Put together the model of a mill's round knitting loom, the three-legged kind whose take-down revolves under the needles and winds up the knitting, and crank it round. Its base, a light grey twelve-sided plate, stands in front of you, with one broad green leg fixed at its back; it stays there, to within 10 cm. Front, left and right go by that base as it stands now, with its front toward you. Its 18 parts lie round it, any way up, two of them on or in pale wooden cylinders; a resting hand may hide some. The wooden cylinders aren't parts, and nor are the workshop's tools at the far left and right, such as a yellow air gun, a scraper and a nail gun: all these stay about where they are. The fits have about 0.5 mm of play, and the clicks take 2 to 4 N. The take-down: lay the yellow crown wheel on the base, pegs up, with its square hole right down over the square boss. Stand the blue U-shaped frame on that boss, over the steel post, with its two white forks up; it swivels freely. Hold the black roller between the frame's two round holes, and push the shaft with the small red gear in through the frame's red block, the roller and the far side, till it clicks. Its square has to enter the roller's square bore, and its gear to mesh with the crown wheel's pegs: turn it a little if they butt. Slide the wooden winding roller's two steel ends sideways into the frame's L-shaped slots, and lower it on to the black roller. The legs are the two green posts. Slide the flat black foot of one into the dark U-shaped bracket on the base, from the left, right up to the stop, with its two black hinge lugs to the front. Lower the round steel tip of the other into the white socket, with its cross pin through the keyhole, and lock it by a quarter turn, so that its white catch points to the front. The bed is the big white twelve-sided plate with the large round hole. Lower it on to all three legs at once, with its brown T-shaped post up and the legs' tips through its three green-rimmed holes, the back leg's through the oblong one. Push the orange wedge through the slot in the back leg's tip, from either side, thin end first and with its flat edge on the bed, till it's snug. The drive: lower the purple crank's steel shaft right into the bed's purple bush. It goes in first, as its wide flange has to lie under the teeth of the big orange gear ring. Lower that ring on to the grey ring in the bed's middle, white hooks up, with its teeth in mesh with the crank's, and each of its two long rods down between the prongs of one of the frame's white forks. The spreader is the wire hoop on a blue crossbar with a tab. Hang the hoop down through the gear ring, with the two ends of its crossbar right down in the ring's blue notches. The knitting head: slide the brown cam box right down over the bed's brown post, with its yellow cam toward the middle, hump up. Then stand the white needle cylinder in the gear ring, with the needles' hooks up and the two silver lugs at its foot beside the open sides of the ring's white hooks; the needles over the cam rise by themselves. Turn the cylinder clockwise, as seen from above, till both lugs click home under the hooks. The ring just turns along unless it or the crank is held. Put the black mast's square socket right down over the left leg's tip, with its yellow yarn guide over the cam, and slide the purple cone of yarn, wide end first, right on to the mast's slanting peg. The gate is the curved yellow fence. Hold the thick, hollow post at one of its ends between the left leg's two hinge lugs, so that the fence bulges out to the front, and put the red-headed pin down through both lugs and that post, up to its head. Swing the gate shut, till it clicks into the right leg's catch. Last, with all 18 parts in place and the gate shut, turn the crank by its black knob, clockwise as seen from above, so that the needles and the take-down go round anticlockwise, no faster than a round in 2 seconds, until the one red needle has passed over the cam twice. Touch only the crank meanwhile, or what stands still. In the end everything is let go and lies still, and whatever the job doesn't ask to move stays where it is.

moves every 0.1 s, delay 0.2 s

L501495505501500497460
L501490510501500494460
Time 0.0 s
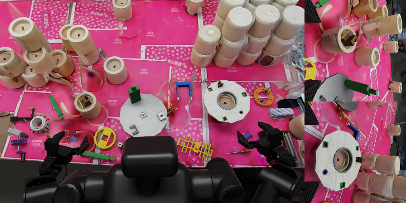C567 R608767333469559574592499539108e578742215 L407772325517558580598501479108e419729194

L500481521501501488460e470512518
L501475530502502482460e459517529
L499474537497505481460
L500474541493508480466
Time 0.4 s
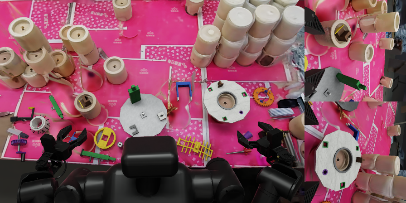C567 R608767333469559574592499539108e578742215 L410765333529552580596482477062e409733203

L499480539489512487479
L500493532484514493491
L503509522480515503500
L503521513478515511500
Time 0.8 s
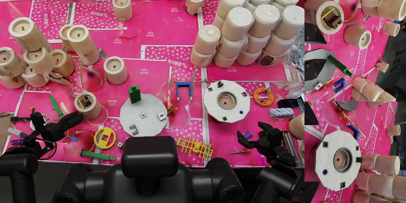C567 R608767333469559574592499539108e578742215 L412759346554556563584456468030e386735227

L505533502479513517500e457440555
L503541495480511522500e466431550
L503552485480508524500
L502556481482505525500
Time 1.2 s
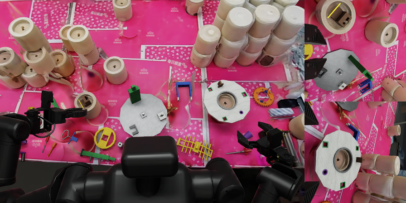C567 R608767333469559574592499539108e578742215 L414770348547582532586465464029e367713254

L501559476484502524500
L497563470485500525500
L501558467486500520500
L504549471489500515500
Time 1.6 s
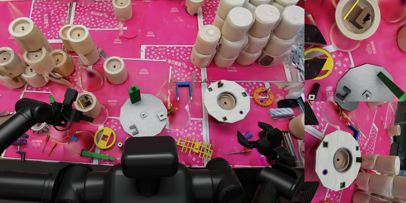C567 R608767333469559574592499539108e578742215 L415792343516598512594489468029e366684277

L502533482494499509500
L501522488496500506500
L500510496498500503500
L501503500
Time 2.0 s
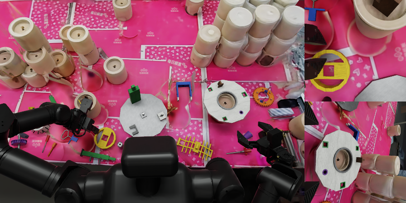C567 R608767333469559574592499539108e578742215 L416807334501600501595500469029e373678294

hold
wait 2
L500505501
L500510501
L500518500
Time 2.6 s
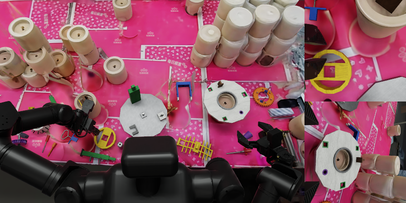C567 R608767333469559574592499539108e578742215 L416808334500600501595500469029e374680297

L500524500
L499525498
L499523498
L500519500
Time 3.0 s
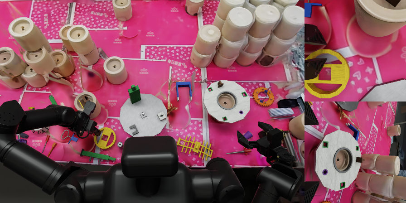C567 R608767333469559574592499539108e578742215 L416816334500600501595500469029e376683300

L500517500
L500512500
L499508499
L500504500500500500472
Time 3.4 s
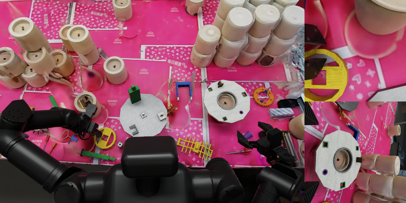C567 R608767333469559574592499539108e578742215 L416823334500600500595500469029e378687303

L500501500500500500472
L500500501500500500481
L500500501500500500490
L500500501500500500490
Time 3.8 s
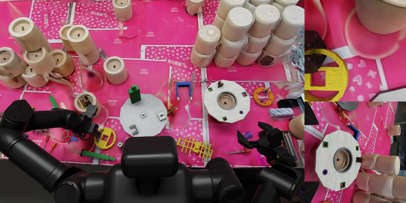C567 R608767333469559574592499539108e578742215 L416824334500600500595500469011e378688303

L500500500500500500490
L500496500
L500492500
L500480500
L500471500
L500472501
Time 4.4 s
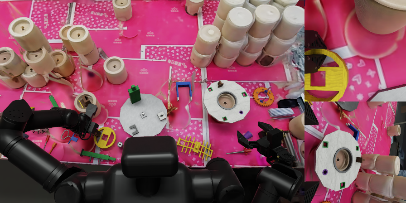C567 R608767333469559574592499539108e578742215 L416820334500600500595500469011e377686302

L500477502
L500488500
L500496501
hold
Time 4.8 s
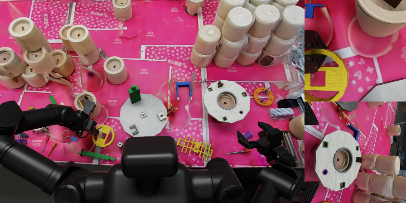C567 R608767333469559574592499539108e578742215 L416811335500600500595500469011e375682298

hold
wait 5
R493500501500497501460 L503494501502500497490
R485501502500495502460 L506487503503501495490
R470502504499490505460 L514474506506501490490
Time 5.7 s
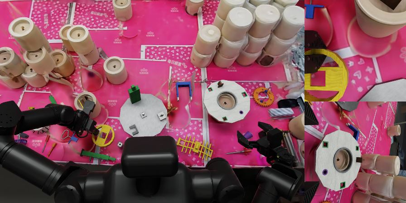C567 R607767333468559574591499540104e579742215 L417811334501600501595499469011e373682295

R458502505499485507460e520489498 L521463511509501485490
R447502508499481508463e527488502 L529454515512502479490
R441505506497479509473 L534448519515502475490
R436504507497477510485 L537451521516502472490
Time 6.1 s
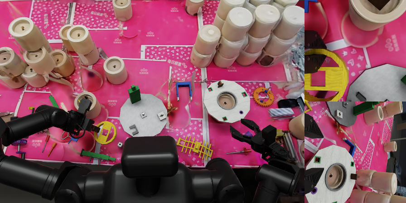C567 R591768335449556566582507557052e584740217 L424797338522597512592484465011e367688279

R437503508498477510494 L540454523517502470490
R436502509499478510500 L539462523518502470490
R436502509499478510500 L538469523518501470490
R436501509499477511500 L538483519517502470490
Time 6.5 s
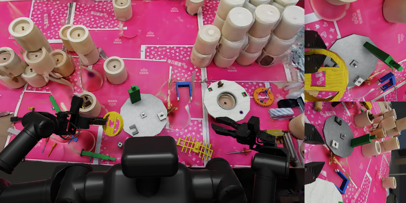C567 R566769337424549543558520579037e593741225 L440780346559574532578458454011e365712256

R437501509498477511500 L537495517516502470490
R437501509498477510500 L538508516514502470490e533557499
R436501509499477510500 L538516517515503470490e548566507
R436501509499477510500 L534522516513502473490
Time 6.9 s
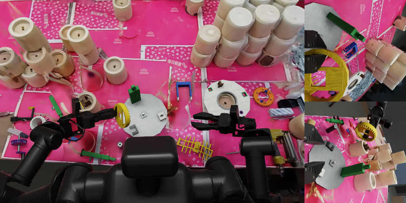C567 R537770340407535511522530593037e598746246 L457775355586525544550442436011e379736250

R437501509499478510500 L529525515511501477490
R438500510499478510500 L518521512508501485490
R437500510499478510500 L512517509504500490490
R442499510500480509500e472505562 L503508507502500495490
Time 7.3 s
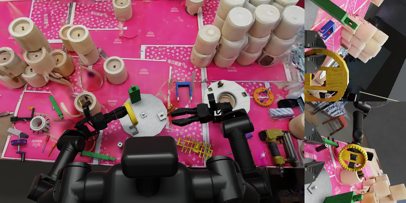C567 R515771342404523483491533594037e594751267 L468783359590495543531441426012e394753254

R449499509500483508500e473499555 L501504502
R466500506499488505500 L498500501
R476499504499492504500
R489500503500496502500
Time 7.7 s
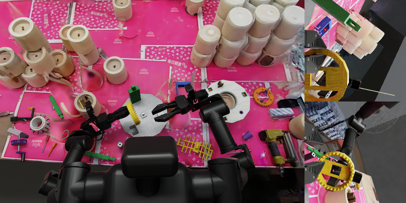C567 R495771344409512460465532588037e584753286 L469785361590490542529441425012e401757258

R495500501e501496507
Re505496503
R501502500
hold
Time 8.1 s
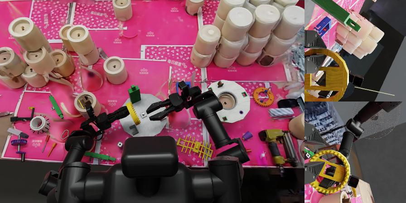C567 R492771345410510457462531587037e581752291 L469785361590490542529441425012e400757258

hold
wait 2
R495500497
R489500494
R481500489
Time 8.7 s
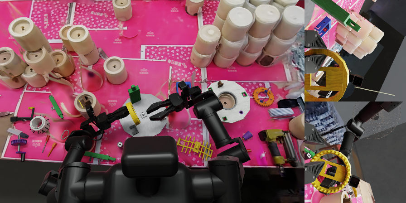C567 R492771345410510457462531587037e581752291 L469785361590490542529441425012e400757258

R474501486e500501498
R475502486e500500499
R480503487
R486501492
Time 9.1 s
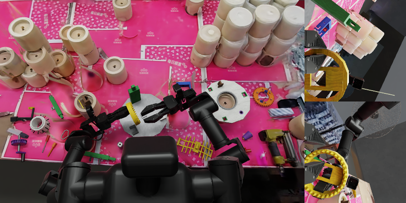C567 R483772341410510457462531587037e580753290 L469785361590490542529441425012e400757258

R490501494
R495501497500500500463
R497500498500500500463
R499500498500500500472
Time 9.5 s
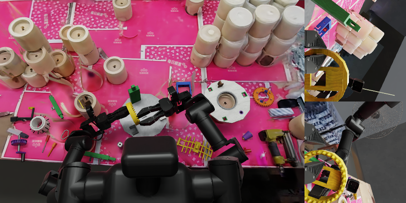C567 R479772339410510457462531587028e580753289 L469785361590490542529441425012e400757258

R499500499500500500488
R499500499500500500488
R499500499500500500488
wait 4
L500500500500500500518
L500500500500500500518
L500500500500500500515
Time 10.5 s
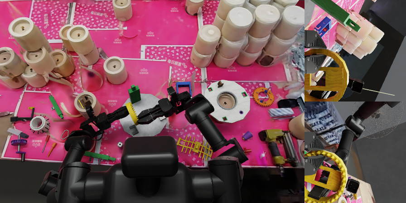C567 R479772338410510457462531587013e580753289 L469785361590490543529441425013e400757258

L500500500500500500506
hold
hold
hold
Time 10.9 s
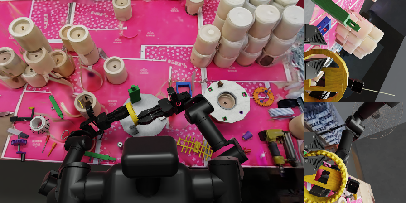C567 R479772338410510457462531587013e580753289 L469785361590490543529441425028e400757258

hold
L498501499
L495501498
L487502495
L480503492
L474505490
L471505488
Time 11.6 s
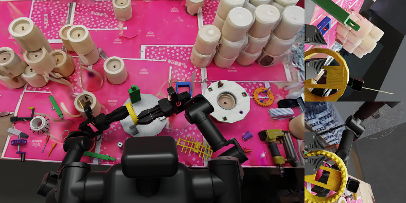C567 R479772338410510457462531587013e580753289 L464785358590489542528441424028e398756256

L476505491
L483504493
L491502497
L495502499
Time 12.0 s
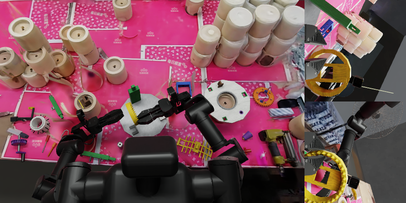C567 R479772338410510457462531587013e580753289 L457786355590489542528441424028e396754254

L498501500
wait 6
R502500502502497497490 L495494500500497502500
R503500503504495494490 L490488499500495504500
R506500507509491488490 L480475497501492509500
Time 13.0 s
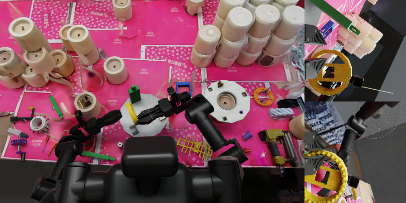C567 R479772338411512456461531587013e580752291 L455786355589491544531441426028e393752251

R508502508512487484490 L472467496501488512500
R509503512517485479490 L462457494502484516500
R511508513520484476490e504464546 L457455492501481518500
R512512514522484476490e504462542 L452456491502480520500e483447447
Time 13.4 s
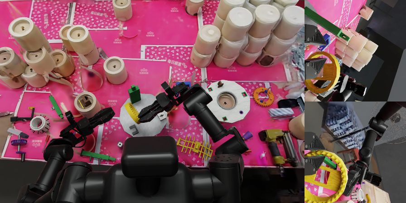C567 R482774341425538446453526584013e580745302 L442774355579505561554448434028e384740238

R514519515524484475490 L448461490501479522500e500455445
R513524513525486475490 L442468491501476523500
R511527512525487476490 L440472492502475524500
R510533511526487478490e495478519 L447481492501478521500
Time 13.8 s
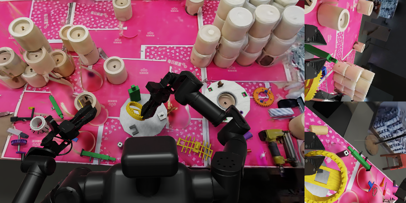C567 R488784348461581457442515580013e579732317 L416758352545527585589475461028e381721217

R510538511527488479490e494481516 L454487493501480519500
R513542510524490480490 L468494495501486513500
R510543507521491483490 L481497497501492508500
R506540503514494489490 L491500499500496504500
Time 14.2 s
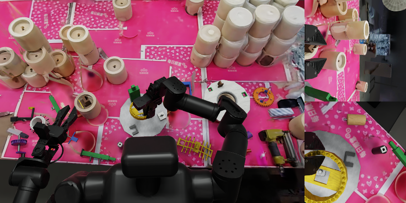C567 R492797354488598484435504575013e576728322 L400753349517534593599497483028e386715206

R504538500509496493490 L498500499
R503531500505498496490
R501525496
R500516499
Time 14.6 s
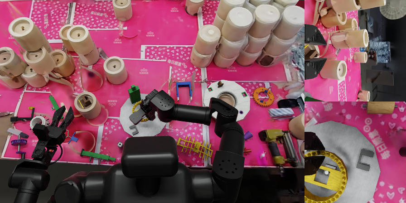C567 R493812355500600500430500571013e572729322 L397753349513534593599500486028e388715205

R501511499
R500505499
R500502499
hold
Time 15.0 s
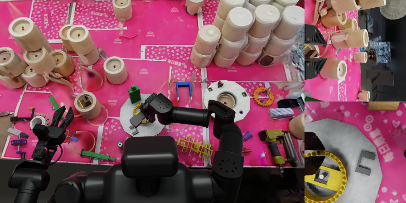C567 R493816355501600500430500571013e571731321 L398753349513534593599500487028e388715205

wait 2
R500504500
R500506499499501500490
R500506498
R499505499
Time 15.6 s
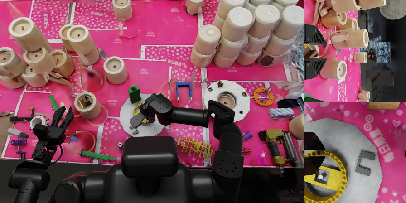C567 R493818355501600500430501571013e571732321 L398753349512534593599500487028e388715205

R500502500
hold
hold
hold
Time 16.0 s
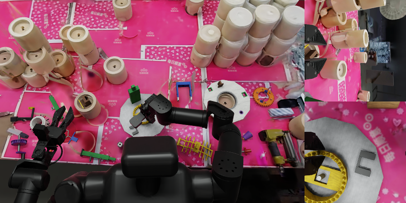C567 R493819355500600499430501572013e570732321 L398753349512534593599500487028e388715205

R500502499
R500503500
R500504500
R500504500
R500503500
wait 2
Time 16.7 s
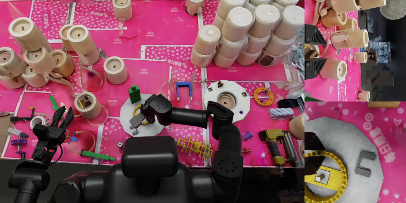C567 R493820355501600499430501572012e570733320 L398753349512534593599500487028e388715205

hold
hold
hold
R500501499
R500503499500501500490
R500502499
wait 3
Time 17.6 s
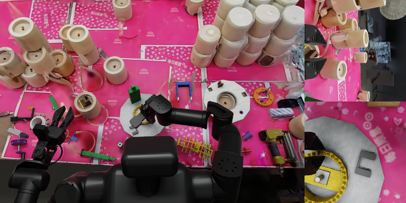C567 R493821355501600499431501573013e570733320 L398753349512534593599500487028e388715205

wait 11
R500501499500501500522
R500501499500501500522
R500501499499500500519
R500499500500500500508
hold
hold
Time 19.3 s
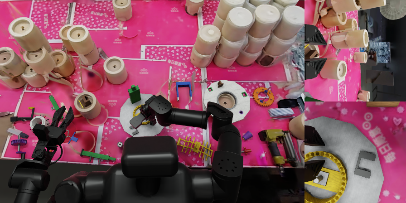C567 R493821354501600499431501573032e570733320 L398753349512534593599500487028e388715205

hold
hold
R501496501
R501491501
R500480502
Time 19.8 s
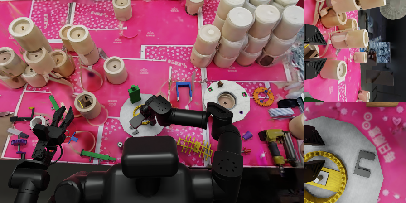C567 R493820354501600499431501573033e570733320 L398753349512534593599500487028e388715205

R499471502
R499472502
R499478501
R500489501
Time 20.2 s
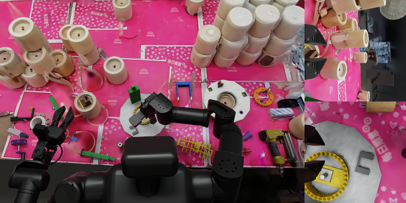C567 R493810355501600499431501573033e572730322 L398753349512534593599500487028e388715205

R500496501
hold
hold
hold
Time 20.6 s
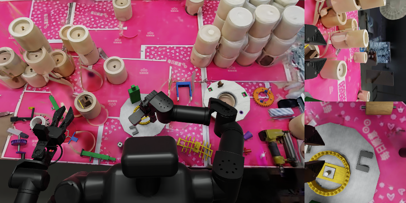C567 R493808355501600499431501573033e572728323 L398753349512534593599500487028e388715205

R500494500
R500489501
R499480512
R499473521
R498466538
R497463548
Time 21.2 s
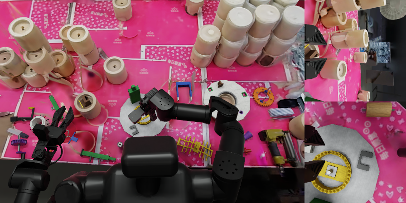C567 R493800360501600498431502573033e571724326 L398753349512534593599500487028e388715205

R497462558e483467520
R497463562e477465520
R499467559
R499472550
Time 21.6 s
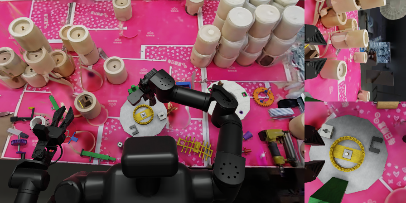C567 R492788379500600498431502572033e566715331 L398753349512534593599500487028e388715205

R498480534
R498486523
R499494510
R499497503e497493502
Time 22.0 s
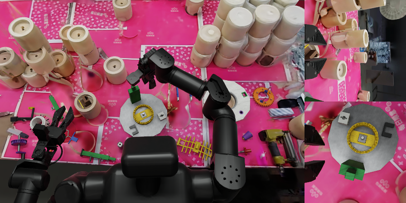C567 R492779394501600499431501573033e558707335 L398753349512534593599500487028e388715205

Re499494501
hold
hold
hold
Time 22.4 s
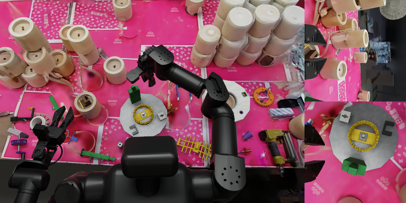C567 R491778395500600499431501573033e557706335 L398753349512534593599500487028e388715205

hold
R506505501501497500500
R512509501502493499500
R527519501504486498500
R536526501505481498500
R550534500506477496500
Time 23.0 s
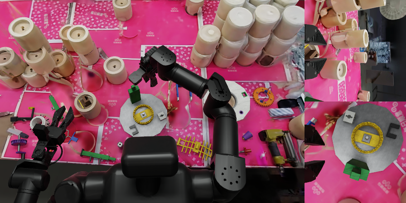C567 R498783396501600504421498561033e564707334 L398753349512534593599500487028e388715205

R554538500508473496500
R557540500508472496500
R558540499507472495500
R552535499506476495500
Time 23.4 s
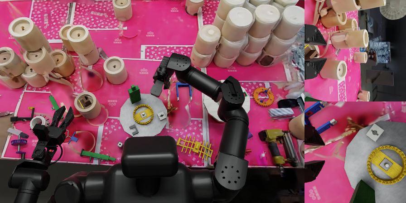C567 R516796397501599516405496530033e575708332 L398753349512534593599500487028e388715205

R546530500506479496500
R532520501504485498500
R523513500502491498500
R510505501501496499500e504504497
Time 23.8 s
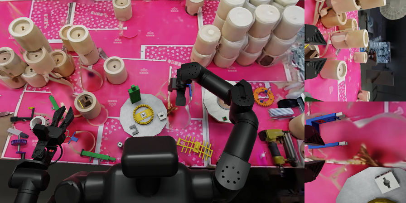C567 R533809397499597525400499499033e583708329 L398753349512534593599500487028e388715205

R504501500e503504497
hold
hold
hold
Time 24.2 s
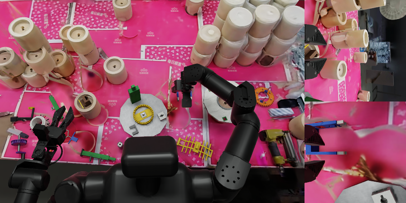C567 R536810398499597526400500495033e584709328 L398753349512534593599500487028e388715205

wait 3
R499504501
R499509502
R498518503
R499524504
R499525503
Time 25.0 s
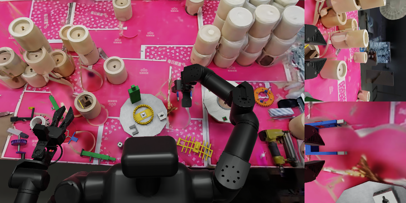C567 R536813399499597526400500496033e582710328 L398753349512534593599500487028e388715205

R500522503
R500519503
R500516503
R500512501
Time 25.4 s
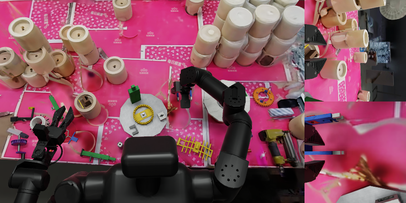C567 R535821401499597526400500496033e576713329 L398753349512534593599500487028e388715205

R500509500
R500505500500500500467
R499503499500500500467
R499501499500500500476
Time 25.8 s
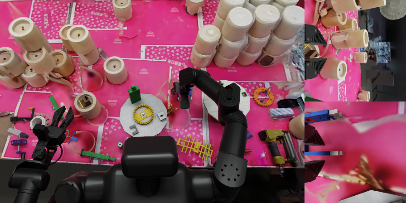C567 R535824402499597526400500496024e573715330 L398753349512534593599500487028e388715205

R500501499500499500493
R500501499500499500492
R500501500500500499492
R500497500
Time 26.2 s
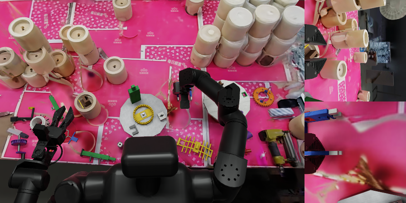C567 R535825402499597526400500496008e573715330 L398753349512534593599500487028e388715205

R500493499
R500480500
R500469502
R499469504
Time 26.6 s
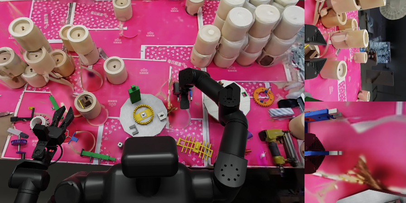C567 R536822400500597525400502496008e574714330 L398753349512534593599500487028e388715205

R499475503
R499487502
R499494502e503502498
R500498501e502504498
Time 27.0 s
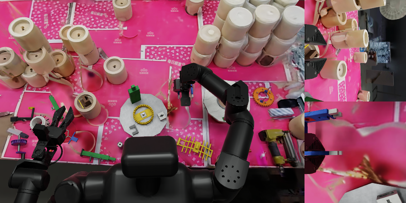C567 R535813401500597526400501496008e579710330 L398753349512534593599500487028e388715205

hold
hold
hold
hold
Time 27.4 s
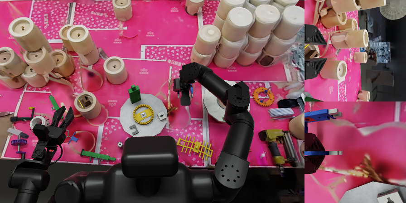C567 R535813401500597526400501496008e579711329 L398753349512534593599500487028e388715205

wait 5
R493497497498502503492 L507502501501501501540
R487493494496504506492 L515505502502503501540
R474486488492509511492 L532510503503506502540
R464482482489512515492 L542514504504508504540
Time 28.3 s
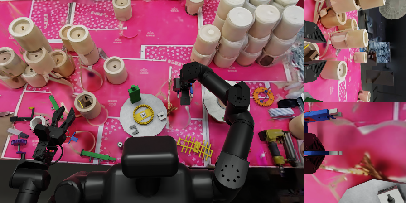C567 R533811400496597523400497499008e579711329 L400754349513533593599502485055e388716206

R453476478486515519492 L555519505505510505540
R448472475484518521492 L563522506506511505531
R444471474483518523492 L566524505506512505517
R445472472483518523492 L566524505506513505507
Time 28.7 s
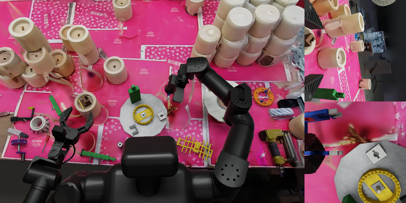C567 R515801391474596506407473524008e581713328 L420761352523527593595513473101e385722212

R451475474485516520492e510523484 L566523505505513505500e500531529
R457478476486513517492e508523484 L565523506505512506500e506534529
R468485482490509513492 L565521506506512505500
R479490488494506508492 L565522506506512505500
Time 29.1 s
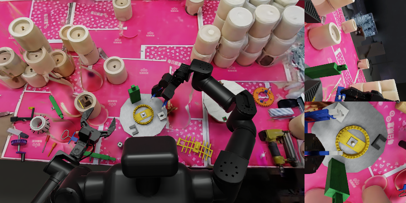C567 R495790382448585495426458552008e584719324 L446770354537523590587525458108e385733223

R490495494497503504492 L565522506507512506500
R496498497 L565522506506512506500
R499500498 L558520506505511505500
L551516505505510504500e526526521
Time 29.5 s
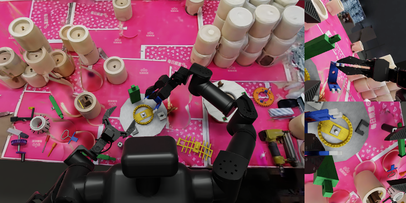C567 R490787379442581494432456558008e586722321 L475780357551518584575539446108e392747235

L536512504503507503500e520518514
L523508503502504502500
L510504502
L504502500
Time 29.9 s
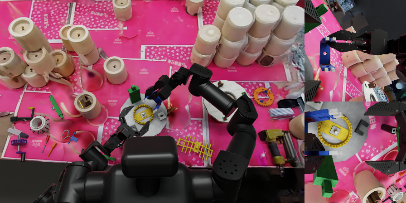C567 R490787378442581493432456558008e586722321 L488784359557517580569544442108e398754241

hold
hold
L504502505
L508503510
L512505517
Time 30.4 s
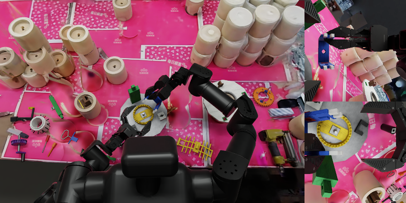C567 R489787378441581493432456558008e586722321 L489785359558517580568544442108e400756243

L516506522
L515505522501501500500
L513504519
L508503514
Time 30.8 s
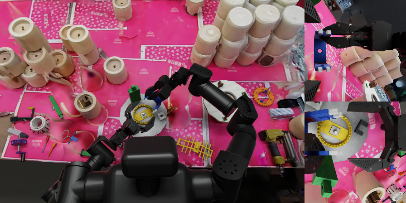C567 R489787378441581493432456558008e586722321 L495787368558516580568545441108e406760249

L507502509
L503502504500500500460
L501501501500500500460
L500500500500500500460
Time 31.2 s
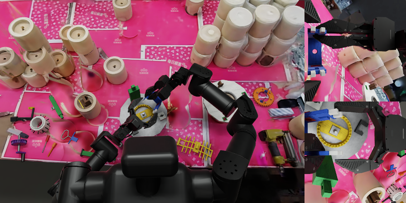C567 R489787378441581493432456558008e586722321 L497788371558516580568545441104e409761253

L500500500500500500460
L500500500500500500460
L500500500500500500460
hold
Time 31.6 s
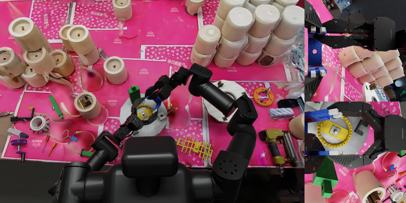C567 R490787378442581493432456558008e586722321 L497788371558516580568545442088e409761253

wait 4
R500500500500500500518
R500500500500500500518
R500500500500500500516
R500500500500500500507
hold
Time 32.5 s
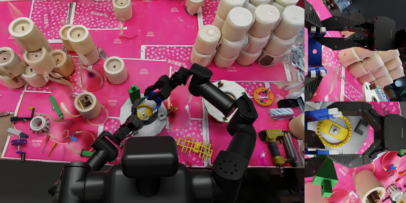C567 R489787378441581493432455558023e586722321 L497788371558516580568545441088e409761253

hold
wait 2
R502498500
R503496500
R509490502
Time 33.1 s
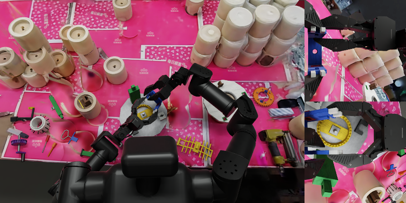C567 R489787378441581493432455558025e586722321 L497788371558516580568545441088e409761253

R513484503
R517478504
R519475503
R516480503
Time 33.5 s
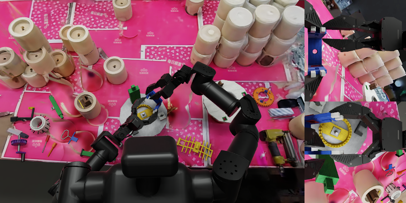C567 R494781378441581493432456558025e589720320 L497788371558516580568545441088e409761253

R511486503
R505494501
R503498502
hold
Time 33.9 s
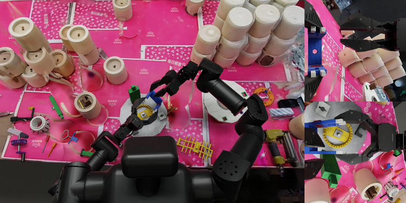C567 R498775379441581493432455558025e593717319 L497788371558516580568545441088e409761253

hold
R508499498499504500500
R515498495497508500500
R530497487495515501500 L500494496500501496490
R540496482494521501500 L499487492500502493490
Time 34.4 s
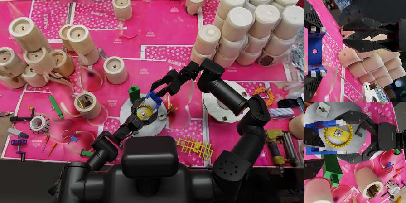C567 R502774378440580496438457565025e601715313 L498787371559515579568544441088e408761253

R553496476491526500500 L497478483500505486490
R558494471490529501500 L496468477500507480490
R563494470490531501500e544466438 L493464473497510477490
R564494470489531500500e535458440 L493461470494513474490
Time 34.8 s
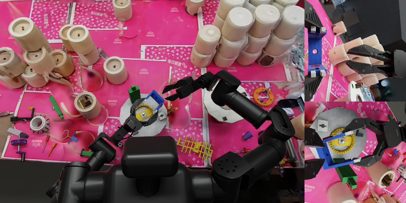C567 R520771371439579509465464586025e615708299 L498777365566502575571531437088e406760251

R563495470489531500500 L492463472489515477490
R563495471490531500500 L493468474484516482490
R564495470489531500500 L493472480480515491490e468480496
R565495470489531500500 L493479483477515498490e462474502
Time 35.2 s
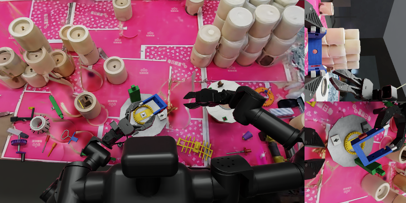C567 R545768361444579524510477597025e627689276 L495762354579488561561495421088e399755248

R565495471489531500500 L492487491476510507490
R565494472489531500500 L493497497476506515490
R558494476491528500500e484456468 L494503502479501521490
R550495478492525500500e484463475 L493509508482496524490
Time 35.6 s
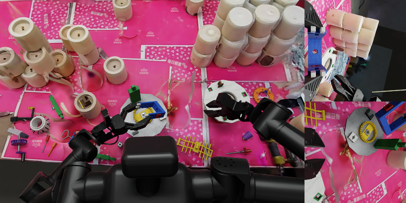C567 R571765350456583534552493585025e627668259 L492760350586516548551466421088e386746252

R535498483494517500500 L494514512485492525490
R524499488496511499500 L494517516487489526490
R511500494498505500500 L497519517489488524490
R504500498 L499510514495492514490e529517531
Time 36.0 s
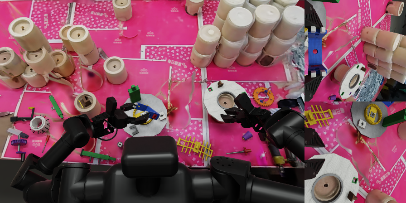C567 R586763344466586537573500568025e622657250 L487770355562562548575471441088e385744269

L499514513495491513490e531515527
L497514510495492512490
L500520513495490514490
L495531519493484519490
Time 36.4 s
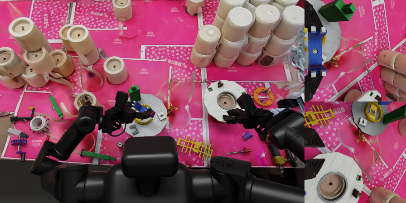C567 R586763344466586537574500568025e622657249 L486775359545575549585481451088e396749281

L501536513493487516490
L501535512495490512490
L500530506497494507490
L501524501499498503490
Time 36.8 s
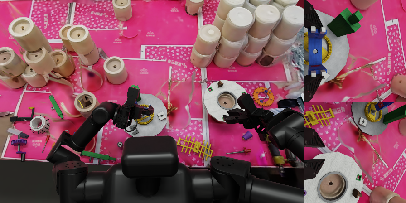C567 R587763344466586537574500568025e622657249 L484788366516586549596499471088e406752289

L500516499e496499499
L501512497e494497500
L499506499
L499502499
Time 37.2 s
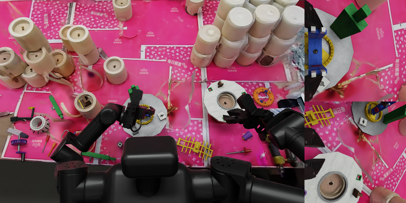C567 R587763344466586537574500568025e622657249 L484795367513586548596501473088e408753289

hold
hold
L499503501
L499505502
L499505501
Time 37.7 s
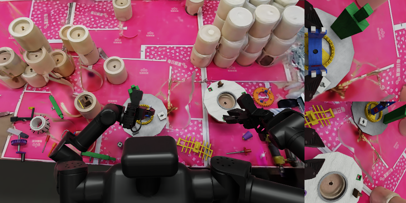C567 R587763344466586537574500568025e622657249 L484795367513587548596501473088e408753290

L499505500
L500503499
L499503499
L499502498
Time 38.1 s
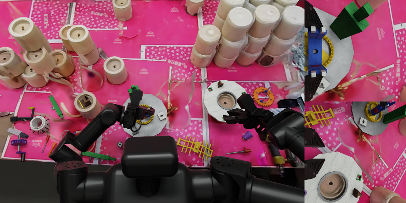C567 R587763344466586537574500568025e622657249 L484797367513586549596501473088e408753289

L500502498
L500502499
hold
hold
L500503498
L500505498
L500503498
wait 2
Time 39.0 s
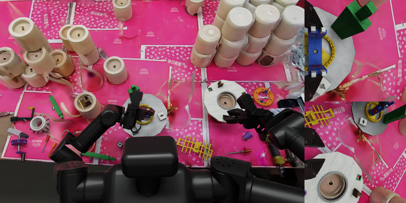C567 R587763344466586537574500568025e622657249 L484798367513587548596501473088e408753289

hold
L500501500
L500502500
L500503500
L500504500
L500504500
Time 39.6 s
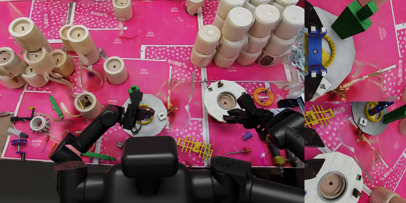C567 R587763344466586537574500568025e622657249 L484799367513586549596501473088e407753289

L500502500
L500502499
hold
hold
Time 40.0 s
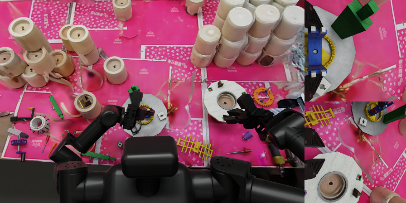C567 R587763344466586537574500568025e622657249 L484799367513586549596501473088e407753288

hold
L500505499
L500509499
L500510499
L500510499
L500508499
L499506499
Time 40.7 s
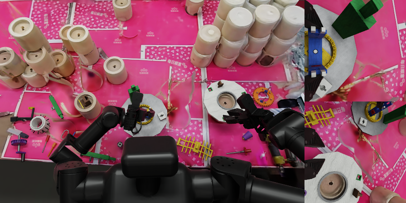C567 R587763344466586537574500568025e622657249 L484803367513586549596501473088e407754288

L500503499
L500502499
L500502499
L500502499
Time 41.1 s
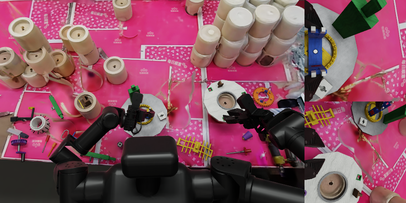C567 R587763344466586537574500568025e622657249 L484804367513586549596501473088e407754287

L500502499
L500502499
L500502499
L500502499
L500502499
L500502499
L500502499
L499502499
L499502499
L500502499
L500502499
L500502499499500500521
L500502499499500500521
L499501499500500500519
L500498500500500500510
hold
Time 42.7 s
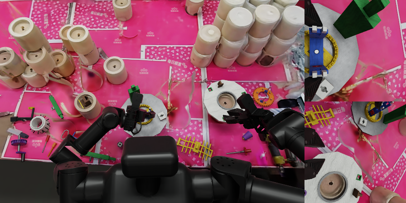C567 R587763344466586537574500568025e622657249 L484805366513587548596501473106e407754287

L500498502
L500499502
hold
L499496499
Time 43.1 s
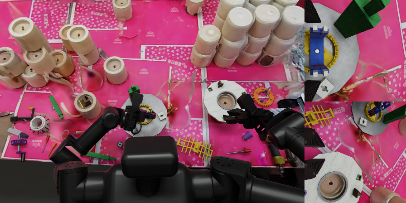C567 R587763344466586537574500568025e622657249 L484805366513587548596501473108e407754287

L499492497
L498482491
L495475486
L496476488
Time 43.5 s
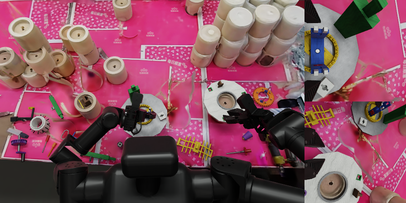C567 R587763344466586537574500568025e622657249 L484801364512587547596501473108e407753287

L497482491
L498491495
L499497498
hold
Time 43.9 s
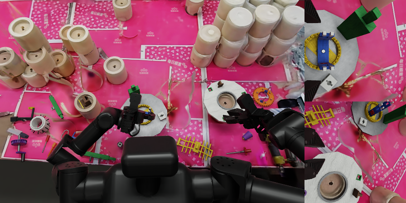C567 R587763344466586537574500568025e622657249 L483794361513587548596501473108e405753286

hold
R504504498501497500519
R508507495502493499519
R516516490504486499514
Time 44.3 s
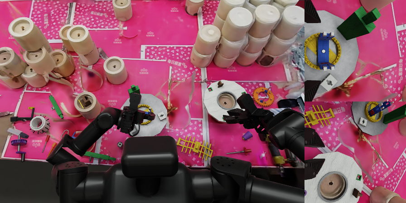C567 R587763343465586537572500569029e622657249 L483793361513587548596501473108e405753286

R522522486505480500506
R532532479505475500500
R537536478505472499500
R541541475503473499500
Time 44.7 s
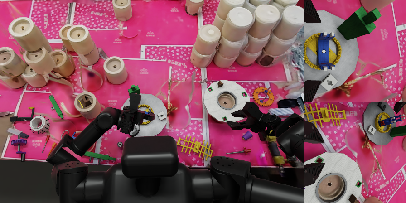C567 R595770339455584532548492587043e624662250 L482793360513587548596501473108e405753286

R542540477501475498500
R544542476497478496500
R544541478495482494500
R543541478489487491500
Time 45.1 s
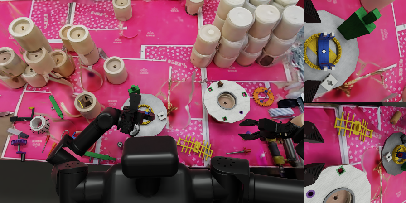C567 R612786328449585514511490599043e628676259 L482793360513587548596501473108e405753286

R542541476484490489500
R534534482484495490500
R530529486484498490500
R520520491487499493500
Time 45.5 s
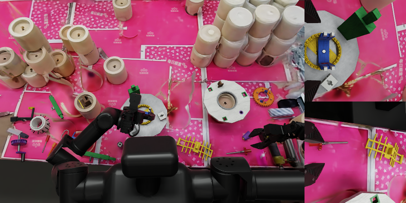C567 R630802318461592489496510599043e629688268 L482793360513587548596501473108e405753286

R511513496492500495500
R505507499496500497500
R500502502
R498501503
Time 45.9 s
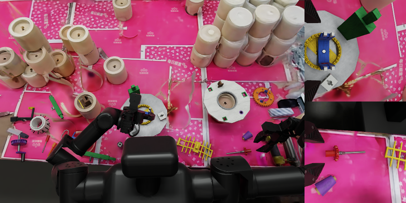C567 R636808315470592476497524597043e629694273 L482793360513587548596501473108e405753286

R498501502
R498501502
R498500502
hold
hold
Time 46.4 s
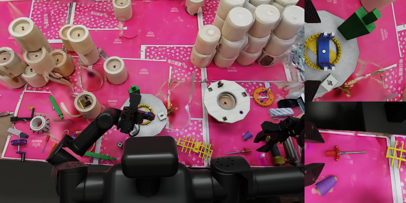C567 R636808315470592476497524597043e629694273 L482793360513587548596501473108e405753286

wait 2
R498502499502499499500
R497505498504498497500
R496508493508497493500
R494510491511496490500
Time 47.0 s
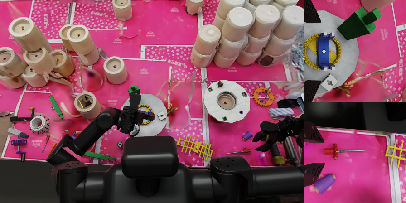C567 R635809316472594479496520598043e629692271 L482793360513587548596501473108e405753286

R491511487510495489500
R490512488510495489500
R491514489508496493500
R493516490505497495500
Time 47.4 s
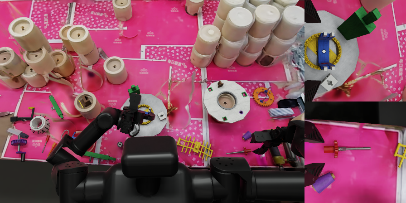C567 R633814315489599495491504600043e630684266 L482793360513587548596501473108e405753286

R497517493501499497500
R497516494
R499513497
R501509497
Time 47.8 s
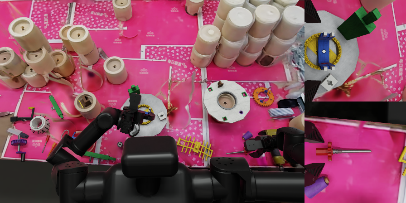C567 R631820313493600500489499599043e630683264 L482793360513587548596501473108e405753286

R501505497500500500460
R501502497500500500460
R501501497499500500465
R501501498499500500482
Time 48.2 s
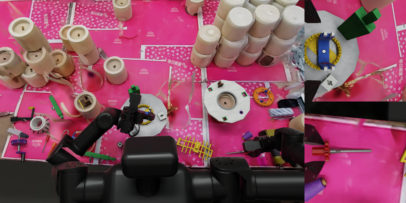C567 R631823313493600500489500599018e630685266 L482793360513587548596501473108e405753286

R501501498500500500482
R501500498500500500482
R501496498
R501492498
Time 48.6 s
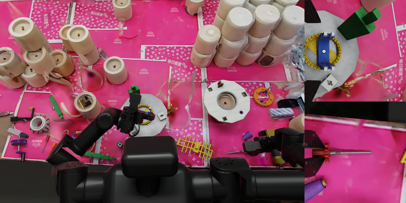C567 R631823313492600500489500599018e630685265 L482793360513587548596501473108e405753286

R501480499
R501470501
R501471503
R501477503
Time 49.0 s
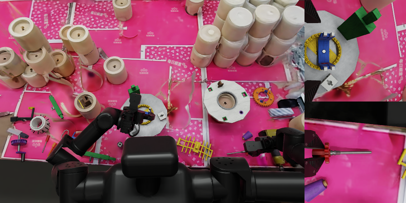C567 R631815311493600499488501599018e629680263 L482793360513587548596501473108e405753286

R500487502
R500495502
R499499501
hold
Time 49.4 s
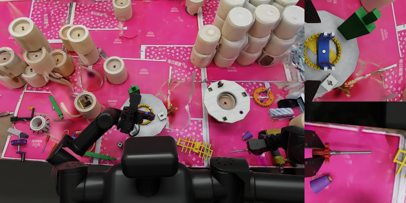C567 R631811312493600499488500599018e629677260 L482793360513587548596501473108e405753286

hold
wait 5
L497494501502500499460
L494488503503501498460
L486476504507502496460
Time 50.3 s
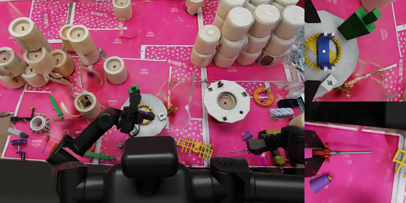C567 R631810312493600499489500599018e629677260 L482792360514586549596501472096e402752285

L480467503511503495468
L471466494516505494484
L466469485518506492492
L463487469518507492500
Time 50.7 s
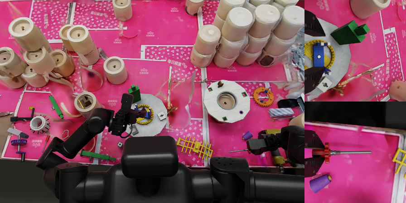C567 R631810312493600499489500599018e629677260 L472780361523574563594498467059e388742272

L465502459517507492500
L472523445513507493500
L475533442512507493500e477443461
L478546437509507495500e494472464
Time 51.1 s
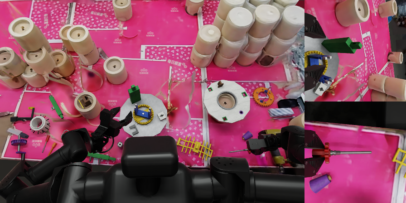C567 R631810312493600499489500599018e629677260 L460777351534554577592499461057e372727250

L477552439507505496500
L478553445505502496500
L480551451505501497500
L483549454505502497500
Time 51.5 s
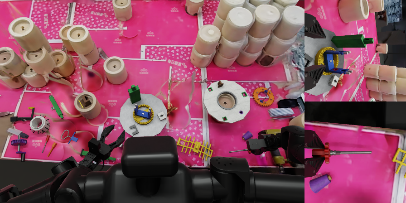C567 R631810312493600499489500599018e629677260 L453792329544538581588499453057e372720235

L483549456505502497500
L485544462505501498500e537534475
L489541467504501499500e537533483
L492529479
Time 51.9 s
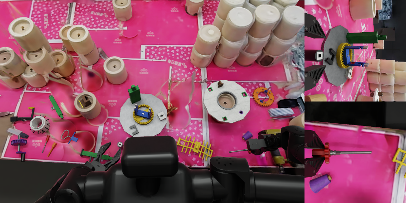C567 R631810312493600499489500599018e629677260 L447810311549528583586499449057e383731223

L494520486501500500500
L498508494
L500505497
hold
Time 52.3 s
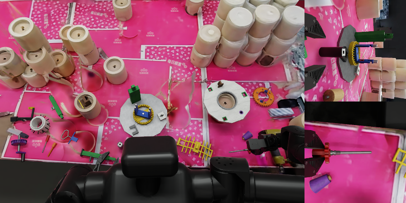C567 R631810312493600499489500599018e629677260 L445818304549526583586500449057e392739220

hold
L502500500
L502500500
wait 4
L500492501500504500500
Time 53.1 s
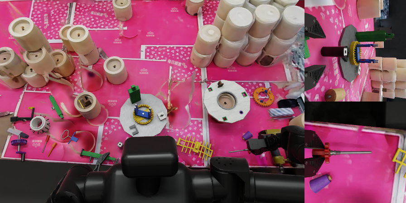C567 R631810312493600499489500599018e629677260 L445818305549526583586500449057e390738221

L499484502501508500500
L497478506498514502500
L496477508494519505500
L496482511492520509500
L498490509491519511500
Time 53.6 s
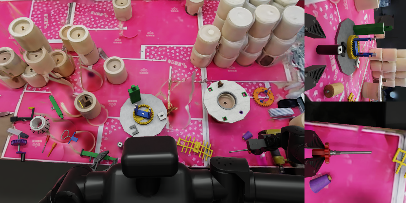C567 R631810312493600499489500599018e629677260 L444812307563531571575500434057e380730228

L500499506492512509500
L500506504494506508500
L501506500497502504500
Le500499499
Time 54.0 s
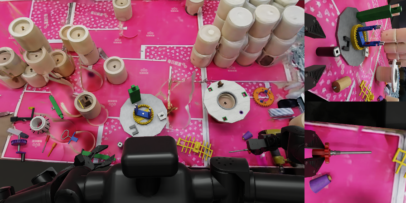C567 R631810312493600499489500599018e629677260 L443812309569548554562500421057e368717240

hold
hold
hold
hold
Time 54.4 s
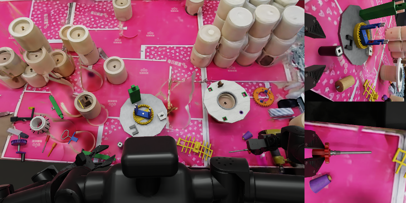C567 R631810312493600499489500599018e629677260 L443812310569549554562501421057e368716241

L503502503500499500500
L507504505499498500500
L514507510499496500500
L518510513500495500500
L518509513500496499500
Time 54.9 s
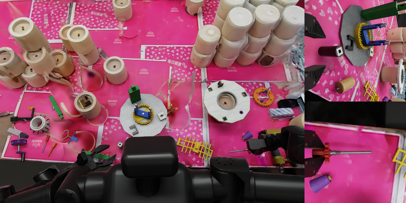C567 R631810312493600499489500599018e629677260 L445814311566550555564500423057e369719240

L516508513
L513507512
L511506510
L507505507
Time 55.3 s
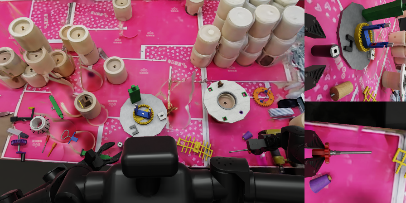C567 R631810312493600499489500599018e629677260 L452818316565550557566499425057e373726237

L505504505
L502502503500499500460
L500501501500499500460
L500500500500500500460
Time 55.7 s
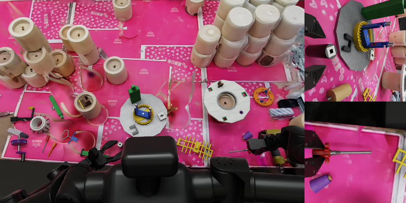C567 R631810312493600499489500599018e629677260 L453820318565550558567499426048e375729236

L501500499500500500471
L501500499500500500472
L501500500500500500472
hold
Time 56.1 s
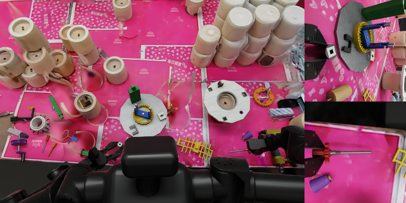C567 R631810312493600499489500599018e629677260 L453820318564550558567500426030e375729236

L500496500
L500492500
L500480500
L499470501
L501471501
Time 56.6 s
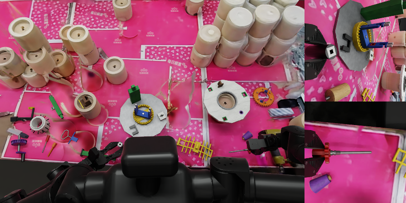C567 R631810312493600499489500599018e629677260 L454816318564550558567499426030e373726238

L501478500e490481507
L501489499e496490501
L500496500
hold
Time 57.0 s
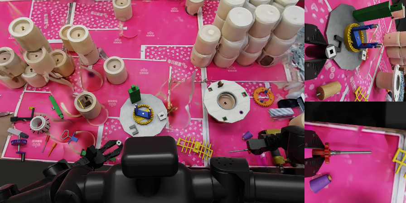C567 R631810312493600499489500599018e629677260 L454807318565550558567499426030e369718240

L499499502
L499499502
L499499502
hold
hold
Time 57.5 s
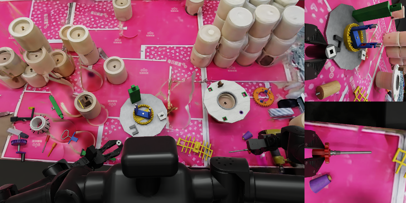C567 R631810312493600499489500599018e629677260 L454807318564550558567500426030e368717241

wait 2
L499498505500503503490
L498497510501505506490
L495493522502510512490
L493493528502514517490
L492489536503519521490
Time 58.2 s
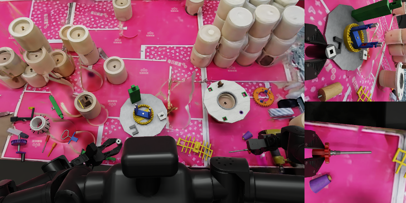C567 R631810312493600499489500599018e629677260 L452808321563557552561505421030e366714247

L491490536503521523490
L490488537505521524490
L491489536505520524490
L492492530504520524490
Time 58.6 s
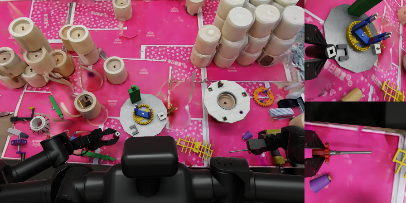C567 R631810312493600499489500599018e629677260 L447806334554577536529523407030e365712257

L493493527503520524490
L494496521503520523490
L495499517503520523490
L492504512502521524490
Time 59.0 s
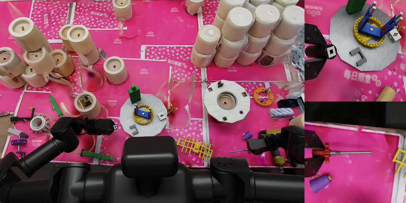C567 R631810312493600499489500599018e629677260 L441804344528593524484529406030e370724266

L493505508502521524490
L491507503502521525490
L492509499502521525490
L492511495501521524490
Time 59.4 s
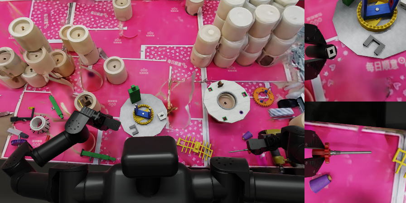C567 R631810312493600499489500599018e629677260 L436806346502597523451521415030e375730274

L492513492501521524490
L492515488501520524490
L493517484501520523490
L495521484500516518490
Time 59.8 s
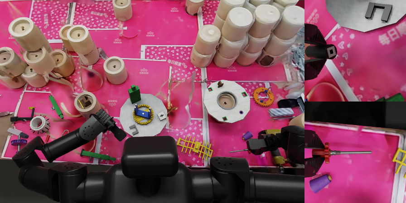C567 R631810312493600499489500599018e629677260 L432810344474592529424499434030e380734280

L496523486500511514490
L497522491500506508490
L499522492499503503490
L499515497
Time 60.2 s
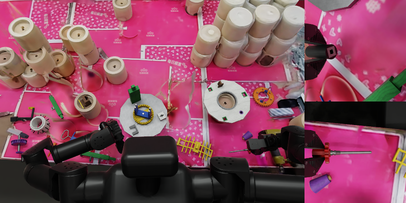C567 R631810312493600499489500599018e629677260 L430818339461585535416483448030e383738281

L501511497
L501506499
L501503498
L501502499
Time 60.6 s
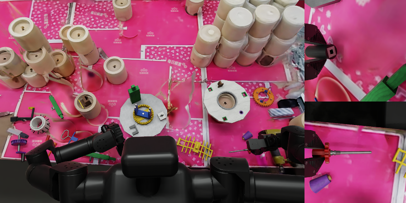C567 R631810312493600499489500599018e629677260 L430822339461585535416482449030e385740280

L501502499
L501501499
L501501499
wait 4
L500503500
L501505500
L500505499
L500505499
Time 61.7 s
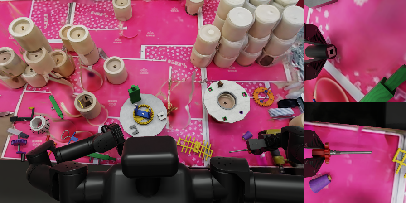C567 R631810312493600499489500599018e629677260 L430824339461585535416482449030e385741280

L500503499
hold
hold
hold
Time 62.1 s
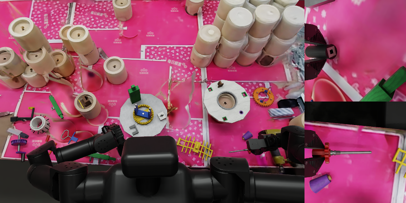C567 R631810312493600499489500599018e629677260 L430825339461585535416482449030e386741280

hold
hold
L500501500499500500522
L500501500499500500522
L500500500500500500519
L500498501501500500508
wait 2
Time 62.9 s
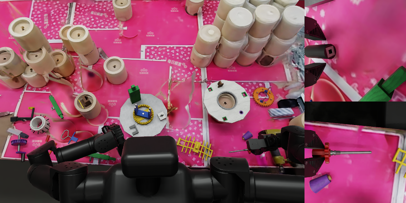C567 R631810312493600499489500599018e629677260 L430825338461585535416482449049e386741280

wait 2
L500496500
L501492499
L504480497
L506471497
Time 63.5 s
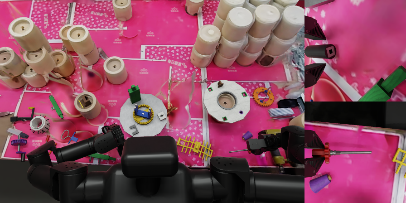C567 R631810312493600499489500599018e629677260 L430824338461585535416482449050e385741280

L507473499
L505478500
L502488500
L501495502
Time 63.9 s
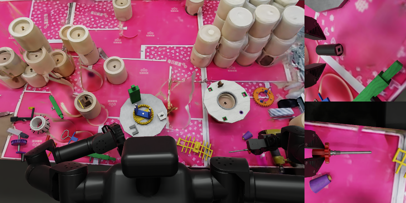C567 R631810312493600499489500599018e629677260 L432814336461585534416482449050e384739280

L499499502
L499499502
L499499502
L500499502
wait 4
L497501501496499499507
L495502503492498498507
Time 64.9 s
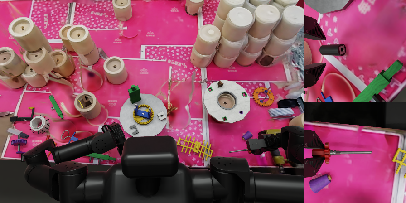C567 R631810312493600499489500599018e629677260 L433813336461585535416482449050e384739281

L494499508486496494505
L494497509481495490500
L495491515482494487500
L496489514482494485500
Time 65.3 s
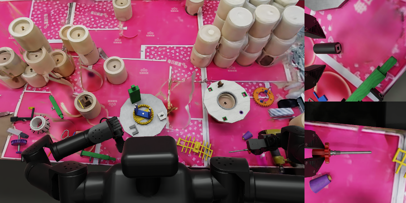C567 R631810312493600499489500599018e629677260 L432813336472595510416480450056e383735285

L498490511488496488500e495482515
L499492510494497491500e495484511
L499497502497499496500
L497500501
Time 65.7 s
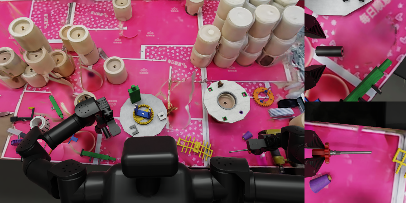C567 R631810312493600499489500599018e629677260 L432810340488599494415486449056e382731290

hold
hold
L499506498501500499500
L498510498502500498500
L496518495502501497500
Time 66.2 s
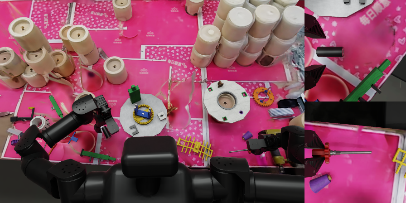C567 R631810312493600499489500599018e629677260 L432810340489599494415488448056e381729290

L496525493503501495500
L495526493502500497500
L496524493500500498500
L499520496
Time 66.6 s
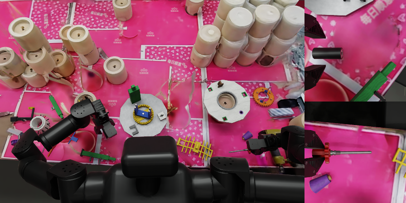C567 R631810312493600499489500599018e629677260 L430818339494600499415494448056e379729287

L499518497
L501513498
L501509497
L501504498500500500460
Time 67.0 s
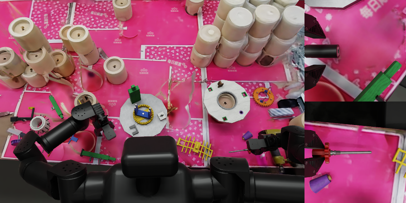C567 R631810312493600499489500599018e629677260 L429825339495600499414495448056e380731286

L501502498500500500460
L501501498500500500460
L502501498500500500472
L502501498500500500472
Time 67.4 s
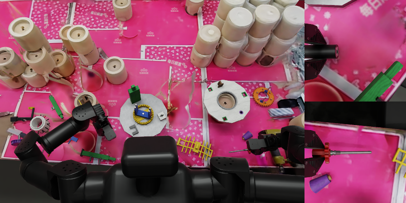C567 R631810312493600499489500599018e629677260 L429826339495600499415495448030e380731286

L501501498500501500472
L500497498
L500493499
L500480500
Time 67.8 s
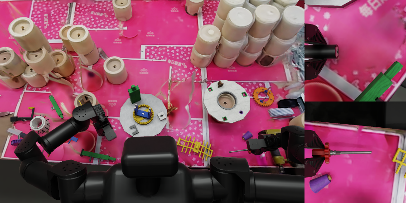C567 R631810312493600499489500599018e629677260 L430826338495600499414496449030e380731286

L500469503
L500470506
L500476505
L500487503
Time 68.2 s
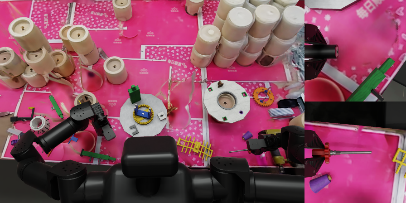C567 R631810312493600499489500599018e629677260 L430817337495600498414495449030e378729285

L500494504
L499497503
L499497503
L499498502
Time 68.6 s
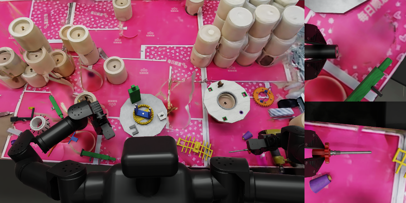C567 R631810312493600499489500599018e629677260 L430814338495600499414495449030e377727285

hold
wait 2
L507499502501496499490
L515499504502493498490
L532498505504488496490
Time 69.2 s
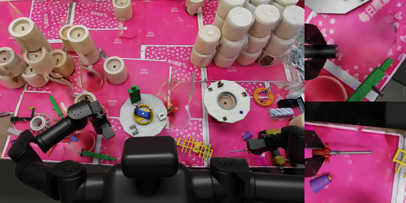C567 R631810312493600499489500599018e629677260 L430813339495600500416496446030e378728285

L544497506506483495490
L558495507508478492490
L566495508509474491490
L568495508508474491490
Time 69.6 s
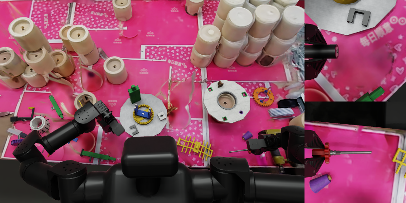C567 R631810312493600499489500599018e629677260 L446812344500600509432507427030e383735286

L567496507508476491490
L556500508506480493490
L548503509504484494490
L530506513503490497490
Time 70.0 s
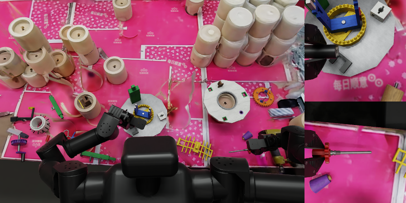C567 R631810312493600499489500599018e629677260 L471809350506597524464524410030e398747288

L519507512501495499490
L508506512
L505504509
L501503504
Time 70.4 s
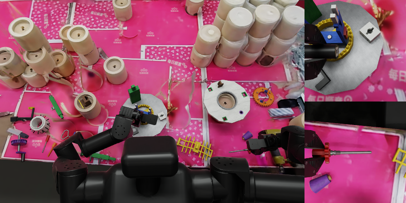C567 R631810312493600499489500599018e629677260 L480811355506596527475528407030e409752291

L501501502
hold
hold
L502500503499501500490
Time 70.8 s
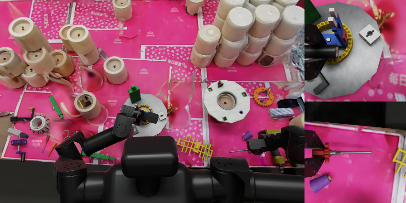C567 R631810312493600499489500599018e629677260 L480812356506596527474527407030e410752292

L503500506498501500490
L502500507
L502501505
L501501502
hold
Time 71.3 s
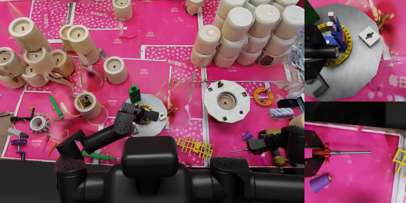C567 R631810312493600499489500599018e629677260 L481812358506597525474526407030e411752293

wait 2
L501501501
L501501502
L502501503e500496507
L502501504e500495508
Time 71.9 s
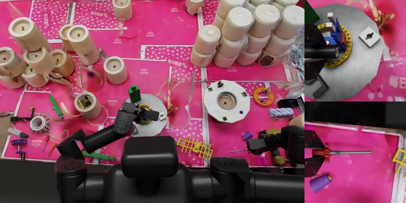C567 R631810312493600499489500599018e629677260 L481812358506597525474526407030e411752294

L500502504
L499503503
L500502502
hold
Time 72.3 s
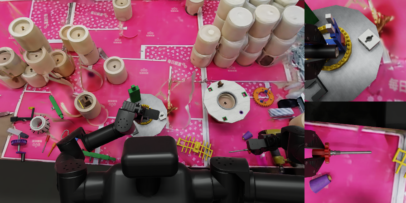C567 R631810312493600499489500599018e629677260 L481812360506597525474526407030e412751296

hold
hold
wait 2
L500499496500498501490
L499498492500497501490
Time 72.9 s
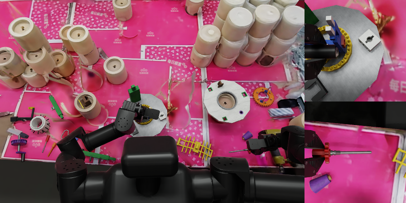C567 R631810312493600499489500599018e629677260 L481812360506597525474526407030e412751296

L500498490499497500490
L500499491499497500490
L500500495
L502501498
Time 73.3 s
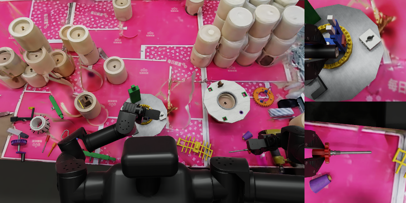C567 R631810312493600499489500599018e629677260 L481811358503597525478525406030e412751296

hold
Le497497503
Le497497503
hold
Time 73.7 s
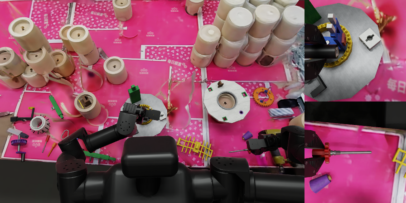C567 R631810312493600499489500599018e629677260 L482812358504597525478525406030e413751296

hold
hold
hold
hold
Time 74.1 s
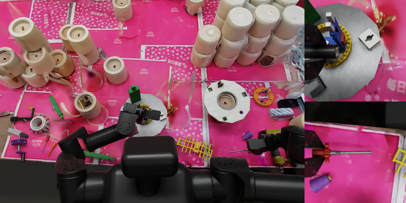C567 R631810312493600499489500599018e629677260 L481812358504597525478525406030e412751296

hold
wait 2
L499499499500499500490
L499499497500497500490
L500499497
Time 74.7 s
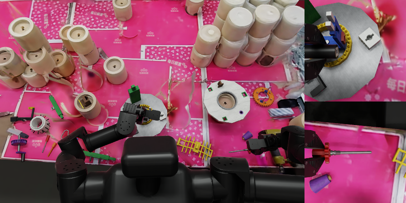C567 R631810312493600499489500599018e629677260 L481812358504597525479525405030e412751296

L501500497
L502501498
L501501499
L501501499
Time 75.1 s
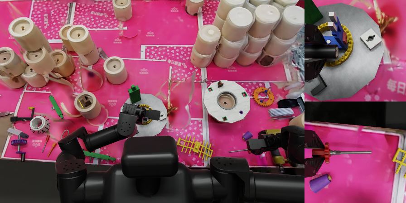C567 R631810312493600499489500599018e629677260 L481811357503597525481525405030e412751296

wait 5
L501500501
L501501502
L500500502
L500499502
L500499502
hold
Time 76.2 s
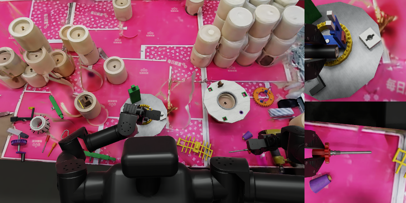C567 R631810312493600499489500599018e629677260 L481812357503597525481525405030e413751296

L500500503
L501500504
L501500504
L501500505
L500501505e499495507
L500501505e499494507
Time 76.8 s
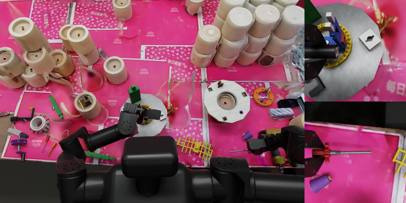C567 R631810312493600499489500599018e629677260 L482812359503597524481525405030e413750297

L499501503
hold
hold
hold
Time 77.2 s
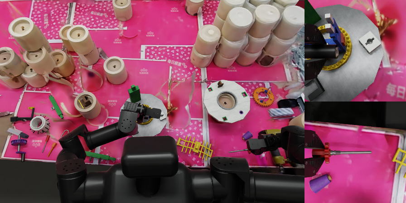C567 R631810312493600499489500599018e629677260 L482812360503597525481525405030e413750298

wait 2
L500499498500498500490
L500498496500496500490
L502498493500495500490
L502498491500494500490
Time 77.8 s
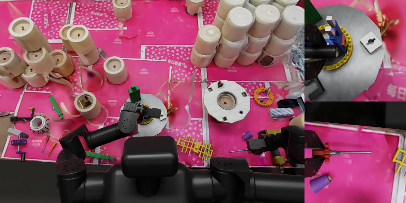C567 R631810312493600499489500599018e629677260 L481812359502597525484525405030e414750299

L503499492500495500490
L503500494499497500490
L502500497e501496505
L501501501e499496506
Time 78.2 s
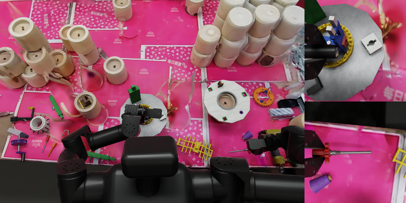C567 R631810312493600499489500599018e629677260 L482811357500597525491525404030e415750299

L500499503
hold
hold
hold
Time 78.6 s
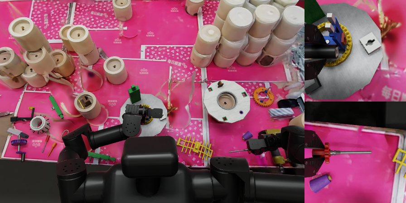C567 R631810312493600499489500599018e629677260 L482812357500597525491525404030e415749300

hold
hold
L498501499500502500490
L497501498500504499490
L498500498501503499490
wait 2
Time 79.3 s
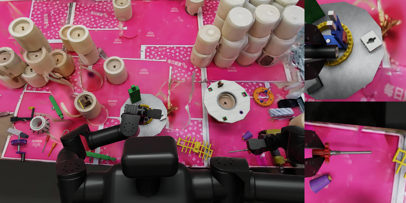C567 R631810312493600499489500599018e629677260 L481812357501597525488525404030e414749299

hold
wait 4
L501501502
L501501504
L501501503
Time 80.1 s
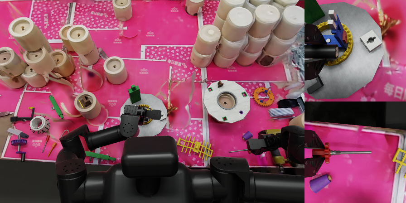C567 R631810312493600499489500599018e629677260 L481812357501597526488526404030e413749299

hold
hold
hold
L501500502
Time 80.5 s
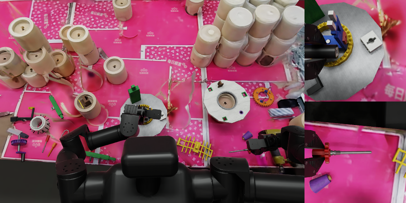C567 R631810312493600499489500599018e629677260 L481812357501597525488525404030e414749299

L501500503e500496506
L501500504e500495506
L500501504
L499502504
L500502504
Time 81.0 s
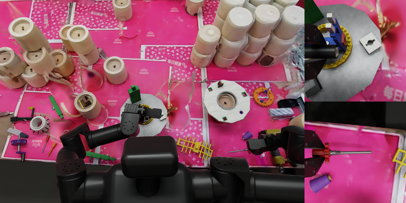C567 R631810312493600499489500599018e629677260 L482812359501597526488526404030e414748300

L500500503
hold
hold
hold
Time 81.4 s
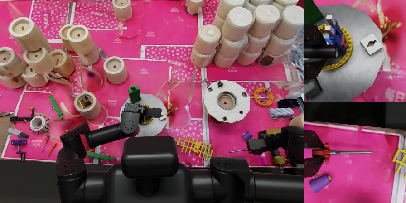C567 R631810312493600499489500599018e629677260 L481813360501597526488526404030e414748300

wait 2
L501501502501501500490
L501502504503501499490
L501503506505501499490
L500504504506501499490
L500503504506501499490
L500504504505500499490
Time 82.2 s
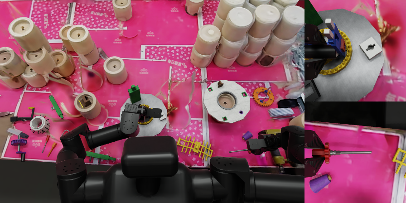C567 R631810312493600499489500599018e629677260 L482813363503594533487533406030e414749299

L500503505506500500490
L500503505506501500490
L501504503505501499490
L500504502504501499490
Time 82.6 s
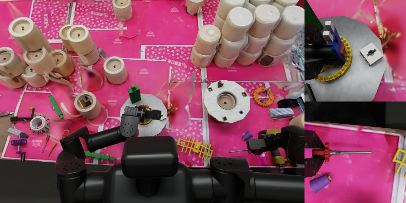C567 R631810312493600499489500599018e629677260 L483814366504591541486541410030e413751297

L499503500
L499502499
hold
hold
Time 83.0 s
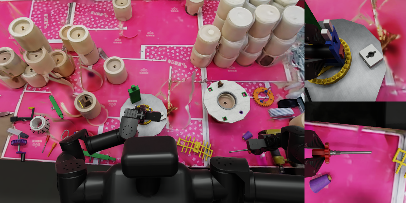C567 R631810312493600499489500599018e629677260 L483815366505590544486545412030e412752295

hold
hold
hold
L499501499500499500490
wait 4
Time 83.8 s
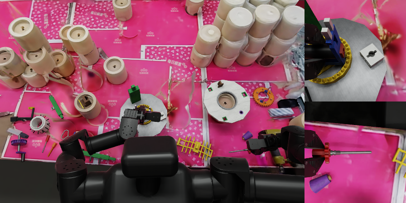C567 R631810312493600499489500599018e629677260 L482815366504589545487545412030e413752295

hold
hold
L500499500
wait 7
L500499501501500501490
hold
hold
hold
hold
hold
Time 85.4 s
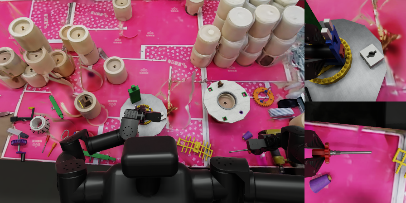C567 R631810312493600499489500599018e629676260 L482815366504589545486545412030e413752295

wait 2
R495495502
R490491505499501501490
R478483512499502502490
R469477517500502502490
R457472523500503502490
R451470526499503503490
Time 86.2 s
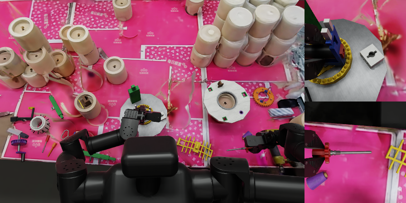C567 R623804315491600497491502600018e629675259 L482815366504589545486545412030e413752295

R445472529499503504490
R445477530499503503490
R440483530499502504490
R439487531499502504490
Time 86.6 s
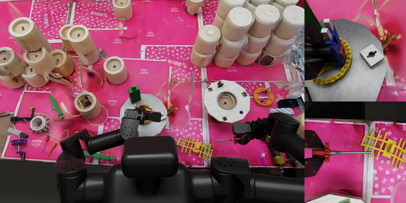C567 R601793326487599494499506600018e629677262 L482815366504589545486545412030e413752295

R439493530498503504490
R438497531498503504490
R438503530499503504490
R438507530499503505490
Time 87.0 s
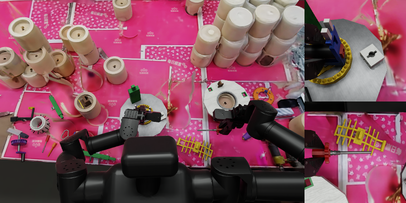C567 R581791335483598492504509599018e628688273 L482815366504589545486545412030e413752295

R440514528498503505490
R442518528498503504490e473556541
R444523526498503504490e468556537
R443529523497504505490
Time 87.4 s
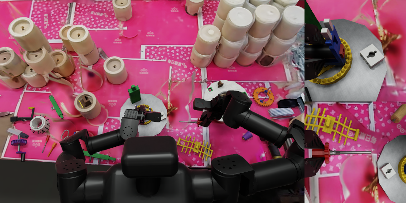C567 R558796347479597491509511599018e621706290 L482815366504589545486545412030e413752295

R449532521497503503490
R451532521498502503490
R460526516499502502490
R468521512499502501490
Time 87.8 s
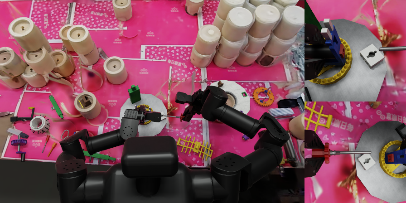C567 R537809356473596488513515598018e607723302 L482815366504589545486545412030e413752295

R479512507
R486506504
R494502503
R497501501
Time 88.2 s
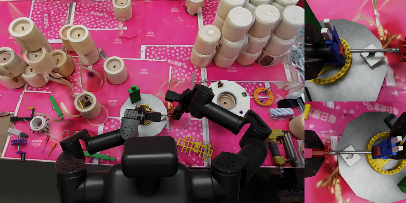C567 R528814359472595488514517598018e599729307 L482815366504589545486545412030e413752295

hold
hold
R493499499500500501490
R488499497
R488499497
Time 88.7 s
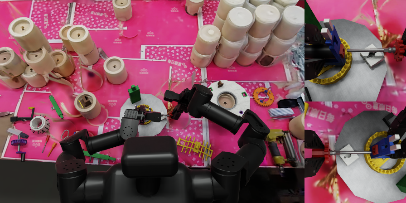C567 R526815359472595488515516598018e597730307 L482815366504589545486545412030e413752295

R490499498
R491498499
R491498499
R491498499
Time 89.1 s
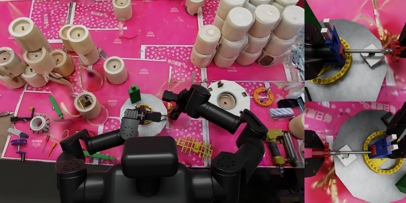C567 R526815359473595488516517597018e596730308 L482815366504589545486545412030e413752295

R491498499
R491498499
R491497499
R491497499
R491497499
R491497499
R491498499
R491498499
R491497499
R491497499
R491497499
R491497499
R490497500500497502490
R489496502500496501490
R488496501500497501490
R487497500500497502490
R487497499500498503490
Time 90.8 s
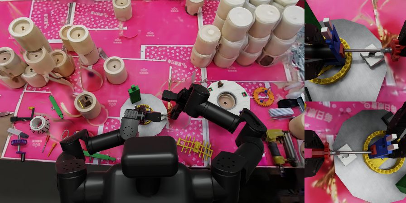C567 R526815360474596487515517597018e595730309 L482815366504589545486545412030e413752295

R487497499501498503490
R487496499501498503490
R487495500500498503490
R486495500500497503490
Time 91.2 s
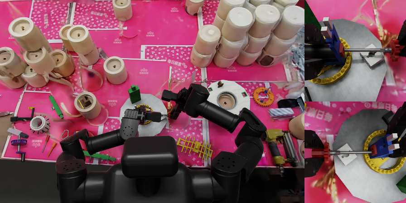C567 R526816360474596487515517597018e595730309 L482815366504589545486545412030e413752295

R484495500501497503490
R484495500501498503490
R483495500501498503490
R483495500501497503490
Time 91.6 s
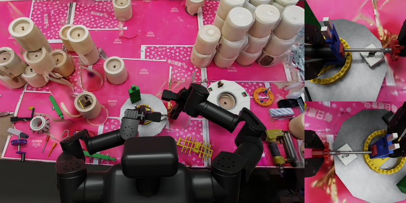C567 R526816360474596487515518597018e595730309 L482815366504589545486545412030e413752295

R483494500501497503490
R484494500501497503490
R484494500501497503490
R484494500501497503490
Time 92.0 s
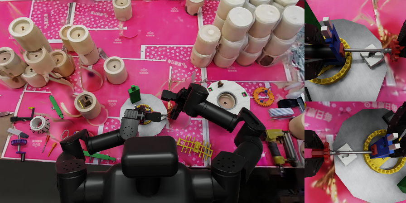C567 R525816360475596487515518597018e594730310 L482815366504589545486545412030e413752295

R484494500501497503490
R484494500501497504490
R484494500501497504490
R484494500501498504490
R484494500501498503490
R484494500501497503490
R484493500501497503490
R484494500501497504490
R484494500501497504490
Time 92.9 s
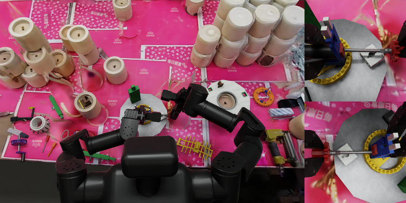C567 R525816360475596487516518597018e594730310 L482815366504589545486545412030e413752295

R484494500501497504490
R484493500501497504490
R484493500501497503490
R486493502501496502490
R489493503500495501490
R489494503500495500490
R489494503500495500490
R488495502500496501490
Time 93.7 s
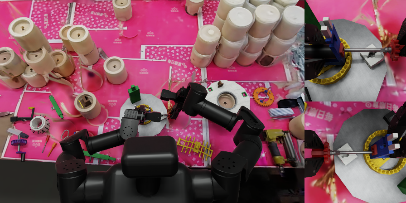C567 R525815360477596485513518598018e593729311 L482815366504589545486545412030e413752295

R487496501500497502490
R487497500501498502490
R487496500501498502490
R487496500501498503490
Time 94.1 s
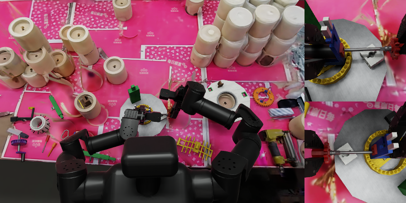C567 R526815361479596484512519597018e592729313 L482815366504589545486545412030e413752295

R487496500501497503490
R487496500501497503490
R487495500501497503490
R487495500501497503490
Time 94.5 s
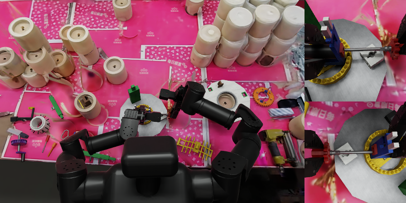C567 R526815361479597484512518598018e592729313 L482815366504589545486545412030e413752295

R487495500501497503490
R487495500501498503490
R487495500501498503490
R487495500501497503490
R487495500501497503490
R487495500501498503490
R487495500501498503490
R487495500501497503490
R485494500500497502490
R484494500500498500490
R483494500
R482495501501497503490
R483494501501497504490
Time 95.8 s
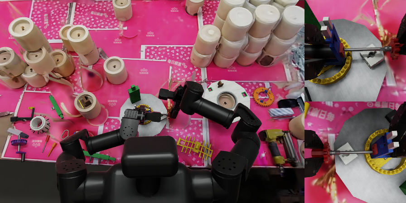C567 R525815361482597484514519597018e591728314 L482815366504589545486545412030e413752295

R483494501501497504490
R483494501501497503490
R483494501501497503490
R483494501502497504490
R483494501502497504490
R483493501501497504490
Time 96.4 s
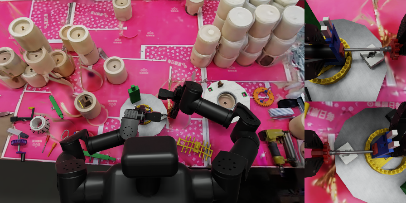C567 R525816361482597484514519597018e590729314 L482815366504589545486545412030e413752295

R483493501501497504490
R483493501501497504490
R483493501501497503490
R483493501501497503490
R483493501501497504490
R483493501502496504490
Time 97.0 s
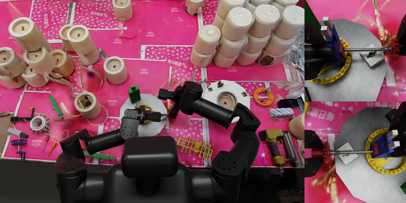C567 R525816361482597484514519597018e590729314 L482815366504589545486545412030e413752295

R483493501502496504490
R483493501501497504490
R483493501501497504490
R483493501501497504490
R483491499504497503490
R483490498507497503490
R483490498506496503490
R484492499504496503490
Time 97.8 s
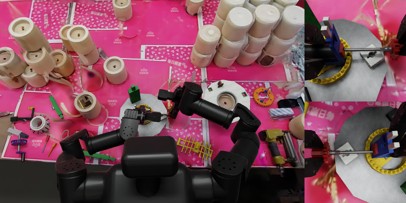C567 R525815361483598488514514598018e591729313 L482815366504589545486545412030e413752295

R484493500501497504490
R484493499499497504490
R484492500496497505490
R484492500495497505490
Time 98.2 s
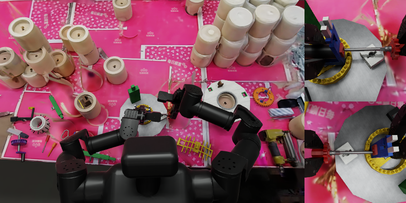C567 R525815361483598489513513598018e592729313 L482815366504589545486545412030e413752295

R484493500494497504490
R484493500494497504490
R484494500496497504490
R484494499498497504490
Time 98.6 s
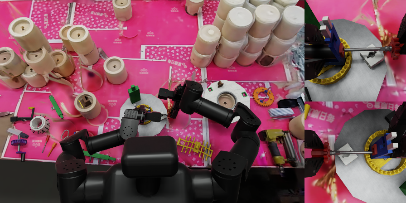C567 R525814360481596480513522597018e590728315 L482815366504589545486545412030e413752295

R484495499500497504490
R484495499502497504490
R484495499505497503490
R484495499507497503490
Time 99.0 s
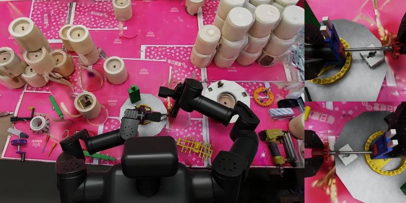C567 R525815361481596479513524596018e590728315 L482815366504589545486545412030e413752295

R483495500504497503490
R483495500502497503490
R483494500501497503490
R483494500501497504490
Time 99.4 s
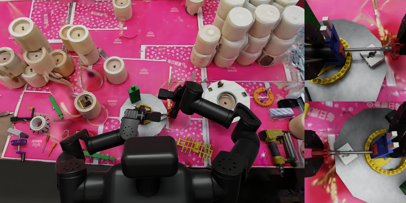C567 R525815361482597484514519597018e591728314 L482815366504589545486545412030e413752295

R483495500501497504490
R483494500501497504490
R483494501501496503490
R483494501501496503490
R483494500501497504490
R483494500501497504490
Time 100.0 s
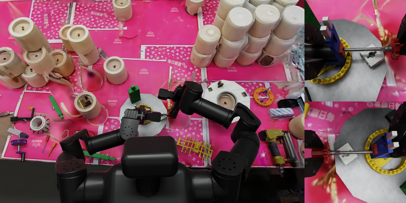C567 R525815361482597484513519597018e591728314 L482815366504589545486545412030e413752295

R483494500501497504490
R483494500501497504490
R483494500501497504490
R483494500501497504490
R483494501501497504490
R485494501501496502490
R487494501501496501490
R487494501501497501490
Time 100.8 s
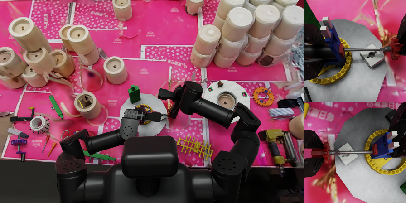C567 R525815361482597484513519597018e590728314 L482815366504589545486545412030e413752295

R487495500500497502490
R487496500501497503490
R487496500501498503490
R487496500501498503490
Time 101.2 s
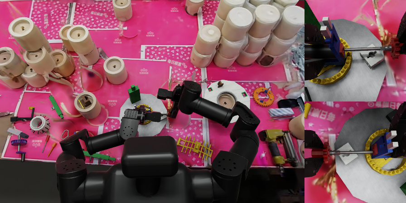C567 R525815361484597483513519597018e590728315 L482815366504589545486545412030e413752295

R487495500501497503490
R487495500501497503490
R487495500501497503490
R487495500501497503490
R487495500501497503490
R487495500501497503490
R487495500501498503490
R487495500501498503490
R487495500501497503490
R487495500501497503490
R488496500501497502490
R490498500501497502490
R490498500501497502490
R490498500501497502490
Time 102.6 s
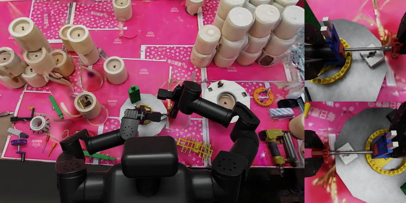C567 R525815361484597484513518598018e590728315 L482815366504589545486545412030e413752295

R490497499501497503490
R489497499501498503490
R489496499
R490496499
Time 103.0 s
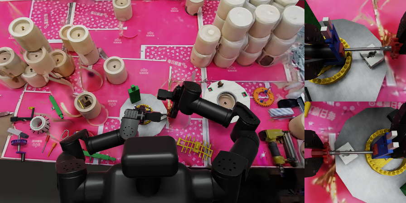C567 R526815361484597485512518598018e590728315 L482815366504589545486545412030e413752295

R490496499
R489496499
R489496499
R490496499
R490496499
R489496499
R489496499
R490496499
R490496499
R488496499
R486497499500498501490
R486497499
R487496499501497502490
R487495500501497503490
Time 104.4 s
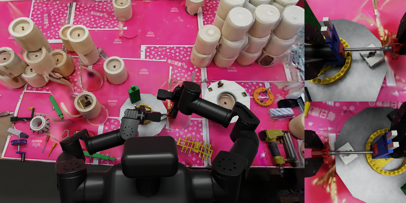C567 R525816361485598484513518598018e590728315 L482815366504589545486545412030e413752295

R486495500501497503490
R485495500501498503490
R484495500501498503490
R483495500500497503490
R483495500501497503490
R483495501501497503490
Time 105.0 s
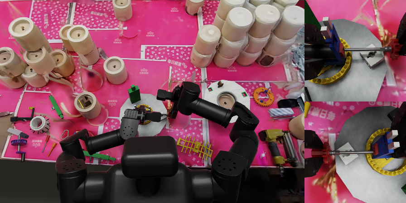C567 R525816361485598484513518597018e589728315 L482815366504589545486545412030e413752295

R483495501501497503490
R483495501501497504490
R483494501501497504490
R483494501501497504490
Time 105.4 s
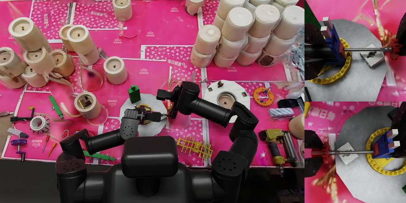C567 R525816361485598484513518597018e589728315 L482815366504589545486545412030e413752295

R483494501501497504490
R483494501501497503490
R483494501501497503490
R483494501501497504490
R483494501502496504490
R483494501502496504490
R483493501501497504490
R483493501501497504490
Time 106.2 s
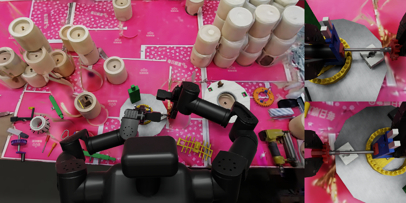C567 R525816361485598484513518597018e589728315 L482815366504589545486545412030e413752295

R483493501501497504490
R483493501501497504490
R483492499504497503490
R484491497507497503490
R484492498506496503490
R484493499504496503490
R484493499501497503490
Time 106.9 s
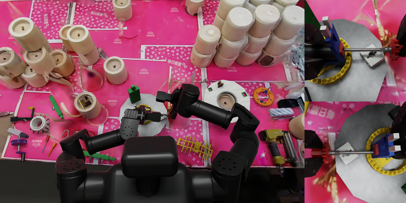C567 R525816361486599490513511598018e590729314 L482815366504589545486545412030e413752295

R484493499499497504490
R484493499496497504490
R484493499494497505490
R484493499494497505490
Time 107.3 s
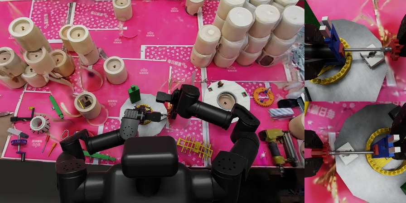C567 R525815360486598488513514598018e590729314 L482815366503589545486545412030e413752295

R484493499494497505490
R484494499495497504490
R484495499497497504490
R484495499500497503490
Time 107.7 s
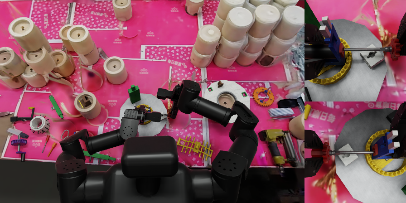C567 R525815360484597479513523596018e588727316 L482815366503589545486545412030e413752295

R484496499502497503490
R484496499505497503490
R484496500507497502490
R483494500504497503490
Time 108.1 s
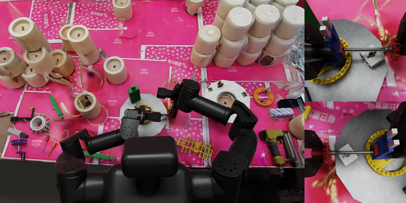C567 R525816360485597481513521597018e588727316 L482815366503589545486545412030e413752295

R483494501502497504490
R483494501501496504490
R483494501501496504490
R483493501501497504490
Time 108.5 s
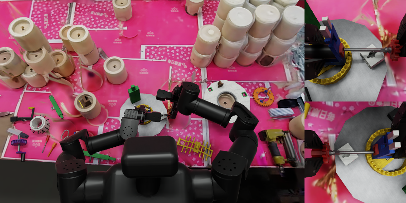C567 R525816360485598484514518597018e589728315 L482815366503589545486545412030e413752295

R483493501501497504490
R483493501501497504490
R483493501501497504490
R483493501501497504490
R483493501501497504490
R483493501501497504490
R483493501501497504490
R483493501501497504490
R483493501501497504490
R483493501501497504490
R486493501501496502490
R488493501500496499490
R489493501500497499490
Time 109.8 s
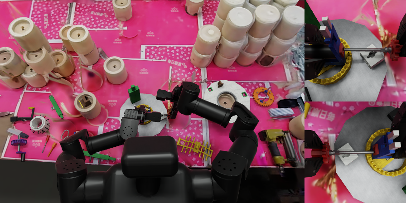C567 R525816360486598484513518597018e588728316 L482815366503589545486545412030e413752295

R489494501500497499490
R488496500
R487496500
R486497500500498502490
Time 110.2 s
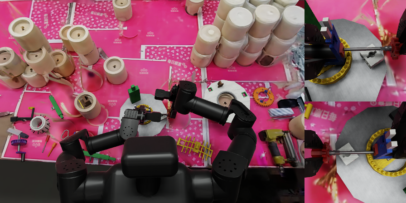C567 R525815361490598483513518597018e586727318 L482815366504589545486545412030e413752295

R487496500500498502490
R487496500501497503490
R487496501501497503490
R487496501501497503490
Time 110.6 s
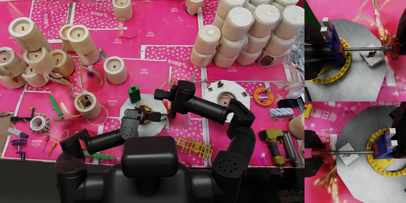C567 R525815361491598483513519597018e586727318 L482815366504589545486545412030e413752295

R487495500501497503490
R487495500501497503490
R487495500501497503490
R487496500501498503490
R487496500501498503490
R487495500501497503490
R487495501501497503490
R487495501500497503490
R487495501500497503490
R487495501501498502490
R487495500501498502490
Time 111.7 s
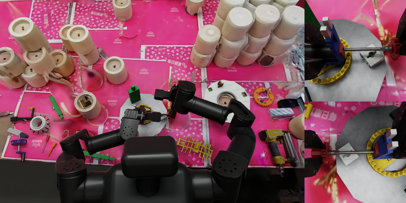C567 R525815361490598482513519597018e586727318 L482815366504589545486545412030e413752295

R487495501501497503490
R487495501501497503490
R487495501501497503490
R485495501502497502490
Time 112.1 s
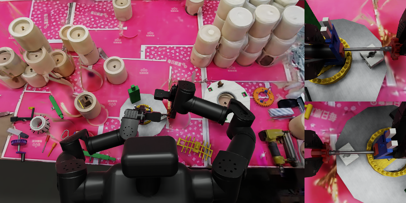C567 R525815361491598482513519597018e585727318 L482815366504589545486545412030e413752295

R484495502502496501490
R483495502502496501490
R483494502501497502490
R483494501501497503490
R483494501501497504490
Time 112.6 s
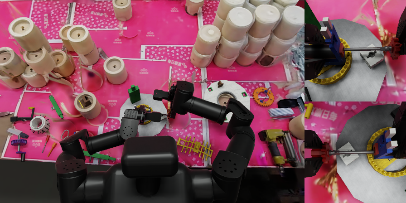C567 R525815361493598483513518597018e585726319 L482815366504589545486545412030e413752295

R483494502501496504490
R483494502501496504490
R483494501502497504490
R483494501502497503490
R483494501501497503490
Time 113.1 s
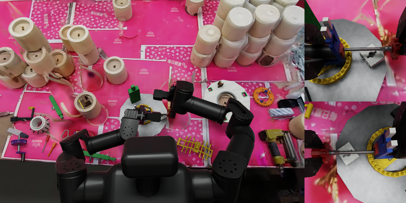C567 R525815361493598483513518598018e585727319 L482815366504589545486545412030e413752295

R483494502501496504490
R483494502501496504490
R483494501501496504490
R483494501501497503490
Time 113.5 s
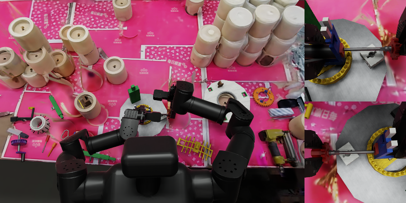C567 R525815361493598483513518598018e585727319 L482815366504589545486545412030e413752295

R483494501501497503490
R483494501501497504490
R483494502501496504490
R483494502501496504490
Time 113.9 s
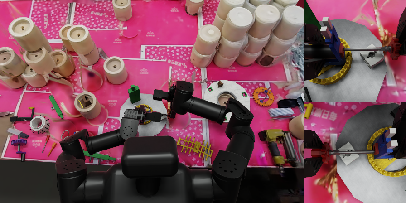C567 R525815361493598483513518597018e585727319 L482815366504589545486545412030e413752295

R483494501501496504490
R483494501502497504490
R483494501502497503490
R483493501501497503490
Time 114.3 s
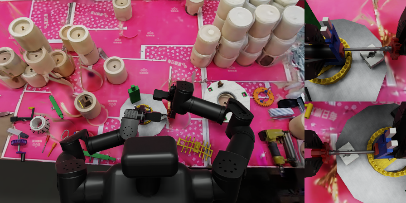C567 R525815361493598483513518598018e585727319 L482815366504589545486545412030e413752295

R483493501501496504490
R483494502501496504490
R483494502501496504490
R483493501501497504490
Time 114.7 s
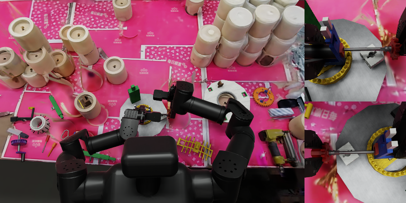C567 R525815361493598483513518598018e585727319 L482815366504589545486545412030e413752295

R483493501501497503490
R483493501501497503490
R483494501501497504490
R483494502501496504490
R483494502501496504490
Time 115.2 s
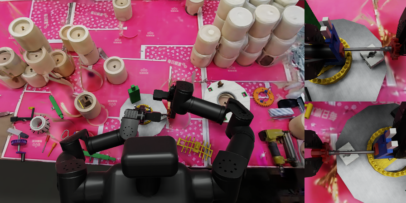C567 R525815361493598483513518597018e585727319 L482815366504589545486545412030e413752295

R483494502501496504490
R483493501501497504490
R483492500504497503490
R484490498507497502490
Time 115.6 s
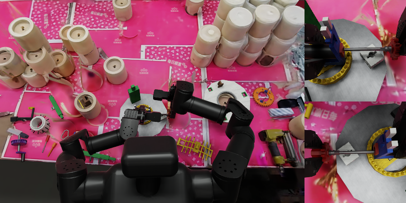C567 R525815361493598483513518597018e585727319 L482815366504589545486545412030e413752295

R483491499506496503490
R483493500504496504490
R484493500501497504490
R484493501499497504490
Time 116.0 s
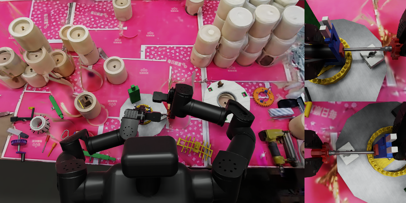C567 R525815361494599489513511599018e586727318 L482815366504589545486545412030e413752295

R484492501497497504490
R484492501495497504490
R484492501494497505490
R484493500494497505490
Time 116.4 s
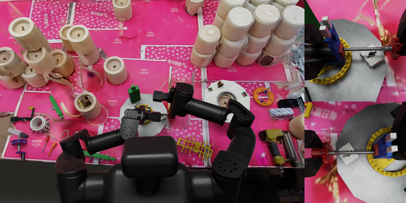C567 R525814360493599484513516598018e585727319 L482815366504589545486545412030e413752295

R490496501496498503490
R495498501497499501490
R495499501500499501490
R495499501502499501490
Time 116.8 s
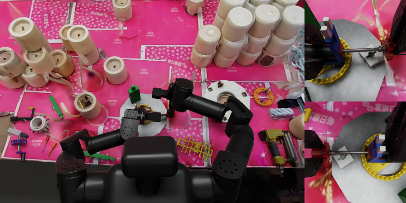C567 R522813360490597477510524597018e584725320 L482815366504589545486545412030e413752295

R496499500505499501490
R497499500506499500490
R497499500503500500490
R497499500
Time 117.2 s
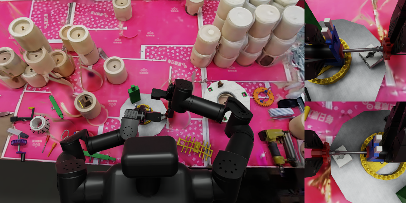C567 R521813361491598483510518598018e584726320 L483814366504589545486545412030e413752295

R498499500
R498499501
hold
hold
hold
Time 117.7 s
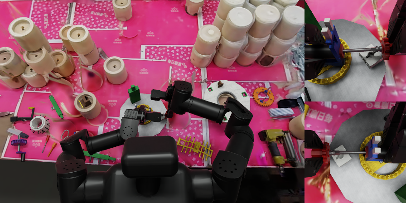C567 R521813361491598483510518598018e583726320 L483814366504589545486545412030e413752295

hold
R494499501
R489500501
R485500502
R483500502
R483500502
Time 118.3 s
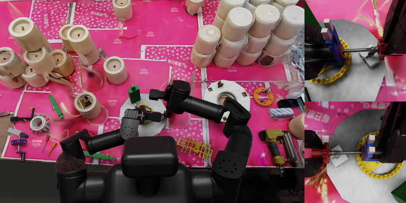C567 R517813361490598483511518598018e580727321 L482815366504589545486545412030e413752295

R480500502
R477499503501498502490
R476498504501498502490
R477498503501498502490
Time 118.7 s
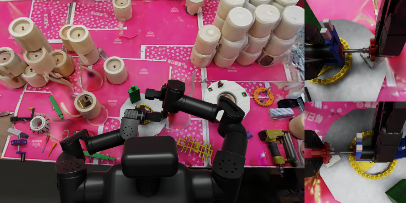C567 R512814361491598483512518598018e575728322 L482815366503589545487545412030e413752295

R481498503
R487498501
R492497501
R494497501
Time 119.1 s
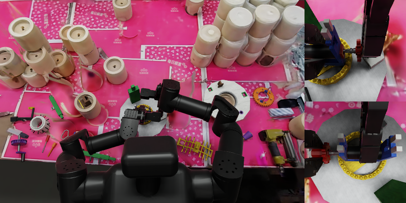C567 R507814362490598483511518598018e571728323 L482815366503589545486545412030e413752295

R494498500
R494498500
R495498500
R495498500
R495498500
R495498500
R495498500
R496498500
R496498500
R496498500
R496498500
R496498500
R496499500
R496499500
R496499500
R496499500
R496499500
R497499500
R497499500
R497499500
R497499500
R496499500
R496500500
R496500500
R496500500
R497500500
R497500500
R497500500
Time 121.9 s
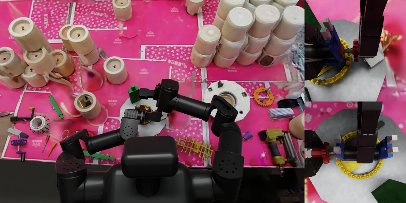C567 R506814362490598483510518598018e570728323 L482814366504589545487545412030e413752295

R497500500
R497500499
R498500499
R498500500
R498500500
R498500499
R498500499
R498500499
R498500499
R498500499
R496500500
R494500500
R494500500
R496500500
R497500500
R498499500
R497499500
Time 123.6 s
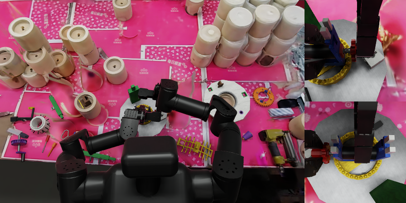C567 R505814363490598483510518598018e569729324 L482814366504589545486545412030e413752295

R496500500
R495500500
R495499500
R496499500
R497500500
R497500500
R497499500
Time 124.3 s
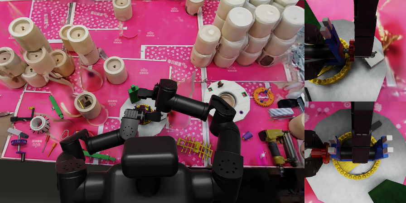C567 R504814363490598483510518598018e568729324 L482814366504589545486545412030e413752295

R497499500
R497499500
R498499500
R498499500
R498499500
R498500500
R498500500
R498499500
R498499500
R498500500
R498500500
R497500500
R496500500
R495500500
R494499500
R495499500
R497500500
R498500500
R498500500
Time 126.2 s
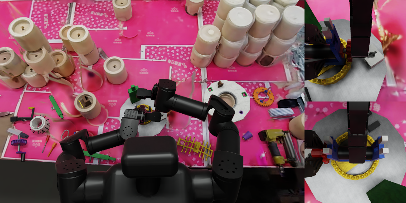C567 R503814363490598483510518598018e567729324 L482815366504589545486545412030e413752295

R498499500
R498499500
R498500500
R498500500
R498499500
R498499500
R498500500
R498500500
R498499500
R498499500
R498500500
R496499500
R495499500
R493499500
R492499501
R493499501
R494499501
R496499501
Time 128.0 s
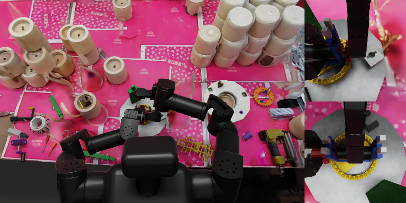C567 R502814363490598483510518598018e566729324 L482815366504589545486545412030e413752295

R497499501
R497499500
R497499500
R498499501
R498499501
R497499500
R498499500
R498499501
R498499501
R498499500
R498499500
R498499501
R498499500 L500500501500499500522
R498499500 L500500501500499500522
R498499501 L499500501500499500519
R498499500 L494499504501499500508
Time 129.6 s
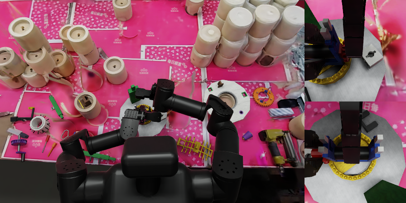C567 R501814363490598483510518598018e566729324 L484815365505589545486545412045e413752295

R498499500 L495499504
R498499500 L497499503
R498499500 L499499502
R498499500 L499499502
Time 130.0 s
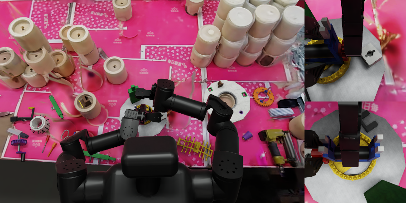C567 R501814363490598483510518598018e566729324 L483815366504589545486545412050e413752295

R498499500 L499497500
R498499500 L499494498
R498499500 L499484492
R498499500 L499476488
R498499500 L501470485
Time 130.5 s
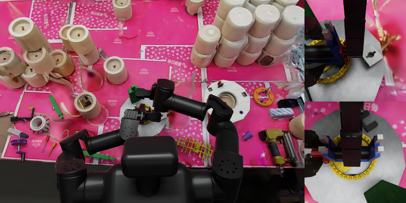C567 R501814363490598483510518598018e566729324 L482810364504589545487545412050e411750296

R498499500 L500467483
R498499500 L501474487
R498499500 L501482492e500499501
R498499500 L500492496e502502498
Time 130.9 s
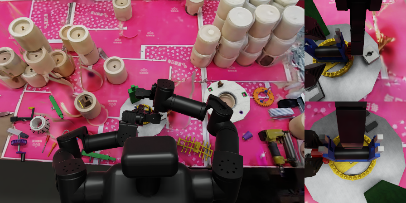C567 R501814363490598483510518598018e566729324 L482800359504589545487545412050e409748298

R498499500 L501499498
R498499500
R498499500
R498499500
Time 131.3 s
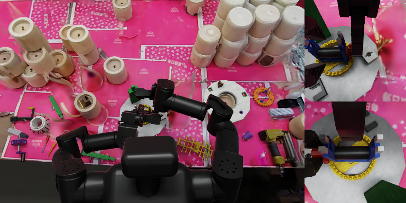C567 R501814363490598483510518598018e566729324 L482798358504589545487545412050e409748298

R498499500
R498499500
R498499500
R498499500
R498499500
R498499500
R498499500
R498499500
R498499500500500501514
R498499500500500501508
R498500500500500501506
R498500499
R498500499
R498500499
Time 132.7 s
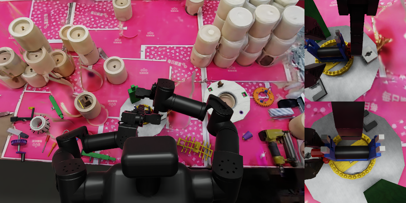C567 R501814363489598484510518598024e566728324 L482798358504589545487545412050e409748298

R499496499
R499492500
R501480502
R502471504
R503473506
R508481505
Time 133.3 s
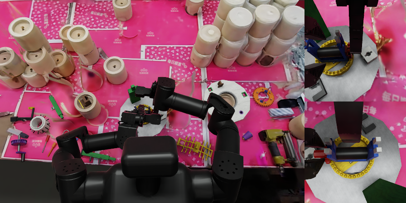C567 R500806363488598483509518598024e567726326 L482798358504589545487545412050e409748298

R512494502
R510501501
R509505499
R509505499
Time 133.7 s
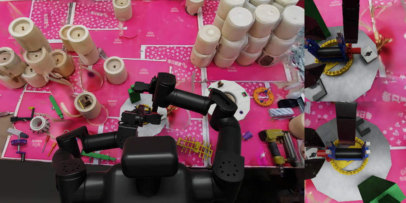C567 R499800365487598484508517598024e568722328 L482798358504589545487545412050e409748298

R509505499
R509505499
R507504499
R504503499
R502502499
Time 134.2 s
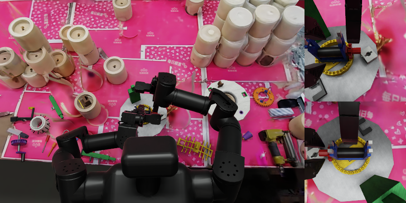C567 R501801365488598484509517598024e568722328 L482798358504589545487545412050e409748298

hold
hold
hold
R508498500501498499500 L500493502501503502517
R515495499502497497500 L499486504502507503517
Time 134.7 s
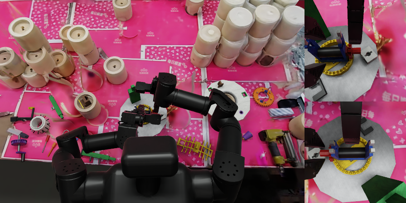C567 R502801365489598483510518598024e570722327 L482798358504589545487545412050e408747298

R529489500504495494500 L498474508505515506513
R540484501505494493500 L497466509507521508505
R554481502505494492500 L497461508509527509500
R561478500504495491500 L497461506510531510500
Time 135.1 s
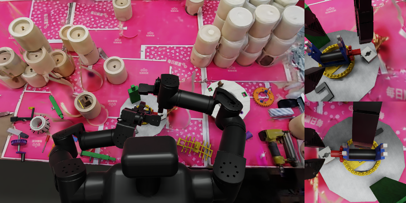C567 R513798364496599486505514599024e577717327 L482789360507587549465548419066e403742301

R563477500502497493500 L497466501510533510500
R562477501501498495500 L497472496509533509500
R564477501500501498500 L496483490507533507500
R563477500499503500500 L496489486506534507500
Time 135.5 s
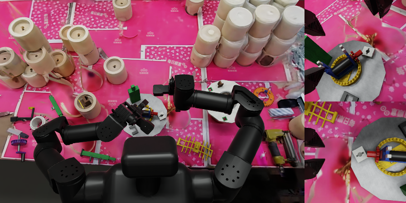C567 R538790364507599489501511599024e594707322 L482777358520583552426548452066e390729301

R564477500498505504500 L495500479504534507500
R562477499498505507500 L496506476503534506500
R556478501499506509500 L495519469500533506500e490490492
R549481501499506509500 L494525466499533506500e496497496
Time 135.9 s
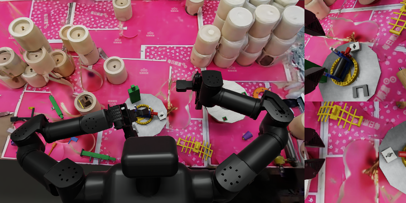C567 R563782363501599484505516599024e611699310 L483776348539582541410543499066e380718298

R535487501499504507500 L495533461497533505500
R524491501500503505500 L495538459496531505500
R510495501500501503500 L496543454495530505500
R504498502 L497546452495528505500
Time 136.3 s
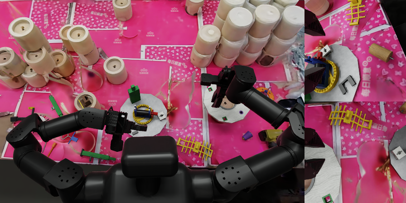C567 R579776363489598483509518598024e620695298 L483791329548587513420538546066e381718299

R498499501 L497543458495523504500
R498499501 L498538462495518503500e516521504
R498499501 L498527475496512503500e512518501
R498499501 L500518483497507502500
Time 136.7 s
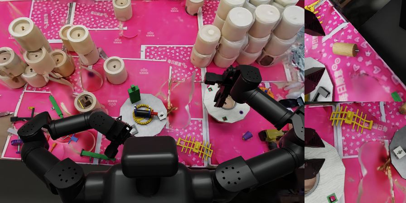C567 R580776363489598483510518598024e621695297 L482805314545589494435537567066e385722302

R498500501 L499509495
L498504498
L499502500
L499501500
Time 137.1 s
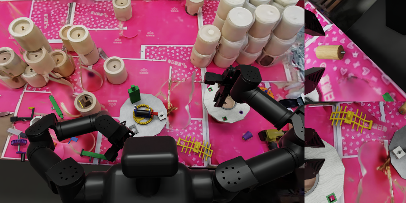C567 R579776363489598483509518598024e621695297 L482810309543589489439538570066e388726302

L499501500
L498502501
L499501501
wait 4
L502505500
L504509500
L508517497
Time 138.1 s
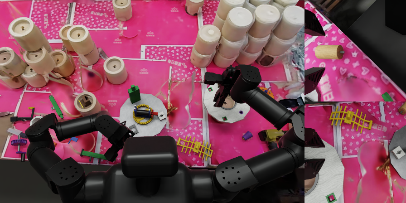C567 R579776363489598483509518598024e621695297 L482810310543590490439537570066e389727302

L510522497
L510522495
L510520496499499499500
L509517496
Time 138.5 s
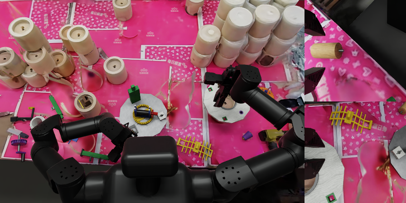C567 R579776363489598483509518598024e621695297 L486818309543590490439537570066e392730303

L507515495
L505511497
L503507497
L502503499500500500460
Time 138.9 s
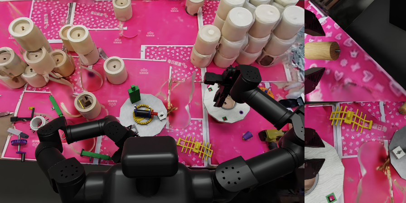C567 R579776363489598483509518598024e621695297 L489824308544589489439538569066e394734302

L501501499500500500460
L500501499500500500460
L500501499500500500461
L500501499500500500462
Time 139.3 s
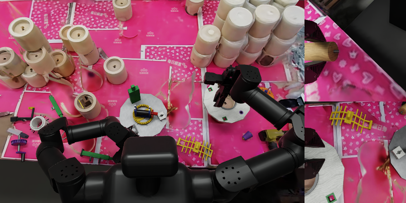C567 R579776363489598483509518598024e621695297 L489825308544589489439538569040e395734302

L500501499500500500462
L500496500
L500492500
L501480500
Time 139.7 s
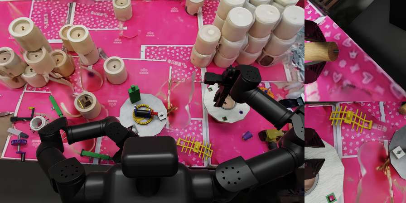C567 R579776363489598483509518598024e621695297 L489825308544589489438538569040e395734303

L501470502
L501471504
L501477504
L500487503e499500499
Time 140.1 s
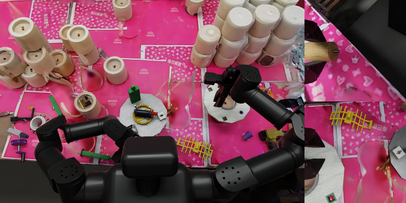C567 R579776363489598483509518598024e621695297 L489816307544589489438539569040e394732303

L501494502e500503497
hold
hold
hold
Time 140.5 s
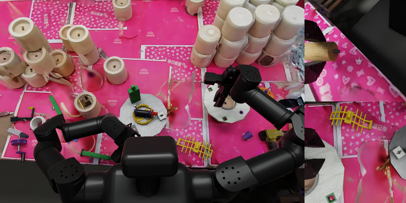C567 R579776363489598483509518598024e621695297 L489813308544589489438538569040e393731303

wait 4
L499495505502503498490
L498490509504507497490
L497481521508513495490
L497474529511519494490
L495471541514524495490
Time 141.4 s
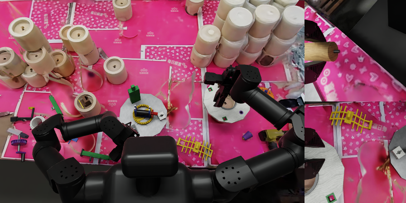C567 R579776363489598483509518598024e621695297 L489809311547588489449537577040e392728305

L494471546516528497490
L494479551516528503490
L494488551515528507490
L493500549513523511490
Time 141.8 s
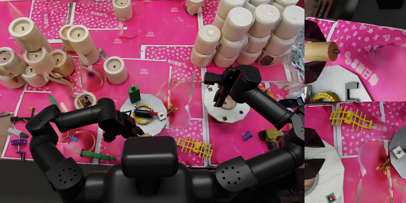C567 R579776363489598483509518598024e621695297 L486799329545589490484520597040e394718312

L491508549512518513490
L494511540509511510490
L494510533506506508490
L497507520502503504490
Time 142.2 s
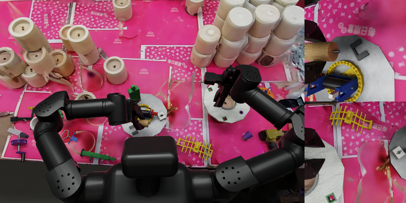C567 R579776363489598483509518598024e621695297 L483800348529596495509502600040e402708321

L499502513
L498501507
L500500503
hold
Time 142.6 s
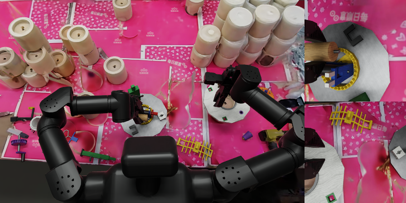C567 R579776363489598483509518598024e621695297 L482802354526597496511501599040e405706324

hold
L501500509
L502499516
L501499516
L500500511
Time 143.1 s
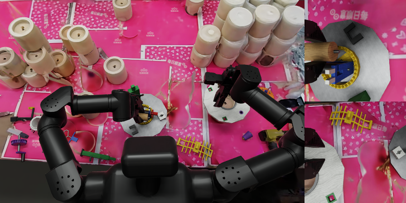C567 R579776363489598483509518598024e621695297 L483802356526597496512502599040e406705324

L500500505
L500500503
hold
hold
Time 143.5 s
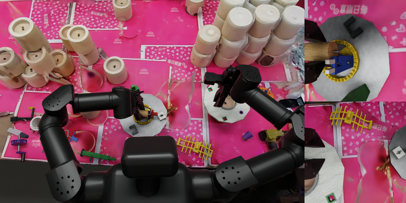C567 R579776363489598483509518598024e621695297 L483802359526597496511501599040e408705325

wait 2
L499500503500500501490
L499500504500501502490
L500499504
L500500502
hold
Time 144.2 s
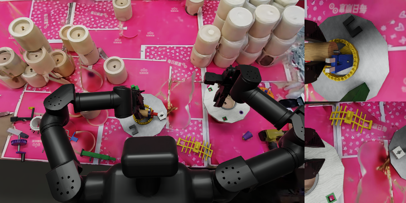C567 R579776363489598483509518598024e621695297 L483802360524597496512502599040e409704326

hold
L500500501
L500500502
L500500504
L500500506
L500500505
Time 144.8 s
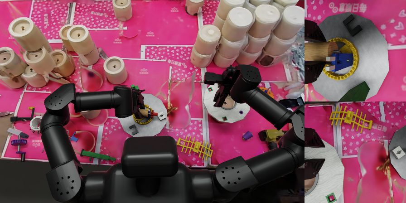C567 R579776363489598483509518598024e621695297 L483802361524597495512502599040e409704326

L500500502
hold
hold
hold
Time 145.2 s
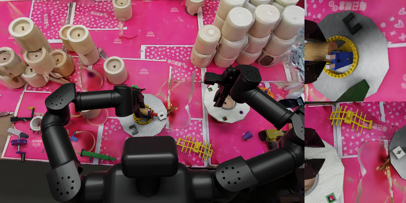C567 R579776363489598483509518598024e621695297 L483802362524597495512502599040e410704326

hold
L499499497500502500490
L498500494500504500490
L498500494500504499490
L498500495500504499490
L498500498
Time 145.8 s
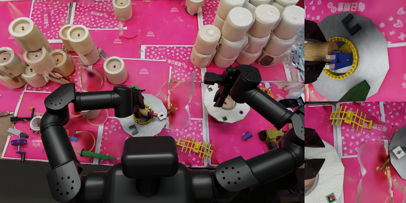C567 R579776363489598483509518598024e621695297 L483802360524597495516501599040e409703326

L499500501
hold
hold
hold
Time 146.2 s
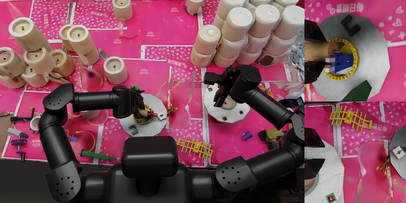C567 R579776363489598483509518598024e621695297 L482802360524597494518501598040e408702326

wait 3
L500500501500503500490
L501501502500506500490
L501501504500503500490
L501501505
L501500503
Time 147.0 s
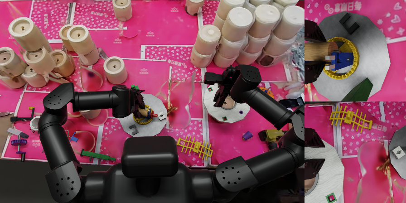C567 R579776363489598483509518598024e621695297 L483802361524597493523501597040e408702326

hold
hold
hold
hold
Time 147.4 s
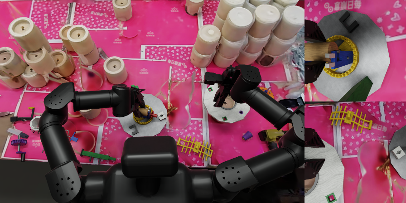C567 R579776363489598483509518598024e621695297 L483802362524597493523501597040e409702326

hold
L501500503500502500490
L502500507
L502500509500502500490
L502500509500503500490
L500500506
L500500502
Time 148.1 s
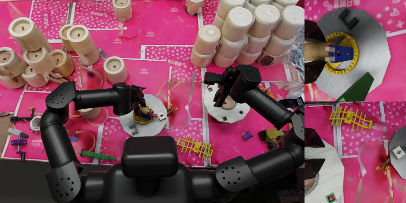C567 R579776363489598483509518598024e621695297 L484802365524597492527501596040e410701327

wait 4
L500502500
L500504500
L500506500
L500508499
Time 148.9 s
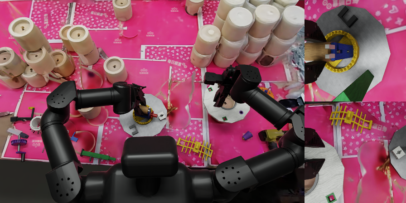C567 R579776363489598483509518598024e621695297 L484803366524597492527501596040e411701327

L500508499
L500507499
L500504499
L500502499
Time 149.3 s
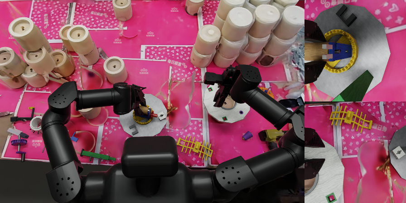C567 R579776363489598483509518598024e621695297 L484805366524597492527501596040e411702327

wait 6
L500501500500500500522
L500500500500500500522
L500500500500500500520
L500500500500500500509
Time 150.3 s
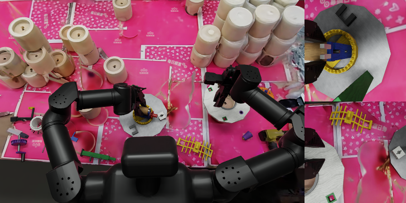C567 R579776363489598483509518598024e621695297 L484806365524597492527501596055e411703327

hold
hold
hold
hold
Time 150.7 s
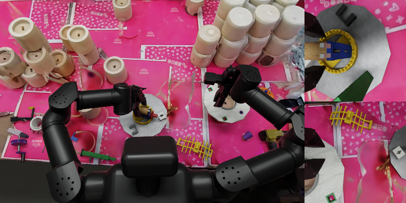C567 R579776363489598483509518598024e621695297 L483805366524597492527501596060e410701327

L499496501
L498492501
L495480501
L493471502
L495471504
L497477503
L499488501
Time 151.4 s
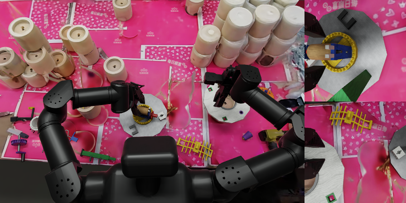C567 R579776363489598483509518598024e621695297 L481796366524597492527501596060e408698326

L500495501
hold
hold
L494497497500496500490
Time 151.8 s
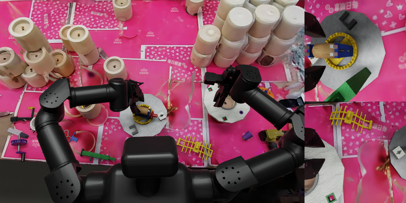C567 R579776363489598483509518598024e621695297 L481794367524597492527501596060e407695326

L487495496500493500490
L474492492500486500492
L464490488501480500500
L456488483501474500500
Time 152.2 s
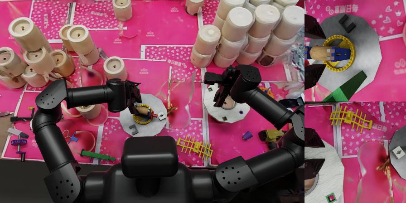C567 R579776363489598483509518598024e621695297 L474792364524597495515502599052e401696323

L452488478501470500500
L451489478501468500500
L454491479501468499500
L456493480501467499500
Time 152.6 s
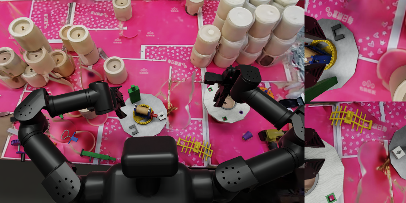C567 R579776363489598483509518598024e621695297 L454788356522597506472500596051e388699312

L457495481501466500500
L456497481501464500500e469495461
L454499479501463501500e468490455
L457503477500465502500
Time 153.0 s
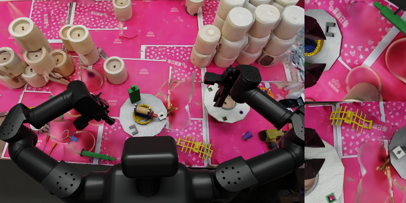C567 R579776363489598483509518598024e621695297 L438785347518597518430500572051e376704298

L465504477500467500500
L468507475500467500500
L471508474500467501500
L476510473499467500500
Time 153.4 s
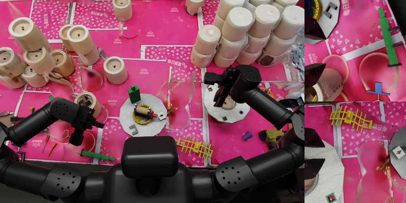C567 R579776363489598483509518598024e621695297 L420786338504596526402498522051e366700277

L478511473499467500500
L481513473500467501500
L484515473500467500500
L488517472499467500500
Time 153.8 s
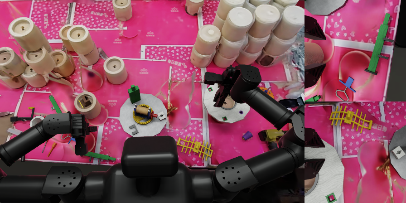C567 R579776363489598483509518598024e621695297 L411790329490596526404498472051e363698265

L489518472499467500500
L493520472499468500500
L494521472499467500500
L501523472499467499500
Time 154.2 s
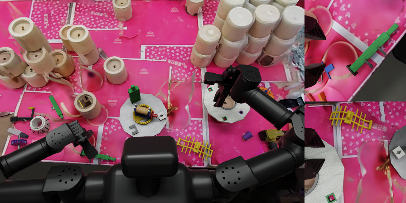C567 R579776363489598483509518598024e621695297 L406796321479596520425498434051e362698261

L504525471499467500500
L507524474499472500500
L508523477499476499500
L506517484499483500500e507525507
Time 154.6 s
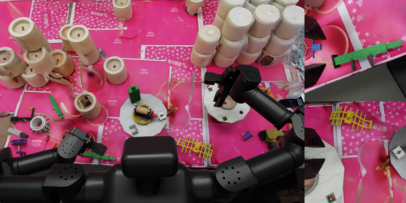C567 R579776363489598483509518598024e621695297 L407806311472596509468499405051e364706266

L505512488499489500500e506521502
L503507494500494499500
L501503498
hold
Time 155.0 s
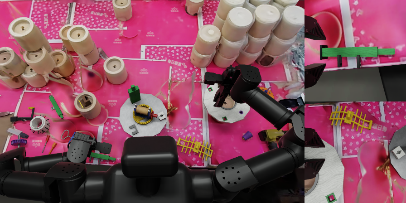C567 R579776363489598483509518598024e621695297 L409810307472596504481499402051e366712269

hold
hold
L498505500
L497510500
L494518500
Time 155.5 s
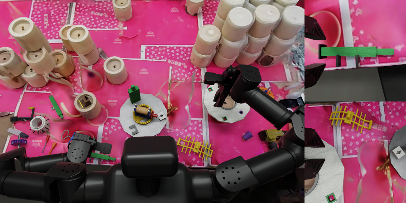C567 R579776363489598483509518598024e621695297 L409810307472596504482499402051e366713269

L492524500
L491524500499499500500
L493522501
L495518502
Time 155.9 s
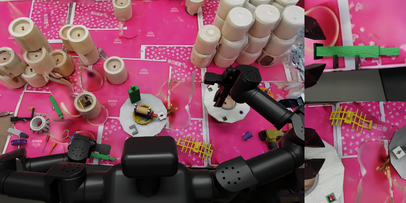C567 R579776363489598483509518598024e621695297 L406820307472596504482499402051e367715269

L495516500
L497512500
L498508500
L500504500500500500460
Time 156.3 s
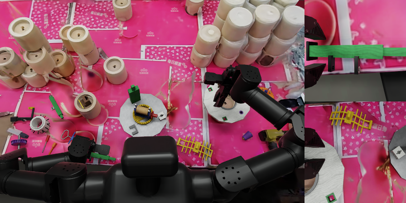C567 R579776363489598483509518598024e621695297 L404825307472596503483499402051e367716269

L500501500500500500460
L501500501500500500460
L500500500500500500477
L500501500500500500478
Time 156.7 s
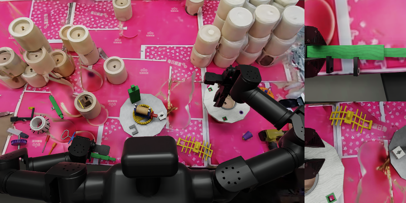C567 R579776363489598483509518598024e621695297 L404826308472596504483499402024e367717269

L500500500500500500477
L500496500
L500492500
L500480501
L500470502
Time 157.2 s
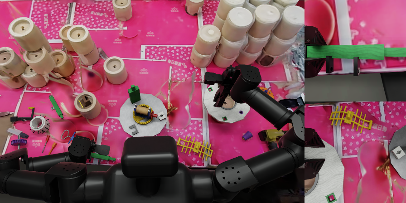C567 R579776363489598483509518598024e621695297 L404825307472596503483498402024e367716269

L501472503
L502478503
L501488502
L500495502
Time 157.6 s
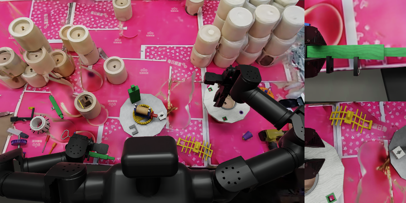C567 R579776363489598483509518598024e621695297 L404815307472596503483498402024e365712267

L500498501
L500498501
L500498501
L500498501
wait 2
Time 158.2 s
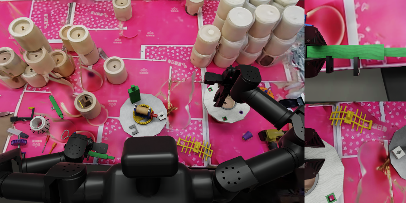C567 R579776363489598483509518598024e621695297 L404814307472596503482498402024e365710267

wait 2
L504498506500499497490
L507496512501498494490
L514491528503496488490
L521488536503495483490
L526484549506492478490
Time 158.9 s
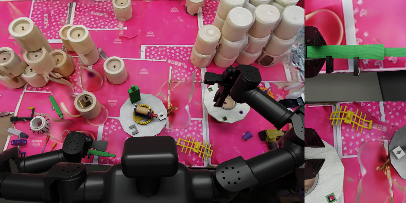C567 R579776363489598483509518598024e621695297 L408813310483598502486499401024e364708267

L531484551506490473490
L532485550507489472490
L532488545507489471490
L533493533505489470490
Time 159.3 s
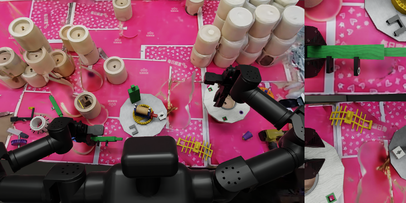C567 R579776363489598483509518598024e621695297 L423807329520597510501510400024e363703267

L532496526504489470490
L534502515504489470490
L535507507503489470490
L536512496502489470490
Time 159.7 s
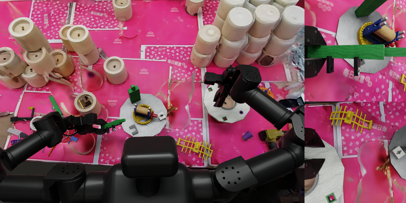C567 R579776363489598483509518598024e621695297 L439802342559577525522515403024e364706267

L536514491503489470490
L533520484502491473490e520555497
L528524481501492476490e527560492
L519525486501493482490
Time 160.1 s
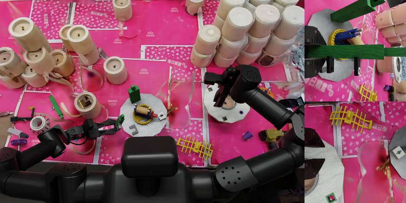C567 R579776363489598483509518598024e621695297 L454805341581544538539507408024e370721269

L512528489500495489490
L506523496500498495490
L503520499
L501512503
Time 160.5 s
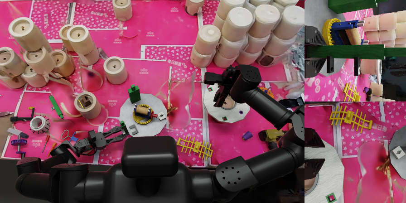C567 R579776363489598483509518598024e621695297 L461815337586527544546501411024e380739268

L503507502
L502502501
hold
hold
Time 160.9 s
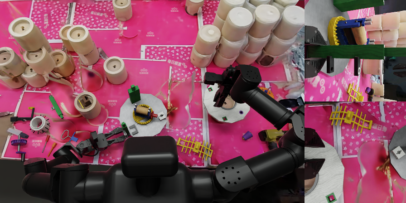C567 R579776363489598483509518598024e621695297 L462817338585527544546501411024e382742268

hold
L500502501499499500490
L500505501499498499490
L501505500
L501505498
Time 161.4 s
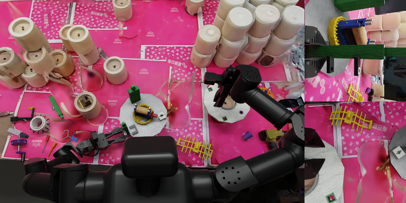C567 R579776363489598483509518598024e621695297 L462818338585527545547500412024e383742268

L500503499
hold
hold
hold
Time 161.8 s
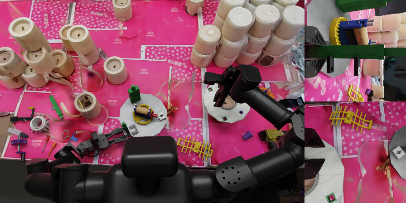C567 R579776363489598483509518598024e621695297 L462819338585527546547500412024e384743268

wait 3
L501500500499501501490
L502500501
L502500501
L503501501
L503501501
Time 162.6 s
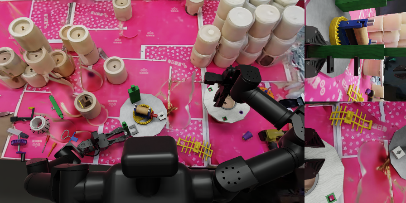C567 R579776363489598483509518598024e621695297 L463819338585528545547499412024e384743269

L502500500
hold
hold
hold
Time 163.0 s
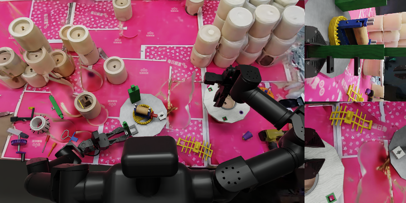C567 R579776363489598483509518598024e621695297 L463819339585527545547499412024e384743269

hold
hold
L500501501
L501501501
hold
L501500501
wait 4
L501500501501499501490
L502500501
L502500500
L502500501
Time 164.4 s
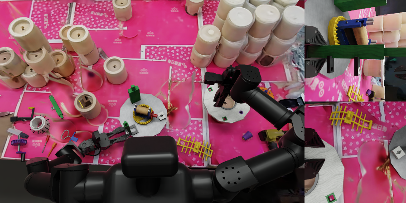C567 R579776363489598483509518598024e621695297 L464819339584528546547500412024e384743269

L503500502
L503500502
L503500501
hold
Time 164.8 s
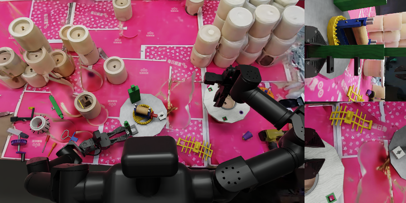C567 R579776363489598483509518598024e621695297 L465819340584528546547500412024e384743269

hold
hold
hold
hold
L504500502
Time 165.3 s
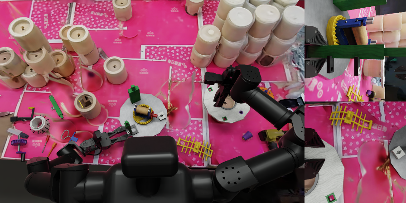C567 R579776363489598483509518598024e621695297 L465819340584528546548500412024e384743269

L507500503
L510499505500500499490
L513499506
L514498507
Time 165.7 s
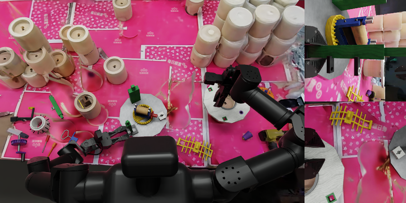C567 R579776363489598483509518598024e621695297 L467819341585528545547501412024e385744270

L513498506500500498490
L510498505
L509497504
L506497503
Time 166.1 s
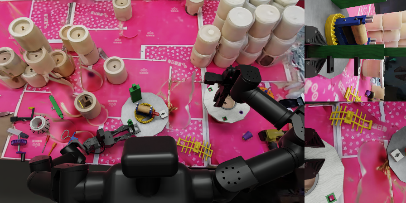C567 R579776363489598483509518598024e621695297 L470819342585527545547500412024e386745271

L505497503
L505497502
L504497502
L504497502
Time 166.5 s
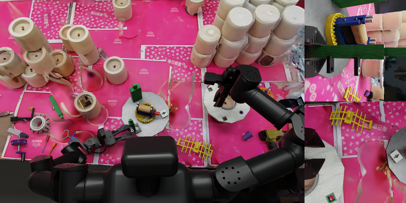C567 R579776363489598483509518598024e621695297 L471819342585527545547500412024e386745271

L504497502
L504497502
L504497502
L504497502
L504497502
L504497502
L504497502
L504497502
L504497502
L504497502
L508497504501498499490
L512497506501497499490
L515497507500497498490
L515496507
L500500500500500500490
L500500500
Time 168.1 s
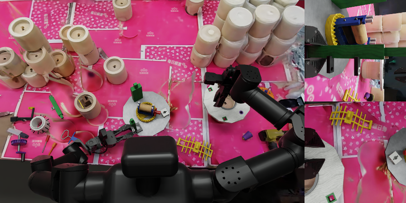C567 R579776363489598483509518598024e621695297 L473819344584527548550500413024e387746271

hold
hold
hold
hold
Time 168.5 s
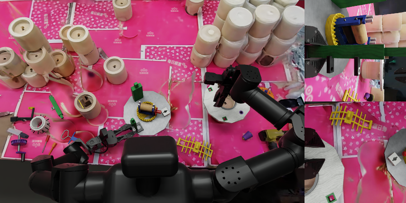C567 R579776363489598483509518598024e621695297 L473819344584527547549500413024e387746271

L503499502500498499490
L507499504
L510498506500497499490
L513497507501497499490
L514497507
L500500500500500500490
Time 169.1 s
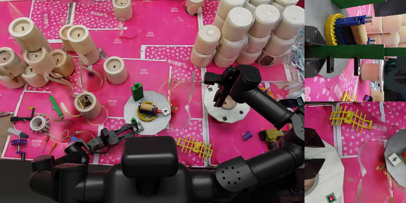C567 R579776363489598483509518598024e621695297 L474819344583527549551500414024e387746271

L500500500
L500500500
hold
L497500499
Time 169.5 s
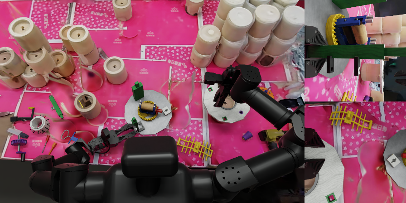C567 R579776363489598483509518598024e621695297 L475819345583527549551500414024e387746271

L498500500
L498500500
L503499502501498500490
L507498505
L511498507500498499490
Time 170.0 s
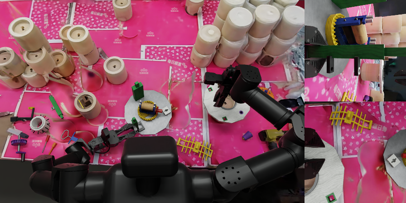C567 R579776363489598483509518598024e621695297 L475819345582527550552501414024e388746271

L514497508
L515496508
L500500500500500500490
L500500500
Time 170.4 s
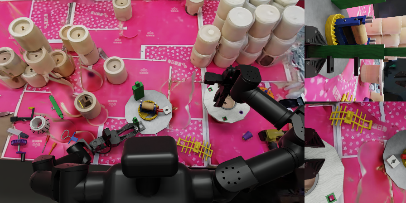C567 R579776363489598483509518598024e621695297 L477819346581527551553501415024e388746271

L500500501
L498500499
L498500499
hold
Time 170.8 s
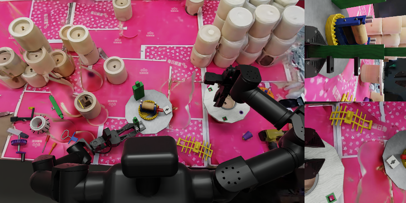C567 R579776363489598483509518598024e621695297 L476819345582527551553501415024e388746271

hold
L503499502
L508498505500498500490
L512497508
L514496508500499499490
L514496508
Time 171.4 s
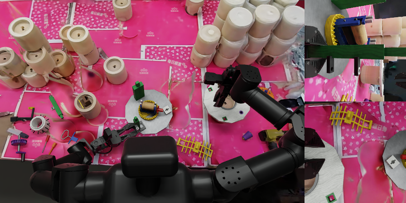C567 R579776363489598483509518598024e621695297 L478819346581528552554501416024e388746271

L500500500500500500490
L500500500
L499501499
L497501498
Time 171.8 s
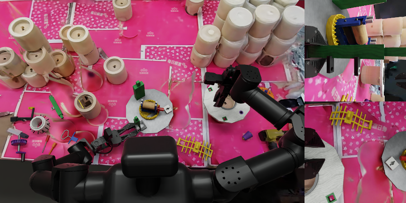C567 R579776363489598483509518598024e621695297 L478819346581528552554500416024e388746271

L498501499
hold
hold
L502500502
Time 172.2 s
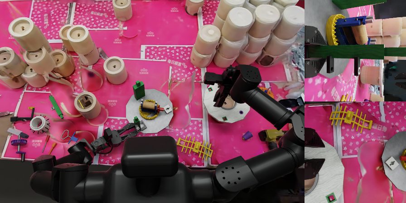C567 R579776363489598483509518598024e621695297 L477819346581527552554500416024e388747271

L506499504
L510499506
L512498507500499500490
L513497508
L513497508
L500500500
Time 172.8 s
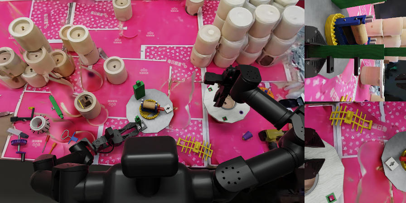C567 R579776363489598483509518598024e621695297 L480819347580528553555500416024e388747272

L500500500
L495501497
L497501499
L498501499
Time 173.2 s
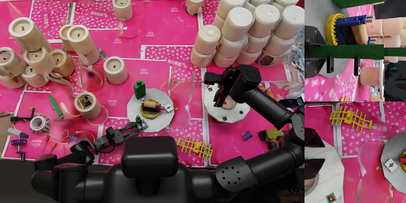C567 R579776363489598483509518598024e621695297 L479819347580528553555500416024e389747272

hold
hold
L503499503
L507499505
L511498507500498499490
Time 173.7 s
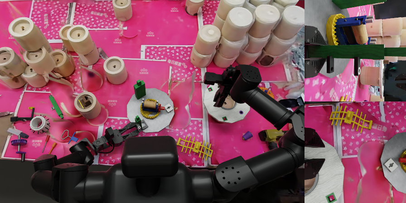C567 R579776363489598483509518598024e621695297 L479819347580528553555500416024e389747272

L512497508
L514496508501498499490
L500500500500500500490
L500500500
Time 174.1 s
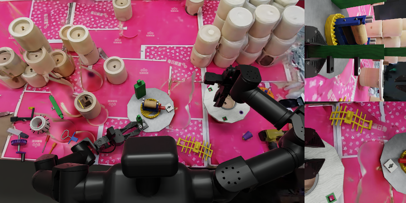C567 R579776363489598483509518598024e621695297 L481819348579528554556501417024e389748272

L495501498
L497501499
L498500499
hold
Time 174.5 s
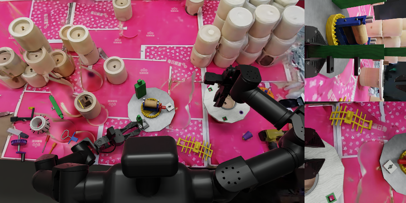C567 R579776363489598483509518598024e621695297 L480819348580527554556500417024e389748272

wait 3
L504499503501499500490
L507499505501498500490
L511498508501498499490
L513497509501498499490
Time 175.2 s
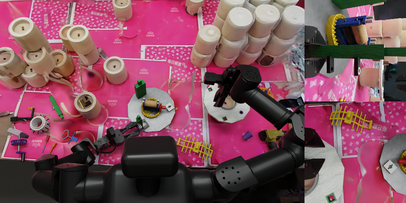C567 R579776363489598483509518598024e621695297 L481819348579527555557501418024e390748272

L514496510
L514495510501499498490
L511495508
L509494507
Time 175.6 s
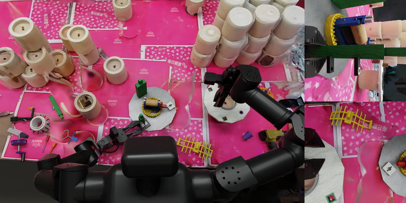C567 R579776363489598483509518598024e621695297 L485819350578526556558501419024e392749273

L507494506
L506494506
L506495506
L506495506
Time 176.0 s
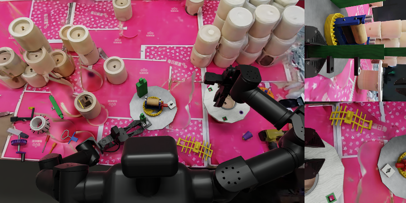C567 R579776363489598483509518598024e621695297 L485819351578526556558501419024e393750273

L505494505
L505494505
L505495505
L504495505
L504494505
L505494505
L505495505
L504495505
L504494505
L505494505
L504495505
L508494507500498499490
L511494509500497500490
L513493510501497500490
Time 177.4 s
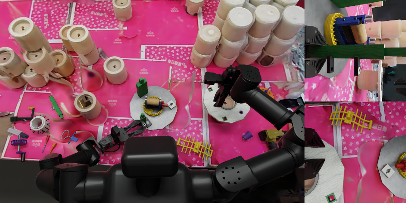C567 R579776363489598483509518598024e621695297 L486819351578526557559500419024e393750273

L513493510501498499490
L512492509
L500500500500500500490
L500500500
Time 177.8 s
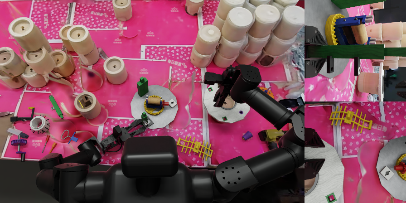C567 R579776363489598483509518598024e621695297 L488819352576528559561501421024e393750273

L496500498
hold
hold
hold
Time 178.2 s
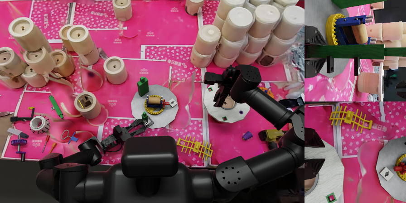C567 R579776363489598483509518598024e620695298 L487819352576528558561501421024e393750273

hold
R493500503500497501539 L499500500500499500514
R486500505500494502539 L500500500500499500510
R471502510499489503531 L500500500500500500509
R460504515499484504513
R448511518500479505500 L501498500
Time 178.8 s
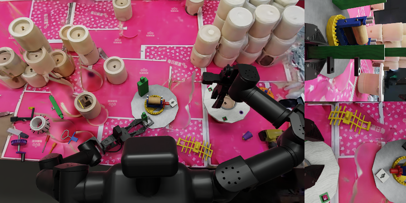C567 R573776365488597481500519598060e617696302 L487819352576528559561501421032e393750273

R444518519501478506500 L501497501
R446529518502478505500 L500496501
R451538519504479504500 L500495501
R458546519505481503500 L500496501
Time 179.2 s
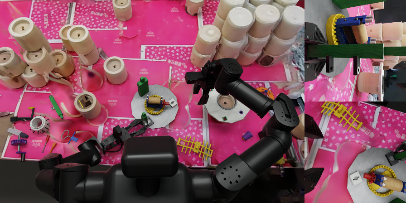C567 R551782373486597480468515594063e607702313 L487818352576528559561501421033e392750273

R463551521506482503500 L501498501
R471548520506485502500 L500499501500500500467
R477543518505488501500 L500499501500500500467
R485530513504492501500e474519507 L500499501500500500477
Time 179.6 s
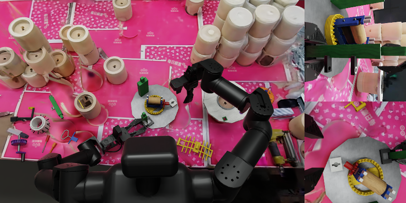C567 R535801382487598485444505583063e594710322 L487818352576528559561501421024e392749273

R490521509503495501500e482515503 L500499501500500500478
R495510505 L500499501500500500478
R498503501
hold
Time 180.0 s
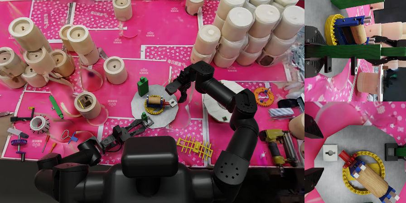C567 R530810386486598489437500578063e585716324 L487818352576528559561501421024e391749273

hold
R499505500
R498511498
R497520495
R497526494
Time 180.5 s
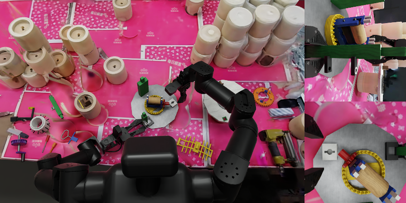C567 R530812386486598489437500578063e584717325 L487818352576528558561501421024e391749273

R497526494
R497523495
R498516497
R500511497
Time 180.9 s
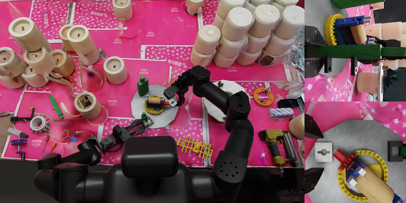C567 R528821385486598489437499578063e581721324 L487818352576528558561501421024e391749273

R500505499500500499460
R500503499500500499460
R500501499500500500460
R500501500500500500460
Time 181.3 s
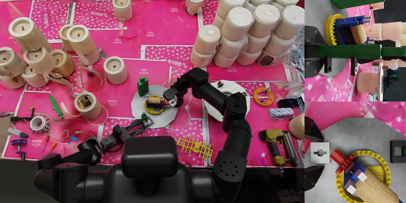C567 R528824384487599489437500578044e579722324 L487818352576528558561501421024e391749273

R499501500500500500460
R500501500500500500460
R500501499
R500501500
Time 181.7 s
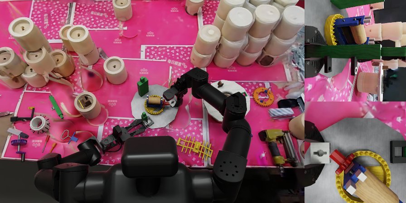C567 R528824384487599489437500578044e579722324 L487818352576528558561501421024e391749273

R500501500
R500501500
R500501500
R500500499
R498500499
R497501498
R497501498
R498500498
R498500498
R497501498
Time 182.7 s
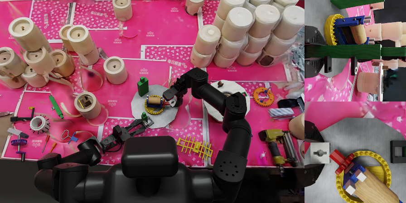C567 R528824384487599489437500578044e579722324 L487818352576528558561501421024e391749273

R498501498
R498500498
R498500498
R498500498
R498500498
R498500498
R498500498
R498500498
R498500498
R498500498 L501500500500499500490
R498500498
R498500498 L501500500500498499490
R498500498 L502500501
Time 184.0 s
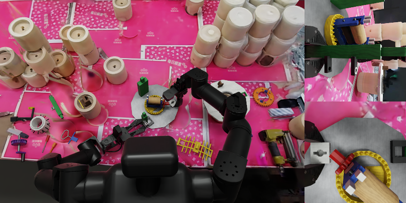C567 R528824384487599490437500578044e579722324 L487818352576528559561501421024e391749273

R498500498 L503500502
R498500498 L504500502
R498500498 L504500503
R498500498 L505500503
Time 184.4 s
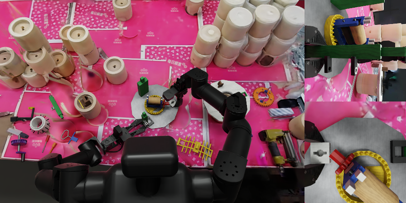C567 R528824384487599490437500578044e579722324 L488818352575528560562500422024e392750273

R498500498 L505500503
R498500498 L504500503
R498500498 L503500502
R498500498
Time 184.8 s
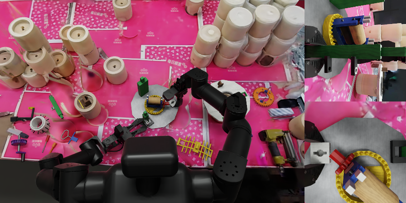C567 R528824384487599490437500578044e579722324 L489818353575527560562500422024e393750274

R498500498
R498500498
R498500498
R498500498
R498500498
R498500498
R498500498
R498500498
R498500498
R498500498
R498500498
R498500498
R498500498
R498500498 L501500501500499500490
R498500498 L503500502
R498500498 L504500503
R498500498 L505500504
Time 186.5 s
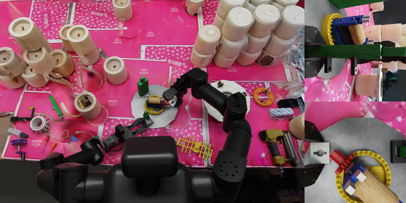C567 R528824384487599490437500578044e579722324 L490818354575527561563500422024e394750274

R498500498 L505500504
R498500498 L505500504
R498500498 L503500502
R498500498
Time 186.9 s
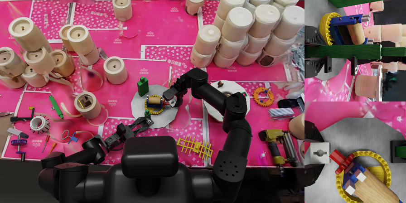C567 R528824384487599490437500578044e579722324 L492818356575527561563500422024e395751275

R498500498
R498500498
R498500498
R498500498
R498500498
R498500498
R498500498
R498500498
R498500498
R498500498
R498500498
R498500498
R498500498
R498500498 L501500501500499500522
R498500498 L500499500500499500522
R498500498 L497498497500500500519
R498500498 L494500492500501500508
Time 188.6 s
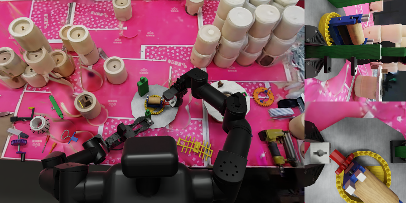C567 R528824384487599490437500578044e579722324 L492817357574527562564500423037e394751275

R498500498 L484498484
R498500498 L476495476
R498500498 L464486471
R498500498 L460478468
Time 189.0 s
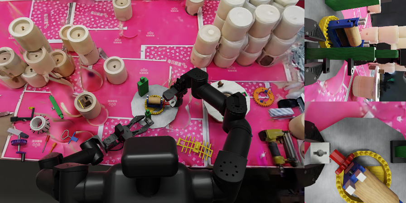C567 R528824384487599490437500578044e579722324 L486814353574526562564501423044e389747272

R498500498 L454471468
R498500498 L453466468
R498500498 L453465470e467452478
R498500498 L456467471e473452480
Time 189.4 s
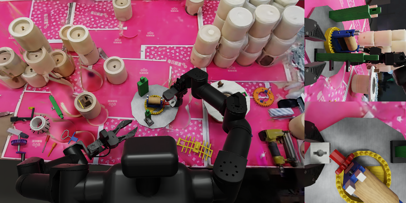C567 R528824384487599490437500578044e579722324 L467801342574526562564501423044e375732265

R498500498 L468476478
R498500498 L479486483
R498500498 L491494489
R498500498 L497501493
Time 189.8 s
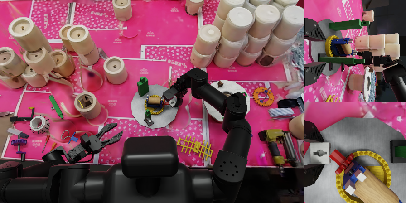C567 R528824384487599490437500578044e579722324 L453789335574526562564501423044e367718260

R498500498 L501503494
R498500498 L500504494
R498500498 L500504494
R498500498 L500504495
R498500498 L500503496
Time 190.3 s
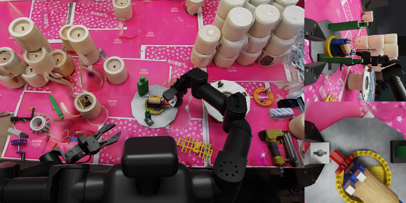C567 R528824384487599490437500578044e579722324 L453789334574526562564501423044e366716259

R498500498 L499502498
R498500498
R498500498
R498500498
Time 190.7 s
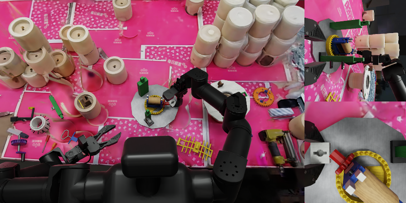C567 R528824384487599490437500578044e580722324 L453790333574527561563500423044e366716259

R498500498
R498500498
R497500497
R496500495
R493500492499501500490
R490500488499502500490
R487500485499502501490
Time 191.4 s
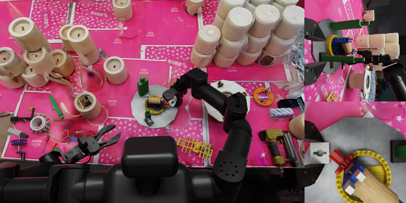C567 R528824384488599490439500579044e581722324 L453790333574527561563500423044e366716259

R484500482499502502490
R482500480499502502490
R481500479499502502490
R480500479498501502490
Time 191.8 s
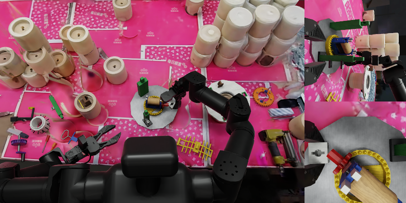C567 R526824380488599492444500583045e583723322 L453790333574527561563500423044e366716259

R480500478498501502490
R480500478498501502490
R479500478498501502490
R500500500500500500490
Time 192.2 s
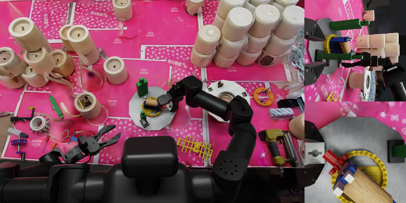C567 R522824376487599492447500585044e585724321 L453790333574527561563500423044e366716259

R500500500500500500490
R503500502
R502499502
R502499502
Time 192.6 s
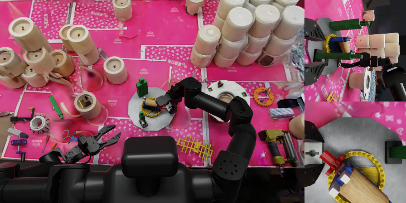C567 R521824374487599492449500586044e585724320 L453790333574527561563500423044e366716259

R502499502
R502499502500500500518
R502499502500500500518
R502499502501500500517
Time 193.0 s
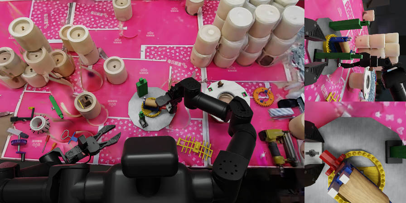C567 R521824374487599492449500586044e585724320 L453790333574527561563500423044e366716259

R502499502501501499508
R502500501
hold
hold
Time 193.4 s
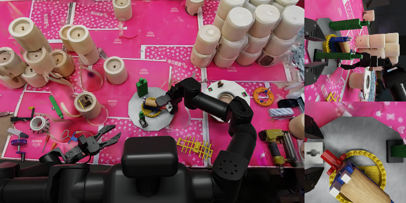C567 R521824375488599493450500586061e586724320 L453790333574527561563500423044e366716259

hold
R500497501
R501495501
R502486501
R504479502
R503472504
R504470504
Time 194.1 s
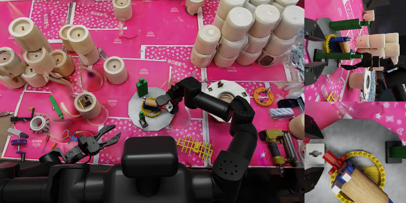C567 R522819375488599493449500586061e587722320 L453790333574527561563500423044e366716259

R503475503
R502483503
R501492501
R501497501
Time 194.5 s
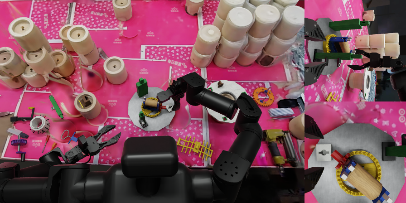C567 R523810376488599493449500586061e590718320 L453790333574527561563500423044e366716259

hold
hold
R506495499499500502500 L495496502498498500506
R511490499498500503500 L489492505496495501506
R525481501498501504500 L478484511493491502505
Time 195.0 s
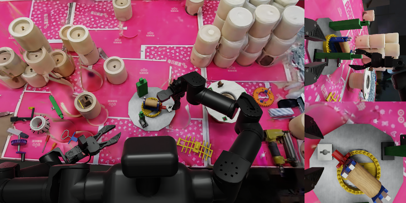C567 R523808376487599492449500586061e593717320 L452790334574528562564499424046e365713259

R533475501498502505500 L469479515490487502500
R547469502499502504500 L458477520486483502500
R552467501499501503500 L453476523484481502500
R556467501 L449478525484480503500
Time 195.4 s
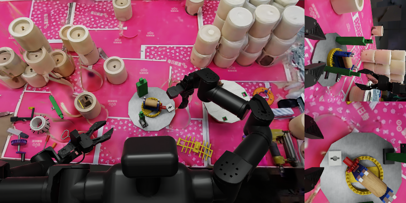C567 R536799375481597489450500586061e601713315 L437784339559541570578490439050e363697259

R557468501501501499500e526487475 L449482526484480503500
R557469499502501497500e524488474 L448490527484480504500
R556471497503500497500 L448494528484480504500e508464507
R550474495503500496500 L448500529484479504500e506477510
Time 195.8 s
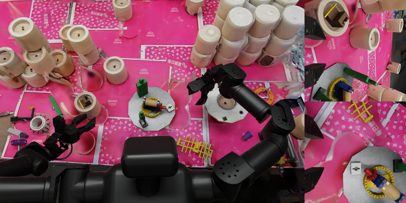C567 R562785375482598490450500586061e613705305 L409779351531564570595481476050e364676259

R544476496502500496500 L449507528484480504500
R530483497502499497500 L448514528484480504500
R521489499501500498500 L448517530485480504500
R510495499 L450522530486481503500
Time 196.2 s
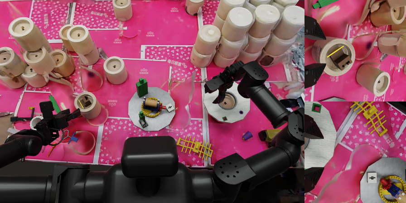C567 R576777374486599492449500586061e619701299 L389784359509581558598484507050e364675262

R503498501 L449525530486481503500
L453524528489483503500
L470515521494488500500
L472518522493486499500
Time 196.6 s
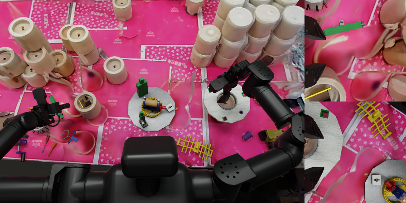C567 R579776373487599492449500586061e620700298 L369796367490592538594496534050e364697267

L465523523491485502500
L470529522491486501500
L477518517494491501500
L486512511496494500500
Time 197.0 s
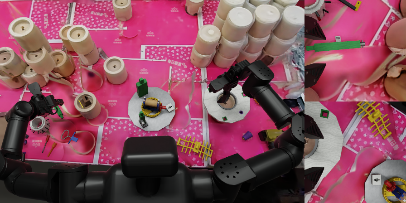C567 R579776373487599492449500586061e620700298 L356807373483596524586502552050e371721277

L494504507499497500500
L500501503
L502499502
L502499502
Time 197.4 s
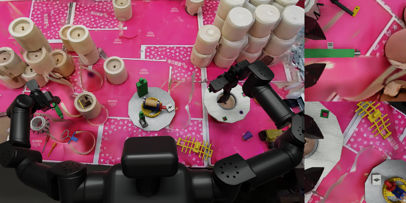C567 R579776373487599492449500586061e620700298 L352810376482596519583504556050e376724286

L502499502
L501499501
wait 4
L500505502
L500509503
L499517503501499500500
L497523504
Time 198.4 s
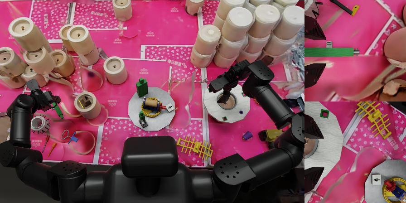C567 R579776373487599492449500586061e620700298 L352812377482596520583504556050e377725287

L498525502
L498521503
L496516503
L497514503
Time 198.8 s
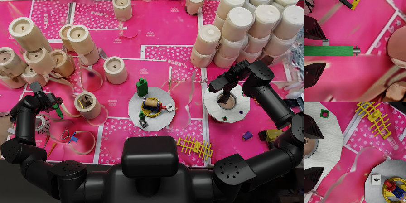C567 R579776373487599492449500586061e620700298 L351821378482596521583504556050e379727290

L497511502
L498508501
L498503500500500500460
L500501499500500500460
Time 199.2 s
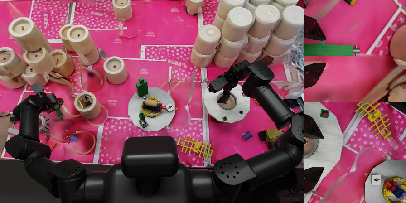C567 R579776373487599492449500586061e620700298 L350825379482596521582503556050e382727293

L500501499500500500460
L501502499500500500477
L501502499500500500477
L501502498500500500477
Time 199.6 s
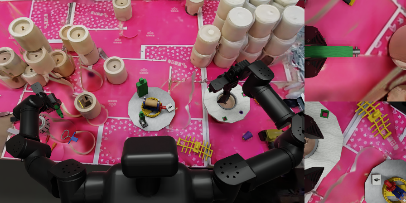C567 R579776373487599492449500586061e620700298 L350825380481596521582504557024e382727293

L501498498
L500494498
L499481499
L497469501
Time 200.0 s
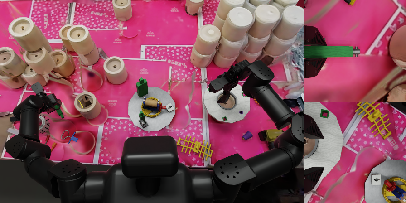C567 R579776373487599492449500586061e620700298 L351824379482596521583503556024e381727292

L497470503
L498476503
L499487501e500501498
L498494502e502503500
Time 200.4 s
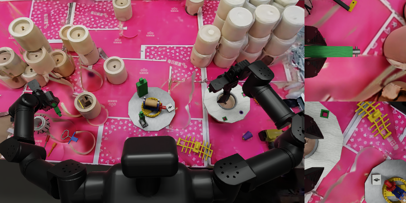C567 R579776373487599492449500586061e620700298 L351814379482596521582504556024e379725290

L501499502
L500498501
L499498501
L499498501
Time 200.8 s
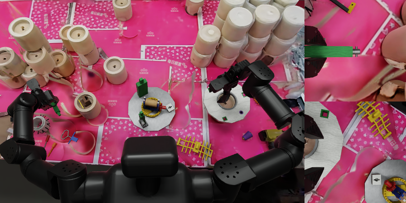C567 R579776373487599492449500586061e620700298 L351813379482596521582504556024e378725289

L499498501
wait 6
R495497496503498500489 L504494500500499499490
R489494492506495500489 L508488500501498498490
R477490483511489501491 L516476500502496495490
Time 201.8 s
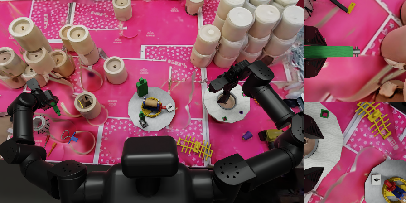C567 R577775373487599495447497585056e621698295 L352811379482596521582503558024e378726288

R466487477515485502500 L523467499502494493490
R455485472520480503500 L530458500503492490490
R448484471523476503500 L536454499504491488490
R444487473524474503500 L540453499505490488490
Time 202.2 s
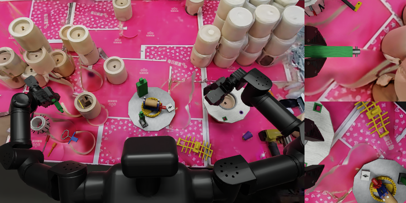C567 R565770367483598514433478571051e625695287 L361799379490597522576493564024e376726283

R443490477524475503500 L543456499505489488490
R443494482523475503500 L547459499505489486490
R442496486523475504500 L551461499505489485490
R442501492523475504500 L554465498505488484490e499506483
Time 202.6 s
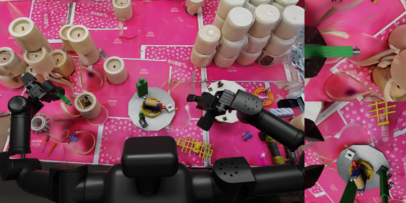C567 R539763359466584543415453524051e627692280 L380777379506595530558472576024e375729275

R440504496523474504500 L557468499506487484490e500506484
R439507502523475504500 L558475497505487484490
R440510508523475504500 L563479497506486482490
R441514515523476504500e479547529 L564487498506485481490e518525491
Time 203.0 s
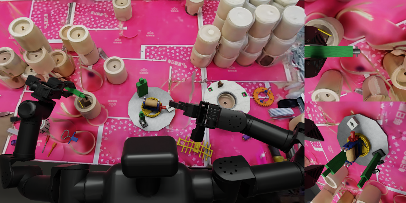C567 R514763361443562554419449473051e624701286 L403765380521589540532455583024e378736269

R442517519522476503500e473551529 L567492498507486480490e518522492
R449518520519480504500 L567504496506486481490
R457516522517483503500 L569512495505486481490
R471513516511489502500 L567520495505487481490
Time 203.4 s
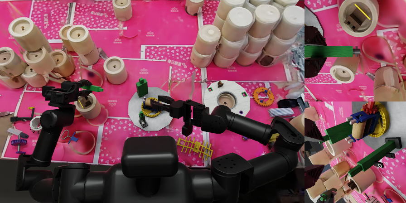C567 R494767368425543549434459437051e617713295 L424762380531578554502442582024e387746266

R481509512506493501500 L566525496505487481490e548532482
R491505505503496500500 L562534495504487482490e551528477
R496502501 L559538494504489483490
R499502498 L549540494502491486490
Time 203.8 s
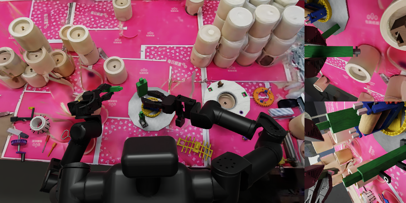C567 R486771373418536545443465425050e610721301 L448770381537563569469438572024e406759260

R499502498 L540538494501492488490
R499502498 L527528496501494492490
R499502498 L519522496500497495490
L509510499e498500500
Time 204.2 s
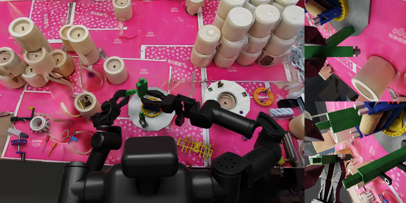C567 R486771373418536545444466425050e609721302 L464784380538553576451442565024e421765252

L505505498e494499503
hold
L503497501
L502498501
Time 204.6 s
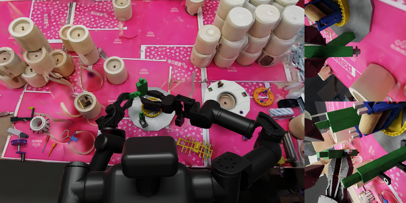C567 R485771373418536545444466425050e609721302 L466787379538553576449443565024e422765251

L502498501
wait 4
R496502502
R492503504500501500500
R485506507500502499500
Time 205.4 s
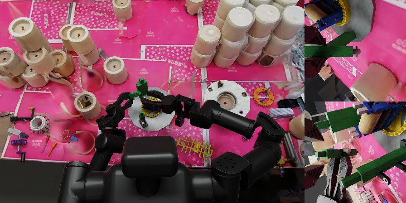C567 R485772373418537544444466425050e608722302 L467786380538552576449443565024e422765251

R481508509
R480507509501501500500
R483506510
R486505508
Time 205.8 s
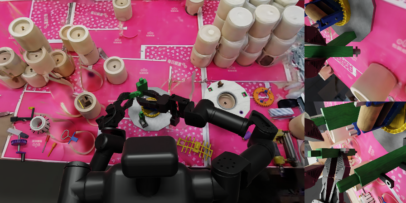C567 R478775376420537546442466426050e603725305 L467786380538552576449443564024e422765251

R488504508
R491503507
R494502505
R498501503500500500460
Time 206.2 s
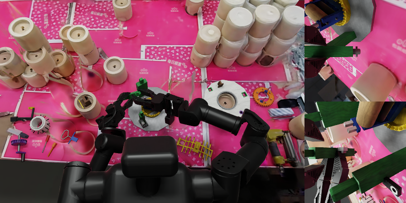C567 R473777378420537546442466426050e598728308 L467786380538552576449443564024e422765251

R500499502500500500460
R500499501500500500460
R500499501500500500476
R500499501500501500476
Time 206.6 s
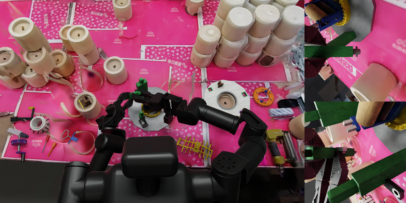C567 R472777379419537546442466426024e597729309 L467786380538552576449443564024e422765251

R500499501500501500476
hold
hold
hold
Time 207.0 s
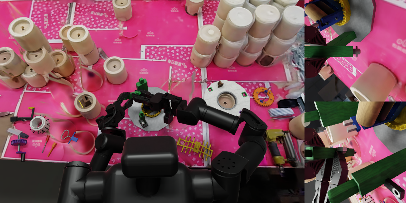C567 R472777379420537547442466426024e597729309 L467786380538552576449443564024e422765251

hold
L500500499500500500518
L500500499500500500518
L500500500500500500516
L500502499499500500507
hold
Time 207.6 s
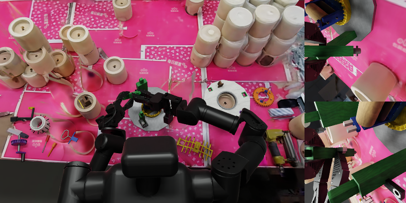C567 R473778379420537547441466427024e597729309 L467786380538552577449443564039e422765251

hold
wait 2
L499499498
L498497496
L495492490
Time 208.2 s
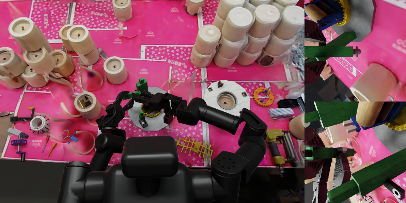C567 R472777379420537547441466426024e597729309 L467786379538553576449443565040e421765250

L490490485e482495490
L487486480e479493487
L487483477
L490486482
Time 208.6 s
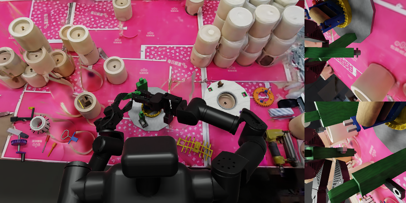C567 R472777379420537547441466426024e597729309 L464782374538553576449444565040e418764247

L491491489
L495495494
L497498498
L498500500
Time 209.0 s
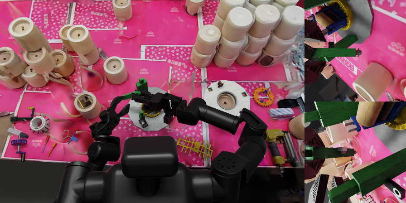C567 R472777379420537547441466426024e597729309 L462778368538553576449444565040e415762243

L498500500
L498500500
L498500500
L498499500
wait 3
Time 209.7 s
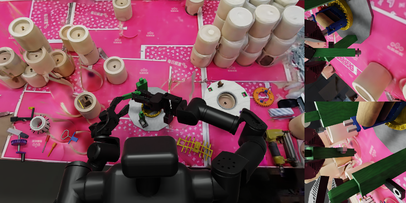C567 R472777379420537547441466426024e598727309 L461778368538553576449443565040e414761242

hold
R502493500501498499490 L492500499
R504486500501496498490 L484499499
R511469501502493496490 L467497497498500500500
R516458501503490494490 L455496495
R522445503506485492490 L439494495499499500500
R526440503506482490490 L431496493
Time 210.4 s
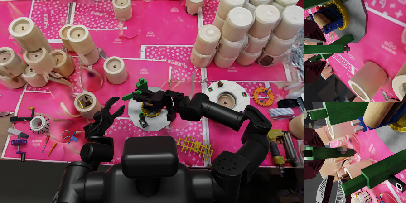C567 R476768377418542538448471420024e600720311 L450777367540554575449445566040e409758238

R533442505507479488490 L424495494
R536446504508476487490 L423497492e494488479
R541463506509475485490 L431498493501498502500e500493484
R541477504509474484490e495472511 L440498495502497501500
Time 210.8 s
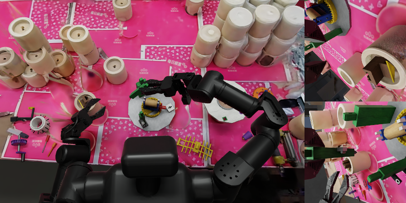C567 R488748375417553514474484405024e604704316 L424775363541554574450446567040e402752230

R541502502508474483490e492483509 L458500496502498501500
R538517500507473484490 L471501497
R536537498505475485490 L487501498e511507501
R535547499505476486490 L495501499e515510504
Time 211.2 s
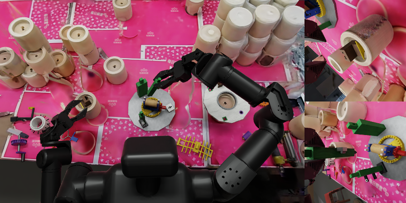C567 R505746375431571490513499401024e602695320 L406774361538552576449443565040e402751226

R531556497504479487490
R526559497503483489490
R519555496501487492490
R515551497501491494490 Le509506503
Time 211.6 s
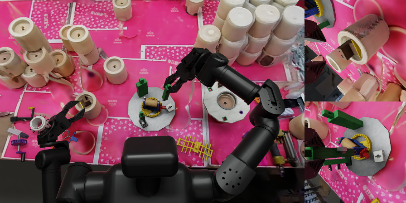C567 R517766376450584478543502410024e598698323 L405774361538553576449443565040e405753227

R509539498500495496490 Le510506503
R505530497
R502518499
R502512498
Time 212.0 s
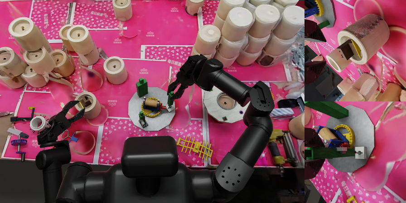C567 R521782375457587475551500414024e594702324 L405774361538552576449443565040e407754228

R500506499
R500503499
Re499496502
hold
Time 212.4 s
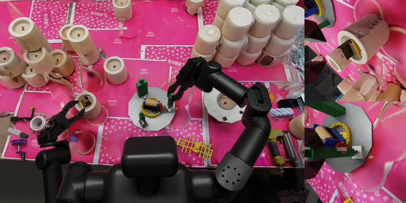C567 R521784375457587474551500414024e594704324 L405774361538552576449443565040e407754228

hold
hold
hold
R500502500
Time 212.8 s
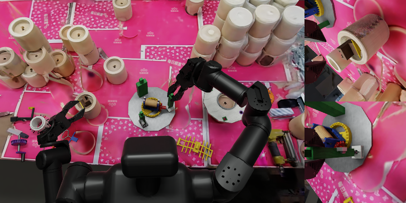C567 R521785375457587474551500414024e593703324 L405774361538552576449443565040e407754228

R500504500
R500506500
R500508500
R500506500
R500503499
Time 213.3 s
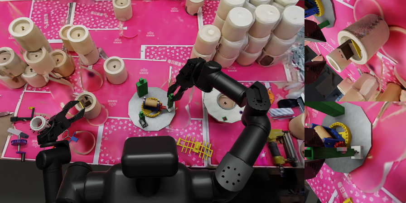C567 R521786375457586474551500414024e593704325 L405774361538552576449443565040e407754228

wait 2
R501502500
R501503500
R501504500
R500505499
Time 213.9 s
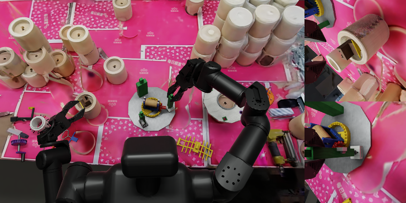C567 R521787375457587474551500414024e593704325 L405774361538552576449443565040e407754228

R500503499
Re499495502
Re499495502
hold
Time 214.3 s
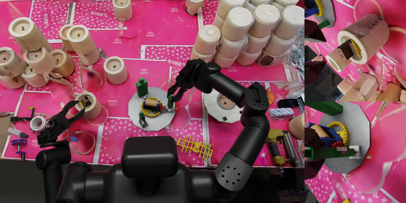C567 R521788375457586474551500414024e592704325 L405774361538552576449443565040e407754228

hold
hold
R500502500
R500504500
R500503500
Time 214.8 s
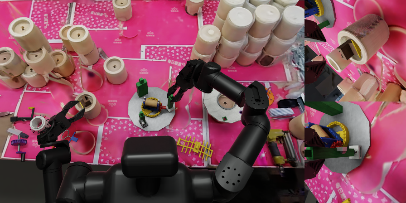C567 R521789375457587474551500414024e592704325 L405774361538552576449443565040e407754228

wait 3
R500502500
R500503500
R500504500
R500504500
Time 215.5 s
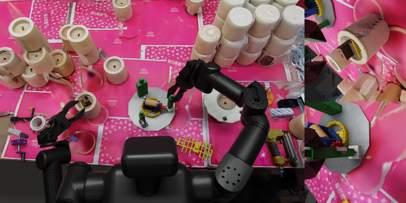C567 R521790375457587474551500414024e592704325 L405774361538552576449443565040e407754228

R500502500
hold
hold
hold
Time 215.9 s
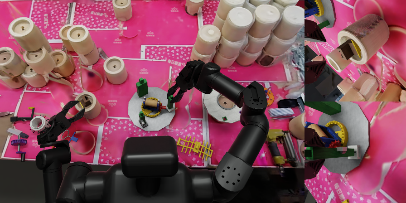C567 R521791375457587474551500414024e591705325 L405774361538552576449443565040e407754228

hold
hold
R500502500
R500504500
R500505500
R500504500
R500502500
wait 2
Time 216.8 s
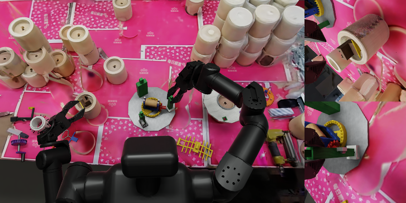C567 R521792375457587474551500414024e591705325 L405774361538552576449443565040e407754228

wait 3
R500501500500502500490
R500501500500504500490
R500501500500509500490
R500501501500513500490
R500501500501515500490
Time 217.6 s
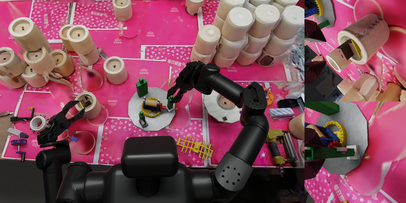C567 R521792375455586478543499410024e594704324 L405774361538552576449443565040e407754228

R501501500501516500490
R501501501500516500490
R500501501500516500490
R500501500500516500490
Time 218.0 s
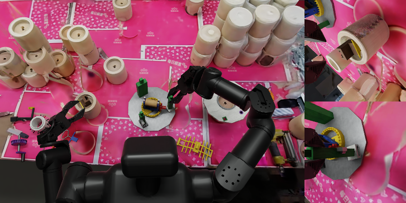C567 R521792375451586488524500403024e598704321 L405774361538552576449443565040e407754228

R501501500500516500490
R501501501500516500490
R501501501500515500490
R501501500501515500490
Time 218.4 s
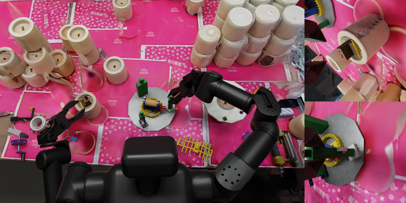C567 R521792376450586499500499400024e602704318 L405774361538552576449443565040e407754228

R501501500501516500490
R502501501500516500490
R502501501500516500490
R502501500500516499490
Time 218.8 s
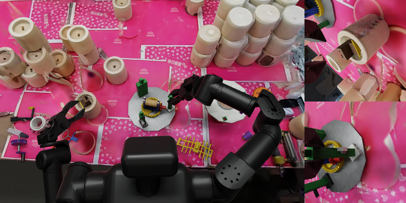C567 R520792376451586513474499403024e604705316 L405774361538552576449443565040e407754228

R502501500500515499490
R503501501500515500490
R503501501499516500490
R503501500499516500490
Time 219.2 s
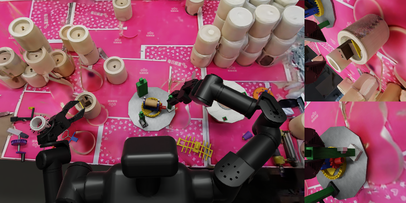C567 R521792377455586522456500410024e604708315 L405774361538552576449443565041e407754228

R502501500500516500490
R502501500500516500490e499516494
R502501500499515500490
R502501500499515500490
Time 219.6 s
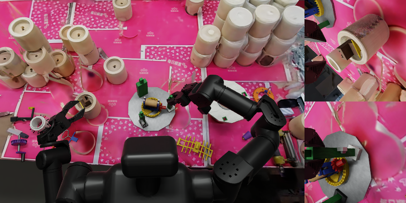C567 R521792377461586532436500423024e604712313 L405774361538552576449443565041e407754228

R502501500499516500490
R502501500500515500490
R502501500500514500490
R501501499500510500490
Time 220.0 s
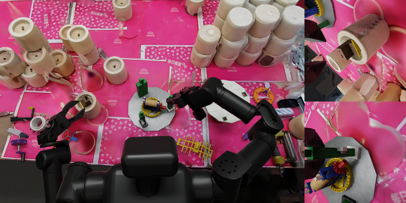C567 R522792378469587540420499440024e604716311 L405774361538552576449443565041e407754228

R501501499500507500490
R501501499500503500490
hold
hold
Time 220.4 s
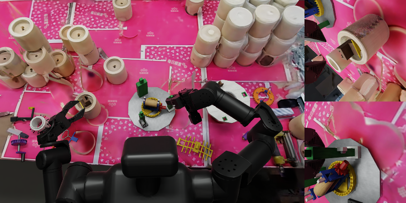C567 R522792378474586543414499449024e604718310 L405774361538552576449443565041e407754228

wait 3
R501501500499500500522
R501501500499500500522
R500501499500500500519
R499499499500500500509
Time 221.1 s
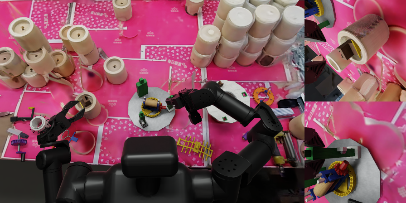C567 R522792378474587543414499449039e604718310 L405774361538552576449443565041e407754228

hold
hold
hold
hold
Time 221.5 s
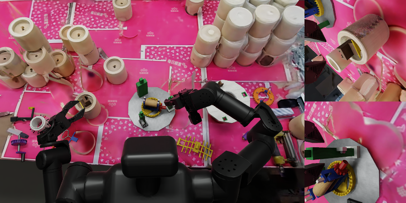C567 R522792377474587543414499449045e604718310 L405774361538552576449443565041e407754228

R501496500
R501492499
R503480497
R504470495
R504471497
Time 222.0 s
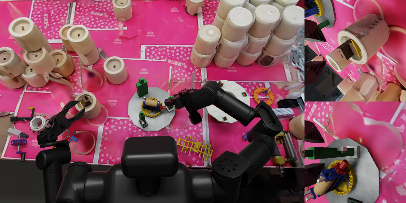C567 R522789376474587542414499449045e605717310 L405774361538552576449443565041e407754228

R503478498
R502488499
R501495501
hold
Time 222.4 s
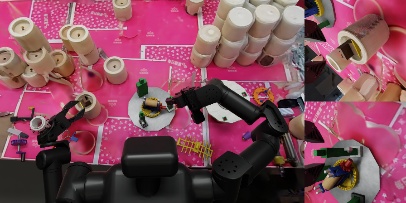C567 R523781375474587542414499449045e607714310 L405774361538552576449443565041e407754228

hold
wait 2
R505496494498498501540
R509494488496495502540
R521488480491492502540
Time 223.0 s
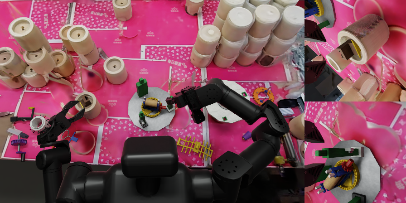C567 R524780373473587541415498448053e608712309 L405774361538552576449443565041e407754228

R530484472486489501533
R546482471483489498522
R553482470480489496512
R560488481481496492505
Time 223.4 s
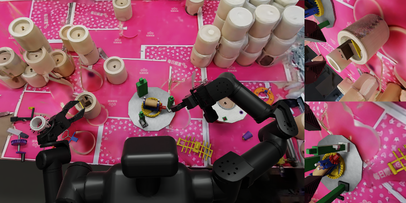C567 R536776360468593517424485436100e611705308 L405774361538552576449443565041e407754228

R561495493483502488500
R566505508489510484500
R569512520495517481500e492471511
R555516526500519484500
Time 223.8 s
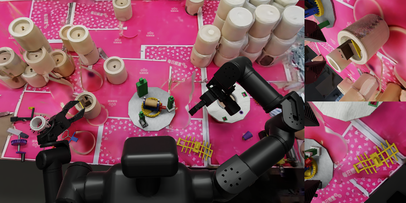C567 R560774356481598494421481441104e611692312 L405774361538552576449443565041e407754228

R542518528503519488500
R527515521503514493500
R517512514503509496500
R506506507502504498500
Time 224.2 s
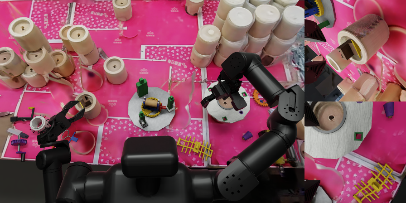C567 R578780366498600499407498463104e609687314 L405774361538552576449443565041e407754228

R502503501e499495501
Re499495501
hold
hold
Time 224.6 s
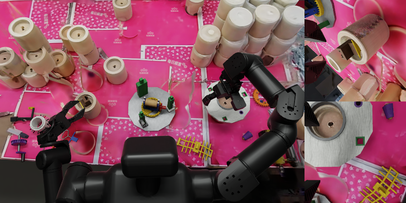C567 R580782368499600501406500467104e609687314 L405774361538552576449443565041e407754228

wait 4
R500507500
R500513500
R499522499
R498528499499499499500
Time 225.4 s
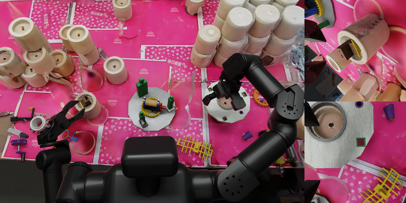C567 R580784368500600501406500466104e608688315 L405774361538552576449443565041e407754228

R499528498
R500524498
R501517498
R500512499
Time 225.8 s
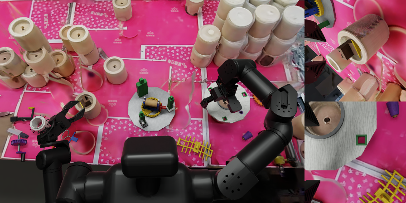C567 R579794369501600501406501465104e607691316 L405774361538552576449443565041e407754228

R500506500500500500460e499496501
R501502499500500500460e500495500
R502499500500500500460
R500499500500501500460
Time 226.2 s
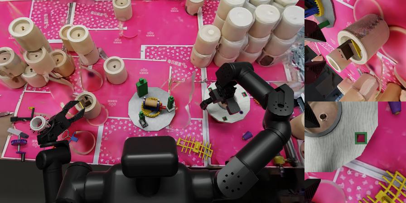C567 R579797368501600501406501465086e606692316 L405774361538552576449443565041e407754228

R501500500500501500460
R501500500500500500460
R501500500500500500460
R501496500
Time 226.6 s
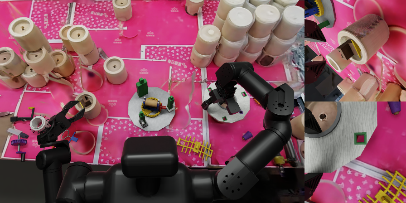C567 R579797368500600500406500465079e606691316 L405774361538552576449443565041e407754228

R501492500
R500479501
R499469502
R499470504
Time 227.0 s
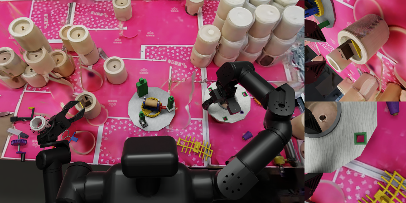C567 R580794367501600499406501465079e607690316 L405774361538552576449443565041e407754228

R500476503
R500486502
R500494502e500493499
R499498501
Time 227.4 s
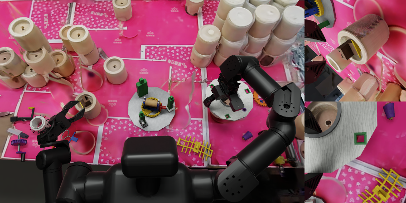C567 R580785368500600500406500466079e607686315 L405774361538552576449443565041e407754228

hold
R498498501
R498498501
R498499500
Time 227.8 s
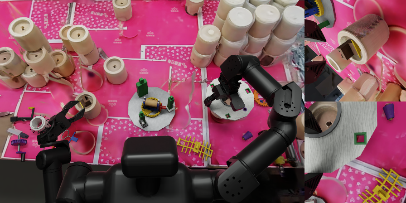C567 R580785368501600500406501466079e608685315 L405774361538552576449443565041e407754228

hold
hold
hold
hold
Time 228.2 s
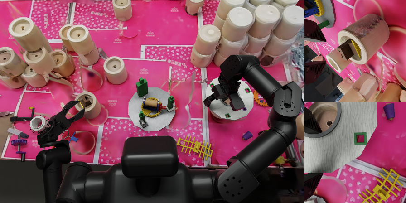C567 R579785368500600500406501465079e608685315 L405774361538552576449443565041e407754228

hold
R496494500501498500490
R492487499502495500490
R481475498504490501490
R472465498506485502490
R459457497508478503490
R454454496509473503490
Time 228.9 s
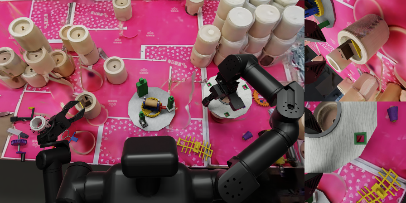C567 R570774367499600506414502449079e608681314 L405774361538552576449443565041e407754228

R447458495509469503490
R446464496508467502490e490482506
R444474495506464502490e485483511
R447481495505463500490
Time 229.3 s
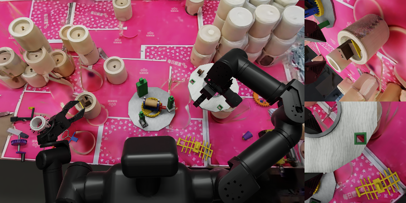C567 R552761364490599513439505421079e607676315 L405774361538552576449443565041e407754228

R448493493503464498490
R448501492502463497490
R451512492500463494490
R455519492498464492490
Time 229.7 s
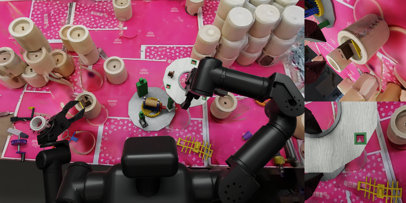C567 R530756362484598511487509401079e597670321 L405774361538552576449443565041e407754228

R459527493498467490490
R463531494498470489490
R471531495498477491490
R479529497499484493490
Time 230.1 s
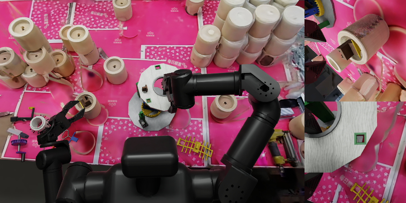C567 R511767358495600503540504409079e579667329 L405774361538552576449443565041e407754228

R491521499499492496490
R496513499499496498490
R500506502
R499502501
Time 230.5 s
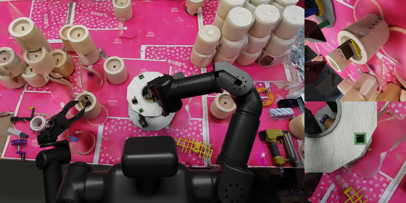C567 R507774357500600501551501414079e569668333 L405774361538552576449443565041e407754228

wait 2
R500501502
R499502504
R499503503
R500504501
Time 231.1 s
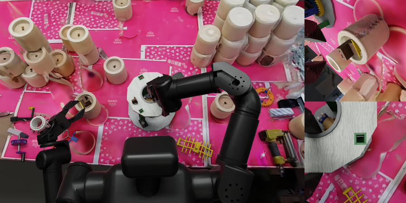C567 R506775358500600501551501414079e569668333 L405774361538552576449443565041e407754228

R500502500
hold
hold
hold
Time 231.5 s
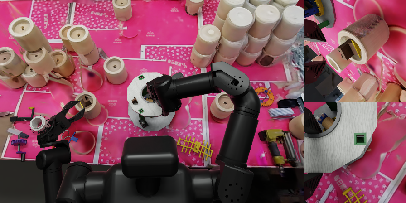C567 R506776358500600501551501414079e568669334 L405774361538552576449443565041e407754228

hold
hold
R500502500
R499503500
R500502499
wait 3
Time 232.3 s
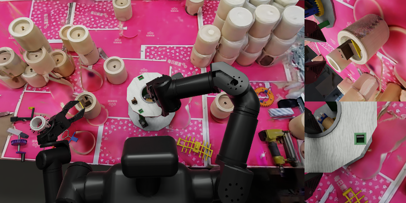C567 R506777358500600501551501414079e568669334 L405774361538552576449443565041e407754228

R501502500
R500503500
R501504499
R500505500
R501504500
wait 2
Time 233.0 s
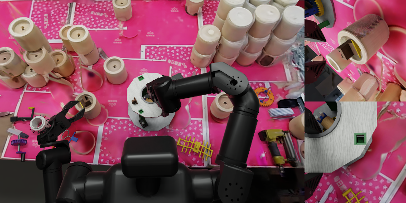C567 R506778358500600501551501414079e568670334 L405774361538552576449443565041e407754228

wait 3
R500502500
R500504501
R500505501
R500505501
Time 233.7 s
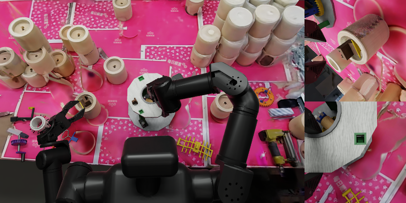C567 R506779358500600501551501414079e568671334 L405774361538552576449443565041e407754228

R500502501
R500501501
R499500501
hold
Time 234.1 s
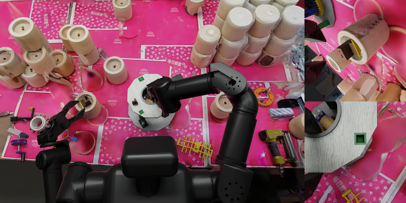C567 R506781358500600501551501414079e568672334 L405774361538552576449443565041e407754228

hold
hold
R500501501
R500503501500500501490
R500503501
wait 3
R500501501
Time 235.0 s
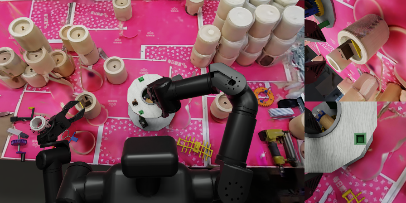C567 R506781358499600501551501414079e568672335 L405774361538552576449443565041e407754228

R500502501
R500503501
R500504501
R500503501
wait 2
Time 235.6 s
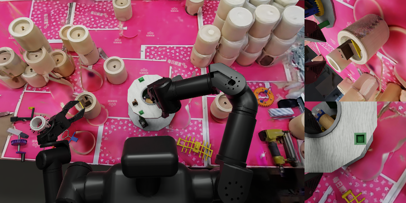C567 R506783358499600500551501414079e568673335 L405774361538552576449443565041e407754228

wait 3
R500502501
R500504501
R500505501
R500506501
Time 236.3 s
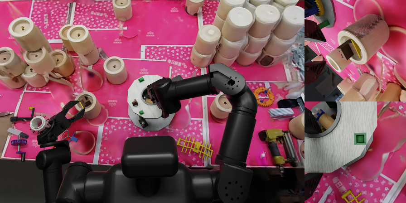C567 R506784358499600500551501414079e567674335 L405774361538552576449443565041e407754228

R500505501
R500505501
R500503501
hold
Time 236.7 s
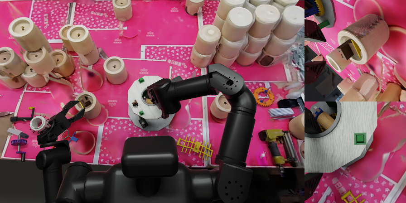C567 R506786358499600500551501414079e567675335 L405774361538552576449443565041e407754228

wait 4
R500501500
R500503500
R501504500
R501504499
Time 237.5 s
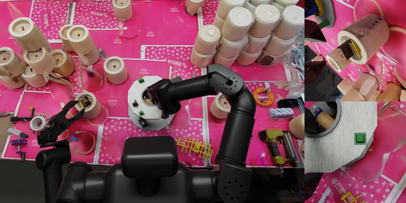C567 R506786358499600501551501414079e567675335 L405774361538552576449443565041e407754228

R501503499
R501502500
R500502500
R500502499
R501502499
R501502500
R501502500
R501502500
R501502500
R501502500
R501502500
R501502500
R501502500
R501502500
R501502500
R501502499500500500522
R501502500500500500522
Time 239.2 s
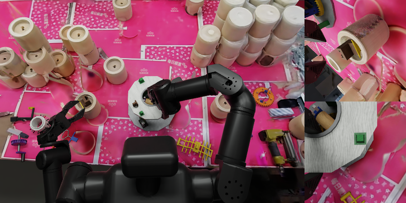C567 R506787358499600501551501414079e567676335 L405774361538552576449443565041e407754228

R501502499499500500520
R501502494498501499510
R501502495
R500501496
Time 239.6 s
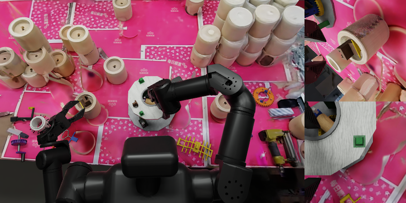C567 R507787359499600502551502414100e567676335 L405774361538552576449443565041e407754228

R500500497
R500500498
R500496499
R500491500
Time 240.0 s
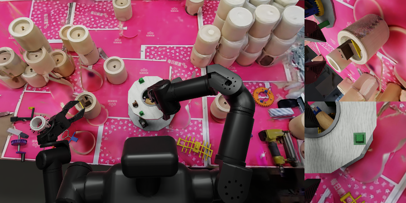C567 R507788358500600501551501414101e567675335 L405774361538552576449443565041e407754228

R500479501
R500470502
R500471503
R500477503
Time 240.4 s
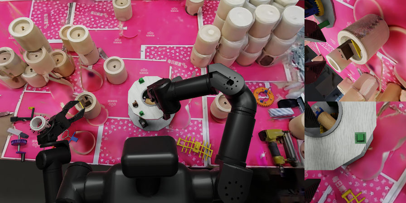C567 R507781357500600500551500414101e567672334 L405774361538552576449443565041e407754228

R501488501
R500495501
hold
hold
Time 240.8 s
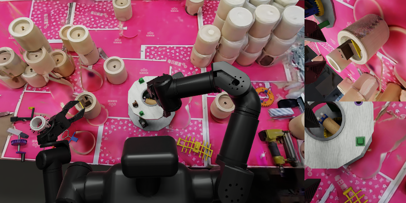C567 R506775358500600501551501414101e569668333 L405774361538552576449443565041e407754228

hold
R507499505
R514498508501500500500
R530496515503501498500
R541495519503501497500
R553493522504502497500
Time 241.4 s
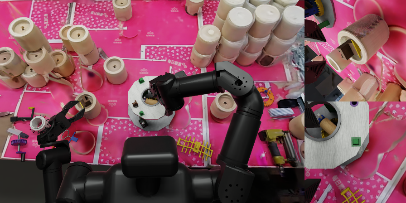C567 R512774361500600502551502414101e574667331 L405774361538552576449443565041e407754228

R562493523504502497500
R567493517503502497500
R569493512502503497500
R568495502500502498500
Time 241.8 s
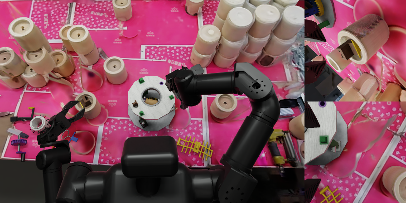C567 R535771370504600508550505413101e587663325 L405774361538552576449443565041e407754228

R567497496
R565502485498501501500
R561506476497501502500
R549510471496500503500
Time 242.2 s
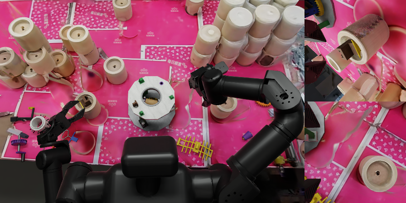C567 R561770369506600507549503413101e604663312 L405774361538552576449443565041e407754228

R538511470496499505500
R525509476497499504500e518505472
R515508483498500503500e509500483
R507502492
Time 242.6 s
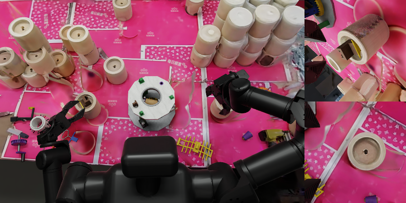C567 R578775358500600501550501414101e617667298 L405774361538552576449443565041e407754228

R503501497
hold
hold
hold
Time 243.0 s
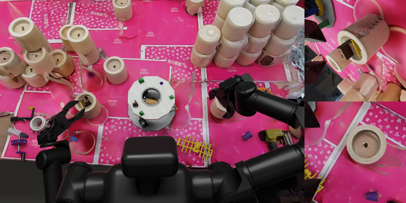C567 R579775356499600501551501414101e619667295 L405774361538552576449443565041e407754228

L498500510501499505500
L497501521502498510500
L498493541505498520500
L497487556507496528500
L502468566512496535500
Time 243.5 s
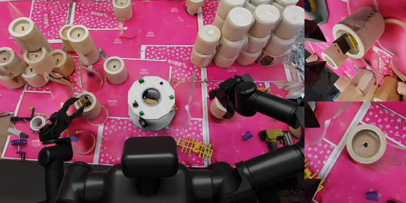C567 R579775356499600501551501414101e619667295 L402774369525556579457433561041e404755235

L505456570515496539500
L512439561519497537500
L515429551520498536500
L522421537521498534500
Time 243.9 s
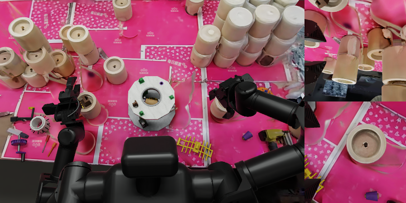C567 R580775356499600501551501414101e619667295 L400756396489542590498409542041e399756256

L525417528523498532500e515503536
L535418515524500530500e518505527
L539422505523500529500
L547425495524501528500
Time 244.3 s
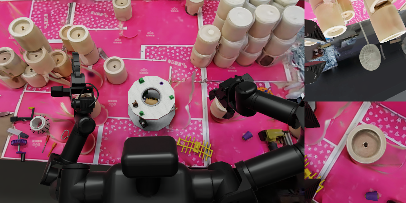C567 R580775356499600501551501414101e619667295 L409721407474500597544411512041e402756272

L553427489525501528500
L559437479525502527500e511501513
L563444472525504527500e511501510
L565457465524504527500
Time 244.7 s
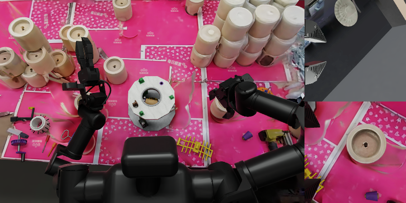C567 R580775356499600501551501414101e619667295 L430689402485455588577439482041e405756279

L568463459525504527500
L571479454525506528500
L570489450525507528500
L568506447525507529500e502500502
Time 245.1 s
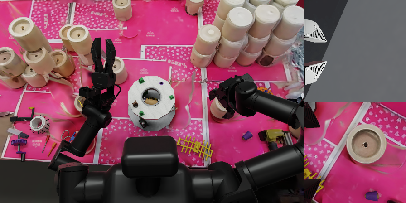C567 R580775356499600501551501414101e619667295 L459673384515426565591486462041e407755283

L566517444525508529500e503501502
L556534448523508528500
L551544448523508529500
L542558451521509530500
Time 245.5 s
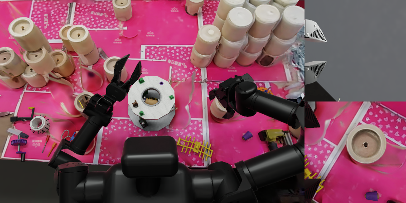C567 R580775356499600501551501414101e619667295 L487679360555423531581540457041e405754285

L534566452521509529500
L517541475511505517500e497498501
L503511496502501505500e502502499
L499499502
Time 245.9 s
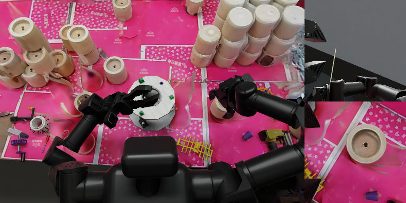C567 R580775356499600501551501414101e619667295 L502701343583444506554576465041e402751286

hold
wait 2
L504534483508505512500
L508568467516509524500
L498584471517509529500
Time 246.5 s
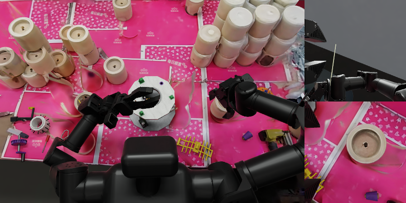C567 R580775356499600501551501414101e619667295 L503705339586450501548581467041e401750287

L488585474516509529500
L476585481515508528500e488489504
L468582483514508527500e489490503
L456576491512507527500
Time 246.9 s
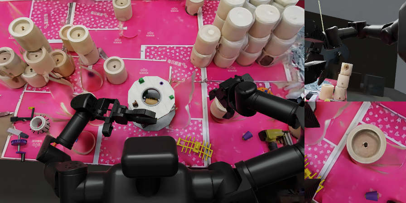C567 R580775356499600501551501414101e619667295 L499742327598493480505599486041e395745289

L448573494511507527500
L441570496511507526500
L438566498510507525500
L430556501509507525500
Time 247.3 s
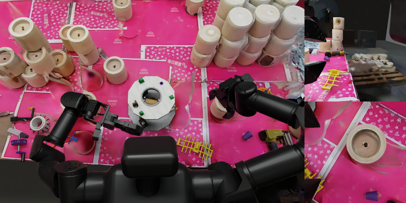C567 R580775356499600501551501414101e619667295 L476778322587539472461592506041e388737291

L426549499508508525500
L421542501507507525500
L418538502506507525500
L414533503506506525500
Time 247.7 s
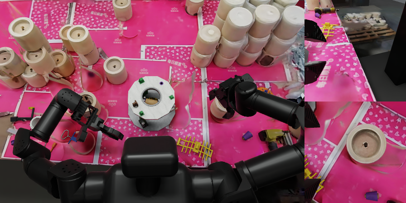C567 R580775356499600501551501414101e619667295 L448797322567568470435573519041e380726291

L414528502506506524500
L412519501505506524500
L412512501504505524500
L409504502503505524500
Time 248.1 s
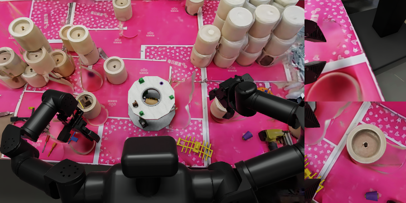C567 R580775356499600501551501414101e619667295 L412810323535589472415543531041e374717290

L408500501502505523500
L418498500502504521500
L429499499502503518500
L452499499501502512500
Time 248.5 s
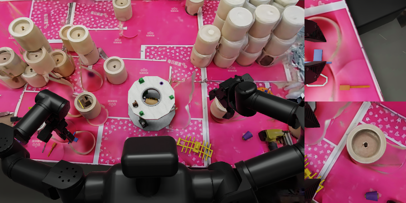C567 R580775356499600501551501414101e619667295 L374811324501597475408511539041e371710288

L468499498500501508500
L485499499500500504500
L494500498
L498500499e499495500
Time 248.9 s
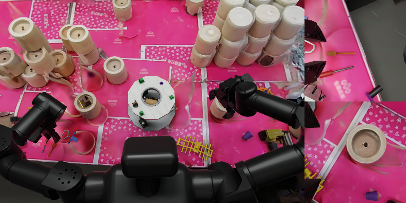C567 R580775356499600501551501414101e619667295 L360811324488596476409499541041e370708287

L498499499e499495500
L497499499
L498499499
hold
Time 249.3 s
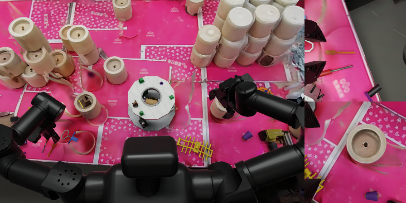C567 R580775356499600501551501414101e619667295 L360811324487596476409498541041e370707287

hold
hold
hold
hold
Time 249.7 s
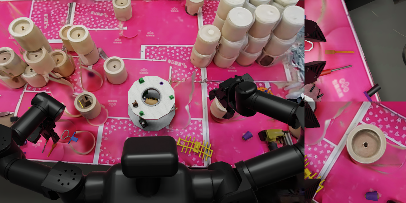C567 R580775356499600501551501414101e619667295 L360811324488596475409499541041e370707287

hold
L499505499501501499500
L498510498
L498518494
L497525494
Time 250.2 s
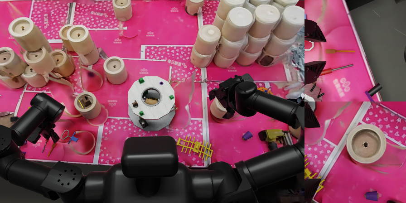C567 R580775356499600501551501414101e619667295 L359812324488597477409499541041e370708286

L498525493
L498522493500500500500
L499519494
L499516495
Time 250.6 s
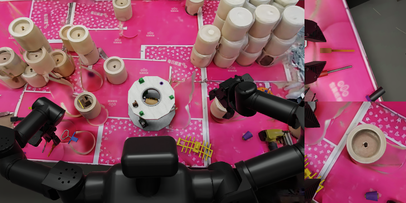C567 R580775356499600501551501414101e619667295 L358821322488597477409498541041e370710286

L500511497e502500504
L500508497e501498504
L499503500500501501460
L500501500500500500460
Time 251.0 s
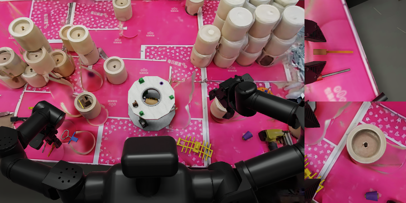C567 R580775356499600501551501414101e619667295 L357826320488597477409499541036e371712287

L502501501500500500470
L502501501500500500489
L502501501500501500490
L501501501500501499490
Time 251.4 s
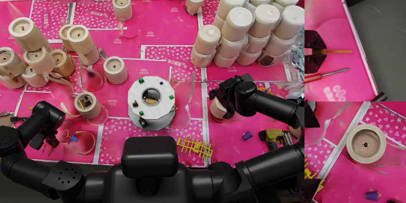C567 R580775356499600501551501414101e619667295 L357826320488597477409498541012e371711287

L501496500
L502492500
L500480500
L500471500
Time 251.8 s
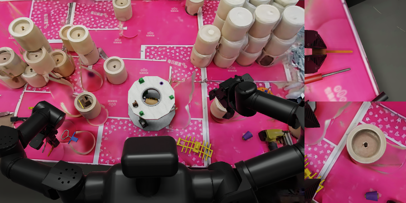C567 R580775356499600501551501414101e619667295 L358825320488597477409499542012e370710286

L500472502
L500478503
L500488502
L500495502
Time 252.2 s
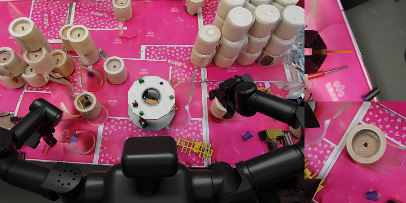C567 R580775356499600501551501414101e619667295 L358815320489597477409499542012e369707284

hold
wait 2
L505494500
L511490500
L524482502
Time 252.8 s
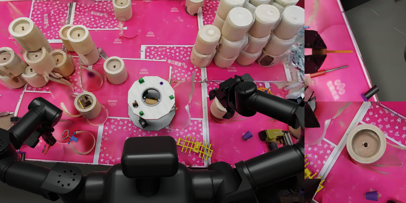C567 R580775356499600501551501414101e619667295 L358814320488597477409499542012e368706284

L533475503
L543469508
L548465512
L547464515501497502490
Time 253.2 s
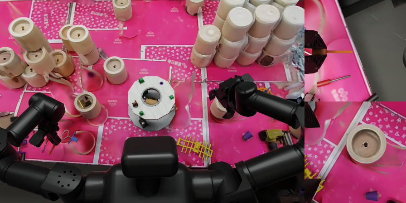C567 R580775356499600501551501414101e619667295 L372805320490597477409500541012e369703286

L548464517501494502490e513481527
L548467520500486501490e514478527
L545470521500480501490e513477523
L535476521500471502490
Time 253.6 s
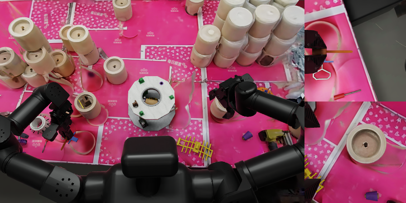C567 R580775356499600501551501414101e619667295 L393792326493597477406501534012e372696294

L528482518499468502490
L526486518499467502490
L529487520500466501490
L531487520500466500490
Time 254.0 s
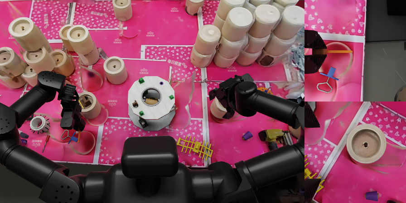C567 R580775356499600501551501414101e619667295 L408783334503597475401500488012e374690298

L531488521500467500490e494503491
L532489523500467500490e496505493
L536489524500466498490
L535489526500467498490
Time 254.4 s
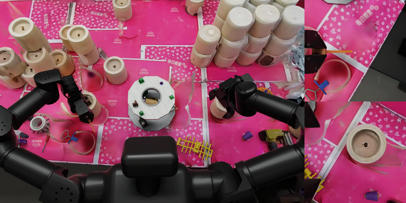C567 R580775356499600501551501414101e619667295 L421778344515597479419500441012e373689296

L534490528500467499490
L534490530500467500490
L534491531500467500490
L534492533501467500490e513503518
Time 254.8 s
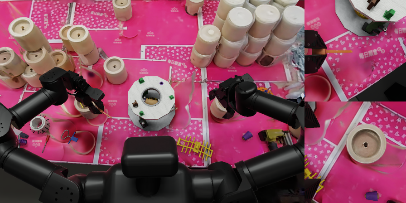C567 R580775356499600501551501414101e619667295 L435775356525596489459500409012e374688298

L534492534501468500490e517506522
L537494535500467499490
L535495538500467499490
L530499537500470500490
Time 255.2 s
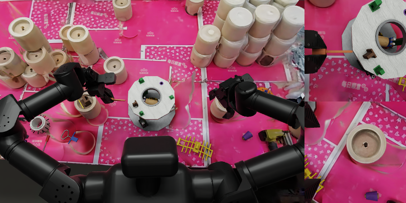C567 R580775356499600501551501414101e619667295 L450771373527596505515500401012e383689308

L527502535500473500490
L521509526500480499490e525522519
L514514519500487499490e519522512
L509518509499493499490
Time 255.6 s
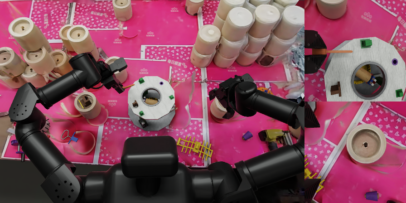C567 R580775356499600501551501414101e619667295 L459772385524596514546502411012e392693317

L507517504
L503512502
L503507502
L502504502
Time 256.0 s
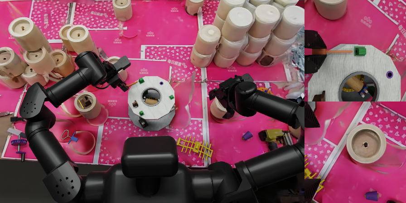C567 R580775356499600501551501414101e619667295 L462778388525596515551500414012e396698320

L500503501
L499502500
L499502500
hold
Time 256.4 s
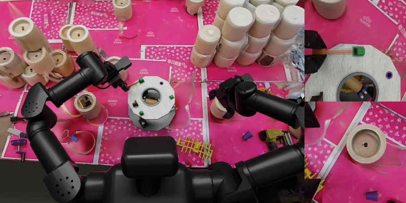C567 R580775356499600501551501414101e619667295 L462779388524596515551500414012e397698320

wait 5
L501502500499500501490
L501504500499500502490
L501503500499500502490
L501502502
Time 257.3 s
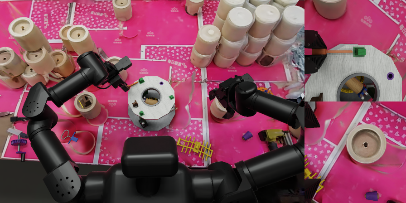C567 R580775356499600501551501414101e619667295 L463780388523596514551500414012e398699321

hold
hold
hold
hold
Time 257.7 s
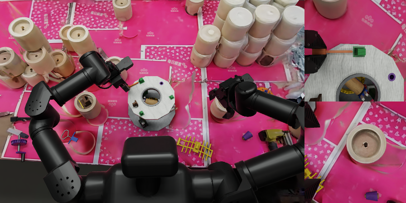C567 R580775356499600501551501414101e619667295 L463781389522597514551500414012e400699322

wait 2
L502499501
L503498502
L502499501
L500499501
hold
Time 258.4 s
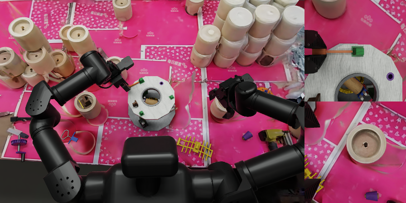C567 R580775356499600501551501414101e619667295 L464780389522597513551500414012e400699322

hold
L501500500
L502500501
L504500502
L505500503
L503500502e505495503
Le503495502
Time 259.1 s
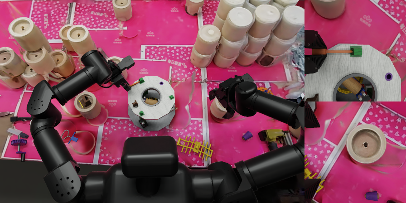C567 R580775356499600501551501414101e619667295 L465780390522597513551500414012e401698323

hold
hold
hold
hold
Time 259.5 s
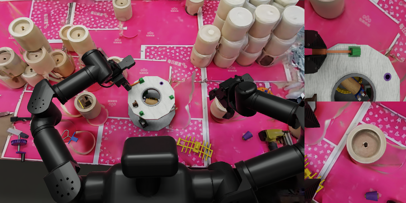C567 R580775356499600501551501414101e619667295 L465780390522597513551500414012e403697324

L505501503
L509502505
L512502507
L512502507
L510501506
L507500504
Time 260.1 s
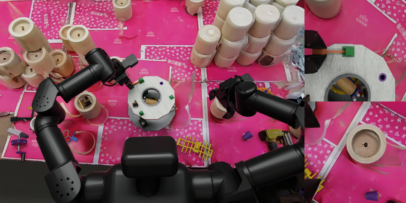C567 R580775356499600501551501414101e619667295 L470781393522597514551501414012e406697325

L506499503
L505499502
L503499501
L502499501
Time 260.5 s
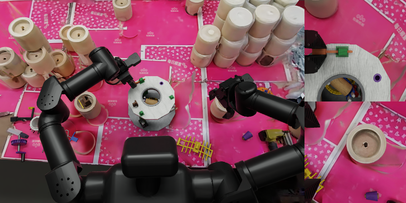C567 R580775356499600501551501414101e619667295 L472781394522597513551500414012e409698327

L502499500
L502499500
L502499501
L502499501
L502499500
L502499500
L502499500
L502499500
L502499500
L502499500
L502499500
L502499500
L502499500
L503499501
L504499501
L505499501
L506499501
L506499501
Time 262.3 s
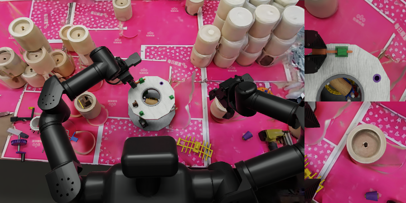C567 R580775356499600501551501414101e619667295 L472781394521597513551500414012e410698327

L505499501
L505499501
L505499501
L505499501
L505499501
L505499501
L505499501
L505499501
L505499501
L505499501
L505499501
L505499501
L504499501
L504499501
L503499500
L501500500500500500490
L501500500500500500522
L501500500500500500522
L500500500500500500519
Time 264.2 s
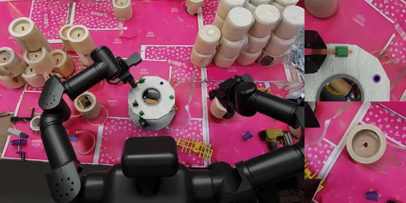C567 R580775356499600501551501414101e619667295 L473781394521597513551501414014e410697327

L497501499500500500508
L497501499
L498501500
hold
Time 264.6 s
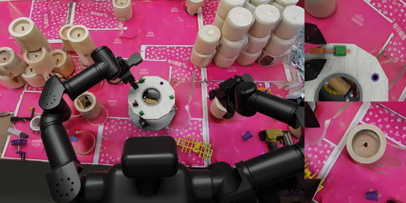C567 R580775356499600501551501414101e619667295 L473780394522597514551501414032e410697327

hold
L499497499
L498492498
L495480497
L494470497
L495471499
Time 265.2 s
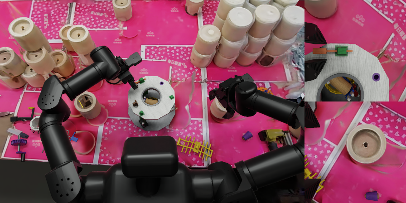C567 R580775356499600501551501414101e619667295 L472778393521597513551500414033e409696327

L496477499
L498488499
L500495500
hold
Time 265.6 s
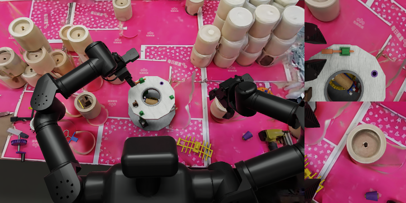C567 R580775356499600501551501414101e619667295 L470769393521597514551501414033e407692326

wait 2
L494501496501499501506
L488503493502498502506
L475508486504496503500
L466511481506495504500
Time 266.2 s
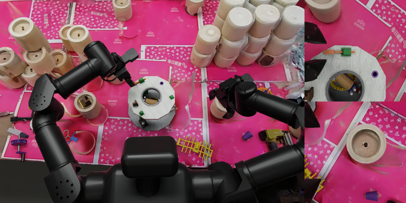C567 R580775356499600501551501414101e619667295 L466770391519597517553505416037e401694323

L455514475507493506500
L451516471508493506500e458511468
L448517469508492506500e457507463
L446518469508491508500
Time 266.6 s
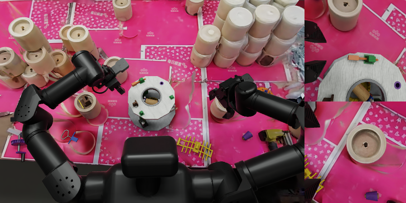C567 R580775356499600501551501414101e619667295 L450774382510596527560516422038e389698314

L447518469507491507500
L448518469506491506500
L447518469506491507500
L448518468506490507500
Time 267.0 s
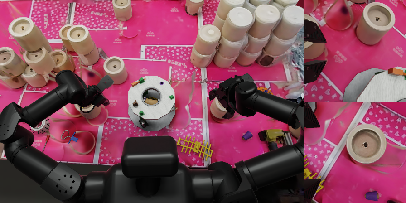C567 R580775356499600501551501414101e619667295 L426781371494592539568532434038e375700297

L448519466505489507500
L448520466505489507500
L447520467505489508500
L447520466504488508500
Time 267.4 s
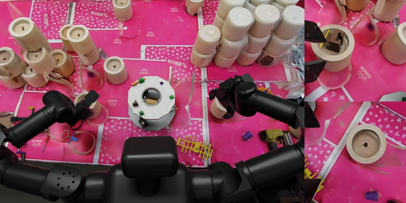C567 R580775356499600501551501414101e619667295 L404787359478586546573546449038e366700279

L448519466503487508500
L447519466503486508500
L446520466503486508500
L445520465502486509500
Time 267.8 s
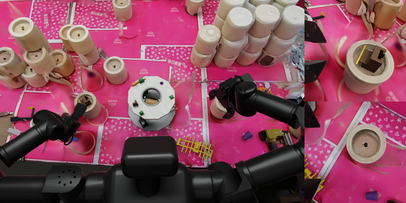C567 R580775356499600501551501414101e619667295 L382793347459579546575558467038e363698264

L444520466501485509500
L444520466501484509500
L443519466501484511500
L444519466500484511500
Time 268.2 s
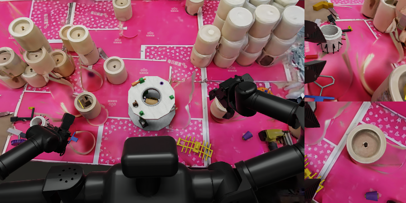C567 R580775356499600501551501414101e619667295 L360800334440571538572568486038e362697258

L445519466499483511500
L444518467499483512500
L450516471499485511500
L456514473498487509500
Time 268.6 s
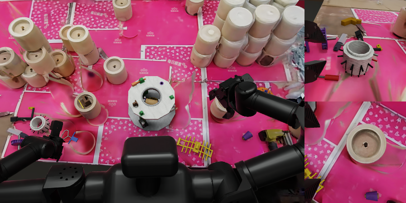C567 R580775356499600501551501414101e619667295 L337807321422559521561579503038e362699259

L470510482499491506500
L479507488499494505500
L491504494499497503500
L497502497
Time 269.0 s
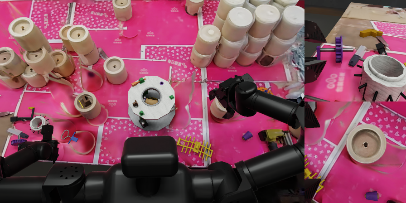C567 R580775356499600501551501414101e619667295 L324811313415551509552585510038e363702262

hold
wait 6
L495502500
L491505501
L484509501500500499500
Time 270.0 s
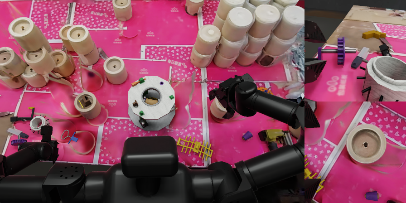C567 R580775356499600501551501414101e619667295 L323812312414550508551585510038e363704263

L479512502
L477510501
L480510501500500500500
L483509501
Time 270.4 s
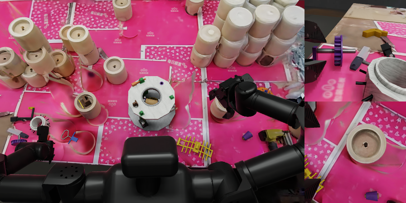C567 R580775356499600501551501414101e619667295 L315816313415551508552585510038e364705265

L485508501
L490506501
L493503500
L497502500500500500462
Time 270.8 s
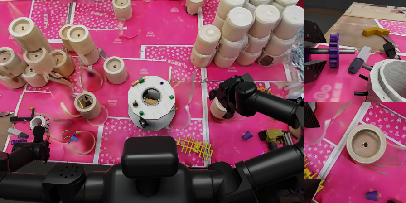C567 R580775356499600501551501414101e619667295 L309819313415552508552585510038e364707267

L499501501500500499462
L500500501500501499472
L500500501500500500489
L501500500500500500489
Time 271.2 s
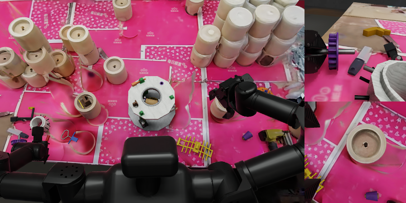C567 R580775356499600501551501414101e619667295 L309820313415552508552585510012e364708267

L501500501500500500489
L501496501
L501492500
L499479501
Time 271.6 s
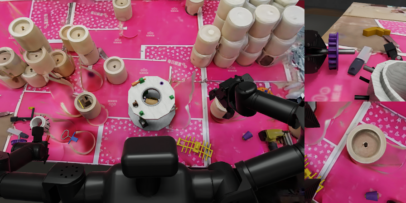C567 R580775356499600501551501414101e619667295 L309820313415552508553585509012e364707266

L498468503
L499470504
L500477505
L500487503
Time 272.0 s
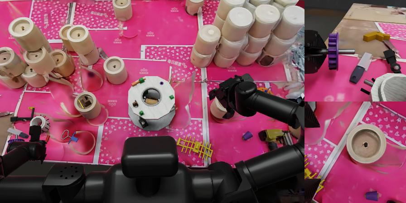C567 R580775356499600501551501414101e619667295 L309810313415552508553585509012e363702262

L499494503
L500498502
L499498502
L499498502
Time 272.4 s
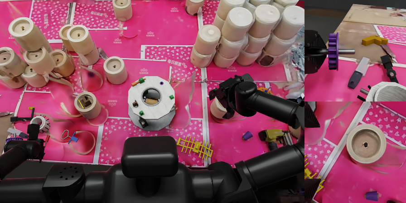C567 R580775356499600501551501414101e619667295 L309808313415552508553585509012e362700260

L499498502
L499498501
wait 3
L504494504501504501490
L509489508501508502490
L520481514501515505490
L529474520502521507490
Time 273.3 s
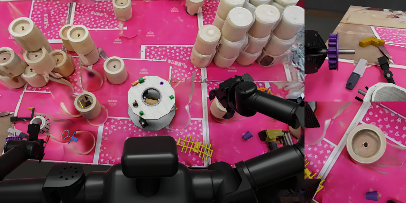C567 R580775356499600501551501414101e619667295 L310805315414550513551586507012e362698258

L541471523502526508490
L547468526503530510490
L553470526504531511490
L554473523503529512490
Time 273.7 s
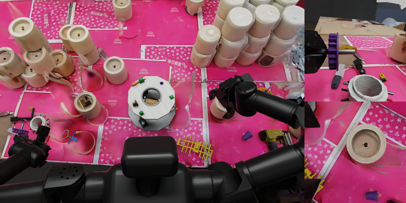C567 R580775356499600501551501414101e619667295 L324791328420536548538592494012e362694252

L556476522503529513490
L556476523505529513490
L556479521505528514490e499496509
L556481521505527514490e499499512
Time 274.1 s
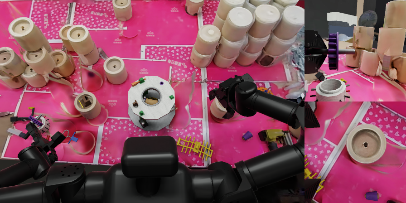C567 R580775356499600501551501414101e619667295 L347777340444516581514599490012e362690249

L560483523506527515490
L559484522507526515490
L560486522507526515490
L558486522508525516490
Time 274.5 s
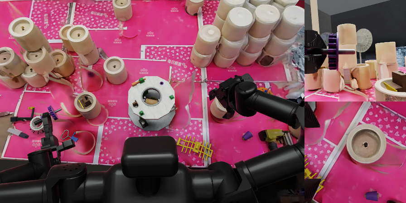C567 R580775356499600501551501414101e619667295 L371768350479497598488599500012e362692253

L558488521508523517490
L558489521509522517490
L559490522510522516490
L558491522510522516490
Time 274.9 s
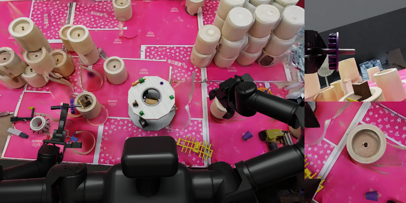C567 R580775356499600501551501414101e619667295 L397761360518484597467592521012e362697257

L558491522510521517490
L558490523511520517490
L559491523512520516490
L559491523512520516490
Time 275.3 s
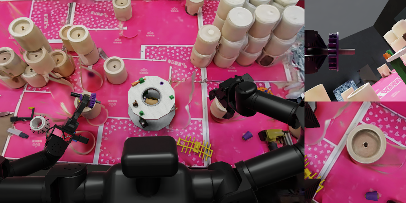C567 R580775356499600501551501414101e619667295 L423758369553480582456577547012e364705263

L559491523513519517490
L559490524513518517490e514528525
L560492524513518516490e518530528
L558492525513517515490
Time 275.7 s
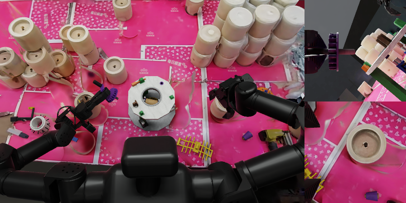C567 R580775356499600501551501414101e619667295 L450756377580486558458555572012e368714274

L560493524513517515490
L561490524514516515490
L562492522514516515490
L563495520513517515490
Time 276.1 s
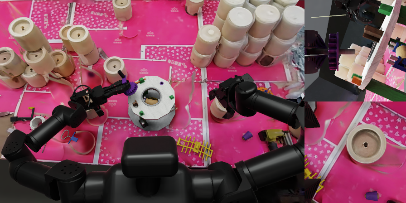C567 R580775356499600501551501414101e619667295 L478754386595500531470528591012e380722293

L562498520512516514490
L561499520512514514490e550499546
L551505516510511512490e546499536
L541506513508509508490
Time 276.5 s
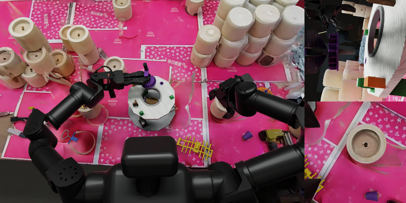C567 R580775356499600501551501414101e619667295 L500755393598517511487508599012e394723309

L523513509505505506490
L514516505502503503490
L505514503
L503510501
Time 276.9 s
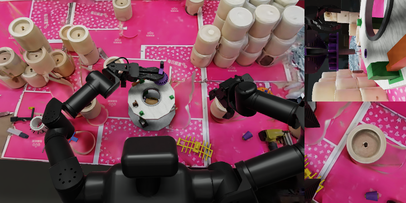C567 R580775356499600501551501414101e619667295 L512759397597525504496499600012e406723318

L501506500
L502504498
L502501498
L502501498
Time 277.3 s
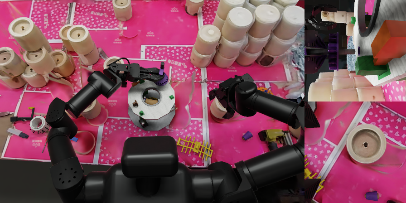C567 R580775356499600501551501414101e619667295 L512761397597525504496499600012e408724319

L502501498
L502501498
L502500499
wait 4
L502501500
L504502501
L502503501
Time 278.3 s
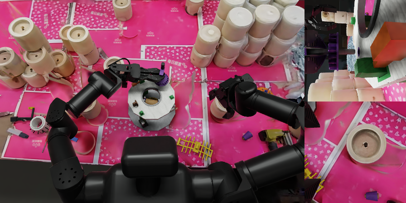C567 R580775356499600501551501414101e619667295 L513761397597525503497500600012e409724319

L500504501
L499503501
L499502501
L499501501
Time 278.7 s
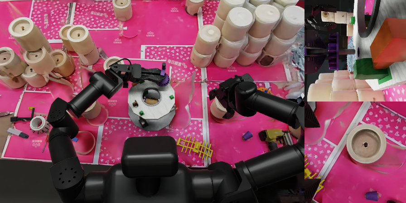C567 R580775356499600501551501414101e619667295 L514762397597525503497500600012e410724319

L499501501
L499501501
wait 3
L499502501
L498504501
L499503500
hold
hold
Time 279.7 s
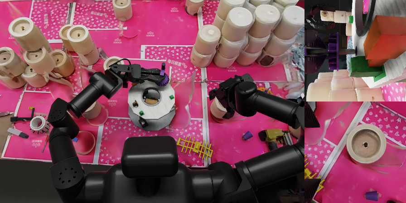C567 R580775356499600501551501414101e619667295 L513763397597525504496500600012e410725319

hold
L500501499
L500503499
L500504500
L500504500
L500502500
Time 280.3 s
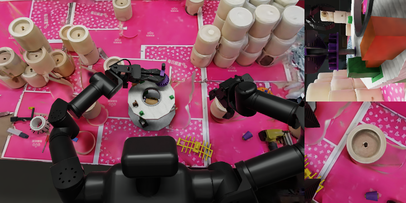C567 R580775356499600501551501414101e619667295 L513764397597525504496500600012e410725319

hold
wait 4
L500505500
L500509500
L500513500
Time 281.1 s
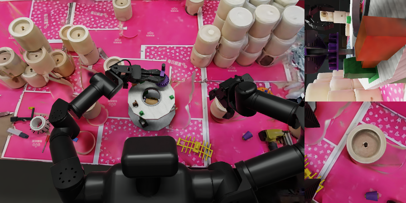C567 R580775356499600501551501414101e619667295 L513765397597525503497499600012e411726319

L500513500
L499513500
L500512500499500501490
L500509500
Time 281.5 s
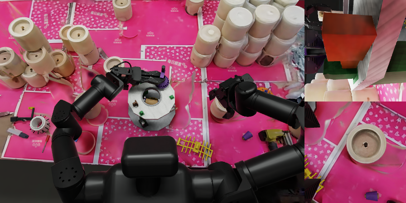C567 R580775356499600501551501414101e619667295 L513770397597525504496499600012e413727318

L499506500
L499503500
L499502500
hold
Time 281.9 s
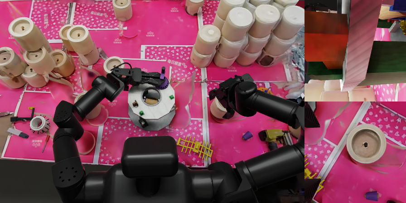C567 R580775356499600501551501414101e619667295 L513772397597526503496500600012e414728318

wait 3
L500501500500500500522
L500501500500500500522
L500501500500500500518
L501500499500500500508
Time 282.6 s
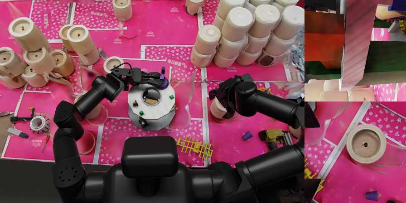C567 R580775356499600501551501414101e619667295 L513773397597526504496500600025e414728318

hold
hold
hold
hold
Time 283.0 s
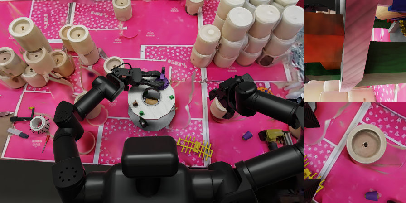C567 R580775356499600501551501414101e619667295 L513773397597526503497500600033e413728318

L495499500
L491498500
L480495500
L473491500
L474491502
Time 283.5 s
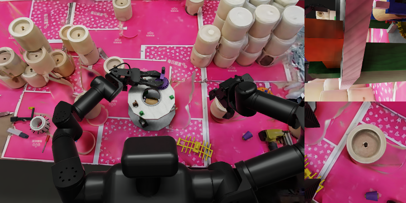C567 R580775356499600501551501414101e619667295 L509772396597526503497500600033e411728317

L480491501
L491493500
L497495502
L501496501
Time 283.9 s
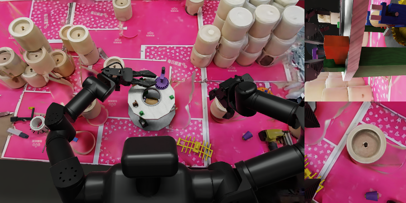C567 R580775356499600501551501414101e619667295 L501771396596526504496501600033e406727316

L500496501
L500497501
L501497501
L500497501
L500498501
hold
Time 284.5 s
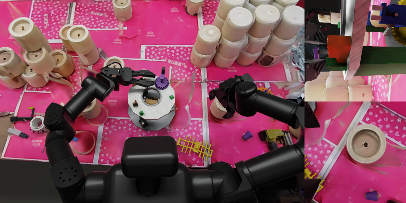C567 R580775356499600501551501414101e619667295 L501770396597526503496500600033e405726316

hold
hold
R502500500498503502460 L501493503500498497500
R504500501497506505460 L502486506500496494500
R508499503494512510460 L503473511501492489500
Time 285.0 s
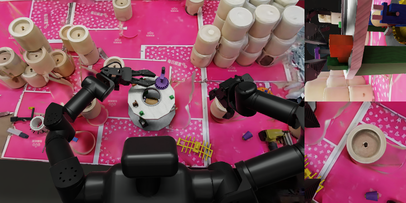C567 R580775356498600500550500413096e619668294 L501768397597524504495500600033e405727315

R512498503491516514460 L502463516501489484500
R517498506489521517468 L498452520501486480500
R519499506488525519478 L494448523500484477500
R521501506488527518489e505523497 L485447524499483477500
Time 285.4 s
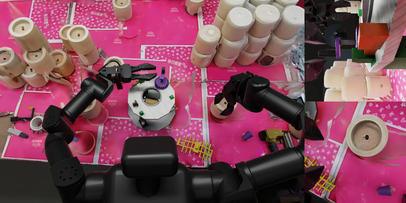C567 R583774356478597489530496405044e621673293 L502753404598502520480501598033e403729312

R522502505488528517500e504521499 L479450524498482477500
R520503505488529517500 L469453524498482478500
R521503505488529515500 L463458522497483479500
R522504504487529514500 L454463522495483479500
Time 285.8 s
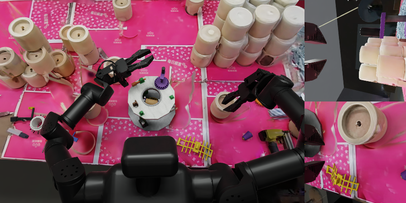C567 R590774359448585487493481402034e623680292 L493730415585471545457513590033e401734307

R522505504487529514500 L452467520495483480500
R522506504487530513500 L447473518494483481500
R521506504487530512500 L444477515494484481500
R521506503487530511500 L440483513493484482500e497513483
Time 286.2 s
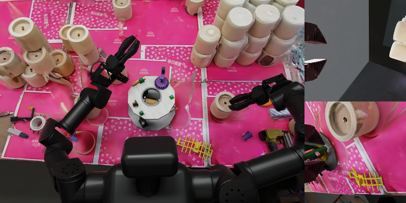C567 R598774361428570500460459418034e623685293 L473716424558453566443535575033e399739302

R522506503486530510500 L439488511493485482500e498513483
R521506503486530510500 L437492508492485481500
R521506504486530510500e503510492 L437497506492486481500
R521507503486530509500 L437502502492487482500
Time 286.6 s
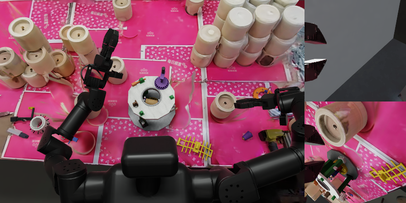C567 R607776364423559524438435457034e623689292 L444710429524449583442561554033e397743295

R520506504486530509500 L436506500491486483500
R520506504485530510500 L437510496490487482500
R521507504485530509500 L438513494490488482500
R522509503484530509500 L439517490490488482500
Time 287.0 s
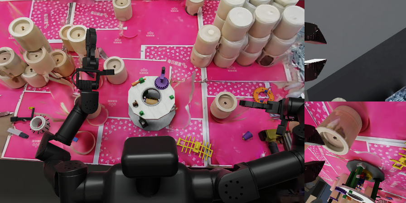C567 R614778366428555543437422496034e624692290 L420712430497457590451579536033e396745290

R522507503485529510500 L440520488490488482500e497507483
R522509503485529510500 L443525484489489482500e497508481
R522510502484529510500 L444528481489489480500
R522510501484529511500 L449530476488489480500
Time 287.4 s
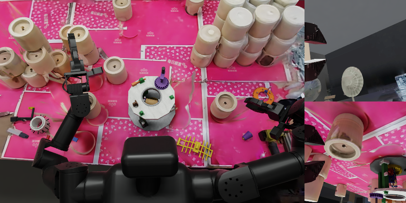C567 R622781369443558558456419538034e625693287 L395721425472475593470594516033e394747283

R522511501484528512500 L451532474488490480500
R522513499485528512500 L457534470488491479500
R522514499485528512500e507503467 L460536466487492478500
R520511500487529515500 L468537461487493477500
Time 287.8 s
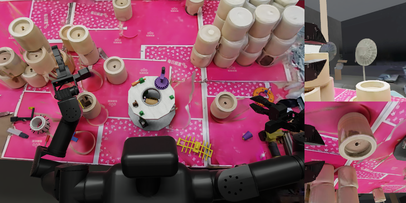C567 R631785371460565565492427568034e627695281 L375735414454504589500600496033e392749275

R518510503488528515500 L471537458487493477500
R517512502489528516500 L483537454486495476500
R517510505490529517500 L489535450485496475500
R518513505491528517500 L500530447485497474500
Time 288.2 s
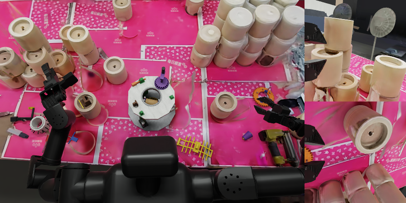C567 R641790372474570566538444574034e629696272 L365752397455539580537590477033e390749266

R518512506493528517500 L506526446485498474500
R518516504494528517500 L517518446486501475500
R517516505495528517500 L522513445487502476500
R519519505497528517500 L529506446487503477500
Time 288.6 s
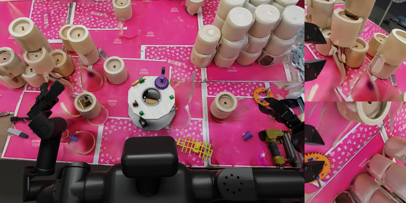C567 R650795374485572567578467553034e629696270 L369765375476570567569561461033e388748256

R519519505499529517500 L533503446487504477500
R518521501500525514500 L536496449488505480500
R516519501500521512500 L537493449489506481500e488484477
R511516499500514508500 L534491457490506484500e486482479
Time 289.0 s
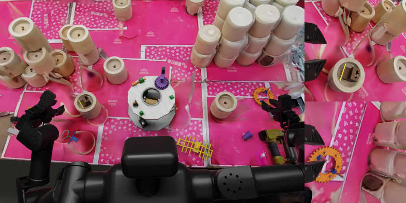C567 R658801377495570571598491516034e628697276 L384767353507585553581526448033e386746248

R507511500500509505500e498507504 L527490462491505488500
R503507499500505502500e499505499 L521493473494504492500
R501502499 L513495482497503495500
R501501498 L507498491498502497500e493490492
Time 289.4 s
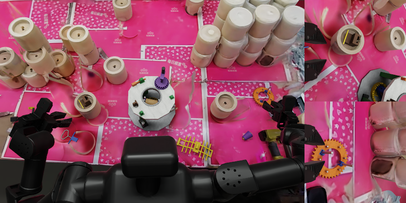C567 R662806378501570572600499500034e627698280 L397763338528587541580503440033e383741241

L502500497e493490495
L498500499
hold
hold
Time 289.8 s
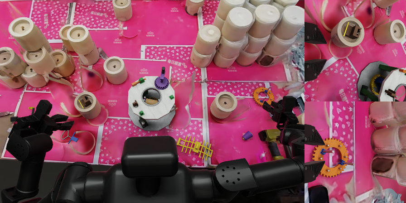C567 R662806377501570572600499500034e626699281 L398763336531587539579499439033e381739239

R499505504499499501500
R498509509
R498516515
R498522517498499500500
R497523516
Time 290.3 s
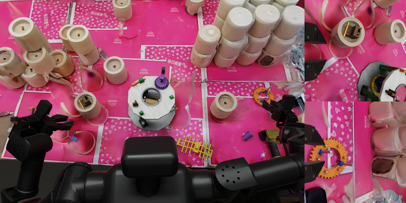C567 R662808381500570572600501500034e624702285 L398763336531587539579500439033e381739239

R498520514
R500513509
R499509506
R501505502500500500466
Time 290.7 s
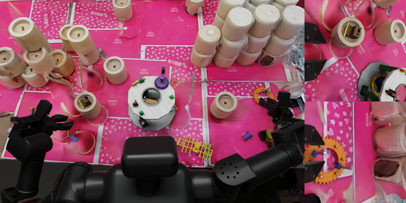C567 R661816387499571570600501501034e619709293 L398763336531587539579500439033e381739239

R499502501500500500466
R500501500500500500475
R499500500500500500493
R500500500500500500493
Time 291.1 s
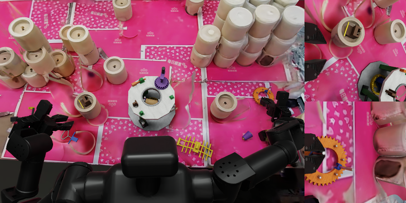C567 R661817388499571570600501501008e618711295 L398763336531587539579500439033e381739239

R499500500500500500493
R500496500
R500492500
R502479500
R502470500
R503469502
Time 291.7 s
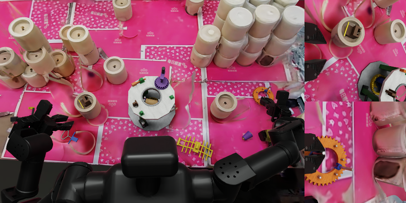C567 R660814387499572570600500501008e620707293 L398763336531587539579500439033e381739239

R501474503
R500486502
R501493502
hold
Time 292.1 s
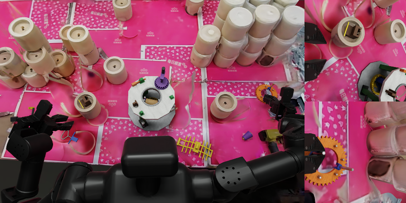C567 R661804388499571570600500501008e624701288 L398763336531587539579500439033e381739239

hold
hold
R496494500498500502493 L504498504503502502527
R491489500497499504493 L508496507506504504527
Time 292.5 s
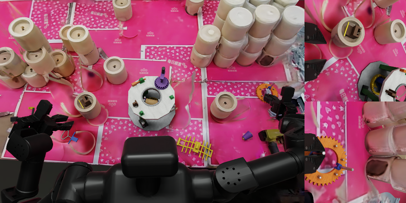C567 R661804388499571570600501501008e624699287 L398763336531587539579500439033e382739239

R481473503496498509493 L517493514511509507520
R473464503493498513493 L523490521516513510508e505504495
R466451507493498516493 L530487525520517513500e507505492
R458445508492497519493 L533487525522519516500
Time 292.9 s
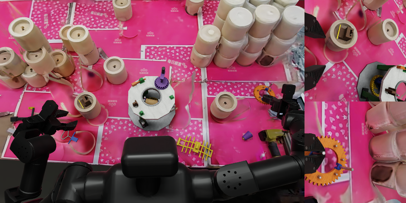C567 R654798385489578562599512502008e626695285 L404760342527583549570518431059e384741238

R455444508491497521493 L537489524523520516500
R456446507490497521493 L537490522523520515500
R454449507489498521493 L536491520522519515500
R453452506488498521493 L535492519522519516500
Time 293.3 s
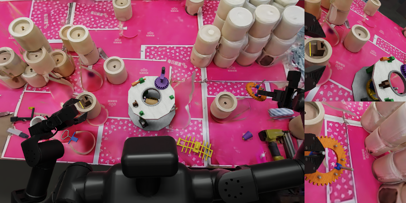C567 R636779384463580547591541502008e625689287 L418753354524568569539558429059e386742235

R450456505488498523493 L536494518522520516500
R450459504488499523493e474497547 L535495516521519516500
R451466501486500522493e469503546 L533496515521519516500
R446467502487501524493 L534495515522520516500
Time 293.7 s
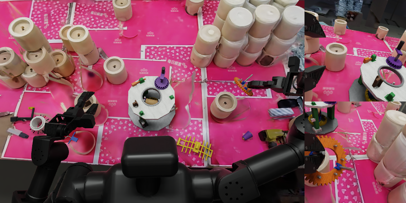C567 R615760384436571531573568493008e617685303 L432748362530549582503585448059e384740234

R442472502486501525493 L533496515522519517500
R445476499485502524493 L534496514522519517500
R442482498484503524493 L535496512522519516500
R442485498485504524493 L533496512522519516500
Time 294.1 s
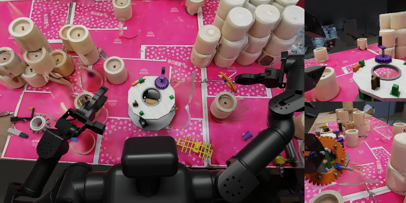C567 R592745384414546521541588477008e605687318 L447745369545529584469594484059e378735242

R441488496485506525493 L534496511523519516500
R440490495483507525493 L533495511523519516500
R435495495482509526493 L534496508523519517500
R431498496481511528493 L533495508523519517500
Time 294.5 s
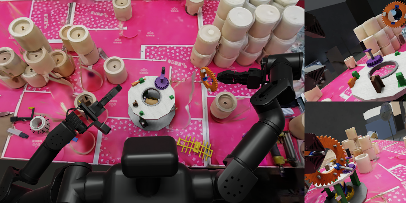C567 R569739383404518521508591459008e599688322 L462743373563515576449581527059e374732254

R434500498482513527493 L535495507523519516500
R437504498483513525493 L534494507523519516500
R455509496487510517493 L535495504523519515500
R474511493492504508493 L535494504524519515500
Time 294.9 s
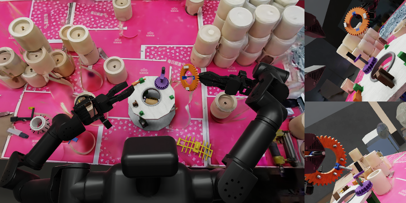C567 R545737384407491534472578444008e597685324 L476742374580510559444551566059e376733268

R490503499497502504493 L536496502523519516500
R496501500e502502499 L536496501523519516500
L536496499524519516500
L536498497524519516500
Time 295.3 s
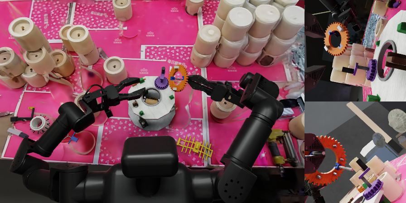C567 R538740382408487538465572440008e594684326 L490742375591515539460510591060e381735282

L537498495523520515500
L537499493523520515500
L533499493521517514500
L528500493518515512500
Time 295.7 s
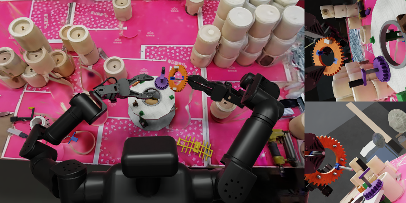C567 R539740382409487539464571440008e595685325 L506742372594530517493467594060e388733296

L520500495512511508500
L514500497508507506500
L507499500504503503500
L503497500
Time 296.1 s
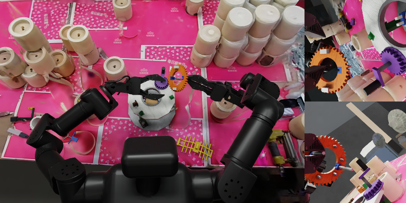C567 R538740382409486539464571440008e595685325 L513743370592539510510453588060e392731302

L500499501
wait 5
L506501502
L511503502
L519506503500499500500
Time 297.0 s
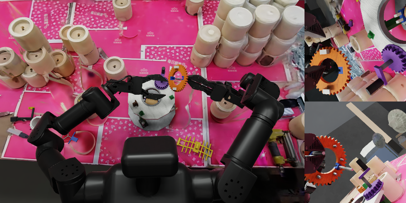C567 R539740382409486539464571440008e595685325 L514743371592539509511452587060e394731304

L523508504
L523508502
L519508502e511497510
L513506502e506494509
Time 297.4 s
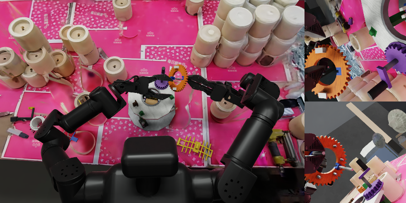C567 R539740382409486539464571440008e595685325 L523746372592539510511452587060e399732307

L508505501
L504502501500500500460
L502500500500500500460
L501499500500500500460
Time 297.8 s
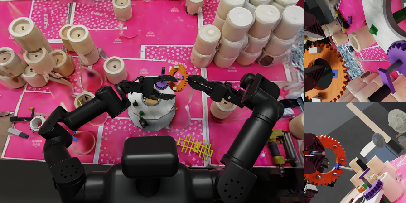C567 R539740382409486539464571440008e595685325 L526748372592539510511453587051e401731310

L501500500500499500467
L501500501500499500467
L500500501500500500467
hold
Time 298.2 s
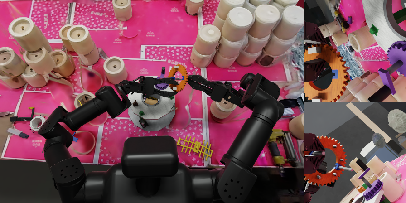C567 R539740382409486539464571440008e595685325 L527747372591539510510453588034e401731310

hold
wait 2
R500500499500500500518
R500500499500500500518
R500500500500500500515
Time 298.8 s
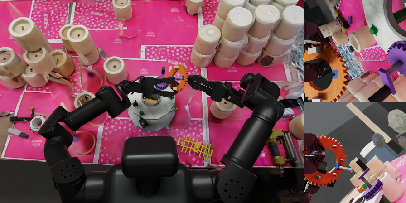C567 R539740382409486539464571440009e595685325 L527748372591539510510453588034e402732310

R501501500500500499507
hold
hold
hold
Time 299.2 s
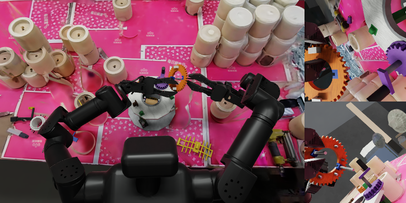C567 R539740382409487539464571440024e595685325 L526748373591539510510453588034e402732310

hold
R502500499
R504501498
R512502495
R519502492
R526503490
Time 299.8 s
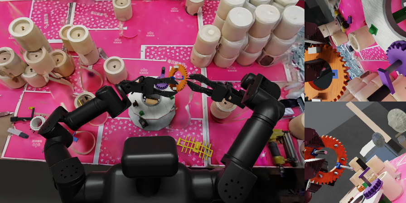C567 R542740380408487538465572440024e598686323 L527748373591539510510453588034e402731310

R529503489
R523502493
R516501496
R507500498
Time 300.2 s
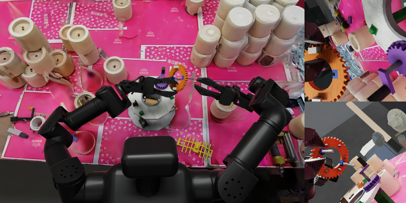C567 R550742376409488538465571440024e602688320 L527748373591539510510453588034e402731310

R504500500
hold
hold
hold
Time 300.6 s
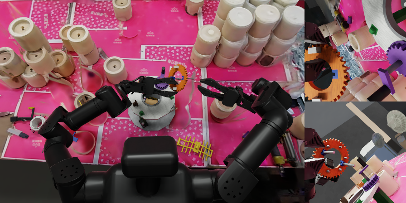C567 R552742376409487539464571440024e604689318 L527748373591539510510453588034e401730310

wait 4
R506498498502499498500 L495497499499500504490
R513496496504497496500 L490493497498500509490
R526491495509495490500 L478489496496499517490
R534489494512494486500 L469489495494499523490
R543485492516492483500 L461493495493499530490
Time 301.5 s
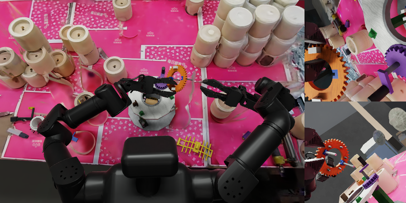C567 R558741373406493533474577442024e607688316 L522747371585552508516460590034e402724314

R547484489519490480500 L456501494492499535490
R545484490522490479500 L457515494493499534490
R542486489522489478500 L456528497493498533490
R535491487521489477500 L464535496493498527490
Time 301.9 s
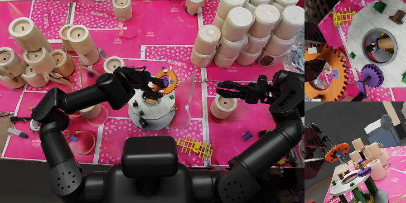C567 R577738368403515520506592462024e614683308 L505748367553585499529482594034e405706323

R530493487522488477500 L473532499495498520490e516474508
R524496487522488479500 L483524500497499512490e509484504
R519499487521488479500 L489514503500499506490
R513501487520489480500 L496507502
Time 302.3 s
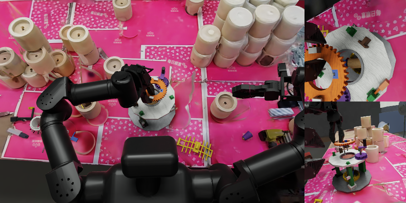C567 R591739362411544511543590494024e621678293 L494760364526596492531500595034e411695328

R507502489519489481500 L498503501
R500504490520488482500 L499502501
R496505491520488482500 L499502502
R491509490521488481500e499545464 L499502502
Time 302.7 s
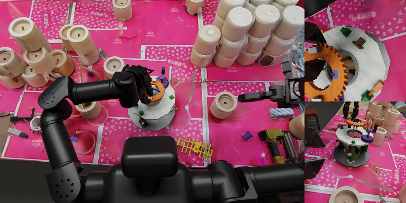C567 R598744355427567512568570523024e628689276 L493761365525597492531500595034e412694328

R491516485520488479500e497532459 L499502501
R489526480518488477500 L499501501
R483530480519487477500
R479528482517488480500
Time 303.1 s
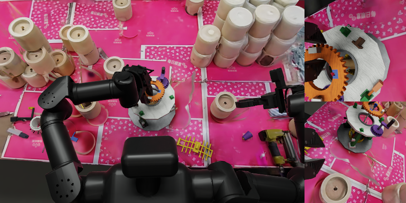C567 R596751350447582523578536551024e627706261 L493762365525597492530500595034e412694328

R479526483514490483500e489511457
R482520487509493488500e492502469
R486516488505495492500
R492508495503497496500
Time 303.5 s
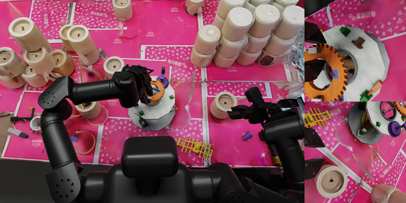C567 R589761345464586535575504566024e623714246 L493762365524597492530500595034e412694328

R495504497 Le499495500
Le499495500
L499499501
hold
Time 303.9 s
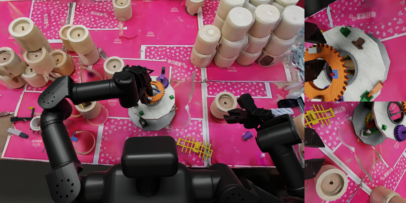C567 R587763344466587537574500568024e622714242 L493762365524597492530501595034e412694328

hold
hold
hold
hold
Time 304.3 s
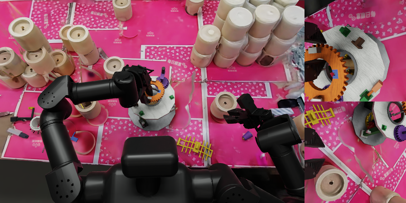C567 R587763344466587537574500568024e622714242 L493762365524597492530500595034e412693328

L499503501
L498506501
L498512501500499499490
L498517500
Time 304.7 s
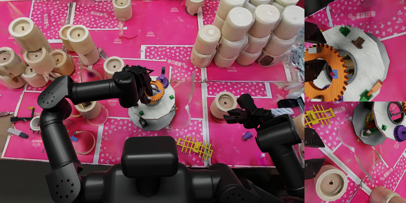C567 R587763344466587537574500568024e622714242 L493763365525597492530500595034e412694328

L499519498
L500519499
L500518499
L500517500
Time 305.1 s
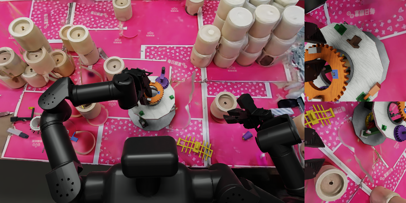C567 R587763344466587537574500568024e622714242 L492770365525596493530499595034e411698327

L500514499
L500512499
L500507500
L500503500
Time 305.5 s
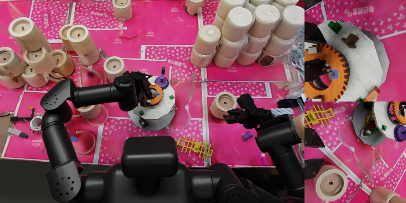C567 R587763344466587537573500568024e622714242 L492775365525596492530500596034e411700327

hold
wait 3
L501503500
L501504500
L501505499500499501490
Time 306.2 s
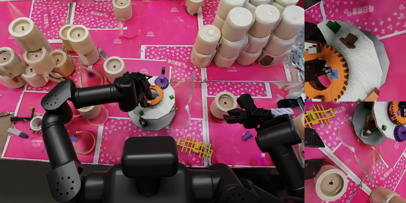C567 R587763344466587537573500568024e622714242 L492776365525596492529500596034e411701327

L501505499
L501505499
L500505500
L500504500
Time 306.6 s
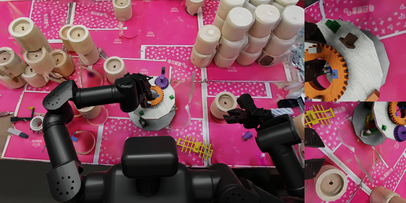C567 R587763344466587537573500568024e622714242 L493778365525597493528500596034e412702327

L500503500
L501502500
hold
hold
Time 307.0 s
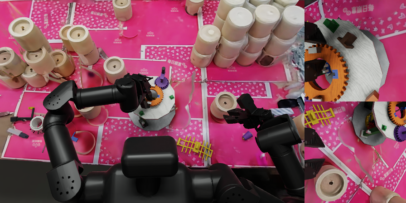C567 R587763344466587537573500568024e622714242 L493778365525597493529500596034e412702327

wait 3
L500502500
L500504500
L500505500
L500505499
L500503499
hold
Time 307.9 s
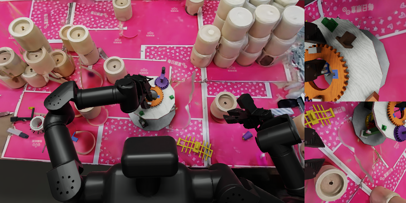C567 R587763344466587537573500568024e622714242 L493780365525597493528500596034e412703327

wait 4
L500501500500500500522
L500501500500500500522
L500500500500500500519
L500499500500500500508
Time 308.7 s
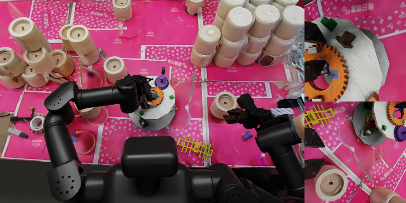C567 R587763344466587537573500568024e622714242 L493781365525597493529500596047e412704327

hold
hold
hold
hold
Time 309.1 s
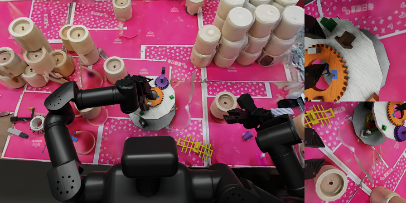C567 R587763344466587537573500568024e622714242 L493781365525597493529500596054e412703327

L499495501
L499491501
L498479501
L496470502
L497471504
L498478503
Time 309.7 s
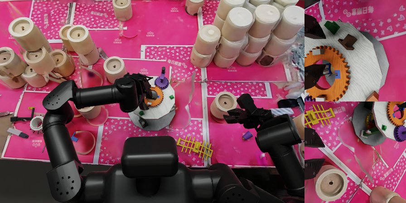C567 R587763344466587537573500568024e622714242 L492774365524597492529501596054e412700327

L499489501
L499496501
hold
hold
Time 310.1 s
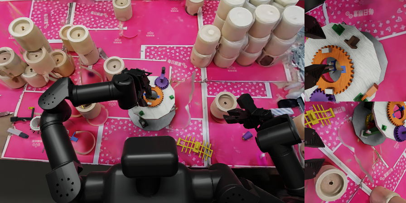C567 R587763344466587537573500568024e622714242 L491768366525597493529500596054e410697327

hold
L492500498500498500476
L485500497499495500476
L471501494499491501482
L460503491499487501493
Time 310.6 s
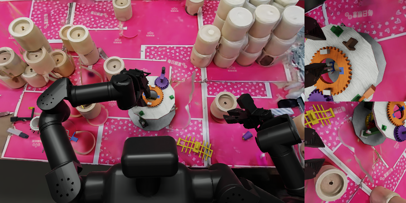C567 R587763344466587537573500568024e622714242 L488768365525597493525501597037e407697326

L448506489498484501500
L441508487498481501500
L437510486498480502500
L439512485498481502500e463502470
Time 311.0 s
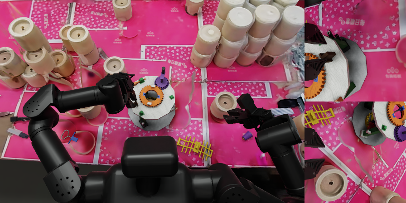C567 R587763344466587537573500568024e622714242 L467770361524597497502503600031e395699318

L439515486499480502500e465501468
L438515488499480503500
L439517487498480503500
L439520487498480503500
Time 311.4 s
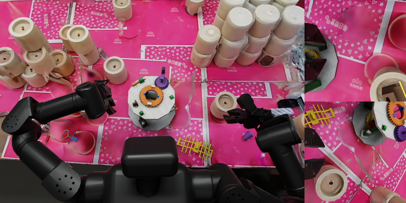C567 R587763344466587537573500568024e622714242 L441776355521598501473505596031e381701305

L439522487498480503500
L440524486498480503500
L440526486498480504500e484497470
L440527487498480504500e487494474
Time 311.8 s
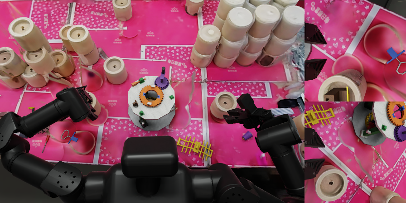C567 R587763344466587537573500568024e622714242 L416784349515599504447505584031e371704291

L438528488497480504500
L439531487497480504500
L441533486497480505500
L441533486496480505500
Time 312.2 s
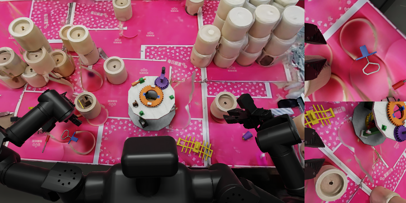C567 R587763344466587537573500568024e622714242 L389797343508600504423503563031e367703281

L448530488497483504500
L454528488497485504500
L468521490497490503500
L479515494498493502500
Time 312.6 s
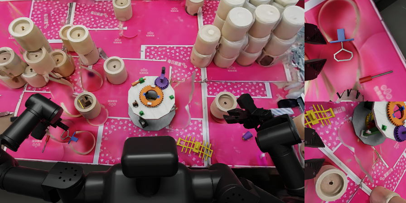C567 R587763344466587537573500568024e622714242 L371807339502600502411501546031e366705278

L492508498499497501500
L497504498
L500502499
L499502499
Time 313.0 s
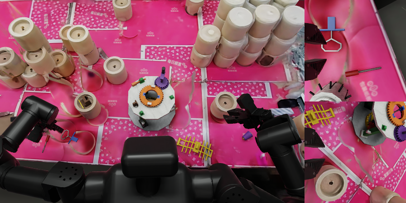C567 R587763344466587537573500568024e622714242 L366811338500600501409500540031e367706279

L500502499
L500502499
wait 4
L500505500
L500509500
L500518498499500500500
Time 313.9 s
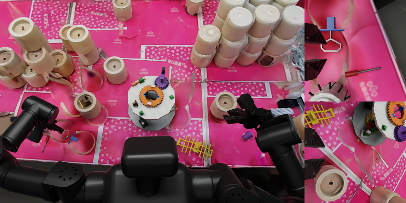C567 R587763344466587537573500568024e622714242 L366812338500600500409500540031e367707279

L500525499498499499500
L500525498
L499522498
L499519498
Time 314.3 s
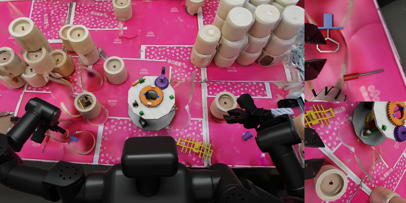C567 R587763344466587537573500568024e622714242 L366820338501600499408502540031e368710281

L500517498
L499511499
L499507499
L499503500500500501470
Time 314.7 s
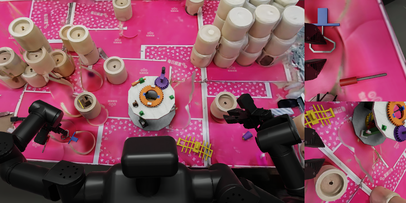C567 R587763344466587537573500568024e622714242 L366827337501600499408502540031e370713283

L500501500500500500470
L503502498499500499479
L504502498
L504502498
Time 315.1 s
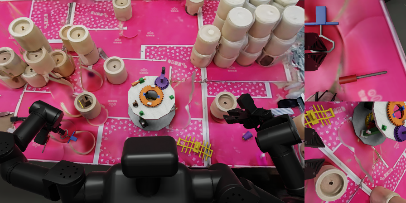C567 R587763344466587537573500568024e622714242 L365827338500600499408501539004e370713283

L504502498
L504502498
L504498497
L504494498
L502481499
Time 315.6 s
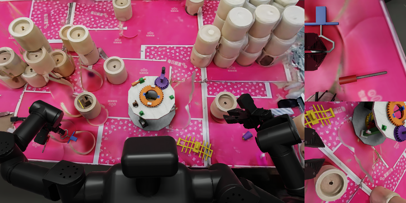C567 R587763344466587537573500568024e622714242 L366827338501600499408501539004e370713283

L499469501
L500470504
L501476505
L501487503
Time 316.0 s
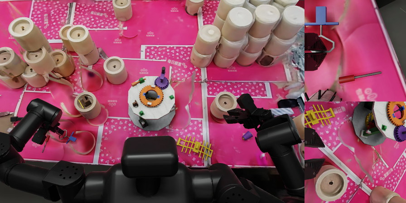C567 R587763344466587537573500568024e622714242 L366819336501600498408502540004e369710282

L500494503
L500498501
L500498501
L500498501
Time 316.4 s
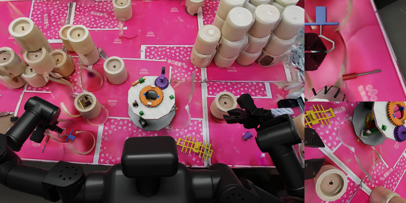C567 R587763344466587537573500568024e622714242 L366816337501600498408502540004e368708281

L500498501
L500498501
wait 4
R497494501500496500523 L507497501501498498498
R494489502501492499523 L514495501502495496498
R485481506502485498518 L528490501503490491498
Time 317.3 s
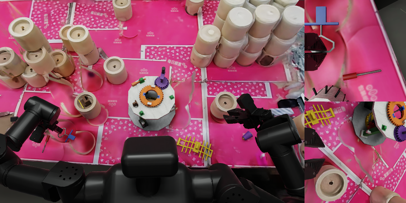C567 R586762343465587536572500570029e623713243 L368815337502600499408503538004e367708280

R475475508502478499507 L539486501503485488498
R462473511502472498500 L549481504505481485498
R453475511503470498500 L555479504506478483498
R444481510503470498500 L555479502506478483498
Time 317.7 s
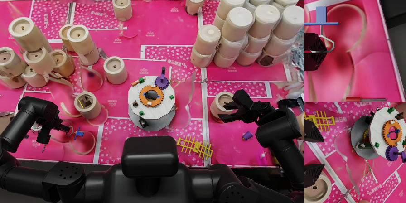C567 R575753346457586526548497588047e626705251 L385809339520598507403518519004e366705276

R441487509502472498500e507462552 L557480501505479482498
R437493508502475498500e501458557 L559481499505478482498
R437498507502477498500 L559482497505478482498
R436503504501478498500 L561483494504479482498
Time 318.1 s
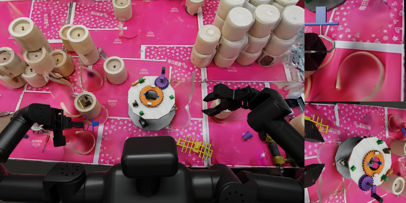C567 R550746350451586512509492599047e628692271 L409798343539588527410543490004e363699267

R437505505501480499500 L563482494504479482498
R436508504500481499500 L558484494504482483498
R437509504500482498500 L551486493503485485498
R436510503501483498500 L535491494501489490498
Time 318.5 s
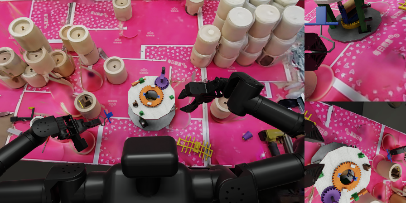C567 R524747352450587499480490597047e620680295 L433790344548573548431566470004e362694259

R435510504501483499500e456504556 L525494494501493493498
R436512503501484499500e453513551 L512498497500497496498
R434514502501485500500 L506501496
R434514501501485500500 L501502499
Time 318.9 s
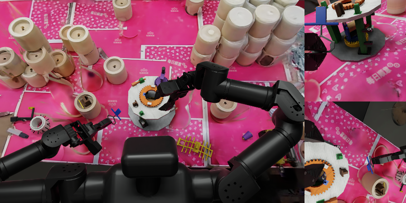C567 R498751353454588489457488590047e602677318 L443786343550566556443573464004e362694258

R435514503500486500500
R443514503500489499500e446519527
R450513503501491499500e452521519
R464509500500494501500
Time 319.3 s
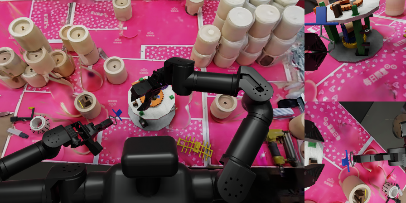C567 R473757354458589482440488579047e582681331 L444786343550566555443574463004e362694258

R476505500500496501500
R490502502
R496500501
hold
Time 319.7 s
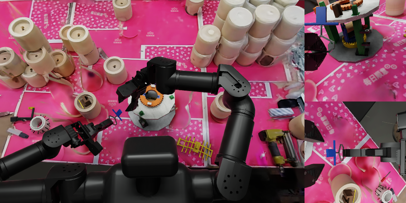C567 R462760353459589479435487575047e570686336 L444787343550567555443574463004e362694258

hold
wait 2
R497505499
R495510496
R492519493
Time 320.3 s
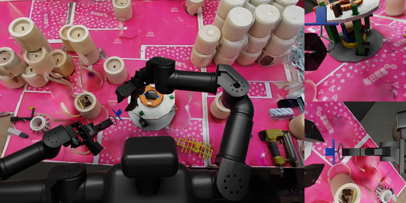C567 R461760354458589479435487575047e569687336 L444787343550567555443574463004e362694258

R490525492500499500500
R491525492
R492522494
R494515496
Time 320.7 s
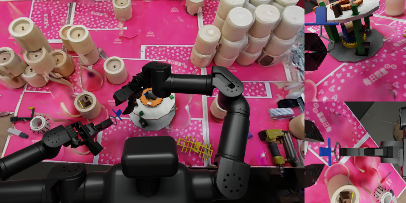C567 R457768351458588479434486574047e566690336 L444787343550567555443574463004e362694258

R496511497e496512500
R499505499500500500460e499509500
R500502499499500500460
R500500500500500500461
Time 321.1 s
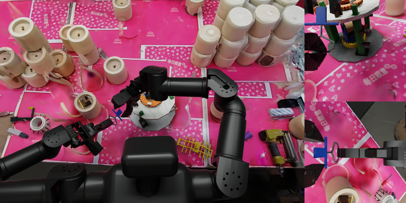C567 R456773350458588479434487574039e564694336 L444787343550567555443574463004e362694258

R500500501500500500479
R500500501500500500479
R500500500500500500479
hold
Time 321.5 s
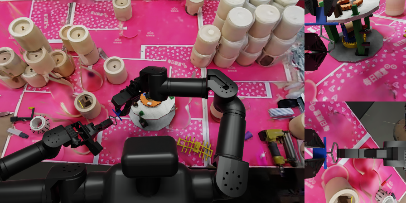C567 R456773350458588479434487574022e564694336 L444787343550566555443574463004e362694258

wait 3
L500500500500500500518
L500500500500500500518
L500500500500500500515
L500500500500500500506
hold
hold
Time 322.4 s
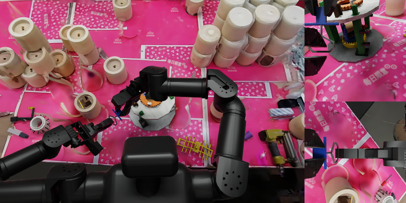C567 R456773350458588479434487574022e564694336 L444787343550566555443574463020e362694258

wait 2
L498498498
L497496497
L494491492
L491486489
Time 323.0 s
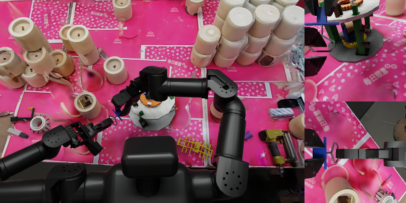C567 R456773350458588479434487574022e564694336 L443786342550567555443573463020e362692257

L487481486
L486478485
L490482488
L493487493
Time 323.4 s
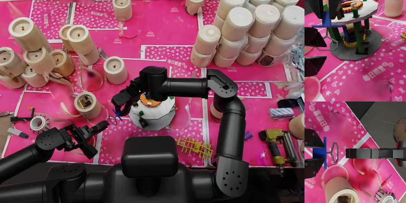C567 R456773350458588479434487574022e564694336 L437779336550567555443573463020e362684251

L498493497
L500497500
L502498501
L501498501
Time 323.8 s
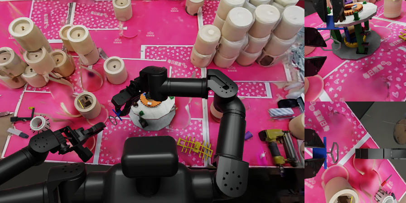C567 R456773350458588479434487574022e564694336 L436777334550567555443573463020e363679248

L501498501
L501498501
L501498500
hold
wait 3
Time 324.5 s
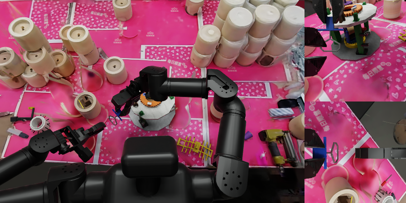C567 R456773350458588479434487574022e564693336 L436777334550567555443574463020e364678247

R503493503502499499490 L492499499
R505486505503497498490 L484499497
R512471511508493496490 L464499495
R517460516511490495490 L451498492
R526452523516487493490 L442499491
R534450528519484490490e513466495 L443500491e507478495
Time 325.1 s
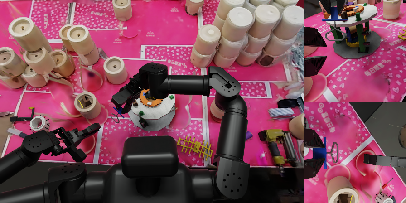C567 R460763353465592483426484566022e566686336 L425775332552566555443574464020e365674244

R543462531520483486490e513472494 L457501493e505483501
R546475533520483485490 L470502494
R551497532519483483490 L486501496
R553511532518485482490 L493502499
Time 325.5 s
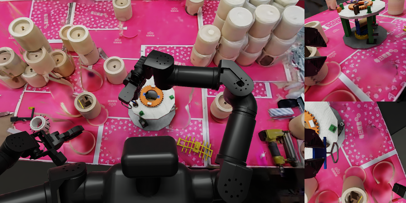C567 R476748365484599504410484540022e570675334 L408774328551566555443574464020e367667242

R545520523512489485490
R535521517509492488490e509509499
R522518510505496493490e507511501
R510514502501499497490
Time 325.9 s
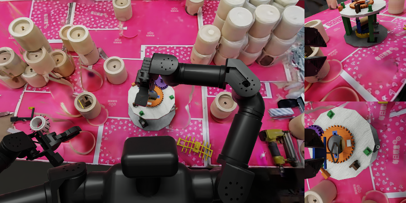C567 R494753377503597525402497520022e574671333 L407774328550566555443574464020e367667242

R505506501
R503503500
hold
hold
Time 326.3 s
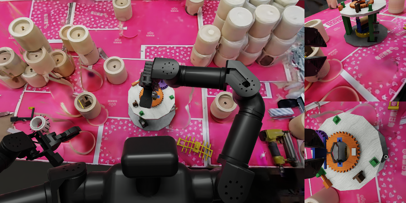C567 R496756377505596526402499519022e575674333 L406775328550566555443574463020e367667242

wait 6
R499503499
R499507498
R499510498
R499511498
R499511498
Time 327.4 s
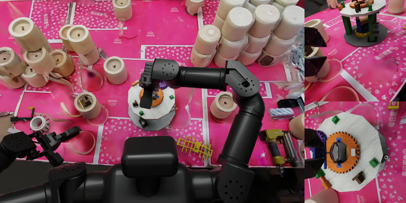C567 R496759377505596526402500520022e575674333 L407775328550566555443574463020e367667242

R499511498
R499511498
R498511498
R498510499
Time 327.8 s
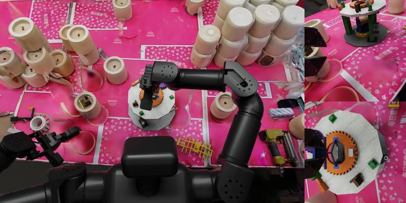C567 R496763377505596526402500520022e574676334 L407775328550566555443574463020e367667242

R499510499
R499511500
R499511499
R499511499e500510501
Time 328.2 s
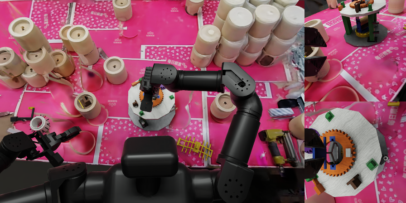C567 R496767377505596526402500520022e574678334 L407775328550566555443574463020e367667242

R499510499e500510501
R499508499
R499504500
hold
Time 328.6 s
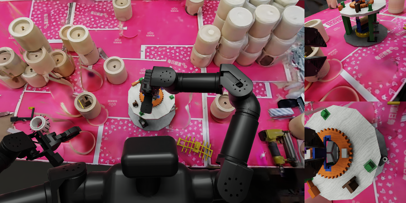C567 R496771377505596526402500519022e574681335 L407775328550566555443574463020e367667242

hold
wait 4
R499502500
R499504499
R500504499
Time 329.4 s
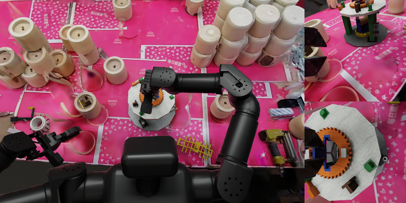C567 R496772377505596526402500519022e573682335 L407775328550566555443574463020e367667242

hold
hold
hold
R499501500
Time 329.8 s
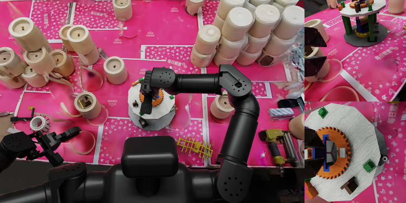C567 R496773376505596526402500519022e573682335 L407775328550566555443574463020e367667242

R499502500
R500504500
R501505501
R501504500
R500504499
R500504498
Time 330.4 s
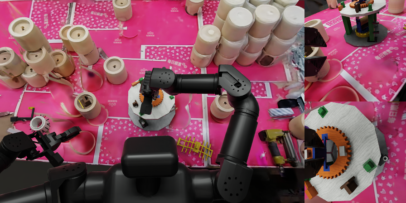C567 R496773377505596527402500519022e573682335 L407775328550566555443574463020e367667242

R500504498
R500503498
R500503498
R500504498
R500504498
R500504498
R500503498
R500503498
R500504498
R500504498
R500503498
R500503498
R500501498
R500498499
R500497499499499500490
R500496500499498500490
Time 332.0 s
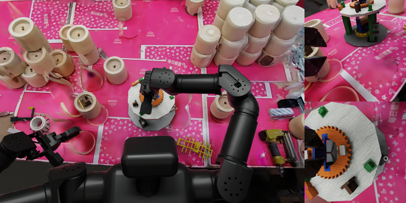C567 R496773377505596526402500519022e573682335 L407775328550566555443574463020e367667242

R500496502500497500490
R500496502
R501497502500497500490
R501498502500497500490
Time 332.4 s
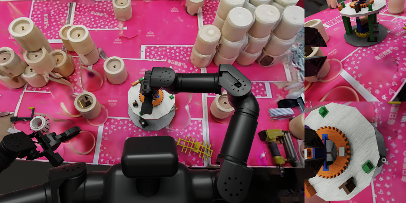C567 R495773376504597526401500516022e573682335 L407775328550566555443574463020e367667242

R501498503500498500490
R501500502
R502501502
R501502501
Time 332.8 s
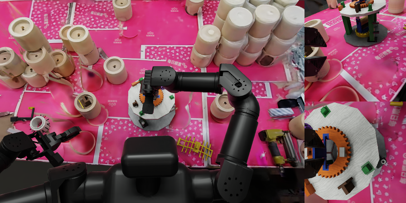C567 R495772376503597525401500512022e573682335 L407775328550566555443574463020e367667242

hold
hold
hold
hold
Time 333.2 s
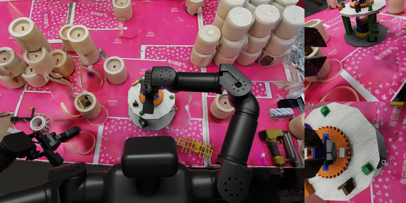C567 R496773377503597525401500512022e573682335 L407775328550566555443574463020e367667242

hold
hold
hold
R501499501
R502498501500501501490
R501499500
R501500500
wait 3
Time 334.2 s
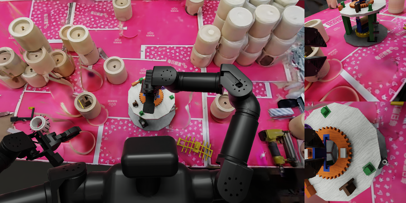C567 R496773377503597525401500513022e574682334 L407775328550566555443574463020e367667242

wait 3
R499499500500501500490
R499498500500502500490
R498498499
R498499499
R499501499
R499502499
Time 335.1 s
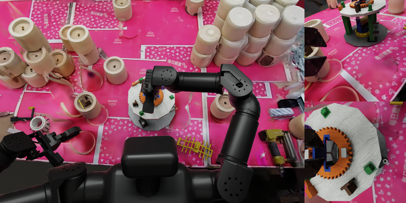C567 R496773377503597525401499515022e574682334 L407775328550566555443574463020e367667242

R499502499
hold
R499502500
R499503500
R500504500
R500504500
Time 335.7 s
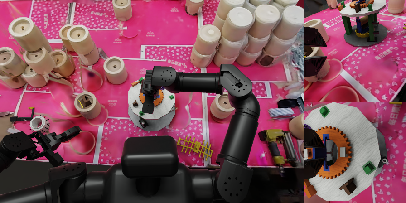C567 R496773377503597525401499515022e574682335 L407775328550566555443574463020e367667242

R500503500
hold
hold
hold
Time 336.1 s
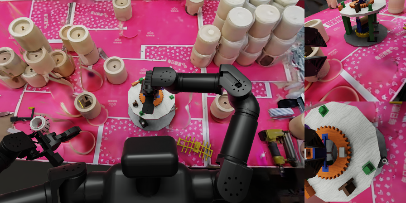C567 R496774377503597525401499515022e573683335 L407775328550566555443574463020e367667242

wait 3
R500502500
R500505500
R500506499
R500507499
R500504499
hold
hold
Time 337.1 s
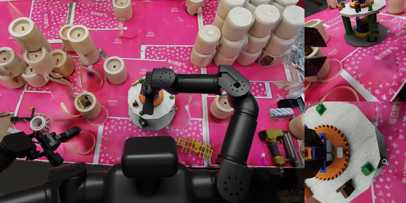C567 R496777377503597526401499515022e573684335 L407775328550566555443574463020e367667242

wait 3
R500501499500500500522
R500501499500500500522
R500500500500500500519
R500499501500500500509
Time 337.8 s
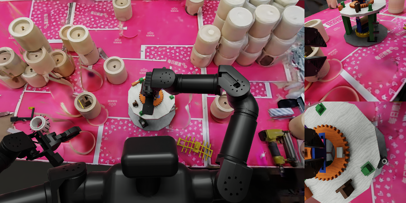C567 R496777376503597525401499515034e573684335 L407775328550566555443574463020e367667242

hold
hold
hold
hold
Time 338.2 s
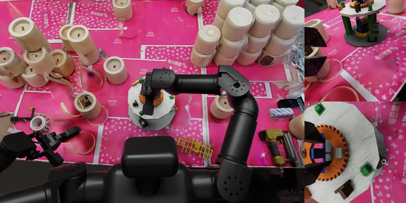C567 R496777377503597525401500515043e573683335 L407775328550566555443574463020e367667242

R499495499
R499491498
R499480495
R500472494
R499472496
R499478497
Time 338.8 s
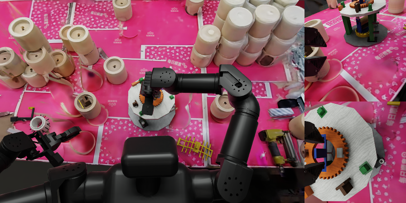C567 R495769374504597525401500515043e574681334 L407775328550566555443574463020e367667242

R500488498
R500496500e503503500
Re502505500
hold
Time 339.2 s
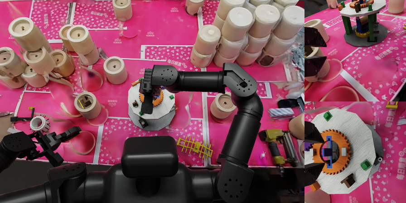C567 R495764374503597526401500515043e575678334 L407775328550566555443574463020e367667242

hold
hold
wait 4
R508500499501500499500 L500500506498498500533
R516500499502500498500 L500501513495496499533
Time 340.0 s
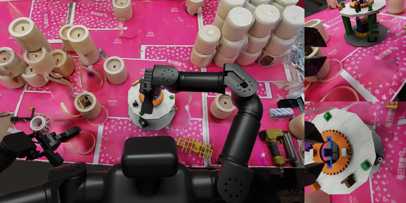C567 R495765374503597525401500515043e577679333 L407775328550566555443574463020e367668243

R533500499504500496500 L505502525490495499525
R545500499505499495500 L509504534485495500509
R558500498505499495500 L517505543483500503500
R566500497505499494500e550508472 L520507546481503505500
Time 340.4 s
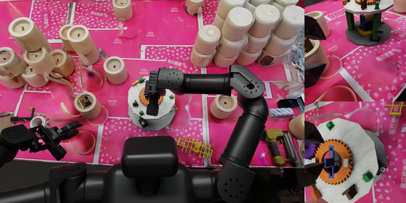C567 R507765374507595531401503514043e584679330 L408777336547574547447567447052e365675249

R542500497503500496500e532509481 L515500533490502503500
R539502496 L509499531493504506500
R526500498 L503502521492505508500
R543500499500502498500 L510499532492506507500
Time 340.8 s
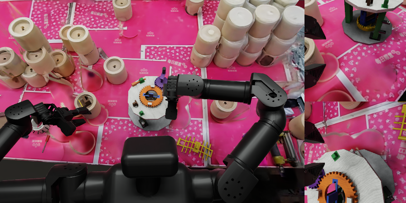C567 R526765373511593535401507512043e599680322 L413781348541587526439547437052e363695264

R527499498 L504500524493504508500
R542500499499502500500e527509473 L503494534495506512500
R555500497498501501500e534512462 L487493540491509521500
R570501498497503503500 L490487543493509520500e540522563
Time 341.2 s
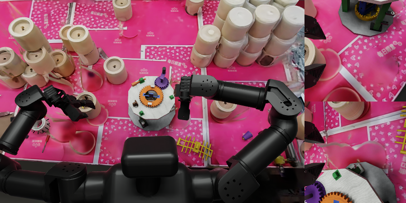C567 R540764372513593535401509512043e609681312 L413782357528595511427529438052e370711281

R569500498496502505500 L484484538496506519500e534502551
R563499500496502506500 L485485527498503514500
R555499500495502506500 L489488518499502509500
R539499500496502504500 L494494508500501505500
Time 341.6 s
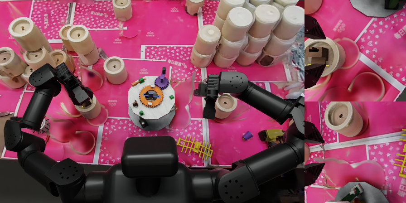C567 R567765372508595529401504514043e620684299 L409777371503600501417503445052e381717299

R526499501498502503500 L499498503e496486503
R511500500 Le495487500
R504499500 L495498500
R500499500 L499499500
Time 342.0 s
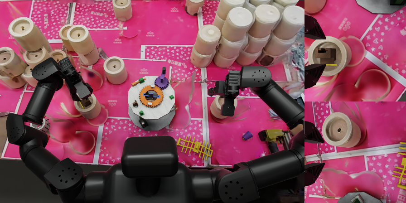C567 R579765372504597525401500515043e623685293 L407776374499600501416499445052e382714303

hold
hold
hold
hold
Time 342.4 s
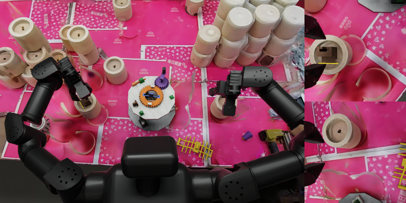C567 R579765372504597525401500515043e623685293 L407776373498600501416499445052e382713303

hold
L500504500
L499509500
L498519500499499499500
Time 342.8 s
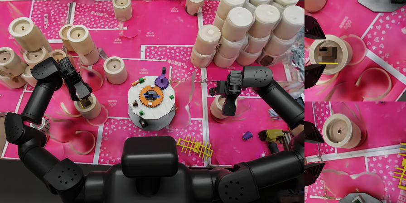C567 R579765372504597525401500515043e623685293 L407776374499600501416499445052e382713303

L499526500
L500526499e503500503
L500523498e502498503
L497518499
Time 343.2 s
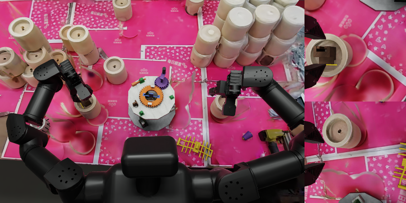C567 R579765372504597525401500515043e623685293 L408785374500600501417501445052e383715304

L497517499
L500513499
L501510498
L501505499499500500460
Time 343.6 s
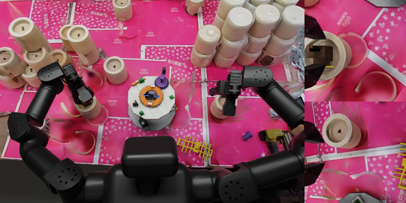C567 R579765372504597525401500515043e623685293 L406791374500600501417500445052e384715304

L500503499499500500460
L500501499499500500460
L500501499500500500475
L500501500500500500475
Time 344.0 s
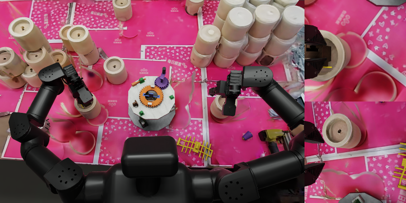C567 R579765372504597525401500515043e623685293 L407792374500600500417500444027e384715305

L500501500500500500475
L500497500
L500492500
L500480500
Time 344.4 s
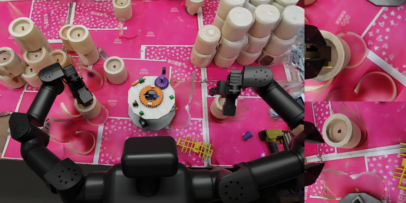C567 R579765372504597525401500515043e623685293 L407792374500600499417499444027e384715305

L500469502
L500470503
L501476503e495486500
L500487502e496489500
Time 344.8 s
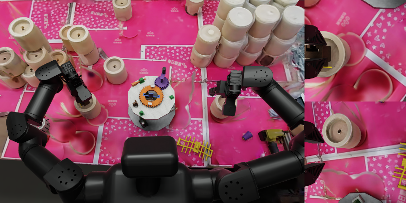C567 R579765372504597525401500515043e623685293 L407783373500600499417499444027e383713304

L499495502
hold
hold
hold
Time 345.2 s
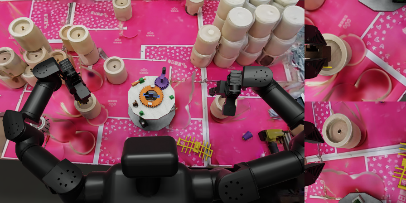C567 R579765372504597525401500515043e623685293 L407780374500600500417499444027e382710304

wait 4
R493502497498500503525 L507498504502500497490
R486503493496501505525 L513497508505501494490
R472506486491501509519 L526493515510502489490
R460507481488502513508 L535490520513503485490
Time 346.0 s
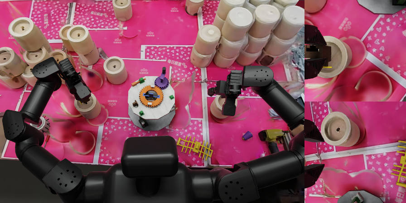C567 R576765370500597523401496516060e623685294 L410779376504600504417505445027e381710303

R449506477484503516500 L546483523517504480490
R441505474481503519500 L552479524519505477490
R438500476480504520500 L554474519519507476490
R439496477480505520500e489516519 L554471514519508475490
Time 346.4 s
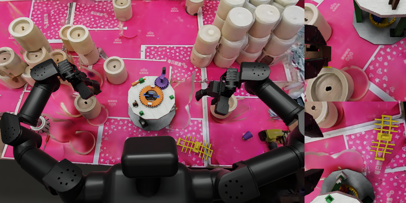C567 R552766359473596497407474525067e619687300 L431771387537588530422546458027e379711300

R439490482479507521500e488520518 L551469507518508474490
R437486484478508523500 L550469500517509473490
R439481492477509522500 L545470491516510473490e499519487
R441478497476510522500 L541471484516511473490e501522487
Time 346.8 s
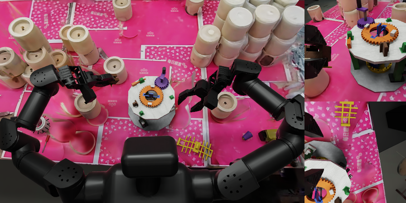C567 R529761352446581477420458543067e614692307 L450759391567561543440578482027e377715296

R445477505476512521500e484525515 L535473476515511472490
R449477510476513521500e484528512 L531476468513512471490
R453476518476514522500 L520482461512513471490
R458478524475514520500 L514484456511514471490
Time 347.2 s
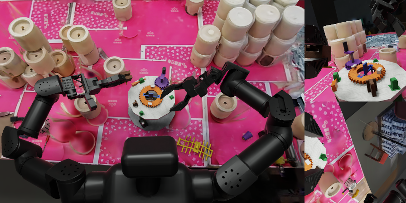C567 R506749354419548466445456570067e608699313 L465746382590518539476597510027e377722290

R466483526477513517500 L505490459508512475490
R472487524481511515500 L501492463506511478490
R482493518487508510500 L498495474504507484490e508517494
R488497512491505506500 L498498483502504490490e506513495
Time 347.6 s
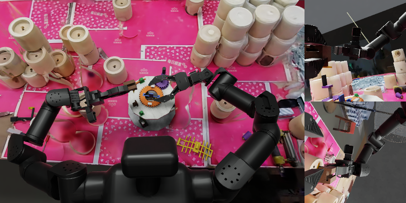C567 R492740365404514474471472591067e602707317 L469740365595477521517595526027e379729286

R494498506496502503500e497510499 L498498492501502495490
R496500500e499507498
R498500499
hold
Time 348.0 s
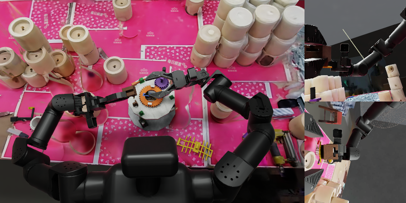C567 R489739368403507478477477595067e599711318 L469739360594469516526593527027e381732285

hold
R498500499
hold
hold
hold
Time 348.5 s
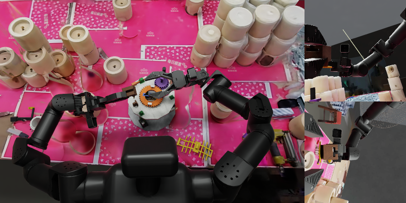C567 R489739368403507477476477594067e599712318 L469739360594469516526592528027e381732285

hold
R494500498
R489500496
R480500493
R475501493499500500500
R475501492
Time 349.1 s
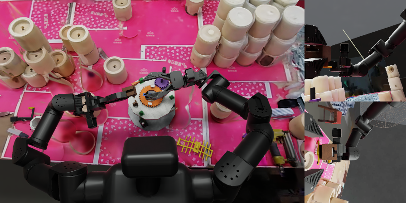C567 R485739367403507478477477595067e598712318 L469739360594469516526592527027e381732285

R479501493
R485500495
R490500496
R495500498500499499460
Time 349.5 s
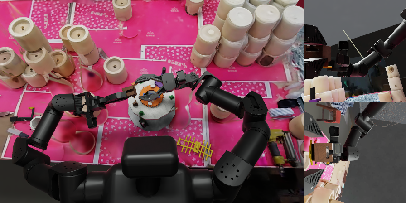C567 R476739365403507478477478595067e595713320 L469739360594469516526592527027e381732285

R498500499500499499460
R500499500500500500460e501504498
R500500500500500500460e501505497
R500500499500500501460
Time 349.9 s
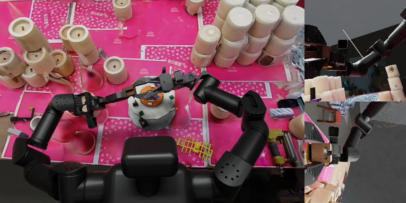C567 R475739364403508477476478595042e594713321 L469739360594468516526592528027e381732285

R500500499500500500460
hold
hold
hold
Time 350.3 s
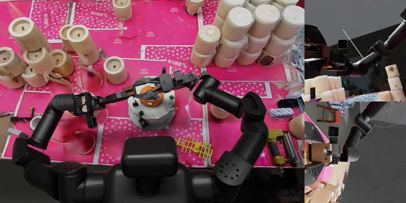C567 R475740364403507477476478595042e594714320 L469739360594468516526592527027e381732285

hold
L500500500500500500518
L500500500500500500518
L500500500500500500516
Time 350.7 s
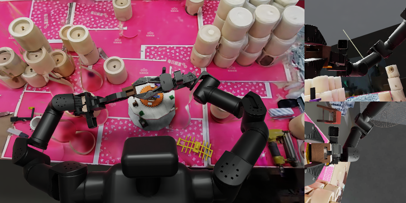C567 R475740364403507477476478595042e595714320 L469739360594468516526592527028e381732285

R501499501 L500500500500500500507
R501499501
R501499501
R501499501
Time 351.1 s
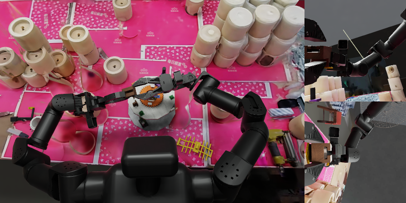C567 R475740364403508477476478594042e595714320 L469739360593468516527592527043e381732285

R500499501
L498501500
L495502500
L487505499
L480508498
L474511497
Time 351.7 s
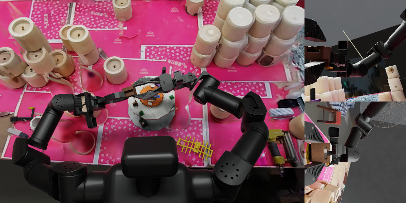C567 R475740364403508477476478595042e595714320 L467739360593468516527592528043e380732285

L471512496
L477510498
L484508499
L492505499
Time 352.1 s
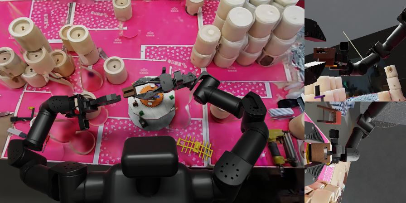C567 R475740364403508477476478595042e595714320 L456743358593468516527592528043e378730283

L496503500
L499502500
L499502500
L499502500
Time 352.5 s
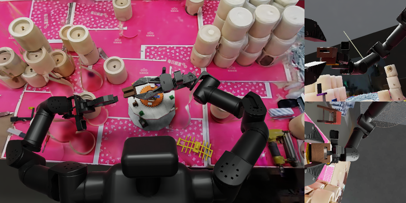C567 R475740364403508477476478595042e595713320 L455744358593468516527592528043e378730283

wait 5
R501497500500498497490 L496494504501498497500
R501495500500496493490 L493487507501496494500
R502492501502493485490 L486476515501490488500
R504492501503490478490 L481469520502486484500
R505492503506489472490 L476467521499482480500
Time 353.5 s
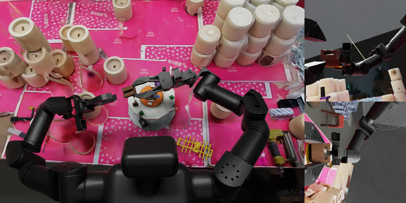C567 R475739364406519471468482593042e594707323 L452738362588459522534589531043e377730281

R504496503508489469490 L472465522497479476500
R503504502510492467490e479459516 L471472517492478476500
R503511503511495466490e474462515 L472477513488478476500
R502517502512498467490 L474485507484481477500
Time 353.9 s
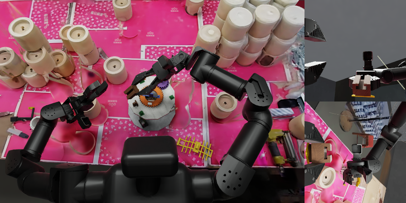C567 R478740366428560464450492586042e588691329 L439723372559435548551576541043e376733270

R503524502514499467490 L476488504482483477500e499504457
R504531500513501471490 L477494500479485478500e499500456
R503533500512502476490 L475497496477486477500
R504531500508502483490e477499506 L476503491476490477500
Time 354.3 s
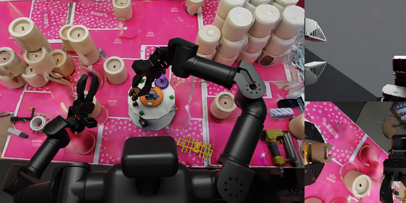C567 R479749367463590478448499585042e577678333 L427719375519438576564567538043e375734254

R503527499505501489490e485508505 L477507488475493477500
R501519498502501496490 L477514485474496478500
R500512497 L477517482475499477500
R503507500 L474525477475501477500
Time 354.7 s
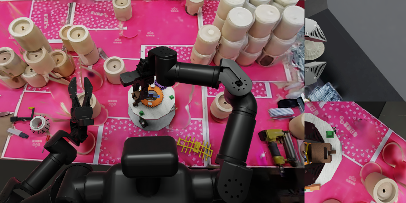C567 R479759367478597487449500586042e569676335 L416724372492470595582553523043e376729237

R504505501 L472529474475503478500
R503503501 L471536470476506479500
R503502501 L471539467477508480500e522476452
R503502501 L472538469481507484500
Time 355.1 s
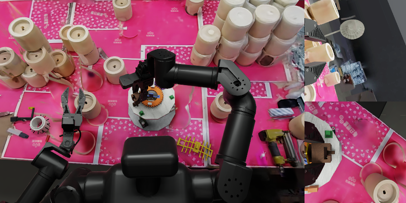C567 R479761367478597487449500586042e568677335 L407738362496510599597525502043e380721218

R503502501 L474535473484506487500
R503502501 L482527481489505491500
R502501500 L487519487493503495500
L494509493497501497500
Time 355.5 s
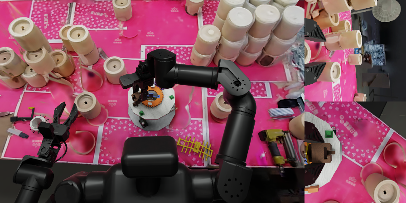C567 R480761367478597487450500586042e568677335 L399753350512533594599502487043e385713207

L496502498
hold
hold
hold
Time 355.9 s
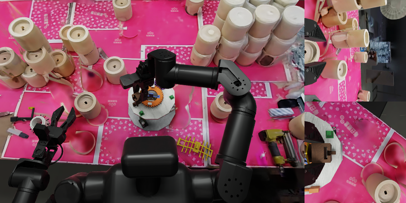C567 R480761367478597487450500586042e569678335 L398754349513534593599500487043e385712206

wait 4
R500503501
R500506501
R500505501
R500502500
hold
hold
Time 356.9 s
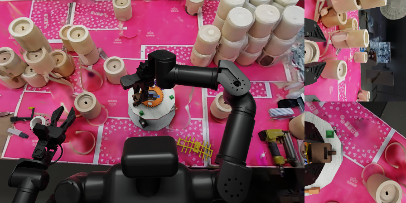C567 R480763367478597487450500587042e569678335 L398754349513534593599500487043e386712206

R499501500
R499502500
R500504500
R500505500
R500503500
hold
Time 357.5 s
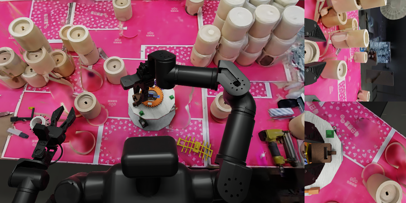C567 R480764367478597487450500586042e569679335 L398754349513534593599500487043e386712206

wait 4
R499505500
R500509500
R500513500
R500514500
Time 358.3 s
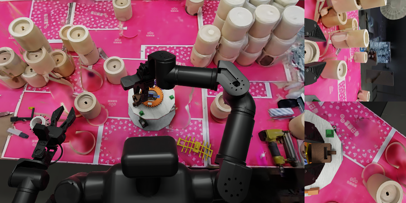C567 R480766367478597487450500586042e568680336 L398754349513534593599500487043e386712206

R501513500
R501512500
R501509500
R501507500
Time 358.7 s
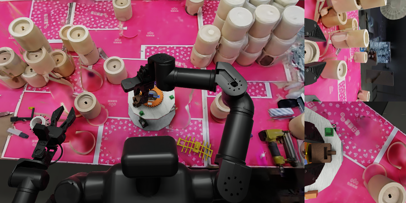C567 R480771367478597487450500586042e568682336 L398754349513534593599500487043e386712206

R501504500
R501502500
hold
hold
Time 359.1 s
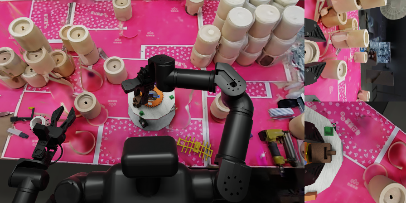C567 R480772367478597487450500586042e568683336 L398754349513534593599500487043e386712206

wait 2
R501501500500500499522
R501501500500500499522
R500500500500500500520
R498498500500500501510
R498498500
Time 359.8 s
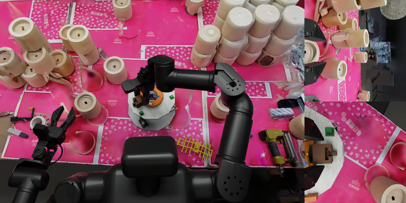C567 R481773367479597487450500586060e568683336 L398754349513534593599500487043e386712206

hold
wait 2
R501496500
R502492501
R504480503
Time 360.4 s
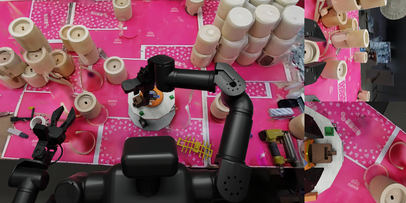C567 R480772367478597487450500587063e568682336 L398754349513534593599500487043e386712206

R506471504
R505472506
R505478505
R503488502
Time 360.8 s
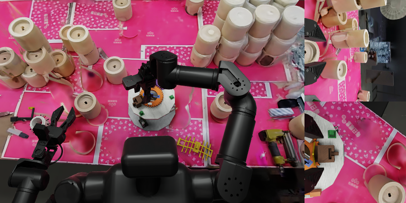C567 R482763368478597487450500586063e570679335 L398754349513534593599500487043e386712206

R501495501
hold
hold
hold
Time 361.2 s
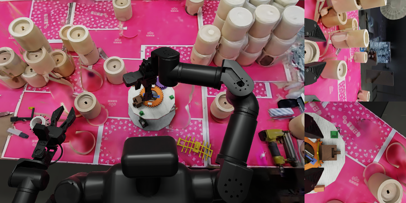C567 R483760369478597487450500586063e572677334 L398754349513534593599500487043e386712206

R508497500501499499500
R515494500
R530490500502499497500
R543487500503499495500
R556484500504499495500
R564484500503499495500e548497476
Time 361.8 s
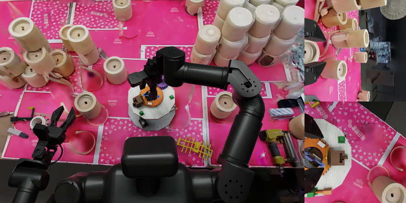C567 R497755368483598490448500585063e582674330 L398754349513534593599500487043e386712206

R568487500502500496500e550504473
R565491499502500498500
R567496498
R569499498500501499500
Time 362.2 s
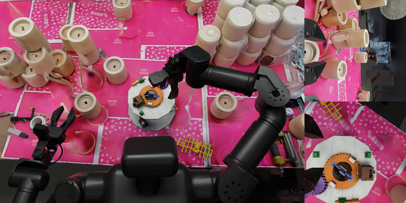C567 R521751368488599493447500585063e598673321 L398754349513534593599500487043e386712206

R570504498498502501500
R569507499498502502500e534524463
R569512500498503503500e529527464
R566516498497503505500
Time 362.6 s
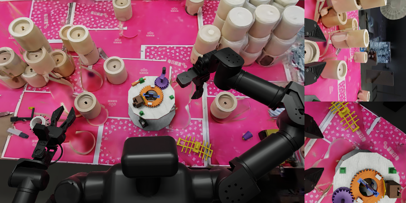C567 R549751368488599491447501585063e613678307 L398754349513534593599500487043e386712206

R560518498497503505500
R553517499497502505500
R537514499498501503500
R526511499499502502500
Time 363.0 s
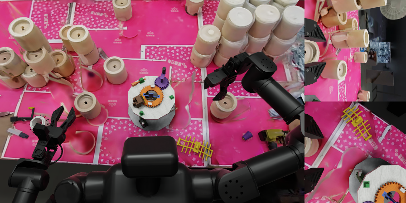C567 R572757368480597488448500585063e621685297 L398754349513534593599500487043e386712206

R511506499
R505504499
hold
hold
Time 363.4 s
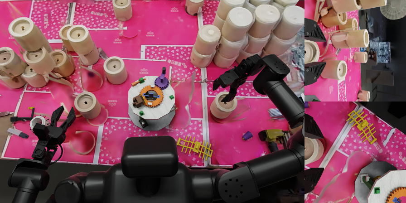C567 R578759368478597488450500586063e622686294 L398754349513534593599500487043e386712206

L498502501e500502501
L494506503500502503500e499506504
L487513507500504506500e497512508
L480520511499506507500e495518514
L472527513497507509500e494522519
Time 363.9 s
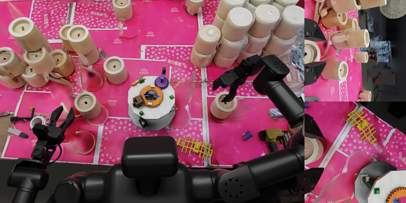C567 R578760368478597488450500586063e622686294 L395756350514535593599504484043e385715208

L464532515496508511500e493524524
L458537515494508511500e492525529
L452541512491507510500e492525533
L447542509489506510500e492523536
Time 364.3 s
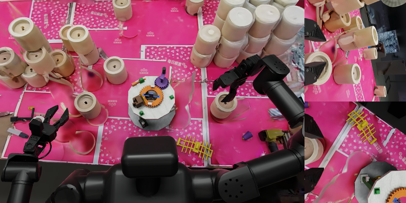C567 R578760368478597488450500586063e622686294 L382770355520544588594517470043e382724217

L443542505486505509500e492520539
L443540500484504507500e491516540
L443534496484502504500e492511540
L446530490483501502500e492507539
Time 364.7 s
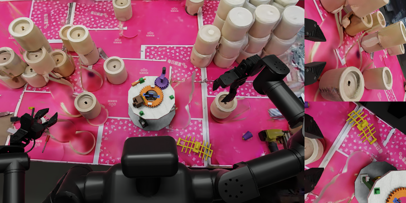C567 R578760368478597488450500586063e622686294 L357790354521566572588520456043e379732233

L451524485483499501500e493504536
L458517484485498499500e494501531
L467511483487497498500e495499527
L474507484489497497500e495497522
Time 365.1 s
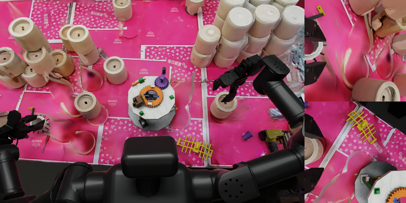C567 R578760368478597488450500586063e622686294 L340800347521580556587510453043e376734244

L483504488492498497500e496497517
L489501494495499499500e498498511
L496500499e499499505
hold
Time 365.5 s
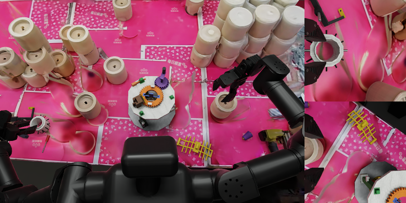C567 R578760368478597488450500586063e622686294 L333802342522586546589501455043e375733251

hold
hold
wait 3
L501504502500499500540
L502508504500499500540
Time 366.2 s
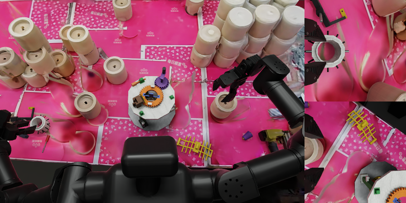C567 R578760368478597488450500586063e622686294 L333802342522586545589501454043e375733253

L505516508499500499540
L506523511499500499537
L507523511499500500526
L507520510500500500516
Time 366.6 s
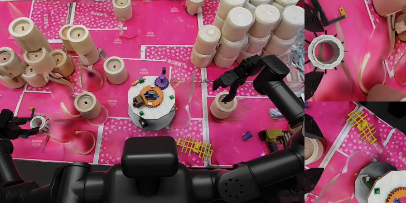C567 R578760368478597488450500586063e622686294 L333807345522587545589500455092e375734256

L506517509500500499506
L505515507
L504511506
L504508504
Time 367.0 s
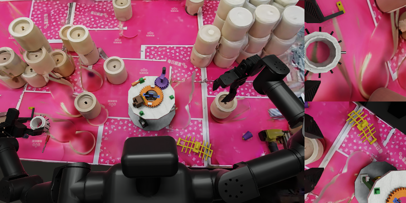C567 R578760368478597488450500586063e622686294 L335814349522587545590500456108e376736261

L502504502500500500460
L501502500500500500460
L501501500500500500460
L501501500500500500460
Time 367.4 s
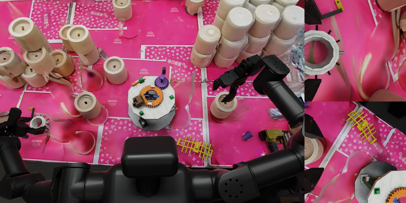C567 R578760368478597488450500586063e622686294 L336816350522587545590500456088e377736263

L501501500500500500460
L501501500500500500460
L501501500500500500460
L501497499
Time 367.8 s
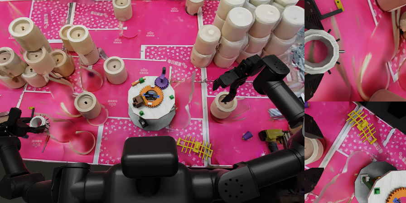C567 R578760368478597488450500586063e622686294 L336816350522587545590500456084e377736263

L501493499
L500480500
L499468502
L497468503
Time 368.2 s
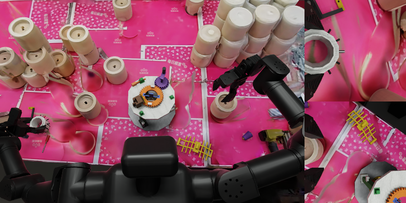C567 R578760368478597488450500586063e622686294 L337814349523587544590499456084e377736261

L499475502
L500486501
L499492501
L499496501
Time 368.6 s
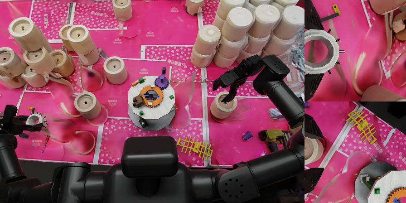C567 R578760368478597488450500586063e622686294 L336805349522587545590500456084e375734258

L499497501
L499497501
L499497501
L499497501
L500498501
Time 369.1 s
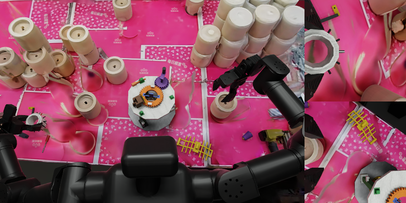C567 R578760368478597488450500586063e622686294 L336804349522587544590500456084e375734257

hold
hold
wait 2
R493498501503498501540 L505496504501502503490
R486496502506497502540 L509493508502503507490
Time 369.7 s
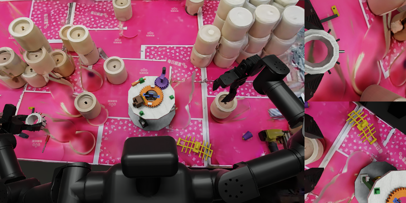C567 R578760368478597488450500586063e623686294 L336804349522587545590500456084e375734256

R472492503512493505536 L520487515504507514490
R462488505518490507519 L529482519506509519490
R451485505522487509508 L540475525508512524490
R444483505525486510500 L546472527508514528490
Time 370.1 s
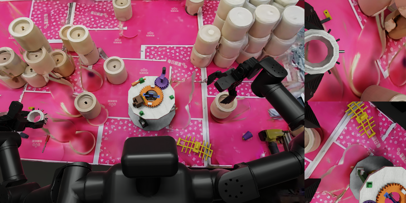C567 R568758369472596502443482580106e624687291 L342798356509587548584519449084e376735252

R441483504526485510500 L552471526509515529490
R441484503526485510500 L553474524508515529490
R441484503526485510500 L552476521508515528490
R441485502526485510500 L552475521508515529490
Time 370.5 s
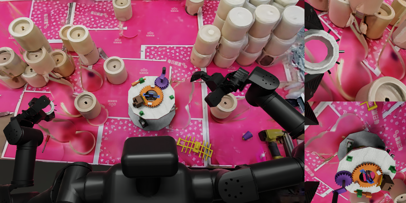C567 R544751373455584530434446553108e626688286 L359786367482579559557557441084e377735247

R441487501525485509500 L552478518508515529490
R440487501525485509500 L554478518508515528490
R439487501525485510500e492514519 L553480515507515528490
R440488501525485510500e489519524 L553480514507515529490
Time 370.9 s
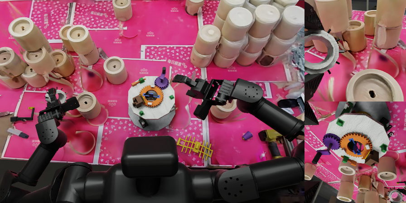C567 R520743375435560547437423512108e625690289 L377775376464559572515580442084e374732252

R439488501524485510500 L552482512507514529490
R439488501524485510500 L550484512508514528490
R446489503522487509500 L549486510508514528490
R454493502519489507500 L546484508508513529490
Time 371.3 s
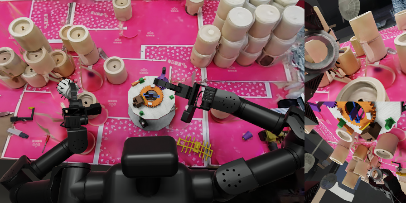C567 R495736377418529548452418468108e619696299 L397764382460532586467582454084e375734261

R468495501513492505500 L546484506507513529490
R478497501508495503500e487515512 L546484505508513529490
R490498502504498501500e494511505 L546483503509513529490
R496498500 L547485502508513529490
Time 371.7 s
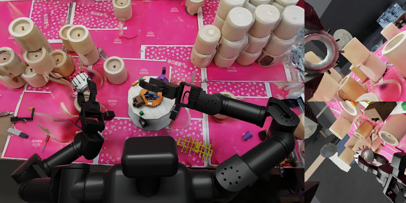C567 R481733377410513542464424446108e612701308 L416755385470505595426562473084e379739265

L547484501508513529490
L547484499509513529490
L547485496509513529490
L547486495508513529490
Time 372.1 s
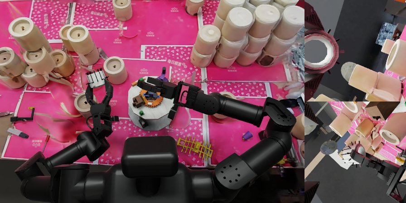C567 R480733377410512542464424446108e611703309 L435748385491484598404526495084e380739268

L548485492508514529490
L548484490509514529490
L542487490508512525490
L537489490507510521490
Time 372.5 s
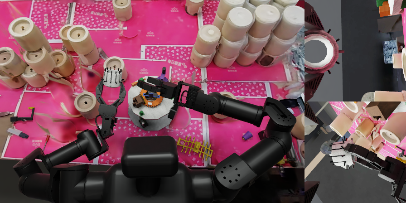C567 R480733377410512542464424446108e611703309 L455743383519475595403481515084e379737271

L527492491505508515490
L518494493503505510490
L509497497502502505490
L504498498
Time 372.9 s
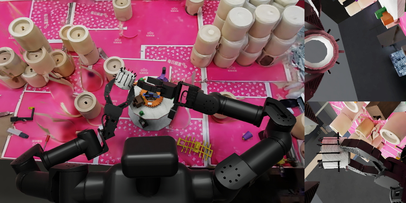C567 R480733377410512542464424446108e611703309 L466740380535476590412458523084e377734273

L502499499
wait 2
R494502502
R489503504
R481504508500500501500
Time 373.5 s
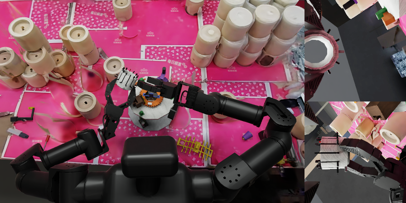C567 R479733377410512542464424445108e610703310 L466740379536476590413457523084e377734273

R477505511
R477505510
R481504509
R487502507
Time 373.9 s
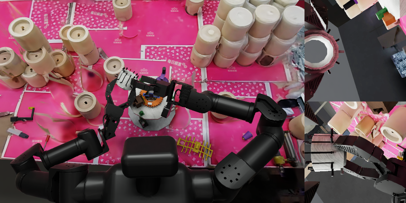C567 R470735381410511541465424445108e604706315 L467740379536475590413457523084e377734273

R492502506
R497501504500501501460e496506501
R499500502500501501460e499505499
R501501501500500500460
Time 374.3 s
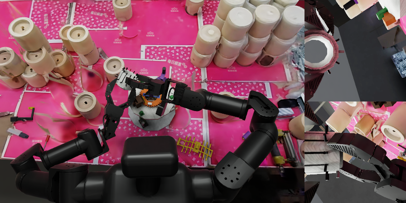C567 R466735382410511542465424445097e601707318 L467740379536475590413457523084e377734273

R500500501500500500460
R501500501500500500460
R501500501500500500460
R501500501500500500460
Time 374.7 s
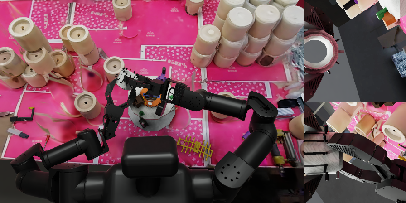C567 R466735382410511542465424445084e601708318 L467740379536475590413457523084e377734273

hold
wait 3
L500500500500500500518
L500500500500500500518
L500500500500500500516
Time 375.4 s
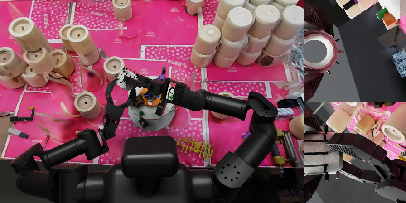C567 R466735382410511542466424445084e601708318 L467740379536475590413457523084e377734273

L499501500500500500508
hold
hold
hold
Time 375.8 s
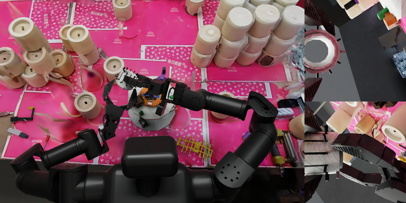C567 R467736382410511542465424445084e601708318 L467739379537475590413457523101e377734273

hold
L499502498
L498502496
L495504488
L493505481
L491509474
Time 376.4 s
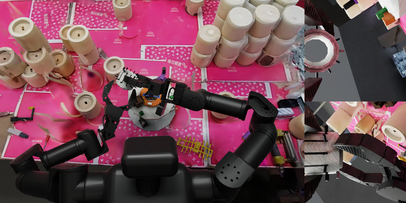C567 R467735382410511542465424445084e601708318 L465740376536474590413456523101e375732271

L490509471
L493509477e490485494
L496506484e493488499
L499502492
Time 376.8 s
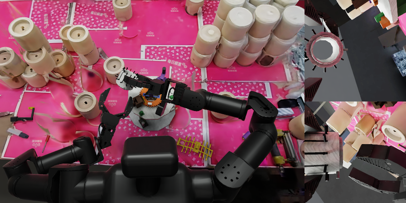C567 R467735382410511542465424445084e601708318 L461743368536475590413457523101e373729268

L501500497
hold
hold
R503502501504499498490 L493499499
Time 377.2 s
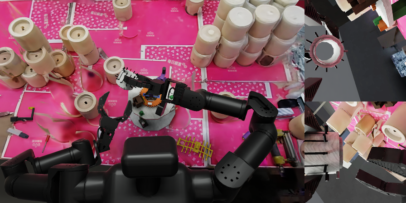C567 R467735382410511542465424445084e601708318 L461743366536475590413457523101e371725267

R507504502508499496490 L485499498
R515509503515497492490 L468501497
R521513502520495489490 L455502496
R530519501525493485490 L441503495
R534523498528491483490 L433503494
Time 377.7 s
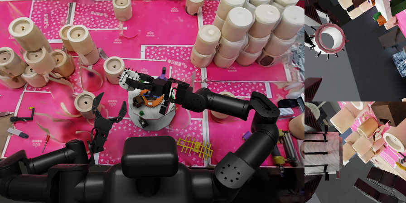C567 R471738382409511539462441429084e603706316 L450743364537474589413457524101e367717265

R537528495527490482490 L430504494
R537530491525488483490 L430504493
R531532492519490486490e510503487 L438505493
R525533494513493488490e507507490 L445505495
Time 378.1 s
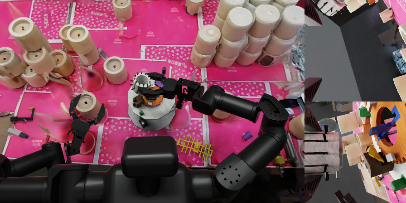C567 R485748379406519529468484407084e608704312 L423742361537474589413458524101e363702261

R514529495507496493490 L461504496
R508523499503499497490 L473504497
R502517499 L488503498
R500513499 L496502500
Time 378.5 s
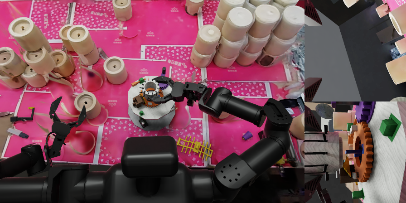C567 R492759377407526526473500404084e611705309 L406743359536474590413457523101e362696260

R499506500
R499503500
hold
hold
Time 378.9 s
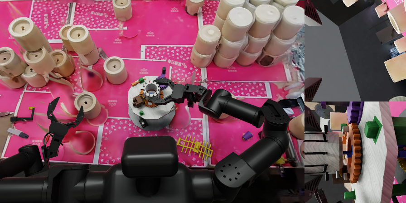C567 R492762377407526526473500404084e610707309 L405743359536475590413457523101e362696259

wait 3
R501503500
R501506501
R501507500
R500506499
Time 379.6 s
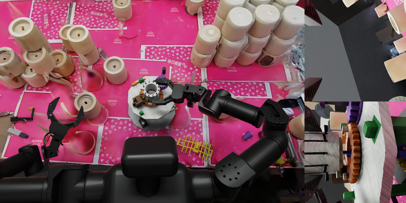C567 R492764377407526526473500404084e610707309 L405743359536475590413457523101e362696259

R500503499
hold
hold
hold
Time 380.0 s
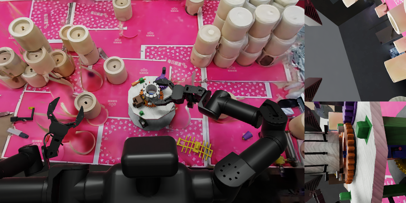C567 R492765377407526526473500404084e609708309 L405743359536475590413457523101e362696259

hold
hold
R500503500
R500504500
R500504499
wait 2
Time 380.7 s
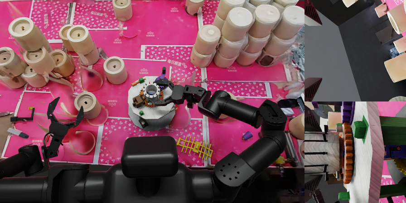C567 R493766377407526526473500404084e609708310 L405743359536475590413457523101e362696259

hold
R500501501
R500502500
R500504500
R500505500
R500504500
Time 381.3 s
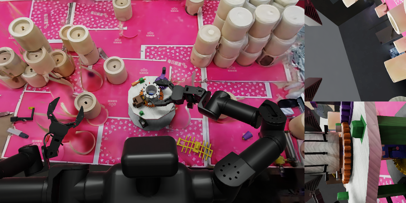C567 R492767377407526526473500404084e609709310 L405743359536475590413457523101e362696259

R500502500
hold
hold
hold
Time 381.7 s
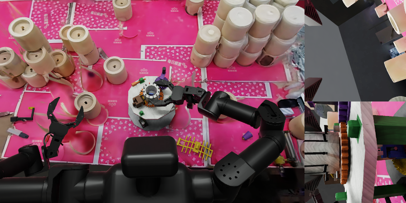C567 R492767377407526526473500404084e608709310 L405743359536475590413457523101e362696259

hold
R500502500
R500503500
R500502500
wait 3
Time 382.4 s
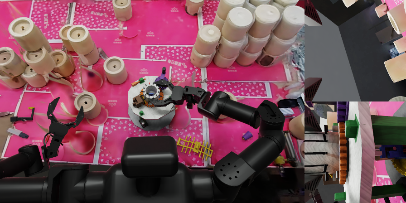C567 R492768377407526526473500404084e608710310 L405743359536475590413457523101e362695259

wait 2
L507501503498502501460
L513502506496504502460
L527500512494509503460
L539500518492512504467
L550498523490515505481
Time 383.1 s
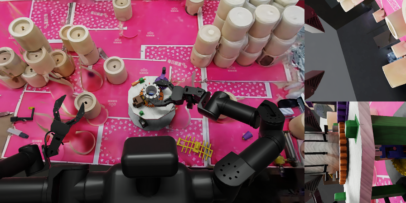C567 R492768377407526526473500404084e608710310 L411746361543483588416456533064e362695260

L557498526488517506490
L560495528489518506500
L561494528489518505500
L560494529489518506500
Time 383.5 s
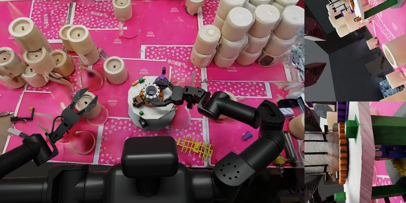C567 R492768377407526526473500404084e608710310 L433749371564505577431459560047e362697262

L560492529489518506500
L559491530489518505500
L558491532489517505500
L557492534489516506500e543546563
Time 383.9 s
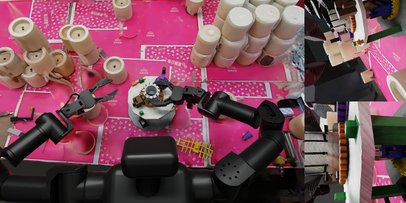C567 R492768377407526526473500404084e608710310 L461752382583528549458471586046e370714277

L558492534489517506500e552530571
L557492534488516505500
L556496533488516506500
L551498529489515506500
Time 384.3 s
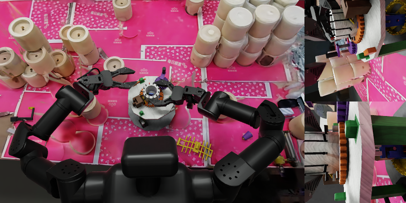C567 R492768377407526526473500404084e608710310 L482752393588541523481484597046e386724299

L544499526490513506500
L529500521493508504500
L519499515496505502500
L506500509498502502500
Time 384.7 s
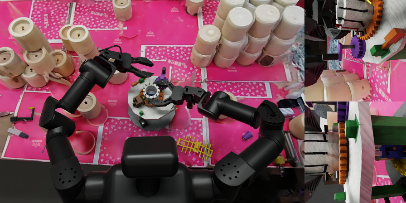C567 R492768377407526526473500404084e608710310 L501751401588548499502498600046e408720320

L502498505
L499499502
hold
hold
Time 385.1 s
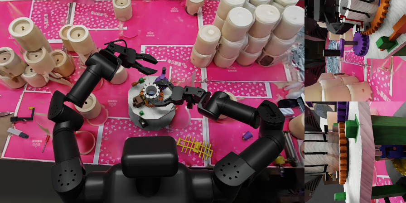C567 R492768377407526526473500404084e608710310 L503752403587550496504500600046e415717324

L505502502
L510504502500502500500
L517508502500503500500
L520510503500503500500
L519511501
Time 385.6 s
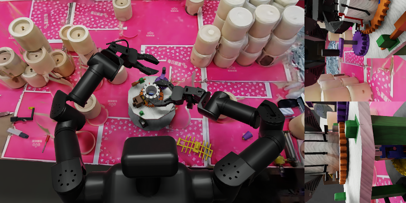C567 R492768377407526526473500404084e608710310 L506754404587550495506500600046e419717325

L516509500
L512507500
L509506499
L504503500500500500460
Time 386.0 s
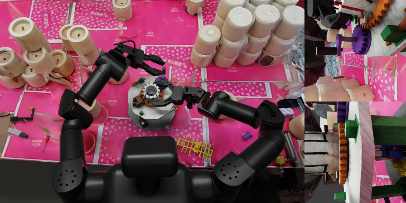C567 R492768377407526526473500404084e608710310 L513757404586550493508500600046e425717327

L501501500500500500460
L500501500500500500464
L501501500500500500482
L501501500500500500482
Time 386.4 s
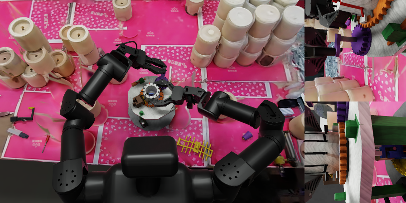C567 R492768377407526526473500404084e608710310 L514758404586550493508500600019e426717327

L500501500500500500482
L500501501
hold
hold
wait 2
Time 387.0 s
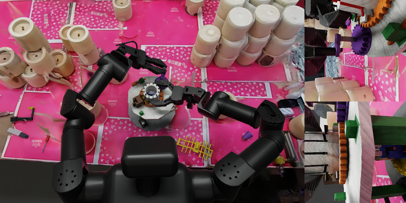C567 R492768377407526526473500404084e608710310 L514758404586550493508500600019e426717327

hold
R500500500500502500490
R500500500500504500490
R501500500500507500490
R501500500500510500490
R501500500499512500490
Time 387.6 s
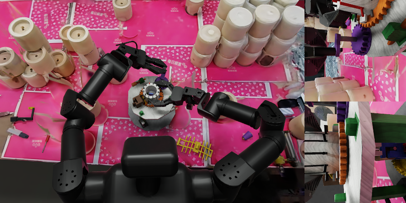C567 R492768378409526531468500405084e609710309 L514758404586550493508500600019e426717327

R502500500499513500490
R502500500499513501490
R502500500500513501490
R501500500500513500490
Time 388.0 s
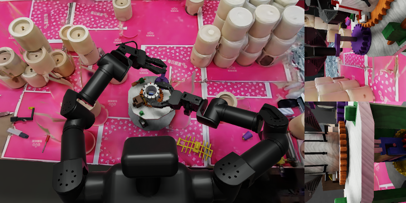C567 R492768378416526547451500413084e611710306 L514758404586550493508500600019e426717327

R501500500499513500490
R502500500499512500490
R501500500499511500490
R500500500499508500490
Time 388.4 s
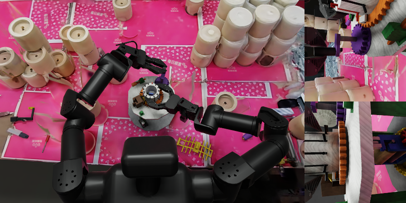C567 R493768379426526562436500423084e611711305 L514758404586550493508500600019e426717327

R501500500499506500490
R501500500500504501490e500506497
Re500505496 L502500499
L502500499
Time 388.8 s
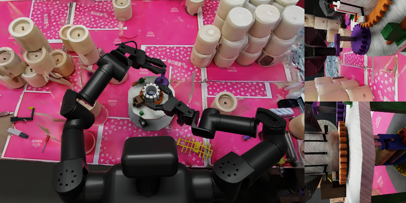C567 R493768379431525568429500429084e611713305 L513758404586550493508500600019e426717327

L502500499
L502500499
L502500499
L502500499
L502500499
L502500499
L502500499
L502500499
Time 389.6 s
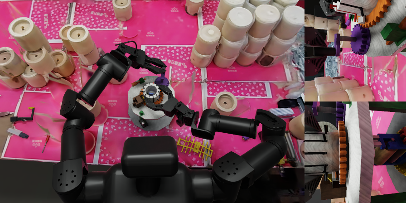C567 R493768379432525569429499430084e611714304 L513758404586550493508500600019e426717327

L502500499
L502500499
L502500499
L502500499
R500500500500500500522 L501500500
R500500500500500500522 L501499501
R503499497500500500520 L501499501500500500522
R505495496500500500511 L499500501500499500522
R513492488 L496497500500500500519
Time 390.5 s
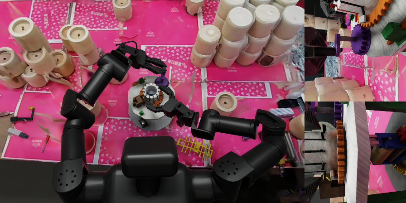C567 R494769378432526568429499430103e612713303 L514758404586550493508500600020e426717327

R519489482 L494493499500501499508
R518491483 L484486501
R513493486 L476480502
R506495493 L477480503
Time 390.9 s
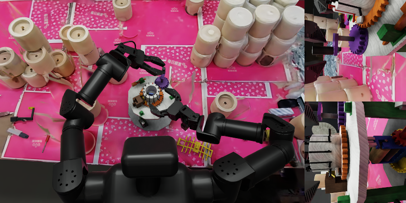C567 R500766372432527568429499430106e616710298 L510758405586551493508501600039e424716327

R502496499 L484483501e484489500
R499497501 L493488500e490491501
R499497501 L497495500
R499497501 L501497499
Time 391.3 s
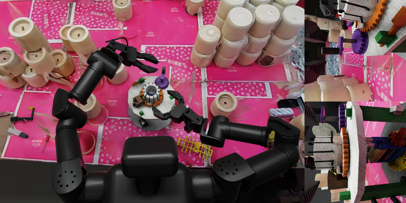C567 R502766370432527568429499430106e619709295 L502752406586550493507500600040e419714327

R499497501 L502496499
R499498501 L501497499
R499498501 L501496499
L501497499
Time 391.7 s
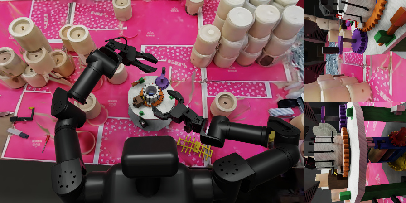C567 R502765370432526568429499430106e619708295 L502752406586550493508500600040e418713327

L501498499
L501498499
hold
hold
hold
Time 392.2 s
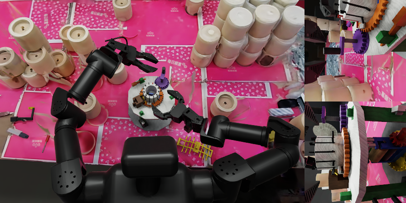C567 R502765370432526568429499430106e619708295 L503752405586550493508500600040e418713326

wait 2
R507500500501499502500 L492501501501499502500
R514500500501497503500 L485502502502498504500
R533505499500497505500 L470506503504497509500
R544504499501496507500 L459509502505496513500
R558507499501497508500 L446510503506495516500
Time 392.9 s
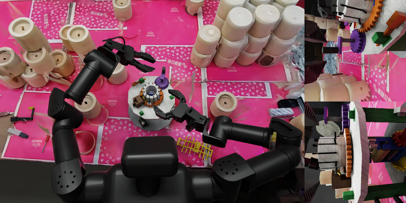C567 R506763370427520565433496426106e621707292 L496752406583555496506498600040e412712325

R564506499501498508500 L440511501507495518500
R568509499500501505500 L437513499507495519500
R567508498500502503500 L438514496507495519500
R566507497500504500500 L439515495507495518500
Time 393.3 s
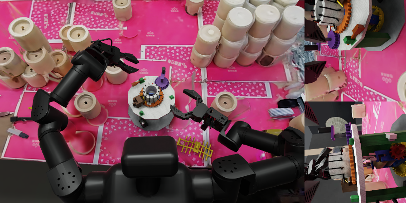C567 R529763370422509562438490422106e625703283 L471757407566574509498490599040e399708319

R566506498500505497500 L439515493507495518500
R565505497498505494500 L439516491507494518500e470484478
R566504498497506491500 L439516490507494518500e473483478
R559503498497505489500 L437517489506495519500
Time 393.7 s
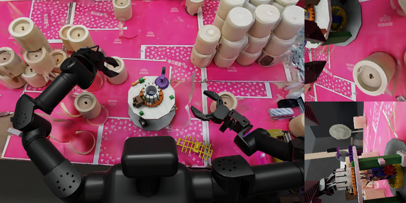C567 R554764369425511565434491425106e628698275 L445763404544587522493478597040e386704311

R551500500498504489500 L439518488506495519500
R536499500498502491500 L440519486506495518500
R525499500498502494500e501485496 L441520484506495517500e482490478
R513499500499501497500e500491501 L441521483506495517500e484489479
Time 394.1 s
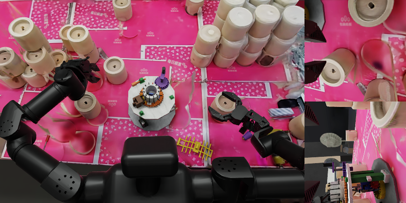C567 R574765368430524568430498429106e629691268 L418769400516593534493467594040e377700302

R505504498 L440520481506495518500
R502503498 L440521480506494518500
R502501499 L442523478505494517500
R502501499 L441522477504495516500
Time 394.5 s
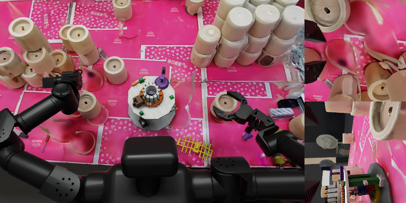C567 R577765369431526568430499429106e630688268 L390778392486589544495455589040e371697293

R502501499 L441521476504496515500
L441522475503497512500
L442523474501497508500
L440523474500498504500
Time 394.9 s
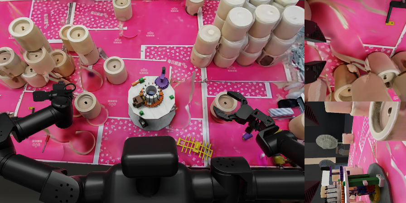C567 R577765368432526568429499429106e630688267 L370785385469582548499449586040e368694287

L440522474
L438522471
L440522471
L440522470
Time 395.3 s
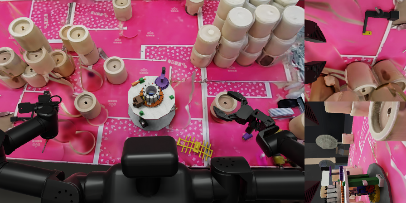C567 R577765368432526568429499429106e630688267 L344795373466581548500449586040e365693276

L440522469
L441522468
L442523467
L448521469
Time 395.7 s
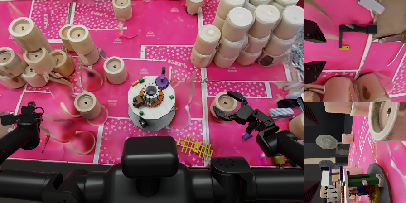C567 R577765368432526568429499429106e630688267 L325803362466581548499449586040e363694270

L454519470
L468513479
L478508486
L490504495
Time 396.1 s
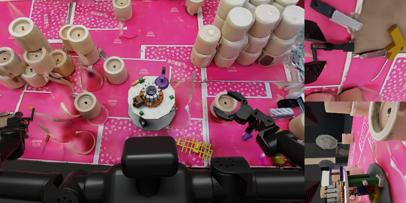C567 R577765368432526568429499429106e630688267 L308810351465581548498449586040e363697269

L495501498
hold
hold
hold
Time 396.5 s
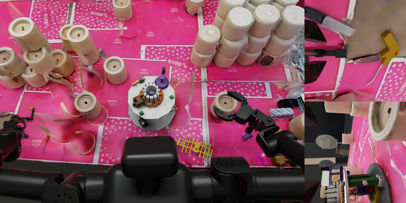C567 R577765368432526568429499429106e630688267 L305811350465581547499449586040e363697272

L498503503
L496507506
L494514510
L491520511499502500500
L491521511
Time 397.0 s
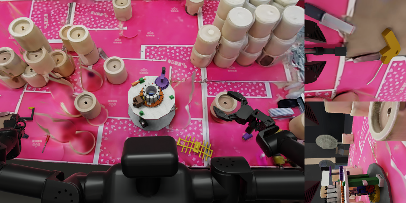C567 R577765368432526568429499429106e630688267 L304813353465580548498448585040e365699278

L489520507
L492517506
L493514505
L494510503
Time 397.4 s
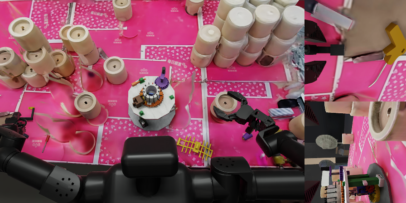C567 R577765368432526568429499429106e630688267 L301821358467581548499449586040e370707288

L496507502
L498504500500500501461
L499502500500500500461
L500501500500500500471
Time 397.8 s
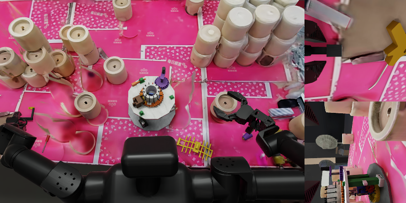C567 R577765368432526568429499429106e630688267 L299824359466581548500449586030e373713290

L501502499499500500485
L502502499499500500485
L502502499499500500485
L502497499
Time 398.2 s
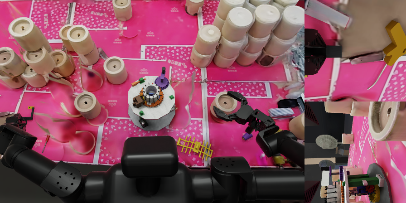C567 R577765368432526568429499429106e630688267 L299823359465580548500449586016e373713290

L501493499
L499481499
L498469500
L499470502
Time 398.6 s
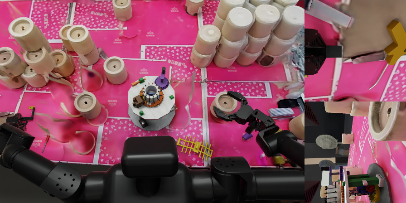C567 R577765368432526568429499429106e630688267 L300821358466581547501450587016e371709289

L501476504
L500487502
L499494501
hold
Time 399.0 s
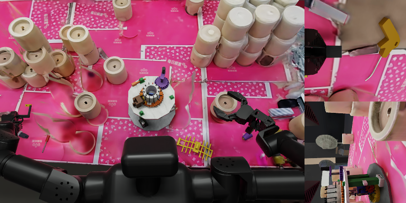C567 R577765368432526568429499429106e630688267 L300812359466581548500449586016e368701284

L497499499
L497499499
L497499499
hold
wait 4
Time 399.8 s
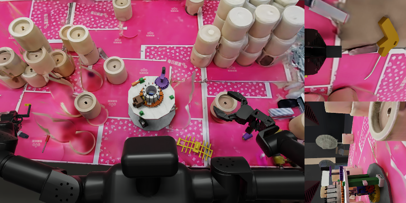C567 R577765368432526568429499429106e630688267 L300811359466581548500449586016e367700282

hold
L507498500501500498490
L514496499501500495490
L525494499501500492490
L532491501502500490490
L535490502502500489490
L533489503502500490490
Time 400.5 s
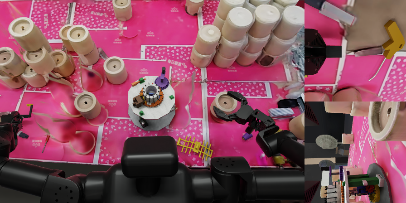C567 R577765368432526568429499429106e630688267 L307810357473583548495449586016e365698275

L532489504503500491490
L532489505503499490490
L532488506503499490490
L531487504503501491490
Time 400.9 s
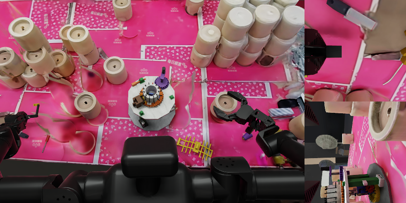C567 R577765368432526568429499429106e630688267 L320807357484586549486449585016e363700262

L537489498501500489490
L544487498501499487490
L553483502503500485490
L557481502503500484490e500494484
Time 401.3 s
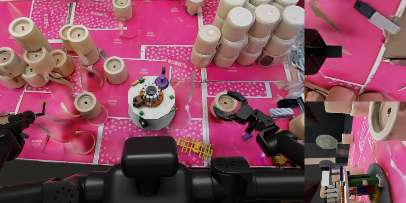C567 R577765368432526568429499429106e630688267 L334802356497586551477450584016e363701253

L561480501502500483490e500490487
L563481498501500483490
L563482496501500482490
L564480498501500483490
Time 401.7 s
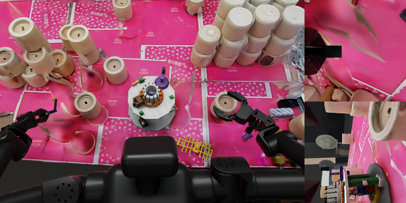C567 R577765368432526568429499429106e630688267 L361794356520582554462456581016e363700245

L563479499502500484490e500493493
L564478499502501483490e500491496
L563482496500501484490
L562482496501501485490
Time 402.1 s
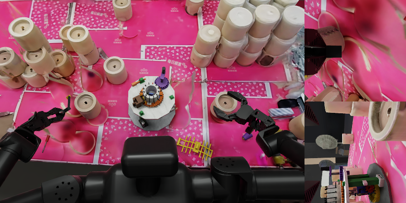C567 R577765368432526568429499429106e630688267 L386786355539574556450466580016e364699242

L564480496501502485490
L564480496501502485490
L564480497501502485490e498493508
L564481496501502486490e497492513
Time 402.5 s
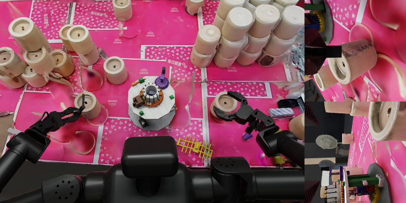C567 R577765368432526568429499429106e630688267 L408779355552564556445475580016e364698242

L564482494501503487490
L565482493501503486490
L565482494501504487490
L565482493500504488490
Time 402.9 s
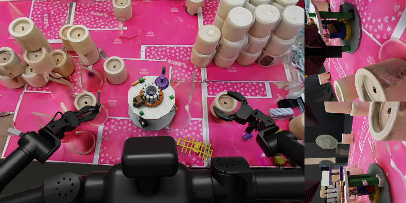C567 R577765368432526568429499429106e630688267 L432771354565551557442484580016e363697247

L565480494501504488490
L564480493502505488490
L562483493501505490490
L561485492500505491490
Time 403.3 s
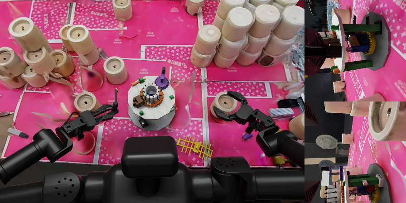C567 R577765368432526568429499429106e630688267 L457764353575538555443492582016e362699258

L553489493501505492490
L544495493501505493490
L529504495500503495490
L518509496500502497490e506514513
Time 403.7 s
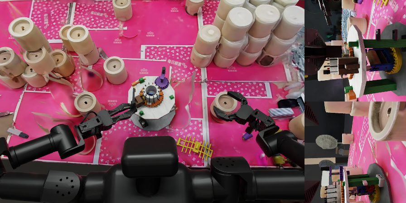C567 R577765368432526568429499429106e630688267 L479759352581528551448497585016e364701272

L508511498e503512504
L503508499
L502503499
L502500499
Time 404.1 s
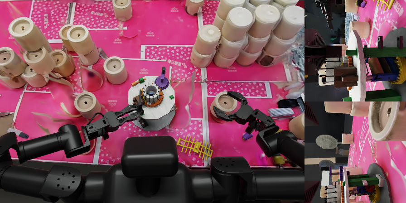C567 R577765368432526568429499429106e630688267 L483763351583526550449498586016e366704277

L502499499
L502499499
L502499499
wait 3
L501500502
L502501504
L501501505
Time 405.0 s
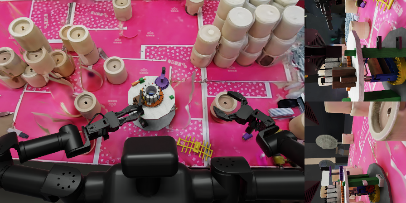C567 R577765368432526568429499429106e630688267 L483763351583526549449499586016e366705278

L500501504499500500490
L499501503
L499500502
hold
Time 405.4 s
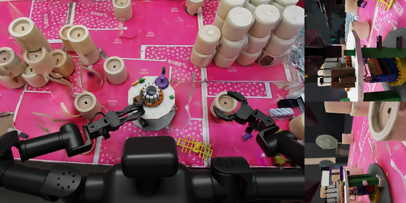C567 R577765368432526568429499429106e630688267 L484763352583526549449500586016e366705279

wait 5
L499502500
L499504501
L500503500
L501503498
L501502498
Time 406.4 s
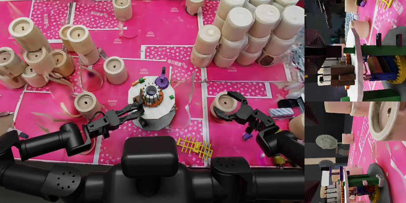C567 R577765368432526568429499429106e630688267 L483764353583526549449499586016e366705279

L500502498
L500503498
L500504498
L500506499
L500506500
L500505500
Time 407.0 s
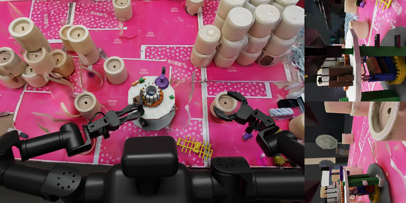C567 R577765368432526568429499429106e630688267 L483765353583526549449499586016e367706279

L500502500
hold
hold
hold
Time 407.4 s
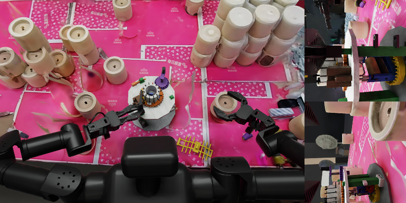C567 R577765368432526568429499429106e630688267 L483766353583526549449499586016e367706280

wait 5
L500506500
L500510500
L500510500
L500509500
L500507500
L500505500
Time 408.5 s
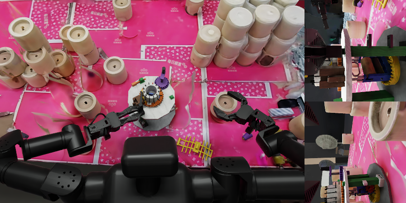C567 R577765368432526568429499429106e630688267 L483771353583526549449499586016e368708281

hold
hold
hold
hold
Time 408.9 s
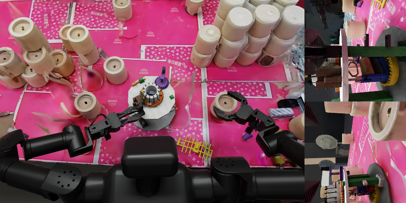C567 R577765368432526568429499429106e630688267 L483771353583526549449499586016e368708282

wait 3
L500501500500500500522
L500501500500500500522
L499502500499500500519
L500501499499500500508
L501497500
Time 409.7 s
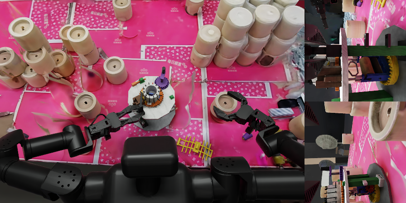C567 R577765368432526568429499429106e630688267 L483772353583527549449500586035e368708282

L501497500
L501497501
L500498501
L497500499
L494503497
L485511491
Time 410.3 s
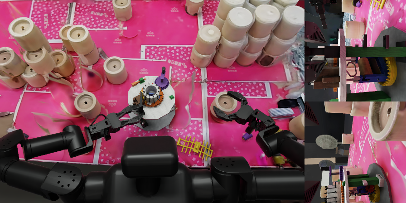C567 R577765368432526568429499429106e630688267 L483771353583526549449500586036e368708281

L477518487
L477519488
L482514491
L490508495
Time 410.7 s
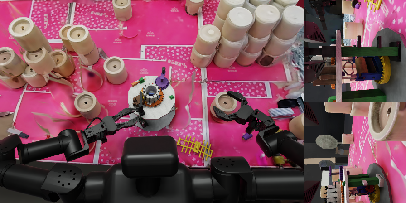C567 R577765368432526568429499429106e630688267 L476776349583526549449499586036e366708277

L495505498
L499502499
L499502499
L499502499
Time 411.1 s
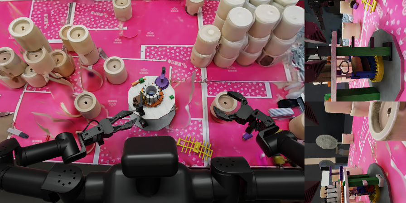C567 R577765368432526568429499429106e630688267 L474777347583526549449500586036e366708275

L499502499
L499502499
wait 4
R504501503498503501460 L495494500501502499500
R508502505495506501460 L491487500501505499500
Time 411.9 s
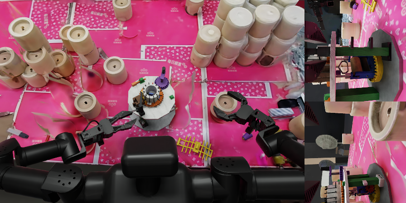C567 R577765368432526568429499429106e630687267 L474778347583526549449500586036e365707273

R515505507489512502460 L480474502502508498500
R521506509486517503474 L472461503503511496500
R526509506482521504490 L459455504503513496500
R530512504479523505500 L452451504504515497500
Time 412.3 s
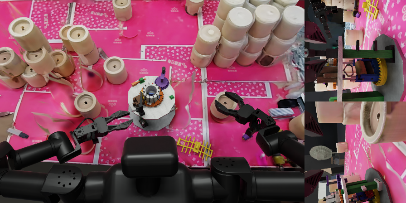C567 R584768371443536574418488444064e630684265 L467769345590522538461501592036e364703267

R531514499478524505500 L444457506504514500500
R532516495478524504500 L441464505503513502500
R531519487479524504500 L444476506501510503500
R531521483479524504500 L449484505501509504500
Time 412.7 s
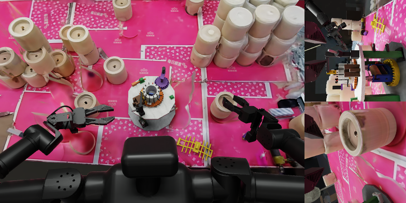C567 R600778370472561574406468490062e629678261 L444752343597520514486500599036e362698259

R531526475478524505500e499491504 L463493504501506504500
R534527473478525505500e499493507 L475497505500503504500
R535533464477524504500 L490498503
R533533461478524504500 L498497504
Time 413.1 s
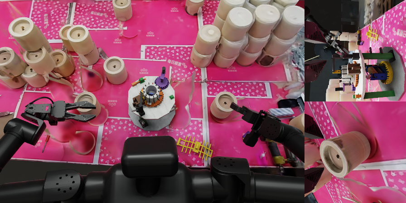C567 R612787361489580559411466531062e629676261 L430750343597525505494501600036e362697258

R530535458480523504500 L501498502
R529536456481521504500 L501498501
R525533457483518503500 L501498501
R522528463485515503500 L502498501
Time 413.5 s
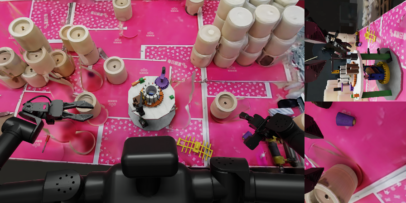C567 R627802342501595531432478570062e629677263 L429750343596526506494501600036e362697258

R514520473490510502500 L501498501
R509514482494506501500 L501498501
R503507491497503501500
R501503497
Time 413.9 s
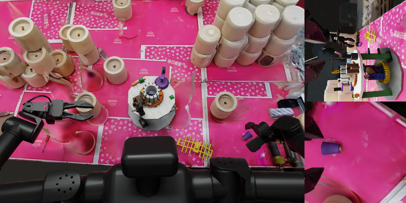C567 R633809332503598519442486581062e629680265 L429749344596526505494500600036e362697258

hold
R499502500
R498502500
R498501500
hold
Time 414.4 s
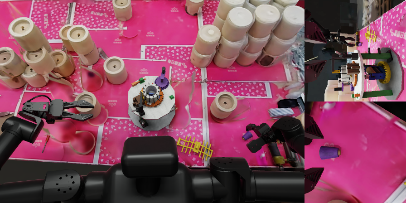C567 R633810331502598518443486581062e629680265 L429749344596526505494500600036e362697258

hold
R499505500
R499510500
R499519501
R499525502500500499500
R499525502
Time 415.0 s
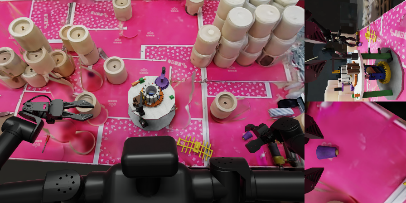C567 R632814332502598518443486581062e629683267 L429749344596526505494500600036e362697258

R500522502
R502518503
R501516503
R502511502
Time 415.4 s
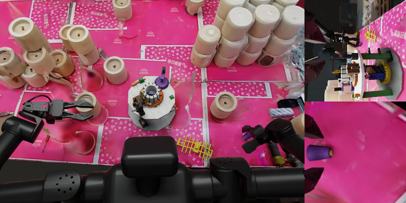C567 R632823333502598518443487581062e629689270 L429749344596526505494500600036e362697258

R501508501
R502503501500500499460
R501501501500499499460
R501500500500499499460
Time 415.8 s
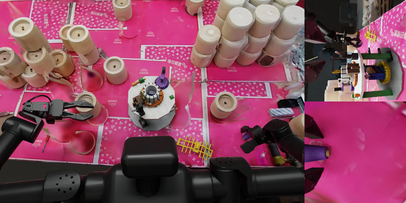C567 R632826333503598518443487581054e629692272 L429749344596526505494500600036e362697258

R500500501501500500464
R500500501501500500464
R501500500500500500464
R501495500
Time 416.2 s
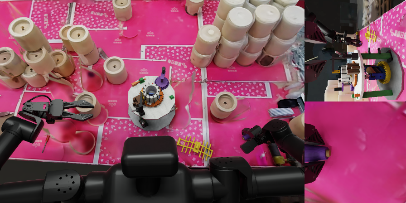C567 R632826333503598518442487581036e629692272 L429749344596526505494500600036e362697258

R500491500
R501479502
R501469503
R502470504
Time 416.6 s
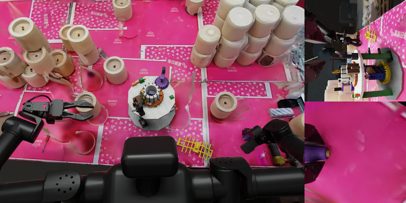C567 R632823332503598517442488581036e629690270 L429749344596526505494500600036e362697258

R501476504
R500487503
R501494503
R501498502
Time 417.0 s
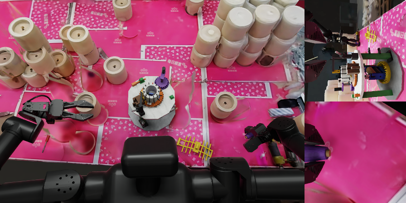C567 R632814333503598518442487581036e629684268 L429749344596526505494500600036e362697258

R501498502
R501498502
R501499502
hold
hold
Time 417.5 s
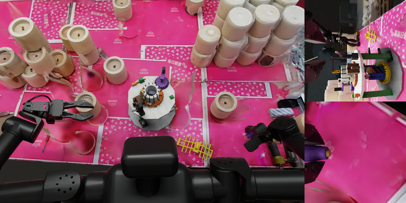C567 R632814333503598518442487581036e629683267 L429749344596526505494500600036e362697258

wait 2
R495495500
R490490500499500501490
R477479501498500503490
R468471503497500504490
R458463504497499505490
R452459504497499505490
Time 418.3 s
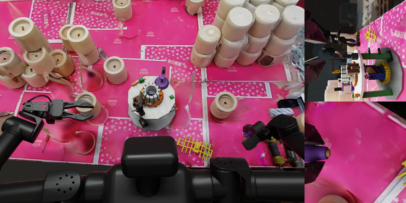C567 R624807333500599515444488582036e629680265 L429749344596526505494500600036e362697258

R448459505496499505490
R447460505496499506490
R445461506496499506490e498489501
R446462505496500505490e498492504
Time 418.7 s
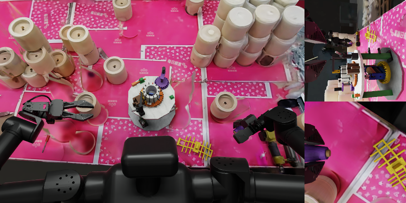C567 R603790334492599508444489582036e629675263 L429749344596526505494500600036e362697258

R445465503496499506490
R444466503496499506490
R441467506496499506490
R439468505496498507490
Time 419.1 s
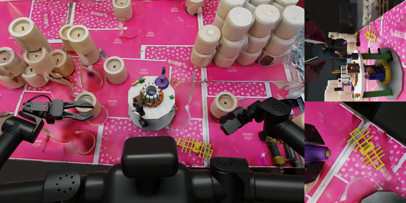C567 R582776335485599501446491584036e628674265 L429749344596526505494500600036e362697258

R439470505496498507490
R439471506496499507490
R436472505496499507490
R436474505496499507490
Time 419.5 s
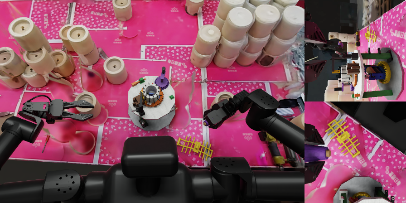C567 R555763336475597492447493585036e628686276 L429749344596526505494500600036e362697258

R434476504496498508490
R433477504495498508490
R432479504495499508490e464552554
R432482505496499508490e458543552
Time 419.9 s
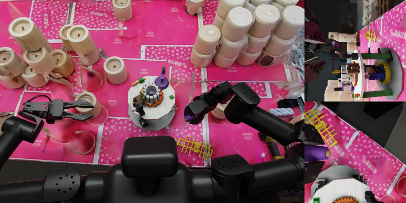C567 R533755337468593485448495585036e621701291 L429749344596526505494500600036e362697258

R431486503495499509490
R434488503494499508490
R434490502494499507490
R433493503494499507490
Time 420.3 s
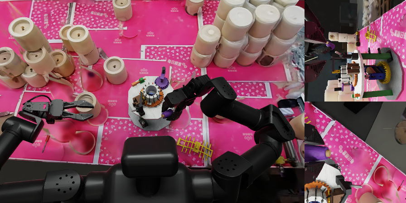C567 R503748339456587478449497586036e602716312 L429749344596526505494500600036e362697258

R433497502494499507490
R434500502494499507490e451508525
R442504502495499506490e458507517
R452507504495499505490
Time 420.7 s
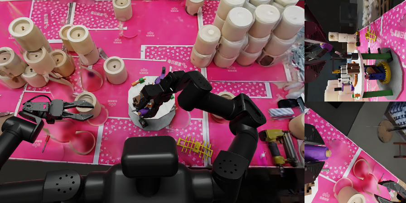C567 R479747340449581471449498586036e585721322 L429749344596526505494500600036e362697258

R468510504496499504490
R481512503497500502490
R494510503
R500507501
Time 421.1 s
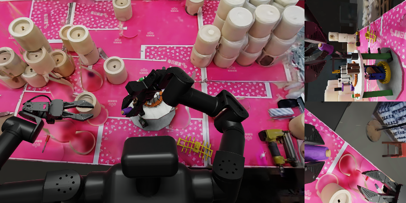C567 R465750342444576467449500586036e574724325 L429749344596526505494500600036e362697258

R502504500
R501503500
R500502500
hold
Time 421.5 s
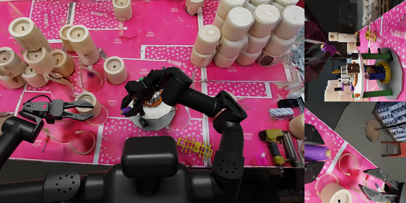C567 R466751342444576466449500586036e574724325 L429749344596526505494500600036e362697258

hold
R500502499
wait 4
R500501499501500500490
R500503498
R502504499501499499490
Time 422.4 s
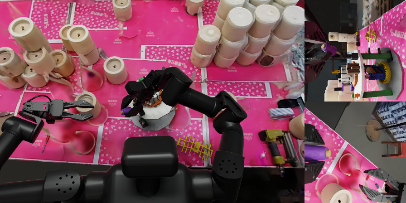C567 R465752342444576467449500586036e574725325 L429749344596526505494500600036e362697258

R503505500
R502502501
R501501501
hold
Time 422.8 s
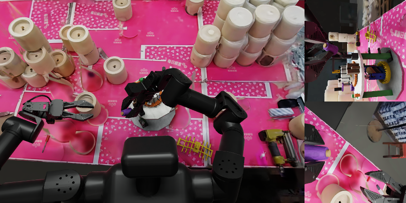C567 R466753342445577467448500585036e574725324 L429749344596526505494500600036e362697258

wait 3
R502501502
R503501503
R503502502
R503502501
R503502501
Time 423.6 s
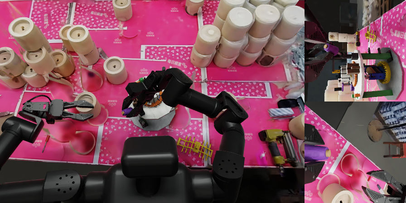C567 R467754343445577467448500585036e575725324 L429749344596526505494500600036e362697258

R503502502
R502501501
hold
hold
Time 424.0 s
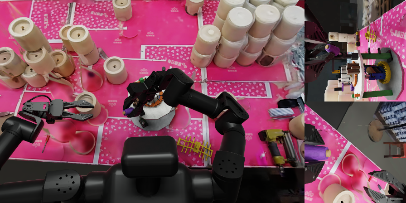C567 R468755343445577467448500585036e576725324 L429749344596526505494500600036e362697258

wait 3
R503502502
R505505503
R508508505
R509509505
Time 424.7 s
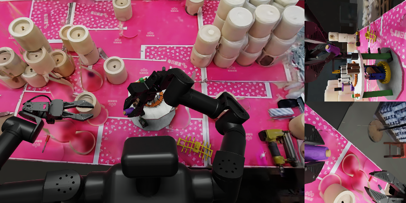C567 R469755343445577467448500585036e577725323 L429749344596526505494500600036e362697258

R508508505
R507507505
R505505504
R504504503
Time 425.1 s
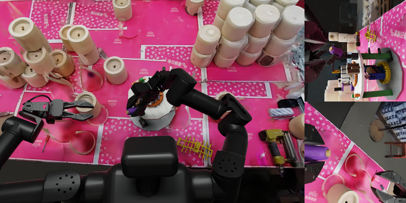C567 R472758345445577467448499585036e579726322 L429749344596526505494500600036e362697258

R502502501
hold
hold
hold
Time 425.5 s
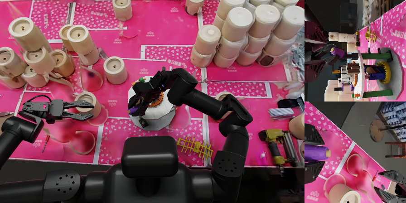C567 R473759346445577467448499585036e580726321 L429749344596526505494500600036e362697258

hold
hold
R501501501500500500522
R501501501500500500522
R500501500500501500520
R499499499500500500509
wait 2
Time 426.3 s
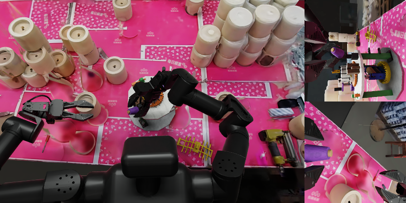C567 R473760346445577467448500586056e580726321 L429749344596526505494500600036e362697258

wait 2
R502496501
R504493503
R511484507
R517477510
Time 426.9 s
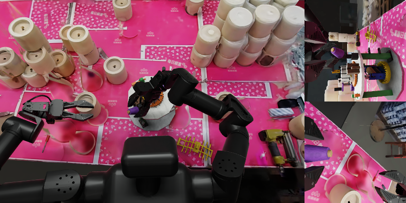C567 R474758346445577467448500585056e581725322 L429749344596526505494500600036e362697258

R516479511
R512483509
R506491504
R503497503
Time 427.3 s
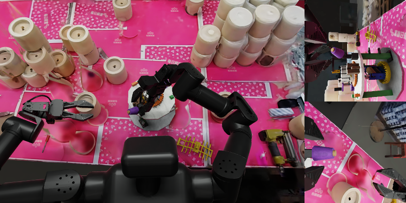C567 R479751349446577467448500585056e583722323 L429749344596526505494500600036e362697258

R501500500
hold
R504493500500499499500 L494504499499499503500
R507487500 L488509498497499505500
R513472501501497497500 L475516497493496510500
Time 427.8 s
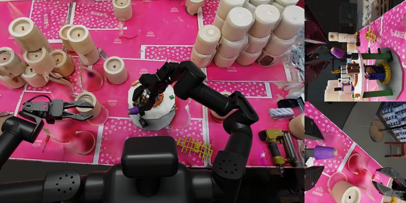C567 R480748350446577466447500585056e584719324 L428750343596528505494502600036e362696257

R518461500502495495500e507465512 L465524497490494515500
R523449503503494494500e508453514 L455528495489492518500
R529444503503494493500 L451532494487491520500
R532443504503494492500 L448534494487488520500
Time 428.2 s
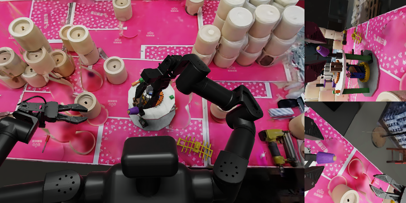C567 R487735349453580463441503581056e585709327 L416760341588547507486513598036e362695255

R534444503502494492500 L448534494488487519500
R537447503501495493500e520425493 L448535492488485519500
R543449504501496492500 L448536493489483519500
R550454505501498491500 L449535492489482517500e500493503
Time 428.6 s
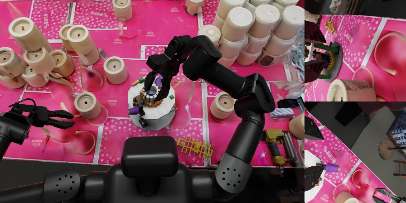C567 R500713348466585459433509574056e589687327 L394775338569572510462524589036e362694252

R552458504501500492500 L449536491488481516500e500495508
R558470505500502494500 L447537491487479517500
R562479504499504495500 L448537491488478516500
R564497504499506497500 L449536492488476515500
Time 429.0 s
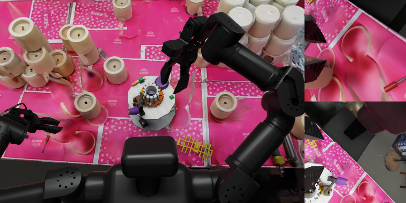C567 R520697348476587457431516570056e597658315 L372790335545588513433525570036e362693255

R566508503499507499500 L448537490486474515500
R560523500498508503500 L455532490487477512500
R555533499499508505500 L460528492489480510500
R547543498499507507500 L470520493492485508500
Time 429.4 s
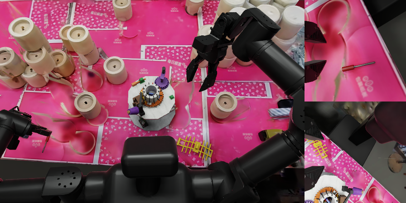C567 R544699349473586457437518575056e605649301 L353804332523597508409518538036e363697265

R542547498500506508500 L480514494495490505500
R538552497500505508500 L489507496497495503500
R535555497500505509500 L496503497
R532557498501506509500 L499501498
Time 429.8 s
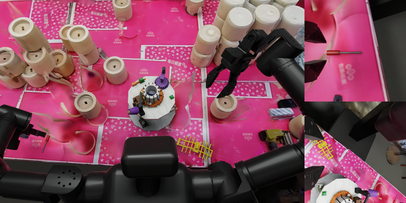C567 R564720349459583461442509581056e619666293 L344810330514599502403513522036e364701273

R530559498501506508500 L499501498
R525554497501504506500 L499501499
R521549497500503505500
R514534498500502504500
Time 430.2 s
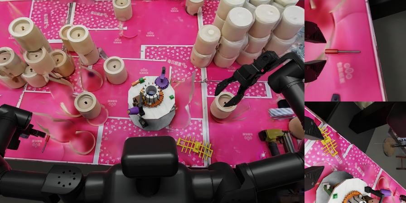C567 R574739350449579466446502584056e624677289 L344810330514599502403513522036e364701273

R511524497499502502500
R505512499
R502505499
hold
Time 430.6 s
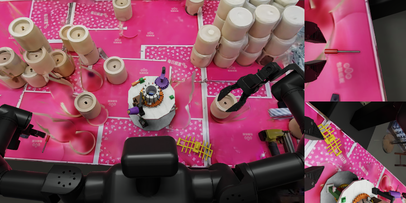C567 R579750349446577467448499585056e624681289 L344810330514599502403513522036e364701273

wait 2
L500504500
L501509500
L503518499
L503523499
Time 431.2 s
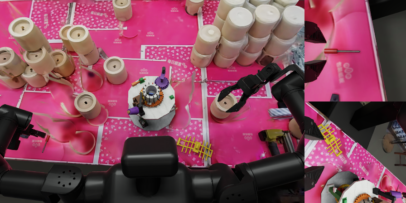C567 R579750349446577467448499585056e624682289 L344812330514599502403513522036e365702274

L503523498
L502521498
L502518498
L501516499
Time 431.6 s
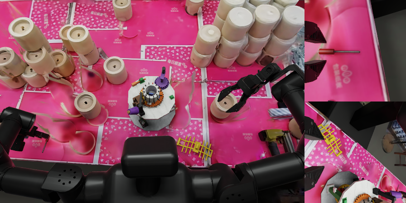C567 R579750349446577467448500585056e624682289 L345821330514599502403513522036e366705277

L501511500
L501507499
L500503499501500500464
L500501500501500500464
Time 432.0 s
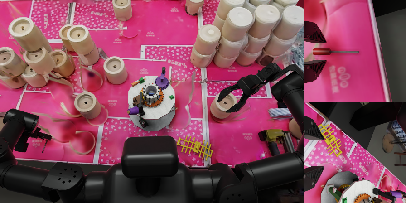C567 R579750349446577467448500585056e624682289 L346826330514599502403513522036e367707279

L499500500500500500474
L500500500500500500488
L500500500500500500487
L500500500500500500487
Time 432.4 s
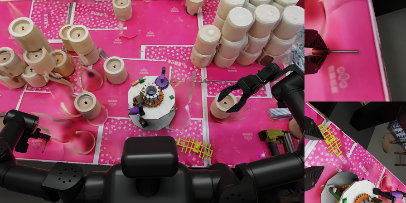C567 R579750349446577467448500585056e624682289 L346826330514599503403513522014e367707278

L501495500
L500491500
L499480502
L500470503
L501471505
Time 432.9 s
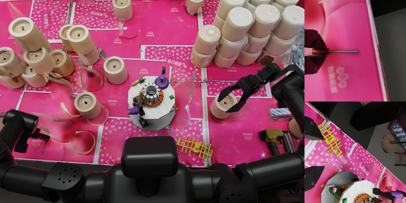C567 R579750349446577467448500585056e624682289 L346823329514599501403513522014e366706277

L501477505
L500487503
L500495503
L500498502
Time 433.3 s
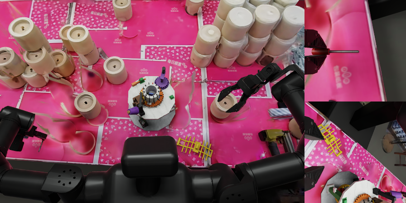C567 R579750349446577467448500585056e624682289 L346814329514599502403513522014e365702274

L500498502
L500498502
L500499502
hold
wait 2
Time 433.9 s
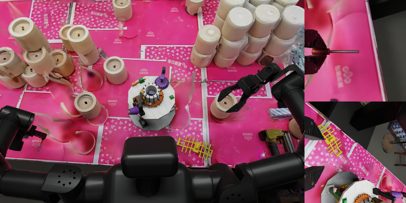C567 R579750349446577467448500585056e624682291 L346814330514599502403513522014e364701272

R498506503499501504510 L507496501502503498490
R496512506498502507510 L513492501505505497490
R495529503496505513507 L527484501510509495490
R492540502495508519500 L539478502513512492490
R493556489492512522500 L552472502517515489490
R492563481492515523500 L560468503520516488490
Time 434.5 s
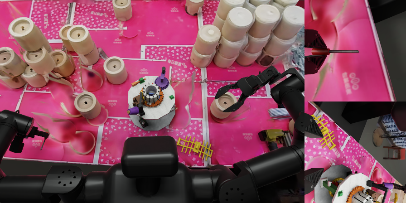C567 R574759352425559471458490590065e620691297 L358806331524596516409516538014e363696260

R494567467491519520500 L562468499520515487490
R494566458491521517500 L562469498520514486490
R495559453492522513500 L561469498520512486490e506479470
R494557451493522511500 L561469499521511486490e506481477
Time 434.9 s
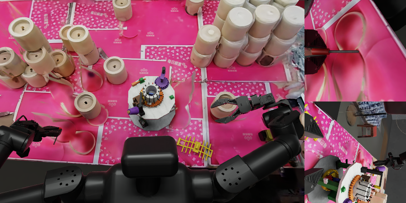C567 R571782342406533492488489599065e617711296 L383791334546580538423516561014e363688244

R495553448493522508500e496543461 L560470497520510485490
R494553445493522505500e494541456 L559471496519509484490
R498543452494519502500 L559470497519508483490
R497538455495516501500 L559468499520508482490
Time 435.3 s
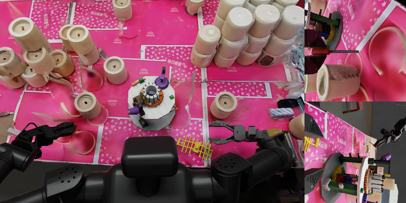C567 R570800327405523519518495598065e615725284 L404779335565558550434510575014e365685237

R500525471497512500500 L559469499519507481490e495512518
R501517479498508500500 L559470499518507480490e493517530
R501507491500503500500 L551477496514507481490
R500502497 L544480497512505483490
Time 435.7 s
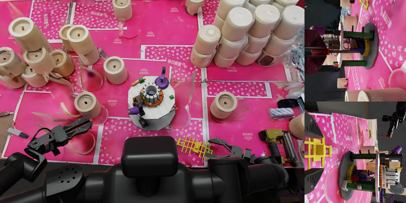C567 R569812314409524533534500594065e613734271 L429764337581521554444501583014e364690242

L530487499508503488490
L520492499504503492490
Re502498494 L508498500502501496490
Re502498494 L503501499
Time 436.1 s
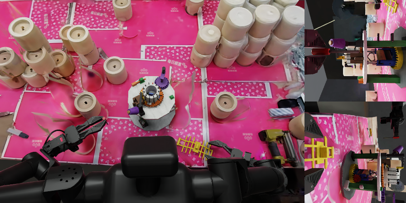C567 R569812313409524534535501594065e612736268 L443756337586499550450499586014e362697252

R503499502 L499503499
L500502499
hold
hold
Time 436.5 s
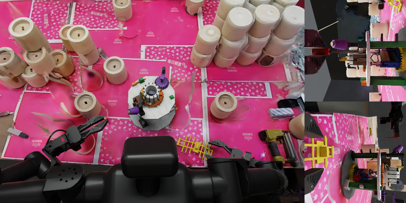C567 R569812313409524534535500593065e612736267 L443756337586497550450499586014e362698254

hold
hold
hold
hold
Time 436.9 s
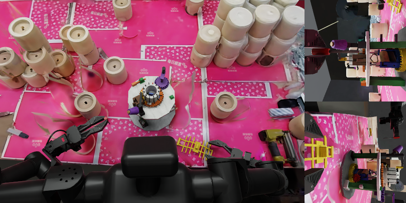C567 R569812313409524534535500594065e613735267 L443757336586497550450499586014e362698254

R496502501
R492503502
R483505506
R477507508
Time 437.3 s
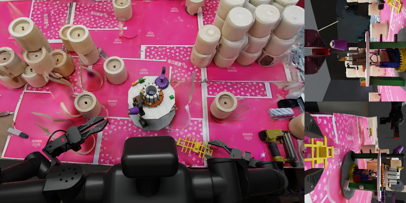C567 R567813314409524534536500593065e612736268 L443757336586497550450499586014e362698254

R477506508e497504499
R479505507e498503497
R485502510
R485502508
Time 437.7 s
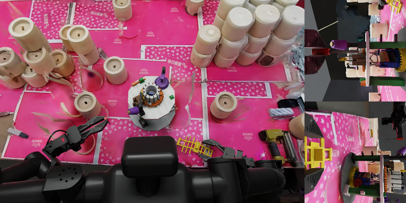C567 R559815316409524534535500594065e612736269 L443757336586497550450499586014e362698254

R488501506
R492501504
R496501502500500501460
R497500502500500501460e499502495
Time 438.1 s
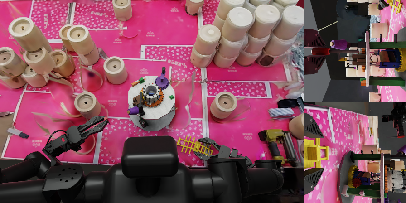C567 R555816318409524534535500594065e611737269 L443757336586497550450499586014e362698254

R499500502500500500460e500501495
R500499501501501500461
R500500500500501500472
R500500500500500500473
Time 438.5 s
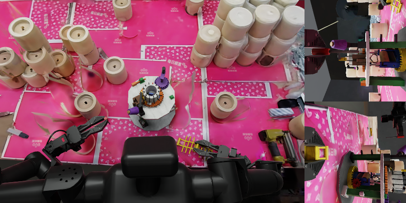C567 R554816318409524534535500594028e611737268 L443757336586497550450499586014e362698254

R499500501500500500473
R500496501
R500492501
R501480500
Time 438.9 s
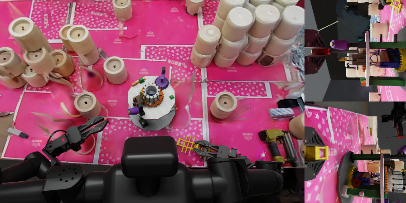C567 R554816318409524534535501594028e612735268 L443757336586497550450499586014e362698254

R500471500
R501472500
R500477500
R499488499
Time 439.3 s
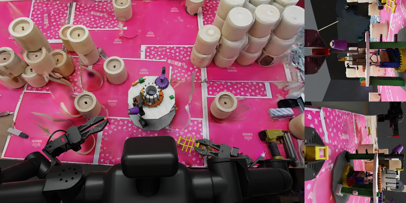C567 R554807318409524535536500593028e618728269 L443757336586497550450499586014e362698254

R500496499e502497495
Re500501494
hold
hold
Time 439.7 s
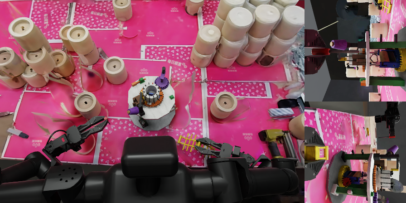C567 R555804318409524534535500593028e620724268 L443757336586497550450499586014e362698254

R498500499
hold
hold
hold
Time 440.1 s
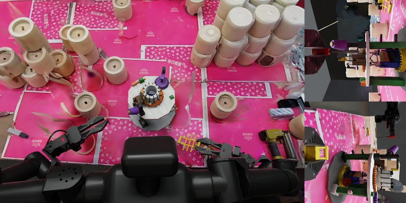C567 R554804318409524534535500594028e620724268 L443757336586497550450499586014e362698254

hold
R497493500502498500490
R493486501505496501490
R488474504511494501490
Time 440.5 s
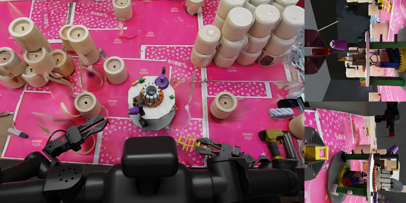C567 R553803317409523533534500594028e621723268 L443757336586497550450499586014e362698254

R482465506517492500490
R476460508524490500490
R471460509529489500490
R470469510532492499490
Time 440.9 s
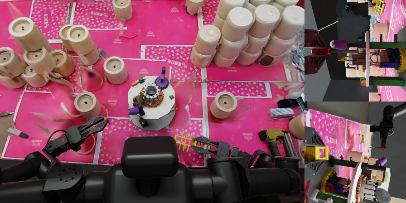C567 R545791318405516526522478595028e621722269 L443757336586497550450499586014e362698254

R470476511534495499490e496510493
R471489509534497498490e492518486
R472496510534500497490
R472506509534501497490
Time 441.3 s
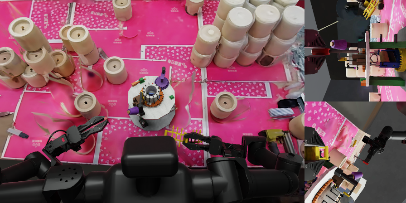C567 R533783319402507521512436576028e619725269 L443757336586497550450499586014e362698254

R472512507534501497490
R472522508533502496490
R472528508532502494490
R473529509527501495490
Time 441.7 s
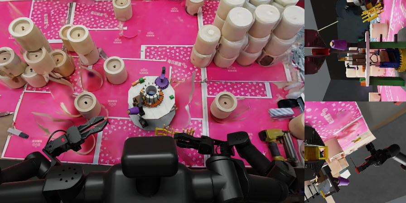C567 R521790322403502523507407535028e613735264 L443757336586497550450499586014e362698254

R475527511522501495490e474526498
R480520514514501496490e478520503
R485512515508501499490
R492505513504500500490
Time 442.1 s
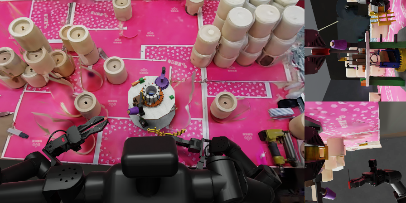C567 R511801325403501525500400504028e604744262 L443757336586497550450499586014e362698254

R495502508
R498500504
hold
hold
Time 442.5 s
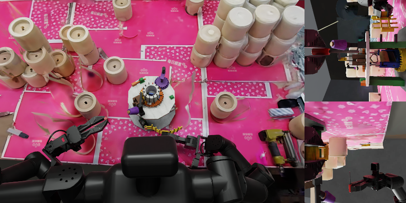C567 R509803329403500525500400500028e601747264 L443757336586497550450499586014e362698254

hold
R498502500
R497503500
R497502501
R498501502
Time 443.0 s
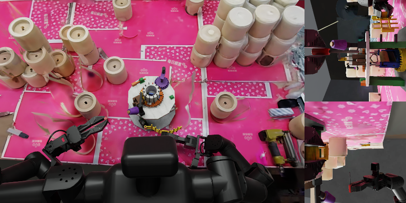C567 R508803329403500525500400500028e600748264 L443757336586497550450499586014e362698254

hold
hold
hold
hold
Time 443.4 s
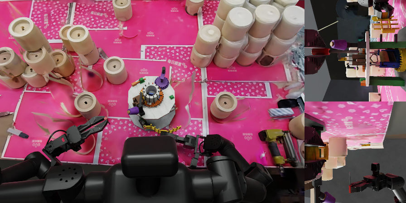C567 R508803329403500525500400500028e599748265 L443757336586497550450499586014e362698254

hold
hold
R500500502
R499499503
R499499503
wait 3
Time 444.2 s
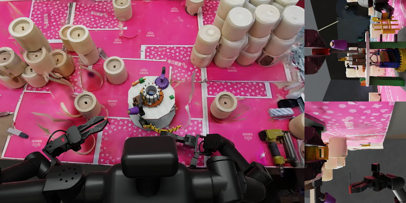C567 R507803330403500525500400500028e599748265 L443757336586497550450499586014e362698254

R499499501
R499500502
R498500504
R498500504
R498500504
R498500504
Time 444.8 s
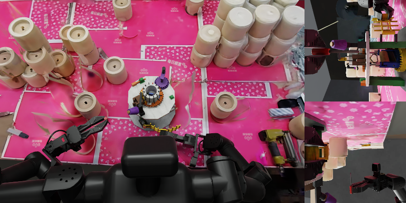C567 R507803331403500525500400500028e599749266 L443757336586497550450499586014e362698254

R499500502
hold
hold
hold
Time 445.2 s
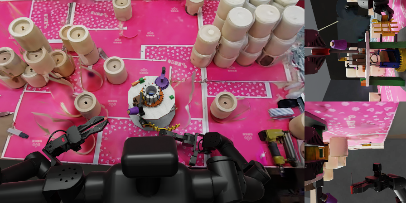C567 R506803332403500525500400500028e598749267 L443757336586497550450499586014e362698254

hold
hold
R498500503
R497500505
R497499504
R499500502
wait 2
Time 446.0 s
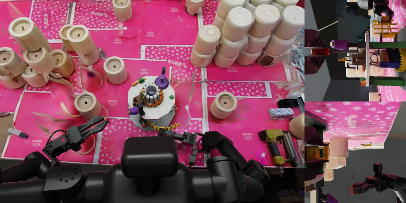C567 R506803333403500525500400500028e597749268 L443757336586497550450499586014e362698254

hold
hold
R500499500500500499490
hold
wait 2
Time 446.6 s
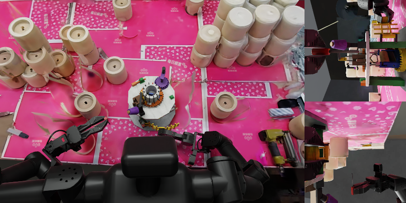C567 R505803333403501525499400500028e597749268 L443757336586497550450499586014e362698254

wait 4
L506502499500501501490
L512505499499502501490
L527508498499505501490
L537511497499506501490
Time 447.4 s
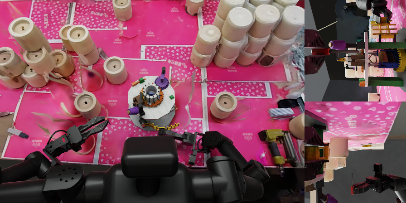C567 R505803333403501525499400500028e598749267 L445758336587499549451500587014e362700256

L548511496500506500490
L554513496500506500490
L556512498500502499490
L553511502500498498490
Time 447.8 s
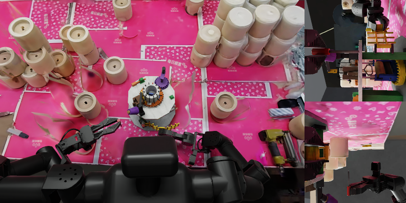C567 R505803333403501525499400500028e598749267 L466764336590500543457499590014e365707267

L544510507500496498490
L535510512501495498490e515527522
L522509515501496499490e512522514
L512509516500497499490
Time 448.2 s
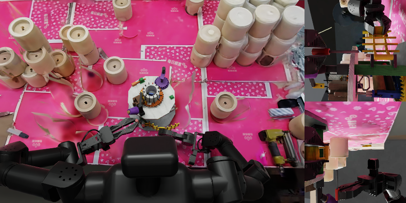C567 R505803333403501525499400500028e598749267 L482768339588498547453500588014e369715277

L504507513
L502504508
L500502504
hold
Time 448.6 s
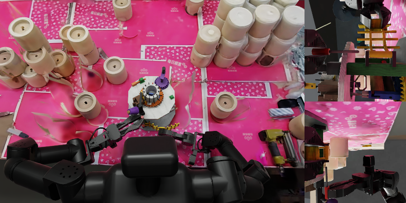C567 R505803333403501525499400500028e598749267 L485771344587497550450500587014e372720281

hold
hold
L500500501500500502490
L500501501
L499500501500500502490
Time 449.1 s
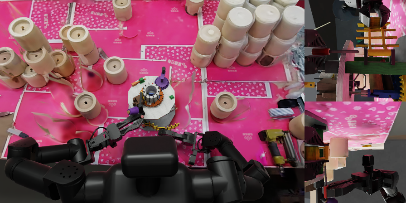C567 R505803333403501525499400500028e598749267 L485772344587498550450500587014e372720281

L499503501
L499504501
L500504500
L500503499
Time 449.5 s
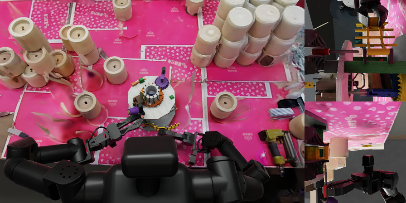C567 R505803333403501525499400500028e598749267 L485772344587499550450499587014e372720281

L500503499
L500503500
L500502500
hold
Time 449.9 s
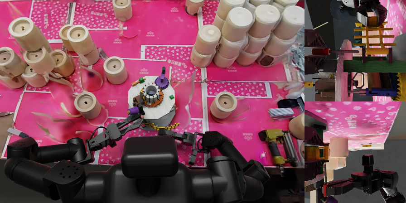C567 R505803333403501525499400500028e598749267 L485773344587499550450499587014e372720281

hold
hold
hold
L499502500
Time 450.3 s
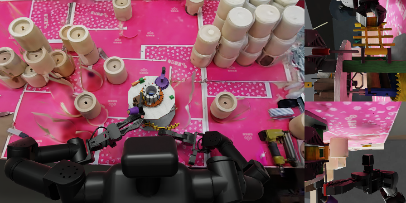C567 R505803333403501525499400500028e598749267 L485773344587500550450499587014e372720281

L499503499
L499503499
L500502499
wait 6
L500501500500500501490
L500503500
L500503500
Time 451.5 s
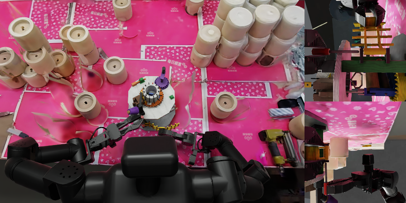C567 R505803333403501525499400500028e598749267 L485774344587500550450499587014e372721281

L500503500
L500504500
L500505500
L500505500
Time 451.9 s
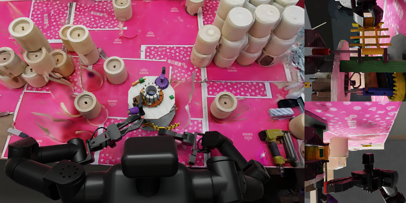C567 R505803333403501525499400500028e598749267 L485775344587500550450499587014e373721282

L500505500
L500505500
L500506500
L499506500
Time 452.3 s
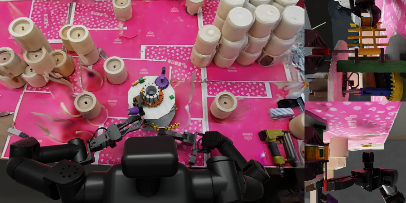C567 R506803333403501525499400500028e598749267 L485777344587500550450499587014e373722282

L499507500
L500505500
L500503500
hold
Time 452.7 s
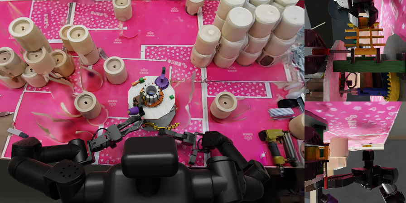C567 R506803333403501525499400500028e598749267 L485779344587500550450499587014e374723283

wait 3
L500504500
L500507500
L500510500
L500511500
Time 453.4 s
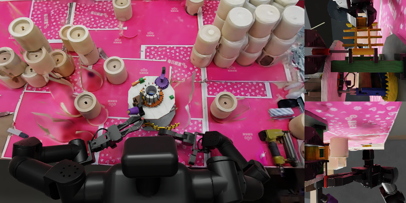C567 R506803333403501525499400500028e598749267 L485781344587501550450499587014e375725283

L500512500
L500512500
L500510500
L500508500
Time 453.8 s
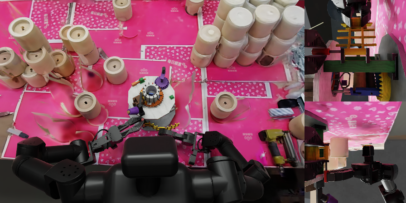C567 R506803333403501525499400500028e598749267 L485785344587500550450499587014e376727284

L500506500
L500506500
L500505500
L500506500
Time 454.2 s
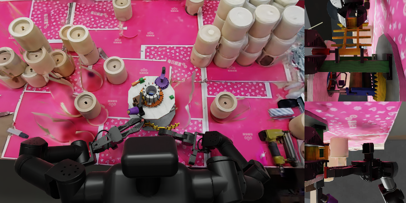C567 R506803333403501525499400500028e598749267 L485787344587500550450499587014e378729285

L500506500
L500506500
L500506500
L499507500
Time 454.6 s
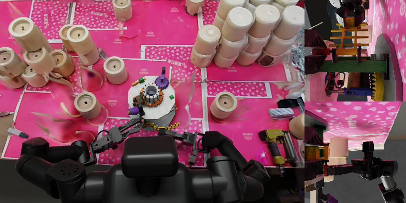C567 R506803333403501525499400500028e598749267 L485789344587500550450499587014e379730285

L499506500
L499505500
L499504500
L499503500
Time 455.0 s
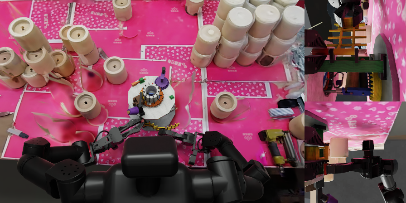C567 R506803333403501525499400500028e598749267 L485790344587500550450499587014e379731285

L499503500
L499503500
L500502500
L500502500
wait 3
L500501499500500501514
L500501499500500501508
R500500500500500500522 L496500497500500500505
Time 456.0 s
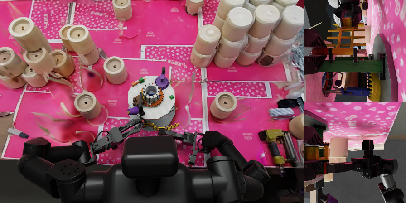C567 R506803333403501525499400500028e598749267 L485791344587501550450498587015e379731285

R500500500500500500522 L493495497
R502500497500500500520 L483498491
R504500493500500499509 L475497486
R511501483 L476499486
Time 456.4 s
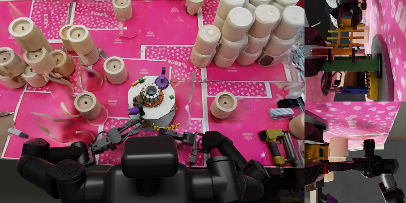C567 R506803332403501525499400500047e599748266 L480791341587501550450498587021e377729283

R516500476 L482498490
R515501476 L492497495
R512501481 L497498498
R507501491 L501497500
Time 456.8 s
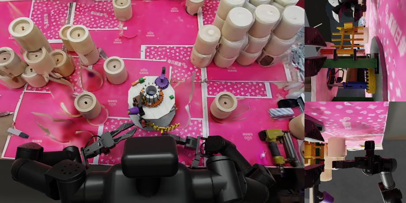C567 R510803325403502525498400500048e602746262 L474792338587502550450498587021e375727280

R503502498 L501497500
R502500502 L501496500
R502500502 L501496500
R502500502 L501497500
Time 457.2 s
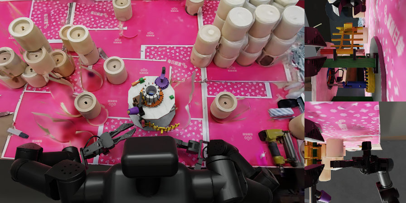C567 R511803322403502525498400501048e604745260 L474791338587501550450498587021e375727279

R502500502 L500498501
R501500501
hold
hold
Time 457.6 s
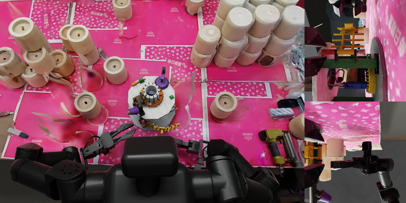C567 R512803323403502525498400500048e604745260 L474791338587501550450498587021e375727279

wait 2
R500493500497501502460 L493498499
R500486500493501503460 L485496499
R501474500485502506460 L469493497
R502465501479503509478 L458490495
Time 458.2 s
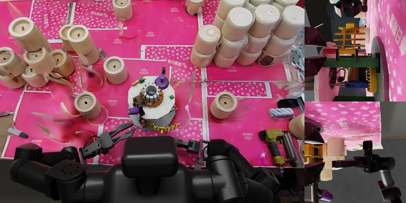C567 R512798323404501526502400509015e605743259 L470789337587500550450499587021e372724277

R502463501473503512492 L444489495
R502464500469504514500 L438487494
R503475500468505514500 L434487494
R502486498467504514500 L435486493
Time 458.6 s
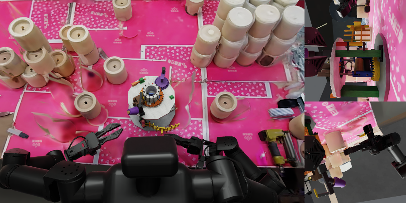C567 R512785325405497532517411542000e608740257 L450784335587500550450499587021e368717271

R501502497466503514500 L434486493
R501512497467503513500 L435486493
R501526497467504513500 L443488493
R501535498467504514500e487514498 L451490494
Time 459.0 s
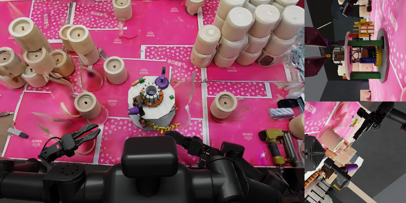C567 R514782326409496540536446576000e609739256 L423776332587500550450499587021e364709263

R499539498471503512500e482518497 L466493496
R498539499475503510500 L478496497
R498530499483503507500 L490499498
R497522498489502505500 L496501499
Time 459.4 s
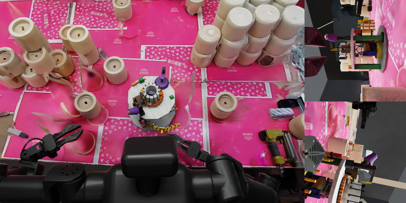C567 R515798326412500547547492588000e604744255 L408773330587500550450499587021e363706260

R498510499495501503500
R498503500
hold
hold
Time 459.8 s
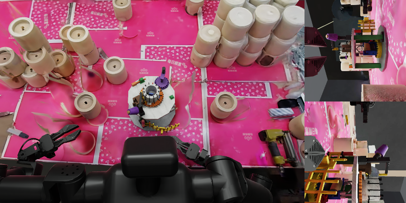C567 R515802326412501548548499588000e601746255 L407773330587500550450498587021e363705259

hold
hold
hold
hold
hold
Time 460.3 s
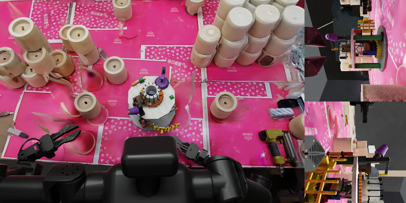C567 R514802326412500548548499588000e601747256 L407773330587501550450498587021e363705259

R496501502
R493501503
R493502511
R494502517
R501500526
R506500531
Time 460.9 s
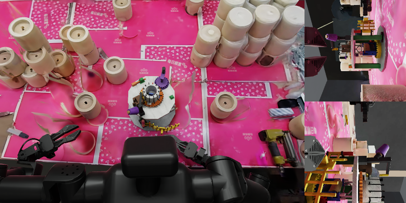C567 R512803331412500548548500588000e599748258 L407773330587501550450498587021e363705259

R507500535
R504500534
R500500531
R497500528e488508510
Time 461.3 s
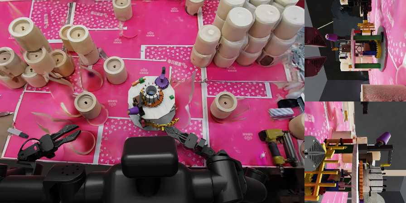C567 R514803342412500548548500588000e597750263 L407773330587501550450498587021e363705259

R496499521e489507507
R496499516
R496500510
R496499508
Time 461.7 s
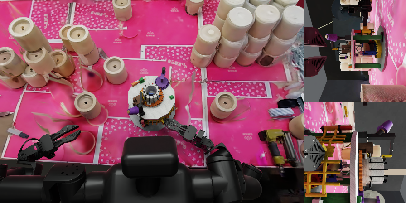C567 R513803351412500548548499588000e594752266 L407773330587501550450498587021e363705259

R496500505
R496500503
R497500502
R497500502
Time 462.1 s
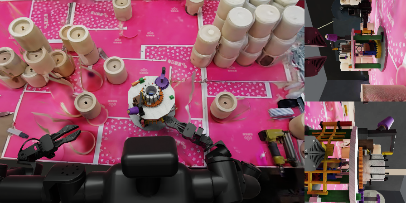C567 R512803353412500548548499588000e593752268 L407773330587501550450498587021e363705259

R497500502
R497500502
R497500502
R497500502
R497500502
R497500502
R497500502
R497500502
R497500502
R497500502
R497500502
R501500498
R506500494
R518500486
R530500480
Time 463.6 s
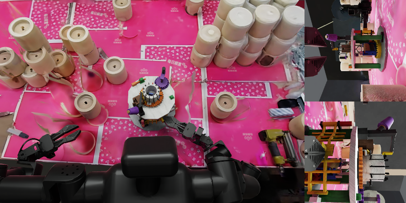C567 R512803352412500548548499588000e594752267 L407773330587501550450498587021e363705259

R528502482
R521502487
R511501494
R506501498
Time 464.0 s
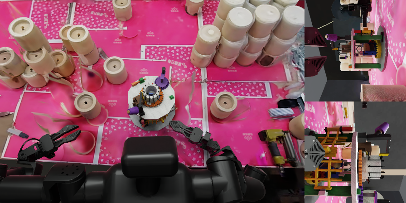C567 R522803346412500548548500588000e597750264 L407773330587501550450498587021e363705259

R502500500
R502500500
R502500501
R502500501
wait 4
R500493499500497499540
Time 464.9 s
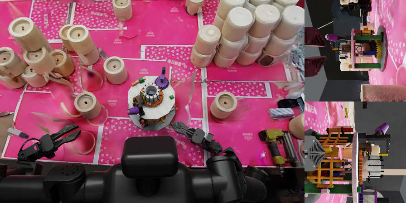C567 R523803346412500548548499588000e600748264 L407773330587501550450498587021e363705259

R499485498500495499540
R498469500500489498538
R496458500499484497520
R497445509500480492509
R494440513500477488500
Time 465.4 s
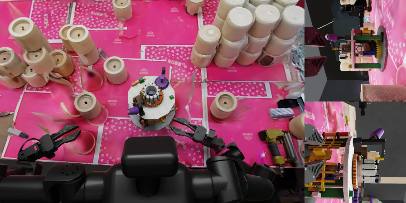C567 R523793345407504535535499594041e608739268 L407773330587501550450498587021e363705259

R495437525501477484500e526452530
R495439534502478480500e514463532
R496443545503484477500
R495447552503487474500
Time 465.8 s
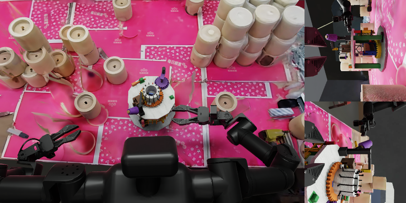C567 R521772352404527502502499600044e618723281 L407773330587501550450498587021e363705259

R494453558503492473500
R491455563504496474500
R491463564503501475500
R490468566503504476500e452482565
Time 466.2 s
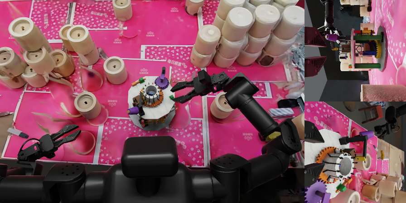C567 R521757374423563491489500599044e611715300 L407773330587501550450498587021e363705259

R491475558502506480500e452480555
R490481551502507484500
R495490536501505489500
R494493524501503493500
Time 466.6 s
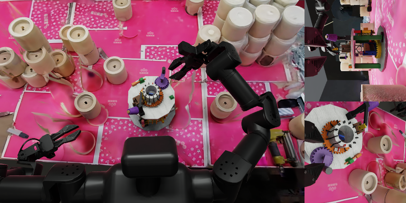C567 R519749397445584499498500600044e596709321 L407773330587501550450498587021e363705259

R498497511500502496500
R497498503
hold
hold
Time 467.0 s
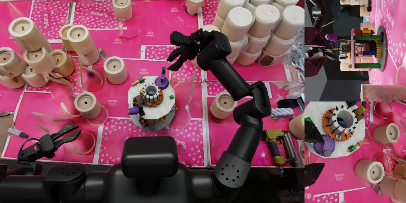C567 R518747403450587501501500600044e589705327 L407773330587501550450498587021e363705259

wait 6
R498505500
R496509501
R492516500499501500500
R489520500
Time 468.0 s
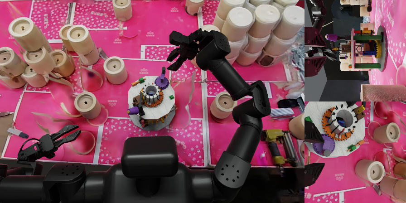C567 R517748404451587501501500600044e588705327 L407773330587501550450498587021e363705259

R489521500
R490519500
R493513499
R495509499
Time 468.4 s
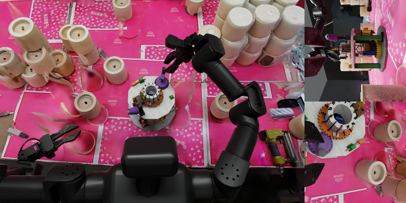C567 R513755404451587501502500600044e585708328 L407773330587501550450498587021e363705259

R498504500500500500460
R499502500500500500460
R500501500500500500465
R500501500500500500482
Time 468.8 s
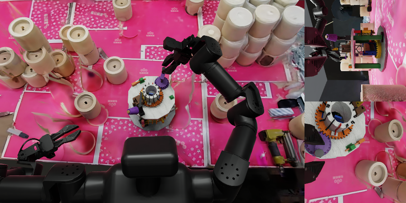C567 R512757404451587500502500600019e584709328 L407773330587501550450498587021e363705259

R500501500500500500481
R500501500500500500481
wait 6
R502501499
R503501499
R506501498
R509501496
R510501493
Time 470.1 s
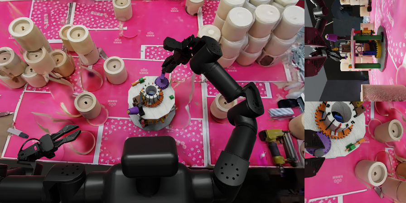C567 R512757404450587501501500600019e585709327 L407773330587501550450498587021e363705259

R510501492
R509501490
R508501489
R505501488
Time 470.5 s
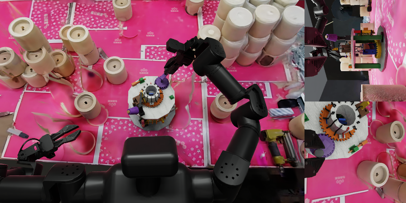C567 R516757401451587501502500600019e589710325 L407773330587501550450498587021e363705259

R504500488
R502500488
R500501489
R499500491
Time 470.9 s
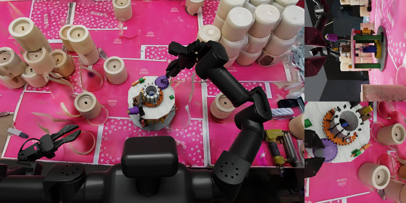C567 R517757397451587501502500600019e592710323 L407773330587501550450498587021e363705259

R498500492
R499500495
R499500497
R499500498
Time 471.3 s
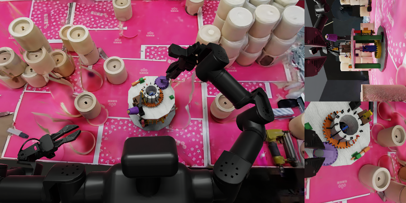C567 R517757395451587501502500600019e593711322 L407773330587501550450498587021e363705259

R499500498
R500500498
hold
hold
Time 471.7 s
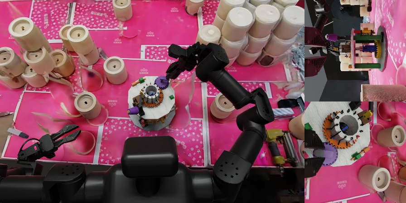C567 R517757395451587501502500600019e593711322 L407773330587501550450498587021e363705259

hold
hold
hold
hold
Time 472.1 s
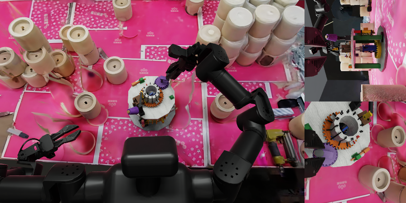C567 R517757395451587501502500600019e594711322 L407773330587501550450498587021e363705259

hold
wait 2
R499501498
R499501496
R497501494
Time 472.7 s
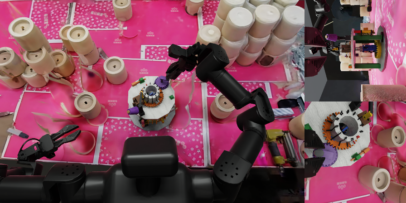C567 R517757394451587500501500600019e594711322 L407773330587501550450498587021e363705259

R496501492
R493500491
R491500492
R489501493
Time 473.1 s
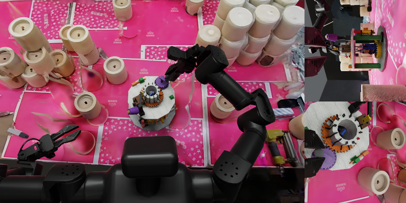C567 R515757391451587501501500600019e594712321 L407773330587501550450498587021e363705259

R487500494
R486500497
R486500499
R485500502
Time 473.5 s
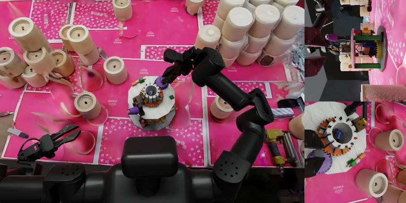C567 R511757389451587501502500600019e593712322 L407773330587501550450498587021e363705259

R486500504
R487500507
R489500508
R490501510
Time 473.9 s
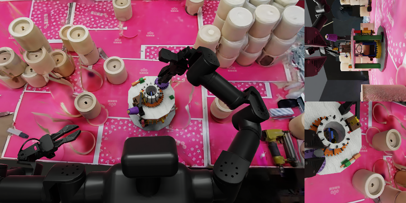C567 R505757390450587500502500600019e589712324 L407773330587501550450498587021e363705259

R492501512
R495501513
R497501514
R500501515
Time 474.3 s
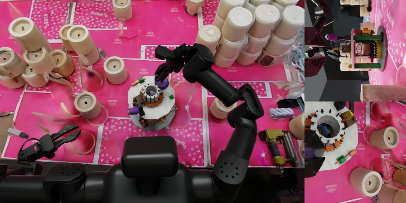C567 R502757394450587500501501600019e584712327 L407773330587501550450498587021e363705259

R503501515
R506501515
R508501515
R511501513
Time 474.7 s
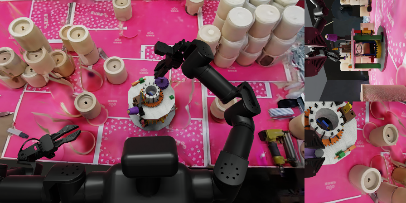C567 R502757399450587500501501600019e582710328 L407773330587501550450498587021e363705259

R513501512
R515501509
R517501508
R517501505
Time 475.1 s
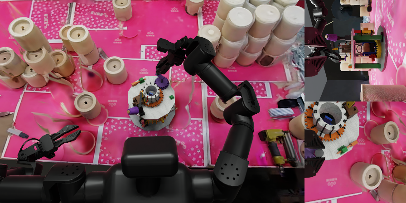C567 R505757403450587500500500600019e582709329 L407773330587501550450498587021e363705259

R518501502
R517501498
R515501496e509506493
R512501493e509507493
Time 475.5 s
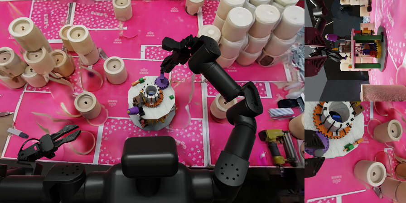C567 R512757404451587501501500600019e585709327 L407773330587501550450498587021e363705259

R510501492
R509501490
R507501488
R504501487
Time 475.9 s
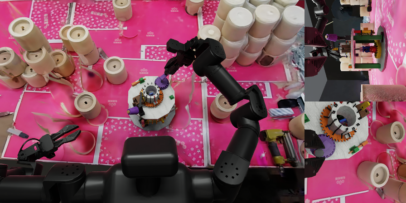C567 R516757400451587501501500600019e589711325 L407773330587501550450498587021e363705259

R502501487
R499501487
R497501487
R495501488
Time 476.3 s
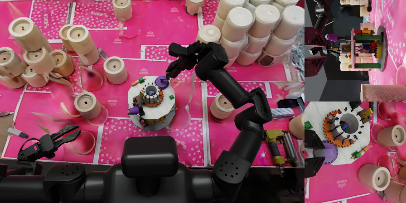C567 R517757395451587501502500600019e592712322 L407773330587501550450498587021e363705259

R493501489
R491500491
R490500492
R488500494
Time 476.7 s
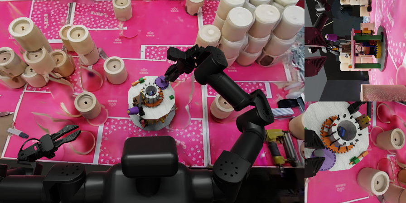C567 R514757391451587501501500600019e593713321 L407773330587501550450498587021e363705259

R486500496
R486500498
R487500500
R491500502
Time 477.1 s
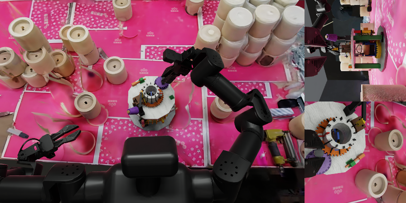C567 R510757389451587501502500600019e592714322 L407773330587501550450498587021e363705259

R493500502
R496500502
R498500501
hold
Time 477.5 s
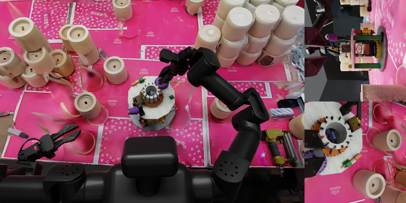C567 R507757389451587500502500600019e590714323 L407773330587501550450498587021e363705259

hold
hold
R498501501
R496501501
R493501503
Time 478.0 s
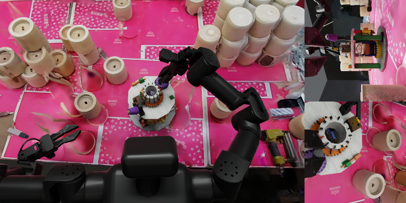C567 R507757389450587500502500600019e589714323 L407773330587501550450498587021e363705259

R492501505
R491500508
R491500511
R494500512
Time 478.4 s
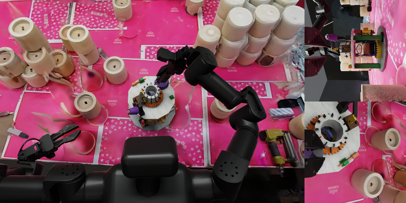C567 R504757391450587501502500600019e586713325 L407773330587501550450498587021e363705259

R496500513
R499500514
R501500515
R504500515
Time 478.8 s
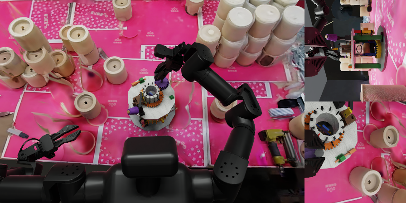C567 R502757396450587500501501600019e583712327 L407773330587501550450498587021e363705259

R507500515
R510500514
R512500513
R514500511
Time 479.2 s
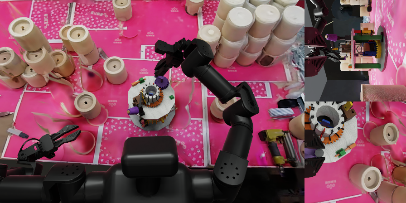C567 R503757400450587500501501600019e581711329 L407773330587501550450498587021e363705259

R515500508
R518500506
R519500503
R518501500
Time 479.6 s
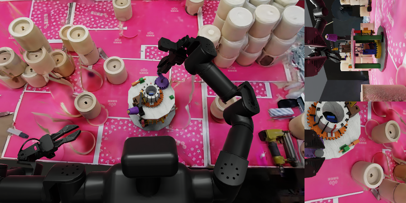C567 R507757403450587500501500600019e582710328 L407773330587501550450498587021e363705259

R515501497
R513501494
R513501491
R511501489
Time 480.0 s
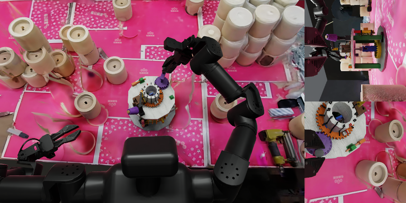C567 R513757403451587501501500600019e586710326 L407773330587501550450498587021e363705259

R508501488
R505501487
R503501486
R500501486
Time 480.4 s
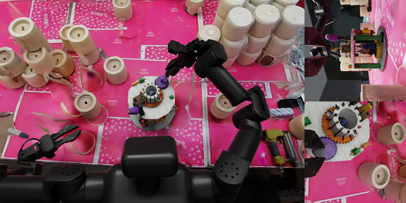C567 R517757398451587501502500600019e591711324 L407773330587501550450498587021e363705259

R498501486
R495501487
R493501488
R491501490
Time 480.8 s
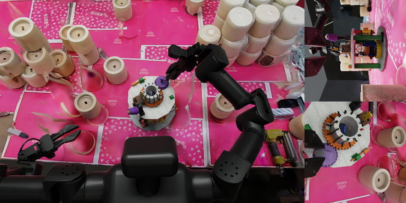C567 R516757393451587501502500600019e593712322 L407773330587501550450498587021e363705259

R490501491e497508499
R489501494e494508501
R486501494
R486501498
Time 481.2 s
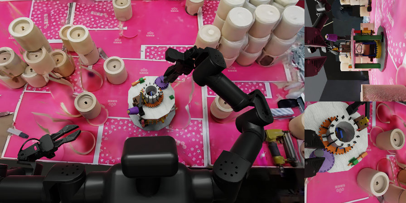C567 R512757389451587501502500600019e593714321 L407773330587501550450498587021e363705259

R486501500
R487500503
R488500505
R489501507
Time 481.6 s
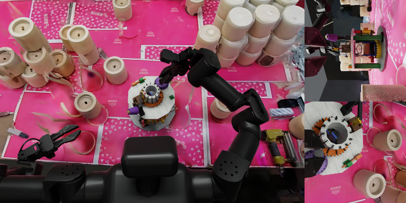C567 R507757389451587501502500600019e589715323 L407773330587501550450498587021e363705259

R489501509
R492500511
R494500513
R497500514
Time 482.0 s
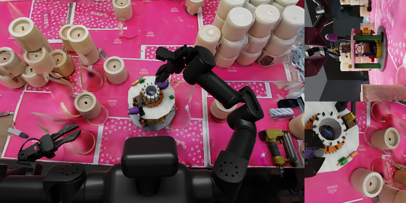C567 R503757392450587500502500600019e585714326 L407773330587501550450498587021e363705259

R499500515
R502500514
R504500515
R505500512
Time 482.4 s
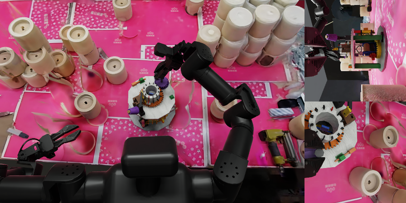C567 R502757397450587499501502600019e581713328 L407773330587501550450498587021e363705259

R505500510
R505500507
R504500505
R503500504
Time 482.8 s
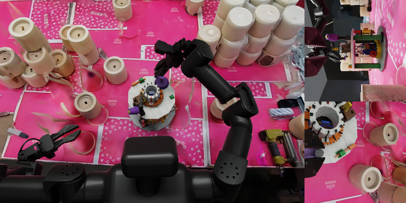C567 R502757399450587499501501600019e580712328 L407773330587501550450498587021e363705259

R503500503
R503500503
R503500503
R502500502
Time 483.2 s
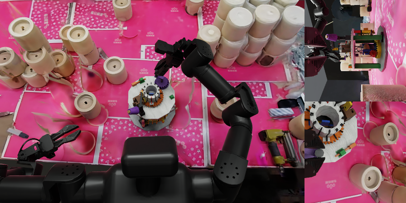C567 R503757400450587500501501600019e580712328 L407773330587501550450498587021e363705259

R502500501
hold
hold
hold
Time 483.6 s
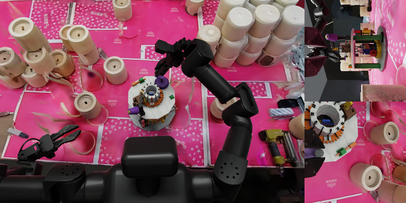C567 R503757400450587500501500600019e580712328 L407773330587501550450498587021e363705259

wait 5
R500500500500500500522
R500500500500500500522
R499500500500500500519
R497498499500499501509
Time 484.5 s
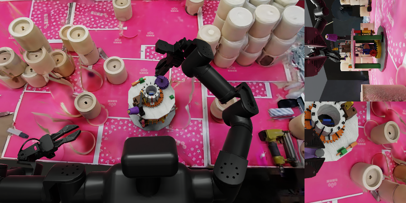C567 R504758400451587501502501600032e581712328 L407773330587501550450498587021e363705259

R497498499
R497499500
R498499500
R498499500
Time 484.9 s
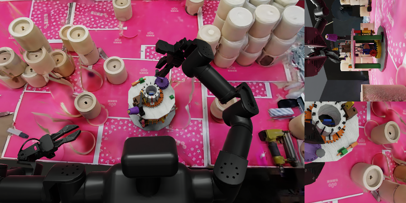C567 R504758400451587500502501600040e581712328 L407773330587501550450498587021e363705259

R501495499
R503492499
R510482501
R516474501
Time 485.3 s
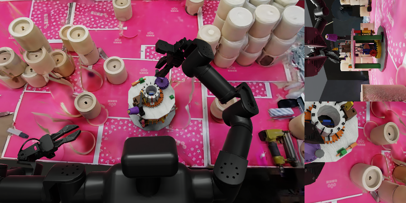C567 R503757400450587500501501600040e581711328 L407773330587501550450498587021e363705259

R516474503
R512479502
R507489501
R503496501
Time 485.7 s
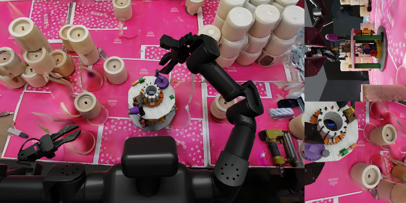C567 R509748400450587500501501600040e584708328 L407773330587501550450498587021e363705259

hold
hold
hold
hold
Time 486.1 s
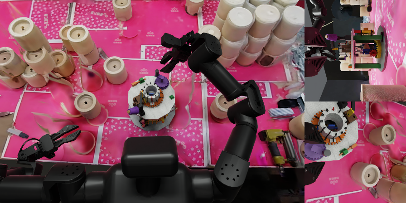C567 R509747400450587500501501600040e584707328 L407773330587501550450498587021e363705259

hold
hold
hold
hold
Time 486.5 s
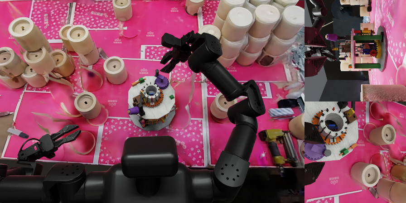C567 R509747400450587500501501600040e584707328 L407773330587501550450498587021e363705259

hold
hold
hold
hold
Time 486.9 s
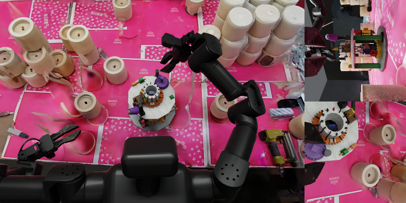C567 R509747400450587500501501600040e584707328 L407773330587501550450498587021e363705259

done
